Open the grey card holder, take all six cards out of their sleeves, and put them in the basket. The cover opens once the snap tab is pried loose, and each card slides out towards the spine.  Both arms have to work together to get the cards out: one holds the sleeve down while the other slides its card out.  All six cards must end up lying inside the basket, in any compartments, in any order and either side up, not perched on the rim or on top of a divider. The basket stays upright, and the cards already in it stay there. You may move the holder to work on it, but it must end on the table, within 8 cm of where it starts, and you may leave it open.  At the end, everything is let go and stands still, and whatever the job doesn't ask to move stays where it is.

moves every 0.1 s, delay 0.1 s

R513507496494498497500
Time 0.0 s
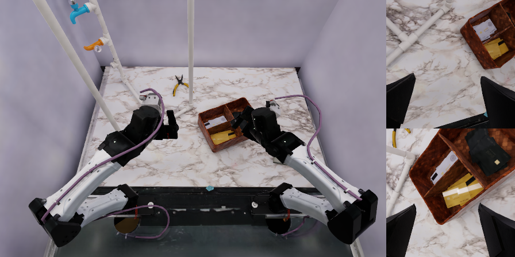C560 R549691364490561578582549472089 L472676353528553580595475483088

R526514492489496494500
R527515491488496493500
R529516488486493492500
R527515485485490492500
R523511487487490493500
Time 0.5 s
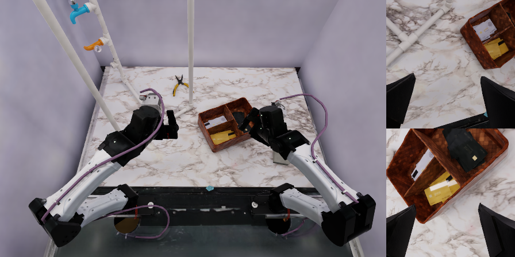C560 R560698361494573568585539465089 L472676353528553580595475483088

R526511488486490492500
R526510488486489492500
R522507491488490494500
R527509490487490493500
R528510489486489492500
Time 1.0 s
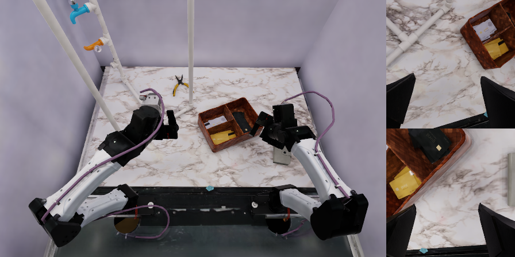C560 R573705357499585552590523463089 L472676353528553580595475483088

R523506491488489494500
R527508490487490493500
R529509489486489492500
R525506492489490493500
R529509491487490493500
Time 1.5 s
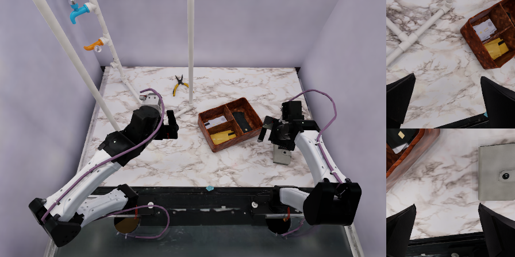C560 R585711352504594534594509466089 L472676353528553580595475483088

R529508491488490493500
R528507493488491493500
R526506494492493495500
R522503496496494496500
R520501497499495497500
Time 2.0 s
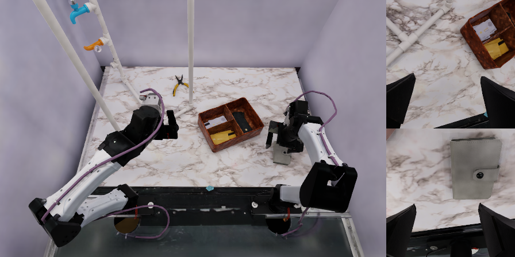C560 R594716349507597522596500472089 L472676353528553580595475483088

R517502497500496498500
R513503497500496498500
R510505498500496499500
R509506497499497499500
R509506497
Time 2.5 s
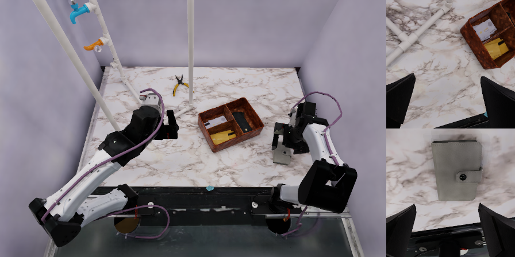C560 R600716348509597522597497474089 L472676353528553580595475483088

R509506497
R507506498
R504505498
R501504499
R499503499
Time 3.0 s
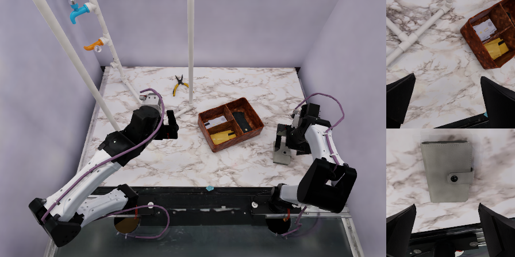C560 R603717347510597522597496474089 L472676353528553580595475483088

R499502500
R498502500
R499502499
R499502499
hold
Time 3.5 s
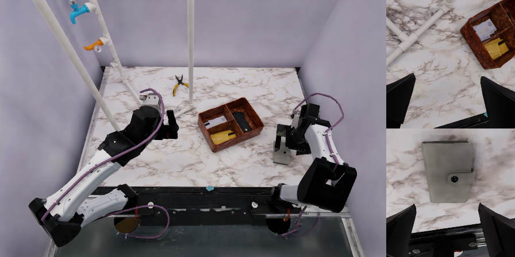C560 R603718347509597521597497476089 L472676353528553580595475483088

hold
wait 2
R500513499
R501523497
R501529496
R502526500
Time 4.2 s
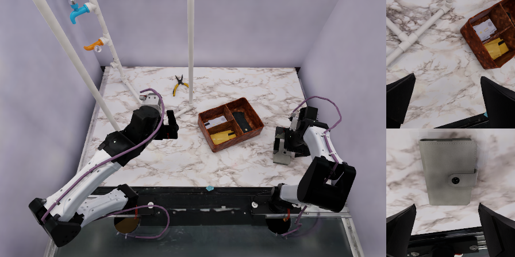C560 R602724344508598519597497476089 L472676353528553580595475483088

R503519506503499499500
R503515508503499499500
R503512507503499499500
R502510506
R501507505
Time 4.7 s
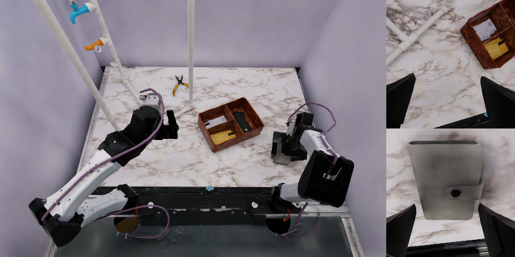C560 R602731345508598520597497476089 L472676353528553580595475483088

R501506504
R501507503
R500508502
R500507502
R500504502
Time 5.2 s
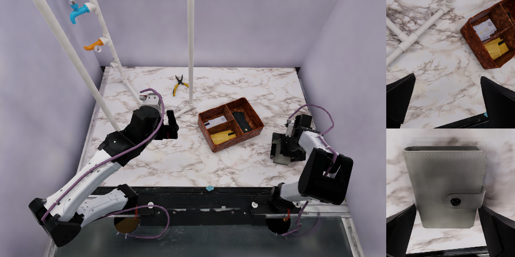C560 R602733345508598521597497476089 L472676353528553580595475483088

R501504502
R501504502501500500492
R501503502501500500492
R501503501500500500484
R500504500500500500484
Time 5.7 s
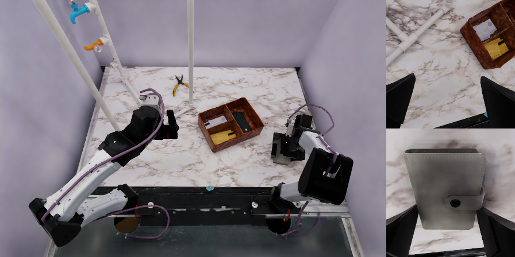C560 R603733346508597522597497476079 L472676353528553580595475483088

R499504500500500500484
R499504499499500500486
R499504499499500500492
R500504499499500500492
R500504499499501500492
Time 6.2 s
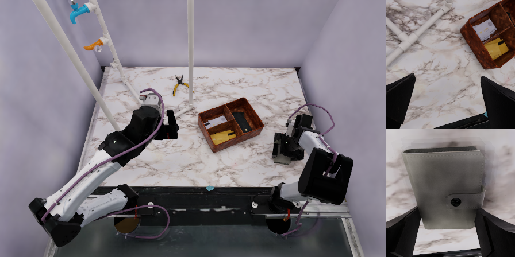C560 R603733346508597522597497477073 L472676353528553580595475483088

R500504499
R499504499
R500503499
R500504499
R500504499
R500504499
R500504499
R500504499
R499504499
R500495499
R500486500
R488481494
R475476488
R465471484
R460475481501504499490
R460483476500509499490
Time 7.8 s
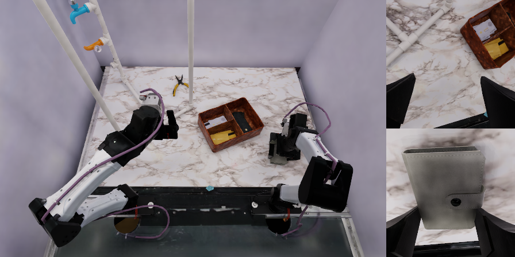C560 R593728344506597524598499481073 L472676353528553580595475483088

R461491471497513499490
R462493470497516499490
R464493472498518498490
R465493474499519497490
R466494475499519497490
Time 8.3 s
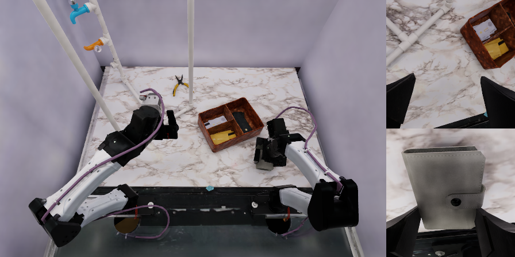C560 R576726335506598521597500475073 L472676353528553580595475483088

R466495477500520497490
R467494479501520497490
R466494483501521496490
R465494487501521496490
R464491493503521497490
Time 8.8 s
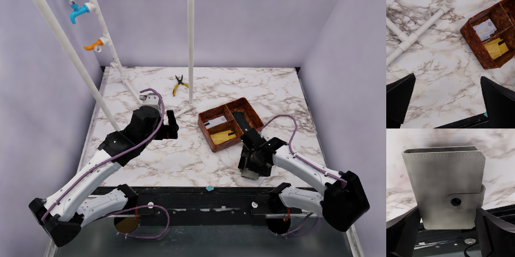C560 R560728324511598516593495465073 L472676353528553580595475483088

R460488500506520498490
R457486504507520499490
R457487504506519499490
R457488504505518498490
R457488504505517498490
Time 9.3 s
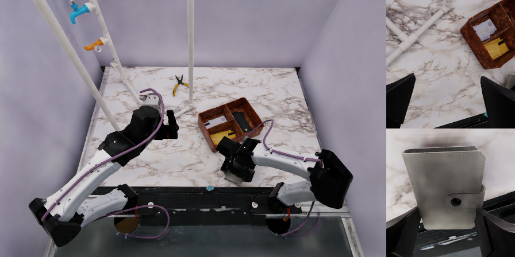C560 R542728322514598515587495451073 L472676353528553580595475483088

R458488504505516498490
R458489506505516498490
R459488508505515498490
R459489509505515498490
R460489512505514498490
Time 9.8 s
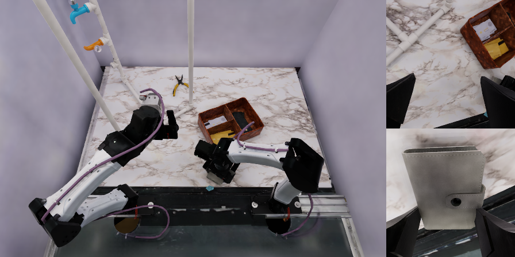C560 R523728323516598513579496439073 L472676353528553580595475483088

R461489513504513497490
R463488514504513497490
R477488510504509497490
R484492510503506496490
R490496510503504496490
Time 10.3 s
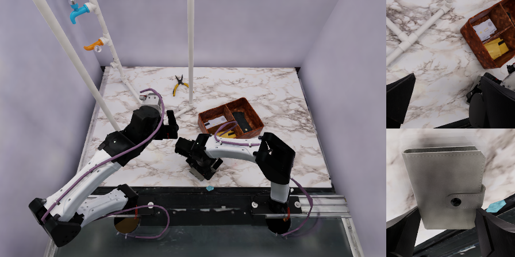C560 R508729327516598512571497430073 L472676353528553580595475483088

R488498513503503496490
R489498513503502497490
R490495513503502498490
R491492513504502498490
R492492512504501498490
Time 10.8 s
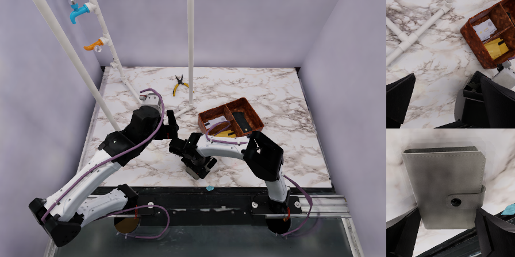C560 R502733329518598512571495430073 L472676353528553580595475483088

R496494509503501498490
R501497508503501498490
R502498507503501498490
R502500506503501498490
R503502506503501498490
R503502506503501497490
R504502506503501497490
R504502506503501497490
R504502506503501497490
R504502506503501497490
R504502506503501497490
R504502506503501497490
R504502506503501497490
R504502506503501497490
R504502506503501497490
R504502506503501497517
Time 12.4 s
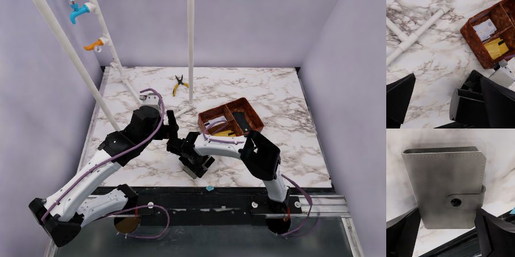C560 R501733330518598512571496429073 L472676353528553580595475483088

R504502506503501497517
R504502506503501497515
R500500500500500500500
R500500500
hold
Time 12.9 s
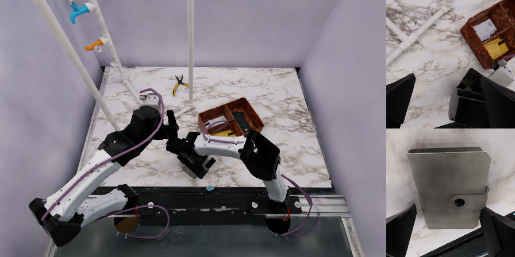C560 R500733331517598513571497429088 L472676353528553580595475483088

R501499499
R502499499
R502493499 L489503500
R501487499 L478506500
R501480499 L468509500
R501473499 L467509499
R501465499 L471510498500505500500
R503460498 L474511498500506500500
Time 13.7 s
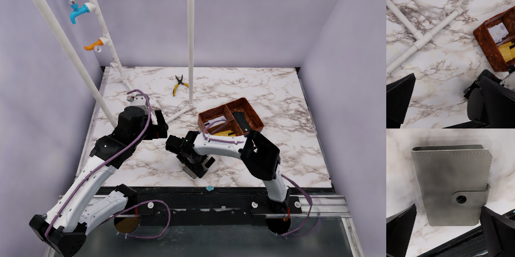C560 R499731331517598513571497429088 L459679354523553582596475489088

R504464498504493500500 L486508497500507500500
R504468498508487500500 L499504497500508500500
R505471499512481501500 L507501497501508500500
R504471499514477501500 L508501498500506500500
R504473499516475501460 L505501499500504500500
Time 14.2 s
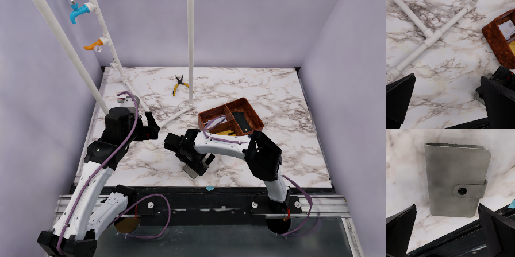C560 R500726331516597520578500438088 L454681354525553581596475487088

R502474501517474502460 L504501499500503500500
R503476503517474502461 L504501499
R502475504517474503488 L503501500
R501475505518474503493 L507515498500501500460
R500476505518474503500 L510528496501501500460
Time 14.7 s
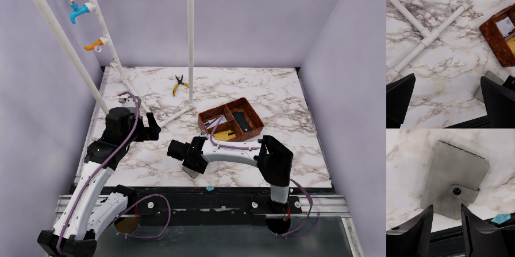C560 R503724332508592538593507464039 L455682353528554580595475484077

R499477505518474503500 L513538494501500500460
R499477505518474504500 L512534496503497499460
R498477506519474504500 L514526499506495498460
R497476506519474505500 L516523499507495498470
R495475506519474505500 L520519497509499499490
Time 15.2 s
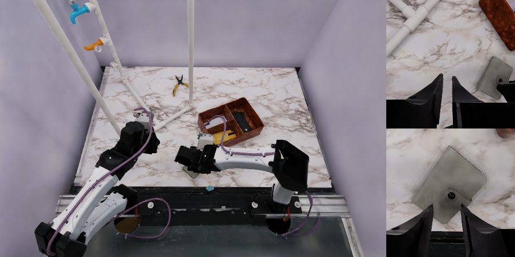C560 R505723333494585552599511494039 L463701347533558574594477476000

R495476506519474505500 L522515495511502499500
R494476505519474505500 L524510493513504500500
R494476505519474505500 L527507491513505500500
R492475505519474506500 L528504490513505500500
R492474505519474506500 L529503490512505499500
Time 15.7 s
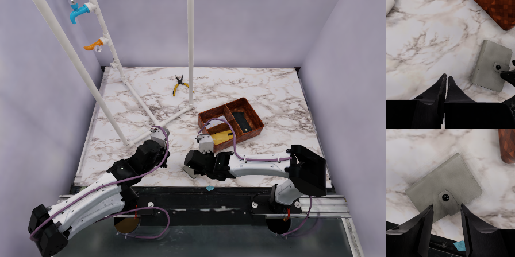C560 R508722334477577560596510525039 L475710339544553572589484457000

R491474504519474507500 L528503490512504499500
R490475503518474507500 L529504490512504499500
R489475502516475507500 L528505491511504499500
R488476502514477507500 L525502494510502498500
R488476502513480508500 L521497497509500497500
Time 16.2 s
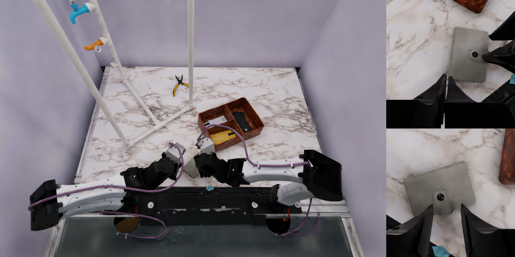C560 R509721335459566562585504553039 L487717330555549568580493441000

R488477502510486508500 L513493502508498496500
R489479501508488507500 L511491503507498496500
R488480501507489507500 L508494504506497497500
R490483501506490507500 L509497502506498499500
R491483500506491507500 L507498501505499499500
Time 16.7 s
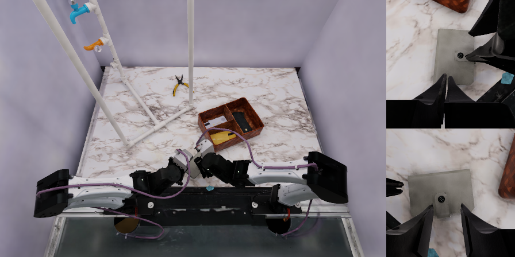C560 R508720336450562561577500564039 L492718328558546567577496436000

R491482500505492508500 L506497502505498498500
R490481500505492508500 L505496503505498498500
R490481500505492508500 L506497502505498499500
R490482500505493508500 L505497502505498499500
R491482499504494507500 L503496504504497499500
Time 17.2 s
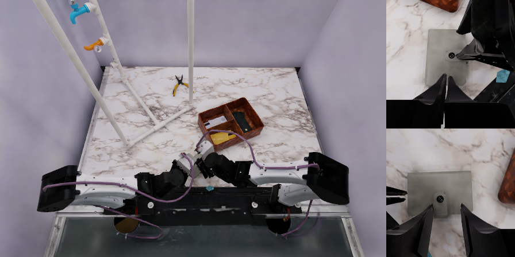C560 R508721336446560559573498569039 L495719326561545566574498433000

R491481500504495507500 L500495506503496498500
R491480500503496508500 L499495507503495498500
R491480500503497508500 L498495507503495498500
R492481500502498508500 L498495507503495498500
R492483500502498506500 L497496507502496499500
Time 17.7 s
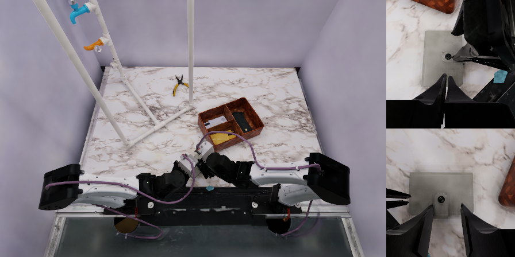C560 R507719336442557559571499571039 L496719326561543566574498433000

R494489500501499504500 L498497505502496499500
R497496500 L498498504
R498498500 L499498503
R498498500
R499499500
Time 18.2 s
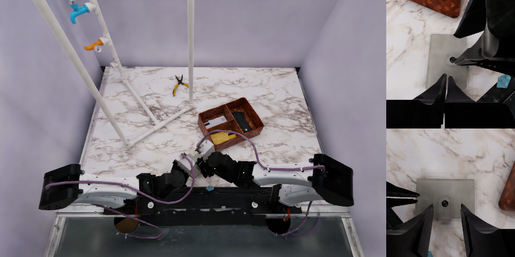C560 R506717336440555558570500571039 L495718327559541569577499436000

R499499501
hold
hold
hold
R499499500
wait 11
R495505502500502500500 L501507499
R491510503500503500500 L502514498500502500500
R491517503500503500500 L502518498
R495518502 L501517498
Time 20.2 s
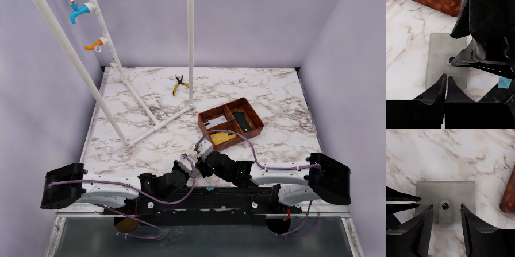C560 R504719337442556559571499571039 L495722327558543569576501435000

R497515500 L502511499500502498500
R499513499 L503506499500502497500
R503515497 L502506499500502497500
R506518495 L500508499
R508517495 L499507499
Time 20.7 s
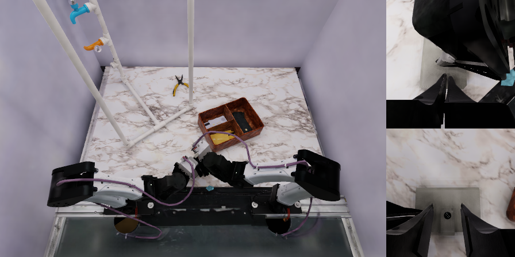C560 R502721338440553560571501570039 L496725326560543568575499434000

R508518495 L498508500
R508518494 L498507499
R509518494 L498507499
R509516494498501497500 L498505499
R508514494 L497504499
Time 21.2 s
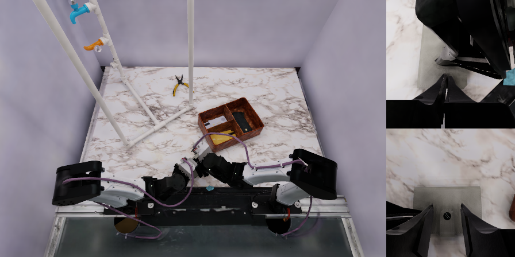C560 R502723338440553560572501570039 L496727327561542568575498434000

R508513494 L496505499
R508513494 L496505499
R508513495 L496505499
R508512495 L496504499
R506509497 L497504499
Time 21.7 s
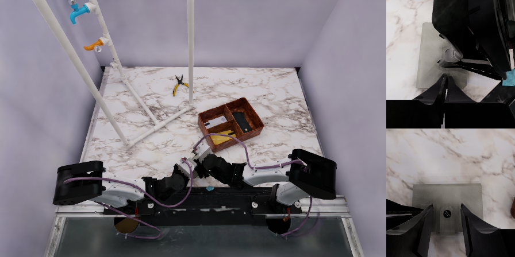C560 R503726337441554560572501569039 L496727326561541568575497434000

R503503498 L497504500
R502502499 L497504500
R502502499 L497504500
R501502499 L497504499
R501502499 L497504499
R501502499 L497504500
R501502499 L497504500
R501502499 L497504500
R501502499 L498503500
R501502499 L498503500
R501501499 L497503500
R501502499 L497503500
L498503500
L498503500
L498503500
L498503500
L498503500
L498503500
L498503499
L498503499
L498502500
L498502500
R501501500500500500495
R501500500500500500495
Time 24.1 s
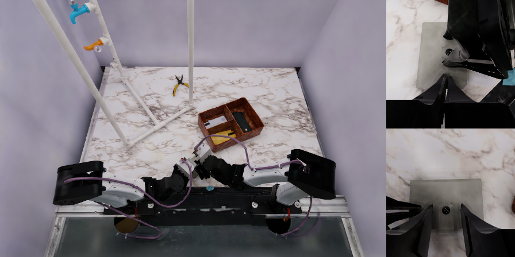C560 R504726337442554560572501569038 L496727326561541568575497434000

R501500500500500500490
R501501500500500500490
R501501500500500500490
R501501500500500499490
R501501500500500499490
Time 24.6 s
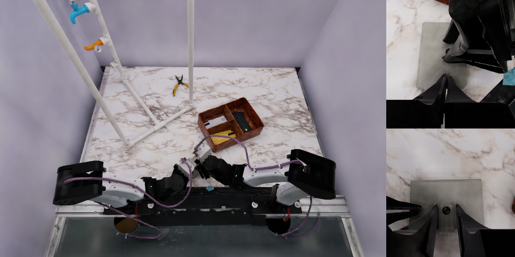C560 R503726337441554560572501569024 L496727326561541568575497434000

R501501500500500499490
R502501501500500499490
R502501502500500499491
R501496503500500499495
R500491503500500499495
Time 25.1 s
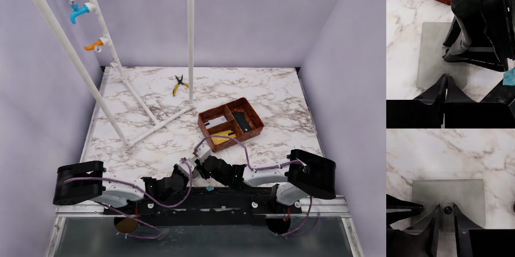C560 R503726336441554560572501570019 L496727326561541568575497434000

R499487502500500499495
R500484501500500499505
R500481501
R500478501
R498478503502500503500 L498502501
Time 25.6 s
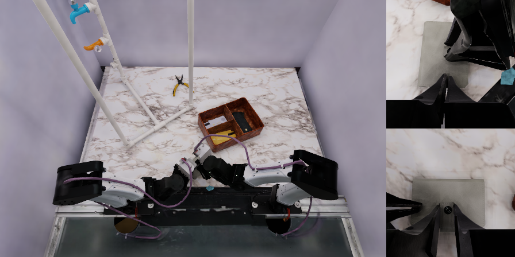C560 R505726335443558559572500570019 L497727326563541566574496433000

R495479505503501504500 L497502502
R492479506503501505500 L496502502
R491478506503501505500 L496502502501498502500
R491478506503501505500 L497501502
R491479506503501505500 L496501503501498502500
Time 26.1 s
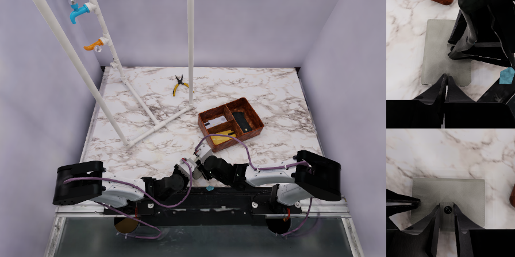C560 R506726335444559558572499570019 L497727326563541566574496432000

R491479506503501506500 L496501503501498501500
R491480506504501506500 L496502503501498502500
R490482507504501506500 L496502502501498502500
R490483507503501506500 L496502502501498502500
R490485507503501506500 L496502502501498502500
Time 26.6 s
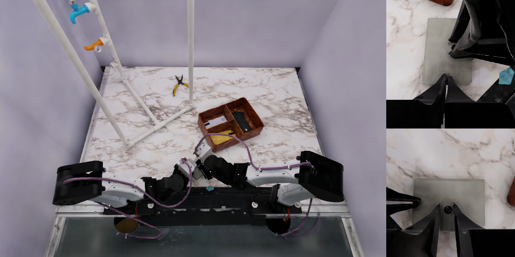C560 R506724335445560558571498570019 L497727326563540566574496432000

R490486506503501507500 L496502503501498502500
R490487505503501507500 L496503502501498502500
R491488505502501507500 L496503502
R492489504502501506500 L497503502
R494493502501500504500 L498501501
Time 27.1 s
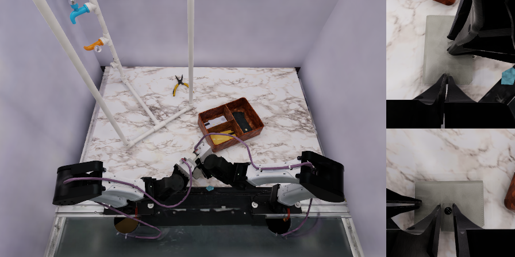C560 R503718337441552562572500569014 L496727326562540567575497434000

R502510495498499498505 L499501500
R503514492496498496500 L499500500
R500500500500500500500
R500500500500500500505
hold
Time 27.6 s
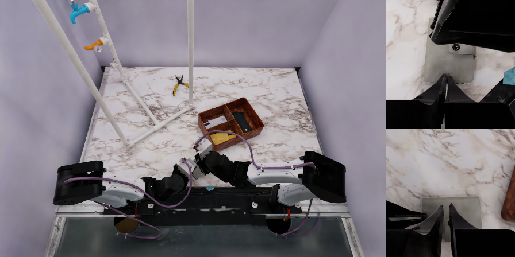C560 R502716339440548564573502568009 L496728326561541568575497434000

hold
R502503499500500498505
R502503499
R502503499
R502503499499500498505
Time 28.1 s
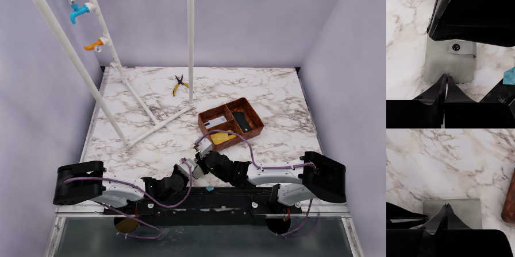C560 R501715339439547564573503568002 L496728326561541568575497434000

R503504499
R503504499
R503504499
R502503499
hold
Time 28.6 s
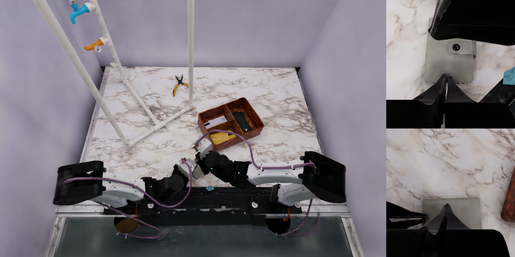C560 R502716339440549564573502568000 L496728326561541568575497434000

hold
hold
hold
R503503498499500499536 L507487500
R506506496499499498536 L515474500
R507507496498499498528 L516473500
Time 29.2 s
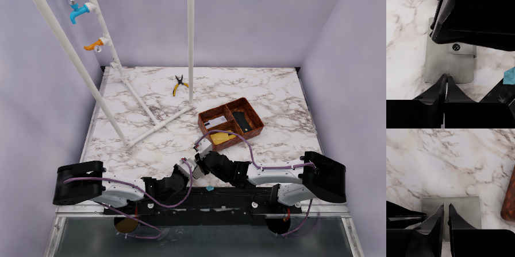C560 R503716339441549564574501567034 L496727326560543567575500434000

R508510493498498497500 L515476501
R509514490497496496500 L518475502501500492500
R511516488496496495500 L519475507501504488500
R514519487495496494500 L522472511501508484500
R513519488496496494500 L522473514501512482500
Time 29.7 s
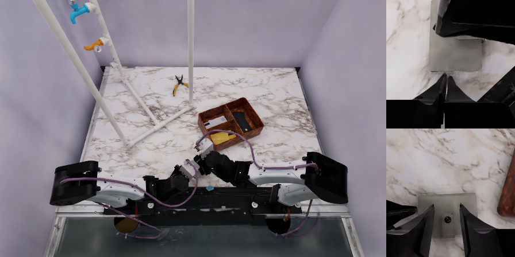C560 R505717339443551564575500566036 L491731326554554565572509432000

R510517490496497496500 L522473516502514480500
R507522491497497497500 L527472511503513480500
R506527491497496497500 L528474506504511483500
R505527492497496497500 L527474502504508485500
R504525493498497498500 L524479501504506485500
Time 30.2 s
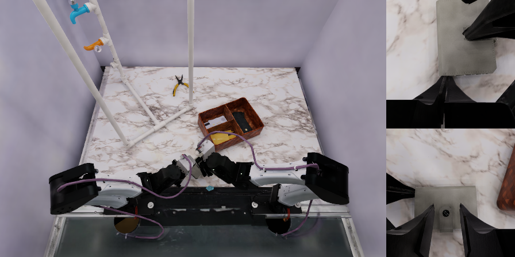C560 R507721338444554563575500567036 L491732330562551560567505426000

R503520494498497498500 L521483500503505486500
R503518494499497499500 L520485499502504486500
R503516494499497499500 L519484499502504487500
R504516494499497498500 L516488498501503489500
R504516494499498498500 L513491498500503490500
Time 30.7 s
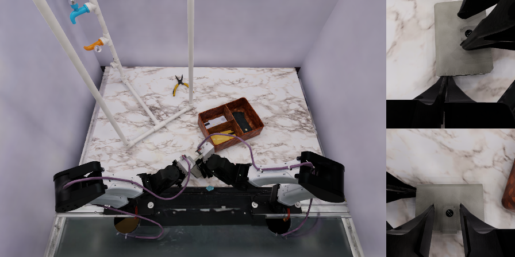C560 R507723337443554562574501567036 L492732330565547560567503425000

R504517494499498498500 L512494498500503491500
R505518494499498498500 L511495497500503492500
R506517494499498497500 L511494496500503493500
R505514495499498498500 L511493497499503493500
R504512495499498498500 L510493497499503494500
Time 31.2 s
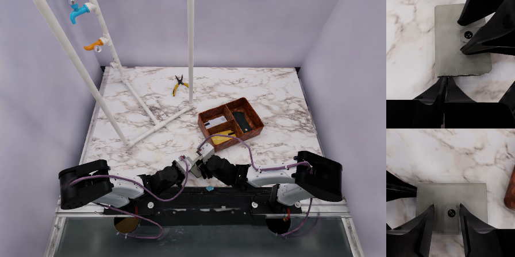C560 R507725337443554562574501567036 L493732330567543561567502425000

R505512495499498498500 L508495497499503496500
R505513495499498497500 L508496496498503496500
R505512495499498497500 L507496496498503496500
R502507496 L507496496498503496500
R502507496 L508496496498503496500
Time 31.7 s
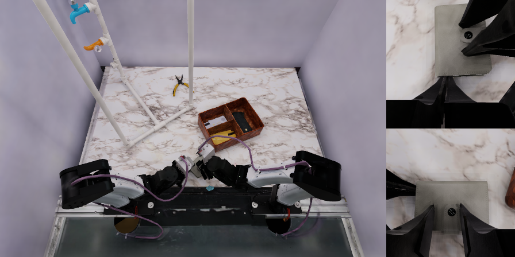C560 R507726337443554562574501568036 L493732330567543561567502425000

R503507496499498498500 L508496496498503496500
R503506497 L508496496498503496500
R503506497 L508496496498503496500
R503506497498499497500 L508496496498503496500
R503506497498499497500 L508496496498503496500
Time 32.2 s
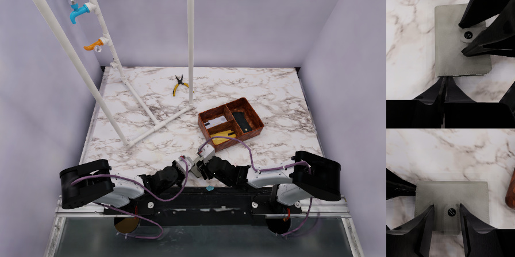C560 R507726337442553562574501568036 L493732330567543561567502425000

R503506497499499497500 L504493493498503496500
R503506497498499497500 L501490490498503496500
R503505498499499497500 L502490490499503496500
R503505497499499497500 L504491492499503496500
R505495504499499497500 L508480496499502495500
R506485511499499497500 L508468497499501494500
R508485506498501497500 L515461499498502495500
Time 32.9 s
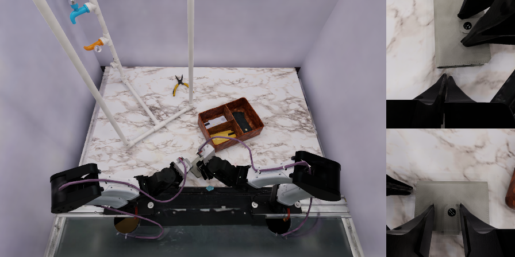C560 R507726336442554561572501569036 L489732328566547559565503424000

R509485500499503498500 L525458503497503495500
R505485499501504500500 L531459505498503492500
R502485502502505502500 L534464509500502489500
R500485506503505503500 L532470512501501486500
R499485508503506504500 L537465516503501483500
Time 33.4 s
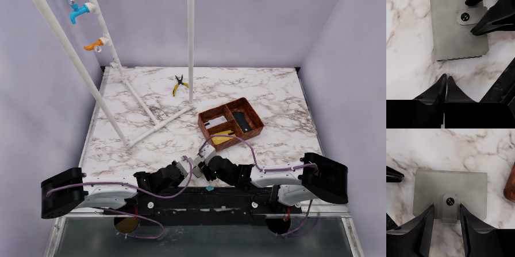C560 R510726334444559558571499570036 L488732326560558554563506423000

R498484509503506504500 L540460517504501480500
R498484509503506504500 L540461516505502480500
R498485509503505504500 L537461514505502481500
R496485508503504505500 L535461512506502482500
R493486507503502505500 L532461510506502482500
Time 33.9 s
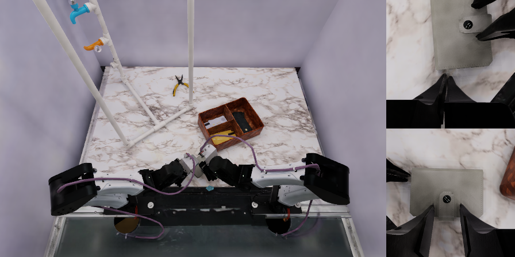C560 R512725335446559560573498568036 L491732329561558554564505423000

R492490506502501505500 L531464510506502482500
R493496504501501504500 L531467509505501482500
R495501503501500503500 L530469509505501482500
R496502502500500503500 L529469509505501483500
R496502502 L527469508505501483500
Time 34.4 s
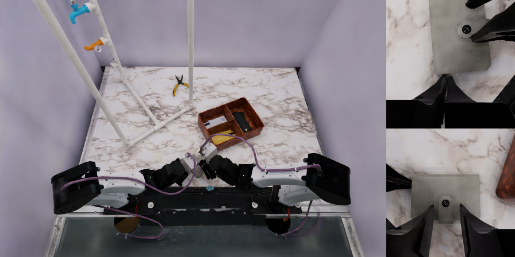C560 R511724336446557562574498567036 L493732329562556555564504423000

R496502501 L525469507505501484500
R496502501 L524469507505502484500
R496502501 L524469507504501485500
R496502501 L524469507504501485500
R497502501 L524470507504502485500
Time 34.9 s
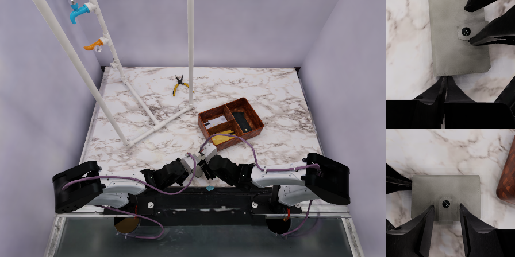C560 R510724336446557562574499567036 L493732330562556555564504423000

R498501501 L523470507504502485500
L522471507505501486500
R501503498 L520473506505501488500
R503505498 L516476506504500490500
R505507497499499497500 L512481506504499492500
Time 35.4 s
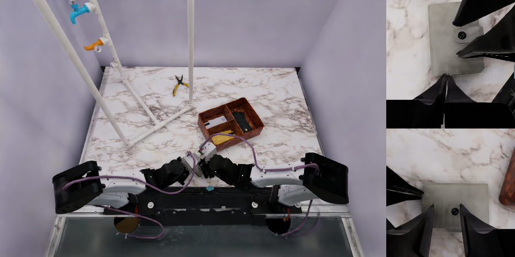C560 R508722337443553562574501567036 L497728331567550554563500422000

R505507498499500497500 L507487505503499494500
R504505498 L502496503
R503504499 L498502501
R503503499 L497504500
R503503499 L496506499
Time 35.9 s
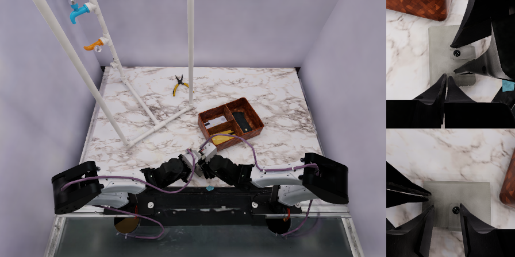C560 R509723336443554562574501567036 L501723332571543556563498422000

R502503499 L496506499
R502502499 L496506499
L496506499
L496506499
L496506499
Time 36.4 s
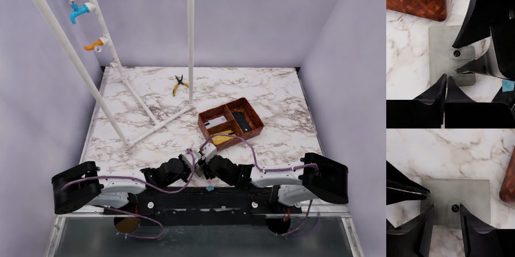C560 R509724336444556561574500567036 L501723332571543556563498422000

L496506499
L496506499
L497505499
L498504499
L498503500
L499501499
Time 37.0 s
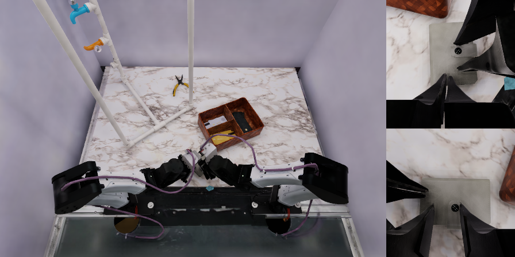C560 R510724336444556561574500567036 L500725332570545556563498422000

hold
hold
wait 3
R504495506501502501500 L501498500
R509491512501504502500 L501498501
R508491511501503502500 L505497504500499500500
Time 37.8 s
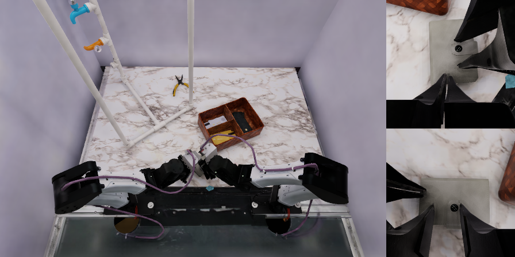C560 R511724337445556562575500566036 L499725331569546556563499422000

R505492507 L510496508500497500500
R501496501 L510496508
R500499498 L510495507
R499504498 L507498504500499497500
R498507497 L507502503500499497500
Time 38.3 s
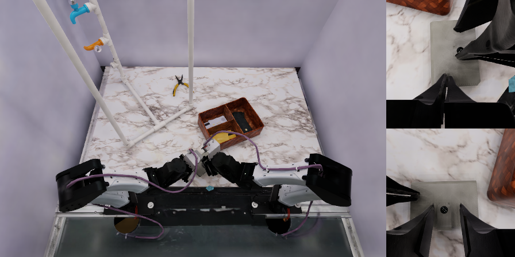C560 R513723339447554565578501563036 L500726333567547557564500423000

R497507498 L507502503500499497500
R495507499 L506502503500499496500
R494505499 L504504502500499497500
R494503499 L503505501500500497500
R495504498 L501506500
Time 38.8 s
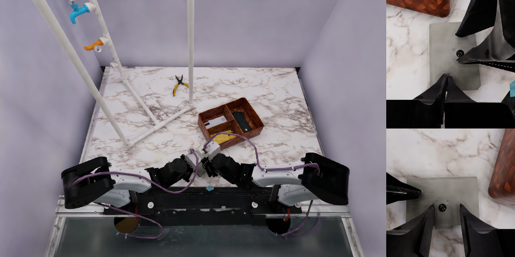C560 R513726339447555565578500563036 L502727334568545558565500424000

R496504497 L498508498
R497503497 L497510497
R497503497 L496511496
R497503497 L496511496
R497503497 L496511496498500502500
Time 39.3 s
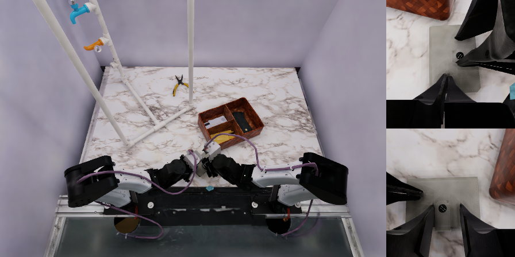C560 R513726339446554565578501563036 L502727334569542558565499424000

R497503497 L496511496497500503500
R497503497 L496511496497500503500
R498503497 L496512496497500503500
R499503497 L496512496497500503500
R499503497 L496511496497500503500
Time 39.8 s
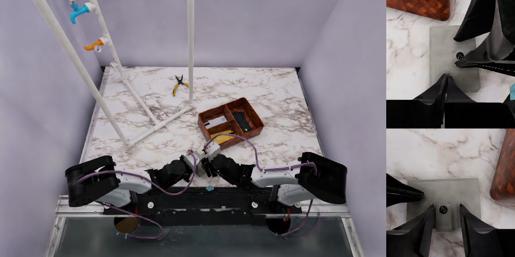C560 R512726339446553565578501563036 L502727334569541559565499424000

R500503497 L495511496497501503500
R500503497 L495511496497501504500
R500503497 L495511496497501504500
R501503498 L495511497497500504500
R501502498 L495510497497500504500
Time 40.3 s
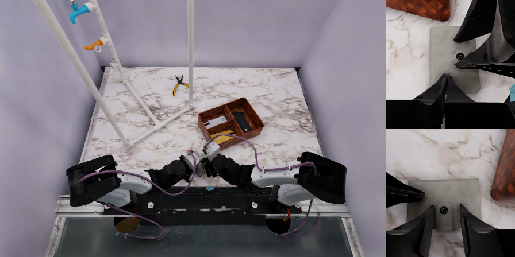C560 R512726339446553565577501563036 L502727334569541559566498425000

R501502498 L495510497497500504500
R501502498 L495510497497501504500
R501502498 L495510497497501504500
R501502498 L495511497497501504500
R501502498 L495510497497501504500
R501502498 L495510497497501504500
R501502498 L495511497497501504500
R501502498 L495511496497501504500
R501502498 L495510497497501504500
R501502499 L495510497497501504500
R501502499 L495511497497501504500
R501502499 L495510497497501504500
R501502499 L495510497497501504500
R501502499500500499492 L495510496497501504500
R501502499500500499492 L495510496497501504500
R501502499500500499484 L495510497497501504500
R502502500500501499484 L495511497497501504500
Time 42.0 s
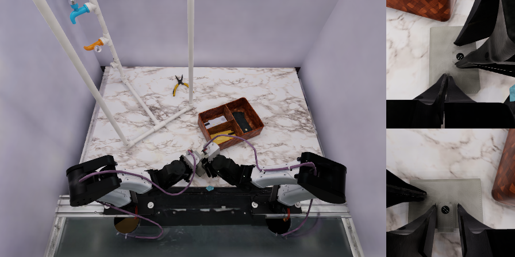C560 R512726339445553565577501564027 L502727334569541559566498425000

R502502501500501499484 L495511497497501504500
R504503503500502498487 L495510497497501504500
R504502503500502498488 L495510497497501504500
R504502503500502498492 L495510497497501504500
R504502503500502498492 L495510496497501504500
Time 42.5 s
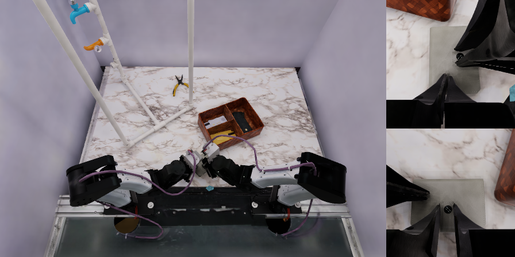C560 R511726338444553564576501565019 L502727334569541559566498425000

R503501503500502499492 L495511496497501504500
R503501502 L495511497497501504500
R500498503 L495510497497501504500
R498495504 L495510497497501504500
R498493505 L495510497497501504500
R497490505 L495511497497501504500
R496490504 L495510497497501504500
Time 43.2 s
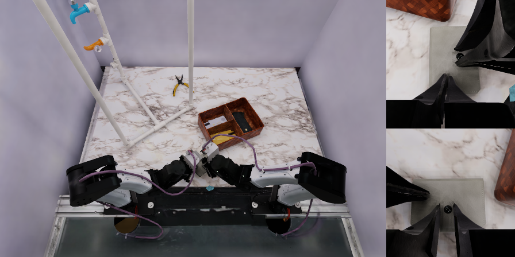C560 R511726338446555564576500565019 L502727334569541559566498425000

R496490504 L495510497497501504500
R496490504 L495510496497501504500
R496490504502500502490 L495511497498501504500
R496490504502500503490 L495510496498501504500
R496490504502500503490 L495510496498501504500
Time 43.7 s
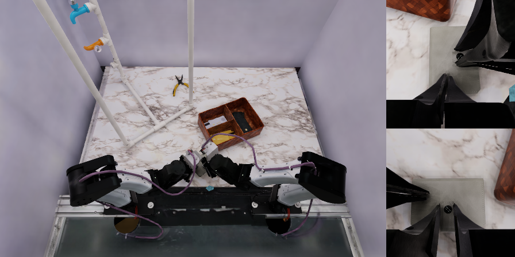C560 R511726338447556563576500565019 L502727334569541559566498425000

R497491504502500503490 L494510497498501505500
R497491504502500503490 L494510497498501505500
R497492504502501503490 L494510497498501505500
R496492504502501503490 L494510497498501505500
R496492504502501503490 L494510497498500505500
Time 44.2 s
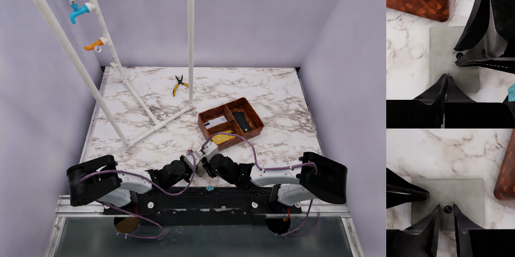C560 R512726338446557562576500565019 L502727334570541559565497424000

R496492504502501503490 L494510497498501505500
R496492504502501503490 L495509498498501504500
R496492504502501503490 L494509498498500504500
R496492504502501503490 L495509497498501504500
R496492504502501503490 L495509497498501504500
R496493504502501503490 L495509497498501504500
R496493504502501503490 L495509497498501504500
R496493503502501503490 L495509497498501504500
R496493503502501503490 L495509497498501504500
R496493503502501503490 L495509497498501504500
R496493503502501503490 L495509497498501504500
R496494503502501502490 L495509497498501504500
R496494503502501502490 L495509497498501504500
R496494503502501502490 L495509497498501504500
R497494503502501502490 L495509497498501504500
R497494503502501502490 L495509497498501504500
R497494503502501502490 L495509497498501504500
R497494503502501502490 L495509497498501504500
R497494503502501502490 L495509497498501504500
R497492504501501502490 L495509497498501504500
R496490504 L495509497498501504500
R496490503 L495509496498501504500
R496492503 L495509496498501504500
R496493502500501503490 L495510496498501505500
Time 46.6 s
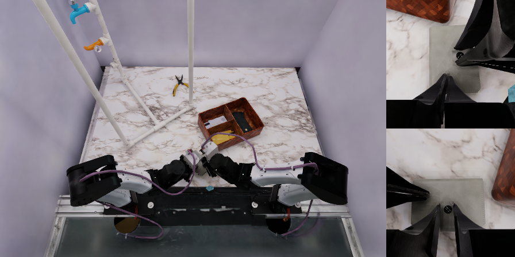C560 R512725338447556563576498565019 L502727334570540559566497425000

R496494502500501503490 L494510497498501505500
R496494502500501503490 L494510496498501505500
R496494502500501503490 L494510497498501505500
R496494502500501503490 L495510496498501505500
R496495502 L495510496498501505500
R496495502500500503490 L495510496498501505500
R496496501500500503490 L495511496498501505500
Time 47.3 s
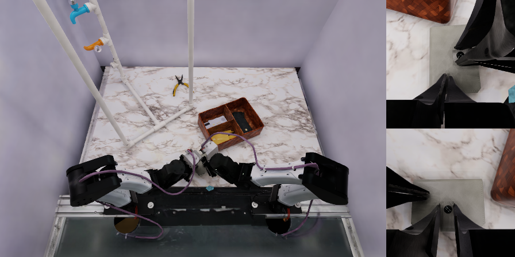C560 R512724339447556563576498565019 L502727334570540560566497425000

R496496501500500503490 L495511496498501505500
R496496501 L495510496498501505500
R496496501 L495511496498501505500
R496496501 L495511496498501505500
R497496501 L494513495498501505500
R497496500 L493514495498501505500
R498496500 L492517494498501505500
R498497499 L491519493498502505500
R498498498 L490520492497502505500
R499499498 L491520491497502505500
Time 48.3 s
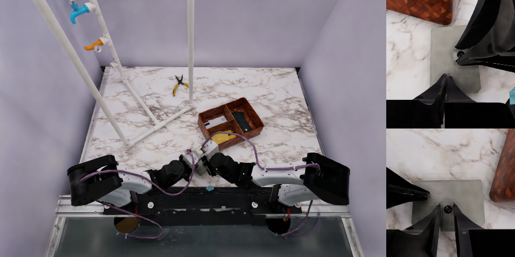C560 R512723339447555564576499565019 L502727335570537561567497426000

R499500498 L491520491497502506500
R499500497 L491520491496502507500
R499501497 L491520491496502508500
R499501497 L491520491496503508500
R499502497 L492521490496503508500
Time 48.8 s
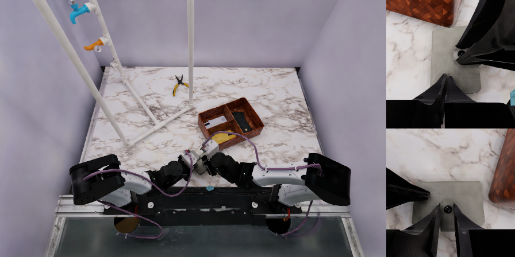C560 R511722339446554565577499564019 L502727335570536562567496426000

R499503497 L492521490495503509500
R499503497 L492521490496503508500
R499503497 L492521490495503509500
R499503497 L492521490495503509500
R499503497 L492521490495503509500
R499503497 L492521490495503509500
R499503497 L491522490495503509500
R500503496500499501506 L491522490495503509500
R502503495501499502500 L491522490495503509500
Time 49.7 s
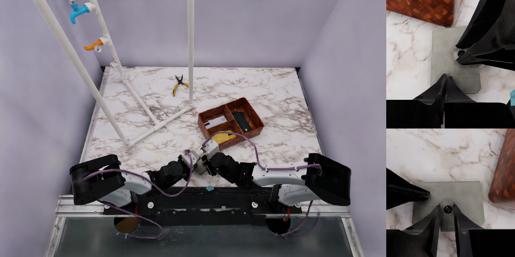C560 R511722339446554565577499564019 L502726335570535562567496426000

R503503494502498502500 L491522490495503509500
R504504492503498503500 L492522489495503509500
R506508490502497502500 L492524488495504510500
R508512488502497501500 L493524487494505510500
R508515488501496499500 L493524486494506509500
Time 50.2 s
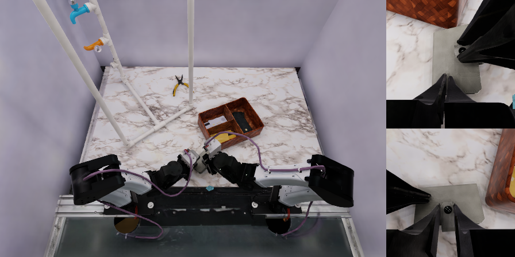C560 R511718341444547568578502562019 L501726336569534564569497428000

R508517487500496497500 L494524485494506509500
R508519488498495495500 L494524485494506510500
R508519488498495494500 L494524485494506509500
R508520488498495494500 L494524485494506509500
R508520487498495494500 L494524485494506509500
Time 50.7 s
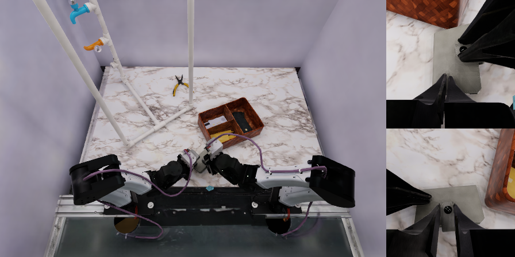C560 R511718341443544570578503562019 L501726336569534564569497428000

R508520488498495494500 L494524485494506509500
R507519489497495493500 L494524485494506509500
R507519489496496493500 L493524485494506510500
R506518490496496492500 L493524485494506510500
R506517490496496492500 L493524485494506510500
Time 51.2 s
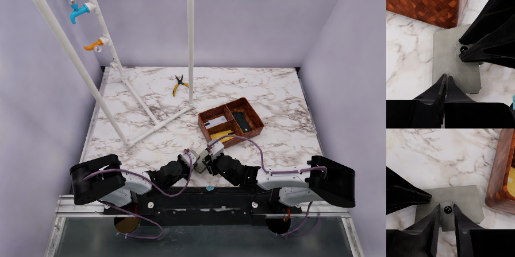C560 R512718340442543570578503562019 L502726336569534564569496428000

R506516492497497493500 L492525486494506510500
R506514493497497493500 L492525486494505510500
R505512495497498495500 L492525487494505510500
R504509496498499496500 L491524488495504510500
R503506498499500497500 L490523489495503510500
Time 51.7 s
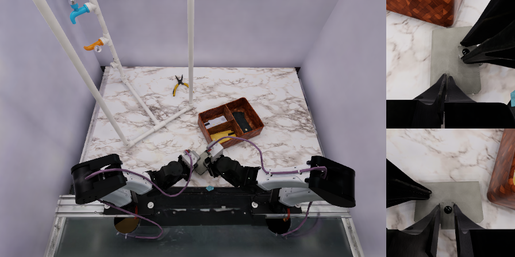C560 R513721338442547567576501565019 L502727335570536561567496426000

R502504500 L490522490495503510500
R502503500 L490521491495502510500
R501502501 L490521491496502509500
R501502502 L490520491496502509500
R501501502 L490520491496502509500
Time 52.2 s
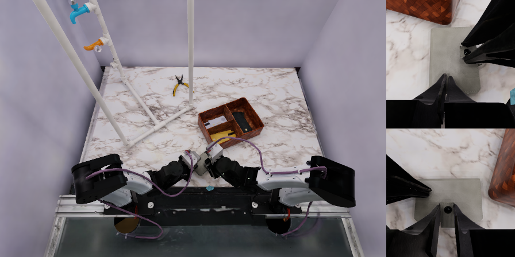C560 R513722337443548566576500565019 L502728334571536561566496425000

L490520492496502509500
L490520492496502509500
L490520492496502509500
R502497499 L490519492496502509500
R503495497 L490519492496502509500
R504495497 L490520492496502509500
R503495498 L490520492496502509500
R503496498500500500517 L490519492496502509500
R502497499500500500517 L490519492496502509500
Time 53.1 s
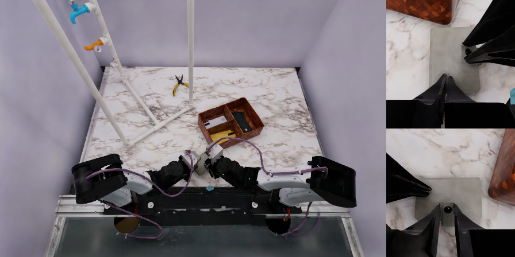C560 R513722337443548566576500565022 L502728334571536561566496425000

R502497499500500500514 L490520492496502509500
R503498499 L490519492496502509500
R503499499 L490519492496502509500
R503500499 L490519492496502509500
R502502499 L490520492496502509500
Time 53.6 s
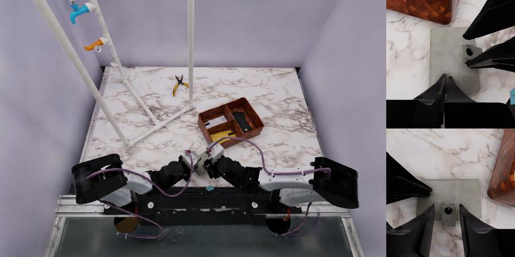C560 R513720337442547567576501565035 L502728334571536561566496425000

R502503499 L490520492496502509500
L490520492496502509500
R499504502 L490519492496502509500
R498506504 L490519492496502509500
R498506504 L490519492496502509500
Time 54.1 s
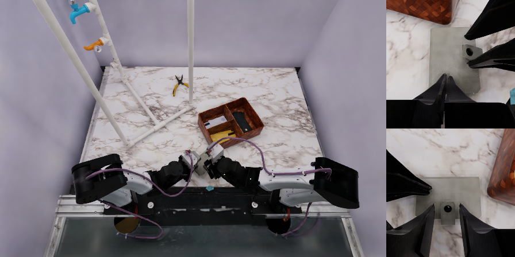C560 R514721337443549566576500565035 L502728334571536561566496425000

R497507505 L490520492496502509500
R496506507 L490520492496502509500
R496505507 L490519492496502509500
R497506505 L490519492496502509500
R498505505 L490520492496502509500
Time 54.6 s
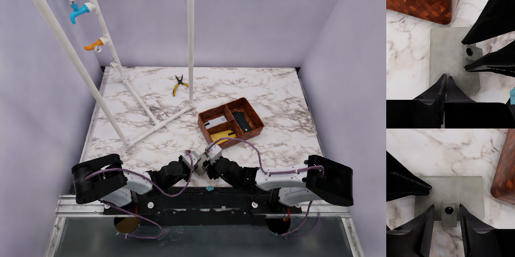C560 R513724337443550566575500566035 L502728334571536561566496425000

R499504505 L490520492496502509500
R499502505 L490519492496502509500
R499500505 L490519492496502509500
R499499505 L490520492496502509500
R499500504 L490520492496502509500
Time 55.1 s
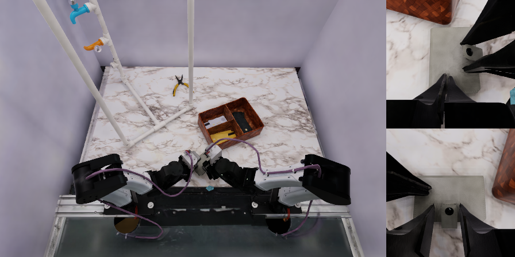C560 R513725337443549566575500566035 L502728334571536561566496425000

R500500504 L490519492496502509500
R500501503 L490519492496502509500
R500501502 L490519492496502509500
L490520492496502509500
L490520492496502509500
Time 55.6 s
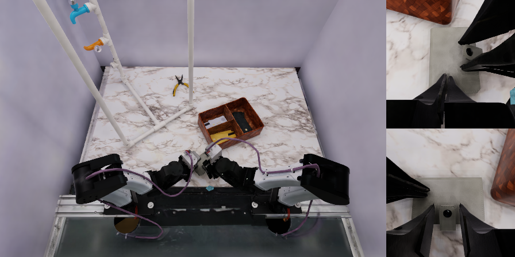C560 R513725338442548566576500566035 L502728334571536561566496425000

L490519492496502509500
L490519492496502509500
L490520492496502509500
R500500500500501500495 L490520492496502509508
R500500500500501500495 L490520492496502509500
R500500500500501500495 L490519492496502509500
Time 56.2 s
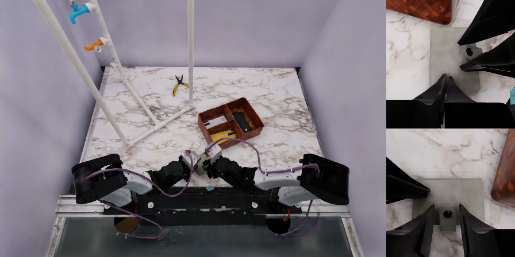C560 R512725338442548566575500566031 L502728334571536561566496425000

R501500501500501500495 L490520492496502509500
R501500501500501500495 L490519492496502509500
R501500501500501500495 L490519492496502509500
R500500500500500500495 L490520492496502509500
R501500501500501500495 L490520492496502509500
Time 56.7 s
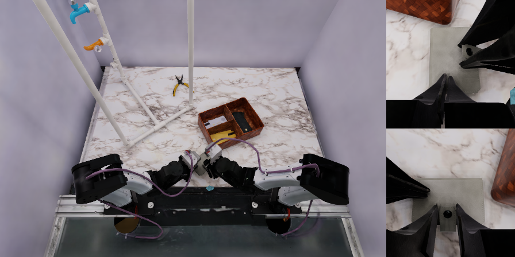C560 R512725338442548566575500566024 L502728334571536561566496425000

R501500501500501500495 L490519492496502509500
R501500500500500500495 L490520492496502509500
R500500500500500500495 L490519492496502509500
R500500500500500500495 L490519492496502509500
R500500500500500500495 L490520492496502509500
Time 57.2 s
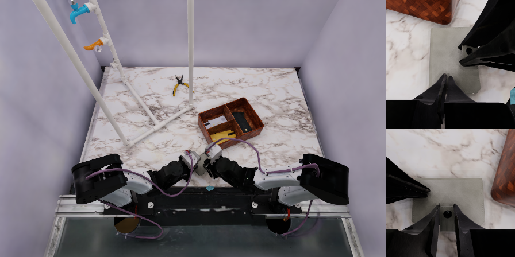C560 R512725338442548566575500566020 L502728334571536561566496425000

R500500500500500500495 L490520492496502509500
R500500500500500500508 L490519492496502509500
L490519492496502509500
R503498499500501501500 L490519492496502509500
R505496499 L490520492496502509500
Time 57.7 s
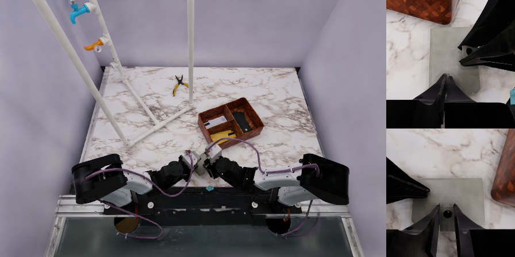C560 R512725338442548566576501566020 L502728334571536561566496425000

R507495497501501501500 L490520492496502509500
R510495494502501502500 L490519492496502509500
R512496492502501501500 L490519492496502509500
R514498491503502501500 L490519492496502509500
R514500491503502500500 L490520492496502509500
R515503490502502500500 L490520492496502509500
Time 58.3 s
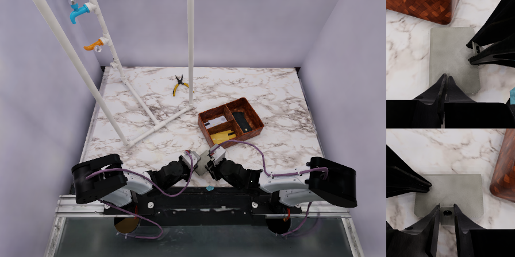C560 R515723335440544567575502566020 L502728334571536560566496425000

R515506490 L490520492496502509500
R515509490502502499500 L490519492496502509500
R514512491 L489520492496501509500
R514514492501502499500 L490520492496501509500
R512513493 L493506495496502509500
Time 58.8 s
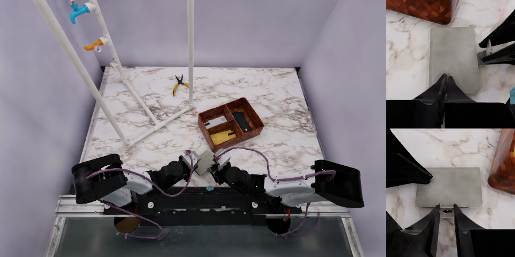C560 R518723333439539569576502565020 L502728334571536560566496425000

R510513495499501497500 L497491498496501509500
R509513496498501495500 L498488499496501509500
R509513496498501495500 L502478503498501506500
R508512496498501495500 L509467508
R508512496498501495500 L513459510
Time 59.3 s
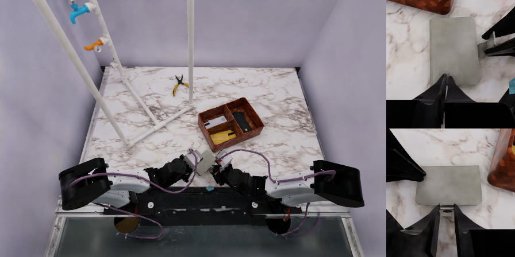C560 R518723332439538570576503565020 L500727332566550556565500424000

R508512497498500495500 L515458511503500494500
R507512497498500495500 L516461511505500491500
R507511497498500495500 L516465511506500490500
R507511498499500495500 L517466512507499489500
R506511498499499495500 L519463513508499487500
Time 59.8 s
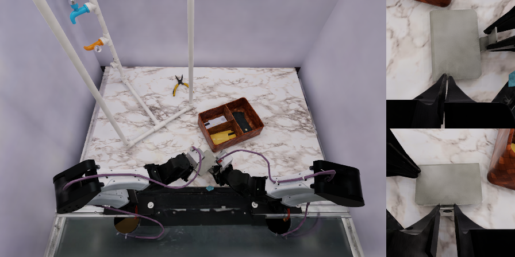C560 R519723332440538570577504564020 L498726332563557553564501423000

R506509498499499495500 L521461514508499486540
R505509498499499495500 L521460514508499486540
R505509498499499496500 L520462514508499486540
R505509498499499496500 L516468511507499488540
R505509498499499496500 L511479507506500491540
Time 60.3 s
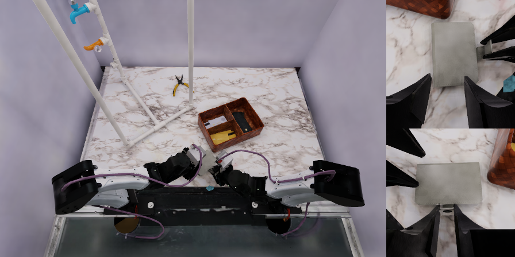C560 R519723332440538570577504564020 L502720334566550555565499424058

R505509498499499495500 L508488504504500495530
R505509498499499495500 L505492503502500497510
R505509498499499495500 L503496502
R505508499499499495500 L501499501
R505509499499499495500
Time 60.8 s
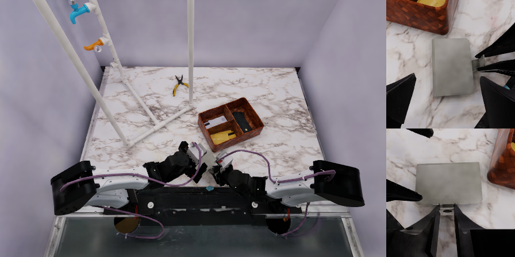C560 R519723332440538570577504564020 L504717335569545557564498423087

R505509498499499495500 L499502500
R505508498499499495500 L497504498499493502500
R505508498499499495500 L496507496499487503500
R505509498499499495500 L494509495498481504500
R505508498499499495500 L492513494497478505500
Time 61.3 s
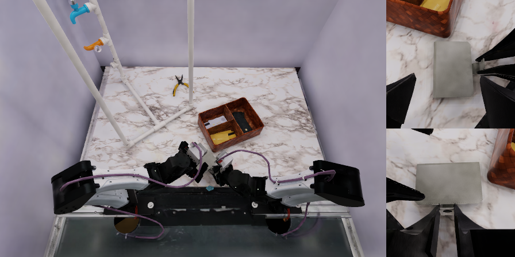C560 R519723332440538570577504564020 L505716334566544561569499427087

R505508498499499495500 L486515496496475506500
R505509498499499495500 L483516498496473506500
R505509499499499495500 L482516497496473506500
R505508499499499495500 L481516497497473507500
R505508498499499495500 L481515498498479507500
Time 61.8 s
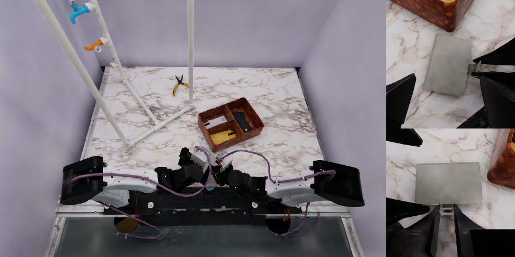C560 R519723332440538570577504564020 L506718331548548574584498447087

R505508498499499495500 L481515500499485506500
R505508499500499495500 L484517500499491505500
R505508499500499495500 L486517500499494505500
R505508499500499495500 L487517499500496505500
R504508499500499495500 L488515499500497505500
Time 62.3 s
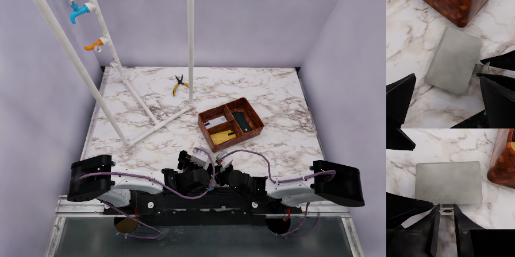C560 R519723332440538570577504564020 L504720331538549578590499456087

R504508499500499495500 L488513498500498505500
R504508499500499495500 L489512498500498505500
R504507499500499496500 L489512498500498505500
R504506499500499496500 L489512498500498505500
R504506499500499496500 L489512498500498504500
R504506499500499496500 L489511498500499504500
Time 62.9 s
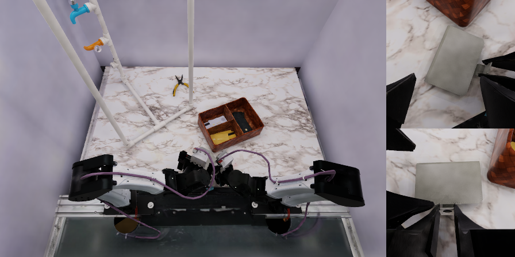C560 R519723332440538570577504564020 L503721331537550578590500457087

R504507499500499496500 L491509498500499504500
R504508499500499495500 L494504500
R504507499500499495500 L497502500
R504507499500499496500 L497501500
R504506499500499496500
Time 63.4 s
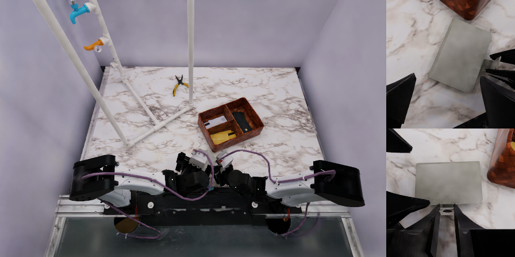C560 R519723332440538570577504564020 L501723331535551579591502458087

R504507499500499496500
R504507499500499496500
R504507499500499496500
R504507499500499496500
R504506499500499496500
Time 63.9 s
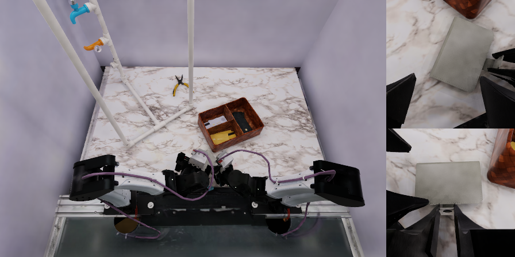C560 R519723332440538570577504564020 L501723331535551579591503458087

R502498499500499496500
R501490500500499496500
R501492500500499495500
R498490501
R494491502
R494493502
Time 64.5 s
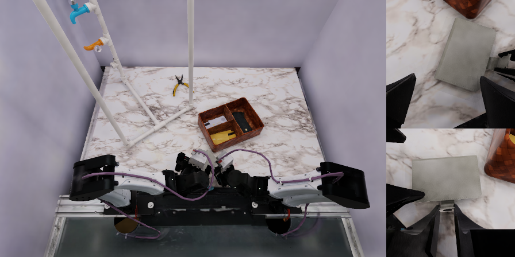C560 R521724331442543569577501564020 L501723331535551579591503458087

R494493502
R493493502
R493492502
R493491502502499502500
R493490502502499503500
R493491502502499502500
R493492502
R493492502
R493491502502499503500
R493491502502499503500
R495486503502499503500
R497481504502499503500
R498482503
R496483503502499502500
R493485503501499504500
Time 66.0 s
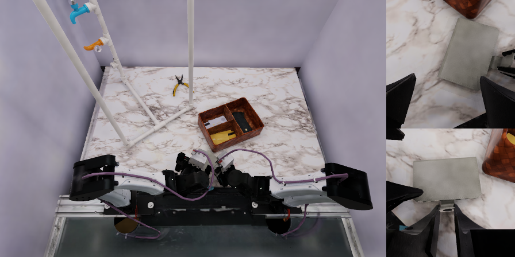C560 R523724330443545569577499564020 L501723331535551579591503458087

R491485504501499505500
R491488503502499505500
R492490502502499505500
R492493502502499505500
R493494502502499505500
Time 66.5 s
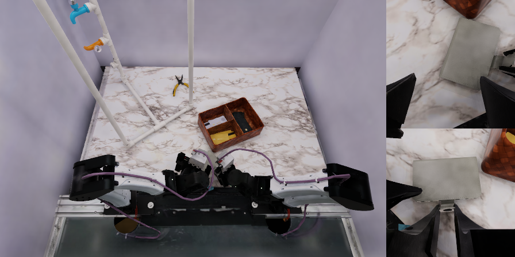C560 R523724331443545569577498564020 L501723331535551579591503458087

R493494502502499505500
R493493501501499506500
R494494500501499505500
R494494501501499505500
R494494501501499505500
R495494501501499505500
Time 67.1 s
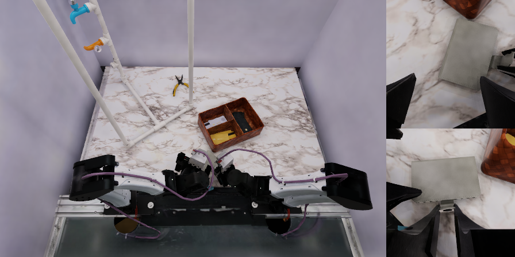C560 R522724331444545569577498564020 L501723331535551579591503458087

R495494500501499505500
R495494499501499505500
R495494500500499504500
R495494500500499504500
R496494501500500503500
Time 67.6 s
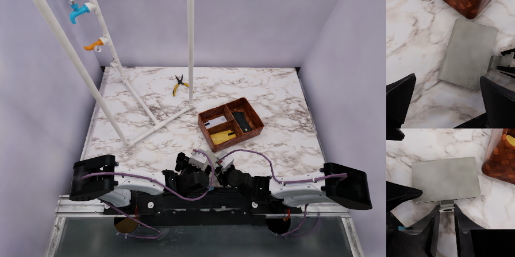C560 R522724331442543569576499565020 L501723331535551579591503458087

R497495500
R498495501
R498496501
R498496502
R498496501
R499497501
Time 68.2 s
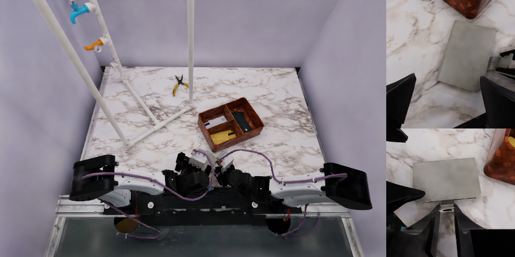C560 R521723331441543569576500565020 L501723331535551579591503458087

R499497501
R499497502
R500498502
R500498501
R499498501
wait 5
R500499501500500500519
R500499501500500500519
R500500500500500500515
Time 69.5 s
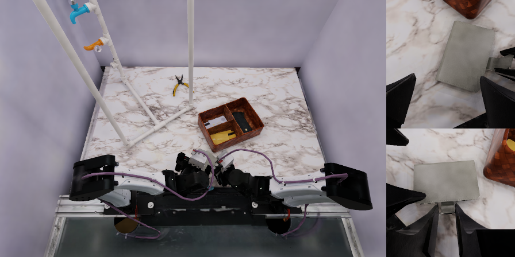C560 R521722331441542569576501565037 L501723331535551579591503458087

hold
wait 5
R501507500498496498500
R501512501497494497500
R502515500496492495500
R501518497495490494500
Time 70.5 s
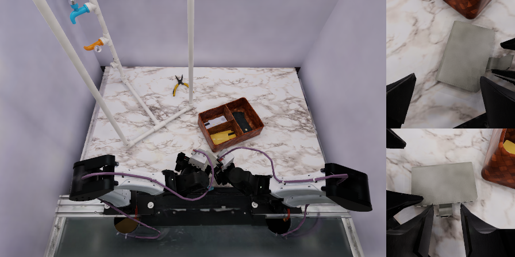C560 R521723333441543569576502564038 L501723331535551579591503458087

R501517494496490494500
R501517493497491495500
R500517492498493496500
R501517492499494497500
R503518494499496497500
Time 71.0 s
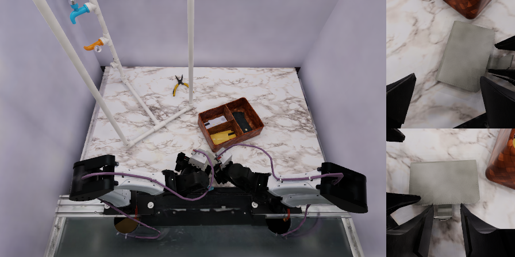C560 R520726333438546564573502568038 L501723331535551579591503458087

R505515494499496497500
R505512494499496497500
R505510494499496497500
R506511494499497497500
R507511495499497497500
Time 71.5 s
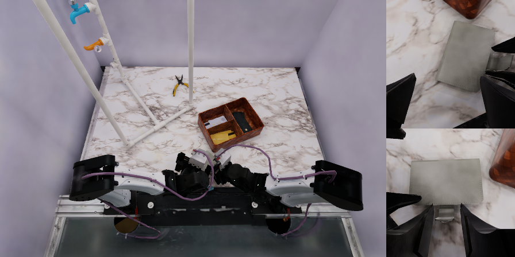C560 R520727333438546563572503569038 L501723331535551579591503458087

R507511495499497496500
R506511495499497496500
R503507496500498497500
R502505498
R501503499
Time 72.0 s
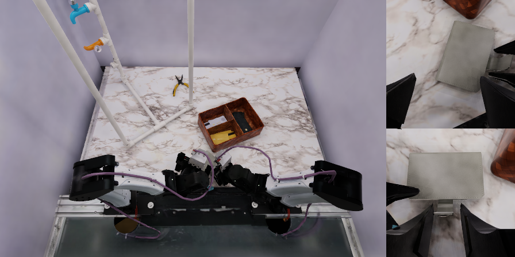C560 R522730332438548562571501571038 L501723331535551579591503458087

hold
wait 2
R502500497 L502501498500498500500
R504500494 L504501495500495500500
R504500494 L506502493500493500500
R502498496 L505503494500490501500
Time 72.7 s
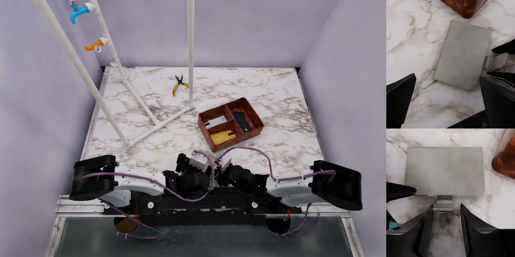C560 R522730330437548561570500572038 L503723329536551578591500458087

R502499499500502500462 L498505499501491502500
R502500499500502500462 L494504502501493502500
R501498500500502501476 L494503503501495502500
R501498500500502501482 L494502504502496503500
R501499500499502501482 L494502503502496503500
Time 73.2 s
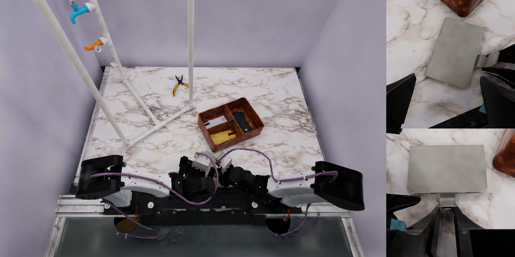C560 R522730330437548561570500572019 L504723327532551580593499463087

R501499500499501501482 L494502504502496503500
L495506503502497503500
L496509502501498503500
L498511501
L499511500
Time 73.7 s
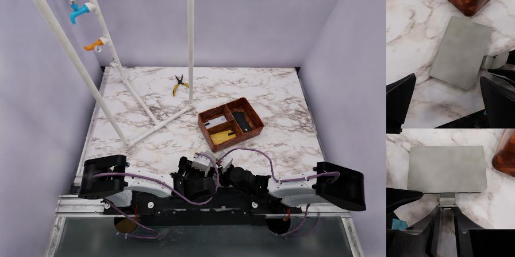C560 R522730330437548561570501571019 L503725328528551581594503466087

L500508500
L500507500
L500507500
L499508500
L498510500
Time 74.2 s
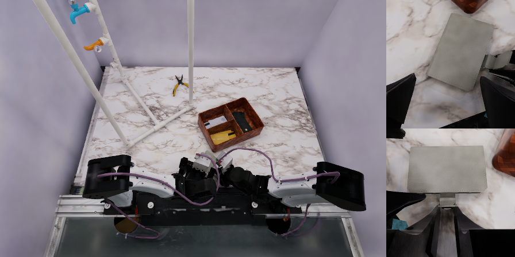C560 R523730330437548561570501571019 L503727328528551581594503466087

L497509500
L497508500
L497506500
L497505500
L497505500
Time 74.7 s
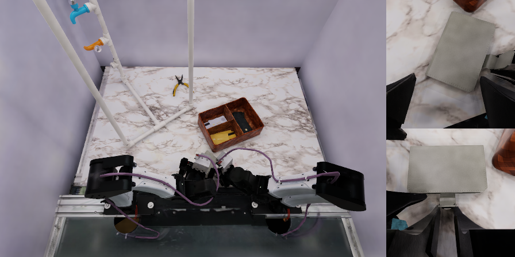C560 R523730330438548561570501571019 L503728328528551582594503466087

L497505500
L497504500
L498504500
L498503500
L498502500
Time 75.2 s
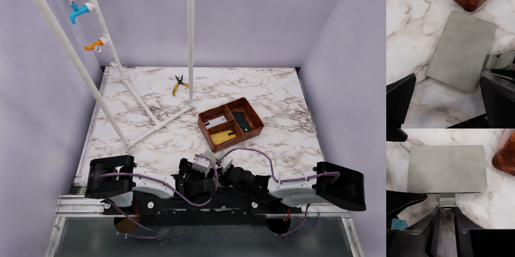C560 R523730330438548561570501571019 L503729328528550582594502466087

L498501500
L498501500
L498501500
L498501500
L498501500
L498501500
L498501500
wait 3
L499500500500501501483
L499500500500501501483
L498500500500500501487
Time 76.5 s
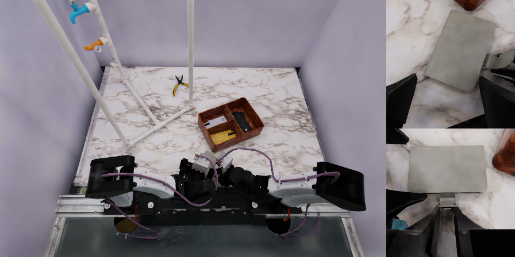C560 R522730330437547561570502571019 L504729328530550581594500465072

L495501500
R501502500 L495501500
L496501500
L497501500
L496501500
L497501500
L496501501
L497498501
L497495501500498501500
L497491502
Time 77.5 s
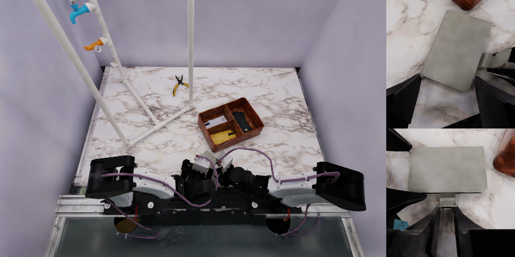C560 R522729330436547561570502571019 L504729328530551581594501465072

R502502500 L497488503
R502502500 L496483505
R502502500 L494480507
R502502500 L492477511
R502502500 L490475514
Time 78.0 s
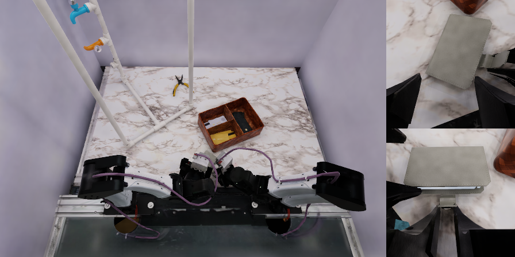C560 R522729330436547561570502571019 L502723328529551581594500466072

R502502500 L486476518
R502502500 L484477520
R499498501 L490478519500501496495
R499498501 L493481518499503494495
R499498501 L496488519499504493490
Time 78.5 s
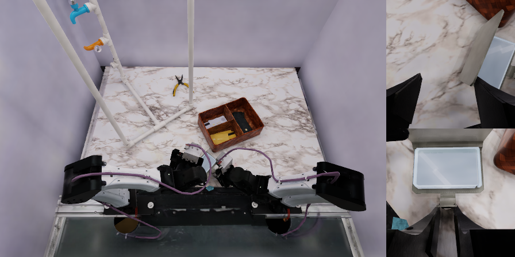C560 R523730329437549561570501571019 L489717336520551584595510471067

R499498501 L499492519498505492493
R499498501 L506495517499506490489
R499498501 L514494515500506487493
R499498501 L523477511501507485495
R499498502 L528460507502506485500
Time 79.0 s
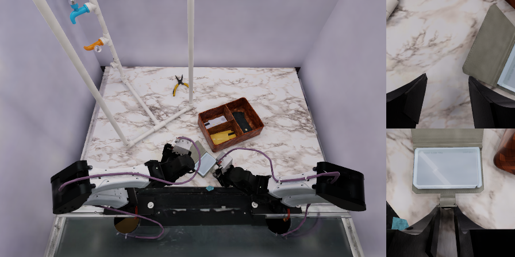C560 R523730329437549561570501571019 L479720341516556582595515471055

R499498502501501500524 L531458506502505484500
R499498501501501500524 L531463505502504485500
R499498501501501501522 L527476504501504487500
R497498500 L524483503500504488500
R497498499 L526482504501504487500
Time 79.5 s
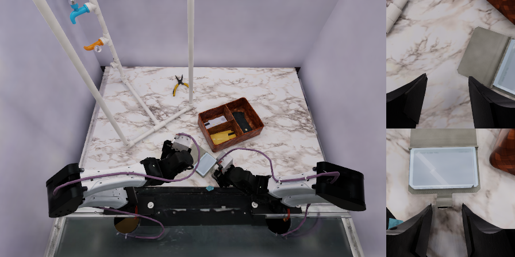C560 R523730330439549562572500570042 L480714342519555582594513470055

R497498499 L527481504501503486500
R497498499 L525481505502503486500
R497498499 L522483505503502488500
R497498499 L516488505503501490500
R497483499 L510491504502500493500
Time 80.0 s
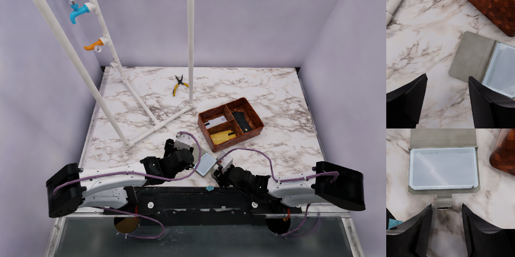C560 R523730330439549563572500570042 L485712342526553581594506466055

R497468499 L507493503502499495500
R497455499 L503496502
R500452498
R507479495497499493500 L514503499498506501509
R511503494496499490500 L528507498495512503509
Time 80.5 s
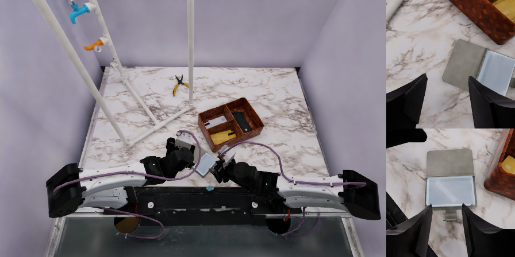C560 R519711332434540564571505570042 L488710343529551581594501466056

R511516494496499490500 L530508497495513503508
R508513505491498496500 L534513493494516503500
R505508517486497501500 L536517489493519503500
R503504518486497503500 L531515490494517503500
R498501515485494505460 L528519487494517503500
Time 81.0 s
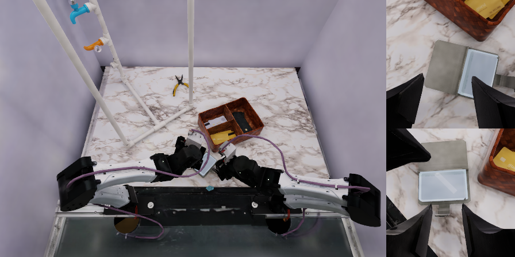C560 R525716338441550563576508565042 L500714342540558571587501451063

R491499506486489507460 L522519485495516502500
R492498508486490507472 L520520484495516502500
R493496507489491507500 L517519485496514502500
R491496504491490507500 L511514488497511502500
R491497503493491507500 L506510490498507502500
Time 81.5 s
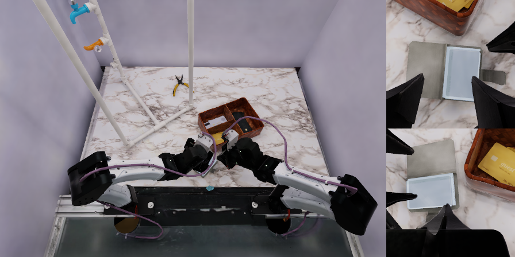C560 R525718342435556551572523566000 L506719339549561562580498439063

R492498504494492506500 L502508492499505502500
R492496506496494506500 L500508493499504502500
R491493507497494506500 L499508493499504503500
R492493508498495506500 L498509493499503503500
R493493509498495506500 L498509494499503503500
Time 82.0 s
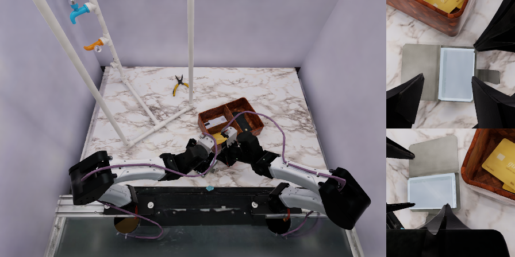C560 R524721344432559544569531565000 L508719339551561561578498437063

R494494507498495505500 L497508495499502503500
R494492504500496505500 L496507497
R494491502501496504500 L497504498
R494491501502496504500 L498502499
R495492501502497503500
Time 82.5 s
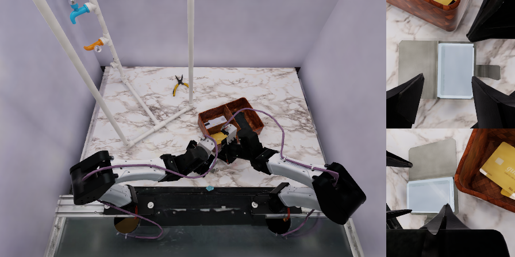C560 R524722346430558541567534565000 L507721337551563559577499436063

R496492501502497503500
R496493501501497503500
R497493501501498502500
R497494501
R498496501
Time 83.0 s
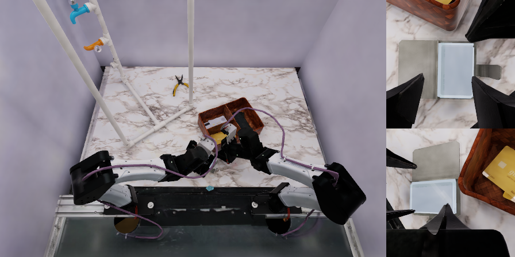C560 R523720346428556541565535567000 L507721337551563559577499436063

hold
hold
hold
R498511500 L499509500
R496520501 L499515500
R497523501 L499516500
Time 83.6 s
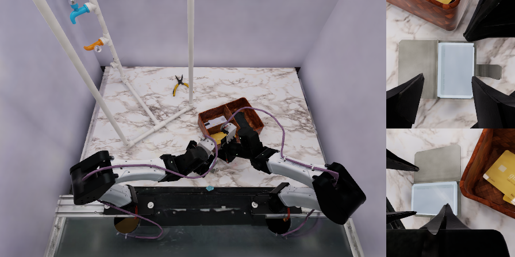C560 R521720347427555541565535568000 L506722337550564559577499436063

R500524497 L501517500
R503520494 L505512501501501497500
R504516493 L506511502502501496500
R505518492 L505509502502501496500
R506520491497500498500 L502509500501501497500
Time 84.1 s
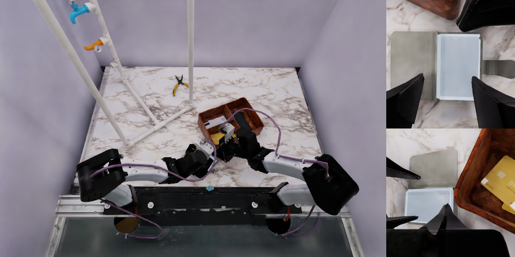C560 R520723349426553542564535568000 L506728337551563559576499435063

R506521491497500498500 L498512499
R506519490497500498500 L496514498
R506517491497500498500 L494517497
R505514491497500498500 L492520496499501503500
R505514491497500497500 L490520496498501505500
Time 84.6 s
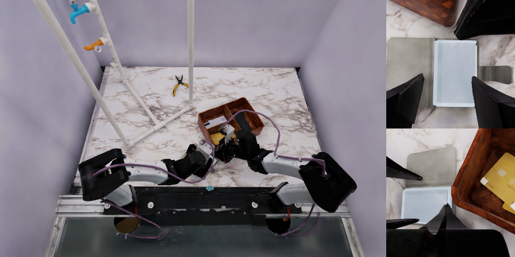C560 R520725349426552542564535568000 L508728338554559560576496435063

R506514490496500497500 L489520495498501506500
R506515490496500497500 L488520495497501507500
R506514491496500497500 L487520494497501508500
R504510494497500498500 L487520494497501508500
R501504497 L487520494497501508500
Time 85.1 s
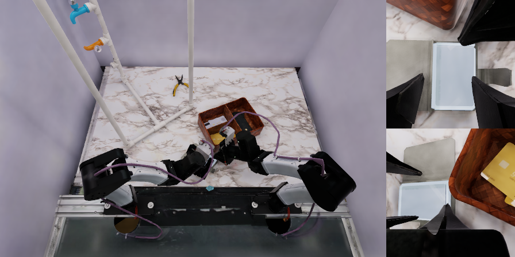C560 R522727347427555541565535568000 L509729338555557561576495435063

R501503498 L487520494497501508500
R501503498 L487520494497501508500
R501503498 L487520494497501508500
R501503498 L487520494497501508500
R501503498 L487520494497501508500
R501503498 L486520494497501508500
R501503498 L486520494497501508500
R501503498 L486520494497501509500
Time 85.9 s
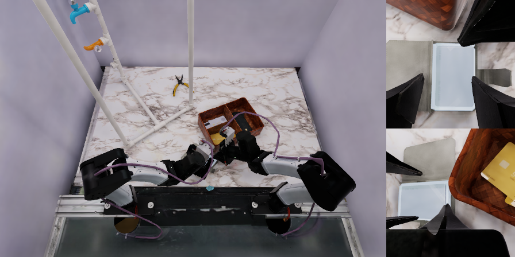C560 R522727347427554541565535568000 L509729338555557561576495435063

R502503498 L486520494497501509500
R502503498 L486520494496501509500
R502503498 L486520494496501509500
R501502498 L486520494497501509500
R501502498 L486520494497501509500
R502502498 L486520494497501509500
R501502498 L486520494497501509500
R501502498 L486520494496501509500
R501502498 L486520494497501509500
R501502498 L486520494496501509500
R501502498 L486520494497501509500
R501502498 L487519494497501509500
R501502498 L486519494497501509500
R501502498 L487519494497501509500
R501502498 L481520499497501509500
R501502498 L477519502497501509500
R502502498 L476519503497501509500
R502502498 L473519504497501509500
R501502498 L472519505497500510500
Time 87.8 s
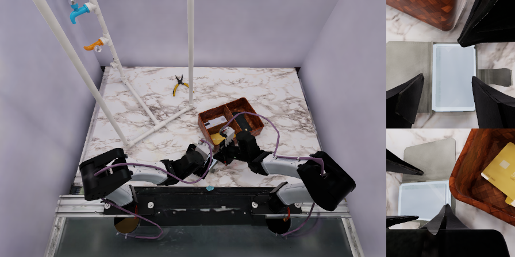C560 R522727347427554541564535568000 L509729339558556559575493434064

R501502498 L470519506497499510500
R501502499 L474519503498500511500
R501502498 L474519502498500511500
R501502499 L474519502498500511500
R501502499 L472519503498499511500
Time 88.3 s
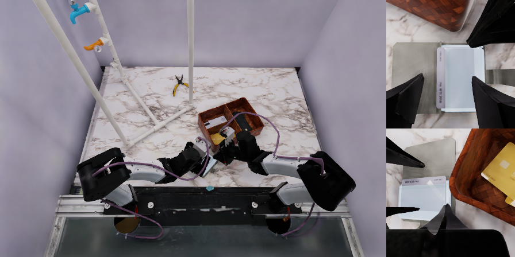C560 R522727347427555541565535568000 L506729341558556559574493434064

L472519503497499511500
L474519501497499510500
L476519499497499510500
L478519497497499510500
L478519497497499511500
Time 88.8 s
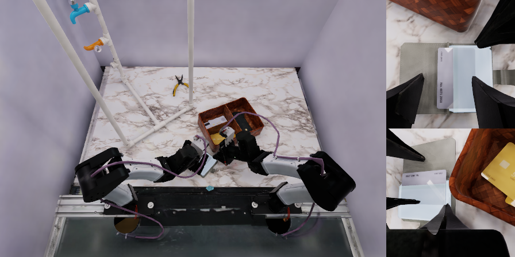C560 R522727347427555541565535568000 L505729343558556559575493434064

L478519497497499511500
L478519497497499511500
L478519497497499511500
L478519497497499511500
L478519497497499511500
L478519497497499510500
L483502495497499510500
L487486493497499511500
L493469493498499510500
L500455495499498507500
L504459499501498502500
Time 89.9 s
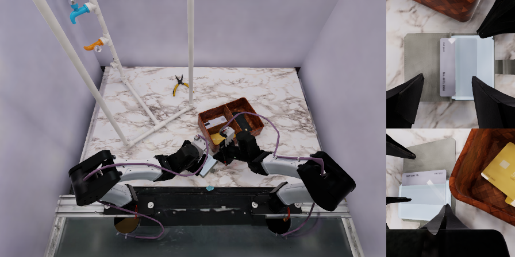C560 R522727347427555541565535568000 L502724340553564556574498433064

L501472502501497500500
L497491502500495499511
L498499502499493497511
L502498502499492493508
L503500502498492492500
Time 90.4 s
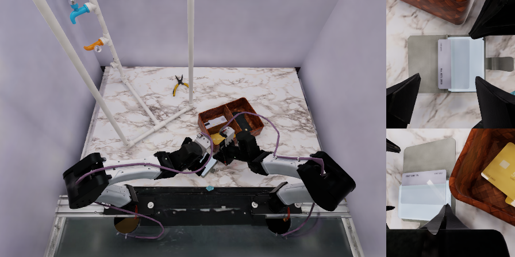C560 R522727347427555541565535568000 L502721338551566556575498434074

L504500503499492492500
L507498506500494492500
L508497507502495492500
L508497507503496493500
L507496507503496493500
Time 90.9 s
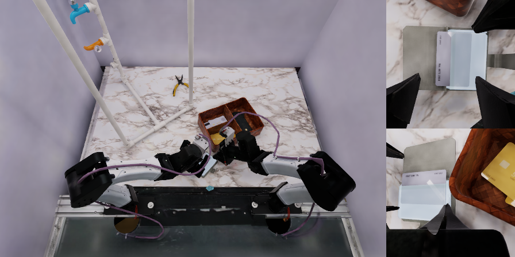C560 R522727347427555541565535568000 L501725337549567555577496437074

L508493508503496493500
L508490508503496493500
L508489508503496493500
L508489508503496494500
L507489508503496494500
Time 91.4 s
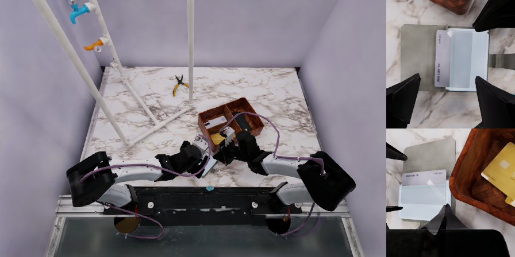C560 R522727347427555541565535568000 L501726337549567555577495437074

L507489508503496494500
L507489507503497494500
L505491505502498496500
L504494503501499497500
L502496502
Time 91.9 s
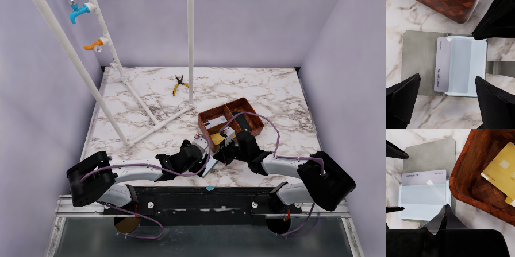C560 R522727347427555541565535568000 L503724339550564558579493439074

L502496501
L501497501
L501498501
L501497501
L501498501
L501498500
L501498500
L501498500
L500498500
hold
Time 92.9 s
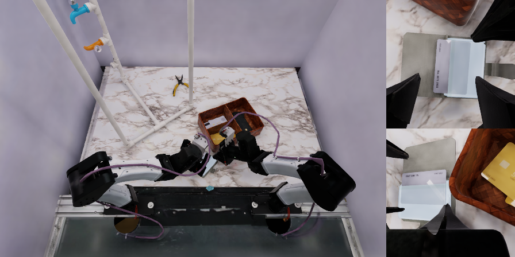C560 R522727347427555541565535568000 L503724339551563559579493439074

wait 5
L500504499
L500507498
L500508498
L500511498
L500514498
L500516498
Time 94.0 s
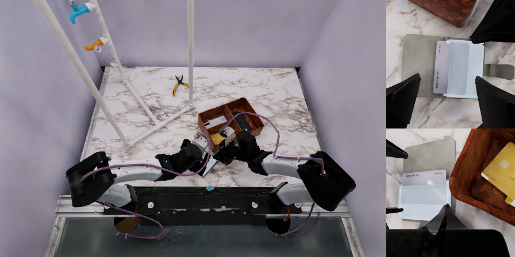C560 R522727347427555541565535568000 L504723339552562559579492439074

L498519497
L497521496
L497521496
L497521497
L497521497
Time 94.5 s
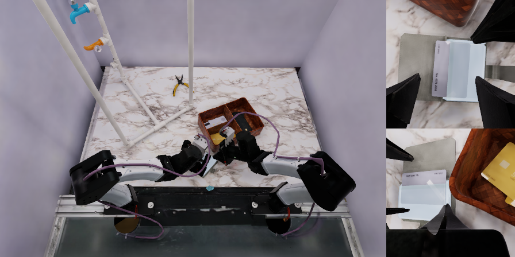C560 R522727347427555541565535568000 L504726339552562559579492439074

L498520497
L498518497500500501466
L498515497500500501466
L497512497500500501475
L495512496
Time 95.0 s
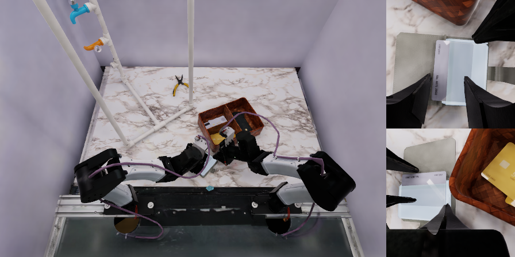C560 R522727347427555541565535568000 L505729339552561559579492439041

L495512496
L495512496
L495511496
L494510496499500503500
L500500500500500500500
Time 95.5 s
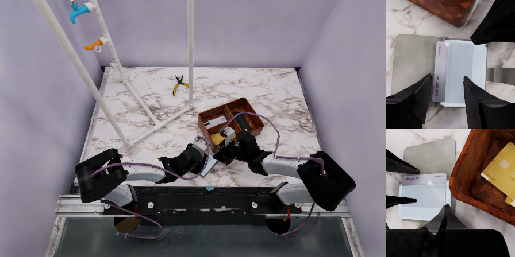C560 R522727347427555541565535568000 L505729339553559560579491439041

hold
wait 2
L497507498
L494514497
L494514497
L494513496
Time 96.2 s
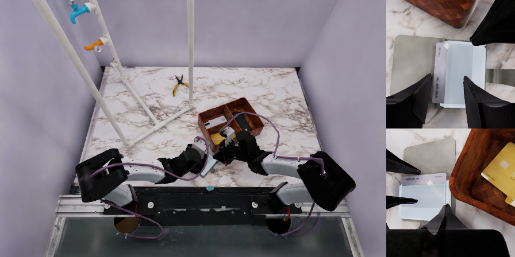C560 R522727347427555541565535568000 L506729340555557561579489439041

L493513496498500503500
L488513499498500504500
L485513502498500505500
L483513503497500505500
L482513503497501506500
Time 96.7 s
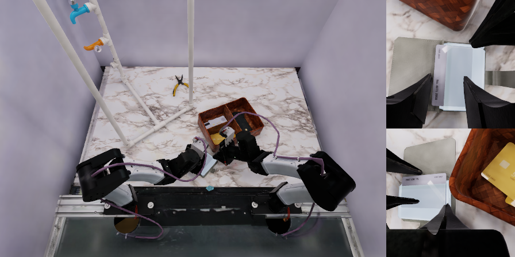C560 R522727347427555541565535568000 L506729340557555561578488439041

L480514504497501506500
L479513504498501507500
L479513504498501508500
L478513503499501508500
L479513502498501508500
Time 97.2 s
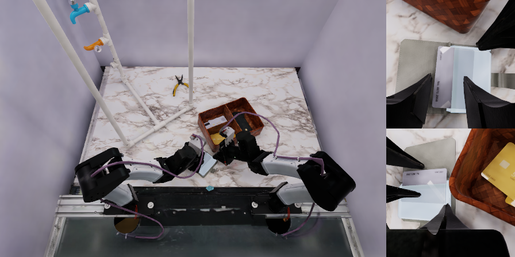C560 R522727347427555541565535568000 L504729343558555561578486439041

L481513500498501508500
L483513498498501508500
L485513496498501508500
L485513496498501508500
L485513496498501508500
L485513496498501508500
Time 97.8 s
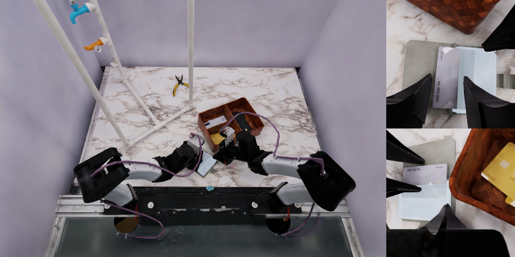C560 R522727347427555541565535568000 L503729344557554561578486439040

L486513496498501508500
L487513496497501507500
L489512496497500506500
L490511496497500506500
L491511496498500506500
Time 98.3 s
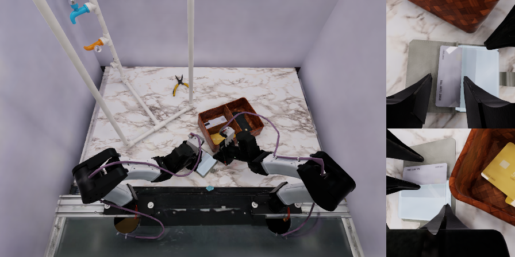C560 R522727347427555541565535568000 L502729344558555561577488438040

L491511496498499506500
L494499497497499505500
L498486499497499505500
L501474501497499505500
L507464504499499503500
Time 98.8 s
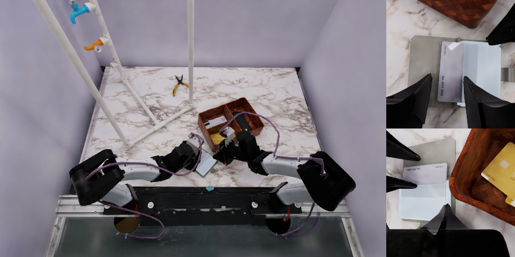C560 R522727347427555541565535568000 L499729342554561558578491438040

L512465506
L516466509503499494500
L517473505504498493530
L519475502504498493530
L524473500504497492522
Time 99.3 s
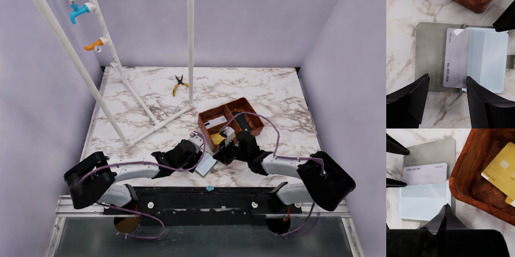C560 R522727347427555541565535568000 L496728340547569555578496438069

L526471500504497490500
L527471502504496489500
L525474506505496488500
L525476509505496487500
L525479510505496487500
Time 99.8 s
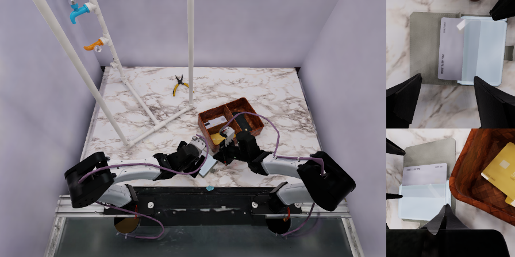C560 R522727347427555541565535568000 L496728337544571554578499438070

L525482510505497487500
L525482510505497487500
L525482509505497487500
L523482508505497488500
L522482508504497488500
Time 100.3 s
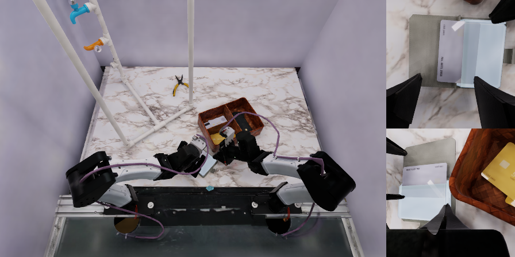C560 R522727347427555541565535568000 L497728338545570555579498438070

L522481508504497488500
L522481508504497488500
L521482507504498489500
L519482508504498490500
L516483508504499491500
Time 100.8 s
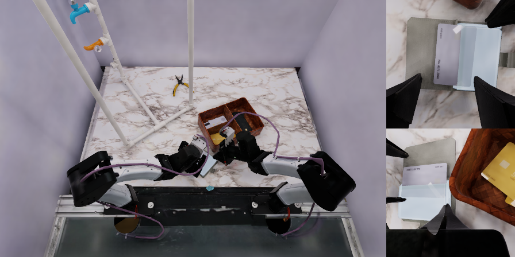C560 R522727347427555541565535568000 L499728338547568557580496440070

L513486507503499493500
L509489505503500495500
L505493503502500497500
L502497501
hold
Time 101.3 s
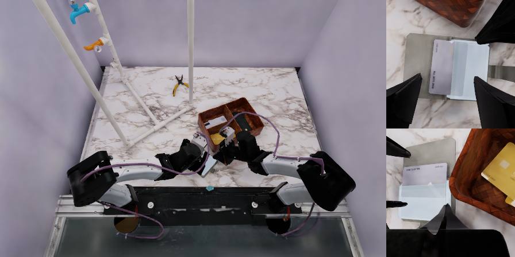C560 R522727347427555541565535568000 L503724340550563559580492440070

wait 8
L497503499499501501500
L495506500
L495506499
L494508499
L493511498499502501500
L493512498
L493514498
L494514498
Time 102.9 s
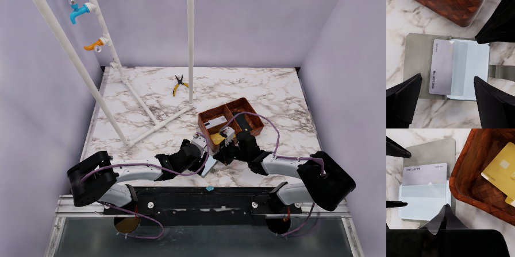C560 R522727347427555541565535568000 L502725340551563559579492440070

L495515499
L495517498
L495519498
L494519498
L495518498
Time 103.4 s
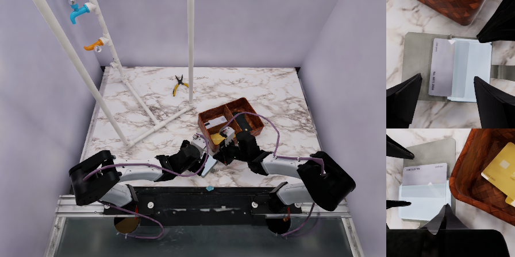C560 R522727347427555541565535568000 L502727340551562559579492440070

L495518498
L495515498
L495513498
L495511498
L494510498
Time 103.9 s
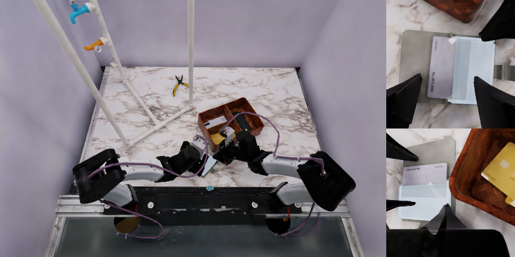C560 R522727347427555541565535568000 L503729340551562560579492440070

L494511497498502502500
L493512497498502502500
L494510497
L495509497
L495509497498501503500
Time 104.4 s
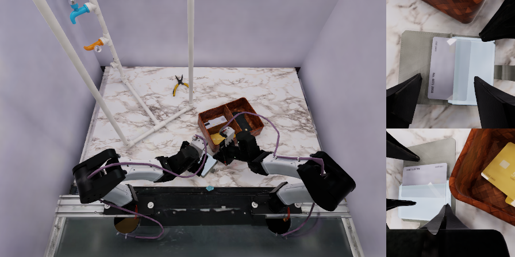C560 R522727347427555541565535568000 L503730340553561559579491439070

L500500500500500500500
L500500500
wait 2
L499501500
L499502500
L499501500500500500470
L499502500500500500470
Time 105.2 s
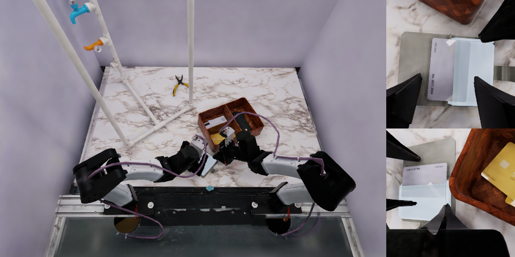C560 R522727347427555541565535568000 L503730341554560559578490438062

L497502500500500501478
L497502500499500501487
L497502500499500501487
L497502500499500501487
L497502500
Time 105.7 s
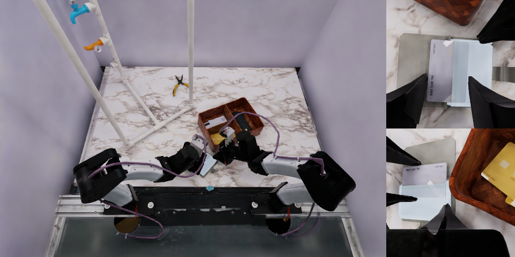C560 R522727347427555541565535568000 L503730341555560558578489438054

L497502500
L497501499
L497499499
L497499499
L497499499
L497499499
L497499500
L498499500
hold
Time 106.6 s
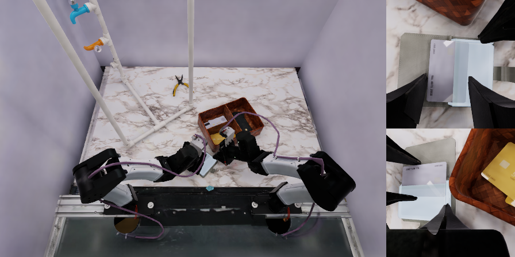C560 R521727347427555541565535568000 L503729341554560559578489438054

hold
hold
hold
hold
hold
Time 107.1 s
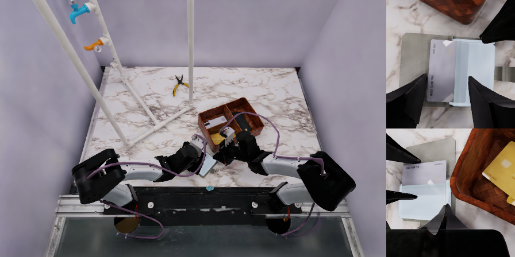C560 R521727347427555541564536568000 L502729341554561558578490438054

L498500501
L496500503
L495500505
L494500506
L494500506
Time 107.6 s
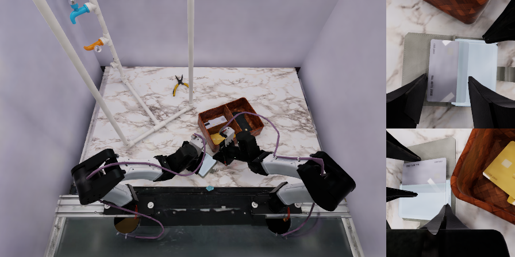C560 R521728346427555540564536568000 L501729342553562558579491439054

L494500505
L493499504
L492498503500502499490
L493497502
L494497502
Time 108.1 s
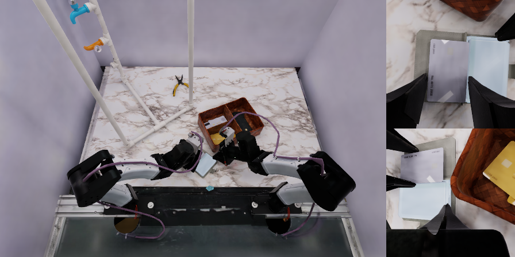C560 R521728346427555540564536568000 L497729343551564558579492439054

L498497501500502497490
L505493503501502495490
L508491503502502494490
L511489505503501492490
L511489505503501492490
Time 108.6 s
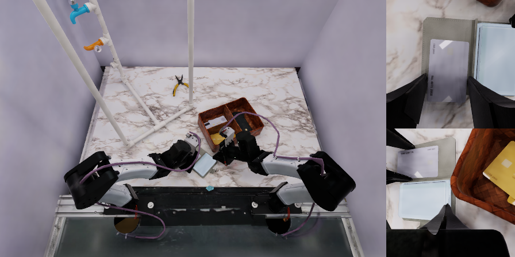C560 R521728346427555540564536568000 L493731342549567555578494438054

L511489505503500492490
L511489505503500492490
L511489505503500493490
L511489505503500493490
L509490505503500494490
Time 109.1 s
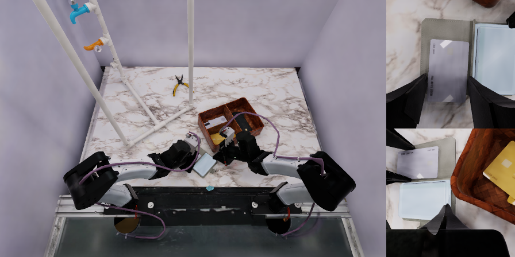C560 R521728346427555540564536568000 L494731342551566555578493438053

L508491505503500495490
L506494504502499496490
L502497502
hold
L498502500
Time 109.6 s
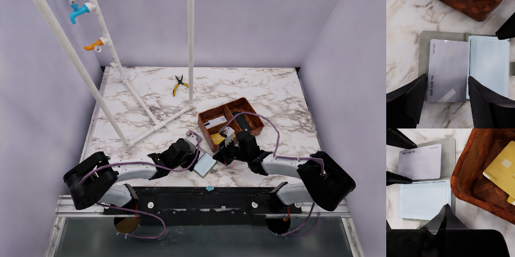C560 R521728346427555540564536568000 L497728344555562557577490437053

L498502500
L498502500
L498502499
L498502499
L498502499
L498502500
L498502500
L498502500
L498502499
L498502499
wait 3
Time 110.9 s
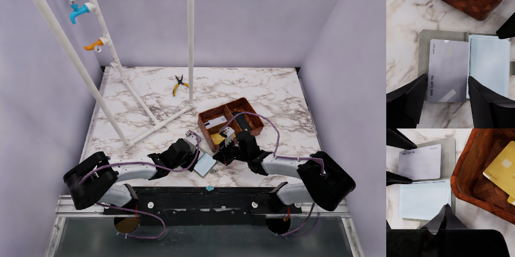C560 R521728346427555540564536568000 L496729343554562557577490438053

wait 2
R500489505
R498477509
R496465513 L500479502
R493455518 L500459503
R490455522506500503500 L501446510
R488457524510500506500 L503442518
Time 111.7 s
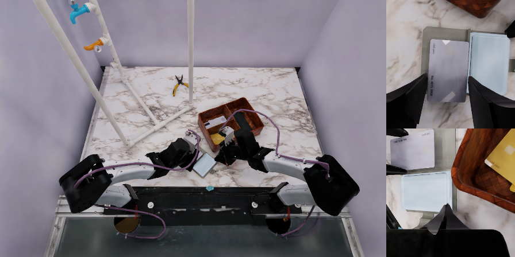C560 R523726344431564534567538564000 L496720344554561558578489438053

R488463524512500508500 L499458517
R487464524513500509500 L496470515495506508490
R485462527515500510500 L497470515493512511490
R484461528516500510500 L500469516493514512490
R485462521519500507540 L503471516492517513490
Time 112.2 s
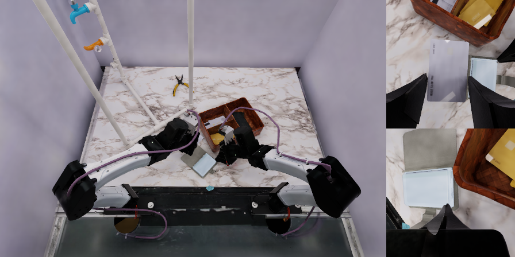C560 R524724344432566533567538564000 L495701355552563558579492439053

R488469511521500503540 L504477513491519515490
R492479501520501500535 L505480512490518514490
R496490493519501496500 L512484515490518514490
R501500490517503493500 L518488516490518514490
R505505490515504492500 L521492516490517513490
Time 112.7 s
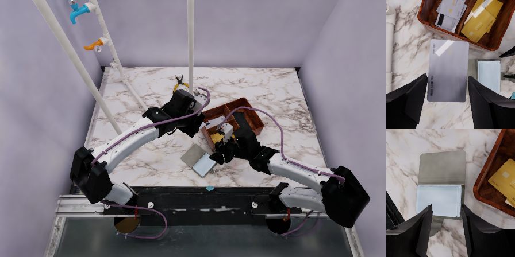C560 R520715343430557543564524573042 L499690366549574546569499428053

R506505490515505491500 L526501513490517513490
R508506490516506490500 L530509510490517513490
R508507491515506490500 L531511507491516512490
R510511484511507493500 L534519499491516512490
R511513480507507495500 L536522489490516512490
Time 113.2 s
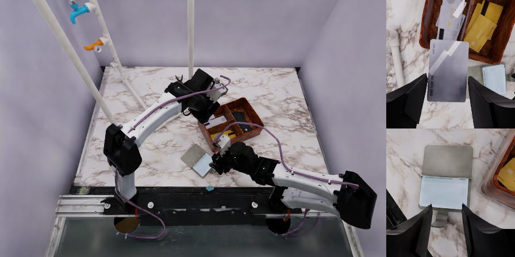C560 R519714336434555552565506576042 L509690375543584533558502419053

R512515476504507497500 L535522485491516511490
R510511485502508499500 L524517487493512508490
R509509497501509500500 L516517486494509507490
R508508504501508500500 L512513486495507505490
R506508505501507500500 L515511489496506504490
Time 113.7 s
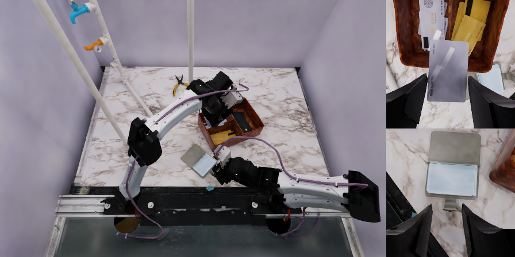C560 R521716329437554555566501575042 L518696373538590522548502412053

R505507503501505500500 L516512489497506503490
R504507502500504501500 L514513491497505503490
R502505501500503501500 L511511492497505503490
R499501501 L511509494498504502490
R496497502 L511508494498504502490
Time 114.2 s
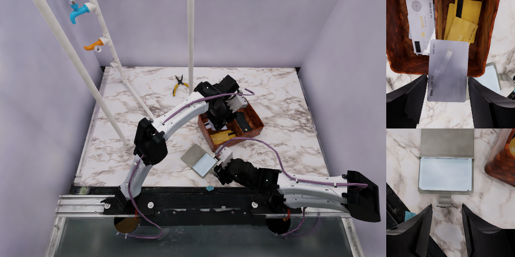C560 R523719329440556557569500572042 L523699371536591519545501411053

R496497501 L510509493498504502490
R498499500 L510508493498504502490
L508507494498503502490
L506505495499503501490
L505504496499503501490
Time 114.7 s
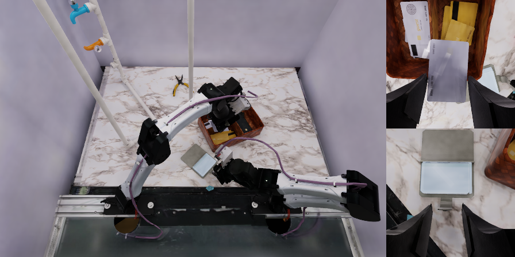C560 R522718330439554558569501572042 L524701370535592518543501410053

L504504496
L504504496
L504504496
L504504497
L503503497
L502501498
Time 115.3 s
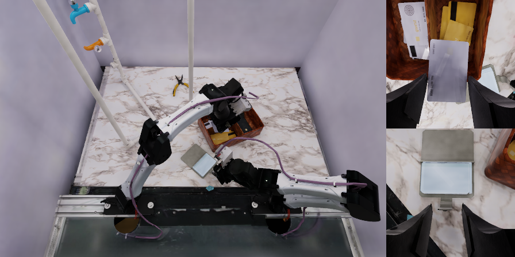C560 R522718330439554558569501572042 L525702369534592517542501409053

hold
L501498499
hold
hold
hold
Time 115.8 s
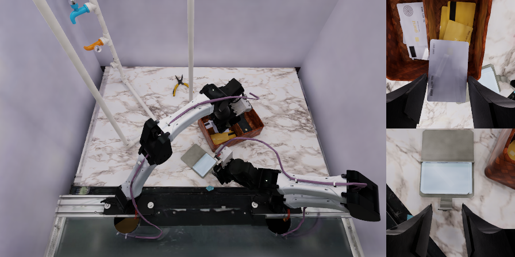C560 R522718330439554558569501572042 L525702369534593517541501409053

hold
hold
hold
hold
R499510500500501499500 L508502499
R498519500 L516504498
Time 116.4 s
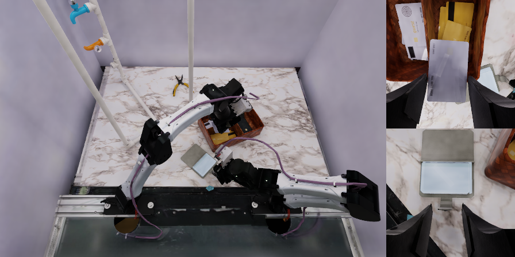C560 R522718330439554558569501572042 L526701369535592516541501409053

R497527501500503500500 L515505498
R496526503501505502500 L508506497
R493514505502505505500 L499518498
R491501507503505508500 L497529501
R490495508503504509500 L497542501
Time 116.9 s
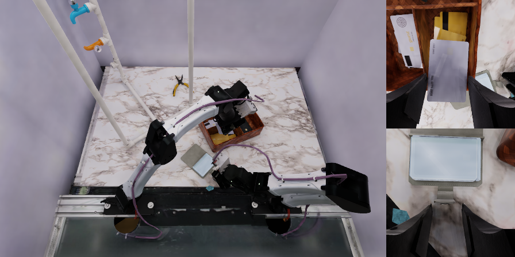C560 R524730328443559557569497572042 L529708367533593513538500408053

R493498507502504507500 L500539504502498498490
R495498506502503506500 L506519508505498494490
R497497505502503505500 L510502511507498492490
R499497504501503503500 L510494511507498491490
R499497504501503502500 L505496508505498494490
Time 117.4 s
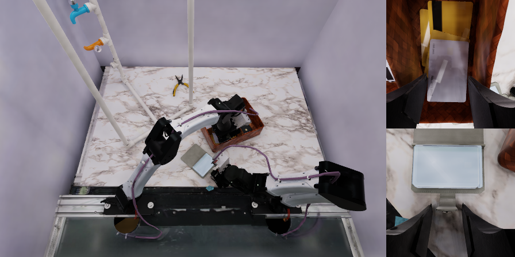C560 R522731329441555558570500572042 L529723367531594512538499408053

R499498504501503502500 L502495505504498495490
R499498504501503502500 L500494504503498497490
R499498504500502502460 L498493503503498498490
R499498502500501502460 L497492502502498499490
R499498502500501501472 L497492502502498499490
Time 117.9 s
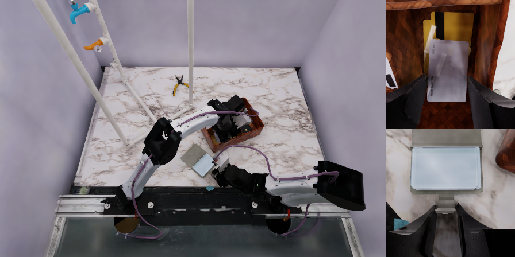C560 R522731329441555559571500570019 L530723368534593513538499408053

R500498502500501501482 L497492502502498499490
R500498502500501501482 L497493502502498499490
R500498502500501501482 L497493502502498499490
R499498501 L499493503502498499514
L500494504
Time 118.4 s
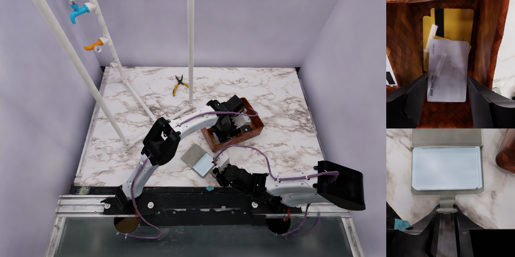C560 R522731329441555560571500570019 L529723367534593514539500408054

R499498501 L501496504
R499498501 L501500503501499499495
L500505502500500500491
L500505501499500500493
L499505500
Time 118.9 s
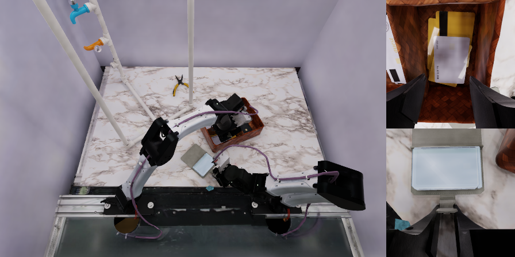C560 R522731329441555560571501570019 L530720368535592516540501408057

L499505499
L500504498
L500504498
L500504498
L500489499
L500474499
L500461499
L499454498
L495457495498500503500
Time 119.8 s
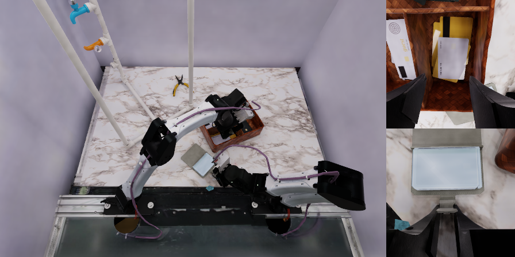C560 R522730329441555560572500570019 L532709370539590519540502408057

L492463492496500505500
L485469484495500506500
L477472477494500507500
L472473471494500507500
L471465469496500504500
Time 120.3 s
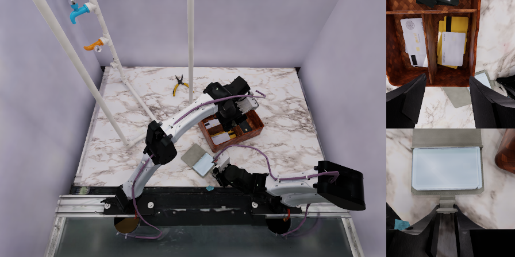C560 R522730329441554560572500570019 L529697367535592516540501408057

L473454467
L474447465
L472453460
L469466458
L467478457
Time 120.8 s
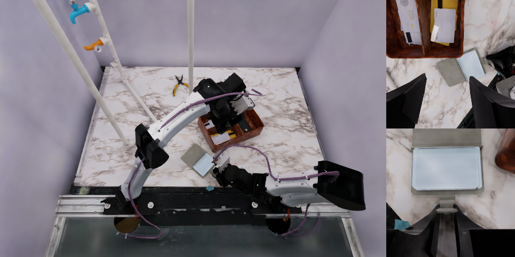C560 R522730329441554560572500570019 L520684356535592515540500408057

L469483460502497499531
L472486463505494496531
L476489468506493495522
L480489472510489491500
L482492474512485488500
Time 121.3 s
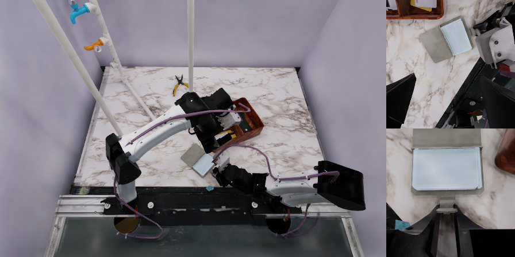C560 R522730330441554560572501570019 L507681340535592517543500410087

L485497480511485490500
L489504485513483488500
L494513492514481486500
L495518495512483489500
L501521501512482488500
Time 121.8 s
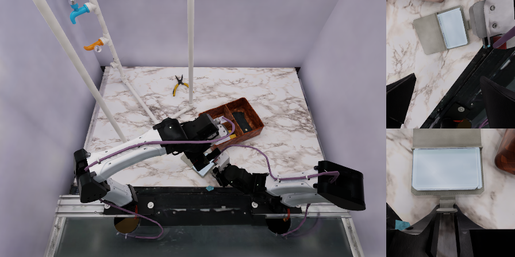C560 R522730330441554560572501570019 L498689328537587531557506418087

L509521509514480485500
L509522510513482487500
L509524511513482486500
L511522513515480484500
L510518512514482485500
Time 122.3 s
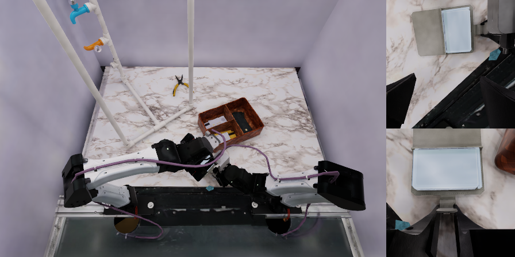C560 R522730330441554560572501570019 L497704328537580547571508430087

L510519511514482485500
L512515513514482484500
L510517512513482485500
L509508511511486488500
L509505511510487489500
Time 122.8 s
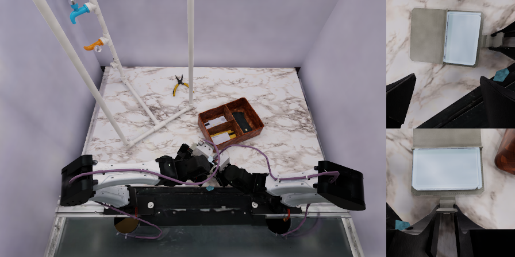C560 R522730330441554560572501570019 L498715328536570561582508443087

L508506510509489490500
L505509508509490492500
L503509507508491494500
L504505507507491494500
L504504507507492495500
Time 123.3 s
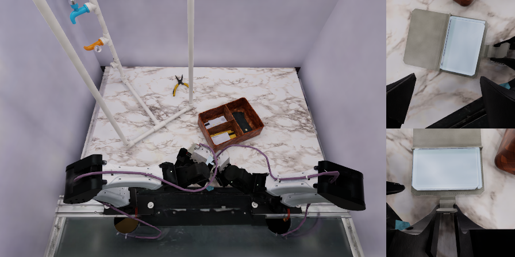C560 R522730330441554560572501570019 L500720329536564568587504450087

L502504507506492495500
L501506506506493496500
L500505505506493497500
L501502505506495497500
L501499505505496498500
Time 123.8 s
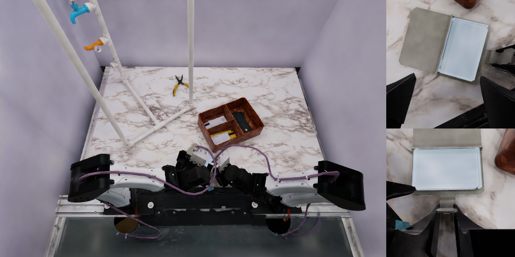C560 R522730330441554560572501570019 L500723329534561572589503455087

L500497505504496499500
L500496504504496499500
L499497504504497500500
L499497504504497500500
L500497504503498500500
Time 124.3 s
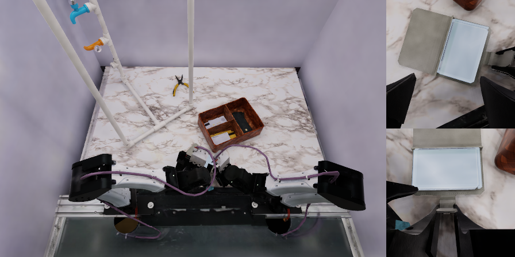C560 R522730330441554560572501570019 L500723330534559573590503457087

L500498503
L501498502
L501498501
hold
hold
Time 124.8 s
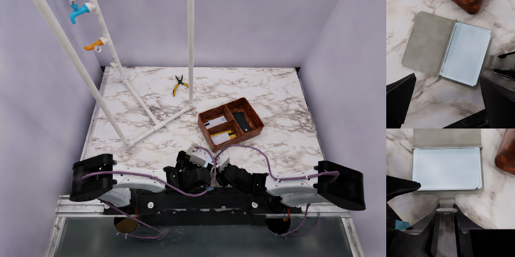C560 R522730330441554560572501570019 L500723331532558575591504458087

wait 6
L503505498
L504509498500499500500
L504512497
L503512498
L503509499501498499500
L502508499
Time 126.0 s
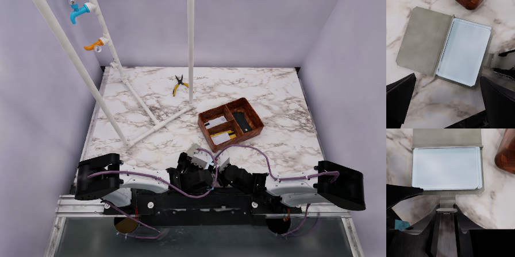C560 R522730329442555560572500570019 L501726330531558575591504459087

L501509499
R499498501 L501509498
R499498501 L501510497
R499498501 L501509496
R498498500 L501509496
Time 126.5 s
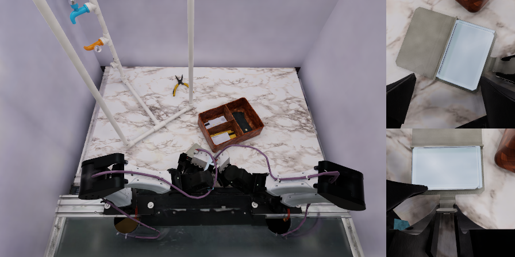C560 R522731329442555560572500570019 L501727331530556577592504462087

R498498500 L500507495
R498499500 L500507495
R498499500 L500507495
R498498500 L500507495
R498499500 L500507495
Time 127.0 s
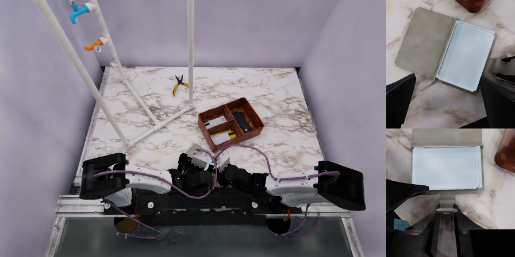C560 R522731329442555560572500570019 L502728331530555578592503462087

R499499501 L499507495498502501500
R499498501 L499506496498502502500
R499499501 L498505496498502503500
R498499500 L498505496498502503500
R498499500 L498505496498502503500
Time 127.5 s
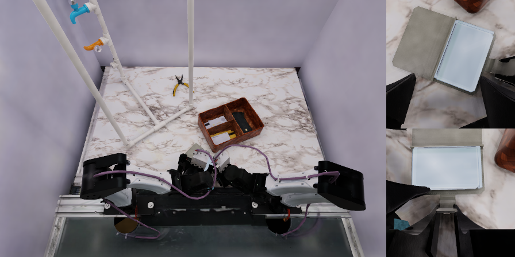C560 R522731329442555560572500570019 L502728331531555578593501462087

L498505496498502503500
L498505496498502503500
R499498501 L498505496498502503500
L498504497499502503500
L498504497499502503500
L498504497499502503500
L498504497499502503500
L498504497499502503500
R498499500 L498504497499502503500
R498499500 L498504497499502503500
L498504497499502503500
L498504497499502503500
R499499501 L498504497499502503500
L498504497499502503500
R499499501 L498504497499502503500
R499498501503500503490 L498504497499502503500
R499498500505500505490 L498504497499502503500
R500498500507500507490 L498503497499502503500
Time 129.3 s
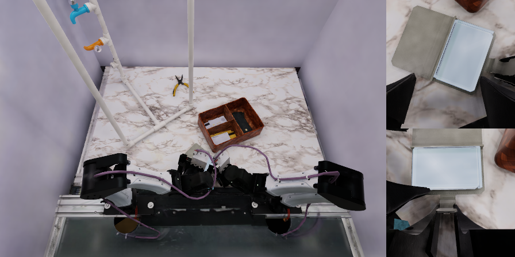C560 R522730329441553560572501570019 L502729330531556577592502462087

R501499500508500507490 L498501499
R502500500506501505490 L497499501
R504502500504501501490 L497498504
R506505500 L496497505
R509509499501501496490 L496497505
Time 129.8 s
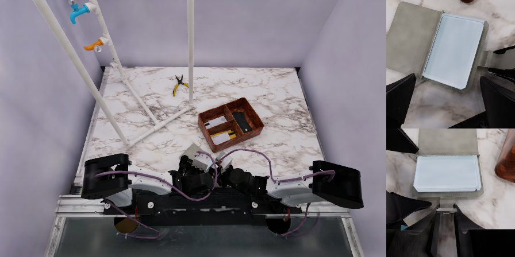C560 R519727330435542563571504570019 L502730328533558575591503458087

R510513498500501494490 L497497504
R512515498499501493490 L498496504
R512515498499501493490 L499496503
R511513498499501494490 L499496503
R509510499499501495490 L499496503
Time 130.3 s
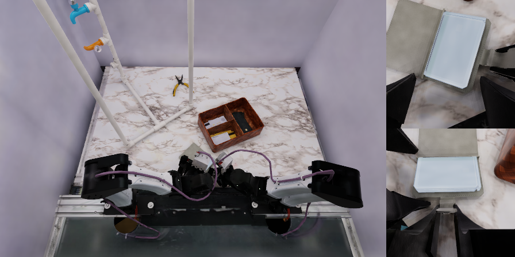C560 R520728330435542564571503570019 L502730328532558574591503458087

R506507499499501496490 L499497503
R503505500 L499498503
R502503500 L499499502
hold
hold
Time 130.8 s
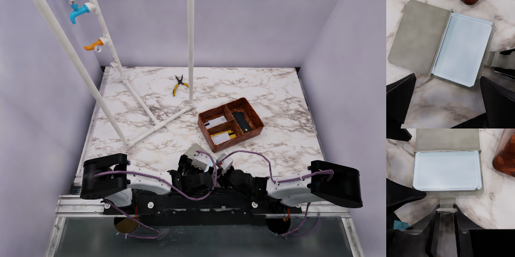C560 R522730330438545564572501570019 L502729329532557576591503459087

hold
R499498500
R499498500
R499498500
R498498500
R498498500
R498498500
R498498500
R498498501
R498498501
R498498500
R498498500
R498498500
R498498500
R499498500
R499498500
R499498501
R499498501 L501500500500500500481
R499498500 L501500500500500500481
R499498500 L500500500500500500486
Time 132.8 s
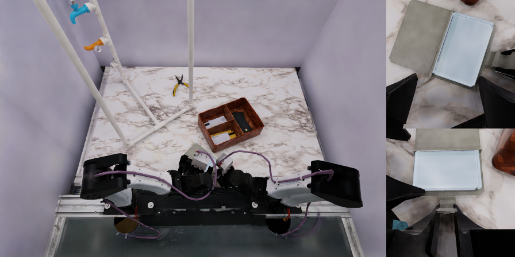C560 R522730330438545564572501569019 L503729329533557575591501459070

L496501501
L496502501
L496502501
L496502501
L496502501
L496502500
L496502500
L496502501
L497499502
L497496503501501502500
L497493504
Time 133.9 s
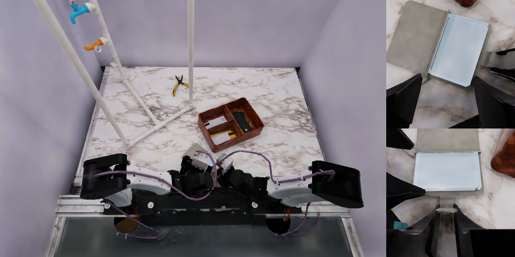C560 R522729330438545564572501569019 L503729329533557575591501459069

L497490504
R501502500 L496487506
R502503500 L495485507
R502503500 L492482510
R502503500 L489479512
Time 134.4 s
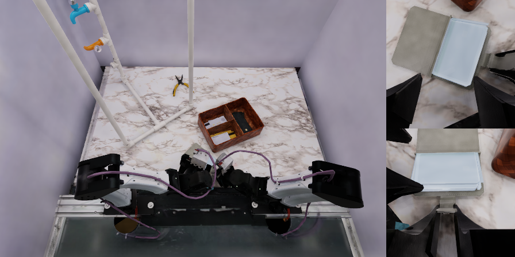C560 R522729330437544564572501569019 L502724330534557575591501459069

R502503500 L485479516
R502503500 L482481518500501503500
R501502500 L482486518499502503500
L489486515498505499500
L494492513497507497491
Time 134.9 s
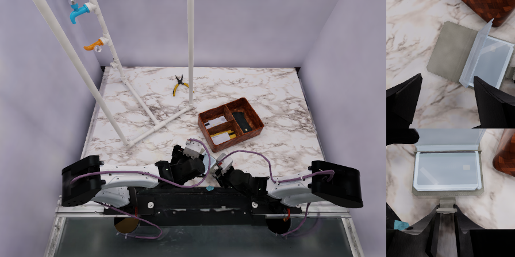C560 R522730329438546563572501570019 L491717339525556579594507465069

L496498512497508496491
L501504508497509496488
L507505507497509494493
L517487503499509491495
L522469501499509489500
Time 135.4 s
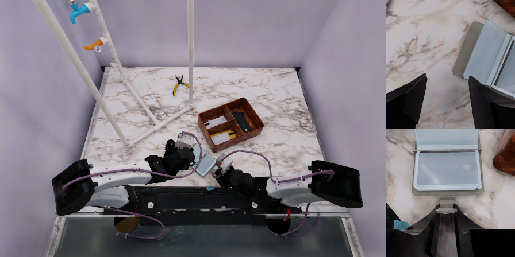C560 R522730329438546563572501570019 L482720344520560577593512466055

R500499501501500501524 L525467499500509489500
R500499501501500501524 L525472499500508489500
R500499501501500501522 L522484498499507491500
L519492497498507493500
L520491498499507492500
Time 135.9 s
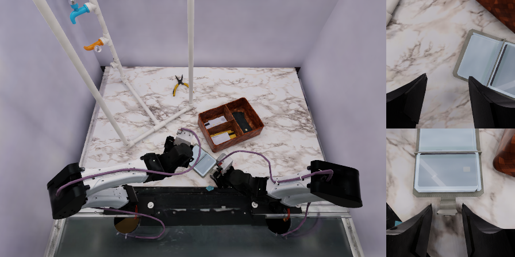C560 R522730330437545564572502570042 L483714344524559577593510464055

L522490498499506491500
L521490499500505491500
L518490500500504492500
L514492501501503494500
R500486500 L508495501500502496500
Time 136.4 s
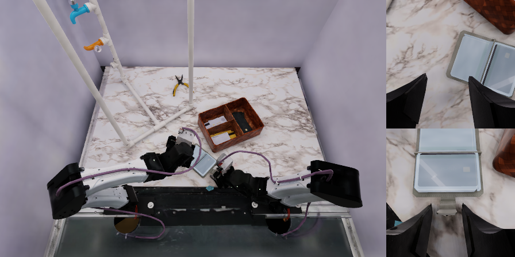C560 R522730330437544564571501570042 L487712344531558575591504460055

R500471500 L504498500
R500456500
R497449501
R502471500498500495500 L514502498499505501509
R507495498497500491500 L528504495498511502509
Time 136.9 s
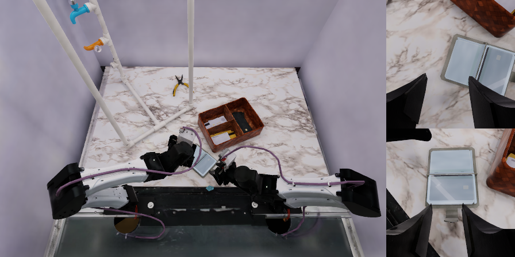C560 R519713330433537564571505570042 L489712344533558575591502458056

R509508498497500491500 L528504496498511502507
R506506509491499496500 L533511490497514501500
R503500521485498502500 L534515486496516501500
R499495520486498504500 L529513487497514501500
R492492514485494507460 L526516486497514500500
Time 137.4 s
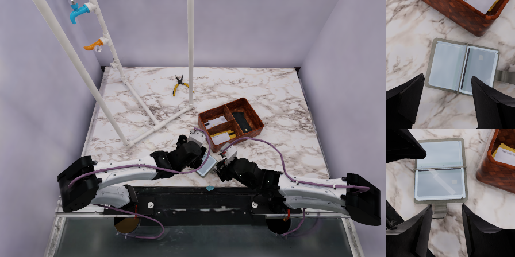C560 R526718338441549565577507564042 L500715341543562566583502445063

R486492506485490508460 L520516485498513499500
R488492508485490508472 L519519485498512499500
R490490508488492507500 L513521485497511501500
R488491504490491507500 L505519488498507502500
R488493503492492506500 L499515492498504503500
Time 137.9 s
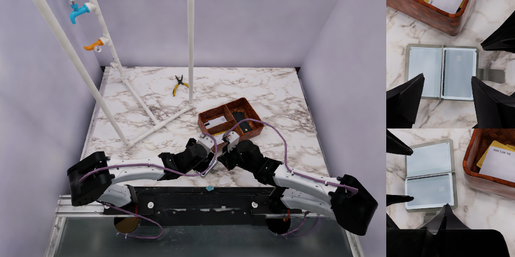C560 R525719342435555553573523565000 L507719339552562559576499435063

R489495504493493506500 L497512493499503503500
R490493507495495506500 L496512494499502503500
R488488508497495507500 L495512494499502503500
R488486510498495507500 L495512494498501503500
R488486511498495507500 L495512494498501503500
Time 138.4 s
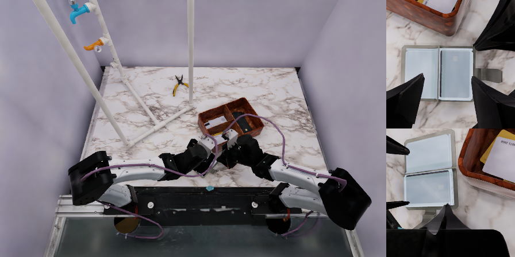C560 R525723343434559545571531564000 L508719338553562558575499433063

R489486510499496507500 L496508496
R489485507500496506500 L497505498
R489484505502496505500 L498501499
R489483505503497505500 L499500500
R490484505503497504500
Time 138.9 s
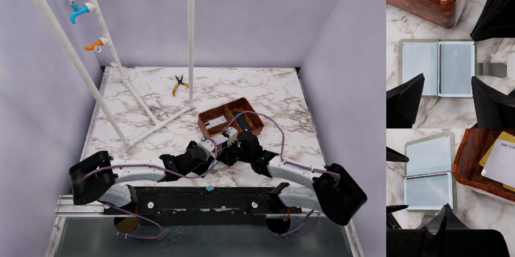C560 R525724344432559543569534564000 L507721337552563557574500433063

R491485505502498504500
R492487505502498504500
R495492502
R498497500
hold
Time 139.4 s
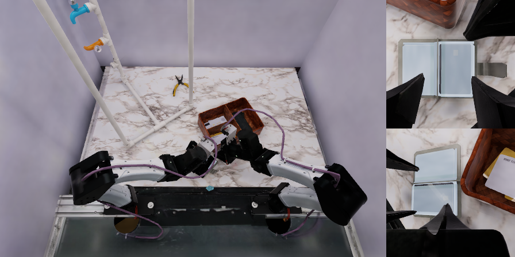C560 R522720345428555542566535566000 L507722337552563557574500433063

hold
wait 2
R499512501 L499508501
R497524501500499499500 L498516502
R498526500 L497523502
R501524497 L499526504501499499500
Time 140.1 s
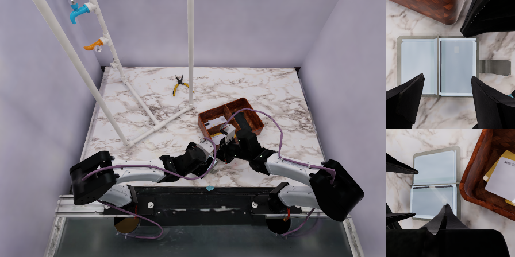C560 R521724347429556542566536566000 L505726336551565556574500433063

R504517495 L501519504
R504514495 L503513504502499497500
R505514493 L496517501
R505514492 L492521500
R505511492 L490521499499499504500
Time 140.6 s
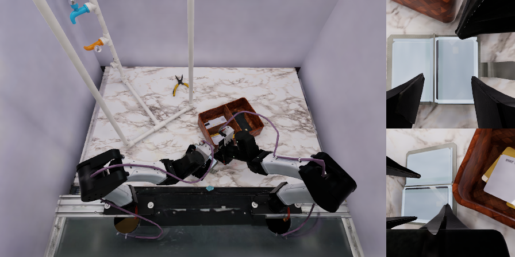C560 R520726347428554543566535567000 L507729337556559558574497433063

R505511492 L489521498498499506500
R506511491 L487520497497499507500
R506512491498499498500 L486520497497499508500
R505511492498499498500 L486521497497499509500
R503506496 L486520497497499509500
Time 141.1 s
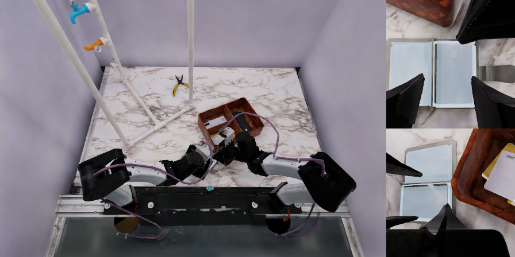C560 R521728346428555542566535567000 L508729337557557559574496433063

R502504497 L480521501497499509500
R502504497 L475520505497499509500
R502504497 L472521508497499509500
R502504497 L470520509498499510500
R502504497 L471520507498500511500
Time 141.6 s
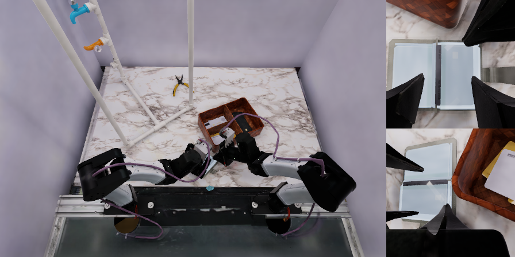C560 R521728346427554542565535567000 L506729340558557559574493434063

R502504497 L472520504498500511500
R502504497 L474520503497501511500
R502504498 L474520502497501511500
R502503497 L475520502497501511500
R502503497 L475520501497500511500
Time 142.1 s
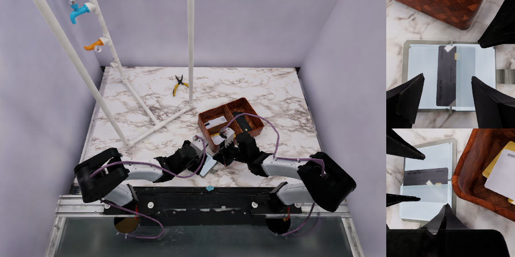C560 R521728346427554542565535567000 L503729343558556559574494433063

R502503497 L477520499497500511500
R502503497 L479520497497500511500
R502503498 L480520496497500511500
R502503498 L481520495497500511500
R501503498 L481520495497500511500
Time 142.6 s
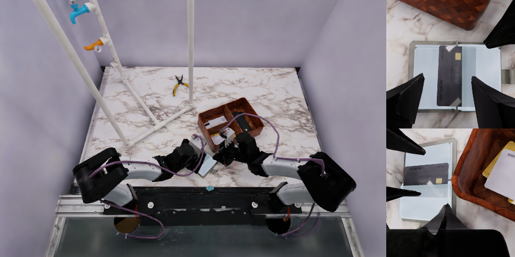C560 R521728346427554542565535567000 L502729344558556559574494433063

R501503498 L481520495497500511500
R501503498 L482519495497500510500
R502503499 L483519495496500510500
R502503499 L483519494496499509500
R502503499 L484518494496499509500
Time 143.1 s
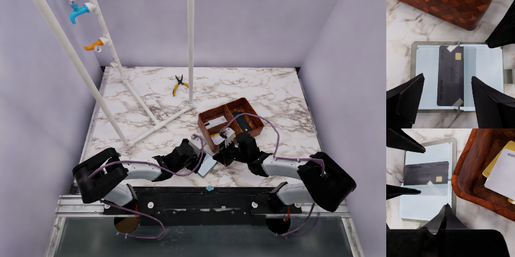C560 R521728346427554542565535567000 L502729345558556559574495433063

R502503498 L484519494496499509500
R501503499 L484518494496499509500
R501502499 L484519494496499509500
R501502499 L489504495496499510500
R501502500 L494489497496499510500
R501502500 L499475499496499509500
R501502500 L506463501498499507500
R501502499 L510464504
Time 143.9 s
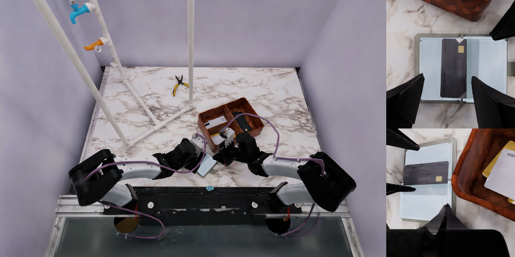C560 R521728346427554542565535567000 L499727343551565556574499433063

R501502499 L511470505
L507483499500497496508
L506488495499496494508
L508487494499494490506
R501502500 L508487493500494489500
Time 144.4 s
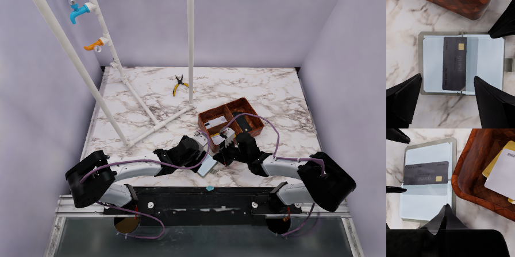C560 R521728346427554542565535567000 L498725342548568555575500434070

R501502500 L508488495500493489500
R501502500 L510488499501494490500
R501502500 L512489503502495490500
R501502499 L513490505503496490500
R501502499 L514491506503497490500
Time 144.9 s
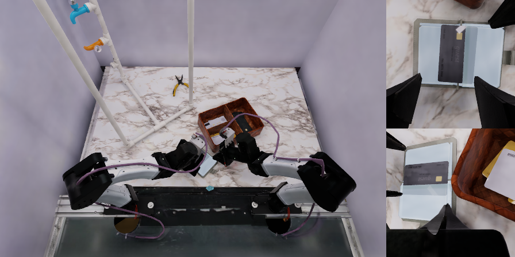C560 R521728346427554542565535567000 L496727339547570554577498436070

L516488507503497490500
R501502500 L517486507503497490500
R501502500 L517486507503497491500
R501502500 L516486507503498491500
R501502499 L516486506503498491500
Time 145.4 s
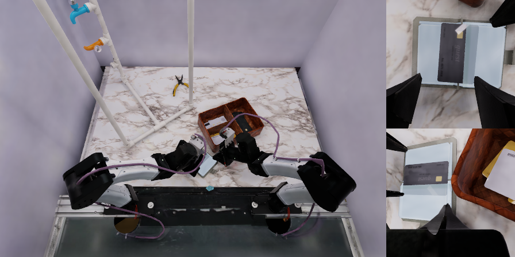C560 R521728346427554542565535567000 L496728339548569555577497437070

L515486506503498491500
R501502499 L514487506503498492500
R501502500 L511490504502498495500
R501502500 L507493503502499497500
R501502500 L505495502
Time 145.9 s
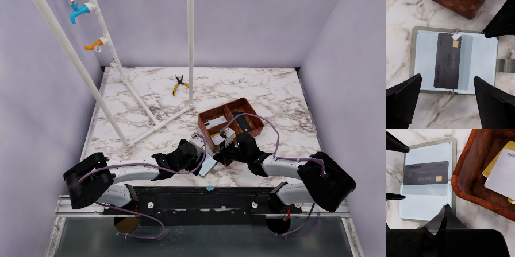C560 R521728346427554542565535567000 L499726340551565557578493438070

R501502499 L503495503
R501502499 L503495502
R501502499 L502497501
L501498501
R501502500
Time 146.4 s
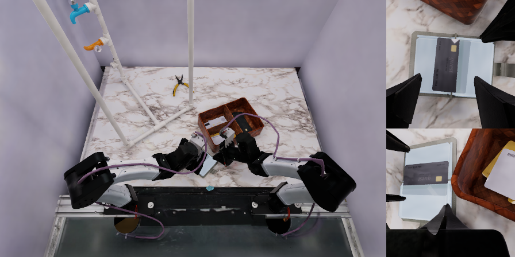C560 R521728346427554542565535567000 L501724341551563558578493438070

R501502500
R501502500
R501502499 L499504499
R501502499 L498507499
R501502499 L498507499
L498509500
R501502500 L497511499499500500500
R501502500 L497511499
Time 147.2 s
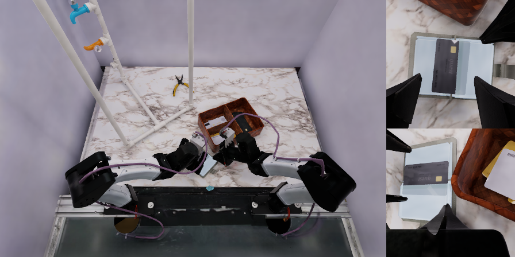C560 R521728346427554542565535567000 L501725341552563558578493438070

R501502500 L495513498
R501502499 L494515498
L494516497
L494517497
R501502500 L494516497
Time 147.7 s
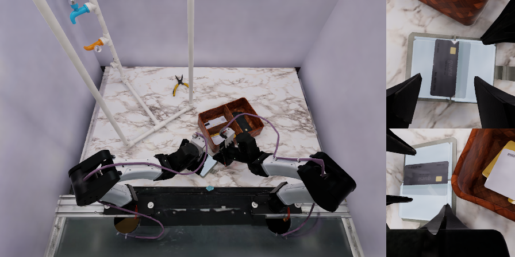C560 R521728346427554542565535567000 L502728341552563558578493438070

R501502500 L494515498
R501502500 L494515498
L495515498
R501502499 L495513497
R501502499 L494511497
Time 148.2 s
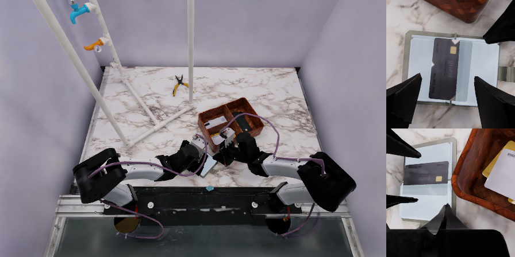C560 R521728346427554542565535567000 L502730342552562559578492438070

L492511496
R501502500 L491511496
R501502500 L491511495
R501502500 L491511495
L492511495498501502500
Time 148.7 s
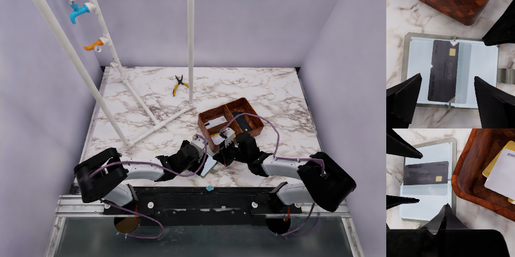C560 R521728346427554542565535567000 L503730342553561559578492438070

L500500500500500500500
hold
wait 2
L499501500
R501502499 L498502501
L498502501500500501469
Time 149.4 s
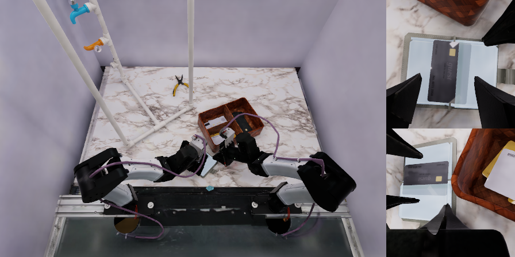C560 R521728346427554542565535567000 L503730342554560559578491438070

L499502501500500501469
L498502501500500501478
R501502500 L498502501500500501487
R501502500 L498502501500500501487
L498502501500500501487
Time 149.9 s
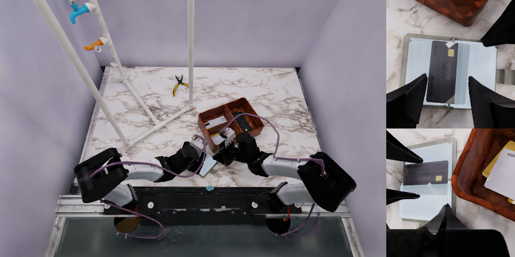C560 R521728346427554542565535567000 L503730342554560559578490438054

L498502500
R501502499 L498502501
L498501501
R501502499 L498499500
R501502500 L498499500
L498499500
L498499500
R501502499
R501502499
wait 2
R501502500
R501502500
R501502500
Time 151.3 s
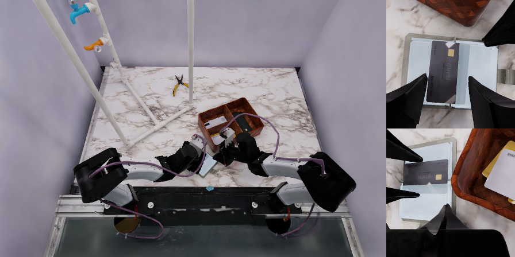C560 R521728346427554542565535567000 L502730342554560559578491438054

hold
L500497500
R501502499 L501496501
L502496501
R501502500 L503496501
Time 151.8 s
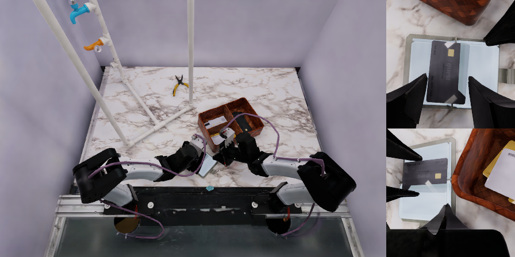C560 R521728346427554542565535567000 L502730342553561559578492438054

L503497501
L503498500
L503498500
L503498500
L503498500
L503498501
L503498501
L502498501
L502498500
L502498501
L502498501
L502498501
L502498501
L502498500
L502498501
L502498501
L502498501
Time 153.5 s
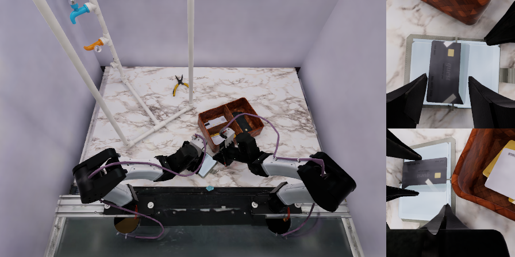C560 R521728346427554542565535567000 L502730342553561559578492438054

L502498501
L502498500
L502498501
L502498501
L502498501
hold
L502499500
L501499501
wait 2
L500499502
L498499503
L496499505
L495499506
L495499506
L493497504
L492496503
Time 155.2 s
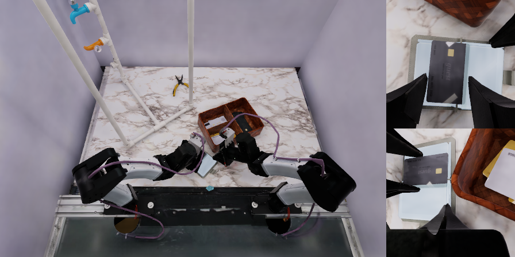C560 R521728346427554542565535567000 L500730344553560560579490440054

L492496503
L493497502500503501490
L493500502500504502490
L494502499499504502490
L496502497499504502490
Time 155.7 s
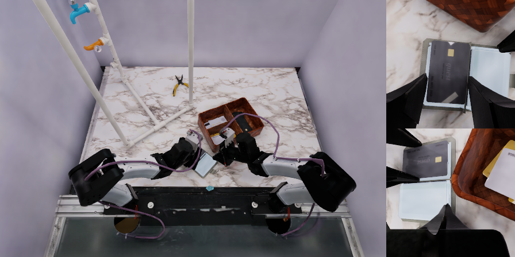C560 R521728346427554542565535567000 L498729346552559561580490441054

L498501496500504502490
L498501496500504502490
L498501496500503502490
L498501496500503502490
L498501497500503502490
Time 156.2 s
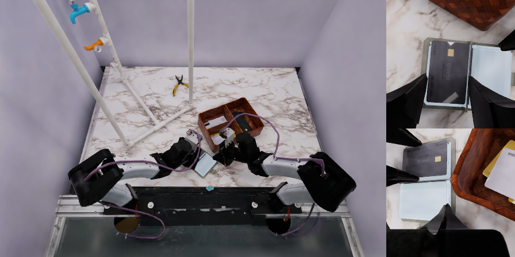C560 R521728346427554542565535567000 L498728346553559561579490440054

L498502497
L497504497
L497504498
L498503499
hold
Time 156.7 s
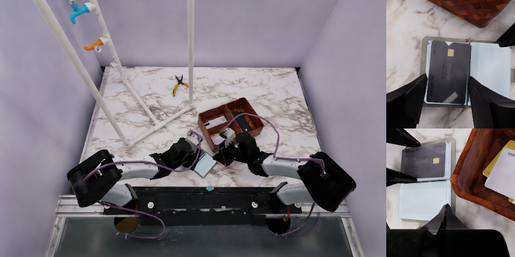C560 R521728346427554542565535567000 L498729345554560559578491438054

hold
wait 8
R499490503
R498478507
R496467510 L501478503
R493457513 L501456506
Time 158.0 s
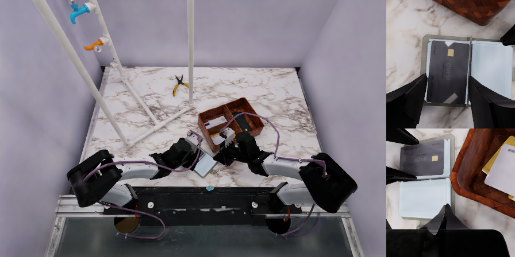C560 R523728344430560539567536565000 L497729345553561559578492438054

R489457516505500504500 L502446516500501500490
R486458520509500507500 L502448524499503501490
R485463521511500509500 L497469523496505506490
R484464522512501510500 L498485521492510513490
R482461525514501511500 L503490520490515516490
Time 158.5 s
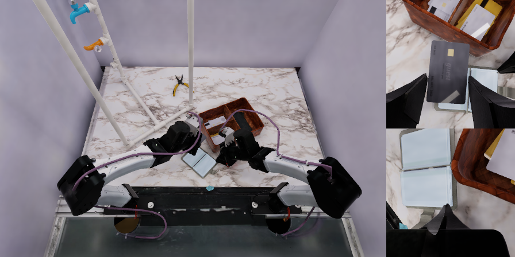C560 R525727342434567534569537562000 L499708357554558561579491439054

R481460526514500511500 L507491518490516515490
R483461519519501509540 L513494517490518515490
R486468509522501506540 L519499515490519516490
R492479500521501503535 L521501514490518515490
R496491491520501499500 L525506512490517515490
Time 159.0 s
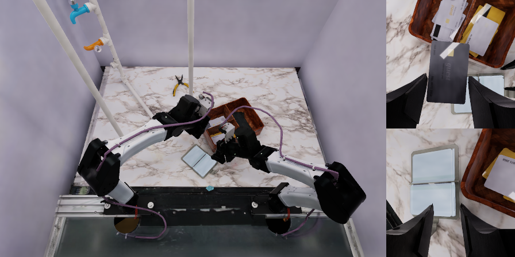C560 R521717345430556543567530568040 L506701370553571547569497427054

R502501489519503496500 L527508508490517515490
R503502491518504496500 L527509506491516514490
R503500492519504497500 L531510498490516515490
R503498495520505497500 L533511488490517515490
R503498494519505497500 L535509482490517515490
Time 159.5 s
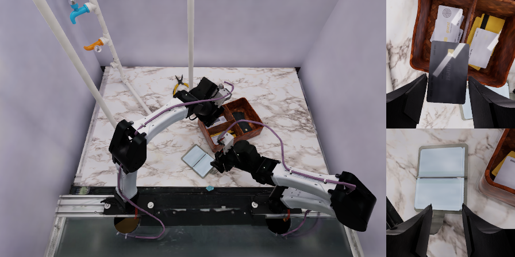C560 R521718338433553552567514573042 L518700379548581534557501418054

R502497499515505499500 L522510480491513512490
R503497498511505500500 L513511477492509510490
R504498496508505501500 L508510477492507509490
R503500490506503502500 L512506479494506507490
R503502490504503502500 L515506482495506506490
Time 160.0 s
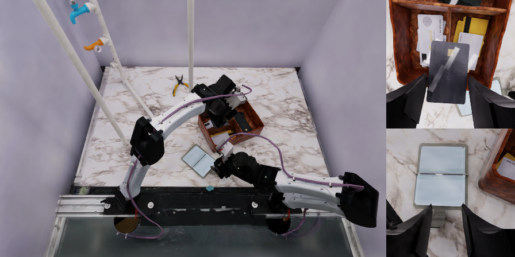C560 R521716334434547558567503574042 L526700375543587525548501412054

R504505492503504501500 L511509482495506506490
R504507493501504501500 L508509485496505506490
R505507493501504501500 L506508486496504505490
R505507493501504501500 L507506487497504505490
R504506493501503501500 L508506487497504505490
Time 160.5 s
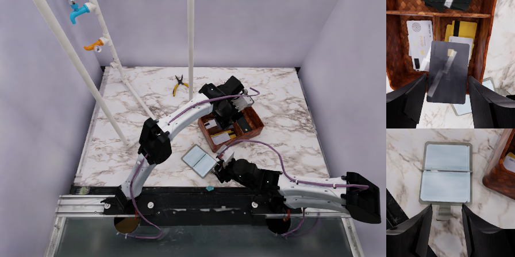C560 R521716331435546560568500573042 L530701373542589521545500410054

R504506494500503501500 L508506488497504505490
R504506497500503501500 L504508489497503505490
R504506499500503501500 L500508490497502505490
R503507499500503501500 L498508491498502504490
R503507499 L499506493499502503490
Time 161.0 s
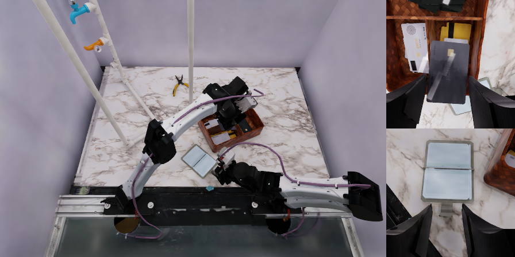C560 R522716330435546561569500573042 L532701371540590519543500410054

R503507499 L500506493499502503490
R501504499 L500506493499502503490
L500506494499502503490
R497496501501501503500 L499505495
R498497501 L499505498
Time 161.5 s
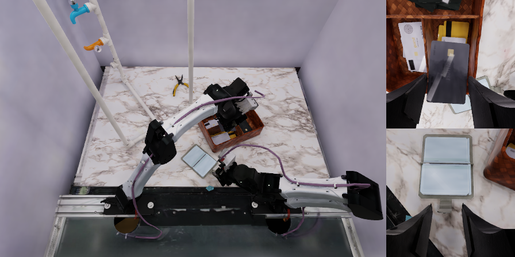C560 R523718329436546562570500572042 L533701370539590518541500409054

L498504500
L499502501
hold
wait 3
R500511499 L500514501
R499520499500501499500 L500529501
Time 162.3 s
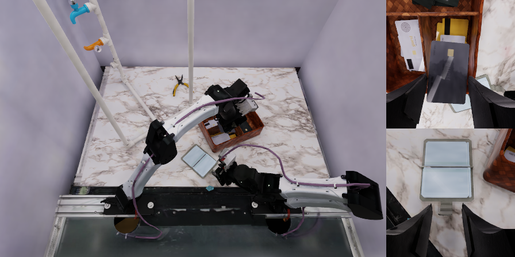C560 R522717329436544563570501571042 L532703369538591517541500409054

R499517500 L500528501
R497517501 L504522504503499496490
R494512503501503505500 L511513509506499491490
R493505503501503506500 L510506508506499491490
R493502503501502506500 L509497508506499492490
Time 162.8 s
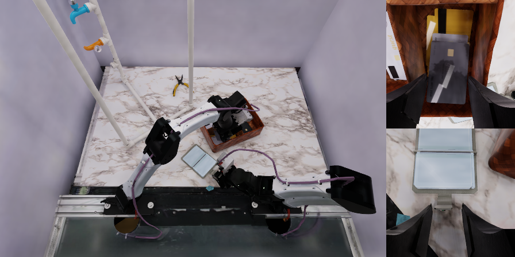C560 R524729328439549562571498571042 L529722367531594512541498409054

R493497503501501506500 L511487509506499491490
R493496504502501507500 L508490507505499493490
R496502503501501504500 L505492505504499494490
R497501502501501503500 L504491504504499495490
R497498502501501503500 L503490503503499495490
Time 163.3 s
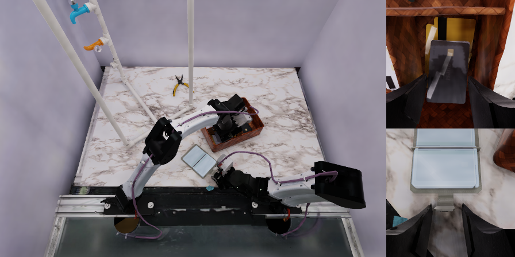C560 R522730329438546563571500570042 L531723369535592515541499409054

R499498502 L502490503503499496490
R499498501 L502490502503499496490
R499498501 L502490502502499496514
R500498501 L502490502502499496500
L502491502502500497500
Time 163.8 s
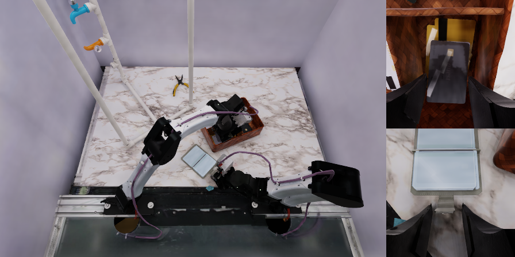C560 R522730329437545564572500570042 L532722369537591516541500409059

L501497501501500498496
L500502500500500500493
L500501500499500500494
L501498501
L502497501
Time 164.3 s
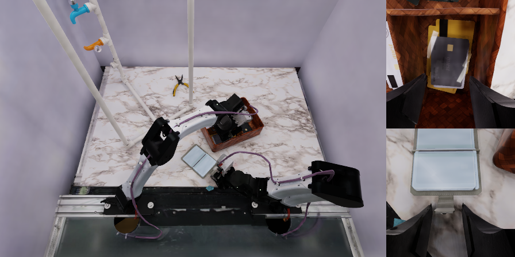C560 R522730329438545564572501570042 L531722369538591517541500409057

L502497501
R500500500500500500460 L502497501
R500501500500500499460 L502498501
R500501500500500499472 L501499499
R500501500500500499482 L500502498
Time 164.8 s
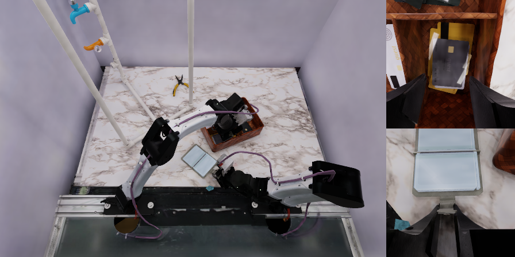C560 R522730329437544564572501570019 L532720370539590518541500409057

R500501500500500499482 L498503497
R500501500500500499482 L498504498
L499489498
L499473498
L500464499
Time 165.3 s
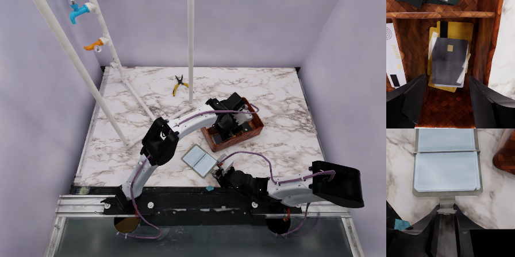C560 R522730329437545564572501570019 L533717370539590517541500409057

L498459498
L495462496498500503500
L493468494497500504500
L478477493497499504500
L463485491497498505500
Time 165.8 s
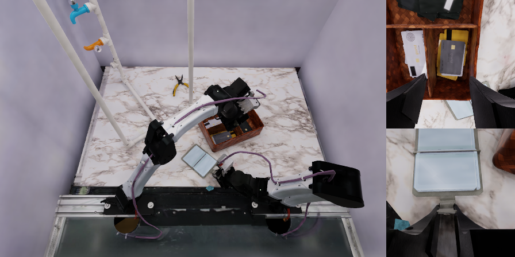C560 R522730329437545564572501570019 L535699371543588521541501409057

L457487491497497504500
L455471494503492498500
L458460495509489492500
L467462495511489490500
L472465495514486488500
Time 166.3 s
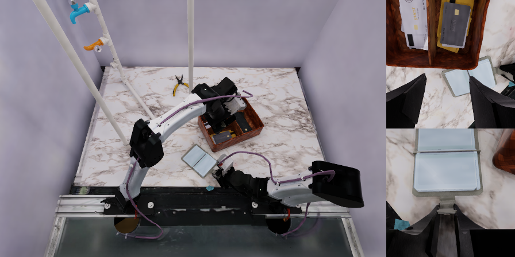C560 R522730329438545564572501570019 L517695364537591520548499412057

L474473495515483488500
L476484495512483490500
L477485491513482490531
L479484488515481488531
L481489487513482490523
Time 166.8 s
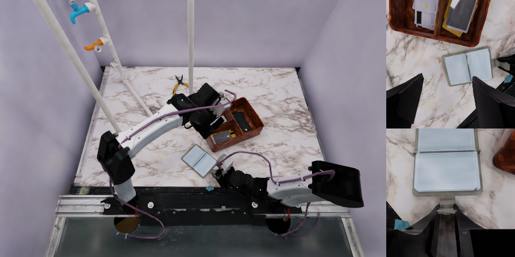C560 R522730329438545564572501570019 L505691358541584535562503421086

L484491481514482489500
L486494481515480487500
L486501484513482489500
L490508485513480489500
L496512488515478487500
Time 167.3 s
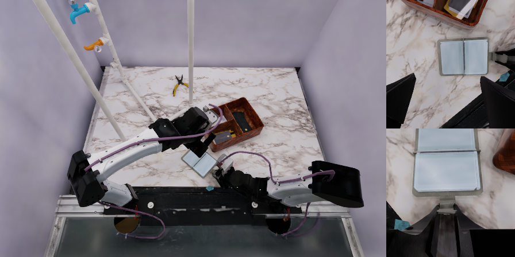C560 R522730329438545564572501570019 L498692345541576550574505432087

L498516490513480489500
L501520492513478488500
L505519498515476486500
L506518500515478486500
L506522498513481488500
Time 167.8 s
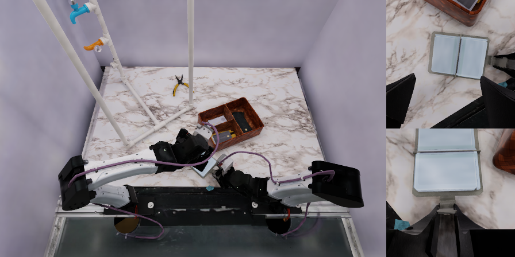C560 R522730329438545564572501570019 L498705336536569563584506446087

L506521499512482488500
L506524497511484489500
L504518500509488492500
L503514502507490493500
L503510503507491493500
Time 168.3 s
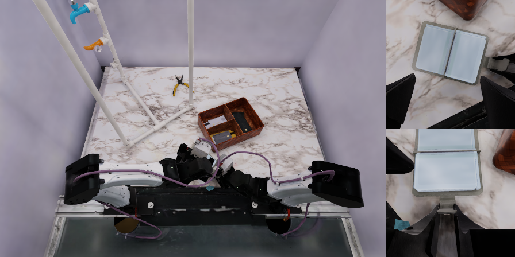C560 R522730329438545564572501570019 L501715332533562571589504455087

L502513500506493495500
L500515499505494497500
L499512500505495497500
L498508502505495497500
L498508501505496498500
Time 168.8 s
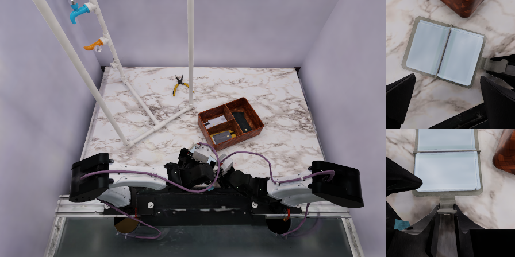C560 R522730329438545564572501570019 L502720330533560573591501458087

L498508501505496498500
L498509500505496499500
L499509499505497499500
L497505502505496499500
L495503504505496499500
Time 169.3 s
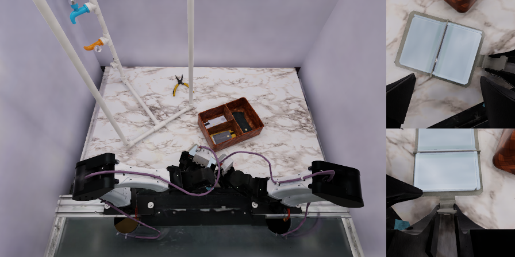C560 R522730329438545564572501569019 L504722328533560572590501457087

L494501505505496499500
L494501505505496499500
L494501505505496499500
L494501505505496499500
L495500505505496499500
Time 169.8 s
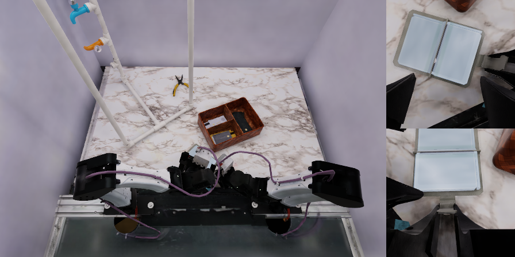C560 R522730329438545564572501569019 L503723329533559574591501459087

L497498504504497499500
L499498503502498499500
hold
hold
hold
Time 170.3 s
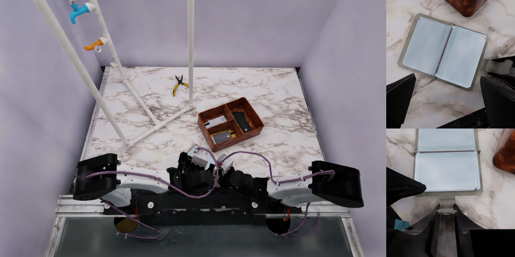C560 R522730329438545564572501569019 L502722330531556577592501461087

hold
L499506499
L500510499
L500513499
L502512499
L503509499
L504506500
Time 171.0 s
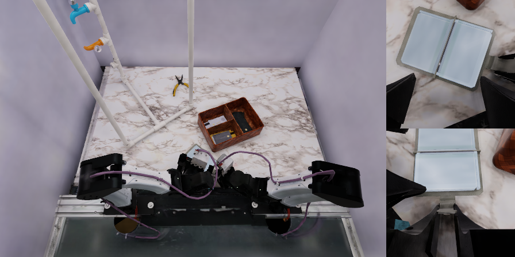C560 R522730329438545564572501569019 L501727330530557576592503461087

L504505500
L503505500
L503505499
L502504499
L502502499
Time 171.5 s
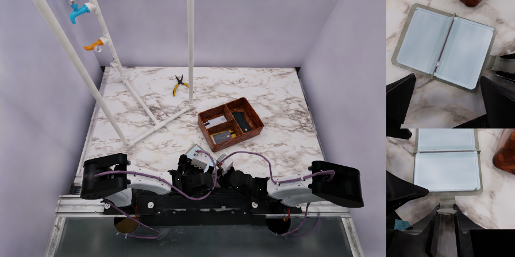C560 R522730329438545564572501569019 L502729330530557577592502462087

L502500500
L502500499
L502500499
hold
hold
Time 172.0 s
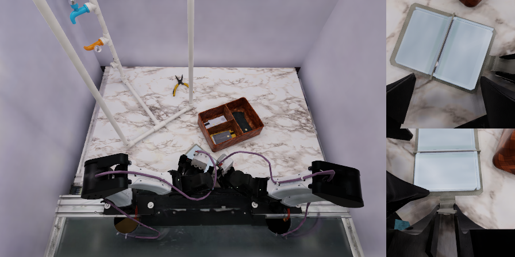C560 R522730329438545564572501569019 L502729330531556577592502462087

L501501499
L501502499
L501501499500500500482
L501501500500500500482
L500500500500500500487
L495502502
L495502502
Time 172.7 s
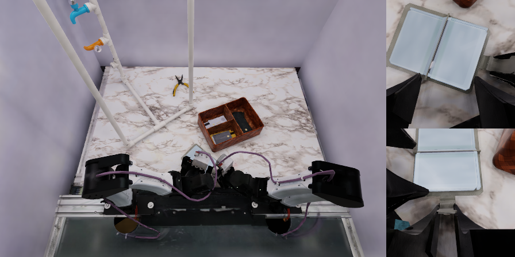C560 R522730329438545564572501570019 L504729329533556576592500461071

L495502501
L496502500
L496502500
L496502500
L496502500
L496499500
L496496500
L496492501
L496488501
L495484503
L494481504
L491477508
L488475511
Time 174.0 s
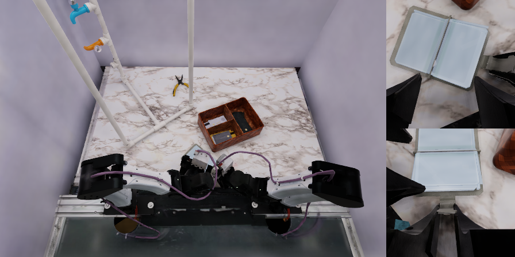C560 R522730329438545564572501570019 L502725329532557576592500461071

L483475516
L480476519
L477481522501500503495
L476485522501501504495
L483491518500504501490
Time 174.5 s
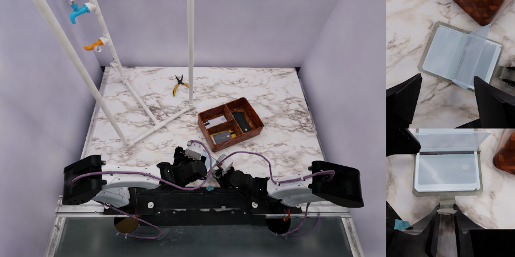C560 R522730329438545564572501570019 L493718337527557578594503466067

L488494515499505498493
L494499513499506496489
L500499511500506494493
L509483507501507492495
L516464504502506491500
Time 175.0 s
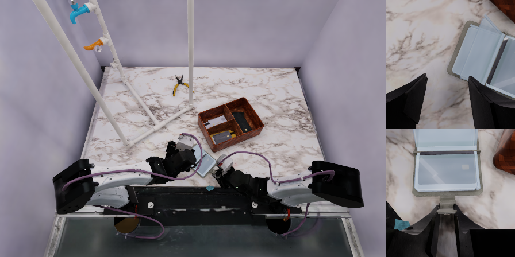C560 R522730329438545564572501570019 L483720342522561576593509466054

R500500500500500500524 L520462503502506490500
R500500500500500500524 L519467503502505490500
R500500500500500500522 L516481501501504492500
R498497501 L513488500500504493500
R498497500 L514487501501503493500
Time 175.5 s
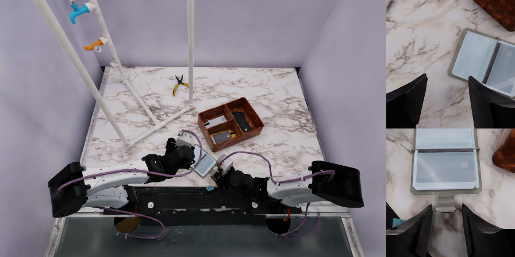C560 R523730329438546564572500569042 L485714342525559576593508464054

R498498500 L515486501501503492500
R498498500 L514486502501502492500
R498498500 L513486503502502493500
R498498500 L510489503502501494500
R498483500 L506493502502501496500
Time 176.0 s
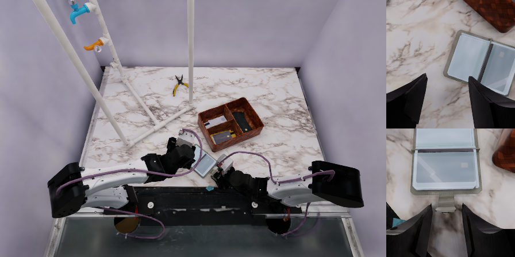C560 R523730329438546564572500569042 L488712342530558576592503461054

R498468501 L503497501
R498454501
R497448502
R502471500499501497500 L514504498498505501510
R506494499498501494500 L528506495497511502510
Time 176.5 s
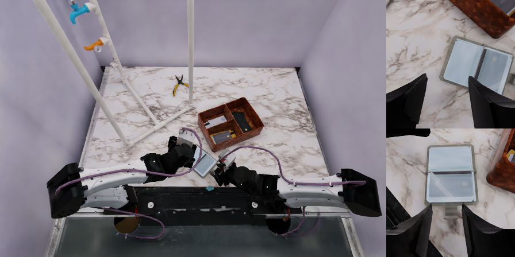C560 R520713329434540564571504570042 L489711343532556576592501460056

R507506499498501494500 L529506495497511502507
R503503511492499499500 L534511491496514501500
R500497524486498504500 L537516486496517501500
R497494524487499506500 L531514487497514501500
R490490518486495509460 L528518485497514501500
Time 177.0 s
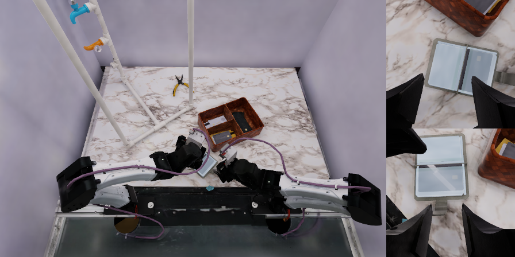C560 R527718337442551563576507564042 L500715341542561568585501447063

R484490508487490510460 L523518485497513500500
R486490513487491510472 L521520485497513499500
R488488513491493509500 L516521486497511500500
R486490509493492509500 L508517488498508501500
R486490507495492508500 L503514490498505502500
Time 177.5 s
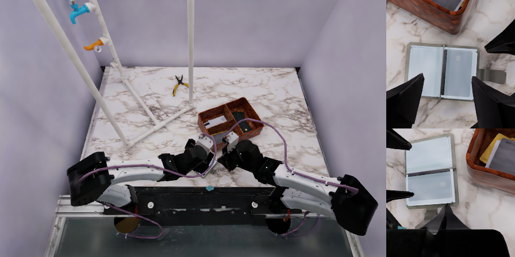C560 R525721340436558550572523565000 L507719338551561561578498437063

R487491510496494508500 L499512492498504502500
R487488513499496508500 L498513493498503503500
R486486514500496509500 L496513493498502503500
R487486515501497508500 L496513494499501504500
R487485516501497508500 L496512495499501504500
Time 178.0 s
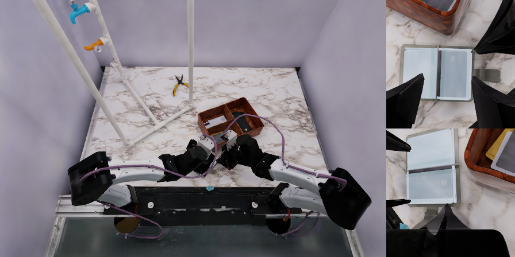C560 R525724341433561542569532565000 L508719337552561560576497436063

R488485515502497508500 L497508496
R488484513503497507500 L497504499
R489483511504498506500
R489483510505498506500
R490483510505499506500
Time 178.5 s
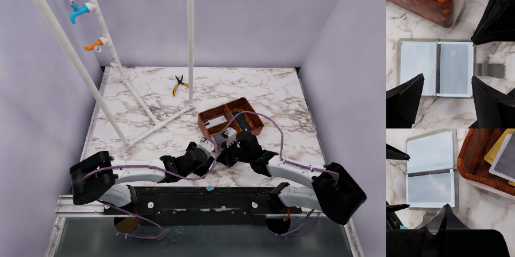C560 R524725343431561539568535565000 L507722336551563558576499435063

R491484510505499505500
R491485510505499505500
R492487509504499504500
R495491506503499503500
R498496503
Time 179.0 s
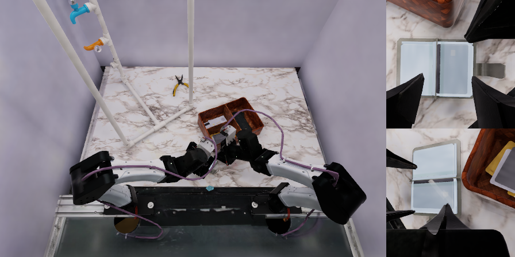C560 R522721345428556541565536567000 L507722336551563558576499435063

hold
hold
hold
R499512500 L496504504
R498524500 L493509508
R499526499 L494521507
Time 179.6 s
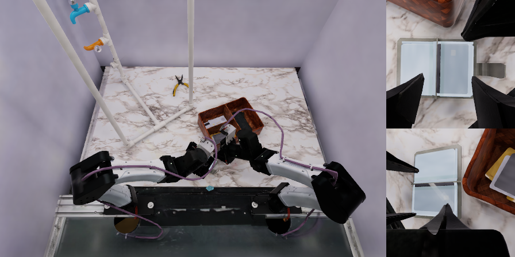C560 R521722346427555541565535567000 L506723336551563558576500434063

R503524496 L498528506
R505517495 L501527503
R505513496 L502520502499501497500
R505513494 L500515501499501497500
R505512492 L495519498
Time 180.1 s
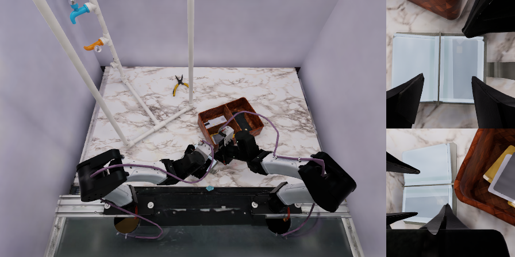C560 R520727347427554542565535567000 L506729337552561560576499435063

R505510492 L494519497
R506510492 L492519496497501503500
R507512491498499498500 L491520495496501505500
R507512491497499498500 L489520495495501506500
R506511491497500498500 L489520495495501507500
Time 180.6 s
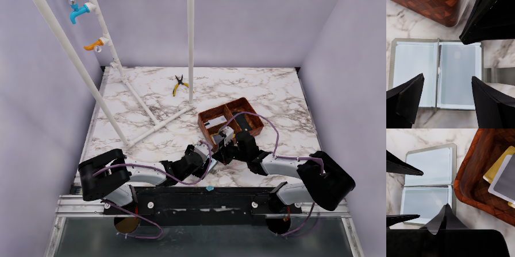C560 R521728346427554541564535568000 L507729338555556562576496435063

R503506495 L488520494495501508500
R503506496 L485521497495501508500
R504506496 L482520499495501508500
R504506497498501498500 L479520502495501508500
R503506496498500498500 L477520503496501508500
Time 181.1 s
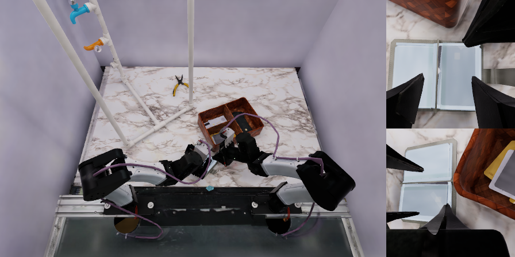C560 R521728346426553542564535568000 L507729339557556560575494435063

R503505496498500498500 L474520504497501509500
R504505497498500498500 L473519504497500510500
R504505497498501498500 L473519504497500511500
R503505497498500498500 L475519501497501511500
R503505496498500498500 L476519500496501511500
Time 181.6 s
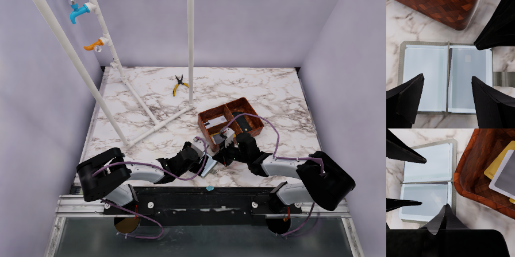C560 R521728346426553542564535568000 L505730342557556560576493435063

R503505497498500498500 L475519500497501510500
R503505497498500498500 L476519499497500510500
R503505497498500498500 L479518496496501510500
R503505497 L481518495496501510500
R502504497 L481518495496501510500
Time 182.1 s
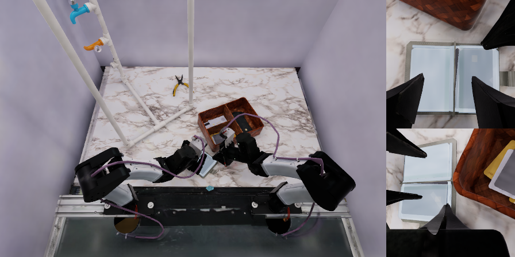C560 R521728346426553542564535568000 L503730343557555560575493435063

R502504498 L481518495496500510500
R502504498 L481518495496500510500
R502503498 L482518494496500510500
R502503498 L484517494496500509500
R502504498 L485517494496500509500
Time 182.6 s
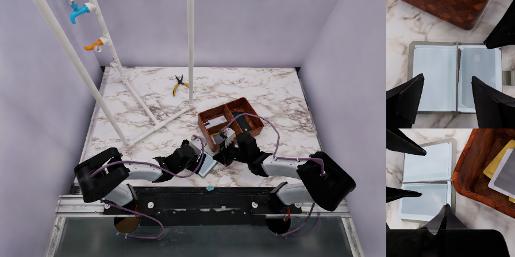C560 R521728346427554542564535568000 L502730344557556560575494434063

R501504498 L485516494496500509500
R501503498 L485516493496500509500
R501503498 L490502496496500509500
R501503498 L495488498496500509500
R501503498 L501474500496500508500
R501503498 L508462503497500505500
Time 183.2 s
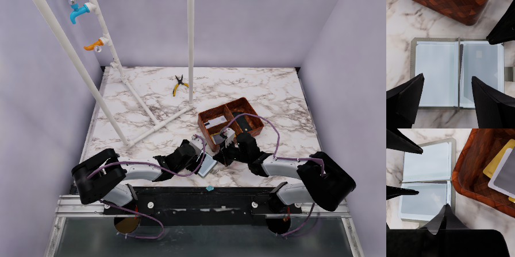C560 R521728346427554542564535568000 L500729343552563558575498434063

R501503498 L512463505
R501503498 L512468506502499496500
R501503498 L514481496502499496500
R501503499 L519487488503499495500
R501503498 L526487483503498493500
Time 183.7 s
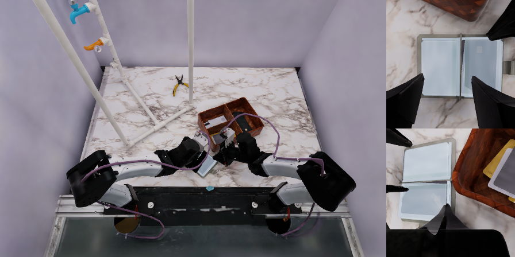C560 R521728346427554542564535568000 L499725341548568556574502433063

R501503498 L529487480503497491500
R501503498 L523488489502496491500
R501503498 L518487498502495491500
R501503498 L514486505502495491500
R501503498 L514493505502495491500
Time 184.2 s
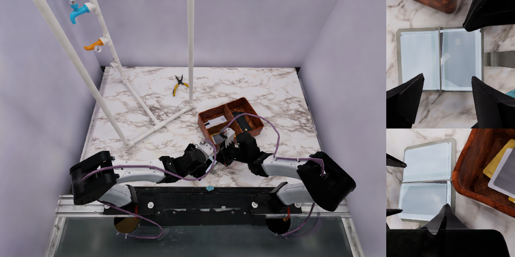C560 R521728346427554542564535568000 L503725335549567556573503432063

R501503498 L515499504502496492500
R501503498 L515503504501497491500
R501503498 L517498504502497490500
R501503498 L518496503502498490500
R501503498 L515499502501498491500
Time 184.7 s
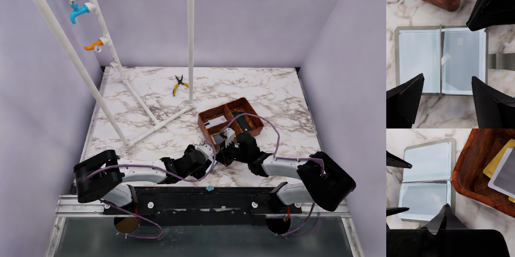C560 R521728346427554542564535568000 L504729336549566557575503434063

R501503499 L513502501500498493500
R501503499 L511502500500498494500
R501503498 L508505499499498495500
R501503498 L505507497499499496500
R501503498 L502509495499499497500
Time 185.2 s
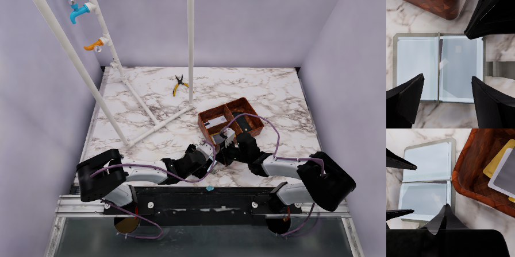C560 R521728346427554542564535568000 L505729337551562559575501434063

R501503499 L502509495498499498500
R501503499 L502508495
R501503499 L501508495
R501503499 L501508495
R501503499 L501508495
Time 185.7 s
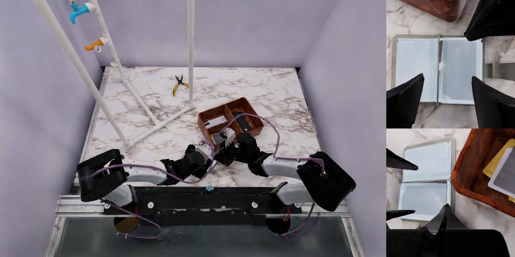C560 R522728346427554542565535568000 L506729337552561560576500435063

R501503499 L501508494
R501503499 L501508495
R501503499 L501508495
R501503499 L501508495
R501503499 L501508495
R501503499 L502508494
R501503499 L503507493
R501503499 L504507492
R501503499 L505506491
R501503499 L504506492
R501503499 L504507492497500500500
R501503499 L505507492496501500500
R501503499 L505507492496501500500
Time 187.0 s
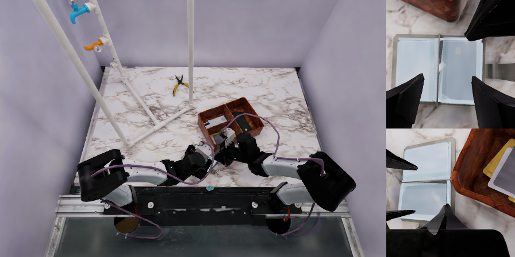C560 R522728346427554542565535568000 L506729337551560561577500436063

R501503499 L505507492496501500500
R501503499 L504507492496501500500
R501503499 L505506492496501500500
R501503499 L505507492496501500500
R501503499 L505507492496501500500
R501503499 L505507492496501500500
R501503499 L505506492496501500500
R501503499 L505507492496501500500
R501503499 L506506491496501500500
R501503499 L507507489496501500500
R501503499 L508507488496501500500
R501502499 L510507487496501500500
R501503499 L509507488496502500500
R501502499 L509507489495502500500
R501502499 L508507489495502500500
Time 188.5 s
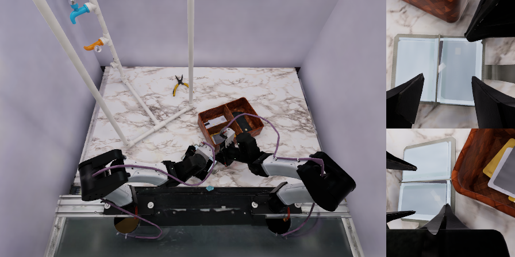C560 R522728346427554542565535568000 L506729337550560563578502437063

R501502499 L508507489495502500500
R500502499 L508507489495503500500
R501502499 L507507489495503500500
R501502499 L507507489495503500500
R501502499 L507507489495503500500
R501502499 L507506489495503500500
R500502499 L507506489495503500500
R501502499 L507507489495503500500
R501502499 L508507489495503500500
R501502499 L508507488495503500500
R500502499 L509506487495503500500
R500502499 L510506486495503500500
R500502499 L511506486495503500500
R500502499 L510507486495503500500
R500502499 L509507487494503500500
R500502499 L509507487494503500500
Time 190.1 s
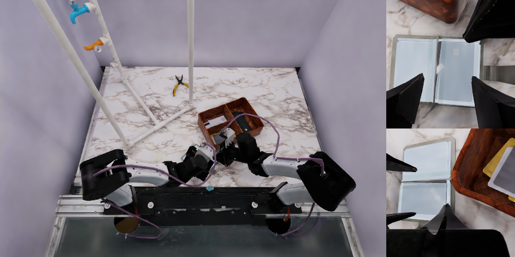C560 R522728346427554542565535568000 L507729337549559564578503437063

R500502499 L509507487494503500500
R500502499 L508507487494503500500
L508507487494503500500
L508505488495503499500
L507505488495503499500
L506505490495503500500
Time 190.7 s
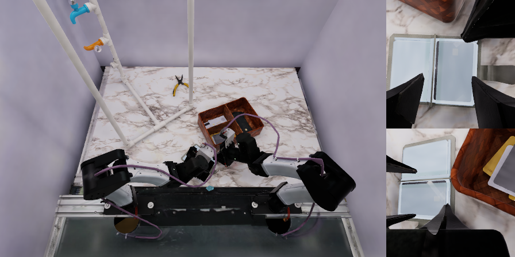C560 R522729346427555541565535568000 L508729336550560563578501437063

L505505491496502500500
L504505492496502500500
L504505492496502500500
L504505492497503500500
L504505492497503500500
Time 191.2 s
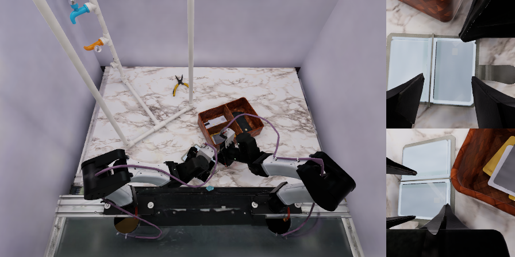C560 R522729346427555541565535568000 L508729336550560562578501437063

L499505496497503500500
L496505500497503500500
L493506502497503500500
L493505502497503500500
L491505502498503500500
L489505504
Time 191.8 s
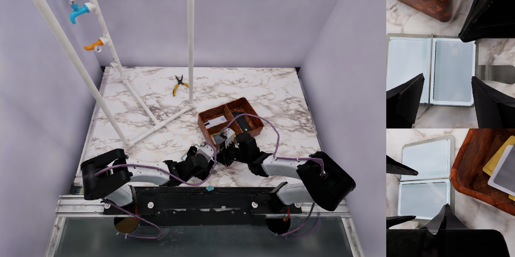C560 R522729346427555541565535568000 L508730336552561560577497436063

L488505504
L486504506501501503500
L483504508502500504500
L482504509502500504500
L483504507502499504500
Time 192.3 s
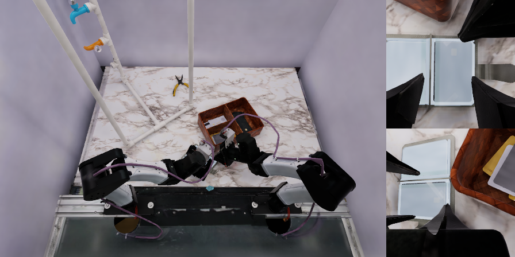C560 R522729346427555541565535568000 L508730336555562556575494434063

L485504507503499504500
L486504506503499505500
L486504506503498505500
L486504506503498505500
L486503506503498505500
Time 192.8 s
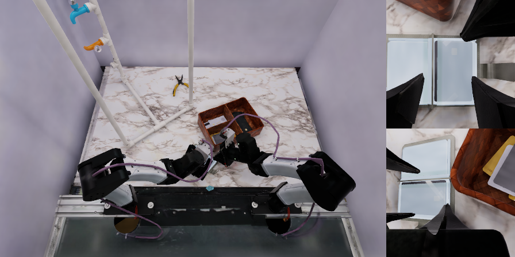C560 R522729346427555541565535568000 L507730336555561556574493434063

L486504506503498505500
L486504506503498505500
L486504506503498505500
L486503506503498505500
L484504507503498505500
L482503509503498505500
L480504511503498505500
L478504512503498505500
L480504511503498505500
L483504509503498505500
L485504507503498505500
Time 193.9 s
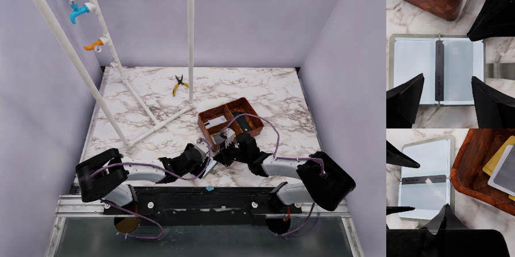C560 R522729346427555541565535568000 L505730338555562556574493434063

L485504506503498505500
L486504506503498505500
L486504506503498505500
L487504506503498504500
L487504505503498504500
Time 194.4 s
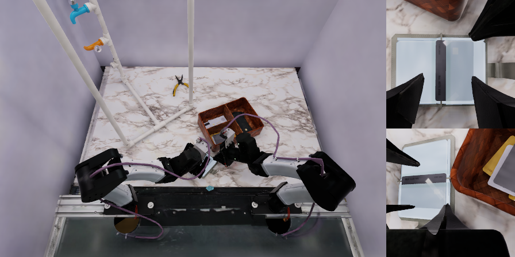C560 R522729346427555541565535568000 L505730338555562556574494433063

L488504505502498504500
L488504505502498504500
L488504505502498504500
L489504504502498504500
L490504503501498504500
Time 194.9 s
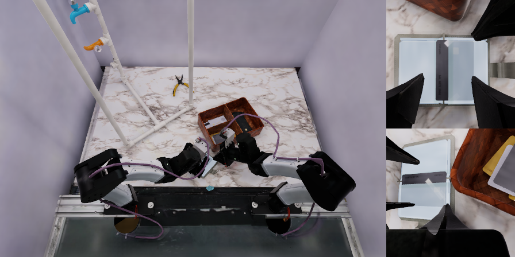C560 R522729346427555541565535568000 L504730339555561557574495433063

L492503503501498503500
L493503503501498503500
L494503502501498503500
L494503502501498502500
L494503502501498502500
L492503504501498502500
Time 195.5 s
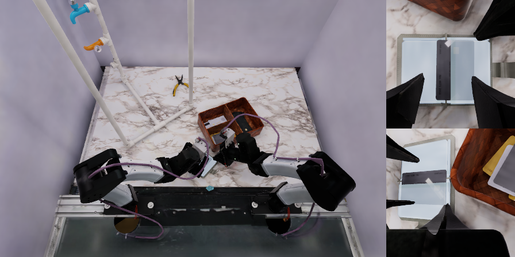C560 R522729346427555541565535568000 L503730339555561557574496433063

L490503505500498503500
L489503507
L489503507
L492503503
L495503501
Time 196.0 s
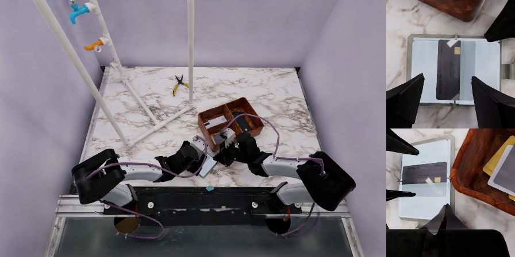C560 R522729346427555541565535568000 L500730342552561560576497436063

L498503498
L499503497
L507482496
L515460495
L515461495
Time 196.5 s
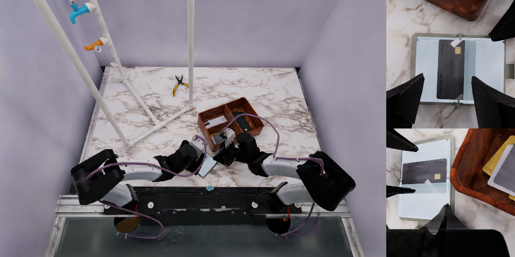C560 R522729346427555541565535568000 L498729341549565558576500436063

L518464499501501496500
L519471501503499490508
L521474502503498488508
L525472503504498485506
L526471503504497483500
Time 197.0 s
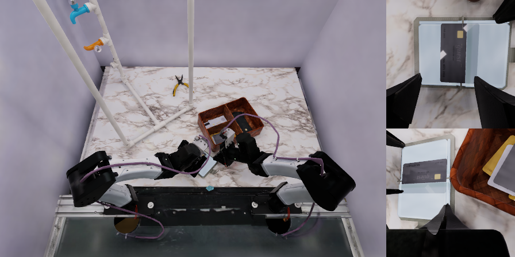C560 R522729346427555541565535568000 L496728338543572555575505434070

L526473504504497483500
L526476505504497483500
L527478507505498483500
L529480508505498483500
L528479507505498483500
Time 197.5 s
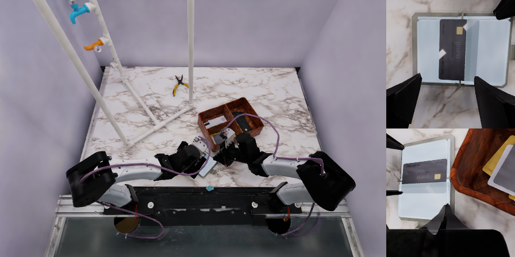C560 R522729346427555541565535568000 L496729338543571555576504435070

L527479507504498484500
L526479506504498485500
L526479506504499486500
L526479506504499486500
L526479506503499486500
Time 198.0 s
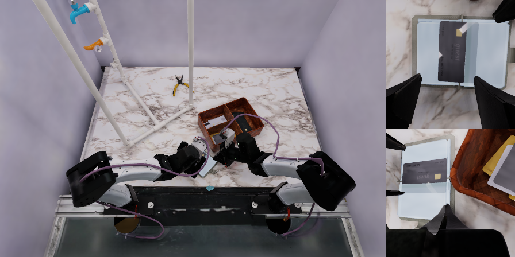C560 R522729346427555541565535568000 L496729338544570556577503436070

L525479506504499487500
L523479507504499488500
L520481507504499489500
L516483508503499491500
L512486507503499493500
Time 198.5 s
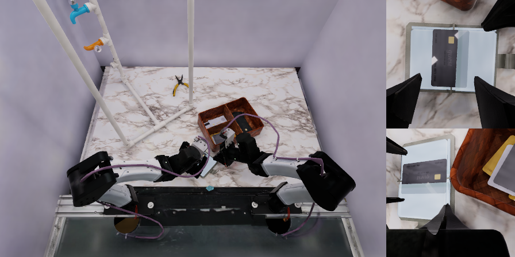C560 R522729346427555541565535568000 L501727338549566557577498437070

L508490505502500496500
L503495503
hold
L498501500
L498501500
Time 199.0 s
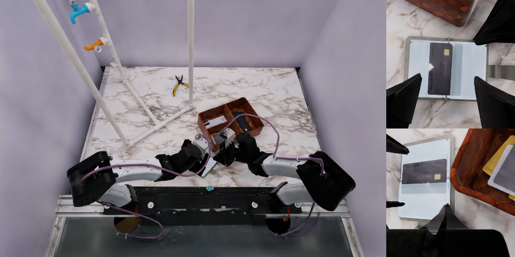C560 R522729346427555541565535568000 L503724339552562559577495437070

L498501500
L498501500
L498501499
L499501499
L499501499
L499501499
L499501499
L499501499
L499501499
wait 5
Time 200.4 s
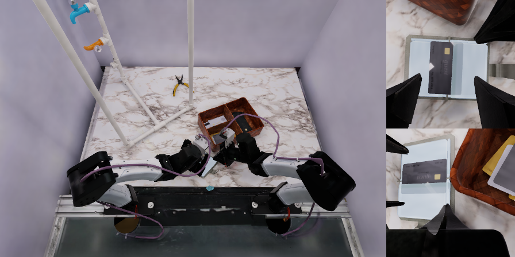C560 R522729346427555541565535568000 L503724339551563558577496437070

L498501501
L495502503499499499500
L494503503
L492504504
L492505503499500498500
L493505501
L495504499
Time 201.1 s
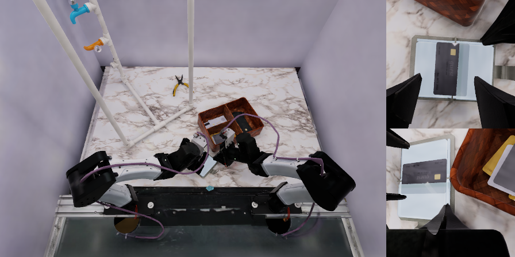C560 R522729346427555541565535568000 L500725341550563559578495438070

L498505498
L500507497
L500509497
L500511497
L499513498
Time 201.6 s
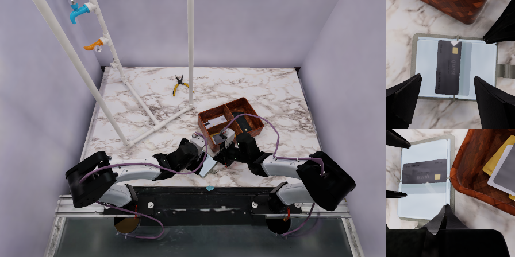C560 R522729346427555541565535568000 L501726341551563559578495438070

L499516498
L498517498
L499516498
L499515498
L499515498
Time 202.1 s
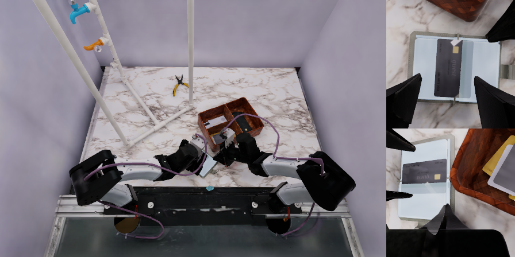C560 R522729346427555541565535568000 L501729341551563559578495438070

L498515498
L498512498
L498509498
L497510497
L497510497
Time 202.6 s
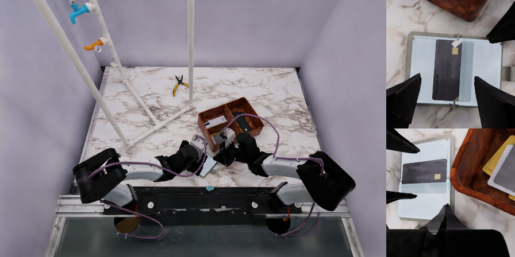C560 R522729346427555541565535568000 L501730342552562559578494438070

L497510496
L496509496
L496509496
L495509497
L495508497498499503500
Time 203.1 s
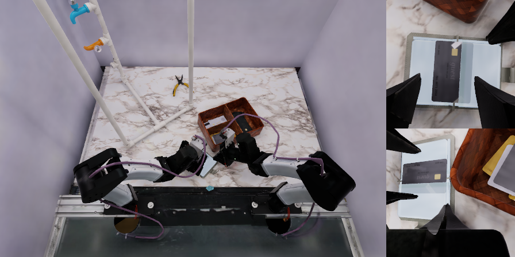C560 R522729346427555541565535568000 L502731342553560560578493438070

L500500500500500500500
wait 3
L500501500
L500502499
L500501499500500500469
L500501500500500500469
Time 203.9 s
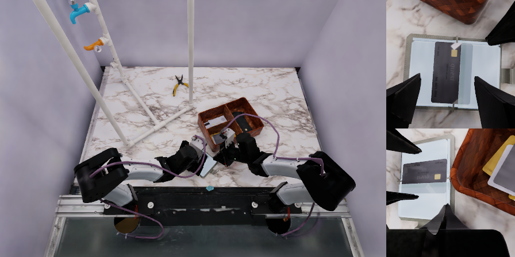C560 R522729346427555541565535568000 L502731342554559560578492437062

L499502499500500501478
L499502499500500501487
L498502499500500501487
L498502499500500501487
L499502499
L499502499
L499500500
L500498501
L500498501
L500498501
L500498501
hold
L500498501
hold
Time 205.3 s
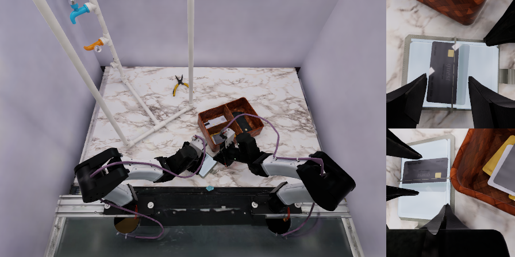C560 R522729346427555541565535568000 L502730342554559560577492437054

hold
hold
hold
hold
hold
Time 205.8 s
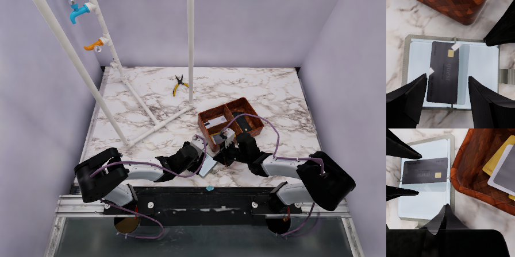C560 R522729346427555541565535568000 L502730342554560559577493437054

L500497501
L501495502
L501495502
L501495502
L501496501
L501497500
L501497500
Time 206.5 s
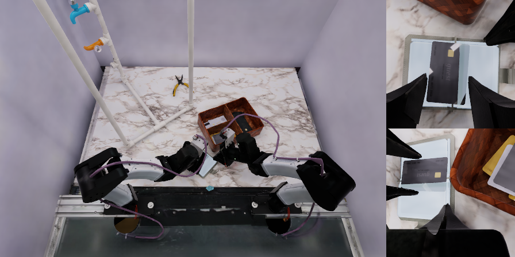C560 R522729346427555541565535568000 L502730342553561559578494437054

L501497501
L501497501
L501497501
L501497501
L501497501
L501498501
L501498501
L501498501
L501498501
L501498501
L501498500
L501498500
L502498500
L502498501
L502498500
L502498500
L503498500
L502498500
L502498501
L502498501
L502498501
L502498500
L502498500
L502498501
L500498503
L498499505
L496498505
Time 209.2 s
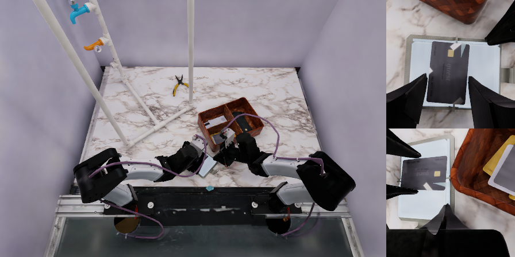C560 R522729346427555541565535568000 L502730342553561559578493437054

L495498506
L494498507
L495500506
L494501506
L494501505
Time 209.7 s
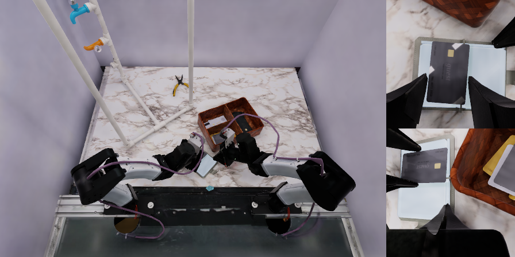C560 R522729346427555541565535568000 L500730344553560560578493438054

L496501504
L498500502
hold
hold
hold
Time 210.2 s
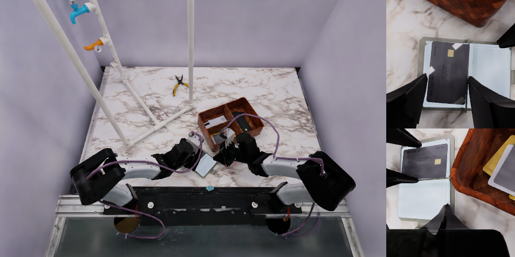C560 R522729346427555541565535568000 L499730345553560560578493438054

hold
hold
hold
hold
hold
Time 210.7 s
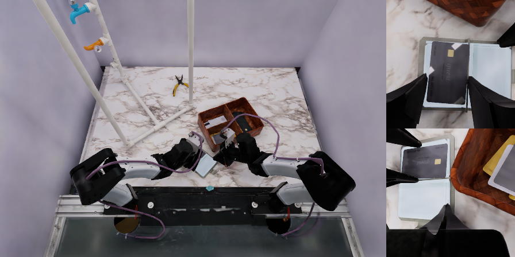C560 R522729346427555541565535568000 L499730345554560559577493437054

R497488503
R495476507
R493464510 L500478502
R490453515 L500456505
R488455518505500504500 L501446513499501501490
R484455522509500508500 L502446520498502503490
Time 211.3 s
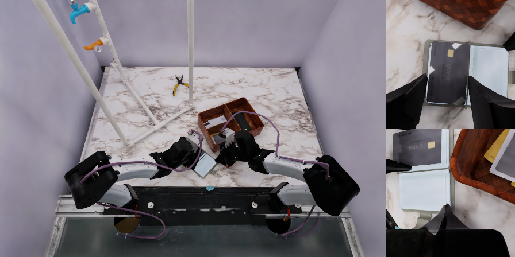C560 R524728342433566534568536564000 L500719348556556561577492437054

R482459523512500510500 L497465520495503508490
R481459525514500511500 L495480517491508514490
R478456528515500513500 L497484517489512517490
R478454529516500514500 L500485517488515518490
R479456523520500511540 L507489517488516518490
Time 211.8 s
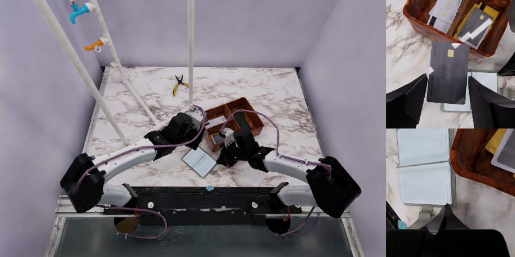C560 R525727342434567533568536563000 L501701361555560558575495434054

R483464512523500508540 L513493516487517518490
R490475503522501503535 L516497514487517518490
R494487495521501500500 L521504512487517518490
R500497492519503497500 L525509509487516518490
R502501493518504496500 L527513507487516517490
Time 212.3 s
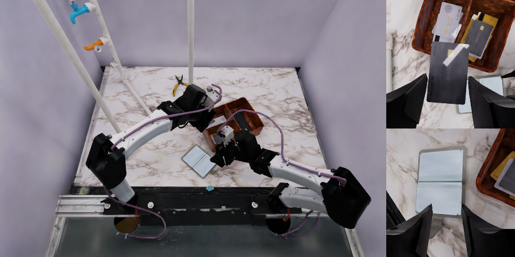C560 R521718341431557544565524572042 L510694373553573544563501422054

R502498494519504496500 L531518499487515518490
R502496496520505497500 L533521490487516518490
R502496497519505498500 L533521483488515517490
R502496502515505500500 L521519480489512514490
R502496500511505501500 L513519477490509512490
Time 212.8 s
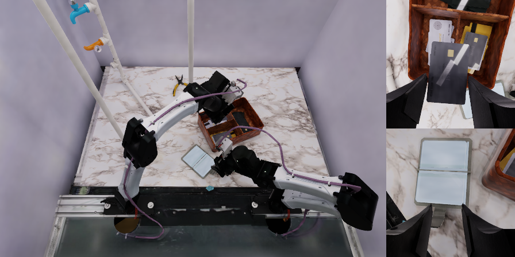C560 R522718335434554552565506575042 L525697378547583530549503413054

R502496497509505503500 L508517477491506511490
R500497492507504503500 L511514478493505509490
R501499492505504503500 L513514479493505508490
R502501495503505503500 L509515481494504508490
R503503496502505503500 L506514485494503507490
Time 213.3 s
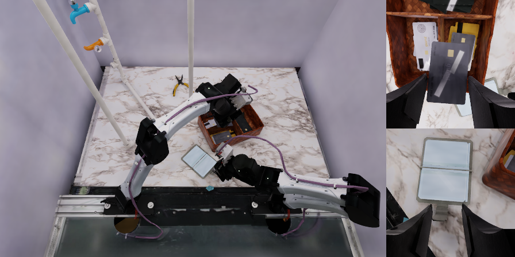C560 R522716332435550556565500576042 L530699374544587523544502410054

R503504495501505503500 L504513486495503507490
R502504495501504503500 L504512486495502507490
R502504495501504503500 L505512486496503506490
R502504496500504503500 L505512485496503506490
R502503498500504503500 L502511487496502506490
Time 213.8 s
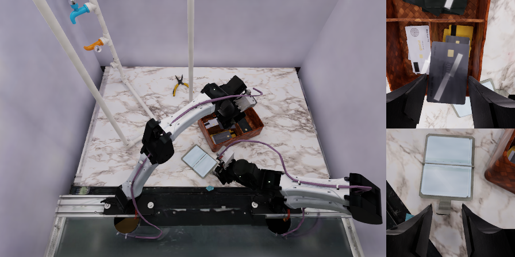C560 R523717329435550557566499575042 L532700372542588520541501409054

R501502500500504503500 L500510490496501506490
R500503501500504503500 L499509491497501505490
R499502501500503503500 L497509491497501505490
R499502501500503503500 L497509491497501505490
R499502501501503503500 L497509491497501505490
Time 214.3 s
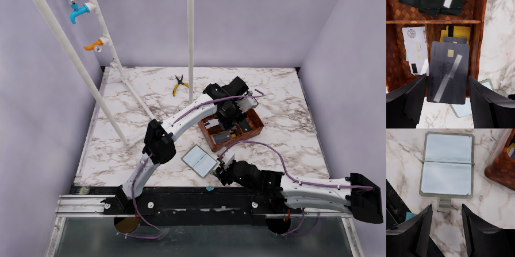C560 R524717329436550558567499574042 L533701372542589519541501409054

R499502501501502503500 L497509492497500505490
R498500501501501503500 L498507494498500504490
R497496502501501503500 L499503498
R496495502501501503500
R498497501 L500497502
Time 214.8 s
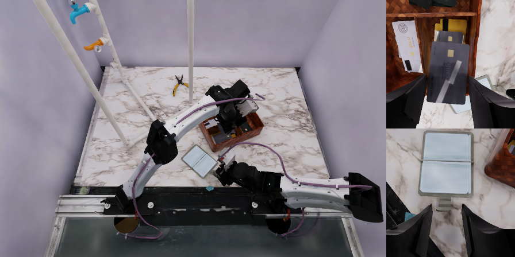C560 R524718329436549560569500573042 L532703369538591516540500408054

L500498501
hold
hold
hold
R499510499500501500500 L500514501
R498519499500502500500 L500529501
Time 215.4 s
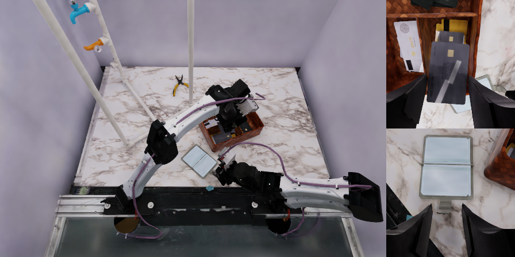C560 R523718329436547560569501573042 L532703370537591517540500408054

R497527499499504499500 L501541501
R496529501500505500500 L504535504503499496490
R495517503501504503500 L510513509506499492490
R494507504502503505500 L513498510507499490490
R492496505502503508500 L512492510506499491490
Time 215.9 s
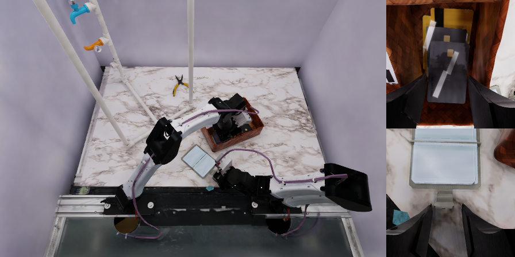C560 R524730328440552561571498571042 L530722368533594513540499408053

R494499504501502505500 L508495507505499493490
R498502502501501503500 L505494504503499495490
R499501502 L502492502502500496490
R499499501 L501491501502500497490
R499498502 L501491501502500497490
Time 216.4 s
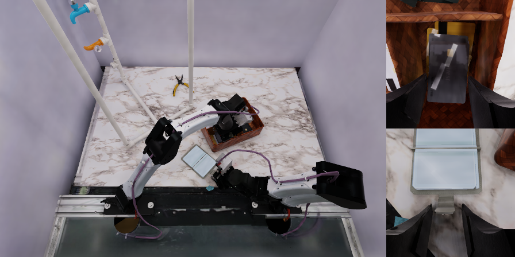C560 R522730329439548562571501570042 L532723369536592515540500408053

R500500501 L501491501502500497514
L501491501502500497500
L500492501
L500498500500500499496
L499503500499500500492
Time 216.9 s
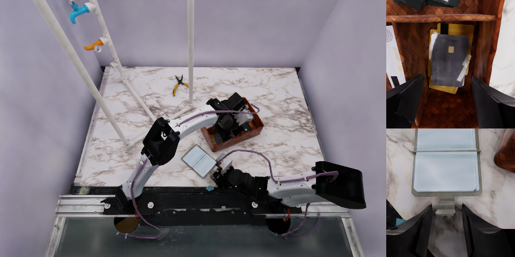C560 R522730329438548563572501570042 L533720370538591518540501408063

L499503500499500500494
L500502500
hold
hold
R500500500500500500460
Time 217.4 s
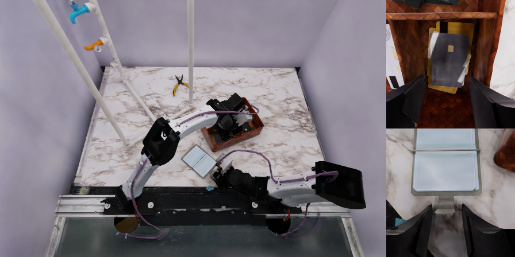C560 R522730329439548563572501570042 L532721369538591517540500408057

R500500500500500500460
R500500500500500500472
R500500500500500500482
R500500500500500500482
R500500500500500500482
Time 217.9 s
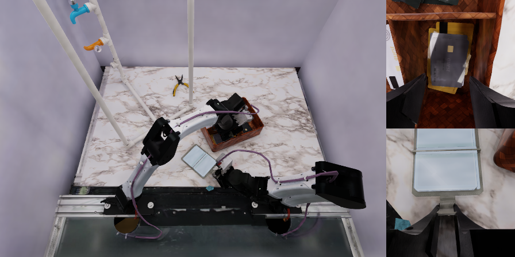C560 R522730329439548563572501570019 L532721369538591517540500408057

L501485500
L501470500
L500461500
L497457498
L492462494497500504500
L490469492496500506500
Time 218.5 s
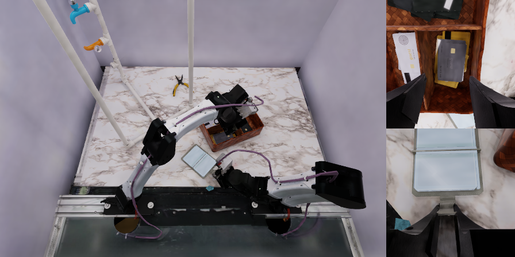C560 R522730329439548563572501570019 L536705372544587521540502408057

L476478491496499506500
L461487490495498507500
L455491490495498507500
L454476493503494498500
L457463495511492490500
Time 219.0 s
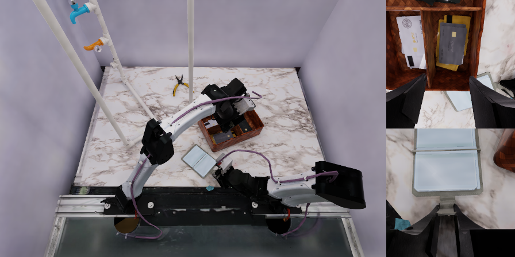C560 R522730329439548563572501570019 L526701370538591518543500410057

L459461490516489485500
L468457495521487481500
L474464496523485480531
L475474494522483481531
L477483489521482481522
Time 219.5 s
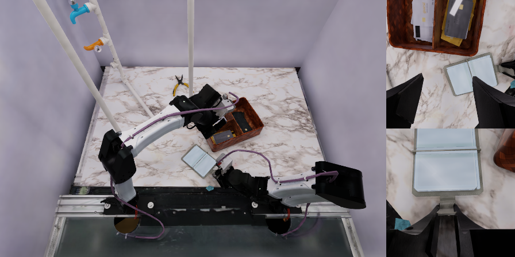C560 R522730329439548563572501570019 L509692360549580536553505416086

L479485486521482481500
L484488482521482480500
L486490482521482479500
L489500483520481480500
L492508484519481481500
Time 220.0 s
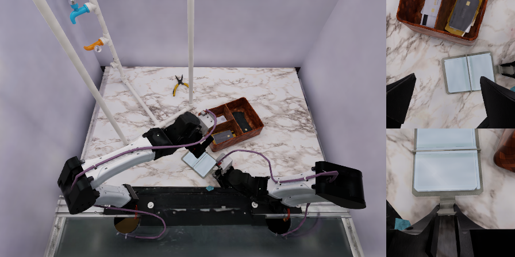C560 R522730329439548563572501570019 L500695348555561558566510426087

L497503495514484485500
L501508499510487489500
L505511500507489491500
L504522495506491494500
L505531488504493496500
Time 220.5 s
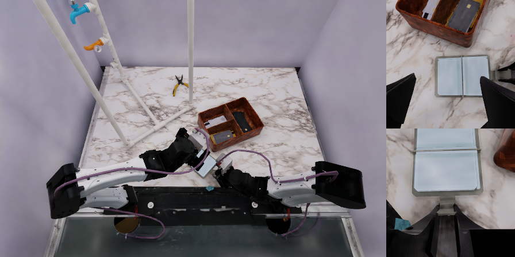C560 R522730329439548563572501570019 L501703341555549567573510432087

L505532490504493496500
L505529492504493496500
L503518497504493495500
L503512499504493495500
L503509500504493495500
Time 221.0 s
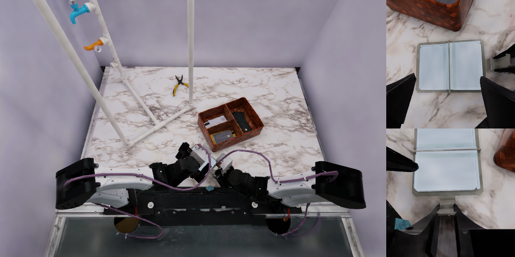C560 R522730329439548563572501570019 L502716335555549568574511433087

L502512498503494496500
L500513498503495498500
L499510499503495498500
L499507500503495497500
L499507501503495498500
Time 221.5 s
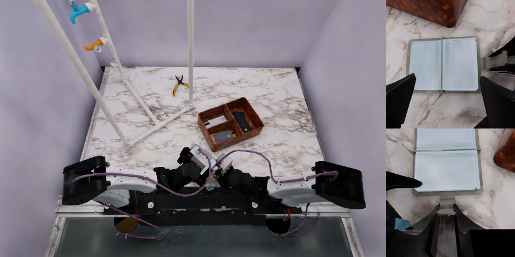C560 R522730329439548563572501570019 L504721333555547569574510434087

L498508501502495498500
L498508500502495499500
L497507500502495499500
L496504501503495499500
L496502503503495499500
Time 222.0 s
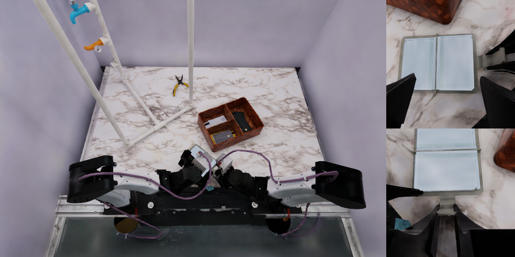C560 R522730329439548563572501570019 L505724332555547569574509434087

L495501504503495499500
L495501504502495500500
L495502503502496500500
L495502503502496501500
L496501502
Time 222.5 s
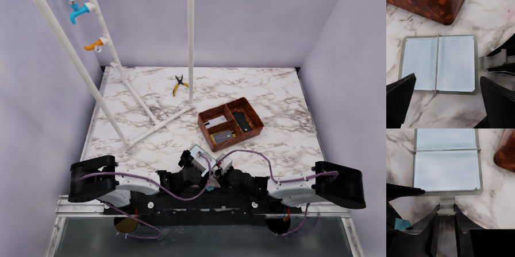C560 R522730329439548563572501570019 L504724332553546571576510436087

L498500502
hold
hold
hold
hold
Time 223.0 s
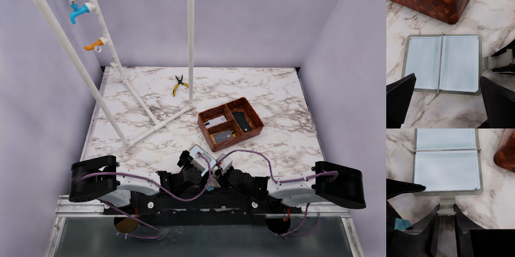C560 R522730329439548563572501570019 L504724333552545573578511438087

L502502498
L503504496
L503504496
L503501497
L501503500
L500505501
L500508501
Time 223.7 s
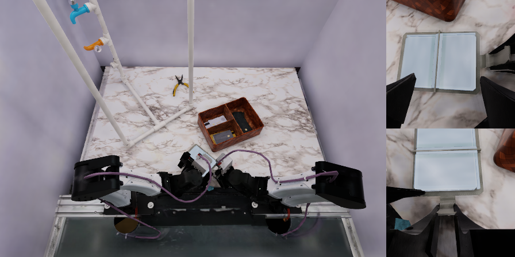C560 R522730329439548563572501570019 L504726332552545572577511438087

L499508501
L500505501
L501504501
L501504501
L500506501
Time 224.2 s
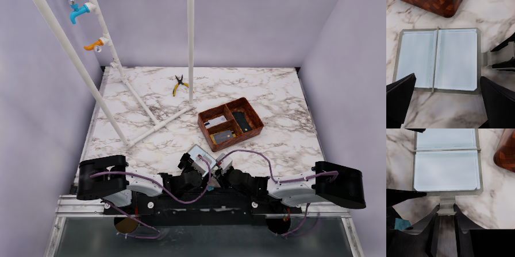C560 R522730329439548563572501570019 L504728332552546572577511438087

L500504501
L500502501
hold
hold
hold
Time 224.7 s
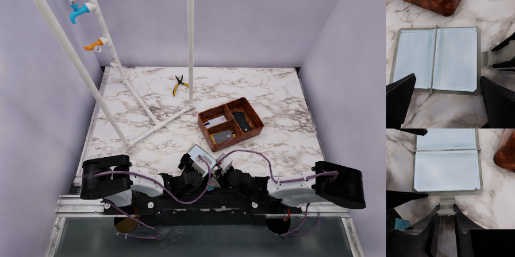C560 R522730329439548563572501570019 L504729332552545572577511438087

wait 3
L499501501
L499500501
L499501500
L499502500
L499503500
L500503500
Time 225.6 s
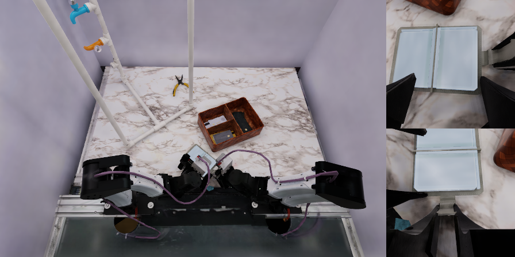C560 R522730329439548563572501570019 L504730332552545572577511438087

L499504500
L499505500
L498506499
L500500500500500500500
L500500500
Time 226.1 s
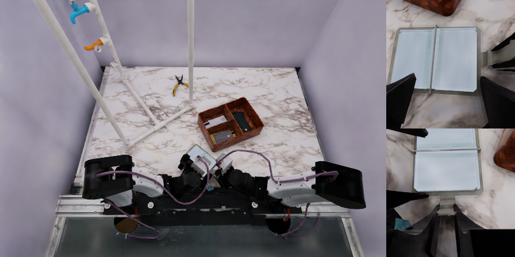C560 R522730329439548563572501570019 L504730332553544573578509438087

hold
hold
L500500500500500500482
L500500500500500500482
L499501500500500501486
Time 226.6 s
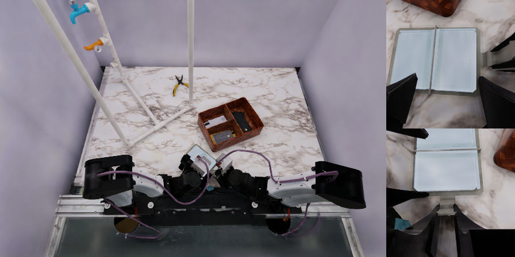C560 R522730329438547563572501569019 L505730331554543572577508437071

L497501501
L497501501
L497501501
L497501501
L497501501
L497501501
L497501501
L497501501
L497498501
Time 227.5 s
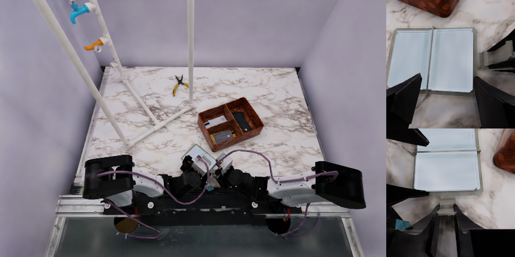C560 R522729329438547563572501569019 L505730331554544572577508437070

L496496502500499503500
L496493502
R501502500 L496490502
R502502500 L495488503
R502503499 L495487504
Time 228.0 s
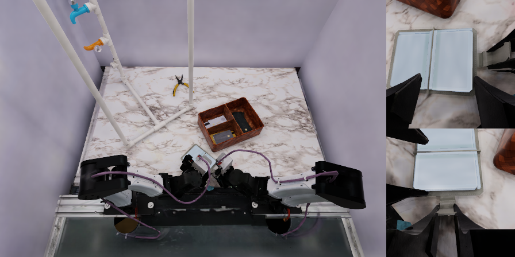C560 R522729329438546563572502569019 L505727331553545572577509437070

R502503499 L491483507
R502503500 L488480510
R502502500 L483478514
R501502500 L480479518
R501502500 L479485519500501503492
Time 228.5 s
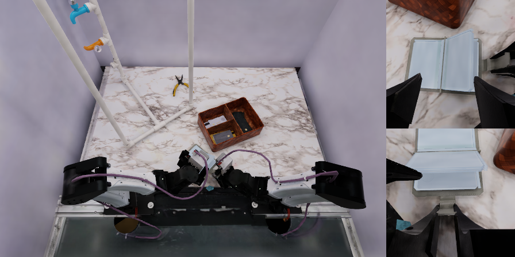C560 R522730329439548563572501569019 L500719335551543574580509440070

L483488516499503502492
L490492512498506499489
L493495511498508497493
L496501509498508496489
L499506506498509496493
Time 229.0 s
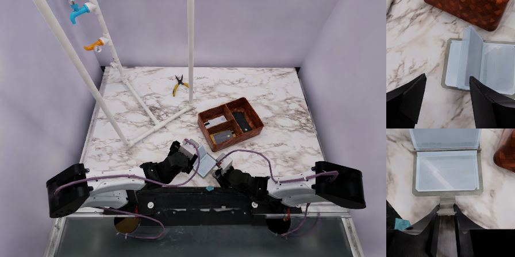C560 R522730329439548563572501569019 L488717344544546577582514445055

L507490500498509495495
L513471497499509493500
L531468490500509489513
L545472486500509486513
L550487482499508486510
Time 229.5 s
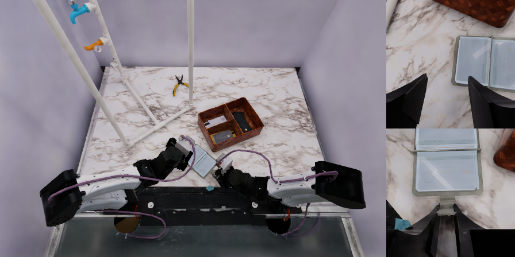C560 R522730329439548563572501569019 L489713344547547574579514441062

L545493484499506487500
L535491495500503483500
L528489504501502481500
L523491507501502481500
L519497504500503483500
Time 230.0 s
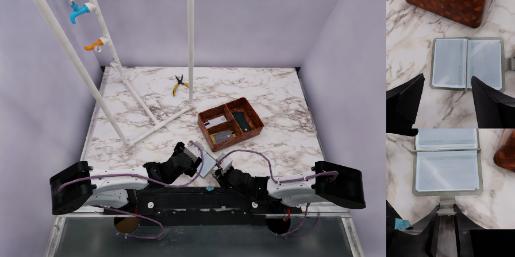C560 R522730329439548563572501569019 L495717341551547572577512438063

L517499502499504484500
L519497500499505484500
L520495500500506484500
L520496500500506485500
L519495500500506485500
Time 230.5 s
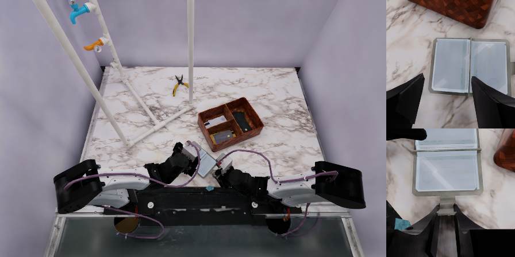C560 R522730329439548563572501569019 L495722342552546572578508438063

L519492499500506486500
L519489498500506487500
L519487498500506488500
L518488498500506489500
L517489498500505489500
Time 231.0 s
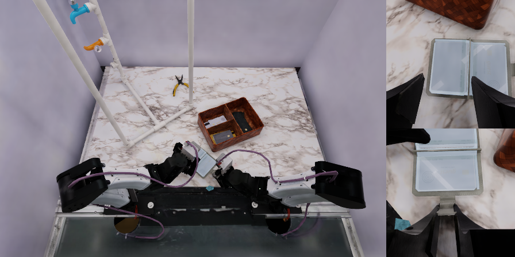C560 R522730329439548563572501569019 L495723343554544572578506438063

L517489497500505489500
L515489497500505490500
L512490498500504492500
L509491499501502494500
L506493500501501496500
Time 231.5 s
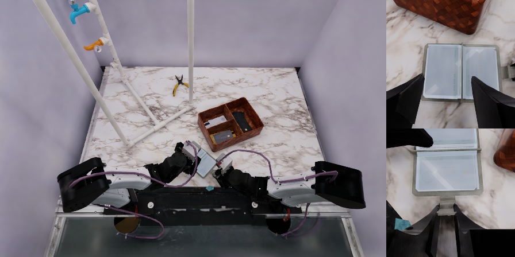C560 R522730329439548563572501569019 L499721342559541569576500435063

L503496501
hold
hold
L499502500
L499502500
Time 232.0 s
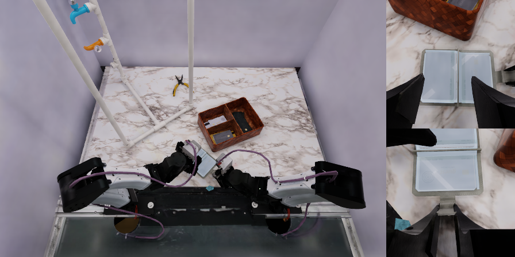C560 R522730329439548563572501569019 L500720342561539569576499435063

L499502500
hold
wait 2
L499499485498494504525
L499498471496489507525
L499497470496487507517
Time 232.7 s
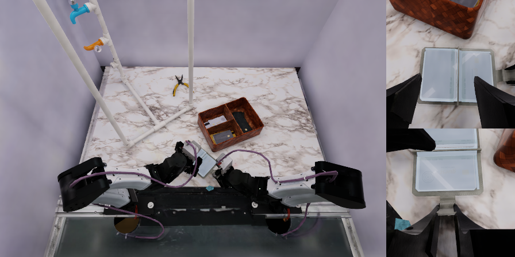C560 R522730329439548563572501569019 L501722338559542569576500435086

L499500480497483507500
L493509492497480508500
L493516494497480509500
L494516493498483508500
L494508498500486505500
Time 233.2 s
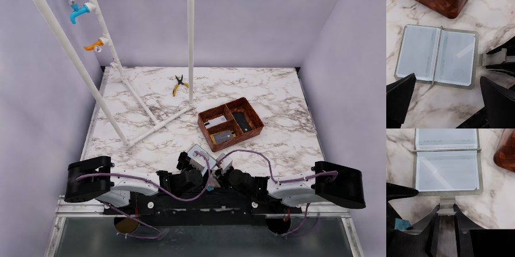C560 R522730329439548563572501569019 L503725329546551573584503445087

L494500502501490503500
L494496505502492502500
L495497505502495501500
L496501505503496501500
L496504505503497502500
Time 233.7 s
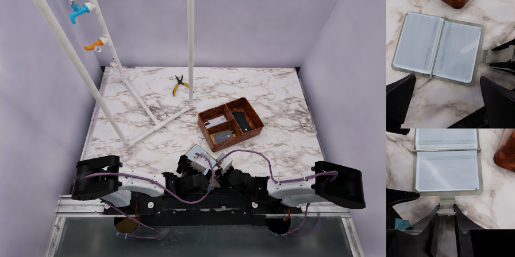C560 R522730329439548563572501569019 L502727328541552575587503451087

L496505505503497501500
L495504505503497501500
L495504505503497501500
L496504505503497501500
L495505504503497501500
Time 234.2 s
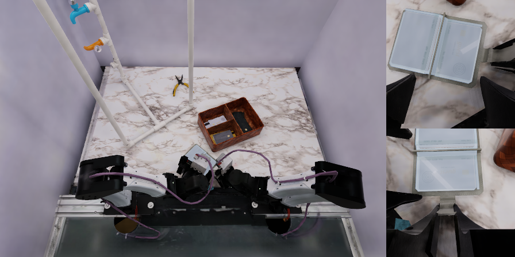C560 R522730329439548563572501569019 L503729328540553575587504451087

L495503504503497501500
L495500505503497501500
L496498505503497500500
L495497505503497501500
L495498505503497501500
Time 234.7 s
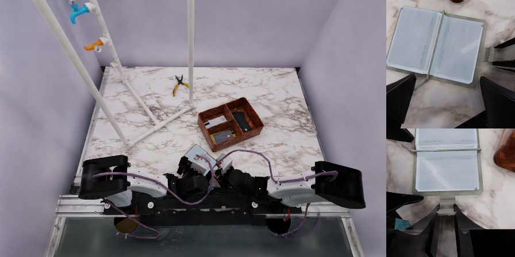C560 R522730329439548563572501569019 L503730328540552575587504451087

L494498504503497501500
L495499504502497501500
L496499503
L497499502
hold
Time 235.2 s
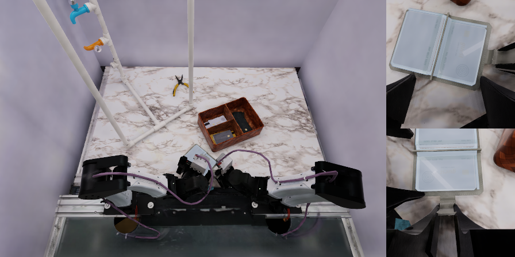C560 R522730329439548563572501569019 L502730329538551577588505453087

hold
hold
hold
hold
hold
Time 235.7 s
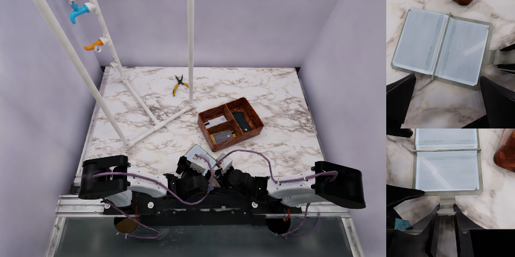C560 R522730329439548563572501569019 L501730329538551577588506453087

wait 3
L501500499
L501502499
L501503499
L500504500
L500506500
L499507500
L499508500
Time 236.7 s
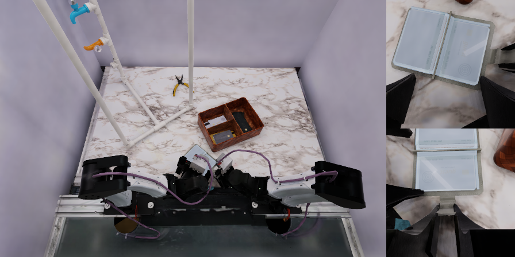C560 R522730329439548563572501569019 L501730329538551577588505453087

L499509500
L499509499
L499509499
L498508499
L498507499
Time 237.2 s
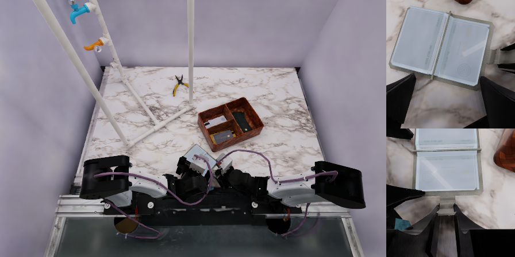C560 R522730329439548563572501569019 L501731329538550577588504454087

L498507499
L498507499
L498507500
L500500500500500500500
L500500500
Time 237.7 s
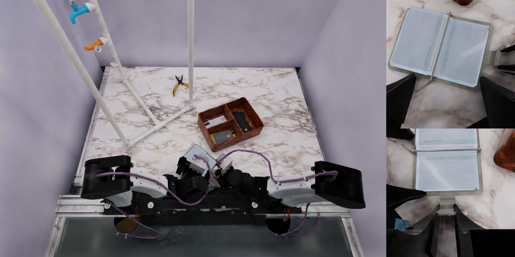C560 R522730329439548563572501570019 L502731330539549578589503454087

hold
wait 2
L500501499
L500501499500500500481
L500501499500500500481
L499501500500500501486
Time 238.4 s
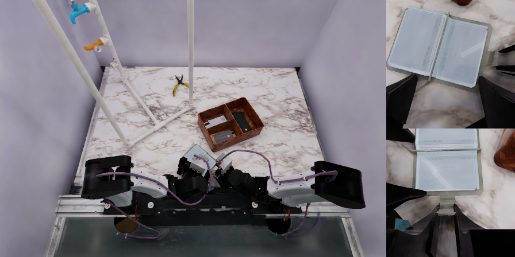C560 R522730329438547563572501570019 L503731329541550577588501453070

L495501502501499503500
L495501502501499503500
L495501502501499503500
L495501502
L495501502
L496501502
L496501502
L497500502
L497500502
L497500502
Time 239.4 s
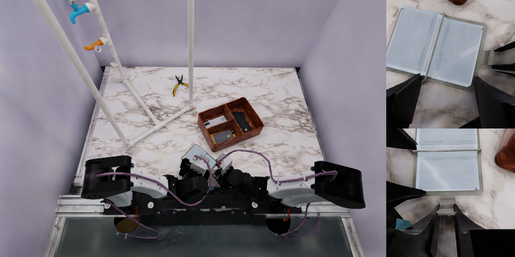C560 R522730329438547563572501570019 L503731328540550577588501453070

L497500502
L497500502
L497500502
L497500502
L497500502
L498500502
L498500502
L498500502
L498500502
L499499501
L500497500501500502500
L502495500
L503494499501501503500
L502492499
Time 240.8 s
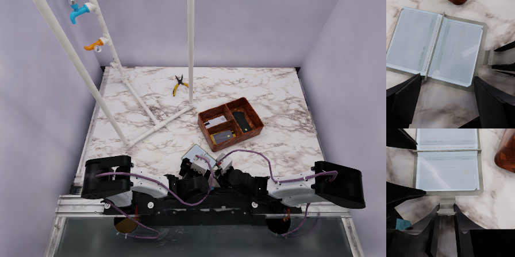C560 R522730329438547563572501570019 L503731329539551577588504453070

L502489499
L501485501
L499481502
R501502500 L496476505
L504470503498502492500
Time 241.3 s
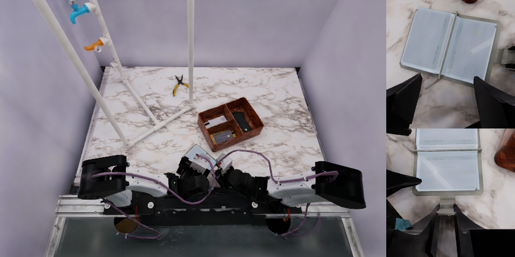C560 R522730329438548563572501570019 L497728331531552580588516456069

L508467504496504489500
L509466506496505487500
L508471508495506487500
L508475508494508487500
L509484508494510487491
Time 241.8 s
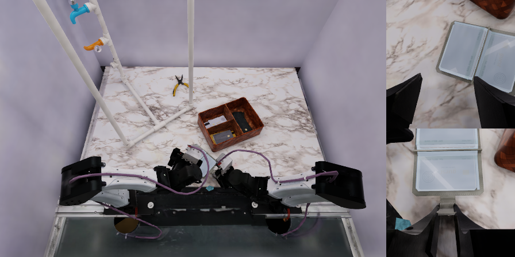C560 R522730329438548563572501570019 L488719339525550583591518461069

L509492507494511487491
L513499504494512487487
L519500502495512486493
L530481499496512483495
L536463496498512481500
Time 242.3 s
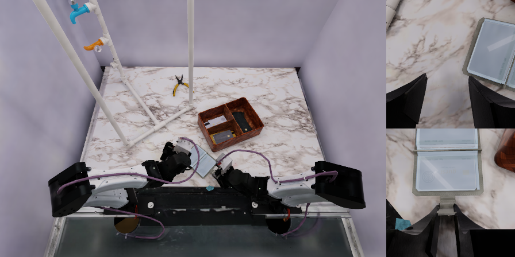C560 R522730329438548563572501570019 L478721343521555581590521462055

L554460489500516478509
L569465485501519476509
L564478484500518478507
L567486483500520478500
L567484486500519475500
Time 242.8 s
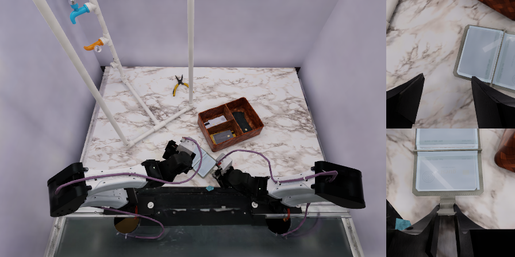C560 R522730329438548563572501570019 L485717342530553579587519454063

L569484486501520474500
L557489489500519475500
L546491491500518476500
L539489494500517476500
L537487495500516476500
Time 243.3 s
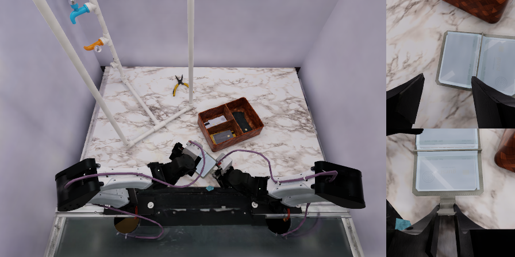C560 R522730329438548563572501570019 L491722342540550576583516446063

L538484495500515477500
L538483494500516477500
L538482494500516478500
L536483495500515478500
L537481494501515479500
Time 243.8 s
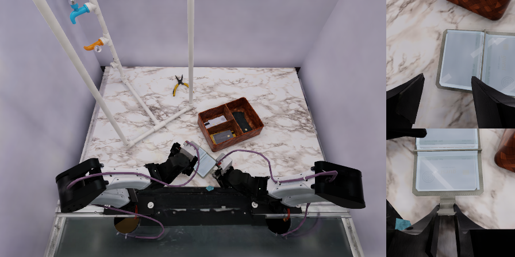C560 R522730329438548563572501570019 L490725343545549575581512443063

L538478492501514479500
L538476491501513480500
L537474491500512480500
L536476491500512481500
L535476491500512481500
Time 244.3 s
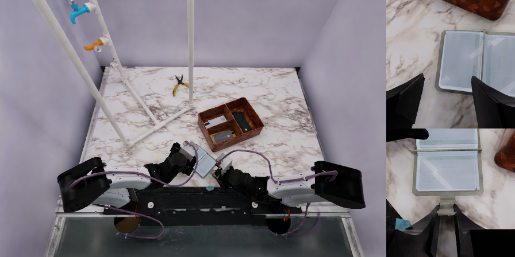C560 R522730329438548563572501570019 L491726344548548573580511441063

L533477492500511482500
L529479494500509484500
L523482495500507487500
L518485497501505490500
L513488498501503492500
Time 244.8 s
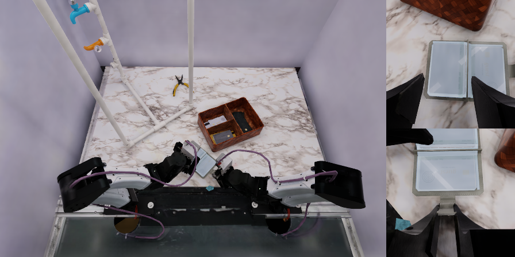C560 R522730329438548563572501570019 L497722343558543570576502435063

L509491499501502495500
L505495499
L502498500
hold
hold
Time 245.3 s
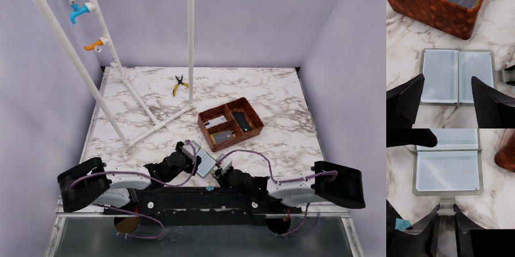C560 R522730329438548563572501570019 L500720342561539569575498434063

hold
L503497488500497507525
L507495476500494513525
L506495478500493513518
L498505487501489515500
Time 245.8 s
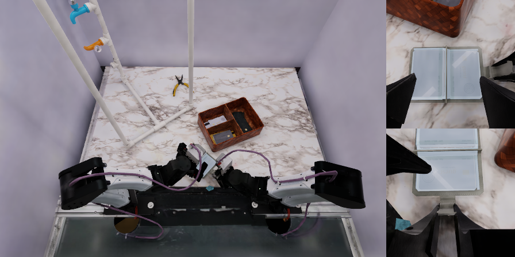C560 R522730329438548563572501570019 L507717334563541566572501430087

L488520497501486517500
L488528498501487519500
L491524496501490516500
L490512501502491511500
L490504505502492506500
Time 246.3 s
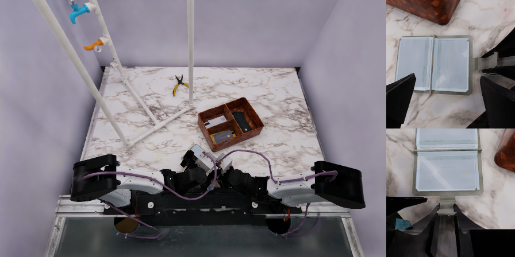C560 R522730329438548563572501570019 L507724331550550570576513436087

L489505507502493504500
L489508507502495504500
L490512507502495504500
L490512507502496504500
L490512506502496504500
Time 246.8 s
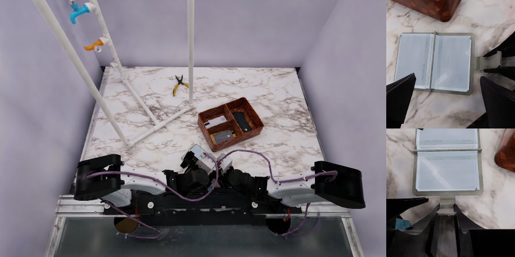C560 R522730329439548563572501569019 L507724331548550572578513439087

L489513506502496505500
L488515506502497505500
L487517505502497506500
L487516505501497507500
L486516504501498508500
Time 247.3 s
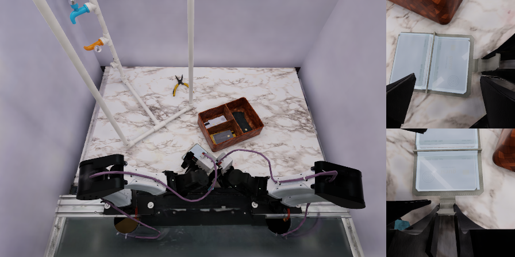C560 R522730329439548563573502569019 L508725331550548572579509440087

L485515505501498509500
L485515504501498510500
L485515504501498510500
L485515504501498510500
L485515504501498510500
L485515504501498510500
L485515504501498510500
L485515504501498510500
L485503501501498510500
L484490498501498510500
L480485500499503507500
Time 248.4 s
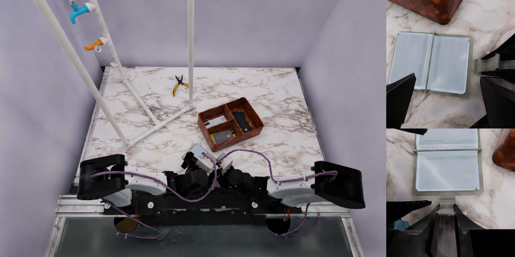C560 R522730329439548563573501569019 L507725331549550572579511439087

L479479504498508501500
L482486505498507500500
L483501504499505505500
L488514498499504509500
L488517497499503510500
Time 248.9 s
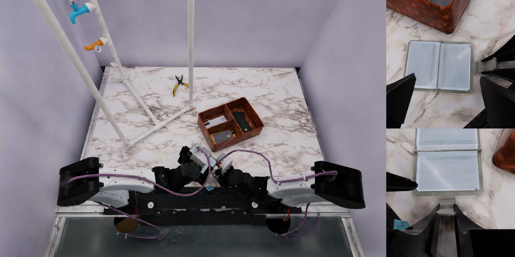C560 R522730329439547563572500569019 L505716332556546569576505435087

L489519499499502509500
L490521500500501509500
L492522501500500508500
L496518502500500505500
L498513503
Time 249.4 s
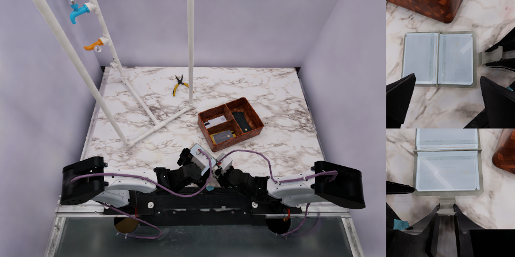C560 R522730329439547563572500569019 L503722331553552567574510434087

L501509504
L501506503
L500503503
L499501503
L498501503
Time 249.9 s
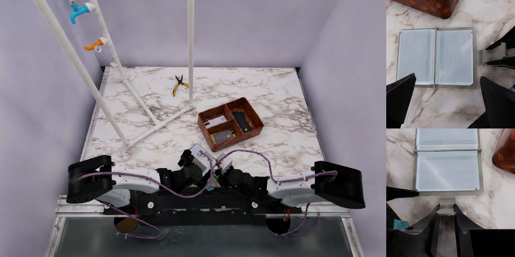C560 R522730329439547563572500569019 L504724331554552567574509433087

L497501503
L497502503
L497502502
L498501502
L499501502
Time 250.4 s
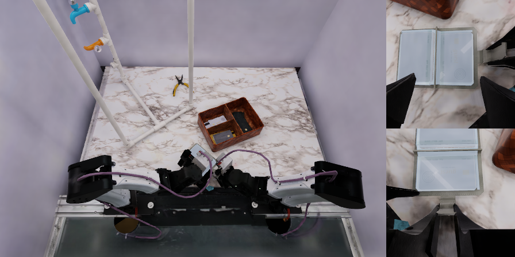C560 R522730329439547563572500569019 L504724331554551567574510433087

L499500502
hold
hold
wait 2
L497503499504494499500
L496506498507489499500
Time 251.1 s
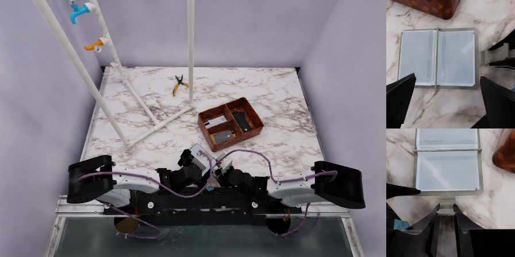C560 R522730329439547563572501569019 L503724332553551568574510434087

L494507499509487499500
L497504500507489497500
L498500505505491495500
L500500506503493495500
L502502504502496496500
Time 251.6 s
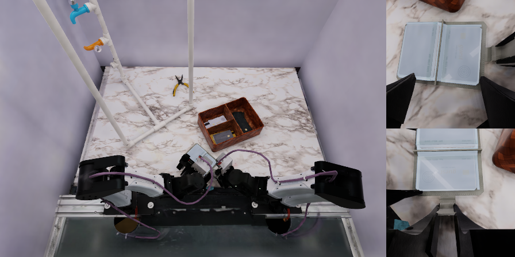C560 R522730329439547563572501569019 L502728332546547575579516441087

L501502502501497497500
L500500502501497497500
L499499501500497498500
L499499501500497498500
L499499501500497499500
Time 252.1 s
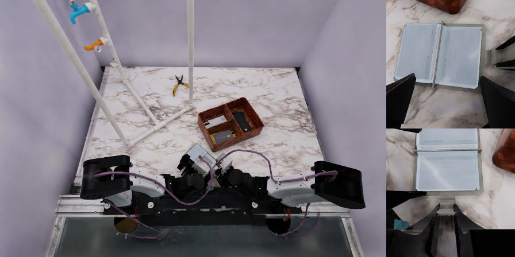C560 R522730329439547563572501569019 L503729332547546576580515442087

L499499501
L499499501
hold
hold
hold
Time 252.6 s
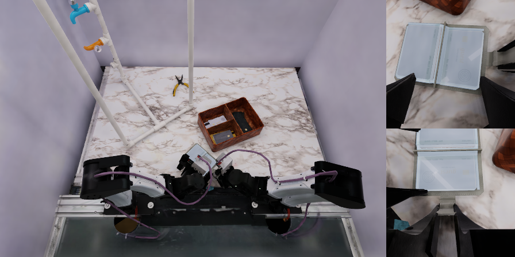C560 R522730329439547563572501569019 L502729332545545577582514444087

hold
hold
hold
L503499498
L504499496
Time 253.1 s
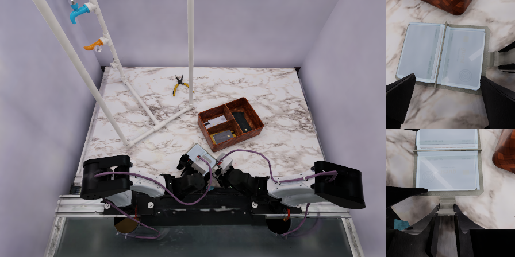C560 R522730329439547563572501569019 L502729332545545577582514444087

L504499497
L503499498
hold
L501498501
L502498501
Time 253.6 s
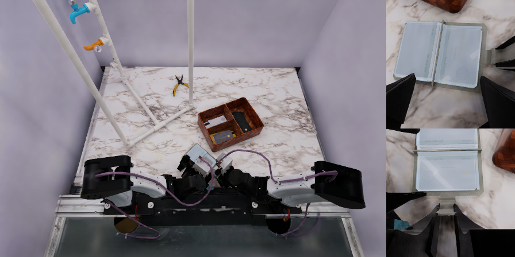C560 R522730329439547563572501569019 L503729331545546577581515444087

L502497500
L502497500
L502498501
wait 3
L501500500
L501502500
L501503500
L501504500
L500504500
L500505500
L499507500
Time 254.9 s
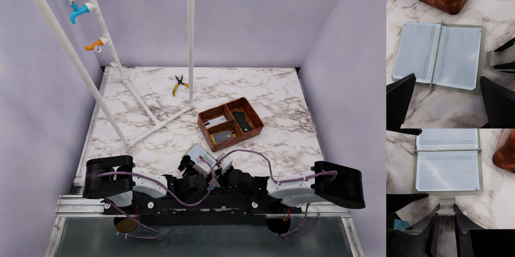C560 R522730329439547563572501569019 L504729332545545577582514444087

L498508499
L497508499
L496507499
L495507499
L494507499
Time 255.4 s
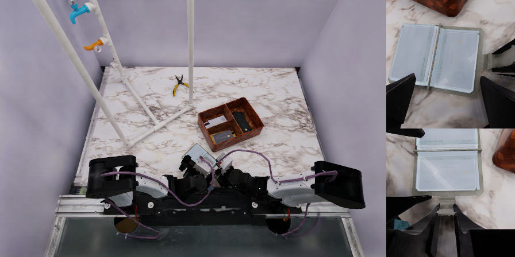C560 R522730329439547563572501569019 L505730332546544577582513444087

L494507499
L494507499
L494506498
L495506498
L495506499
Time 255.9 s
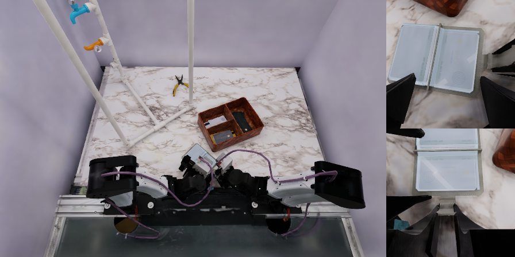C560 R522730329439547563572501569019 L505730332546543577582512444087

L495506499500501503500
L500500500500500500500
hold
hold
hold
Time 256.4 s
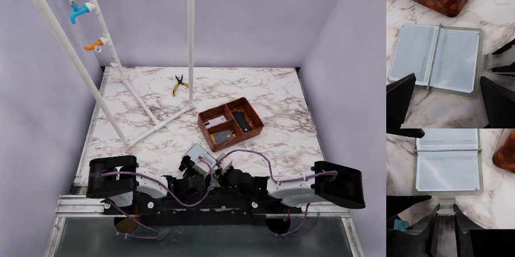C560 R522730329439547563572501569019 L505730332546543578582512444087

L500500500500500500491
L500500500500500500491
L500500500500500501493
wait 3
L499500501501501503500
L498500501503503505500
L499500501503502505500
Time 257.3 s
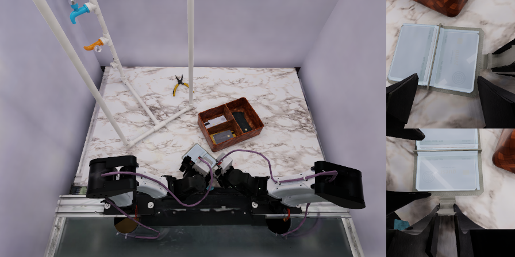C560 R522730329439547563572501569019 L505730332546543577582512444080

L499500501502502504500
L499500501502502504500
L499500501502501503500
L499500501502501503500
L499501501501501503500
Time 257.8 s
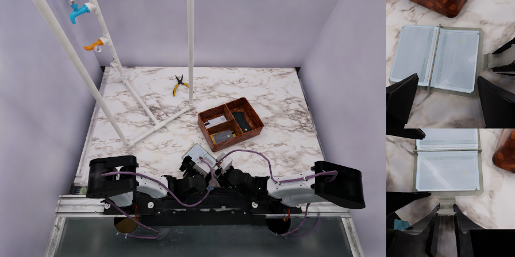C560 R522730329439548563572501569019 L505730332547543577581514443080

L498501500
hold
hold
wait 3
L499500500500500500491
L500499500500500500491
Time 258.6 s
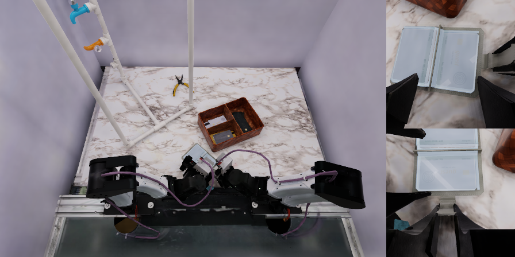C560 R522730329439548563572501569019 L505729332547543577580516443077

L499499500500500500494
L498499502
L498499502
L498499502
L498499501
L498499501
L499499501
L499499501
L499499501
L499499501
L499499501
L499499501
L499499501
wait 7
L499498501
L500497502
L501495502
L501494503
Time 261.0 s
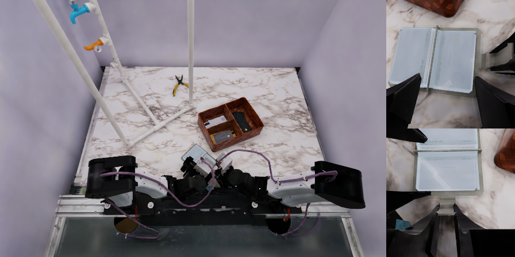C560 R522730329438547563572501570019 L505729331547544577580516442072

L502492503
R502502500 L502489503
R503502500 L502491503
R503503500 L503493503
R503503500 L503495503
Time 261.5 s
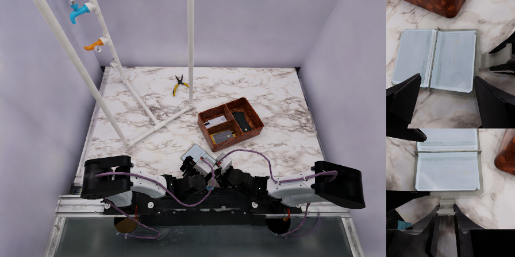C560 R521729329438546563572502570019 L504728331547544576579516441072

R503503500 L504496503
R503503499 L503496503
R503503500 L503496503
R503503500 L503496503
R503502500 L503497503
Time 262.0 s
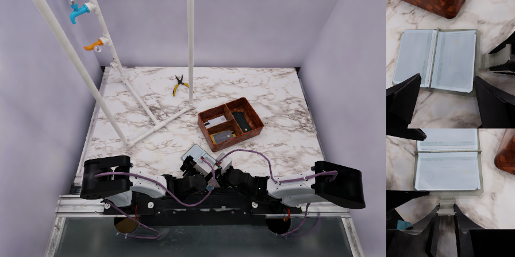C560 R522729329438547563572501570019 L505727331547544576579517441072

R502502500 L502497503
L501498502
L501499502
L501499501
hold
L499495502
L498492502
L497488503500499499494
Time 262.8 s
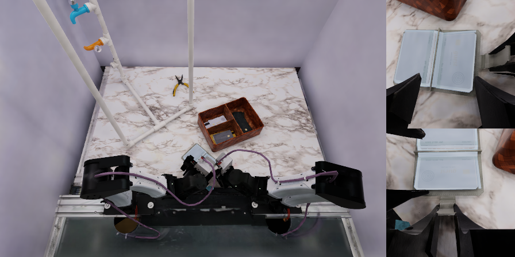C560 R522729329439547564572501569019 L505727332547544576579516441072

R500501498 L496485504501499499494
R500501498 L495484505501499500489
R499501498 L492484507501499501492
R499501498 L487483511500499502494
R499501497 L482483514500499503500
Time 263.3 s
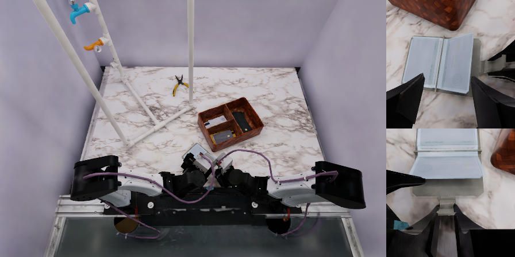C560 R523730329440548564573500569019 L503720335546542578581516444061

R498500498 L483484514
R498499498 L491484508498506497500
R498500498 L500489502497508495500
R498500499 L504498498496510495495
R499499499 L508503495495511495495
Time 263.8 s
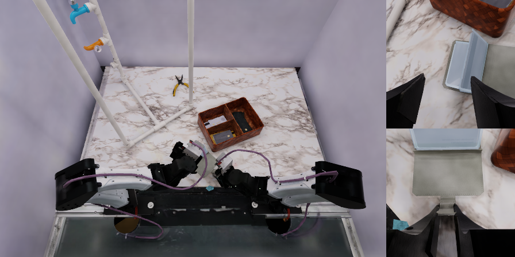C560 R523730329440548564573500569019 L491714344537542583584523451059

L509504496495511494500
L512500495496511492500
L516499493496511491500
L518498493497511490500
L518498494497510489500
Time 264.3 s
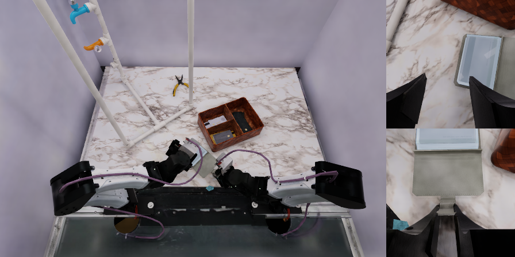C560 R523730329440548564573500569019 L486717347535546582583525450056

L518497495498510489500
L520495495498510488500
L523492494499510487500
L525491493499510487500
L526490491499510486500
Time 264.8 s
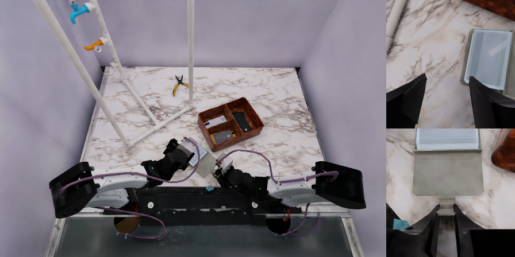C560 R523730329439548564573500569019 L483719348535548581582526449056

L526490491499509486500
L526490491499509487500
L526490492499509487500
L524490493499508488500
L519492494499506490500
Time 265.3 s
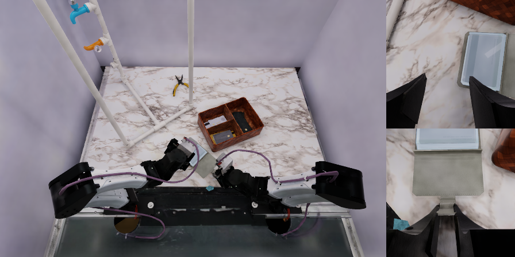C560 R523730329439548564572500569019 L486718348540546579581522446056

L515494495499505492500
L509497496499503495500
L504499498
hold
hold
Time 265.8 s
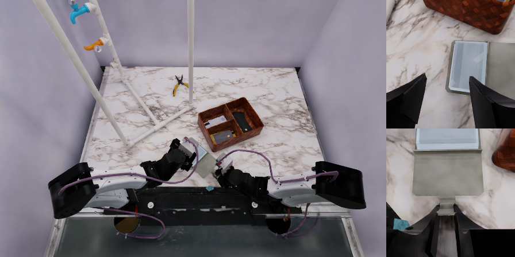C560 R523730329439548564572500569019 L490717346547543577580515442056

hold
hold
R499500500500500500524
R499500500500500500524
R499499500500500500522
R499497503
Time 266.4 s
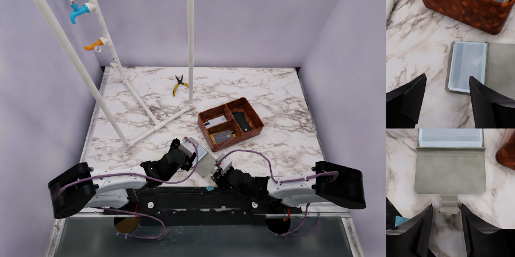C560 R522731328438549562571501570042 L490717346547543577580515442056

R499497503
R499497503
R499497503
R499497503
R499497503
R499485503
R499472503
R499460503
R499455503
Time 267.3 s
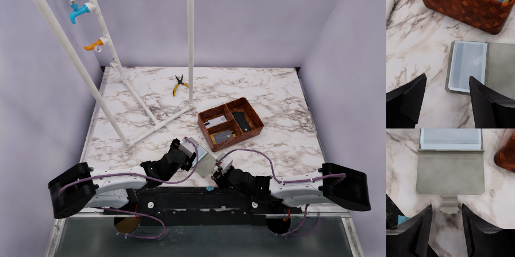C560 R521724329437546562571503570042 L490717346547544577580515442056

R501468512499497494500
R502481522497492489500
R501489527495485485500
R496490523493477485500
R489492513492470486500
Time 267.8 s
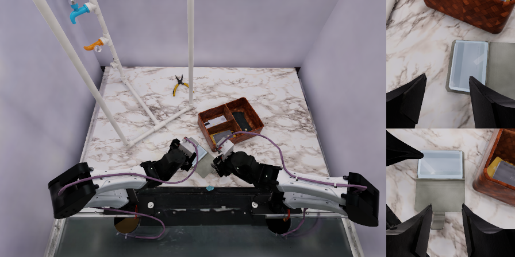C560 R522712340439552560569498572042 L490717346546544577580516443056

R487494509492467487500
R486494509492466488460
R486494510492466489460
R487496512492467489472
R488497512492467489500
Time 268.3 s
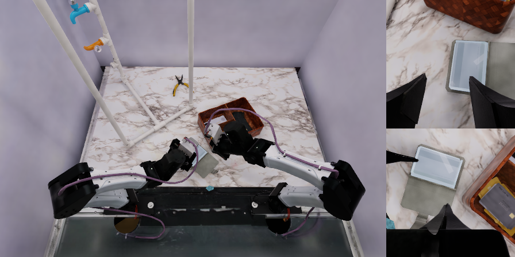C560 R517710349435569533542496591000 L490717346546544577580516443056

R489499511491468489500
R489501510491468489500
R489505508490469489500
R489508505490470489500
R488512502489471489500 L507501498499502497507
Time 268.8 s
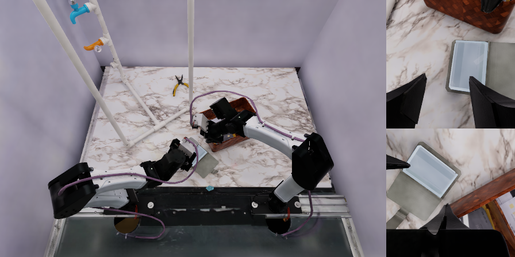C560 R510711358441581506509499600000 L490717346546544577580516443056

R488514499489472489500 L514503496498504494508
R489515495489474489500 L519505495497506492506
R492514491489476490500 L522506493496507490500
R493511486490479492500 L521506493496508490500
R497505484491485495500 L517502494497506491500
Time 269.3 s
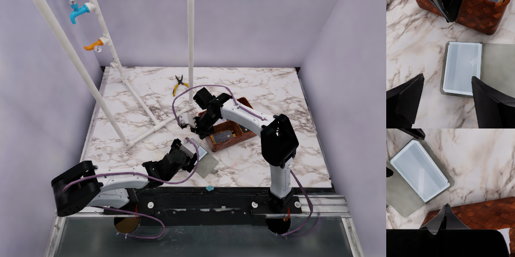C560 R504718363455588485481507598000 L493719345551543574579511439063

R498503485492488496500 L517501495498506491500
R498502487492490497500 L515501496497505492500
R495503490493490497500 L514503495497505492500
R495506490492490496500 L514503495497505493500
R496506489492490495500 L513502496497504493500
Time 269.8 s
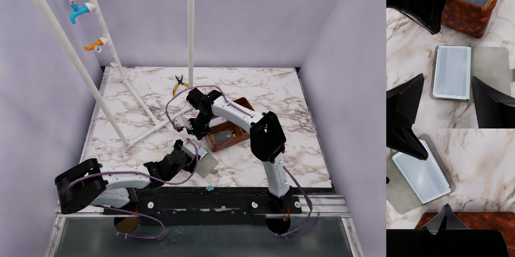C560 R502720363461590478469510595000 L497720345556541572577506436063

R497505489492491495500 L513502496497504493500
R500503489493494496500 L511501496498504494500
R503500489494496497500 L509501497498503495500
R504499489495498498500 L507501497498502496500
R503498491496499499500 L506501497498502496500
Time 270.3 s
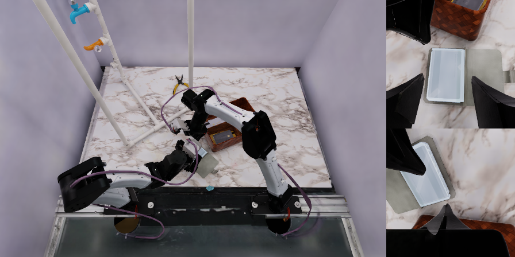C560 R501722362466590472463515592000 L499720344559540570576503435063

R502498492496499499500 L505502497498502497500
R502498492496499499500 L505502497498502497500
R501498493496499499500 L504502498499502498500
R500499495 L503501498
R499500496
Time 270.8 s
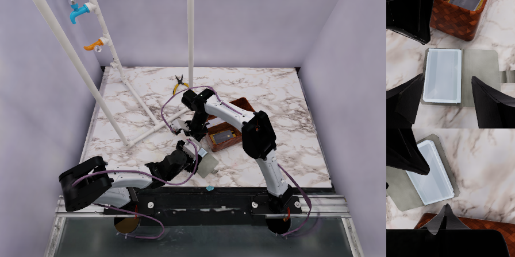C560 R502721361468590470463517591000 L500720344561540569575501434063

R499501497
R498500498
R498500499
hold
hold
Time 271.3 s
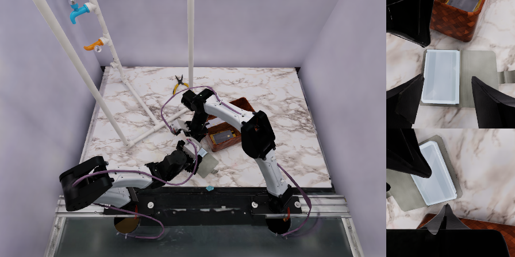C560 R502721360468589468463519591000 L500720344561539569575500434063

hold
hold
R500506500 L499509500
R500512499 L500517499
R500517498 L500523499
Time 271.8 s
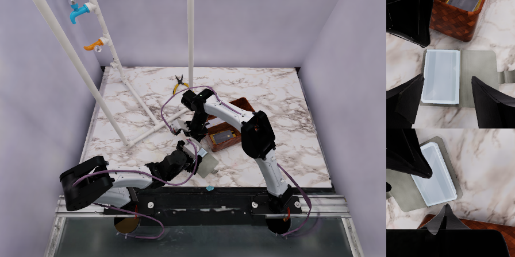C560 R501722360467589469462518591000 L500723343561540568575500433063

R502520496500501500500 L502520500
R502518496 L504509502502501496500
R502515497 L505504501502501495500
R501510499 L501507499
R501508499 L499509498
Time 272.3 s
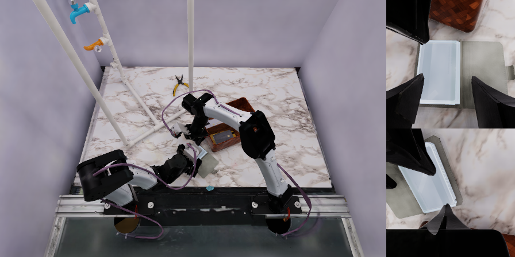C560 R502728359468589468462519591000 L501728343562538569574499433063

R501507499 L497512497
R502508498 L496515495498500503500
R503509498 L495518494498500504500
R504508497 L494519494497501505500
R504506498 L493518494497501505500
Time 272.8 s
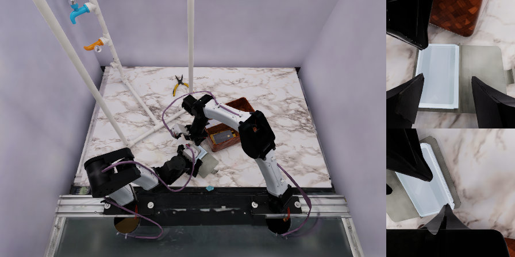C560 R501729359467589469462518591000 L502728344563533570575498434063

R504505497 L493518494496501506500
R504505497 L493518494496501507500
R504505497 L493518494495501507500
R504505497 L493518494495501507500
R505504497 L493518494496501507500
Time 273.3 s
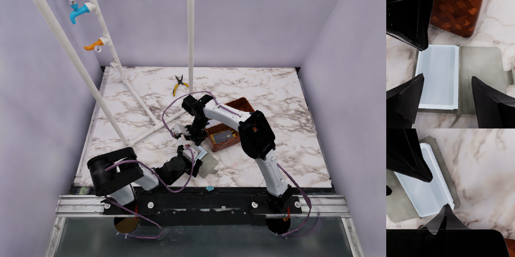C560 R501729359467589469462517591000 L502728344563532570575498434063

R504504497 L493518494496501507500
R504504497 L493517494496501507500
R504504497 L493517494496501507500
R504504497 L492517494496501507500
R504504497 L492517494496501507500
R504504497 L493517494496501507500
R504504497 L496517491495501507500
R504504497 L499517489496501507500
R504504497 L502517486496501507500
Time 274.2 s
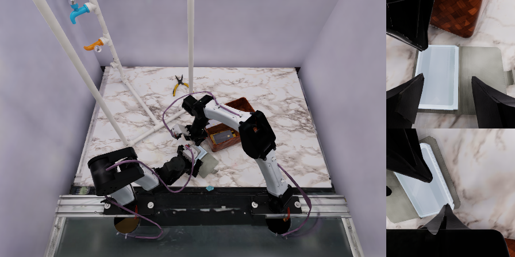C560 R501729359466589469462517591000 L502728343563532570575498434063

R504504497 L505517485495501506500
R504504497 L505516486495501506500
R504504497 L504516487495500506500
R504504497 L502516488495500506500
R504504497 L502516489495499506500
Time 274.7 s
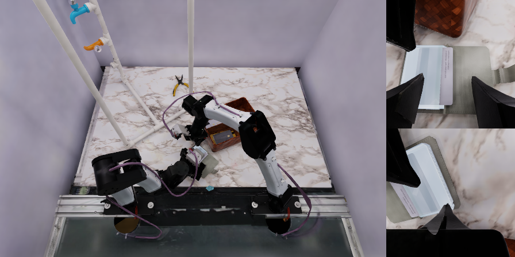C560 R501729359466589469462517591000 L506728340564532570574499433063

R504504497 L501516489494499506500
R504504497 L501516489494500506500
R504504497 L499516490494500506500
R504504497 L497517492495500506500
R504504497 L496517493495500506500
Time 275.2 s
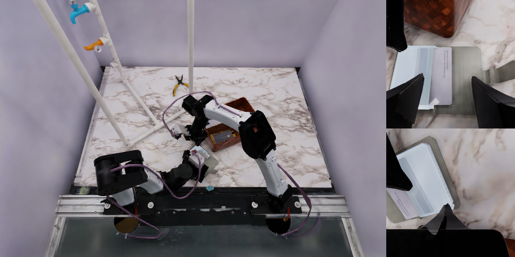C560 R501729359466589469462517591000 L508728338564532570574499433063

R504504497 L495517494495500506500
R504504497 L495516494495500506500
R504504497 L495517494495500506500
R504504497 L495517494495500506500
R504504497 L495517494495501506500
R504504497 L495517494495501506500
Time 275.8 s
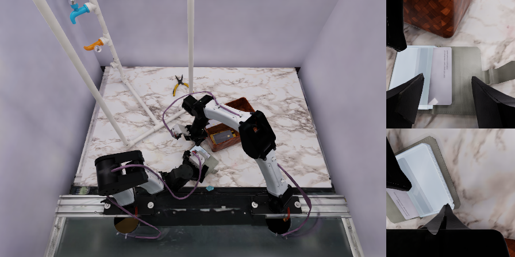C560 R501729359466589469462517591000 L508728338563532571575499433063

R504504497 L495516494495501506500
R504504497 L495517494495501506500
R504504497 L496502497495501506500
R504504497 L497487500495501506500
R504504497 L497473503495501506500
R504504497 L499460507496500503500
R504504497 L503462510
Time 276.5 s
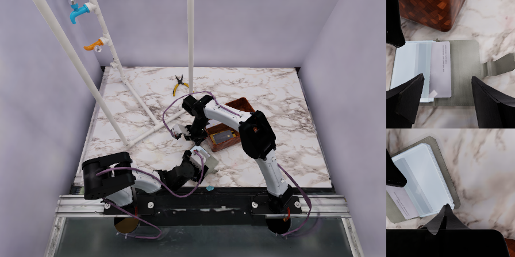C560 R501729359466589469462517591000 L507725336563540566572501431063

R504504497 L503474509
R504504497 L497490507501499501507
R504504497 L494494508503499501507
R504504497 L494490510505499499506
R504504497 L493489511507500498500
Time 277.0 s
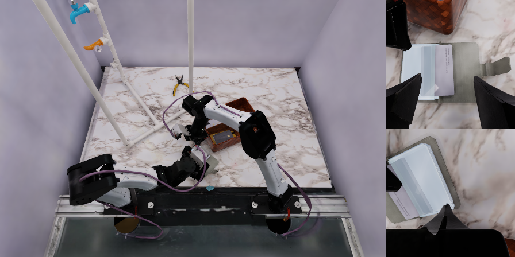C560 R501729359466589469462517591000 L505723337561545565572502431070

R504504497 L495487510507500497500
R504504497 L500484510507500495500
R504504497 L506481511507499492500
R504504497 L508482511507499491500
R505505497 L508485511507498492500
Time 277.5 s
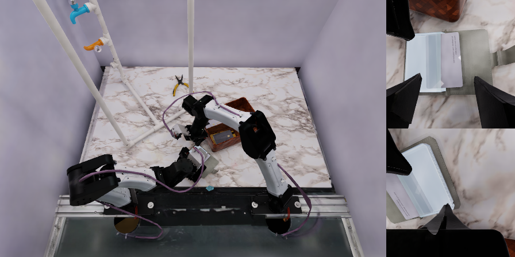C560 R501729359466589469462517591000 L502727337561547564571505430070

R505505497 L507485511506498493500
R505504497 L508482511506498492500
R504504497 L508478512506498492500
R504504497 L508478511506498492500
R504505498 L507479511506498493500
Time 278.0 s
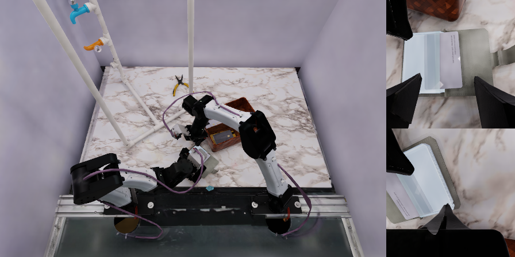C560 R501729359466589469462517591000 L502728337561547564571505430070

R504504498 L507479511506498493500
R504504498 L506481510506498493500
R504505498 L505483508505499494500
R504504498 L504487506503499495500
R504504498 L502491504502499497500
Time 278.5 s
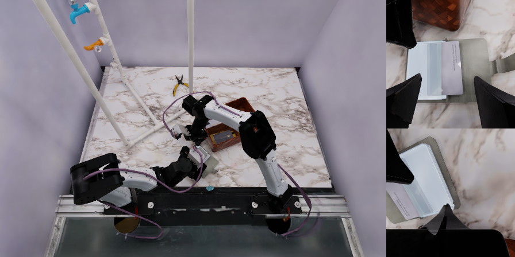C560 R501729359466589469462517591000 L504725339563541566571505430070

R504505498 L501495502
R504505498
R504505498
R504505498
R504504498 L497501501500499501500
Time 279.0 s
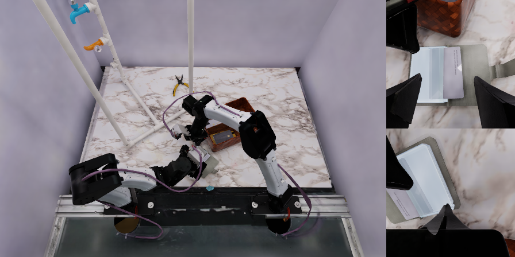C560 R501729359466589469462517591000 L504723340563539567572504431070

R505504498 L495503502500498501500
R504504498 L493504503500497501500
R504505498 L491506503499497501500
R504505498 L492506502
R504504498 L494506500
R504504498 L496509498
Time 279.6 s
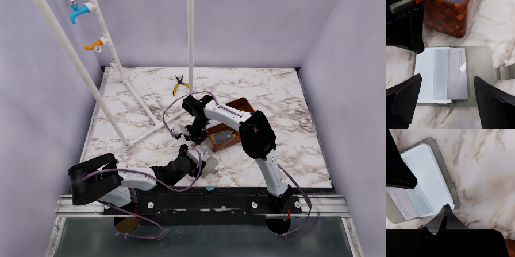C560 R501729359466589469462517591000 L503723341561539569574505433070

R504504498 L497511497
R504504498 L497514497
R504504498 L496517497
R504504498 L496519497
R504504498 L496518497
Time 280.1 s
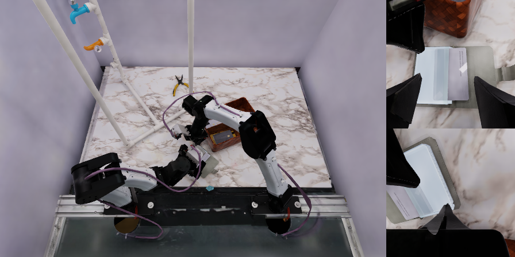C560 R501729359466589469462517591000 L503725341561538570574505433070

R504504498 L497517497
R504504498 L496517497
R504504498 L497516497
R504504498 L496516497
R504504498 L497516497
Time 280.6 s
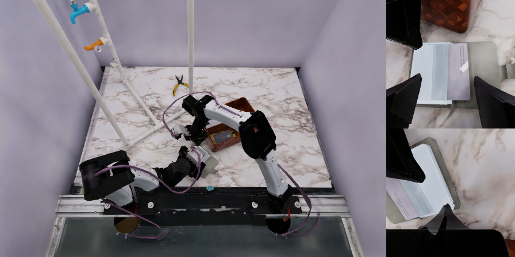C560 R501729359466589469462517591000 L503728341560538570574505433070

R504504498 L496513497
R504504498 L497511497
R504504498 L496509497
R504504498 L496510497
R504505498 L495511497
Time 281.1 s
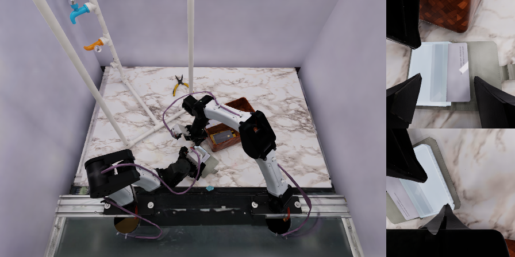C560 R501729359466589469462517591000 L503729341561537570574504433070

R504504498 L495511496
R504504498 L495510496
R505504498 L496508497
R505504498 L496508497
R505504498 L496508497498500502500
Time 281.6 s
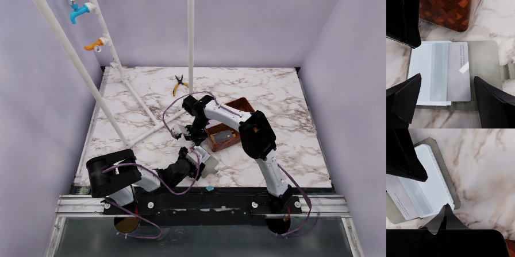C560 R501729359466589469462517591000 L503729341561537570574504433070

R504504498 L496508497498500502500
R504504499 L496508497498500502500
R504504499 L500500500500500500500
R504504499
R504504499
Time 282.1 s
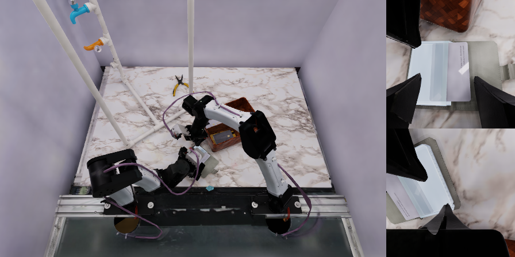C560 R501729359466589469462517591000 L503729341561536571575504434070

R504504499
R504504499 L500501500
R504504499
R504504499 L500501500500500500469
R504504499 L500501500500500500469
R504504499 L501502499500501500478
R504504499 L501502498500501500488
R504504499 L501502498499501501488
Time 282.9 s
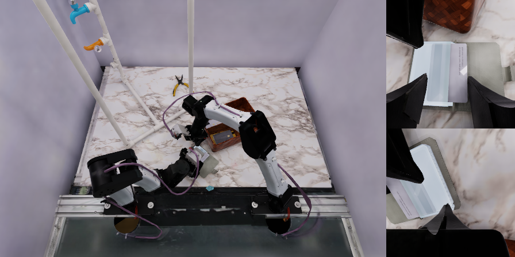C560 R501729359466589469462517591000 L502729342560535572576504435053

R504504499 L501502498499501501488
R504504499 L501502499
R504504499 L501502498
R504504499 L501500499
R504504499 L502498500
R504504499 L502498500
R504504499 L502498499
R504504499 L502498499
R504504499 L502498500
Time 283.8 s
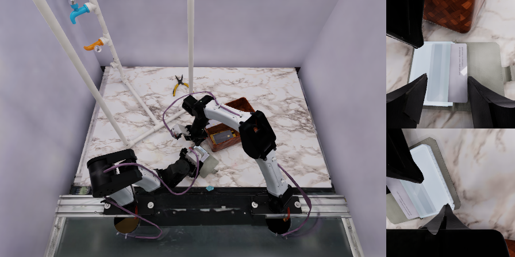C560 R501729359466589469462517591000 L502729342560536572576504435053

R504504499 L502498500
R504504499 L502498500
R504504499 L502498499
R504504499 L502499499
R504504499 L502499499
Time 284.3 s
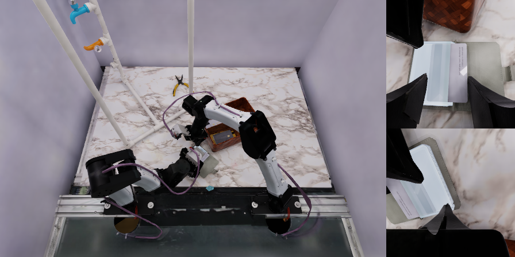C560 R501729359466589469462517591000 L502729342560537571576504435053

R504504499 L502499500
R504505499 L502499499
R504504499 L502499499
R504504499 L502499499
R504504499 L501499500
R504504499 L501499500
R504504499 L501499499
R504504499 L501498499
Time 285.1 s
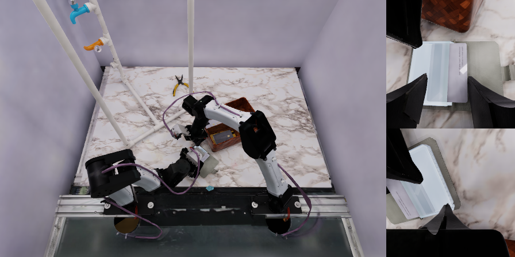C560 R501729359466589469462517591000 L503729341560537571575504434053

R504505499 L501498500
R504505499
R504505499 L499499502
R505504499 L499499502
R505504499 L499498502
R504504499 L500498501
R504504499
R505504499
R504504499 L499499502
R505505499 L500499502
R505504499 L500497502
R505505499 L501495502
R505504499 L501495503
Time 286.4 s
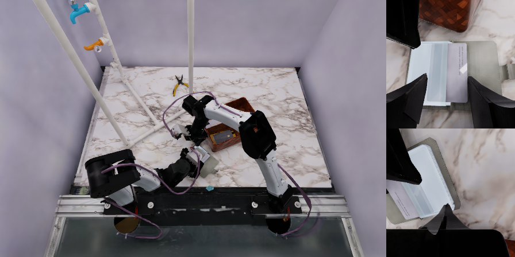C560 R501729359465589469462517591000 L503729341561537570574504433053

R504504499 L502495502
R505505499 L502496502
R505504499 L501497501
R505505499 L501497502
R505504499 L501497502
R505504499 L501497502
R505505499 L502497501
R505505499 L501497501
R505504499 L501497502
R505505499 L501497502
R505505499 L502497501
R505504499 L502497501
R505505499 L502497501
R505505499 L502497501
R505505499 L502497501
R505504499 L502498501
R505504499 L502498501
R505504499 L502498501
R505505499 L502498501
R505505499 L502498501
R505505499 L502498501
R505505499 L502498501
R505504499 L501498501
R505504499 L502498501
R505504499 L502498501
R505504499 L502498501
R505504499 L501498500
R505504499 L501498500
R505504499 L503498499
R505505499 L504498498
R505505499 L506498496
R505504499 L507498495
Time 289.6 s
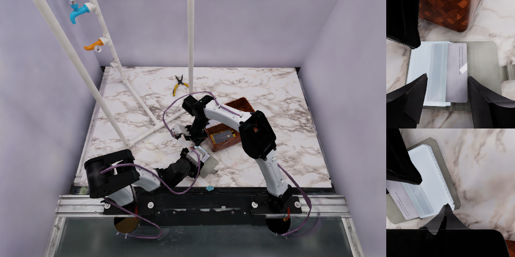C560 R501729359465588469462517591000 L503729341560538570575504434053

R505505499 L508497494
R505505499 L509497493
R505505499 L510497492499501498490
R505505499 L511497491498502498490
R505505499 L512497489497502497490
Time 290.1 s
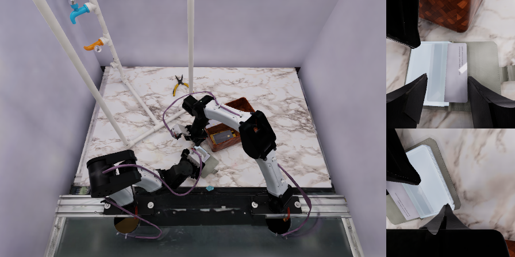C560 R501729359465588469462517591000 L504729341558537573577505436053

R505505500 L514497488497502497490
R505505500 L515497487496503497490
R505505500 L514499488496502498490
R505505500 L510502491497501499490
R505505500 L506506492
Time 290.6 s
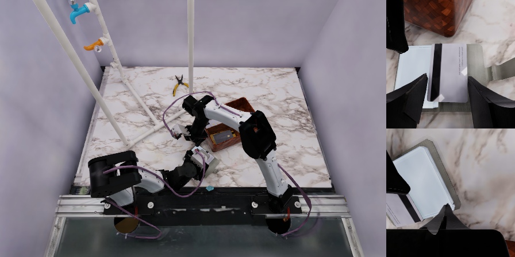C560 R501729359465588468462518591000 L510726338562535570575500434053

R505505500 L500511491497500503490
R505504500 L499510492498499503490
R505504500 L498507495498498502490
R505504500 L497507496499498503490
R505504500 L494507498499498503490
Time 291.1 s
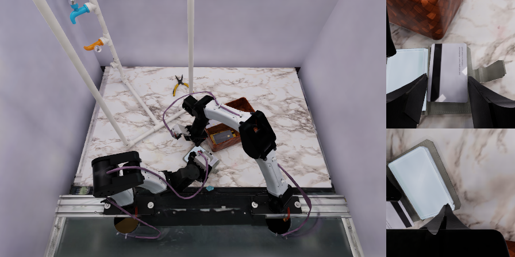C560 R501729359465588468462518591000 L512727336563536569574499433053

R505505500 L493508498499498503490
R505504500 L493508498499498503490
R505505500 L493508498499498503490
R505504500 L494507498499498503490
R505504500 L494507498499499503490
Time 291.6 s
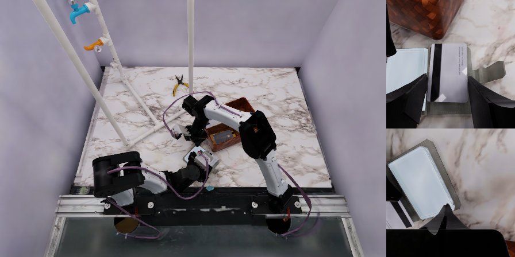C560 R501729358465588468462518591000 L512727336562536570575500434053

R505504500 L494507499499499503490
R505504501 L495506499499500503490
R505505501 L495506499
R505504501 L496504499
R505504501 L497503499
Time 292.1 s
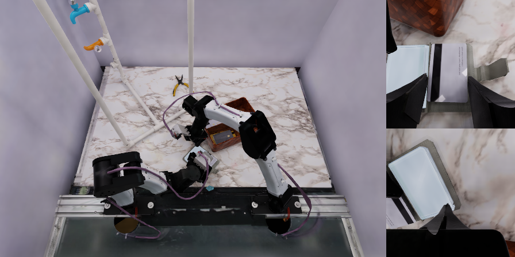C560 R501729358465588468462518591000 L511728336561538570575501434053

R505504501 L498502500
R505504501 L500500500
R505504501
R505504501
R505504501
R504490503 L501495500
R503475505 L502491499
R502463506 L503487499
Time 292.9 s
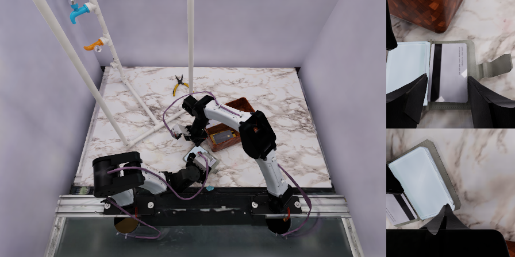C560 R501728358466588468462519591000 L510729335560539570575502434053

R501467507 L493480493
R504479505 L485474488
R514484499501508499500 L487478489
R519479499503516503500 L488489493
R524472500506523507500 L492503498499498503490
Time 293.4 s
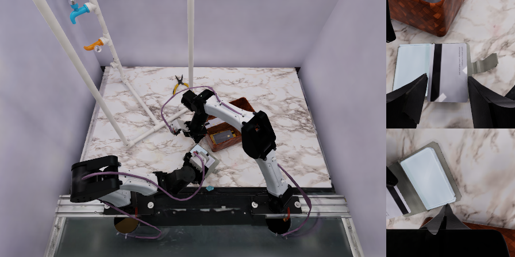C560 R503723357467588467465521591000 L508720333563535569574499433053

R520458506511527512500 L494508499499498504490
R515453511514528515500 L496504499
R512457510513528516500 L498502500
R513467505511529515540
R514474501510529514540
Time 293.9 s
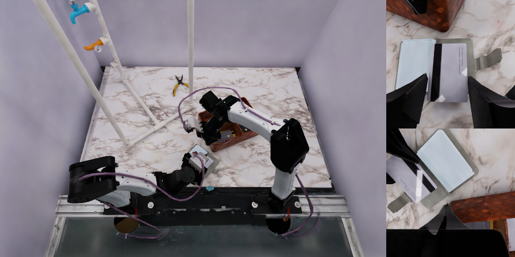C560 R514712353451586487493511599007 L506722332561538569575501434053

R514478499511530514535
R513479499512530515500
R510482502512528514500 L496487505
R507484505512526512500 L493473510
R505486507511524511500 L490459515
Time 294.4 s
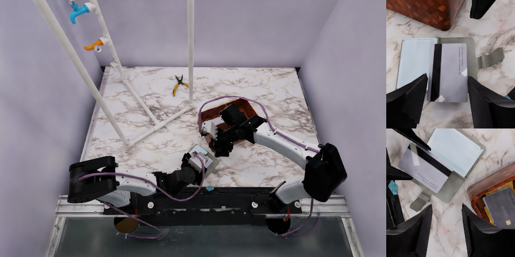C560 R522710345440579508521506598042 L504722332559540570576502435053

R501488511509519509500 L496462513
R501488507509518509500 L499466517499504501490
R501487505510518509500 L498474520498507506490
R505490500510520509500 L497469527497508507490
R506488499511521510500 L502461529496511507490
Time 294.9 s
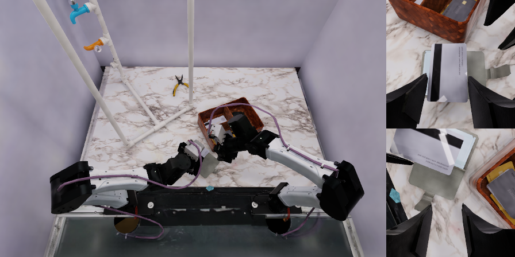C560 R526711340438575523539503592042 L501710342557541572578501438053

R506487501511523511500 L506461528494516509490
R506488502510523511500 L507467525492518511490
R504490502510524511500 L513480525490520514490
R501493502510525512500 L519490523488521515490
R500495501509524512500 L522494523488521515490
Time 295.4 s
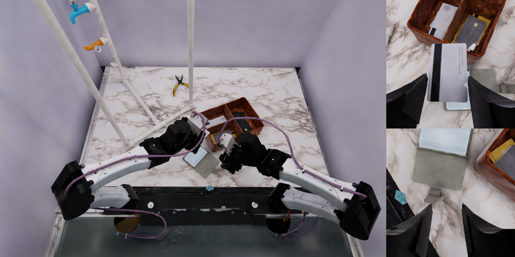C560 R530713333439569540555501583042 L503696357558553562572503430053

R491502500508520510500 L526496522489520513490
R483506500507517509500 L528497520490519512490
R476512498507513508500 L531498520490519511490
R481504504507512508500 L535502515489518512490
R486493513507512509500 L536504510489518512490
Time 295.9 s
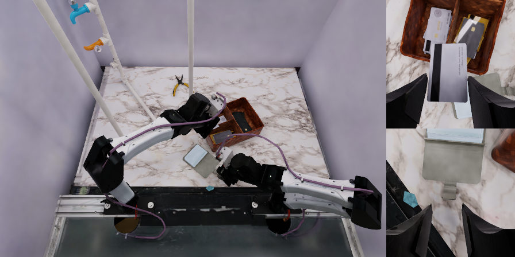C560 R528724324442568545561499579042 L515696369557569544558504419053

R489480519507511510500 L535505504489516511490
R488476519507509511500 L522504498492513508490
R491479516506508509500 L519503490493512505490
R491480515506507508500 L517502486494510504490
R492482513505506507500 L521498489495509502490
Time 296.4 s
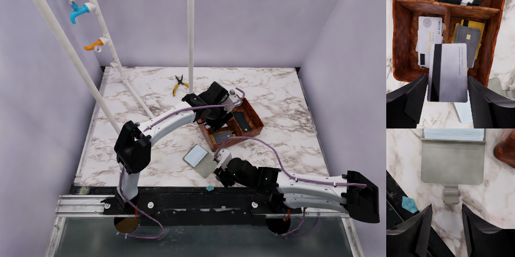C560 R526722327443564551566500575042 L523700372551580532550503413053

R494486509504504505500 L522498491496508501490
R495489506502502503500 L517499492496507501490
R496492503 L513498493497507500490
R497494502 L512496495497506499490
R498498500 L512496495498506499490
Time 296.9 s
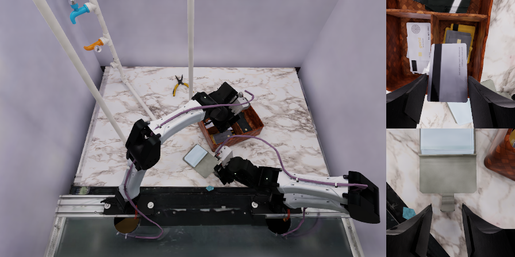C560 R525719329442560555569500572042 L529702371549583527546502411053

L514495495498506499490
R500502498 L514495494498506499490
R500502498 L511495495498506498490
R500502499 L507494496498505498490
R501502499 L505493496499504498490
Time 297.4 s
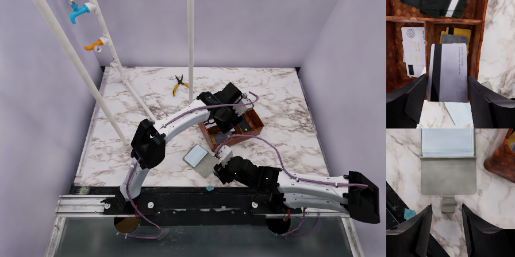C560 R525719329442560555569500572042 L532703371548584525545501411053

L505492497499504497490
R500502498 L506492497499504497490
R500502498 L506492498499504497490
R500502498 L505493498499504497490
R501501499 L504496498499503498490
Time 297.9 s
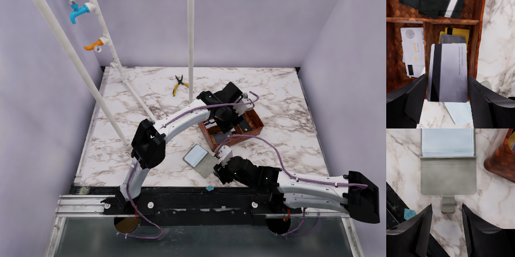C560 R525719329442560555569500573042 L533701370550583524543500410053

L501499498
hold
hold
hold
hold
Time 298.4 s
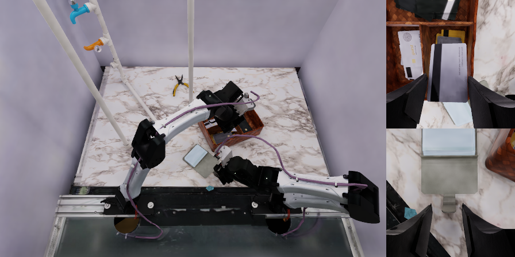C560 R525719329442561554568500573042 L533701370551583522541499409053

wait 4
R499508502 L497503501
R498517504 L495506501500501500490
R498526505 L496506501
R500534505 L497506499
R502531502 L499516501
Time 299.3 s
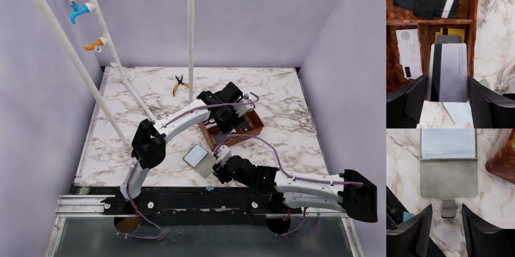C560 R524724330443561554569500572042 L533702369550584521540499408053

R500521501 L499530501
R498512501502500503500 L499541501
R500512501502500503500 L501541503502500497490
R503514499 L505526506504500495490
R505512499 L507515507505500494490
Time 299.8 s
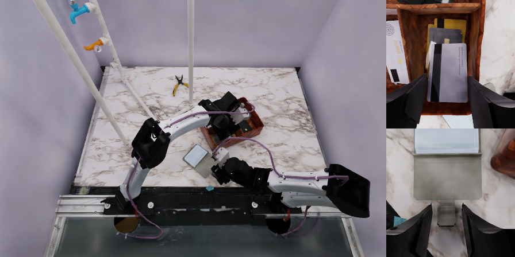C560 R523728331441560555569501573042 L531718367547586518540498408053

R504509498 L507508508504500495490
R505509498 L505508506503500496490
R506510498 L502507504502500497490
R507511498 L500508502
R507510498500500497460 L499506501
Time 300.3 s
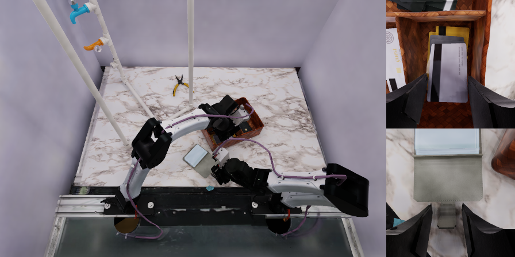C560 R523729331441559555569501573042 L533720369551583521540499408053

R504506498500500498460 L498505501
R502502500500500499472 L498505500
R501501501500501500482 L497504500
R501501501500501500482 L497502499
R501500500500500500482 L497502498
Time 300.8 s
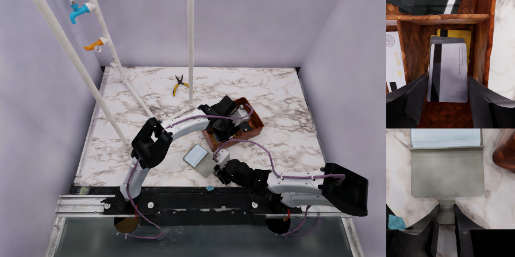C560 R524731331441560555569501573020 L533721370553582522540499408053

L496502497499500502514
L496501497
L496501497
L497501498499500502496
L497502498
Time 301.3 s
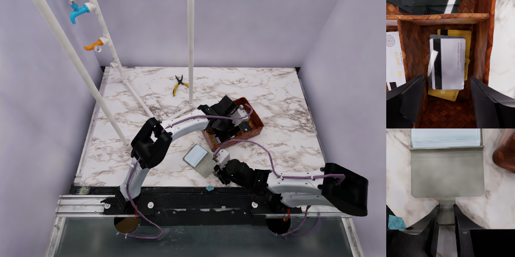C560 R524731331441560555569501573020 L533720370553582522540499408060

L497502498
hold
hold
L502499501
L502499501
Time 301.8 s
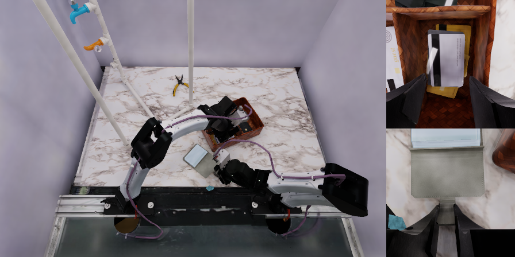C560 R524730331441560555569501573020 L532721369551583521540499408057

L502499501
L502484502
L502469502
L502457502
L502449502
L499448500
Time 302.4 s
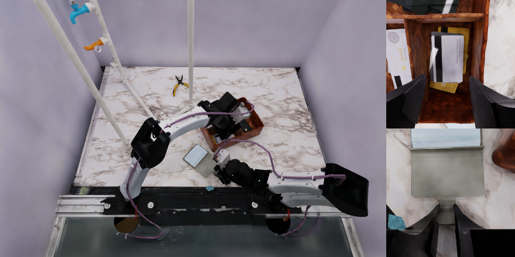C560 R524731331441560555569501573020 L533712370551583521539499408057

L497450499
L482464495501499498500
L466482490501499497500
L453494486500499497500
L457484488505499489500
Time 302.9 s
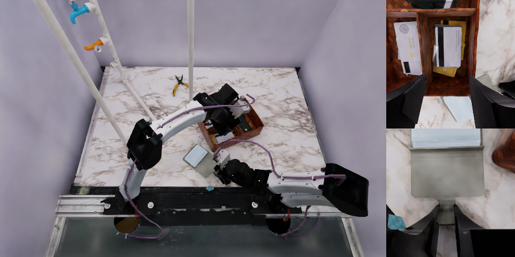C560 R524731331441560555569501573020 L523706366547586519541497409057

L468473490510500481500
L474472487512500477500
L479473485512501476531
L482475484512500475531
L483478482511500476523
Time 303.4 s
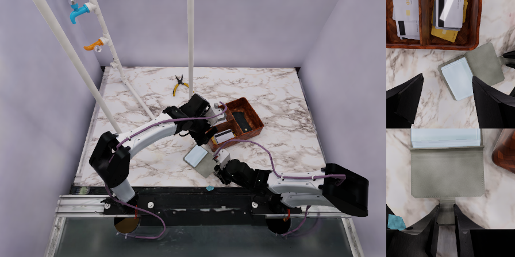C560 R524731331441560555569501573020 L505705357558577525544496410086

L485485479511500476500
L487489479511500476500
L488495478510500476500
L494502480510499477500
L500507483509499478500
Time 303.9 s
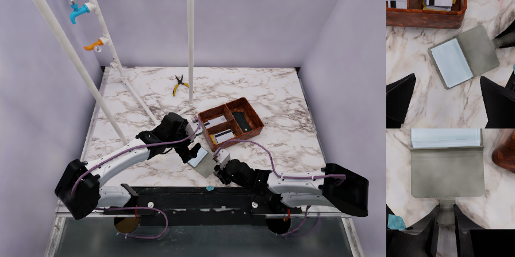C560 R524731331441560555569501573020 L494709345571562532544495411087

L504510486509499479500
L508502493508499482500
L511496496508500485500
L514491498508501487500
L512495496506501489500
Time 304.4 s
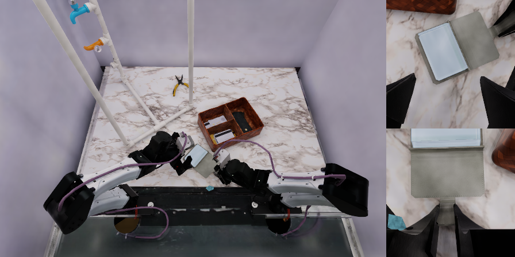C560 R524731331441560555569501573020 L492719340577553536546494411087

L508498495505501492500
L507497497504500493500
L507495499505500493500
L507496500504499493500
L505497500504499494500
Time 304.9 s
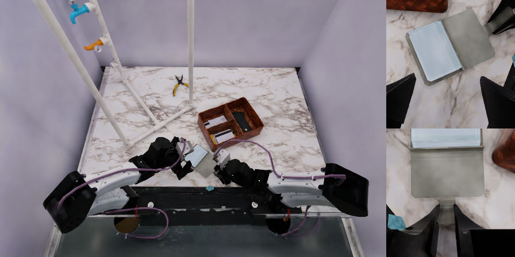C560 R524731331441560555569501573020 L493722337579550535544493410087

L505497500504499495500
L505498500503499495500
L505496501503499495500
L505495502503498495500
L506493503503498496500
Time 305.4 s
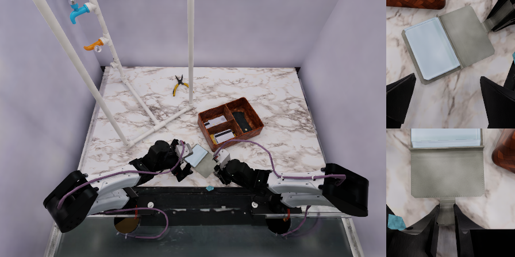C560 R524731331441560555569501573020 L493724336580549535544494410087

L506493503503499496500
L505493503502499496500
L505493503502499496500
L504493503502499496500
L503495502501499497500
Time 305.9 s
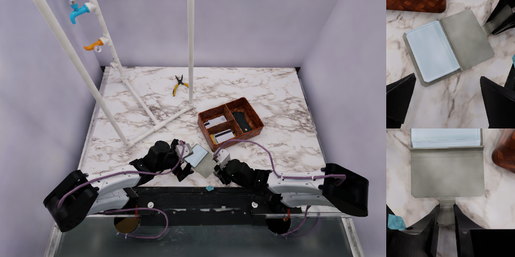C560 R524731331441560555569501573020 L494723337580546537544494411087

L501498500
L501499500
hold
hold
hold
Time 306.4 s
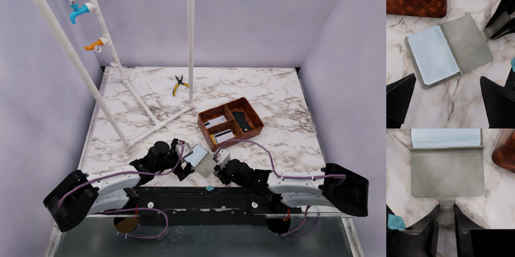C560 R524731331441560555569501573020 L494722337581545538545494411087

L501506500
L501510501
L502513501
L502511501
L504505503
L504503503
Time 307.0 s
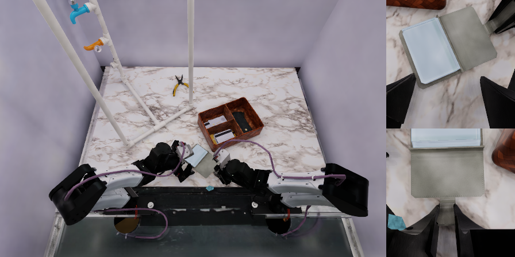C560 R524731331441560555569501573020 L494727336580547537545493411087

L503502503
L501504501
L501504501
L501502501
hold
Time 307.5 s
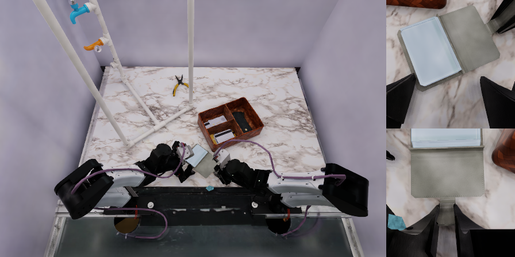C560 R524731331441560555569501573020 L495729337581546537545493411087

L501498501
hold
hold
hold
hold
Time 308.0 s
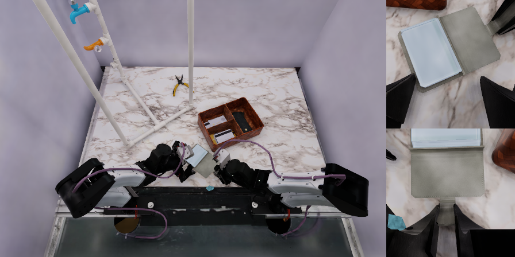C560 R524731331441560555569501573020 L495729337581545538545494411087

L500501500500500500485
L500501500500500500485
L500501499500500500488
L501502495
L501502495499503500500
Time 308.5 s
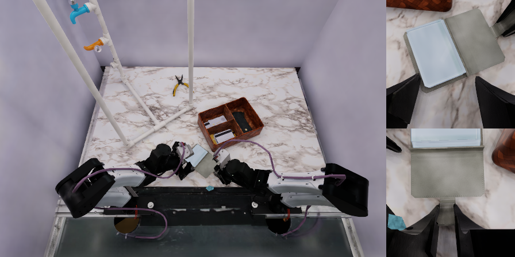C560 R524731331441560555569501573020 L495728338580544541547495412073

L501502495498503500500
L501502495498503500500
L501502495498503500500
L501502495499503500500
L501501495499503500500
L501501495
L502499496
L503498497
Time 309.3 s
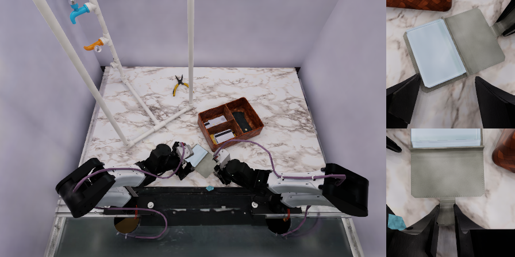C560 R524731331441560555569501573020 L494729338580545540547496412073

L504496497
L505494497
L505491497
L506489497
L506489498
L506491498
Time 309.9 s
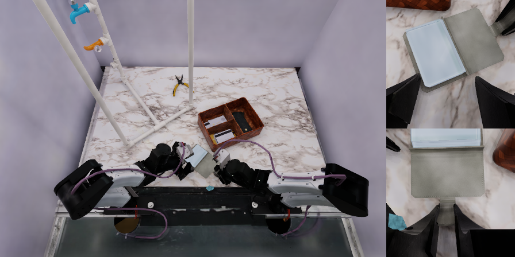C560 R524731330441560554568501573020 L494728338580545539546495412073

L506492498
L506493499
L506493499
L506493499
L506493499
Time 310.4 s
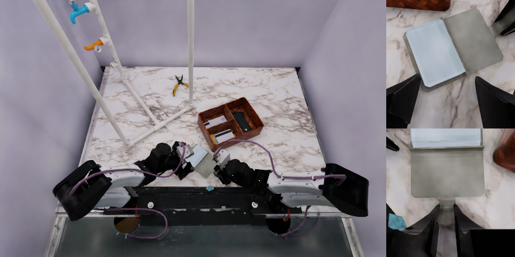C560 R524731330441560554568501573020 L494728338580546539546495412073

L506493499
L506493499
L505493499
L505493499
L505493499
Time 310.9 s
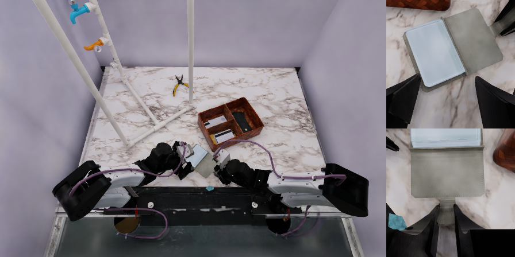C560 R524731330441560554568501573020 L494728338580546539546495411073

L505493499
L505494499
L505494499
L505495499
L505495499
L508491497
L511487494
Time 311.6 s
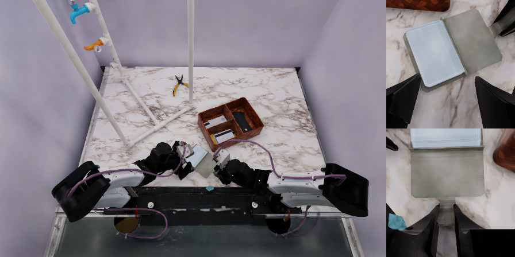C560 R524731330441560554568501573020 L494727338579547539546495411073

L514482492
L516478490
L514482491498502497500
L513487492497502496500
L511492493497503496500
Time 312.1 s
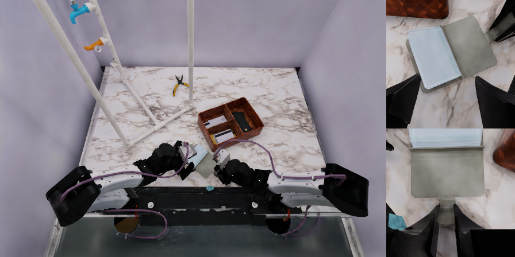C560 R524731330441560554569501573020 L497722337579546541547498412073

L508497494497502497500
L505500495497501499500
L499501504499497500500
L494501513501493502500
L494499514503493501500
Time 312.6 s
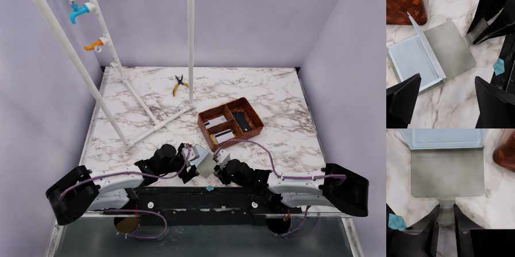C560 R524731330441560554569501573020 L500722331583545532539491409073

L495499513503494501500
L496498512503494501500
L497498510503496501500
L499497507503497500500
L500498504
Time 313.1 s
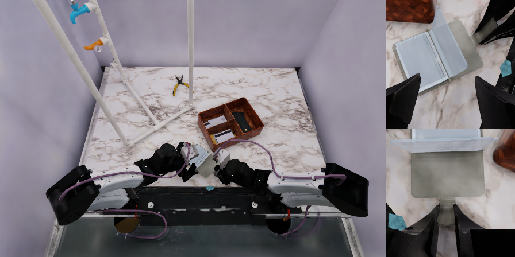C560 R524731330441560554569501573020 L499722334581546537544493411073

L501498502
L501498500
L502498500
L502498499
L502498499
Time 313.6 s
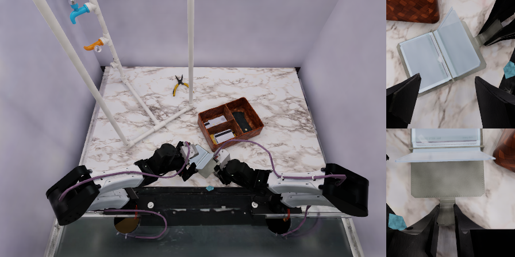C560 R524731330441560554569501573020 L499722335580546538546494411072

L501499499
hold
hold
hold
hold
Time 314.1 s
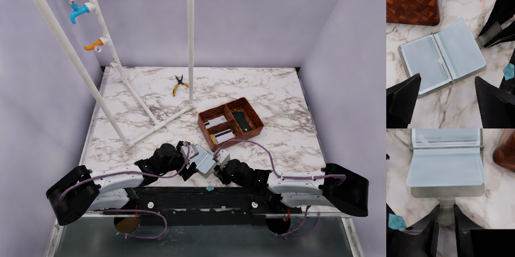C560 R524731330441560554569501573020 L499721335581545538545494411072

hold
hold
hold
hold
hold
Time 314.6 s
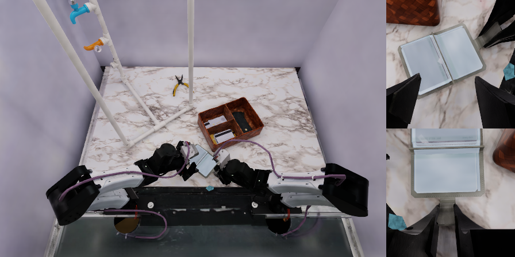C560 R524731330441560554568501573020 L499721335581545538545495411072

R500500500500500500523
R500500500500500500524
R500500500500500500522
R498499498
R497499497
R497499497
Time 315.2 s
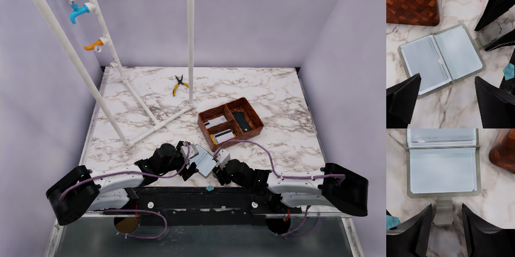C560 R525731331443560556569499572042 L499721335581545538545494411072

R497499497
R497499497 L502500504500494500491
R497499498 L504499508501488499491
R498487498 L505499513503482499494
R498474498 L505498517503477498500
R499462500 L503497522503474497500
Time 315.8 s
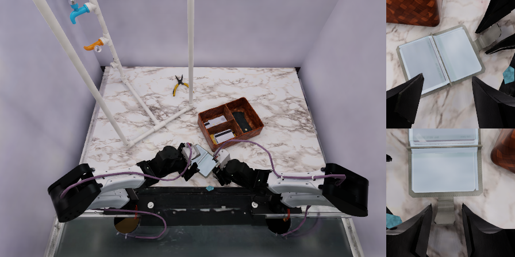C560 R524728331442560555568500573042 L501722335578545544551496414064

R501459500 L502494525504472496500
R502467504497496494500 L503491526505471495500
R502475509495492490500 L505488526505470495500
R501482514494485487500 L505485523505476494500
R499487512494478485500 L504483520504482494500
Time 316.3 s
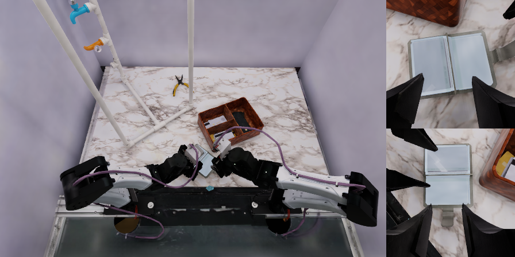C560 R521709337439558554567501574042 L502724339563544564571500429064

R496492508493472485500 L501485515503488494500
R493494506493469485500 L502488511502492495500
R492496507493467486460 L503489509502494496500
R491499509493467487460 L503490508502494496500
R492503510493467488472 L503491507502495497500
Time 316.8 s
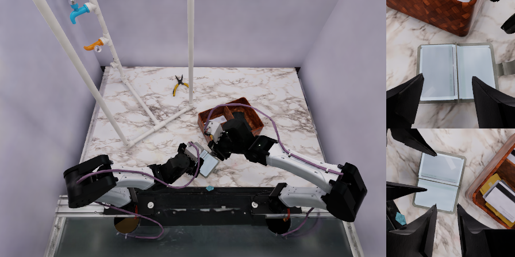C560 R517704346438571532544498590000 L502722342559540570576499435064

R492506510492468488500 L502495504501497498500
R492509509492468488500 L501498501
R492511509492468489500
R492516506491468489500
R492519503491469489500
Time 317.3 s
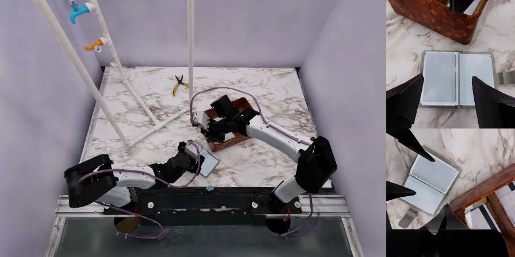C560 R512705357442581508512500599000 L502720343558538572578498438064

R492524498490469489500
R492526494490470489500
R494525490490472489500
R496523486490475490500
R496519482491477492500
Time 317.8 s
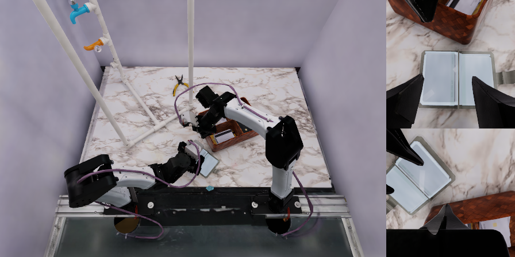C560 R506714363454588487483506598000 L502720343558538572578498438064

R499512480492483494500
R499510481492486495500
R500508483493488495500
R498509485493488495500
R499512484492489495500
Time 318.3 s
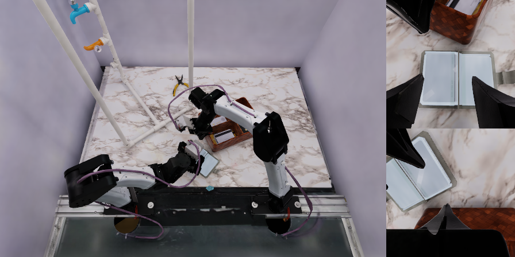C560 R504718362460589478468509594000 L502720343558538572578498438064

R500512483492489494500
R501512484492489494500
R501508484493491495500
R503506484494493495500
R505504484494495496500
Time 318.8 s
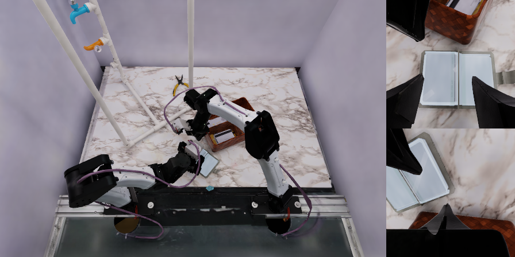C560 R502721362465590472460513591000 L502720343558538572578498438064

R505502485495497496500
R504503487495497496500
R504503487495497496500
R503503488495498497500
R503503491497499498500
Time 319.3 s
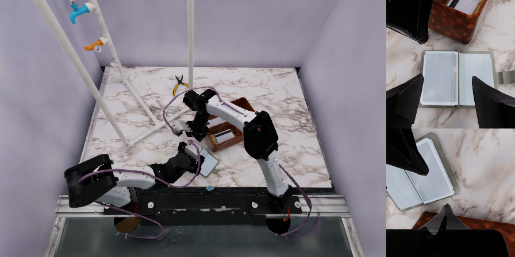C560 R503721359468590469458516589000 L502721343558539572578498438064

R502501495
R501500497
R501501498
R501501498
R501501498
R501501498
hold
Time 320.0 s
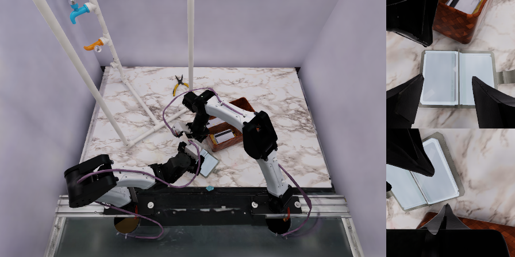C560 R503722358470590467458518589000 L502721343558539572578498438064

hold
R498498501
R498497501
R498497501
R498498501
R499498501
R499498501
R499498501
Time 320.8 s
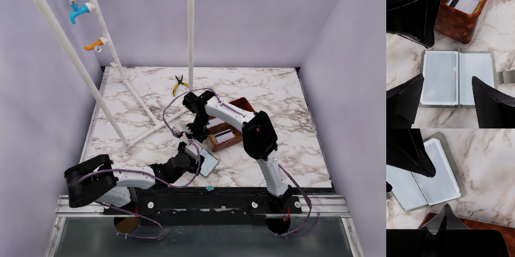C560 R503722358469589467458518589000 L502721343558539572578498438064

R500498500
R500498500
R500498500
R500498500
R500497500
R498509499 L501508499
R497518497500499500500 L500515499
R496520497 L500516499
R496517499 L499518499
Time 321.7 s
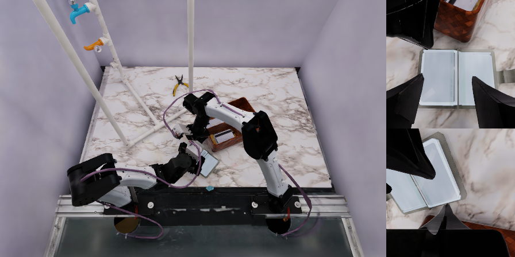C560 R503725357470589467457519589000 L502724342557541571578500437064

R496513501 L500514499
R499513502 L501513499501501497500
R500513501 L500511498501501497500
R501514501 L499508498501500497500
R501514500 L497509497
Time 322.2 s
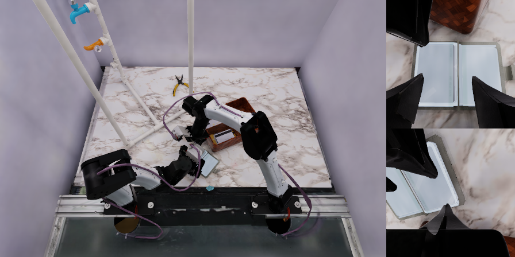C560 R502727357468589468457517589000 L503729342558539571578499437064

R501513500 L495512496
R501511500 L493515495
R501510500 L492518495
R502509500 L491518495
R502509500 L490518495498500504500
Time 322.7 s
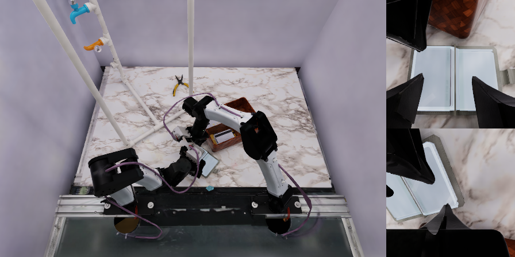C560 R502728357468589468457516589000 L505729343560534573578497437064

R502509500 L488518494497500505500
R502509500 L488518494497500505500
R502508500 L488518494497500506500
R502508500 L488518494497500506500
R501507500 L489518494497500506500
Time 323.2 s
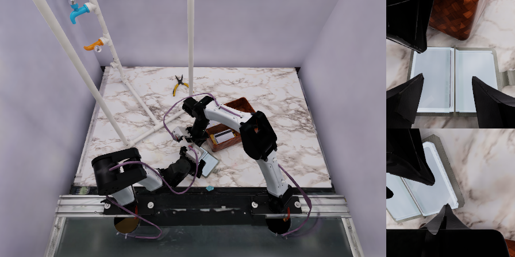C560 R502729357469589468457517589000 L505729343560533573578496437064

R501504500 L489518495496500506500
R501503500 L490517495496500507500
R501503500 L490517495496500507500
R501503500 L490517495496500507500
R501503500 L491516495496500506500
R501503500 L491515495496500506500
R501503500 L494515493496500506500
R501503500 L497515491496500506500
R501503500 L500515488496500506500
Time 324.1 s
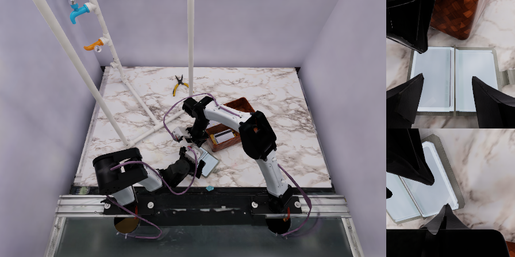C560 R502730357469589467457517589000 L504729342560532573578496438064

R501503500 L504515486496500506500
R501503500 L506515485496501506500
R501503500 L507515486495501505500
R501503500 L505515488495501505500
R501503500 L504515489494501504500
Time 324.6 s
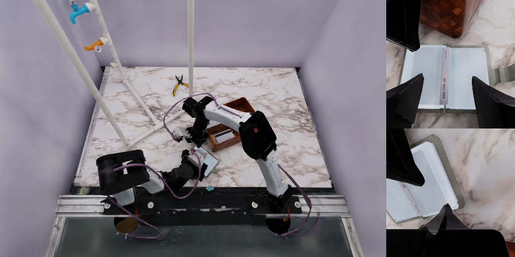C560 R502730357468589467457517589000 L507729340559532574579499438064

R501503500 L505515488494501504500
R501503500 L506515487494501504500
R501503500 L504515488494502504500
R501503500 L502515490494502504500
R501503500 L500515492494502504500
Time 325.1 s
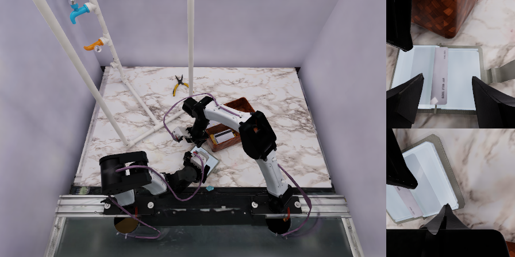C560 R502730357468589467457517589000 L509729338559531575579499439064

R501503500 L500515492494502504500
R501503500 L500515492494502504500
R501503500 L500515492494502504500
R501503500 L500515492494502504500
R501503500 L500515492494502504500
R501503500 L500515492494502504500
R501503500 L500515492494502504500
R501503500 L500515492494502505500
R501503500 L499500496494502505500
R501503500 L499485499494502505500
R501503500 L499471503494503504500
R501503500 L500459508496502502500
R501503500 L506460511
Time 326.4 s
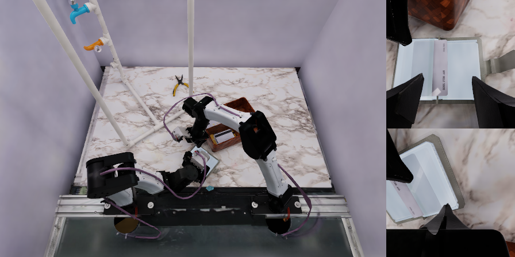C560 R502730357468589467457517589000 L506726336558541570577501436064

R501503500 L508468509501500496500
R501503500 L503483507502500497507
R501503500 L499486509503500497507
R501503500 L498484512505500495505
R501503500 L496483512506500495500
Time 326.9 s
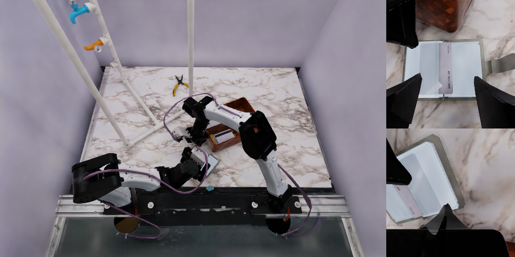C560 R502730357468589467457517589000 L504725337556546569576503436070

R501503500 L499480512507501494500
R501503500 L506477511507501491500
R501503500 L510477511507500490500
R501503500 L512479511507500489500
R501503500 L513481511506499489500
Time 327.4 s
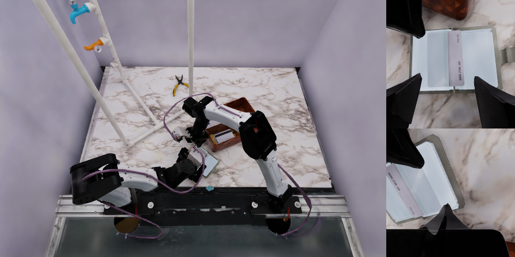C560 R502730357468589467457517589000 L501728337556548568575506434070

R501503500 L513480511506499489500
R501503500 L513477511506499489500
R501503500 L514474511506499489500
R501503500 L513474511506499489500
R501503500 L513474511506499490500
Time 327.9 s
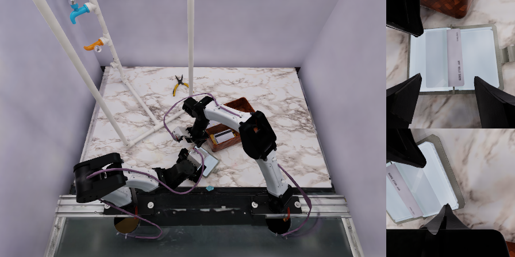C560 R502730357468589467457517589000 L501729337556547568575506434070

R501503500 L513475511506499490500
R501503500 L512476510505499491500
R501503500 L511479508504499491500
R501503500 L509482506503499493500
R501503500 L508485504503500494500
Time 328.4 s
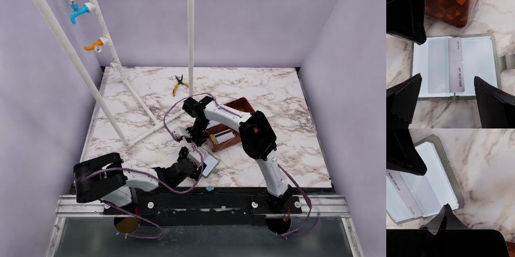C560 R502730357468589467457517589000 L503726339558542570576504435070

R501503500 L506489503502500496500
R501503500 L503494502
R501503500
R501503500
R501503500 L499502500
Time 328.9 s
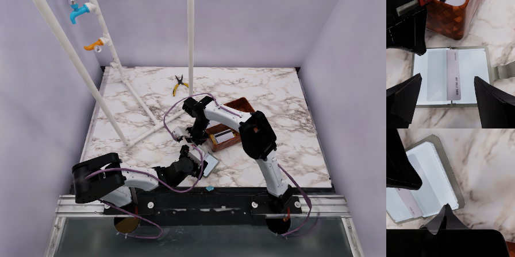C560 R502730357468589467457518589000 L505723340560538571576502435070

R501503500 L499502499
R501503500 L499502499
R501503500 L499502499
R501503500 L499502499
R501503500 L499502499
R501503500 L499502499
R501503500 L499502499
R501503500 L499502500
R501503500 L499502500
R501503500 L499502500
R501503500
R501503500
R501503500
R501503500 L497502501500499500500
R501503500 L494503502
R501503500 L492504503500498500500
R501503500 L490505503500497500500
R501503500 L491505501
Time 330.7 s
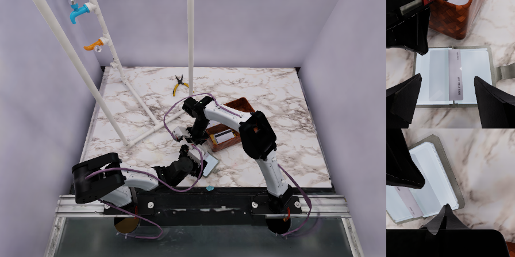C560 R502730357468589467457518589000 L504723341558539571577502436070

R501503500 L492505500
R501503500 L494506500
R501503500 L495508500
R501503500 L496510499
R501503500 L496513499
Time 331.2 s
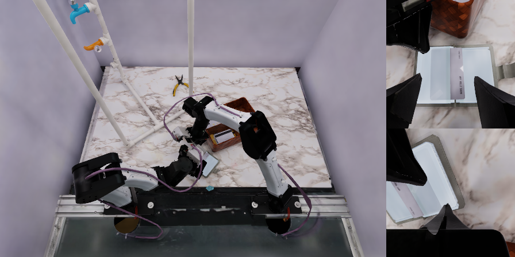C560 R502730357468589467457518589000 L503724341558539571577502436070

R501503500 L495514500
R501503500 L495513501
R501503500 L495512501
R501503500 L496511500
R501503500 L496511499
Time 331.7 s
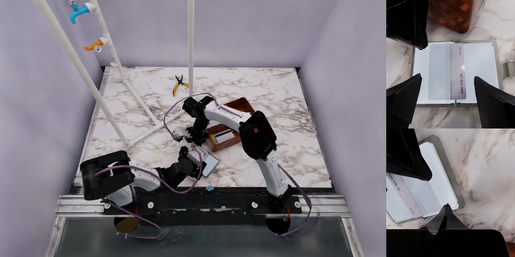C560 R502730357468589467457518589000 L503728341558540571577503436070

R501503500 L496510499
R501503501 L496511500
R501503501 L495508500
R501503501 L495508500
R501503500 L493508498
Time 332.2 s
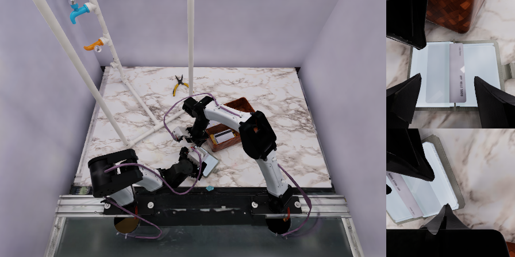C560 R502730357468589467457518589000 L504730341558538572577502437070

R501503500 L493508498
R501503500 L493508498
R501503501 L493508498
R501503500 L493508498
R501503501 L494508498
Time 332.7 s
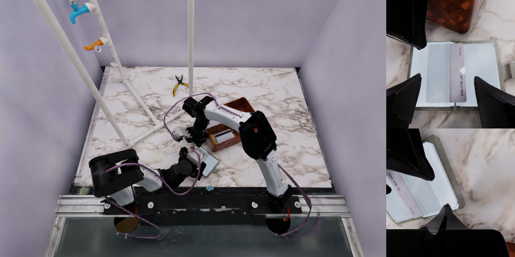C560 R502730357468589467457518589000 L504730341559536572577501437070

R501503501 L494508498498499503500
R501503500 L495508498498499503500
R501503500 L495508498498499503500
R501503500 L495508498498500503500
R501503501 L500500500500500500500
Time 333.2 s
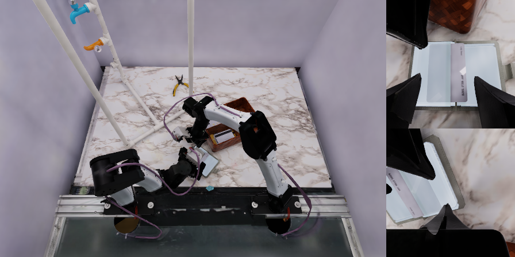C560 R502730357468589467457518589000 L503730342558536573578501437070

R501503501
R501503500
R501503501
R501503501 L500501500
R501503500
R501503501 L500501500500500500469
R501503501 L500501500500500500469
R501503500 L501501499500501500478
R501503501 L502501498499502500488
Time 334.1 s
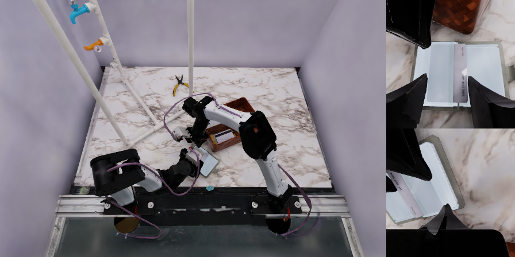C560 R502730357468589467457518589000 L503730342557535574579502439053

R501503501 L502501498499502500488
R501503501 L502501498499501500488
R501503500 L502501498
R501503500 L502501498
R501503501 L502499499
R501503501 L503497500
R501503501 L503497500
R501503500 L502497500
R501503501 L503497499
R501503501 L503497499
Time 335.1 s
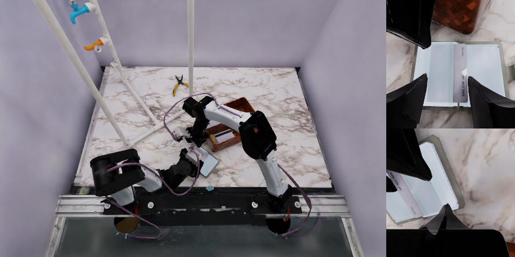C560 R502730357468589467457518589000 L503730342557535574579502439053

R501503501 L503497499
R501503501 L503497499
R501503501 L503498499
R501503501 L503498499
R501503500 L502498500
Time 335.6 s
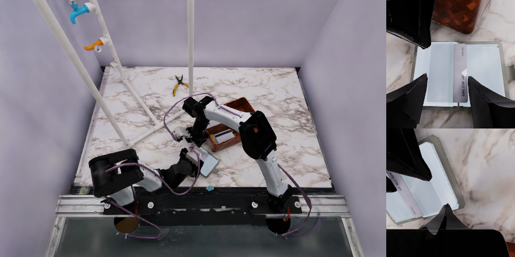C560 R502730357468589467457518589000 L503730342557536574579502439053

R501503500 L502498500
R501503501 L502498500
R501503500 L502498500
R501503501 L502498500
R501503500 L502498500
R501503501 L502498500
R501503500 L502498500
R501503501 L502498500
R501503501 L502498500
R501503500 L502498500
R501503501 L502498500
R501503501 L502498500
R501503500 L501498500
R501503500 L501498500
R501503501 L501498500
R501503501 L501498500
R501503501 L501498501
R501503501 L501498501
R501503501 L503498499
R501503501 L505498497
R501503501 L507498496
R501503501 L508498495
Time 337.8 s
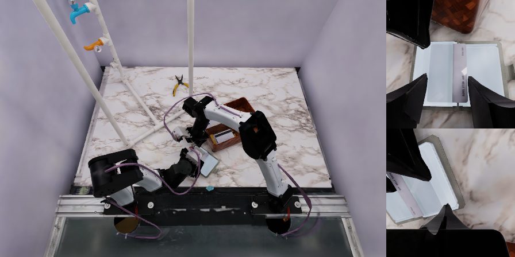C560 R502730357468589467457518589000 L503730341558537573578502438053

R501503501 L507498496
R501503501 L506499497
R501503501 L505499498
R502503501 L505499499501497499490
R501503501 L504499499501496500490
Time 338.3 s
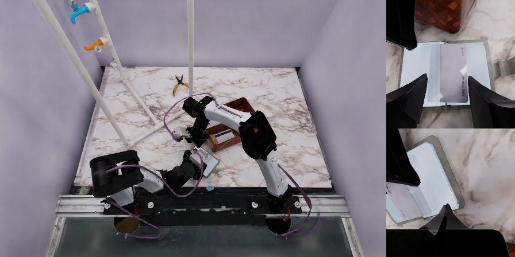C560 R502730357468588466457518589000 L507729338560537570576501435053

R502503501 L504499500501496500490
R502503501 L503500500501495500490
R502503501 L501500502501494501490
R502503502 L500500503501493501490
R502503502 L500500503501493501490
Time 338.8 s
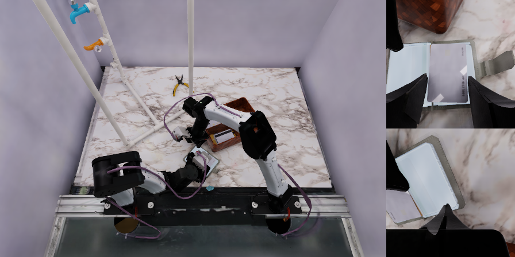C560 R502730357468588466457518589000 L511729335562538568574499433053

R502503502 L499501503502493501490
R502503501 L499501503502493501490
R502503501 L499501503502493501490
R502503502 L499501503501493501490
R502503502 L497501504501493502490
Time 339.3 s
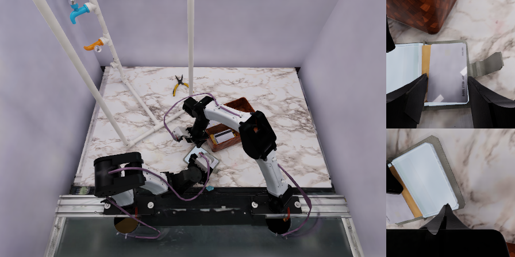C560 R502730357468588466457518589000 L513729333562539568574498433053

R502503501 L495501506502493502490
R502503502 L494501507502494502490
R502503501 L493501507503494501490
R502503502 L493501507503494501490
R502503502 L493501507503494501490
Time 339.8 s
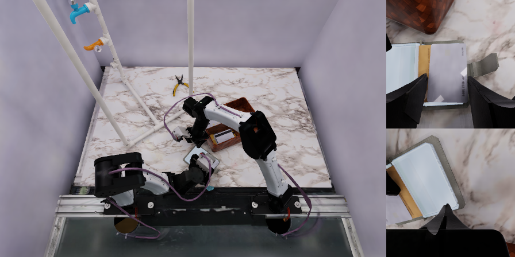C560 R502730357468588466457518589000 L513729333561539568575498434053

R502503502 L493501507502494501490
R502503501 L494501506502495501490
R502503502 L496501505501497501490
R502503501 L498500503
R502503502
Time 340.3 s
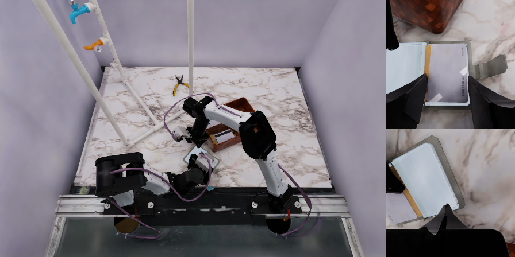C560 R502729357468588466457518589000 L512729335558539572578501437053

R502503502
R502503502
R501489504 L500496500
R500474507 L501491500
R500463508 L501488499
R501465507 L491482493
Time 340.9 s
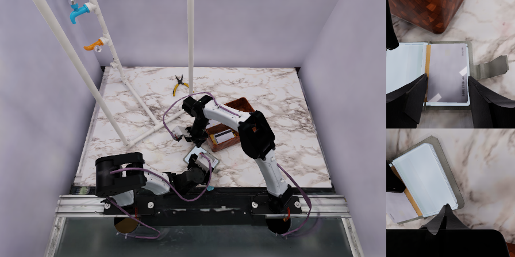C560 R501727358468588465457520588000 L511729335557540572578502437053

R504472503 L483475486
R517474494 L485477488501500497490
R526468489 L489487491
R528465488503499500500 L492501497
R532458486506504503500 L493506498
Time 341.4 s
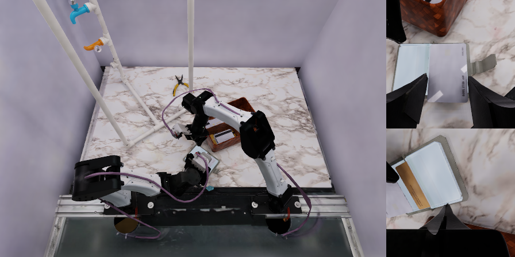C560 R505722355471588462458524588000 L508722332558538572578500437053

R533457486508509506500 L496504498
R530463487508510507500 L497503498
R527465489509514509500 L498501498
R524470489509517510500
R522476488507517509500 L501497499
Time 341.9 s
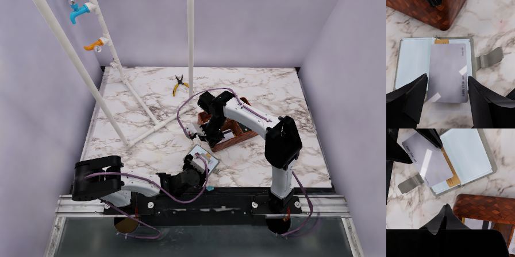C560 R519711348464588470467518593000 L507724331557540572578502437053

R522480486507518510500 L502497500
R522485484508519512500 L502496500
R519491484507517511500 L502497500
R517497486507517512500 L498483505
R512503489508518512500 L494469510
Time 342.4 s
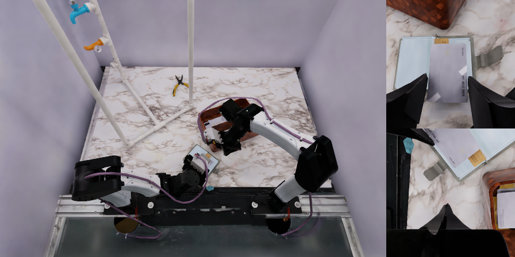C560 R531708339453587483485511598000 L507723331557539572578502437053

R513510489507518511500 L490461513
R512513489508518512500 L491460520
R510513492509519513500 L493466524498504504490
R508515494509518513500 L493476523498506508490
R501506501507513510500 L495478523495511512490
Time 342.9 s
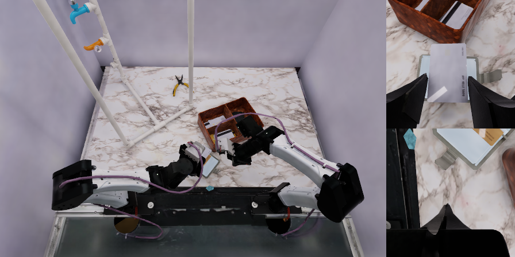C560 R541717330445584497506507600000 L503707340556535575581497442053

R494498508507508508500 L498476522492515514490
R490493512506504507500 L500478519492516514490
R492494510505503505500 L505482520490519515490
R494495508504502505500 L509492519488521517490
R495496506503502504500 L511499517488520517490
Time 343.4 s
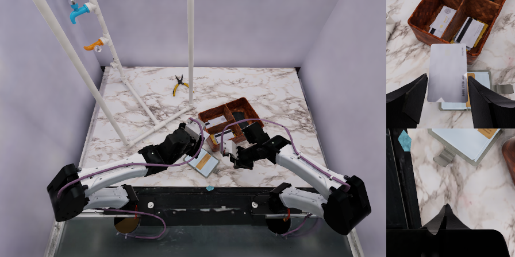C560 R541717330442581503511504599000 L502696353557546568576502435053

R495496505503501504500 L515501519488520516490
R497497503502501503500 L520503519488521515490
R498498502 L521503518489519513490
L524505519489518513490
L526507516488518513490
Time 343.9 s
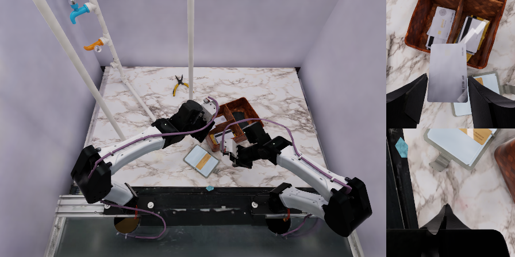C560 R539716332439579506512502599000 L509695365557563552564505424053

L526505513489517511490
L528510508489517511490
L526514501488516512490
L528513499489516511490
L525513495490513509490
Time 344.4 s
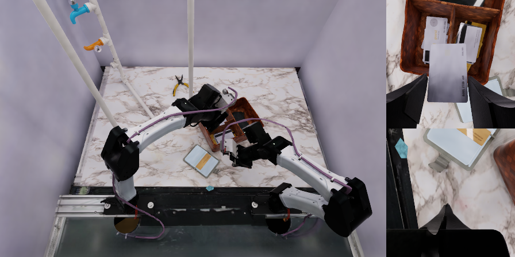C560 R539716332439579506512502599000 L521696374555574538553504415053

L520513487491512508490
L517510484492510506490
L515506487493509504490
L512505490494507503490
L510505491495507502490
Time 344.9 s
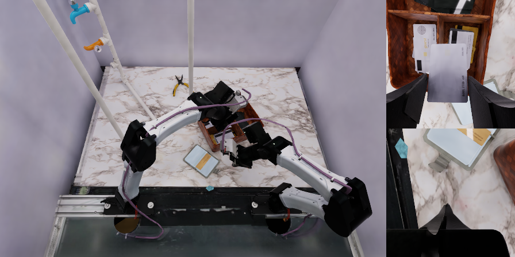C560 R539716332439579506512502599000 L528700372552580530546503411053

L510505491495507502490
L511504491495507502490
L512503492495506501490
L509503492495506501490
L505503491496505501490
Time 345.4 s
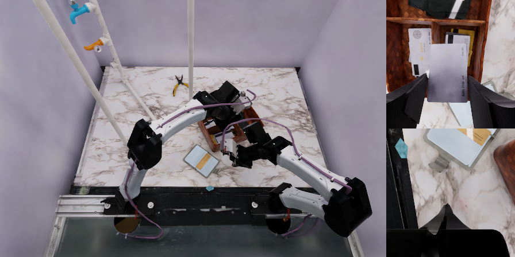C560 R539716332439579506512502599000 L531701372550582527544503410053

L503502492496505500490
L503501492496505500490
L503501493496505500490
L503501493496505500490
L503501494497504500490
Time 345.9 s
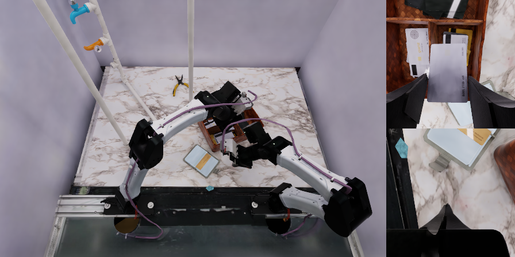C560 R539716332439579506512502599000 L532701371550583525543502410053

L501501496498503500490
L500500497
hold
hold
hold
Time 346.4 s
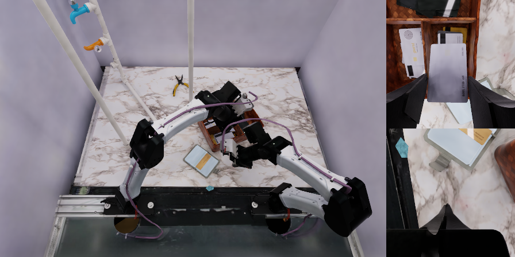C560 R540717332439579506512502599000 L532702370551583522540499408053

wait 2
L500515501
L500530501
L500531501
L501535502
L505533505503499497490
L505529505503499497490
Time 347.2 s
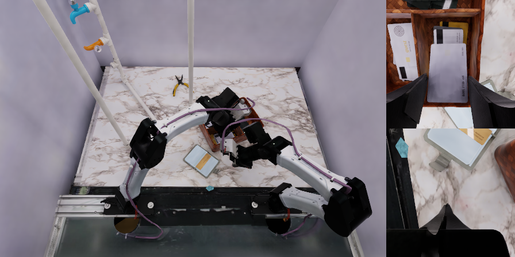C560 R540717332439579506512502599000 L531712369550584521540499408053

L504523504502499498490
L505514505503499497490
L504512505503499497490
L501516502
L501512502
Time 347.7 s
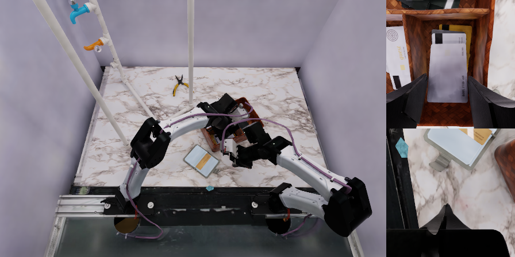C560 R540717332439579506512502599000 L531719369551584521540499408053

L501508502
L500507501
L499507500
L499508500500499500514
L499507500
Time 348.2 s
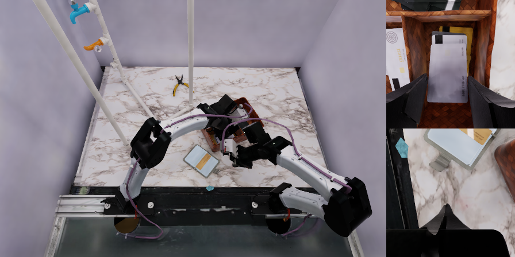C560 R540717332439579506512502599000 L532719370552583522540500408054

L499506500
L498505500500500501493
L498505500500500501493
L498505500500500501494
L498504501
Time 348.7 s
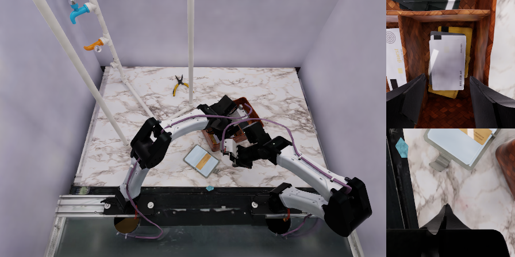C560 R540717332439579506512502599000 L532721370552583522540499408057

L499501501
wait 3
L499485501
L499469501
L500458501
L500447501
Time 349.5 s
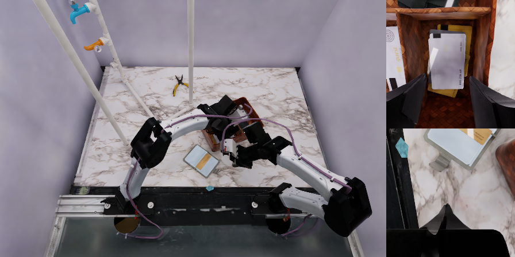C560 R540717332439579506512502599000 L532717370552583522540499408057

L497444499
L493448496
L477462494499498501500
L461479492500496500500
L450490490500495500500
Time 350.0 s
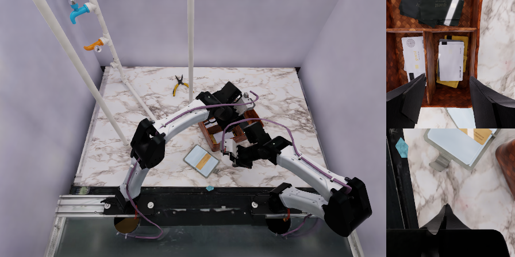C560 R540717332439579506512502599000 L531704370552583522540500408057

L450483492506492493500
L458472498512489486500
L469472499514490484500
L475473497515487482514
L478478495516485481514
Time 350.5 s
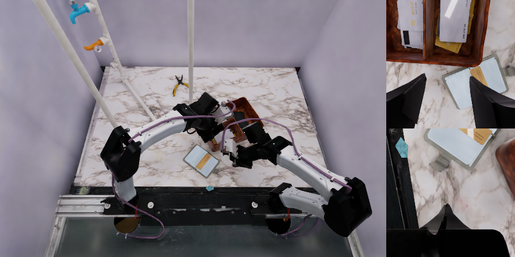C560 R540717332439579506512502599000 L512705363553579531548502412060

L479484493513486484510
L481484489514485483500
L485483488516483481500
L488488486514485483500
L491491484514484482500
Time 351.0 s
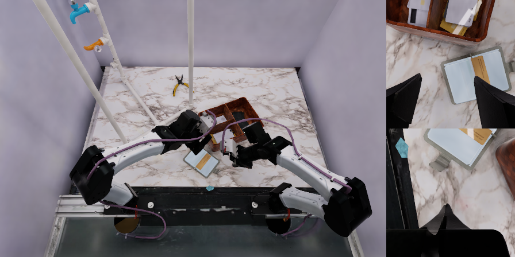C560 R540717332439579506512502599000 L501709352557568547560505420070

L494493486515483481500
L494497487513484483500
L498500487513482482500
L503500490514480480500
L504501492513481481500
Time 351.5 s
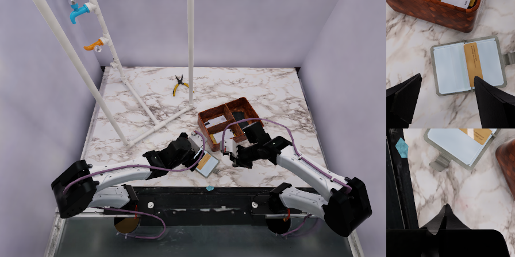C560 R540717332439579506512502599000 L498717342557554562570507429070

L512503496510484483500
L522503503508486485500
L528508501506489487500
R493489508499494497500 L520502502504491489500
R486480516498489495500 L512491505504492489500
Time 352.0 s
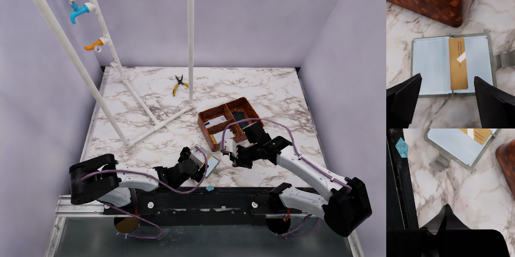C560 R540717332439579505512503599000 L504727336555546570576508435070

R482472522499486495500 L506482509503493489500
R477468526500483495500 L504484507503494491500
R477469521499480494500 L502488505502496493500
R478471517498480494500 L501490504501496495500
R476479518497480493500 L500492503501497496500
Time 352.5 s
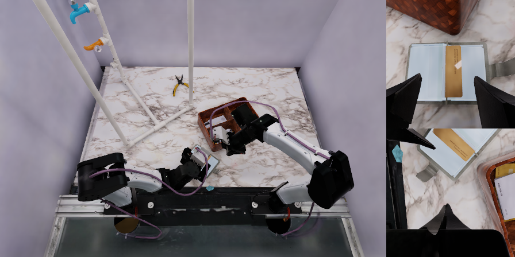C560 R530707344446584493495506600000 L506724338555540573579504439070

R476486517496479492500 L500494502500498497500
R477489515497480493500 L501495501
R475498515497480493500 L501496500
R475504513497480492500
R476506511497481492500
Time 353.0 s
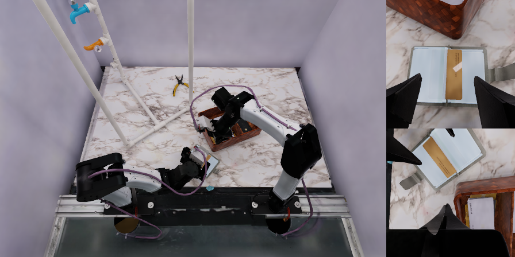C560 R519706353455587478475512596000 L506723339554539575580502441070

R475514509498481492500
R478517504498482492500
R480517502498484493500
R486510500499488495500
R490508498500492496500
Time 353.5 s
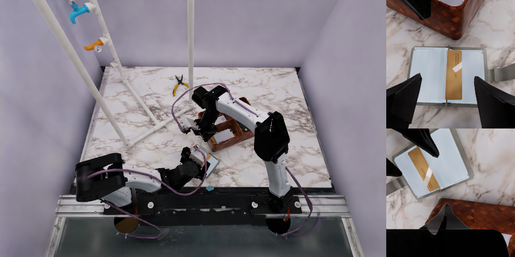C560 R508716358466588467458518589000 L506723339554538575580502441070

R492505498501495497500
R490505499501496498500
R489506499501497499500
R489506499
R489504501
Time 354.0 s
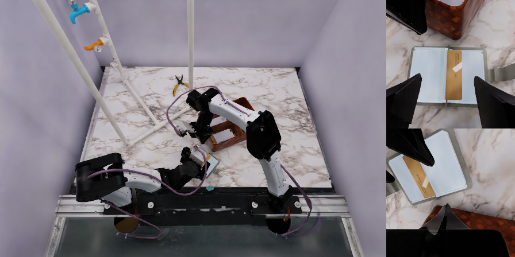C560 R506720357469588465456520588000 L506723339554538575580502441070

R489503501
R489503501
R489503501
R490501501
R491498501
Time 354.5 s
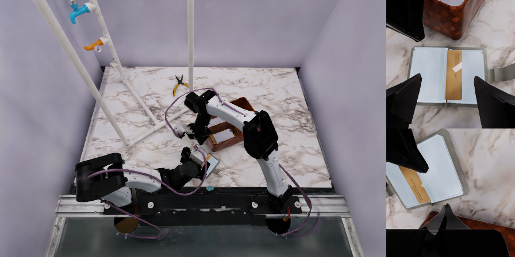C560 R504723357470588465455519587000 L506723339554538575580502441070

R493496500
R494495500
R494495500
R494495499
R496496499
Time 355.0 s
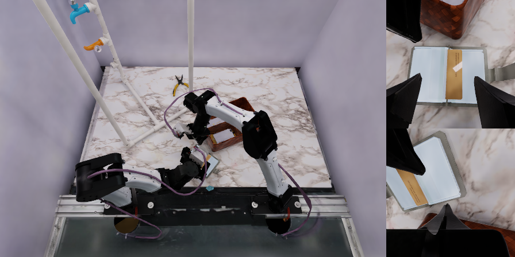C560 R503722358469589466455518587000 L506723339554539575580502441070

R499498498
R502500499
R503500500
R503500499
R502500499
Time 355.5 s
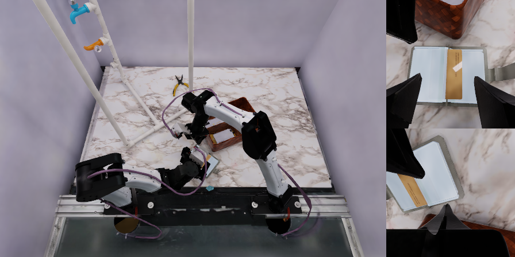C560 R502722358469589466455518587000 L506723339554539574580502440070

hold
hold
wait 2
R500507500 L499501501
R499513499 L499503501
R499517499 L499503501
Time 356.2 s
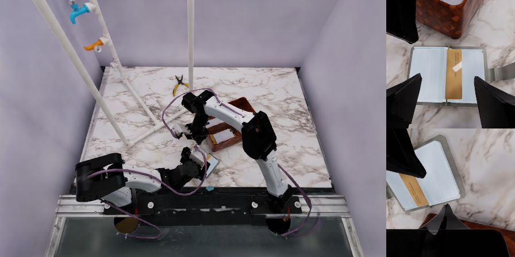C560 R502722358470589466455518587000 L506723338555539574580502440070

R500520498 L498504502
R500519498 L498505502500501500500
R500518498 L496507502
R500516499 L495510502
R501516498 L493513503500501500500
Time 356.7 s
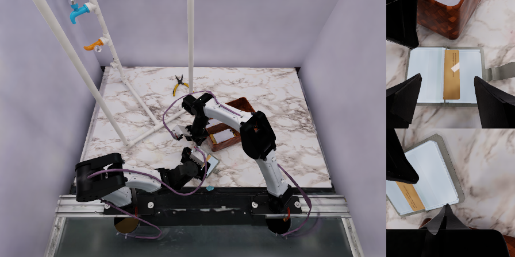C560 R502726357470589466455518587000 L506723338556538573579501439070

R501516499 L492514503
R501514499 L494512503
R501511499 L496507502
R501509498 L497505502
R502508498 L496505502
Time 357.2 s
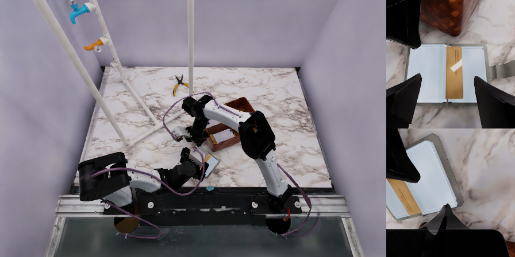C560 R502729358469589466455518587000 L506725339557539572579500438070

R502507498 L495506502
R502507498 L495506502
R502505498 L495506501
R501504498 L497504500
R501503498
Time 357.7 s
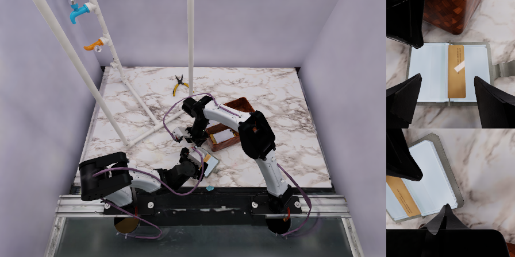C560 R502730357470589466455518587000 L504727339557539573579501438070

R501503498
R502503498
R502503498
R502503498
R502503498 L500503500
R502503498 L500506500
R502503498 L501508500
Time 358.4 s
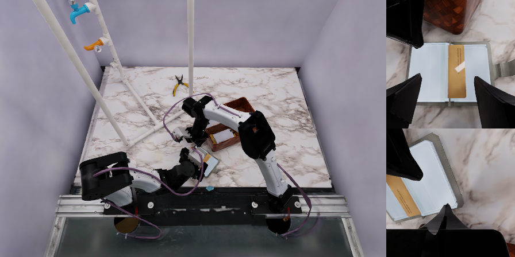C560 R502730357469589466455518587000 L504727339557539573579501438070

R502503498 L501507500
R502503498 L502505500
R502503498 L503503500
R502503498 L503501500
R502503498 L502499500
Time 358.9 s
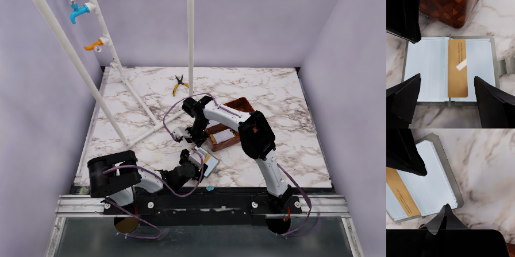C560 R502730357469589466455518587000 L504731339556540572579502438070

R502503498 L502497500
R502503498 L501498500
R502503498 L501498500
R502503498
R502503498
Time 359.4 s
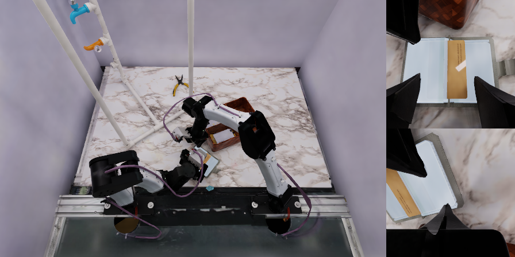C560 R502730357469589466455518587000 L505730339557539573579501438070

R502503498
R502503498
R502503498
R502503498
R502503498
R502503498 L500499500501500500469
R502503498 L500498500501500500469
R502503498 L500498501501500500478
R502503498 L500499501500500500487
R502503498 L499499501500500500487
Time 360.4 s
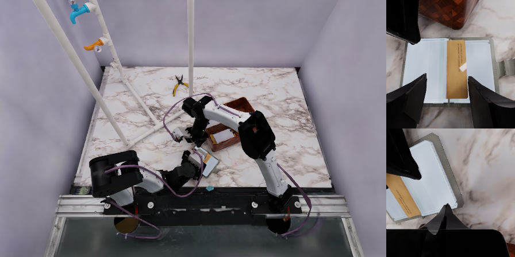C560 R502730357469589466455518587000 L505730339557539573579501438053

R502503498 L500499500500500500487
R502503498
R502503498
R502503498
R502503498
R502503498
R502503498
R502503498
R502503498
R502503498 L502499499
R502503498 L504499497
R502503498 L506499496
R502503498 L508499495
R502503498 L510498494
R502503499 L512498494
R502503499 L512498494
R502503499 L513498494
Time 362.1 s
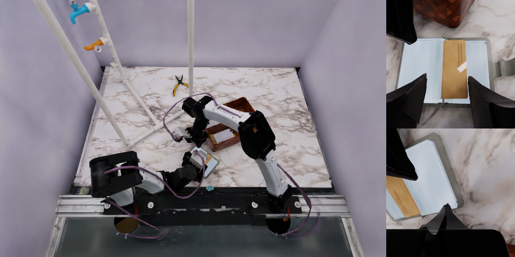C560 R502730357469589466455518587000 L506730337556540572578503438053

R502503500 L513498495
R502503500 L513499495
R502503500 L511499498
R502503500 L509499499
R502503500 L507499501
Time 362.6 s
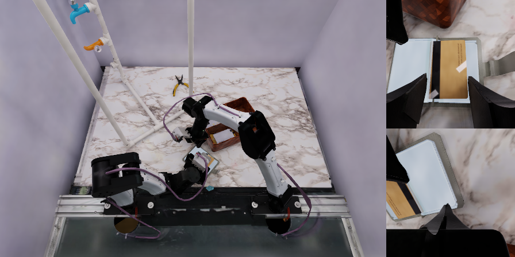C560 R502730357469589466455518587000 L508729335557539572578503437053

R502503500 L506501500
R502503500 L506502500
R502503500 L506502499
R502503500 L505502499
R502503500 L503501499
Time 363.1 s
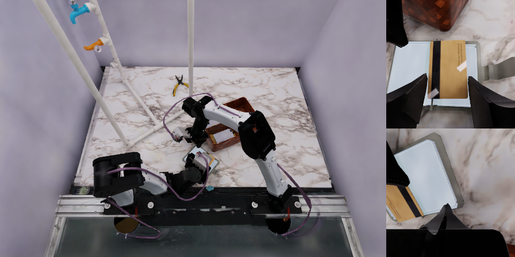C560 R502730357469589466455518587000 L509729336556539573579502438053

R502503499
R502503499
R502503499
R502503499
R500488499 L501495500
R498474499 L501491499
R496463500 L501488499
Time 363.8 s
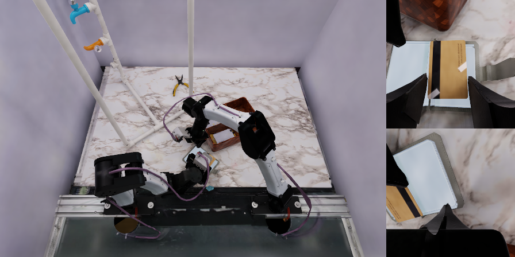C560 R502729357470589466455519587000 L510729336556539573579501439053

R495465500 L490483493
R497476498 L479479487
R510476491 L479484488
R518467488 L479498492500499504490
R520462488 L482513497499499508490
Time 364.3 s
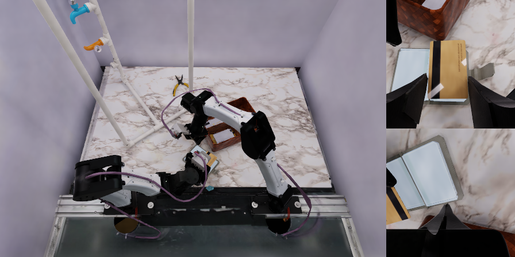C560 R502722357471589465455520587000 L510719333560533573578496438053

R527454486502505503500 L484519498499499509490
R531450484504509506500 L486516498499500507490
R531454485504511506500 L488514498499500506490
R529459487506515509500 L490511498499500505490
R527467485506518510500 L495506499500500503490
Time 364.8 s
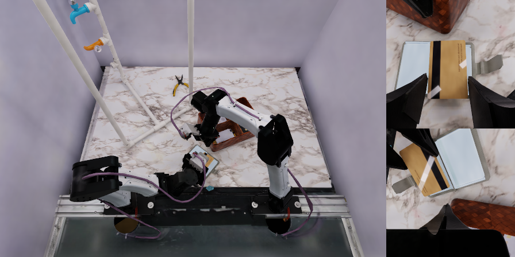C560 R514709350467589469462517591000 L506723332557538573579501438053

R525476483505517510500 L498501500
R523481483506518512500
R520488483506519513500
R518494484505518513500 L501498501
R515500485505518513500 L497485505
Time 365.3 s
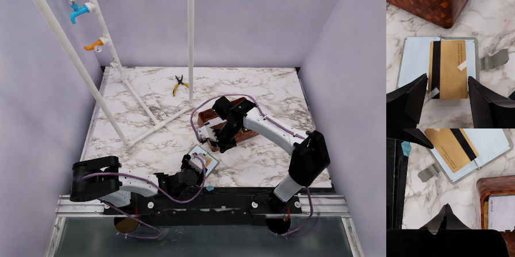C560 R529708340457588481481512598000 L505724332556539573579502438053

R511505487507518514500 L493471510
R510509487506517513500 L491462513
R509511488506518514500 L494457520
R507511491507519515500 L497461523499503502490
R507513492507518514500 L497470523498505505490
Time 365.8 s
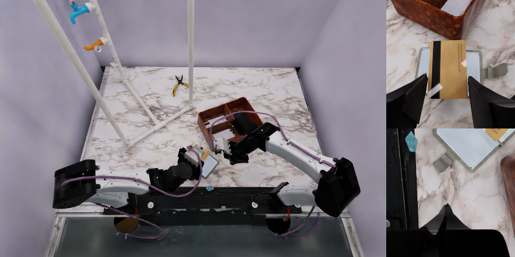C560 R539716331448585495502507600000 L502711338555536576581499441053

R499503498506512512500 L498472524495510509490
R492494507505507510500 L500471524492515511490
R489490512504504507500 L503473520492516510490
R491492510503502506500 L509476519491519511490
R492493507502502505500 L514485519489521513490
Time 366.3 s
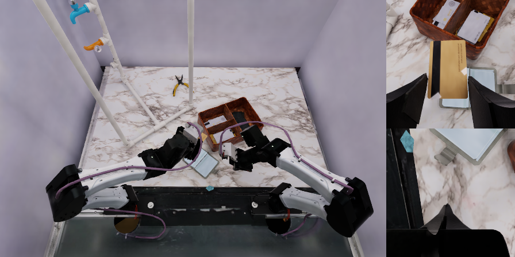C560 R540718329442582504511503599000 L499698351555544571578503438053

R493493506502501504500 L515491517489520513490
R494494505502501504500 L519493521489519512490
R495494503501500503500 L524495520489520511490
R497495502 L525496519490519510490
R498496501 L528499520490518509490
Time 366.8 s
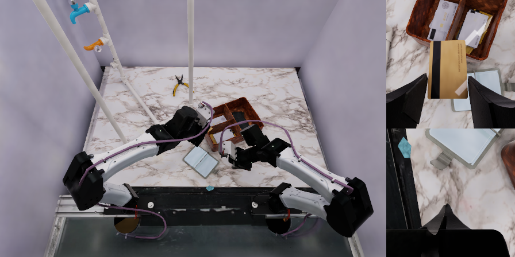C560 R539717330440580505512503599000 L506695363557561555566505425053

R499496501 L530502517490518510490
R499497501 L530501515491517508490
R499497502 L534505510490517509490
R499497502 L532508503490516509490
R499497502 L532507500490515508490
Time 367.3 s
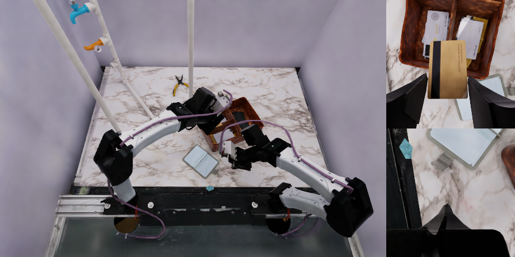C560 R539717330440580505512503599000 L517697371555573540554505416053

R499497502 L521505496492511505490
R500498501 L518505489493510504490
L517503487494509502490
L521500490495508501490
L521501492495508500490
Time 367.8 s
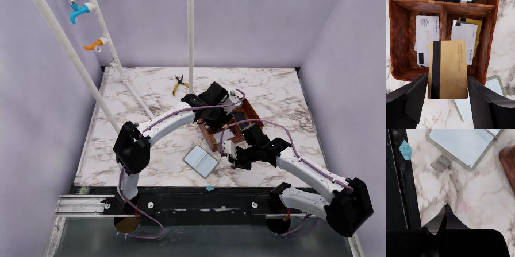C560 R538716330439579506512502599000 L524700372552580531547503412053

L518502492496507500490
L515501493496506500490
L515500493496506499490
L515498494497506499490
L515499494497505499490
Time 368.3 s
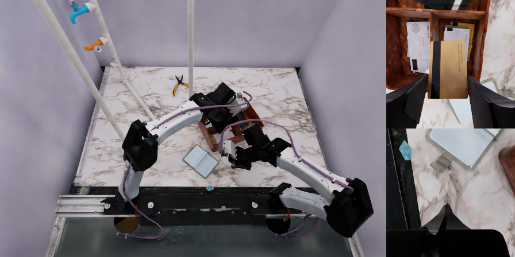C560 R538716330439579506512502599000 L528701371551582527544502410053

L513498494497505499490
L510498495497505498490
L507497496498504498490
L506496497498504498490
L506496497498504497490
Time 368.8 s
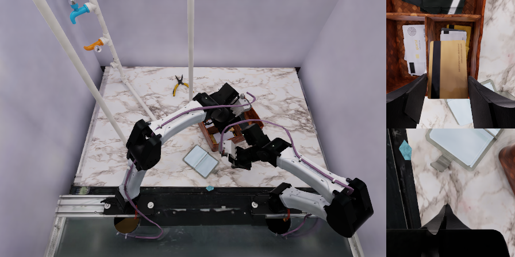C560 R538716330439579506512502599000 L530702370550583526543502410053

L506496497498504497490
L506497497498503497490
L504497498499502498490
L502499499
hold
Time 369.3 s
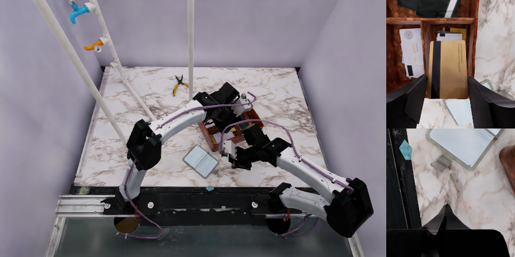C560 R538716330439579506512502599000 L531701369553582523540500408053

hold
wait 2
L500515501
L500530501
L500531502
L502537502
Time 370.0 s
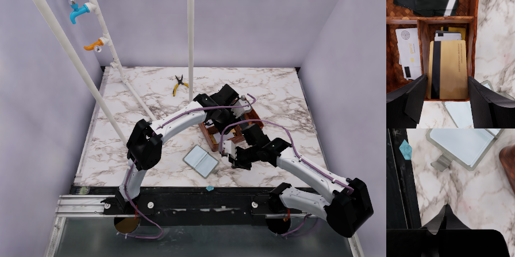C560 R538716330439579506512502599000 L530708368551583521540499408053

L506535506502500498490
L506529506502500497490
L505523505
L504515505502500497490
L504511504503500497490
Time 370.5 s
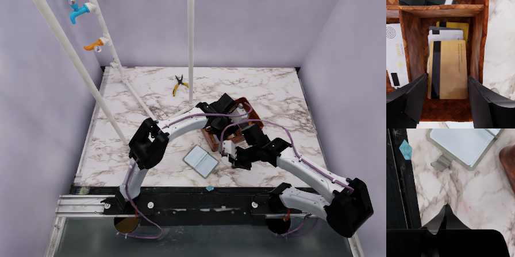C560 R538716330439579506512502599000 L531717369552583521540498408053

L503512503
L501510503
L501507502
L500507501
L499507501
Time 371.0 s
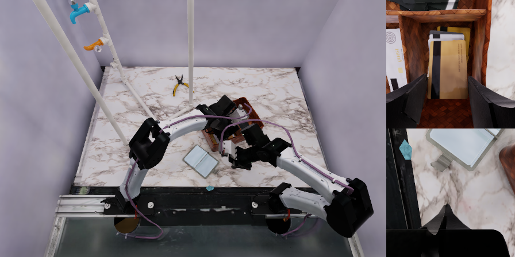C560 R538716330439579506512502599000 L532719369553582522539499408053

L498507500500500501514
L498507500
L498506500
L498505500500500501492
L498505500500499501492
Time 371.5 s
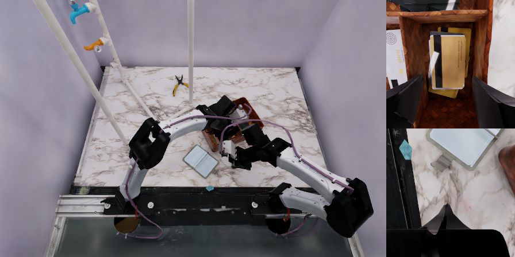C560 R538716330439579506512502599000 L532720370554581522539500408063

L498504500500499501493
hold
L501498502
L501497502
L501497502
L501497502
L500483502
L501468501
L501456501
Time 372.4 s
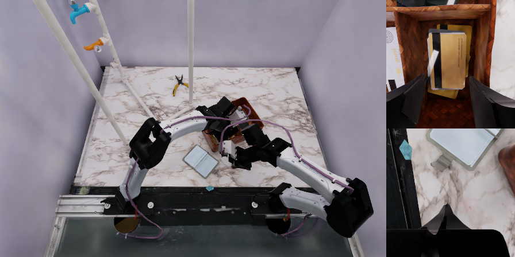C560 R538716330439579506512502599000 L532720370552582522539500408057

L500447500
L496446496
L493449493
R496500500499504497540 L480454491497500502500
R491499500498509495540 L468460489497500502500
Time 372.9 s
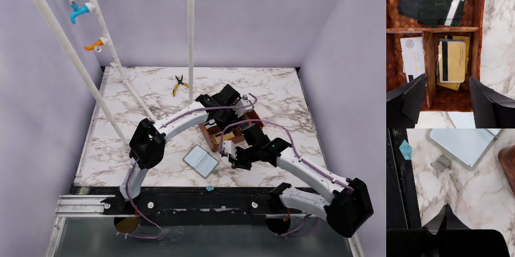C560 R538716330439579506513502599007 L534702372555580525539501408057

R489499501498512493537 L460465487497500503500
R486497504498515492506 L453466488
R484495509499517492500 L448469489
R484493511500518493500 L448478488498502499500
R483494511500519493500 L450483489498503498500
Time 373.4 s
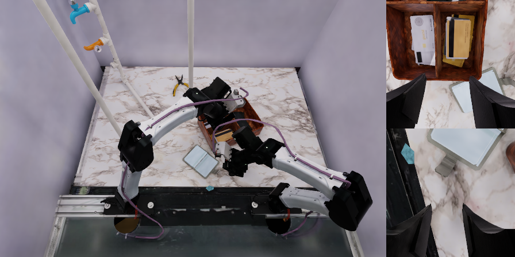C560 R535717328449586508524505597043 L519695370551582525542501409057

R484495510500519493500 L452486490499504498500
R483495510500519493500 L455488488499505498500
R483497509500519492500 L455486489500505497500
R484498509500519492500 L455486489500505497500
R485499508500519492500 L456487488499504497500
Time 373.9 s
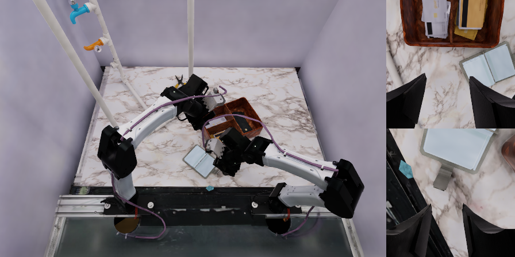C560 R530717329460591514540504591043 L500694370550583525542501409057

R488500507500518492500 L460488488499504497500
R490500506500516493500 L467490487499505497500
R492500506501514494500 L472492485498505498500
R493501505501512495500 L477492485498505498500
R494500504501510496500 L481492486498505498500
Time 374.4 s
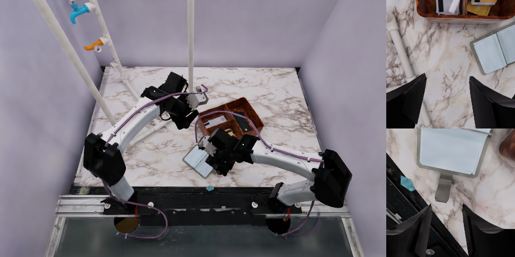C560 R527719329470594517554502584043 L487692370551582525543502410057

R494499504501508496500 L484493486498505497500
R494498504501506497500 L488493486498504497500
R493499505501508496500 L493493485498504497500
R491501504501509495500 L497492486498503497500
R490503504501511494500 L499493486498503497500
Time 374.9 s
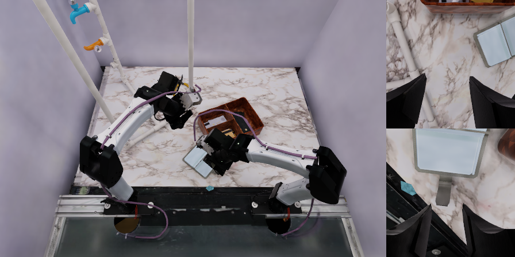C560 R526719330475595517560501580043 L483692370551582525541502409057

R490504504500512493500 L498493487497503497500
R493502504501510495500 L498493487498503498500
R495500504502507496500 L499493487498503497500
R498498503502505498500 L499493489498502498500
R497497503503503498500 L499495492
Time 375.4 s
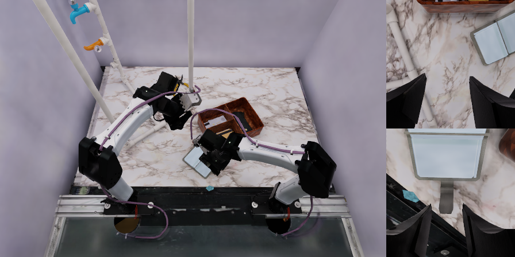C560 R525721330481597517566499575043 L483691368553582523539500408057

R497497503503503499500 L499499496
R497497504503502499500
R497498503
R498499503 L501500502
L501500502
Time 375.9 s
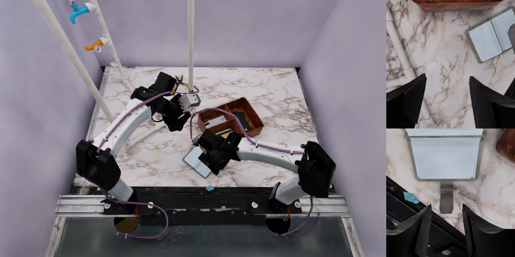C560 R524720330482596520567497574043 L482690366554582521539498408057

L501500502
L501500502
L501500502
L501500502
L501500502
L501500502
L501500502
L501500502
L500500502
L500501502
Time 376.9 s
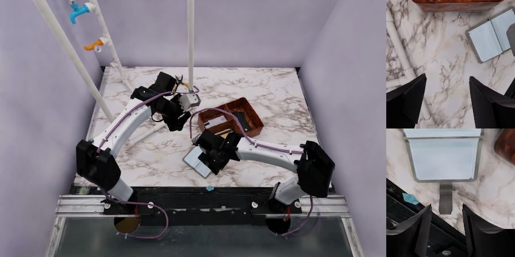C560 R524720331483596520568497573043 L483690366554582521539498408057

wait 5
R501510498500500500495
R502518497500500500495
R502519497
R505524496
R504524497
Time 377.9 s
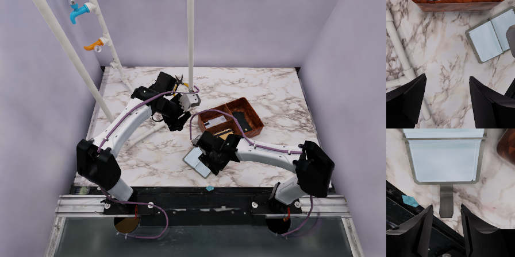C560 R524723330482596520567497574039 L483691367554582521539498408057

R504524497
R504522497
R503517498
R502515498
R502515498
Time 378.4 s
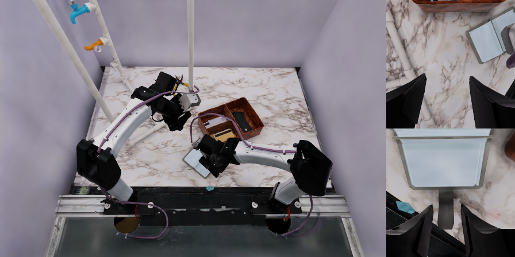C560 R524728330482596521567497574039 L483690367554582521539499408057

R504514497
R505516497
R504516498
R504515498
R504512498
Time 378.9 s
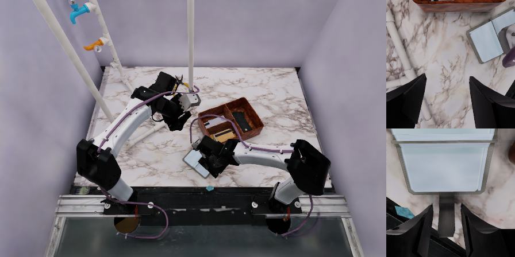C560 R524731330482596521567497574039 L483690367554582522539499408057

R504509498
R505508498
R505509497
R505508497499500499461
R505507497499500499461
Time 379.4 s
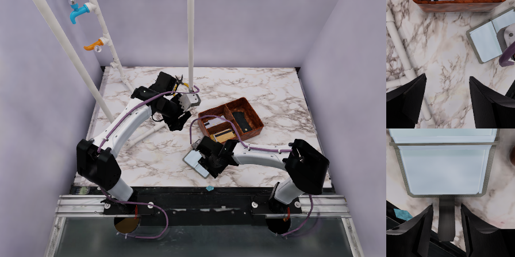C560 R524732330482596521567497574025 L483690367554582522539499408057

R503505498499500499476
R502503499499500499482
R502503499499500499482
R502503499499500499482
R502503499
R502503499
R502503499
R502503499
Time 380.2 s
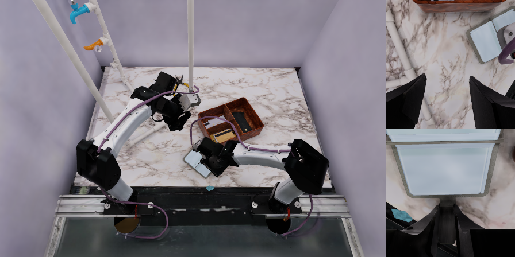C560 R524732330482596520567497574019 L483690367554582522539499408057

R502503499
R502503499
R502502499
R502502499
R502502499
R502502499
R502502499
R502502499
R501498500
R500495501
R506494495499495499490
R512493490499490499490
R520493484500485499490
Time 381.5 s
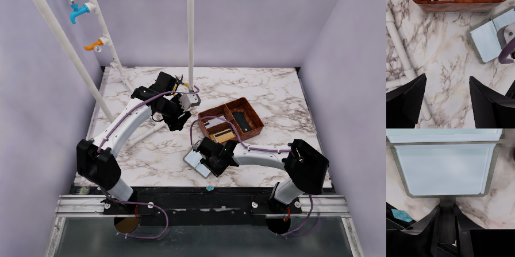C560 R524732330481596521567497575019 L483690367554582522539499408057

R528494480500480499490
R533494481499477498490
R534494486499475498490
R537494492499473499490
R540494496499473499490
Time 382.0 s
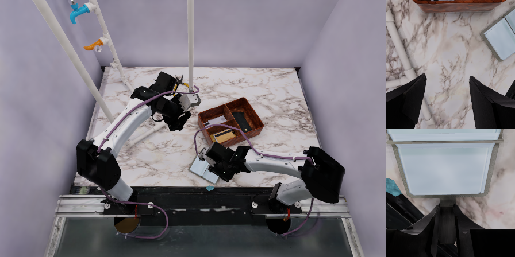C560 R535732324478596516547496588020 L483690367554582522539499408057

R544494498499472499490
R545494498499472500490
R546494498499475500490
R548495499499477500490
R534495497498482500490
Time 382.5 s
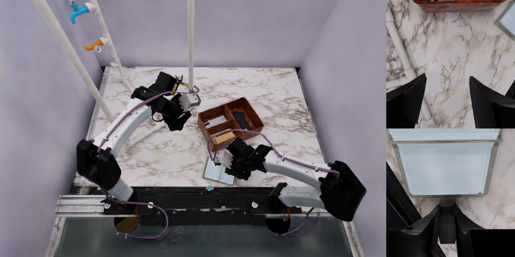C560 R552732326475596511526496596020 L483690367554582522539499408057

R533496498498483500490
R534496500498484500490
R531496499497487501490
R535496502498488501490
R535496502498487501490
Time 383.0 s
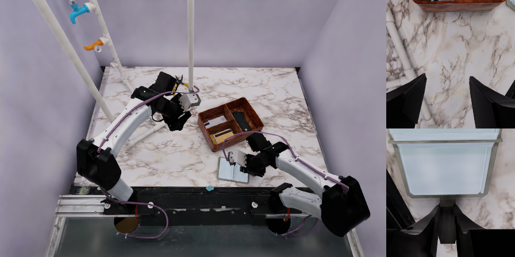C560 R566732329475597508517496598020 L483690367554582522539499408057

R530496501498488501490
R532496503498490501490
R532496504498490502490
R527495505498492503490
R531492509499494502490
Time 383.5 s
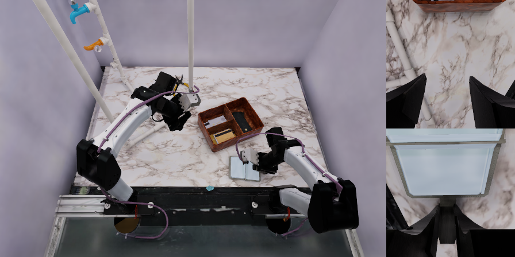C560 R579733332472596506515498599020 L483690367554582522539499408057

R535492513500495500490
R532492512501497499490
R536492515502499498490
R539492517502499497490
R534492517502499497490
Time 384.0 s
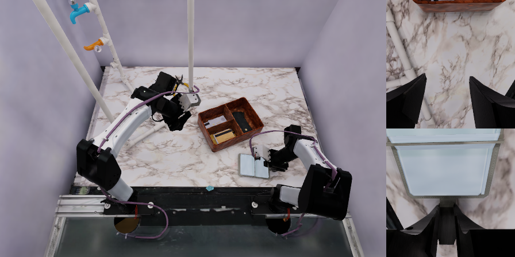C560 R589733335469595504517501599020 L483690367554582522539499408057

R537492519502501496490
R539492520503501496490
R544492524503504496490
R546492526503505496490
R534492522503502496490
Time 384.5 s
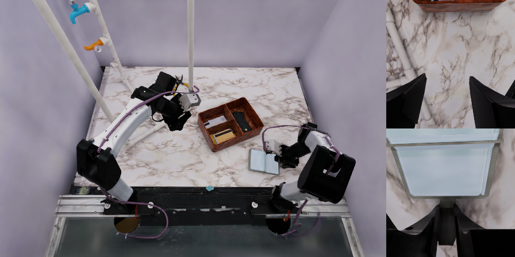C560 R602733340470595505525503597020 L483690367554582522539499408057

R530492520504502496490
R526492518504503496490
R527492519504504497490
R524492518504504497490
R522493517504503497490
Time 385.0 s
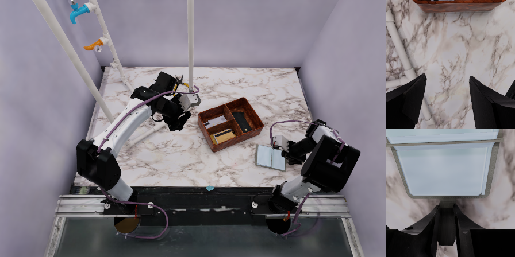C560 R609733343471595506529503596020 L483691367554582522539499408057

R520493515504503497490
R520494516504503496490
R520494516504503496490
R521494516504503496490
R521495516504503496490
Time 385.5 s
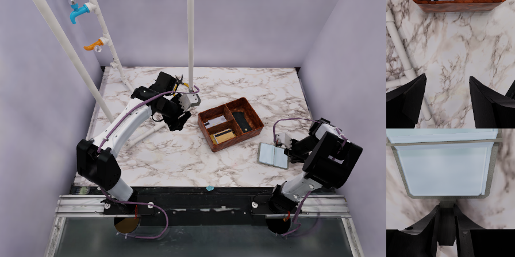C560 R612733345471595507532503595020 L483691367554582522539499408057

R519495515504503496490
R516495513504502496490
R515495512504502496490
R514495512504502496490
R514495512504502496490
R514495512504501496490
R515495512504502496490
R514495512504502496490
R514493512504502496490
R512492512504502496490
R513492512504502496490
R513492512504502496490
R512492512504502496490
R513492512504502496490
R513492512504502496527
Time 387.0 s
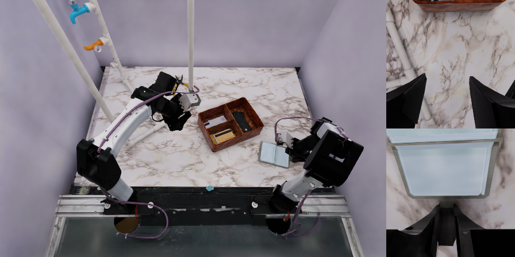C560 R613733346472596508533502594020 L483691367554582522539499408057

R511492510503501497527
R505494504501501499526
R497498496
R494500493497500503500
R494500493497500503500
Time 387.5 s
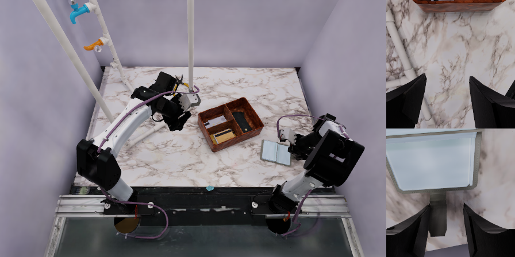C560 R618731351477596513534495594046 L483691367554582522539499408057

R494500493497500503500
R495500495
R497500497
R498501499
hold
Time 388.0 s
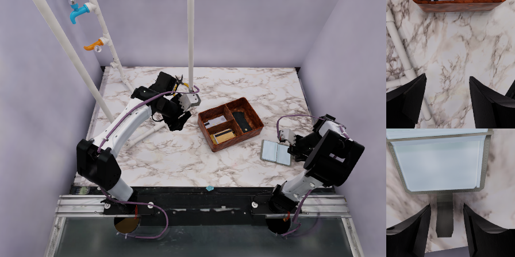C560 R617731349475596510534499594046 L483691367554582522539499408057

R499488501
R500476501
R500465502
R500458501
R497468499
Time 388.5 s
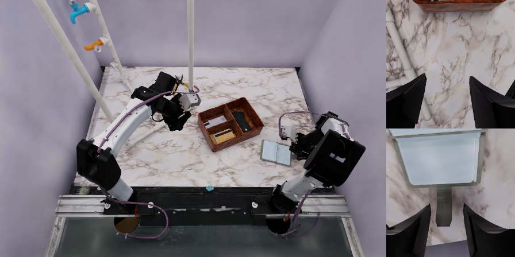C560 R618724350475596510534499594046 L483691367554582522539499408057

R496479496
R494477497
R494467501
R494455506
R493451506
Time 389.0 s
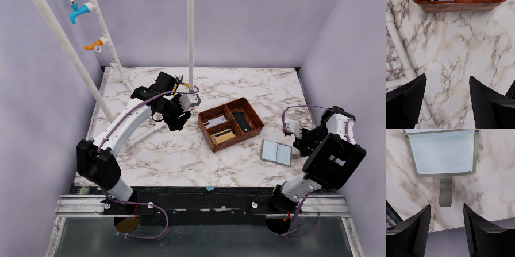C560 R618714351475596510535499594046 L483691367554582522539499408057

R490465501
R489479498
R489491496
R492494498
R494494501
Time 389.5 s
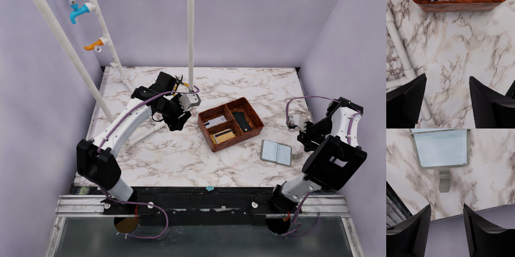C560 R617707351474596509536501593046 L483691367554582521539499408057

R495494502503499499500
R496495503503499499500
R497496502
R499499501
hold
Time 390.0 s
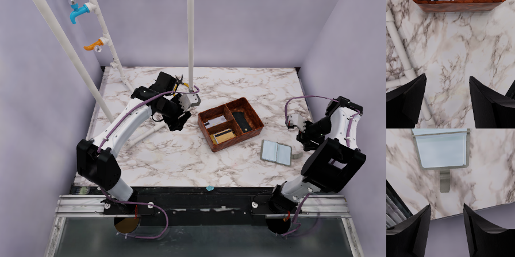C560 R616705351475596511535498594046 L483691367554582521539499408057

hold
hold
hold
hold
hold
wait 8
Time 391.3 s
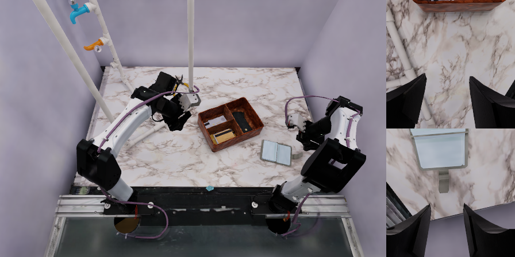C560 R616705351475596512535498594046 L483691367554582521539499408057

hold
hold
hold
hold
hold
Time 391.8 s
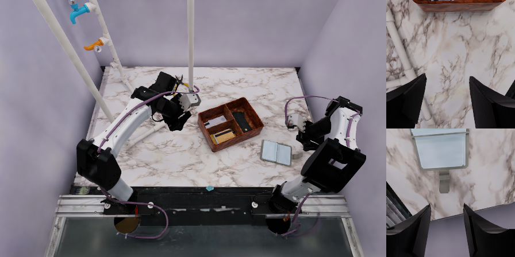C560 R615705351475596512535498594046 L483691367554582521539499408057

hold
hold
hold
hold
hold
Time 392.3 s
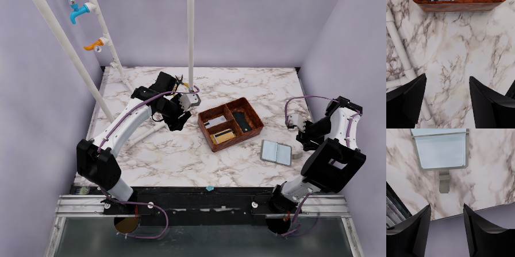C560 R615705351475596512535498594046 L483691367554582521539499408057

hold
hold
hold
hold
hold
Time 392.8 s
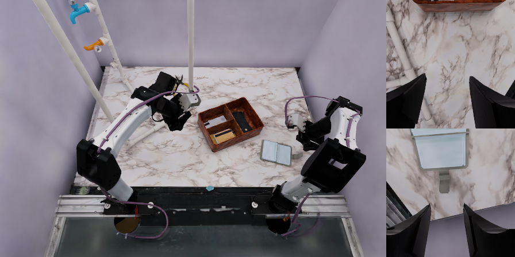C560 R615705351475596512535498594046 L483691367554582521539499408057

done
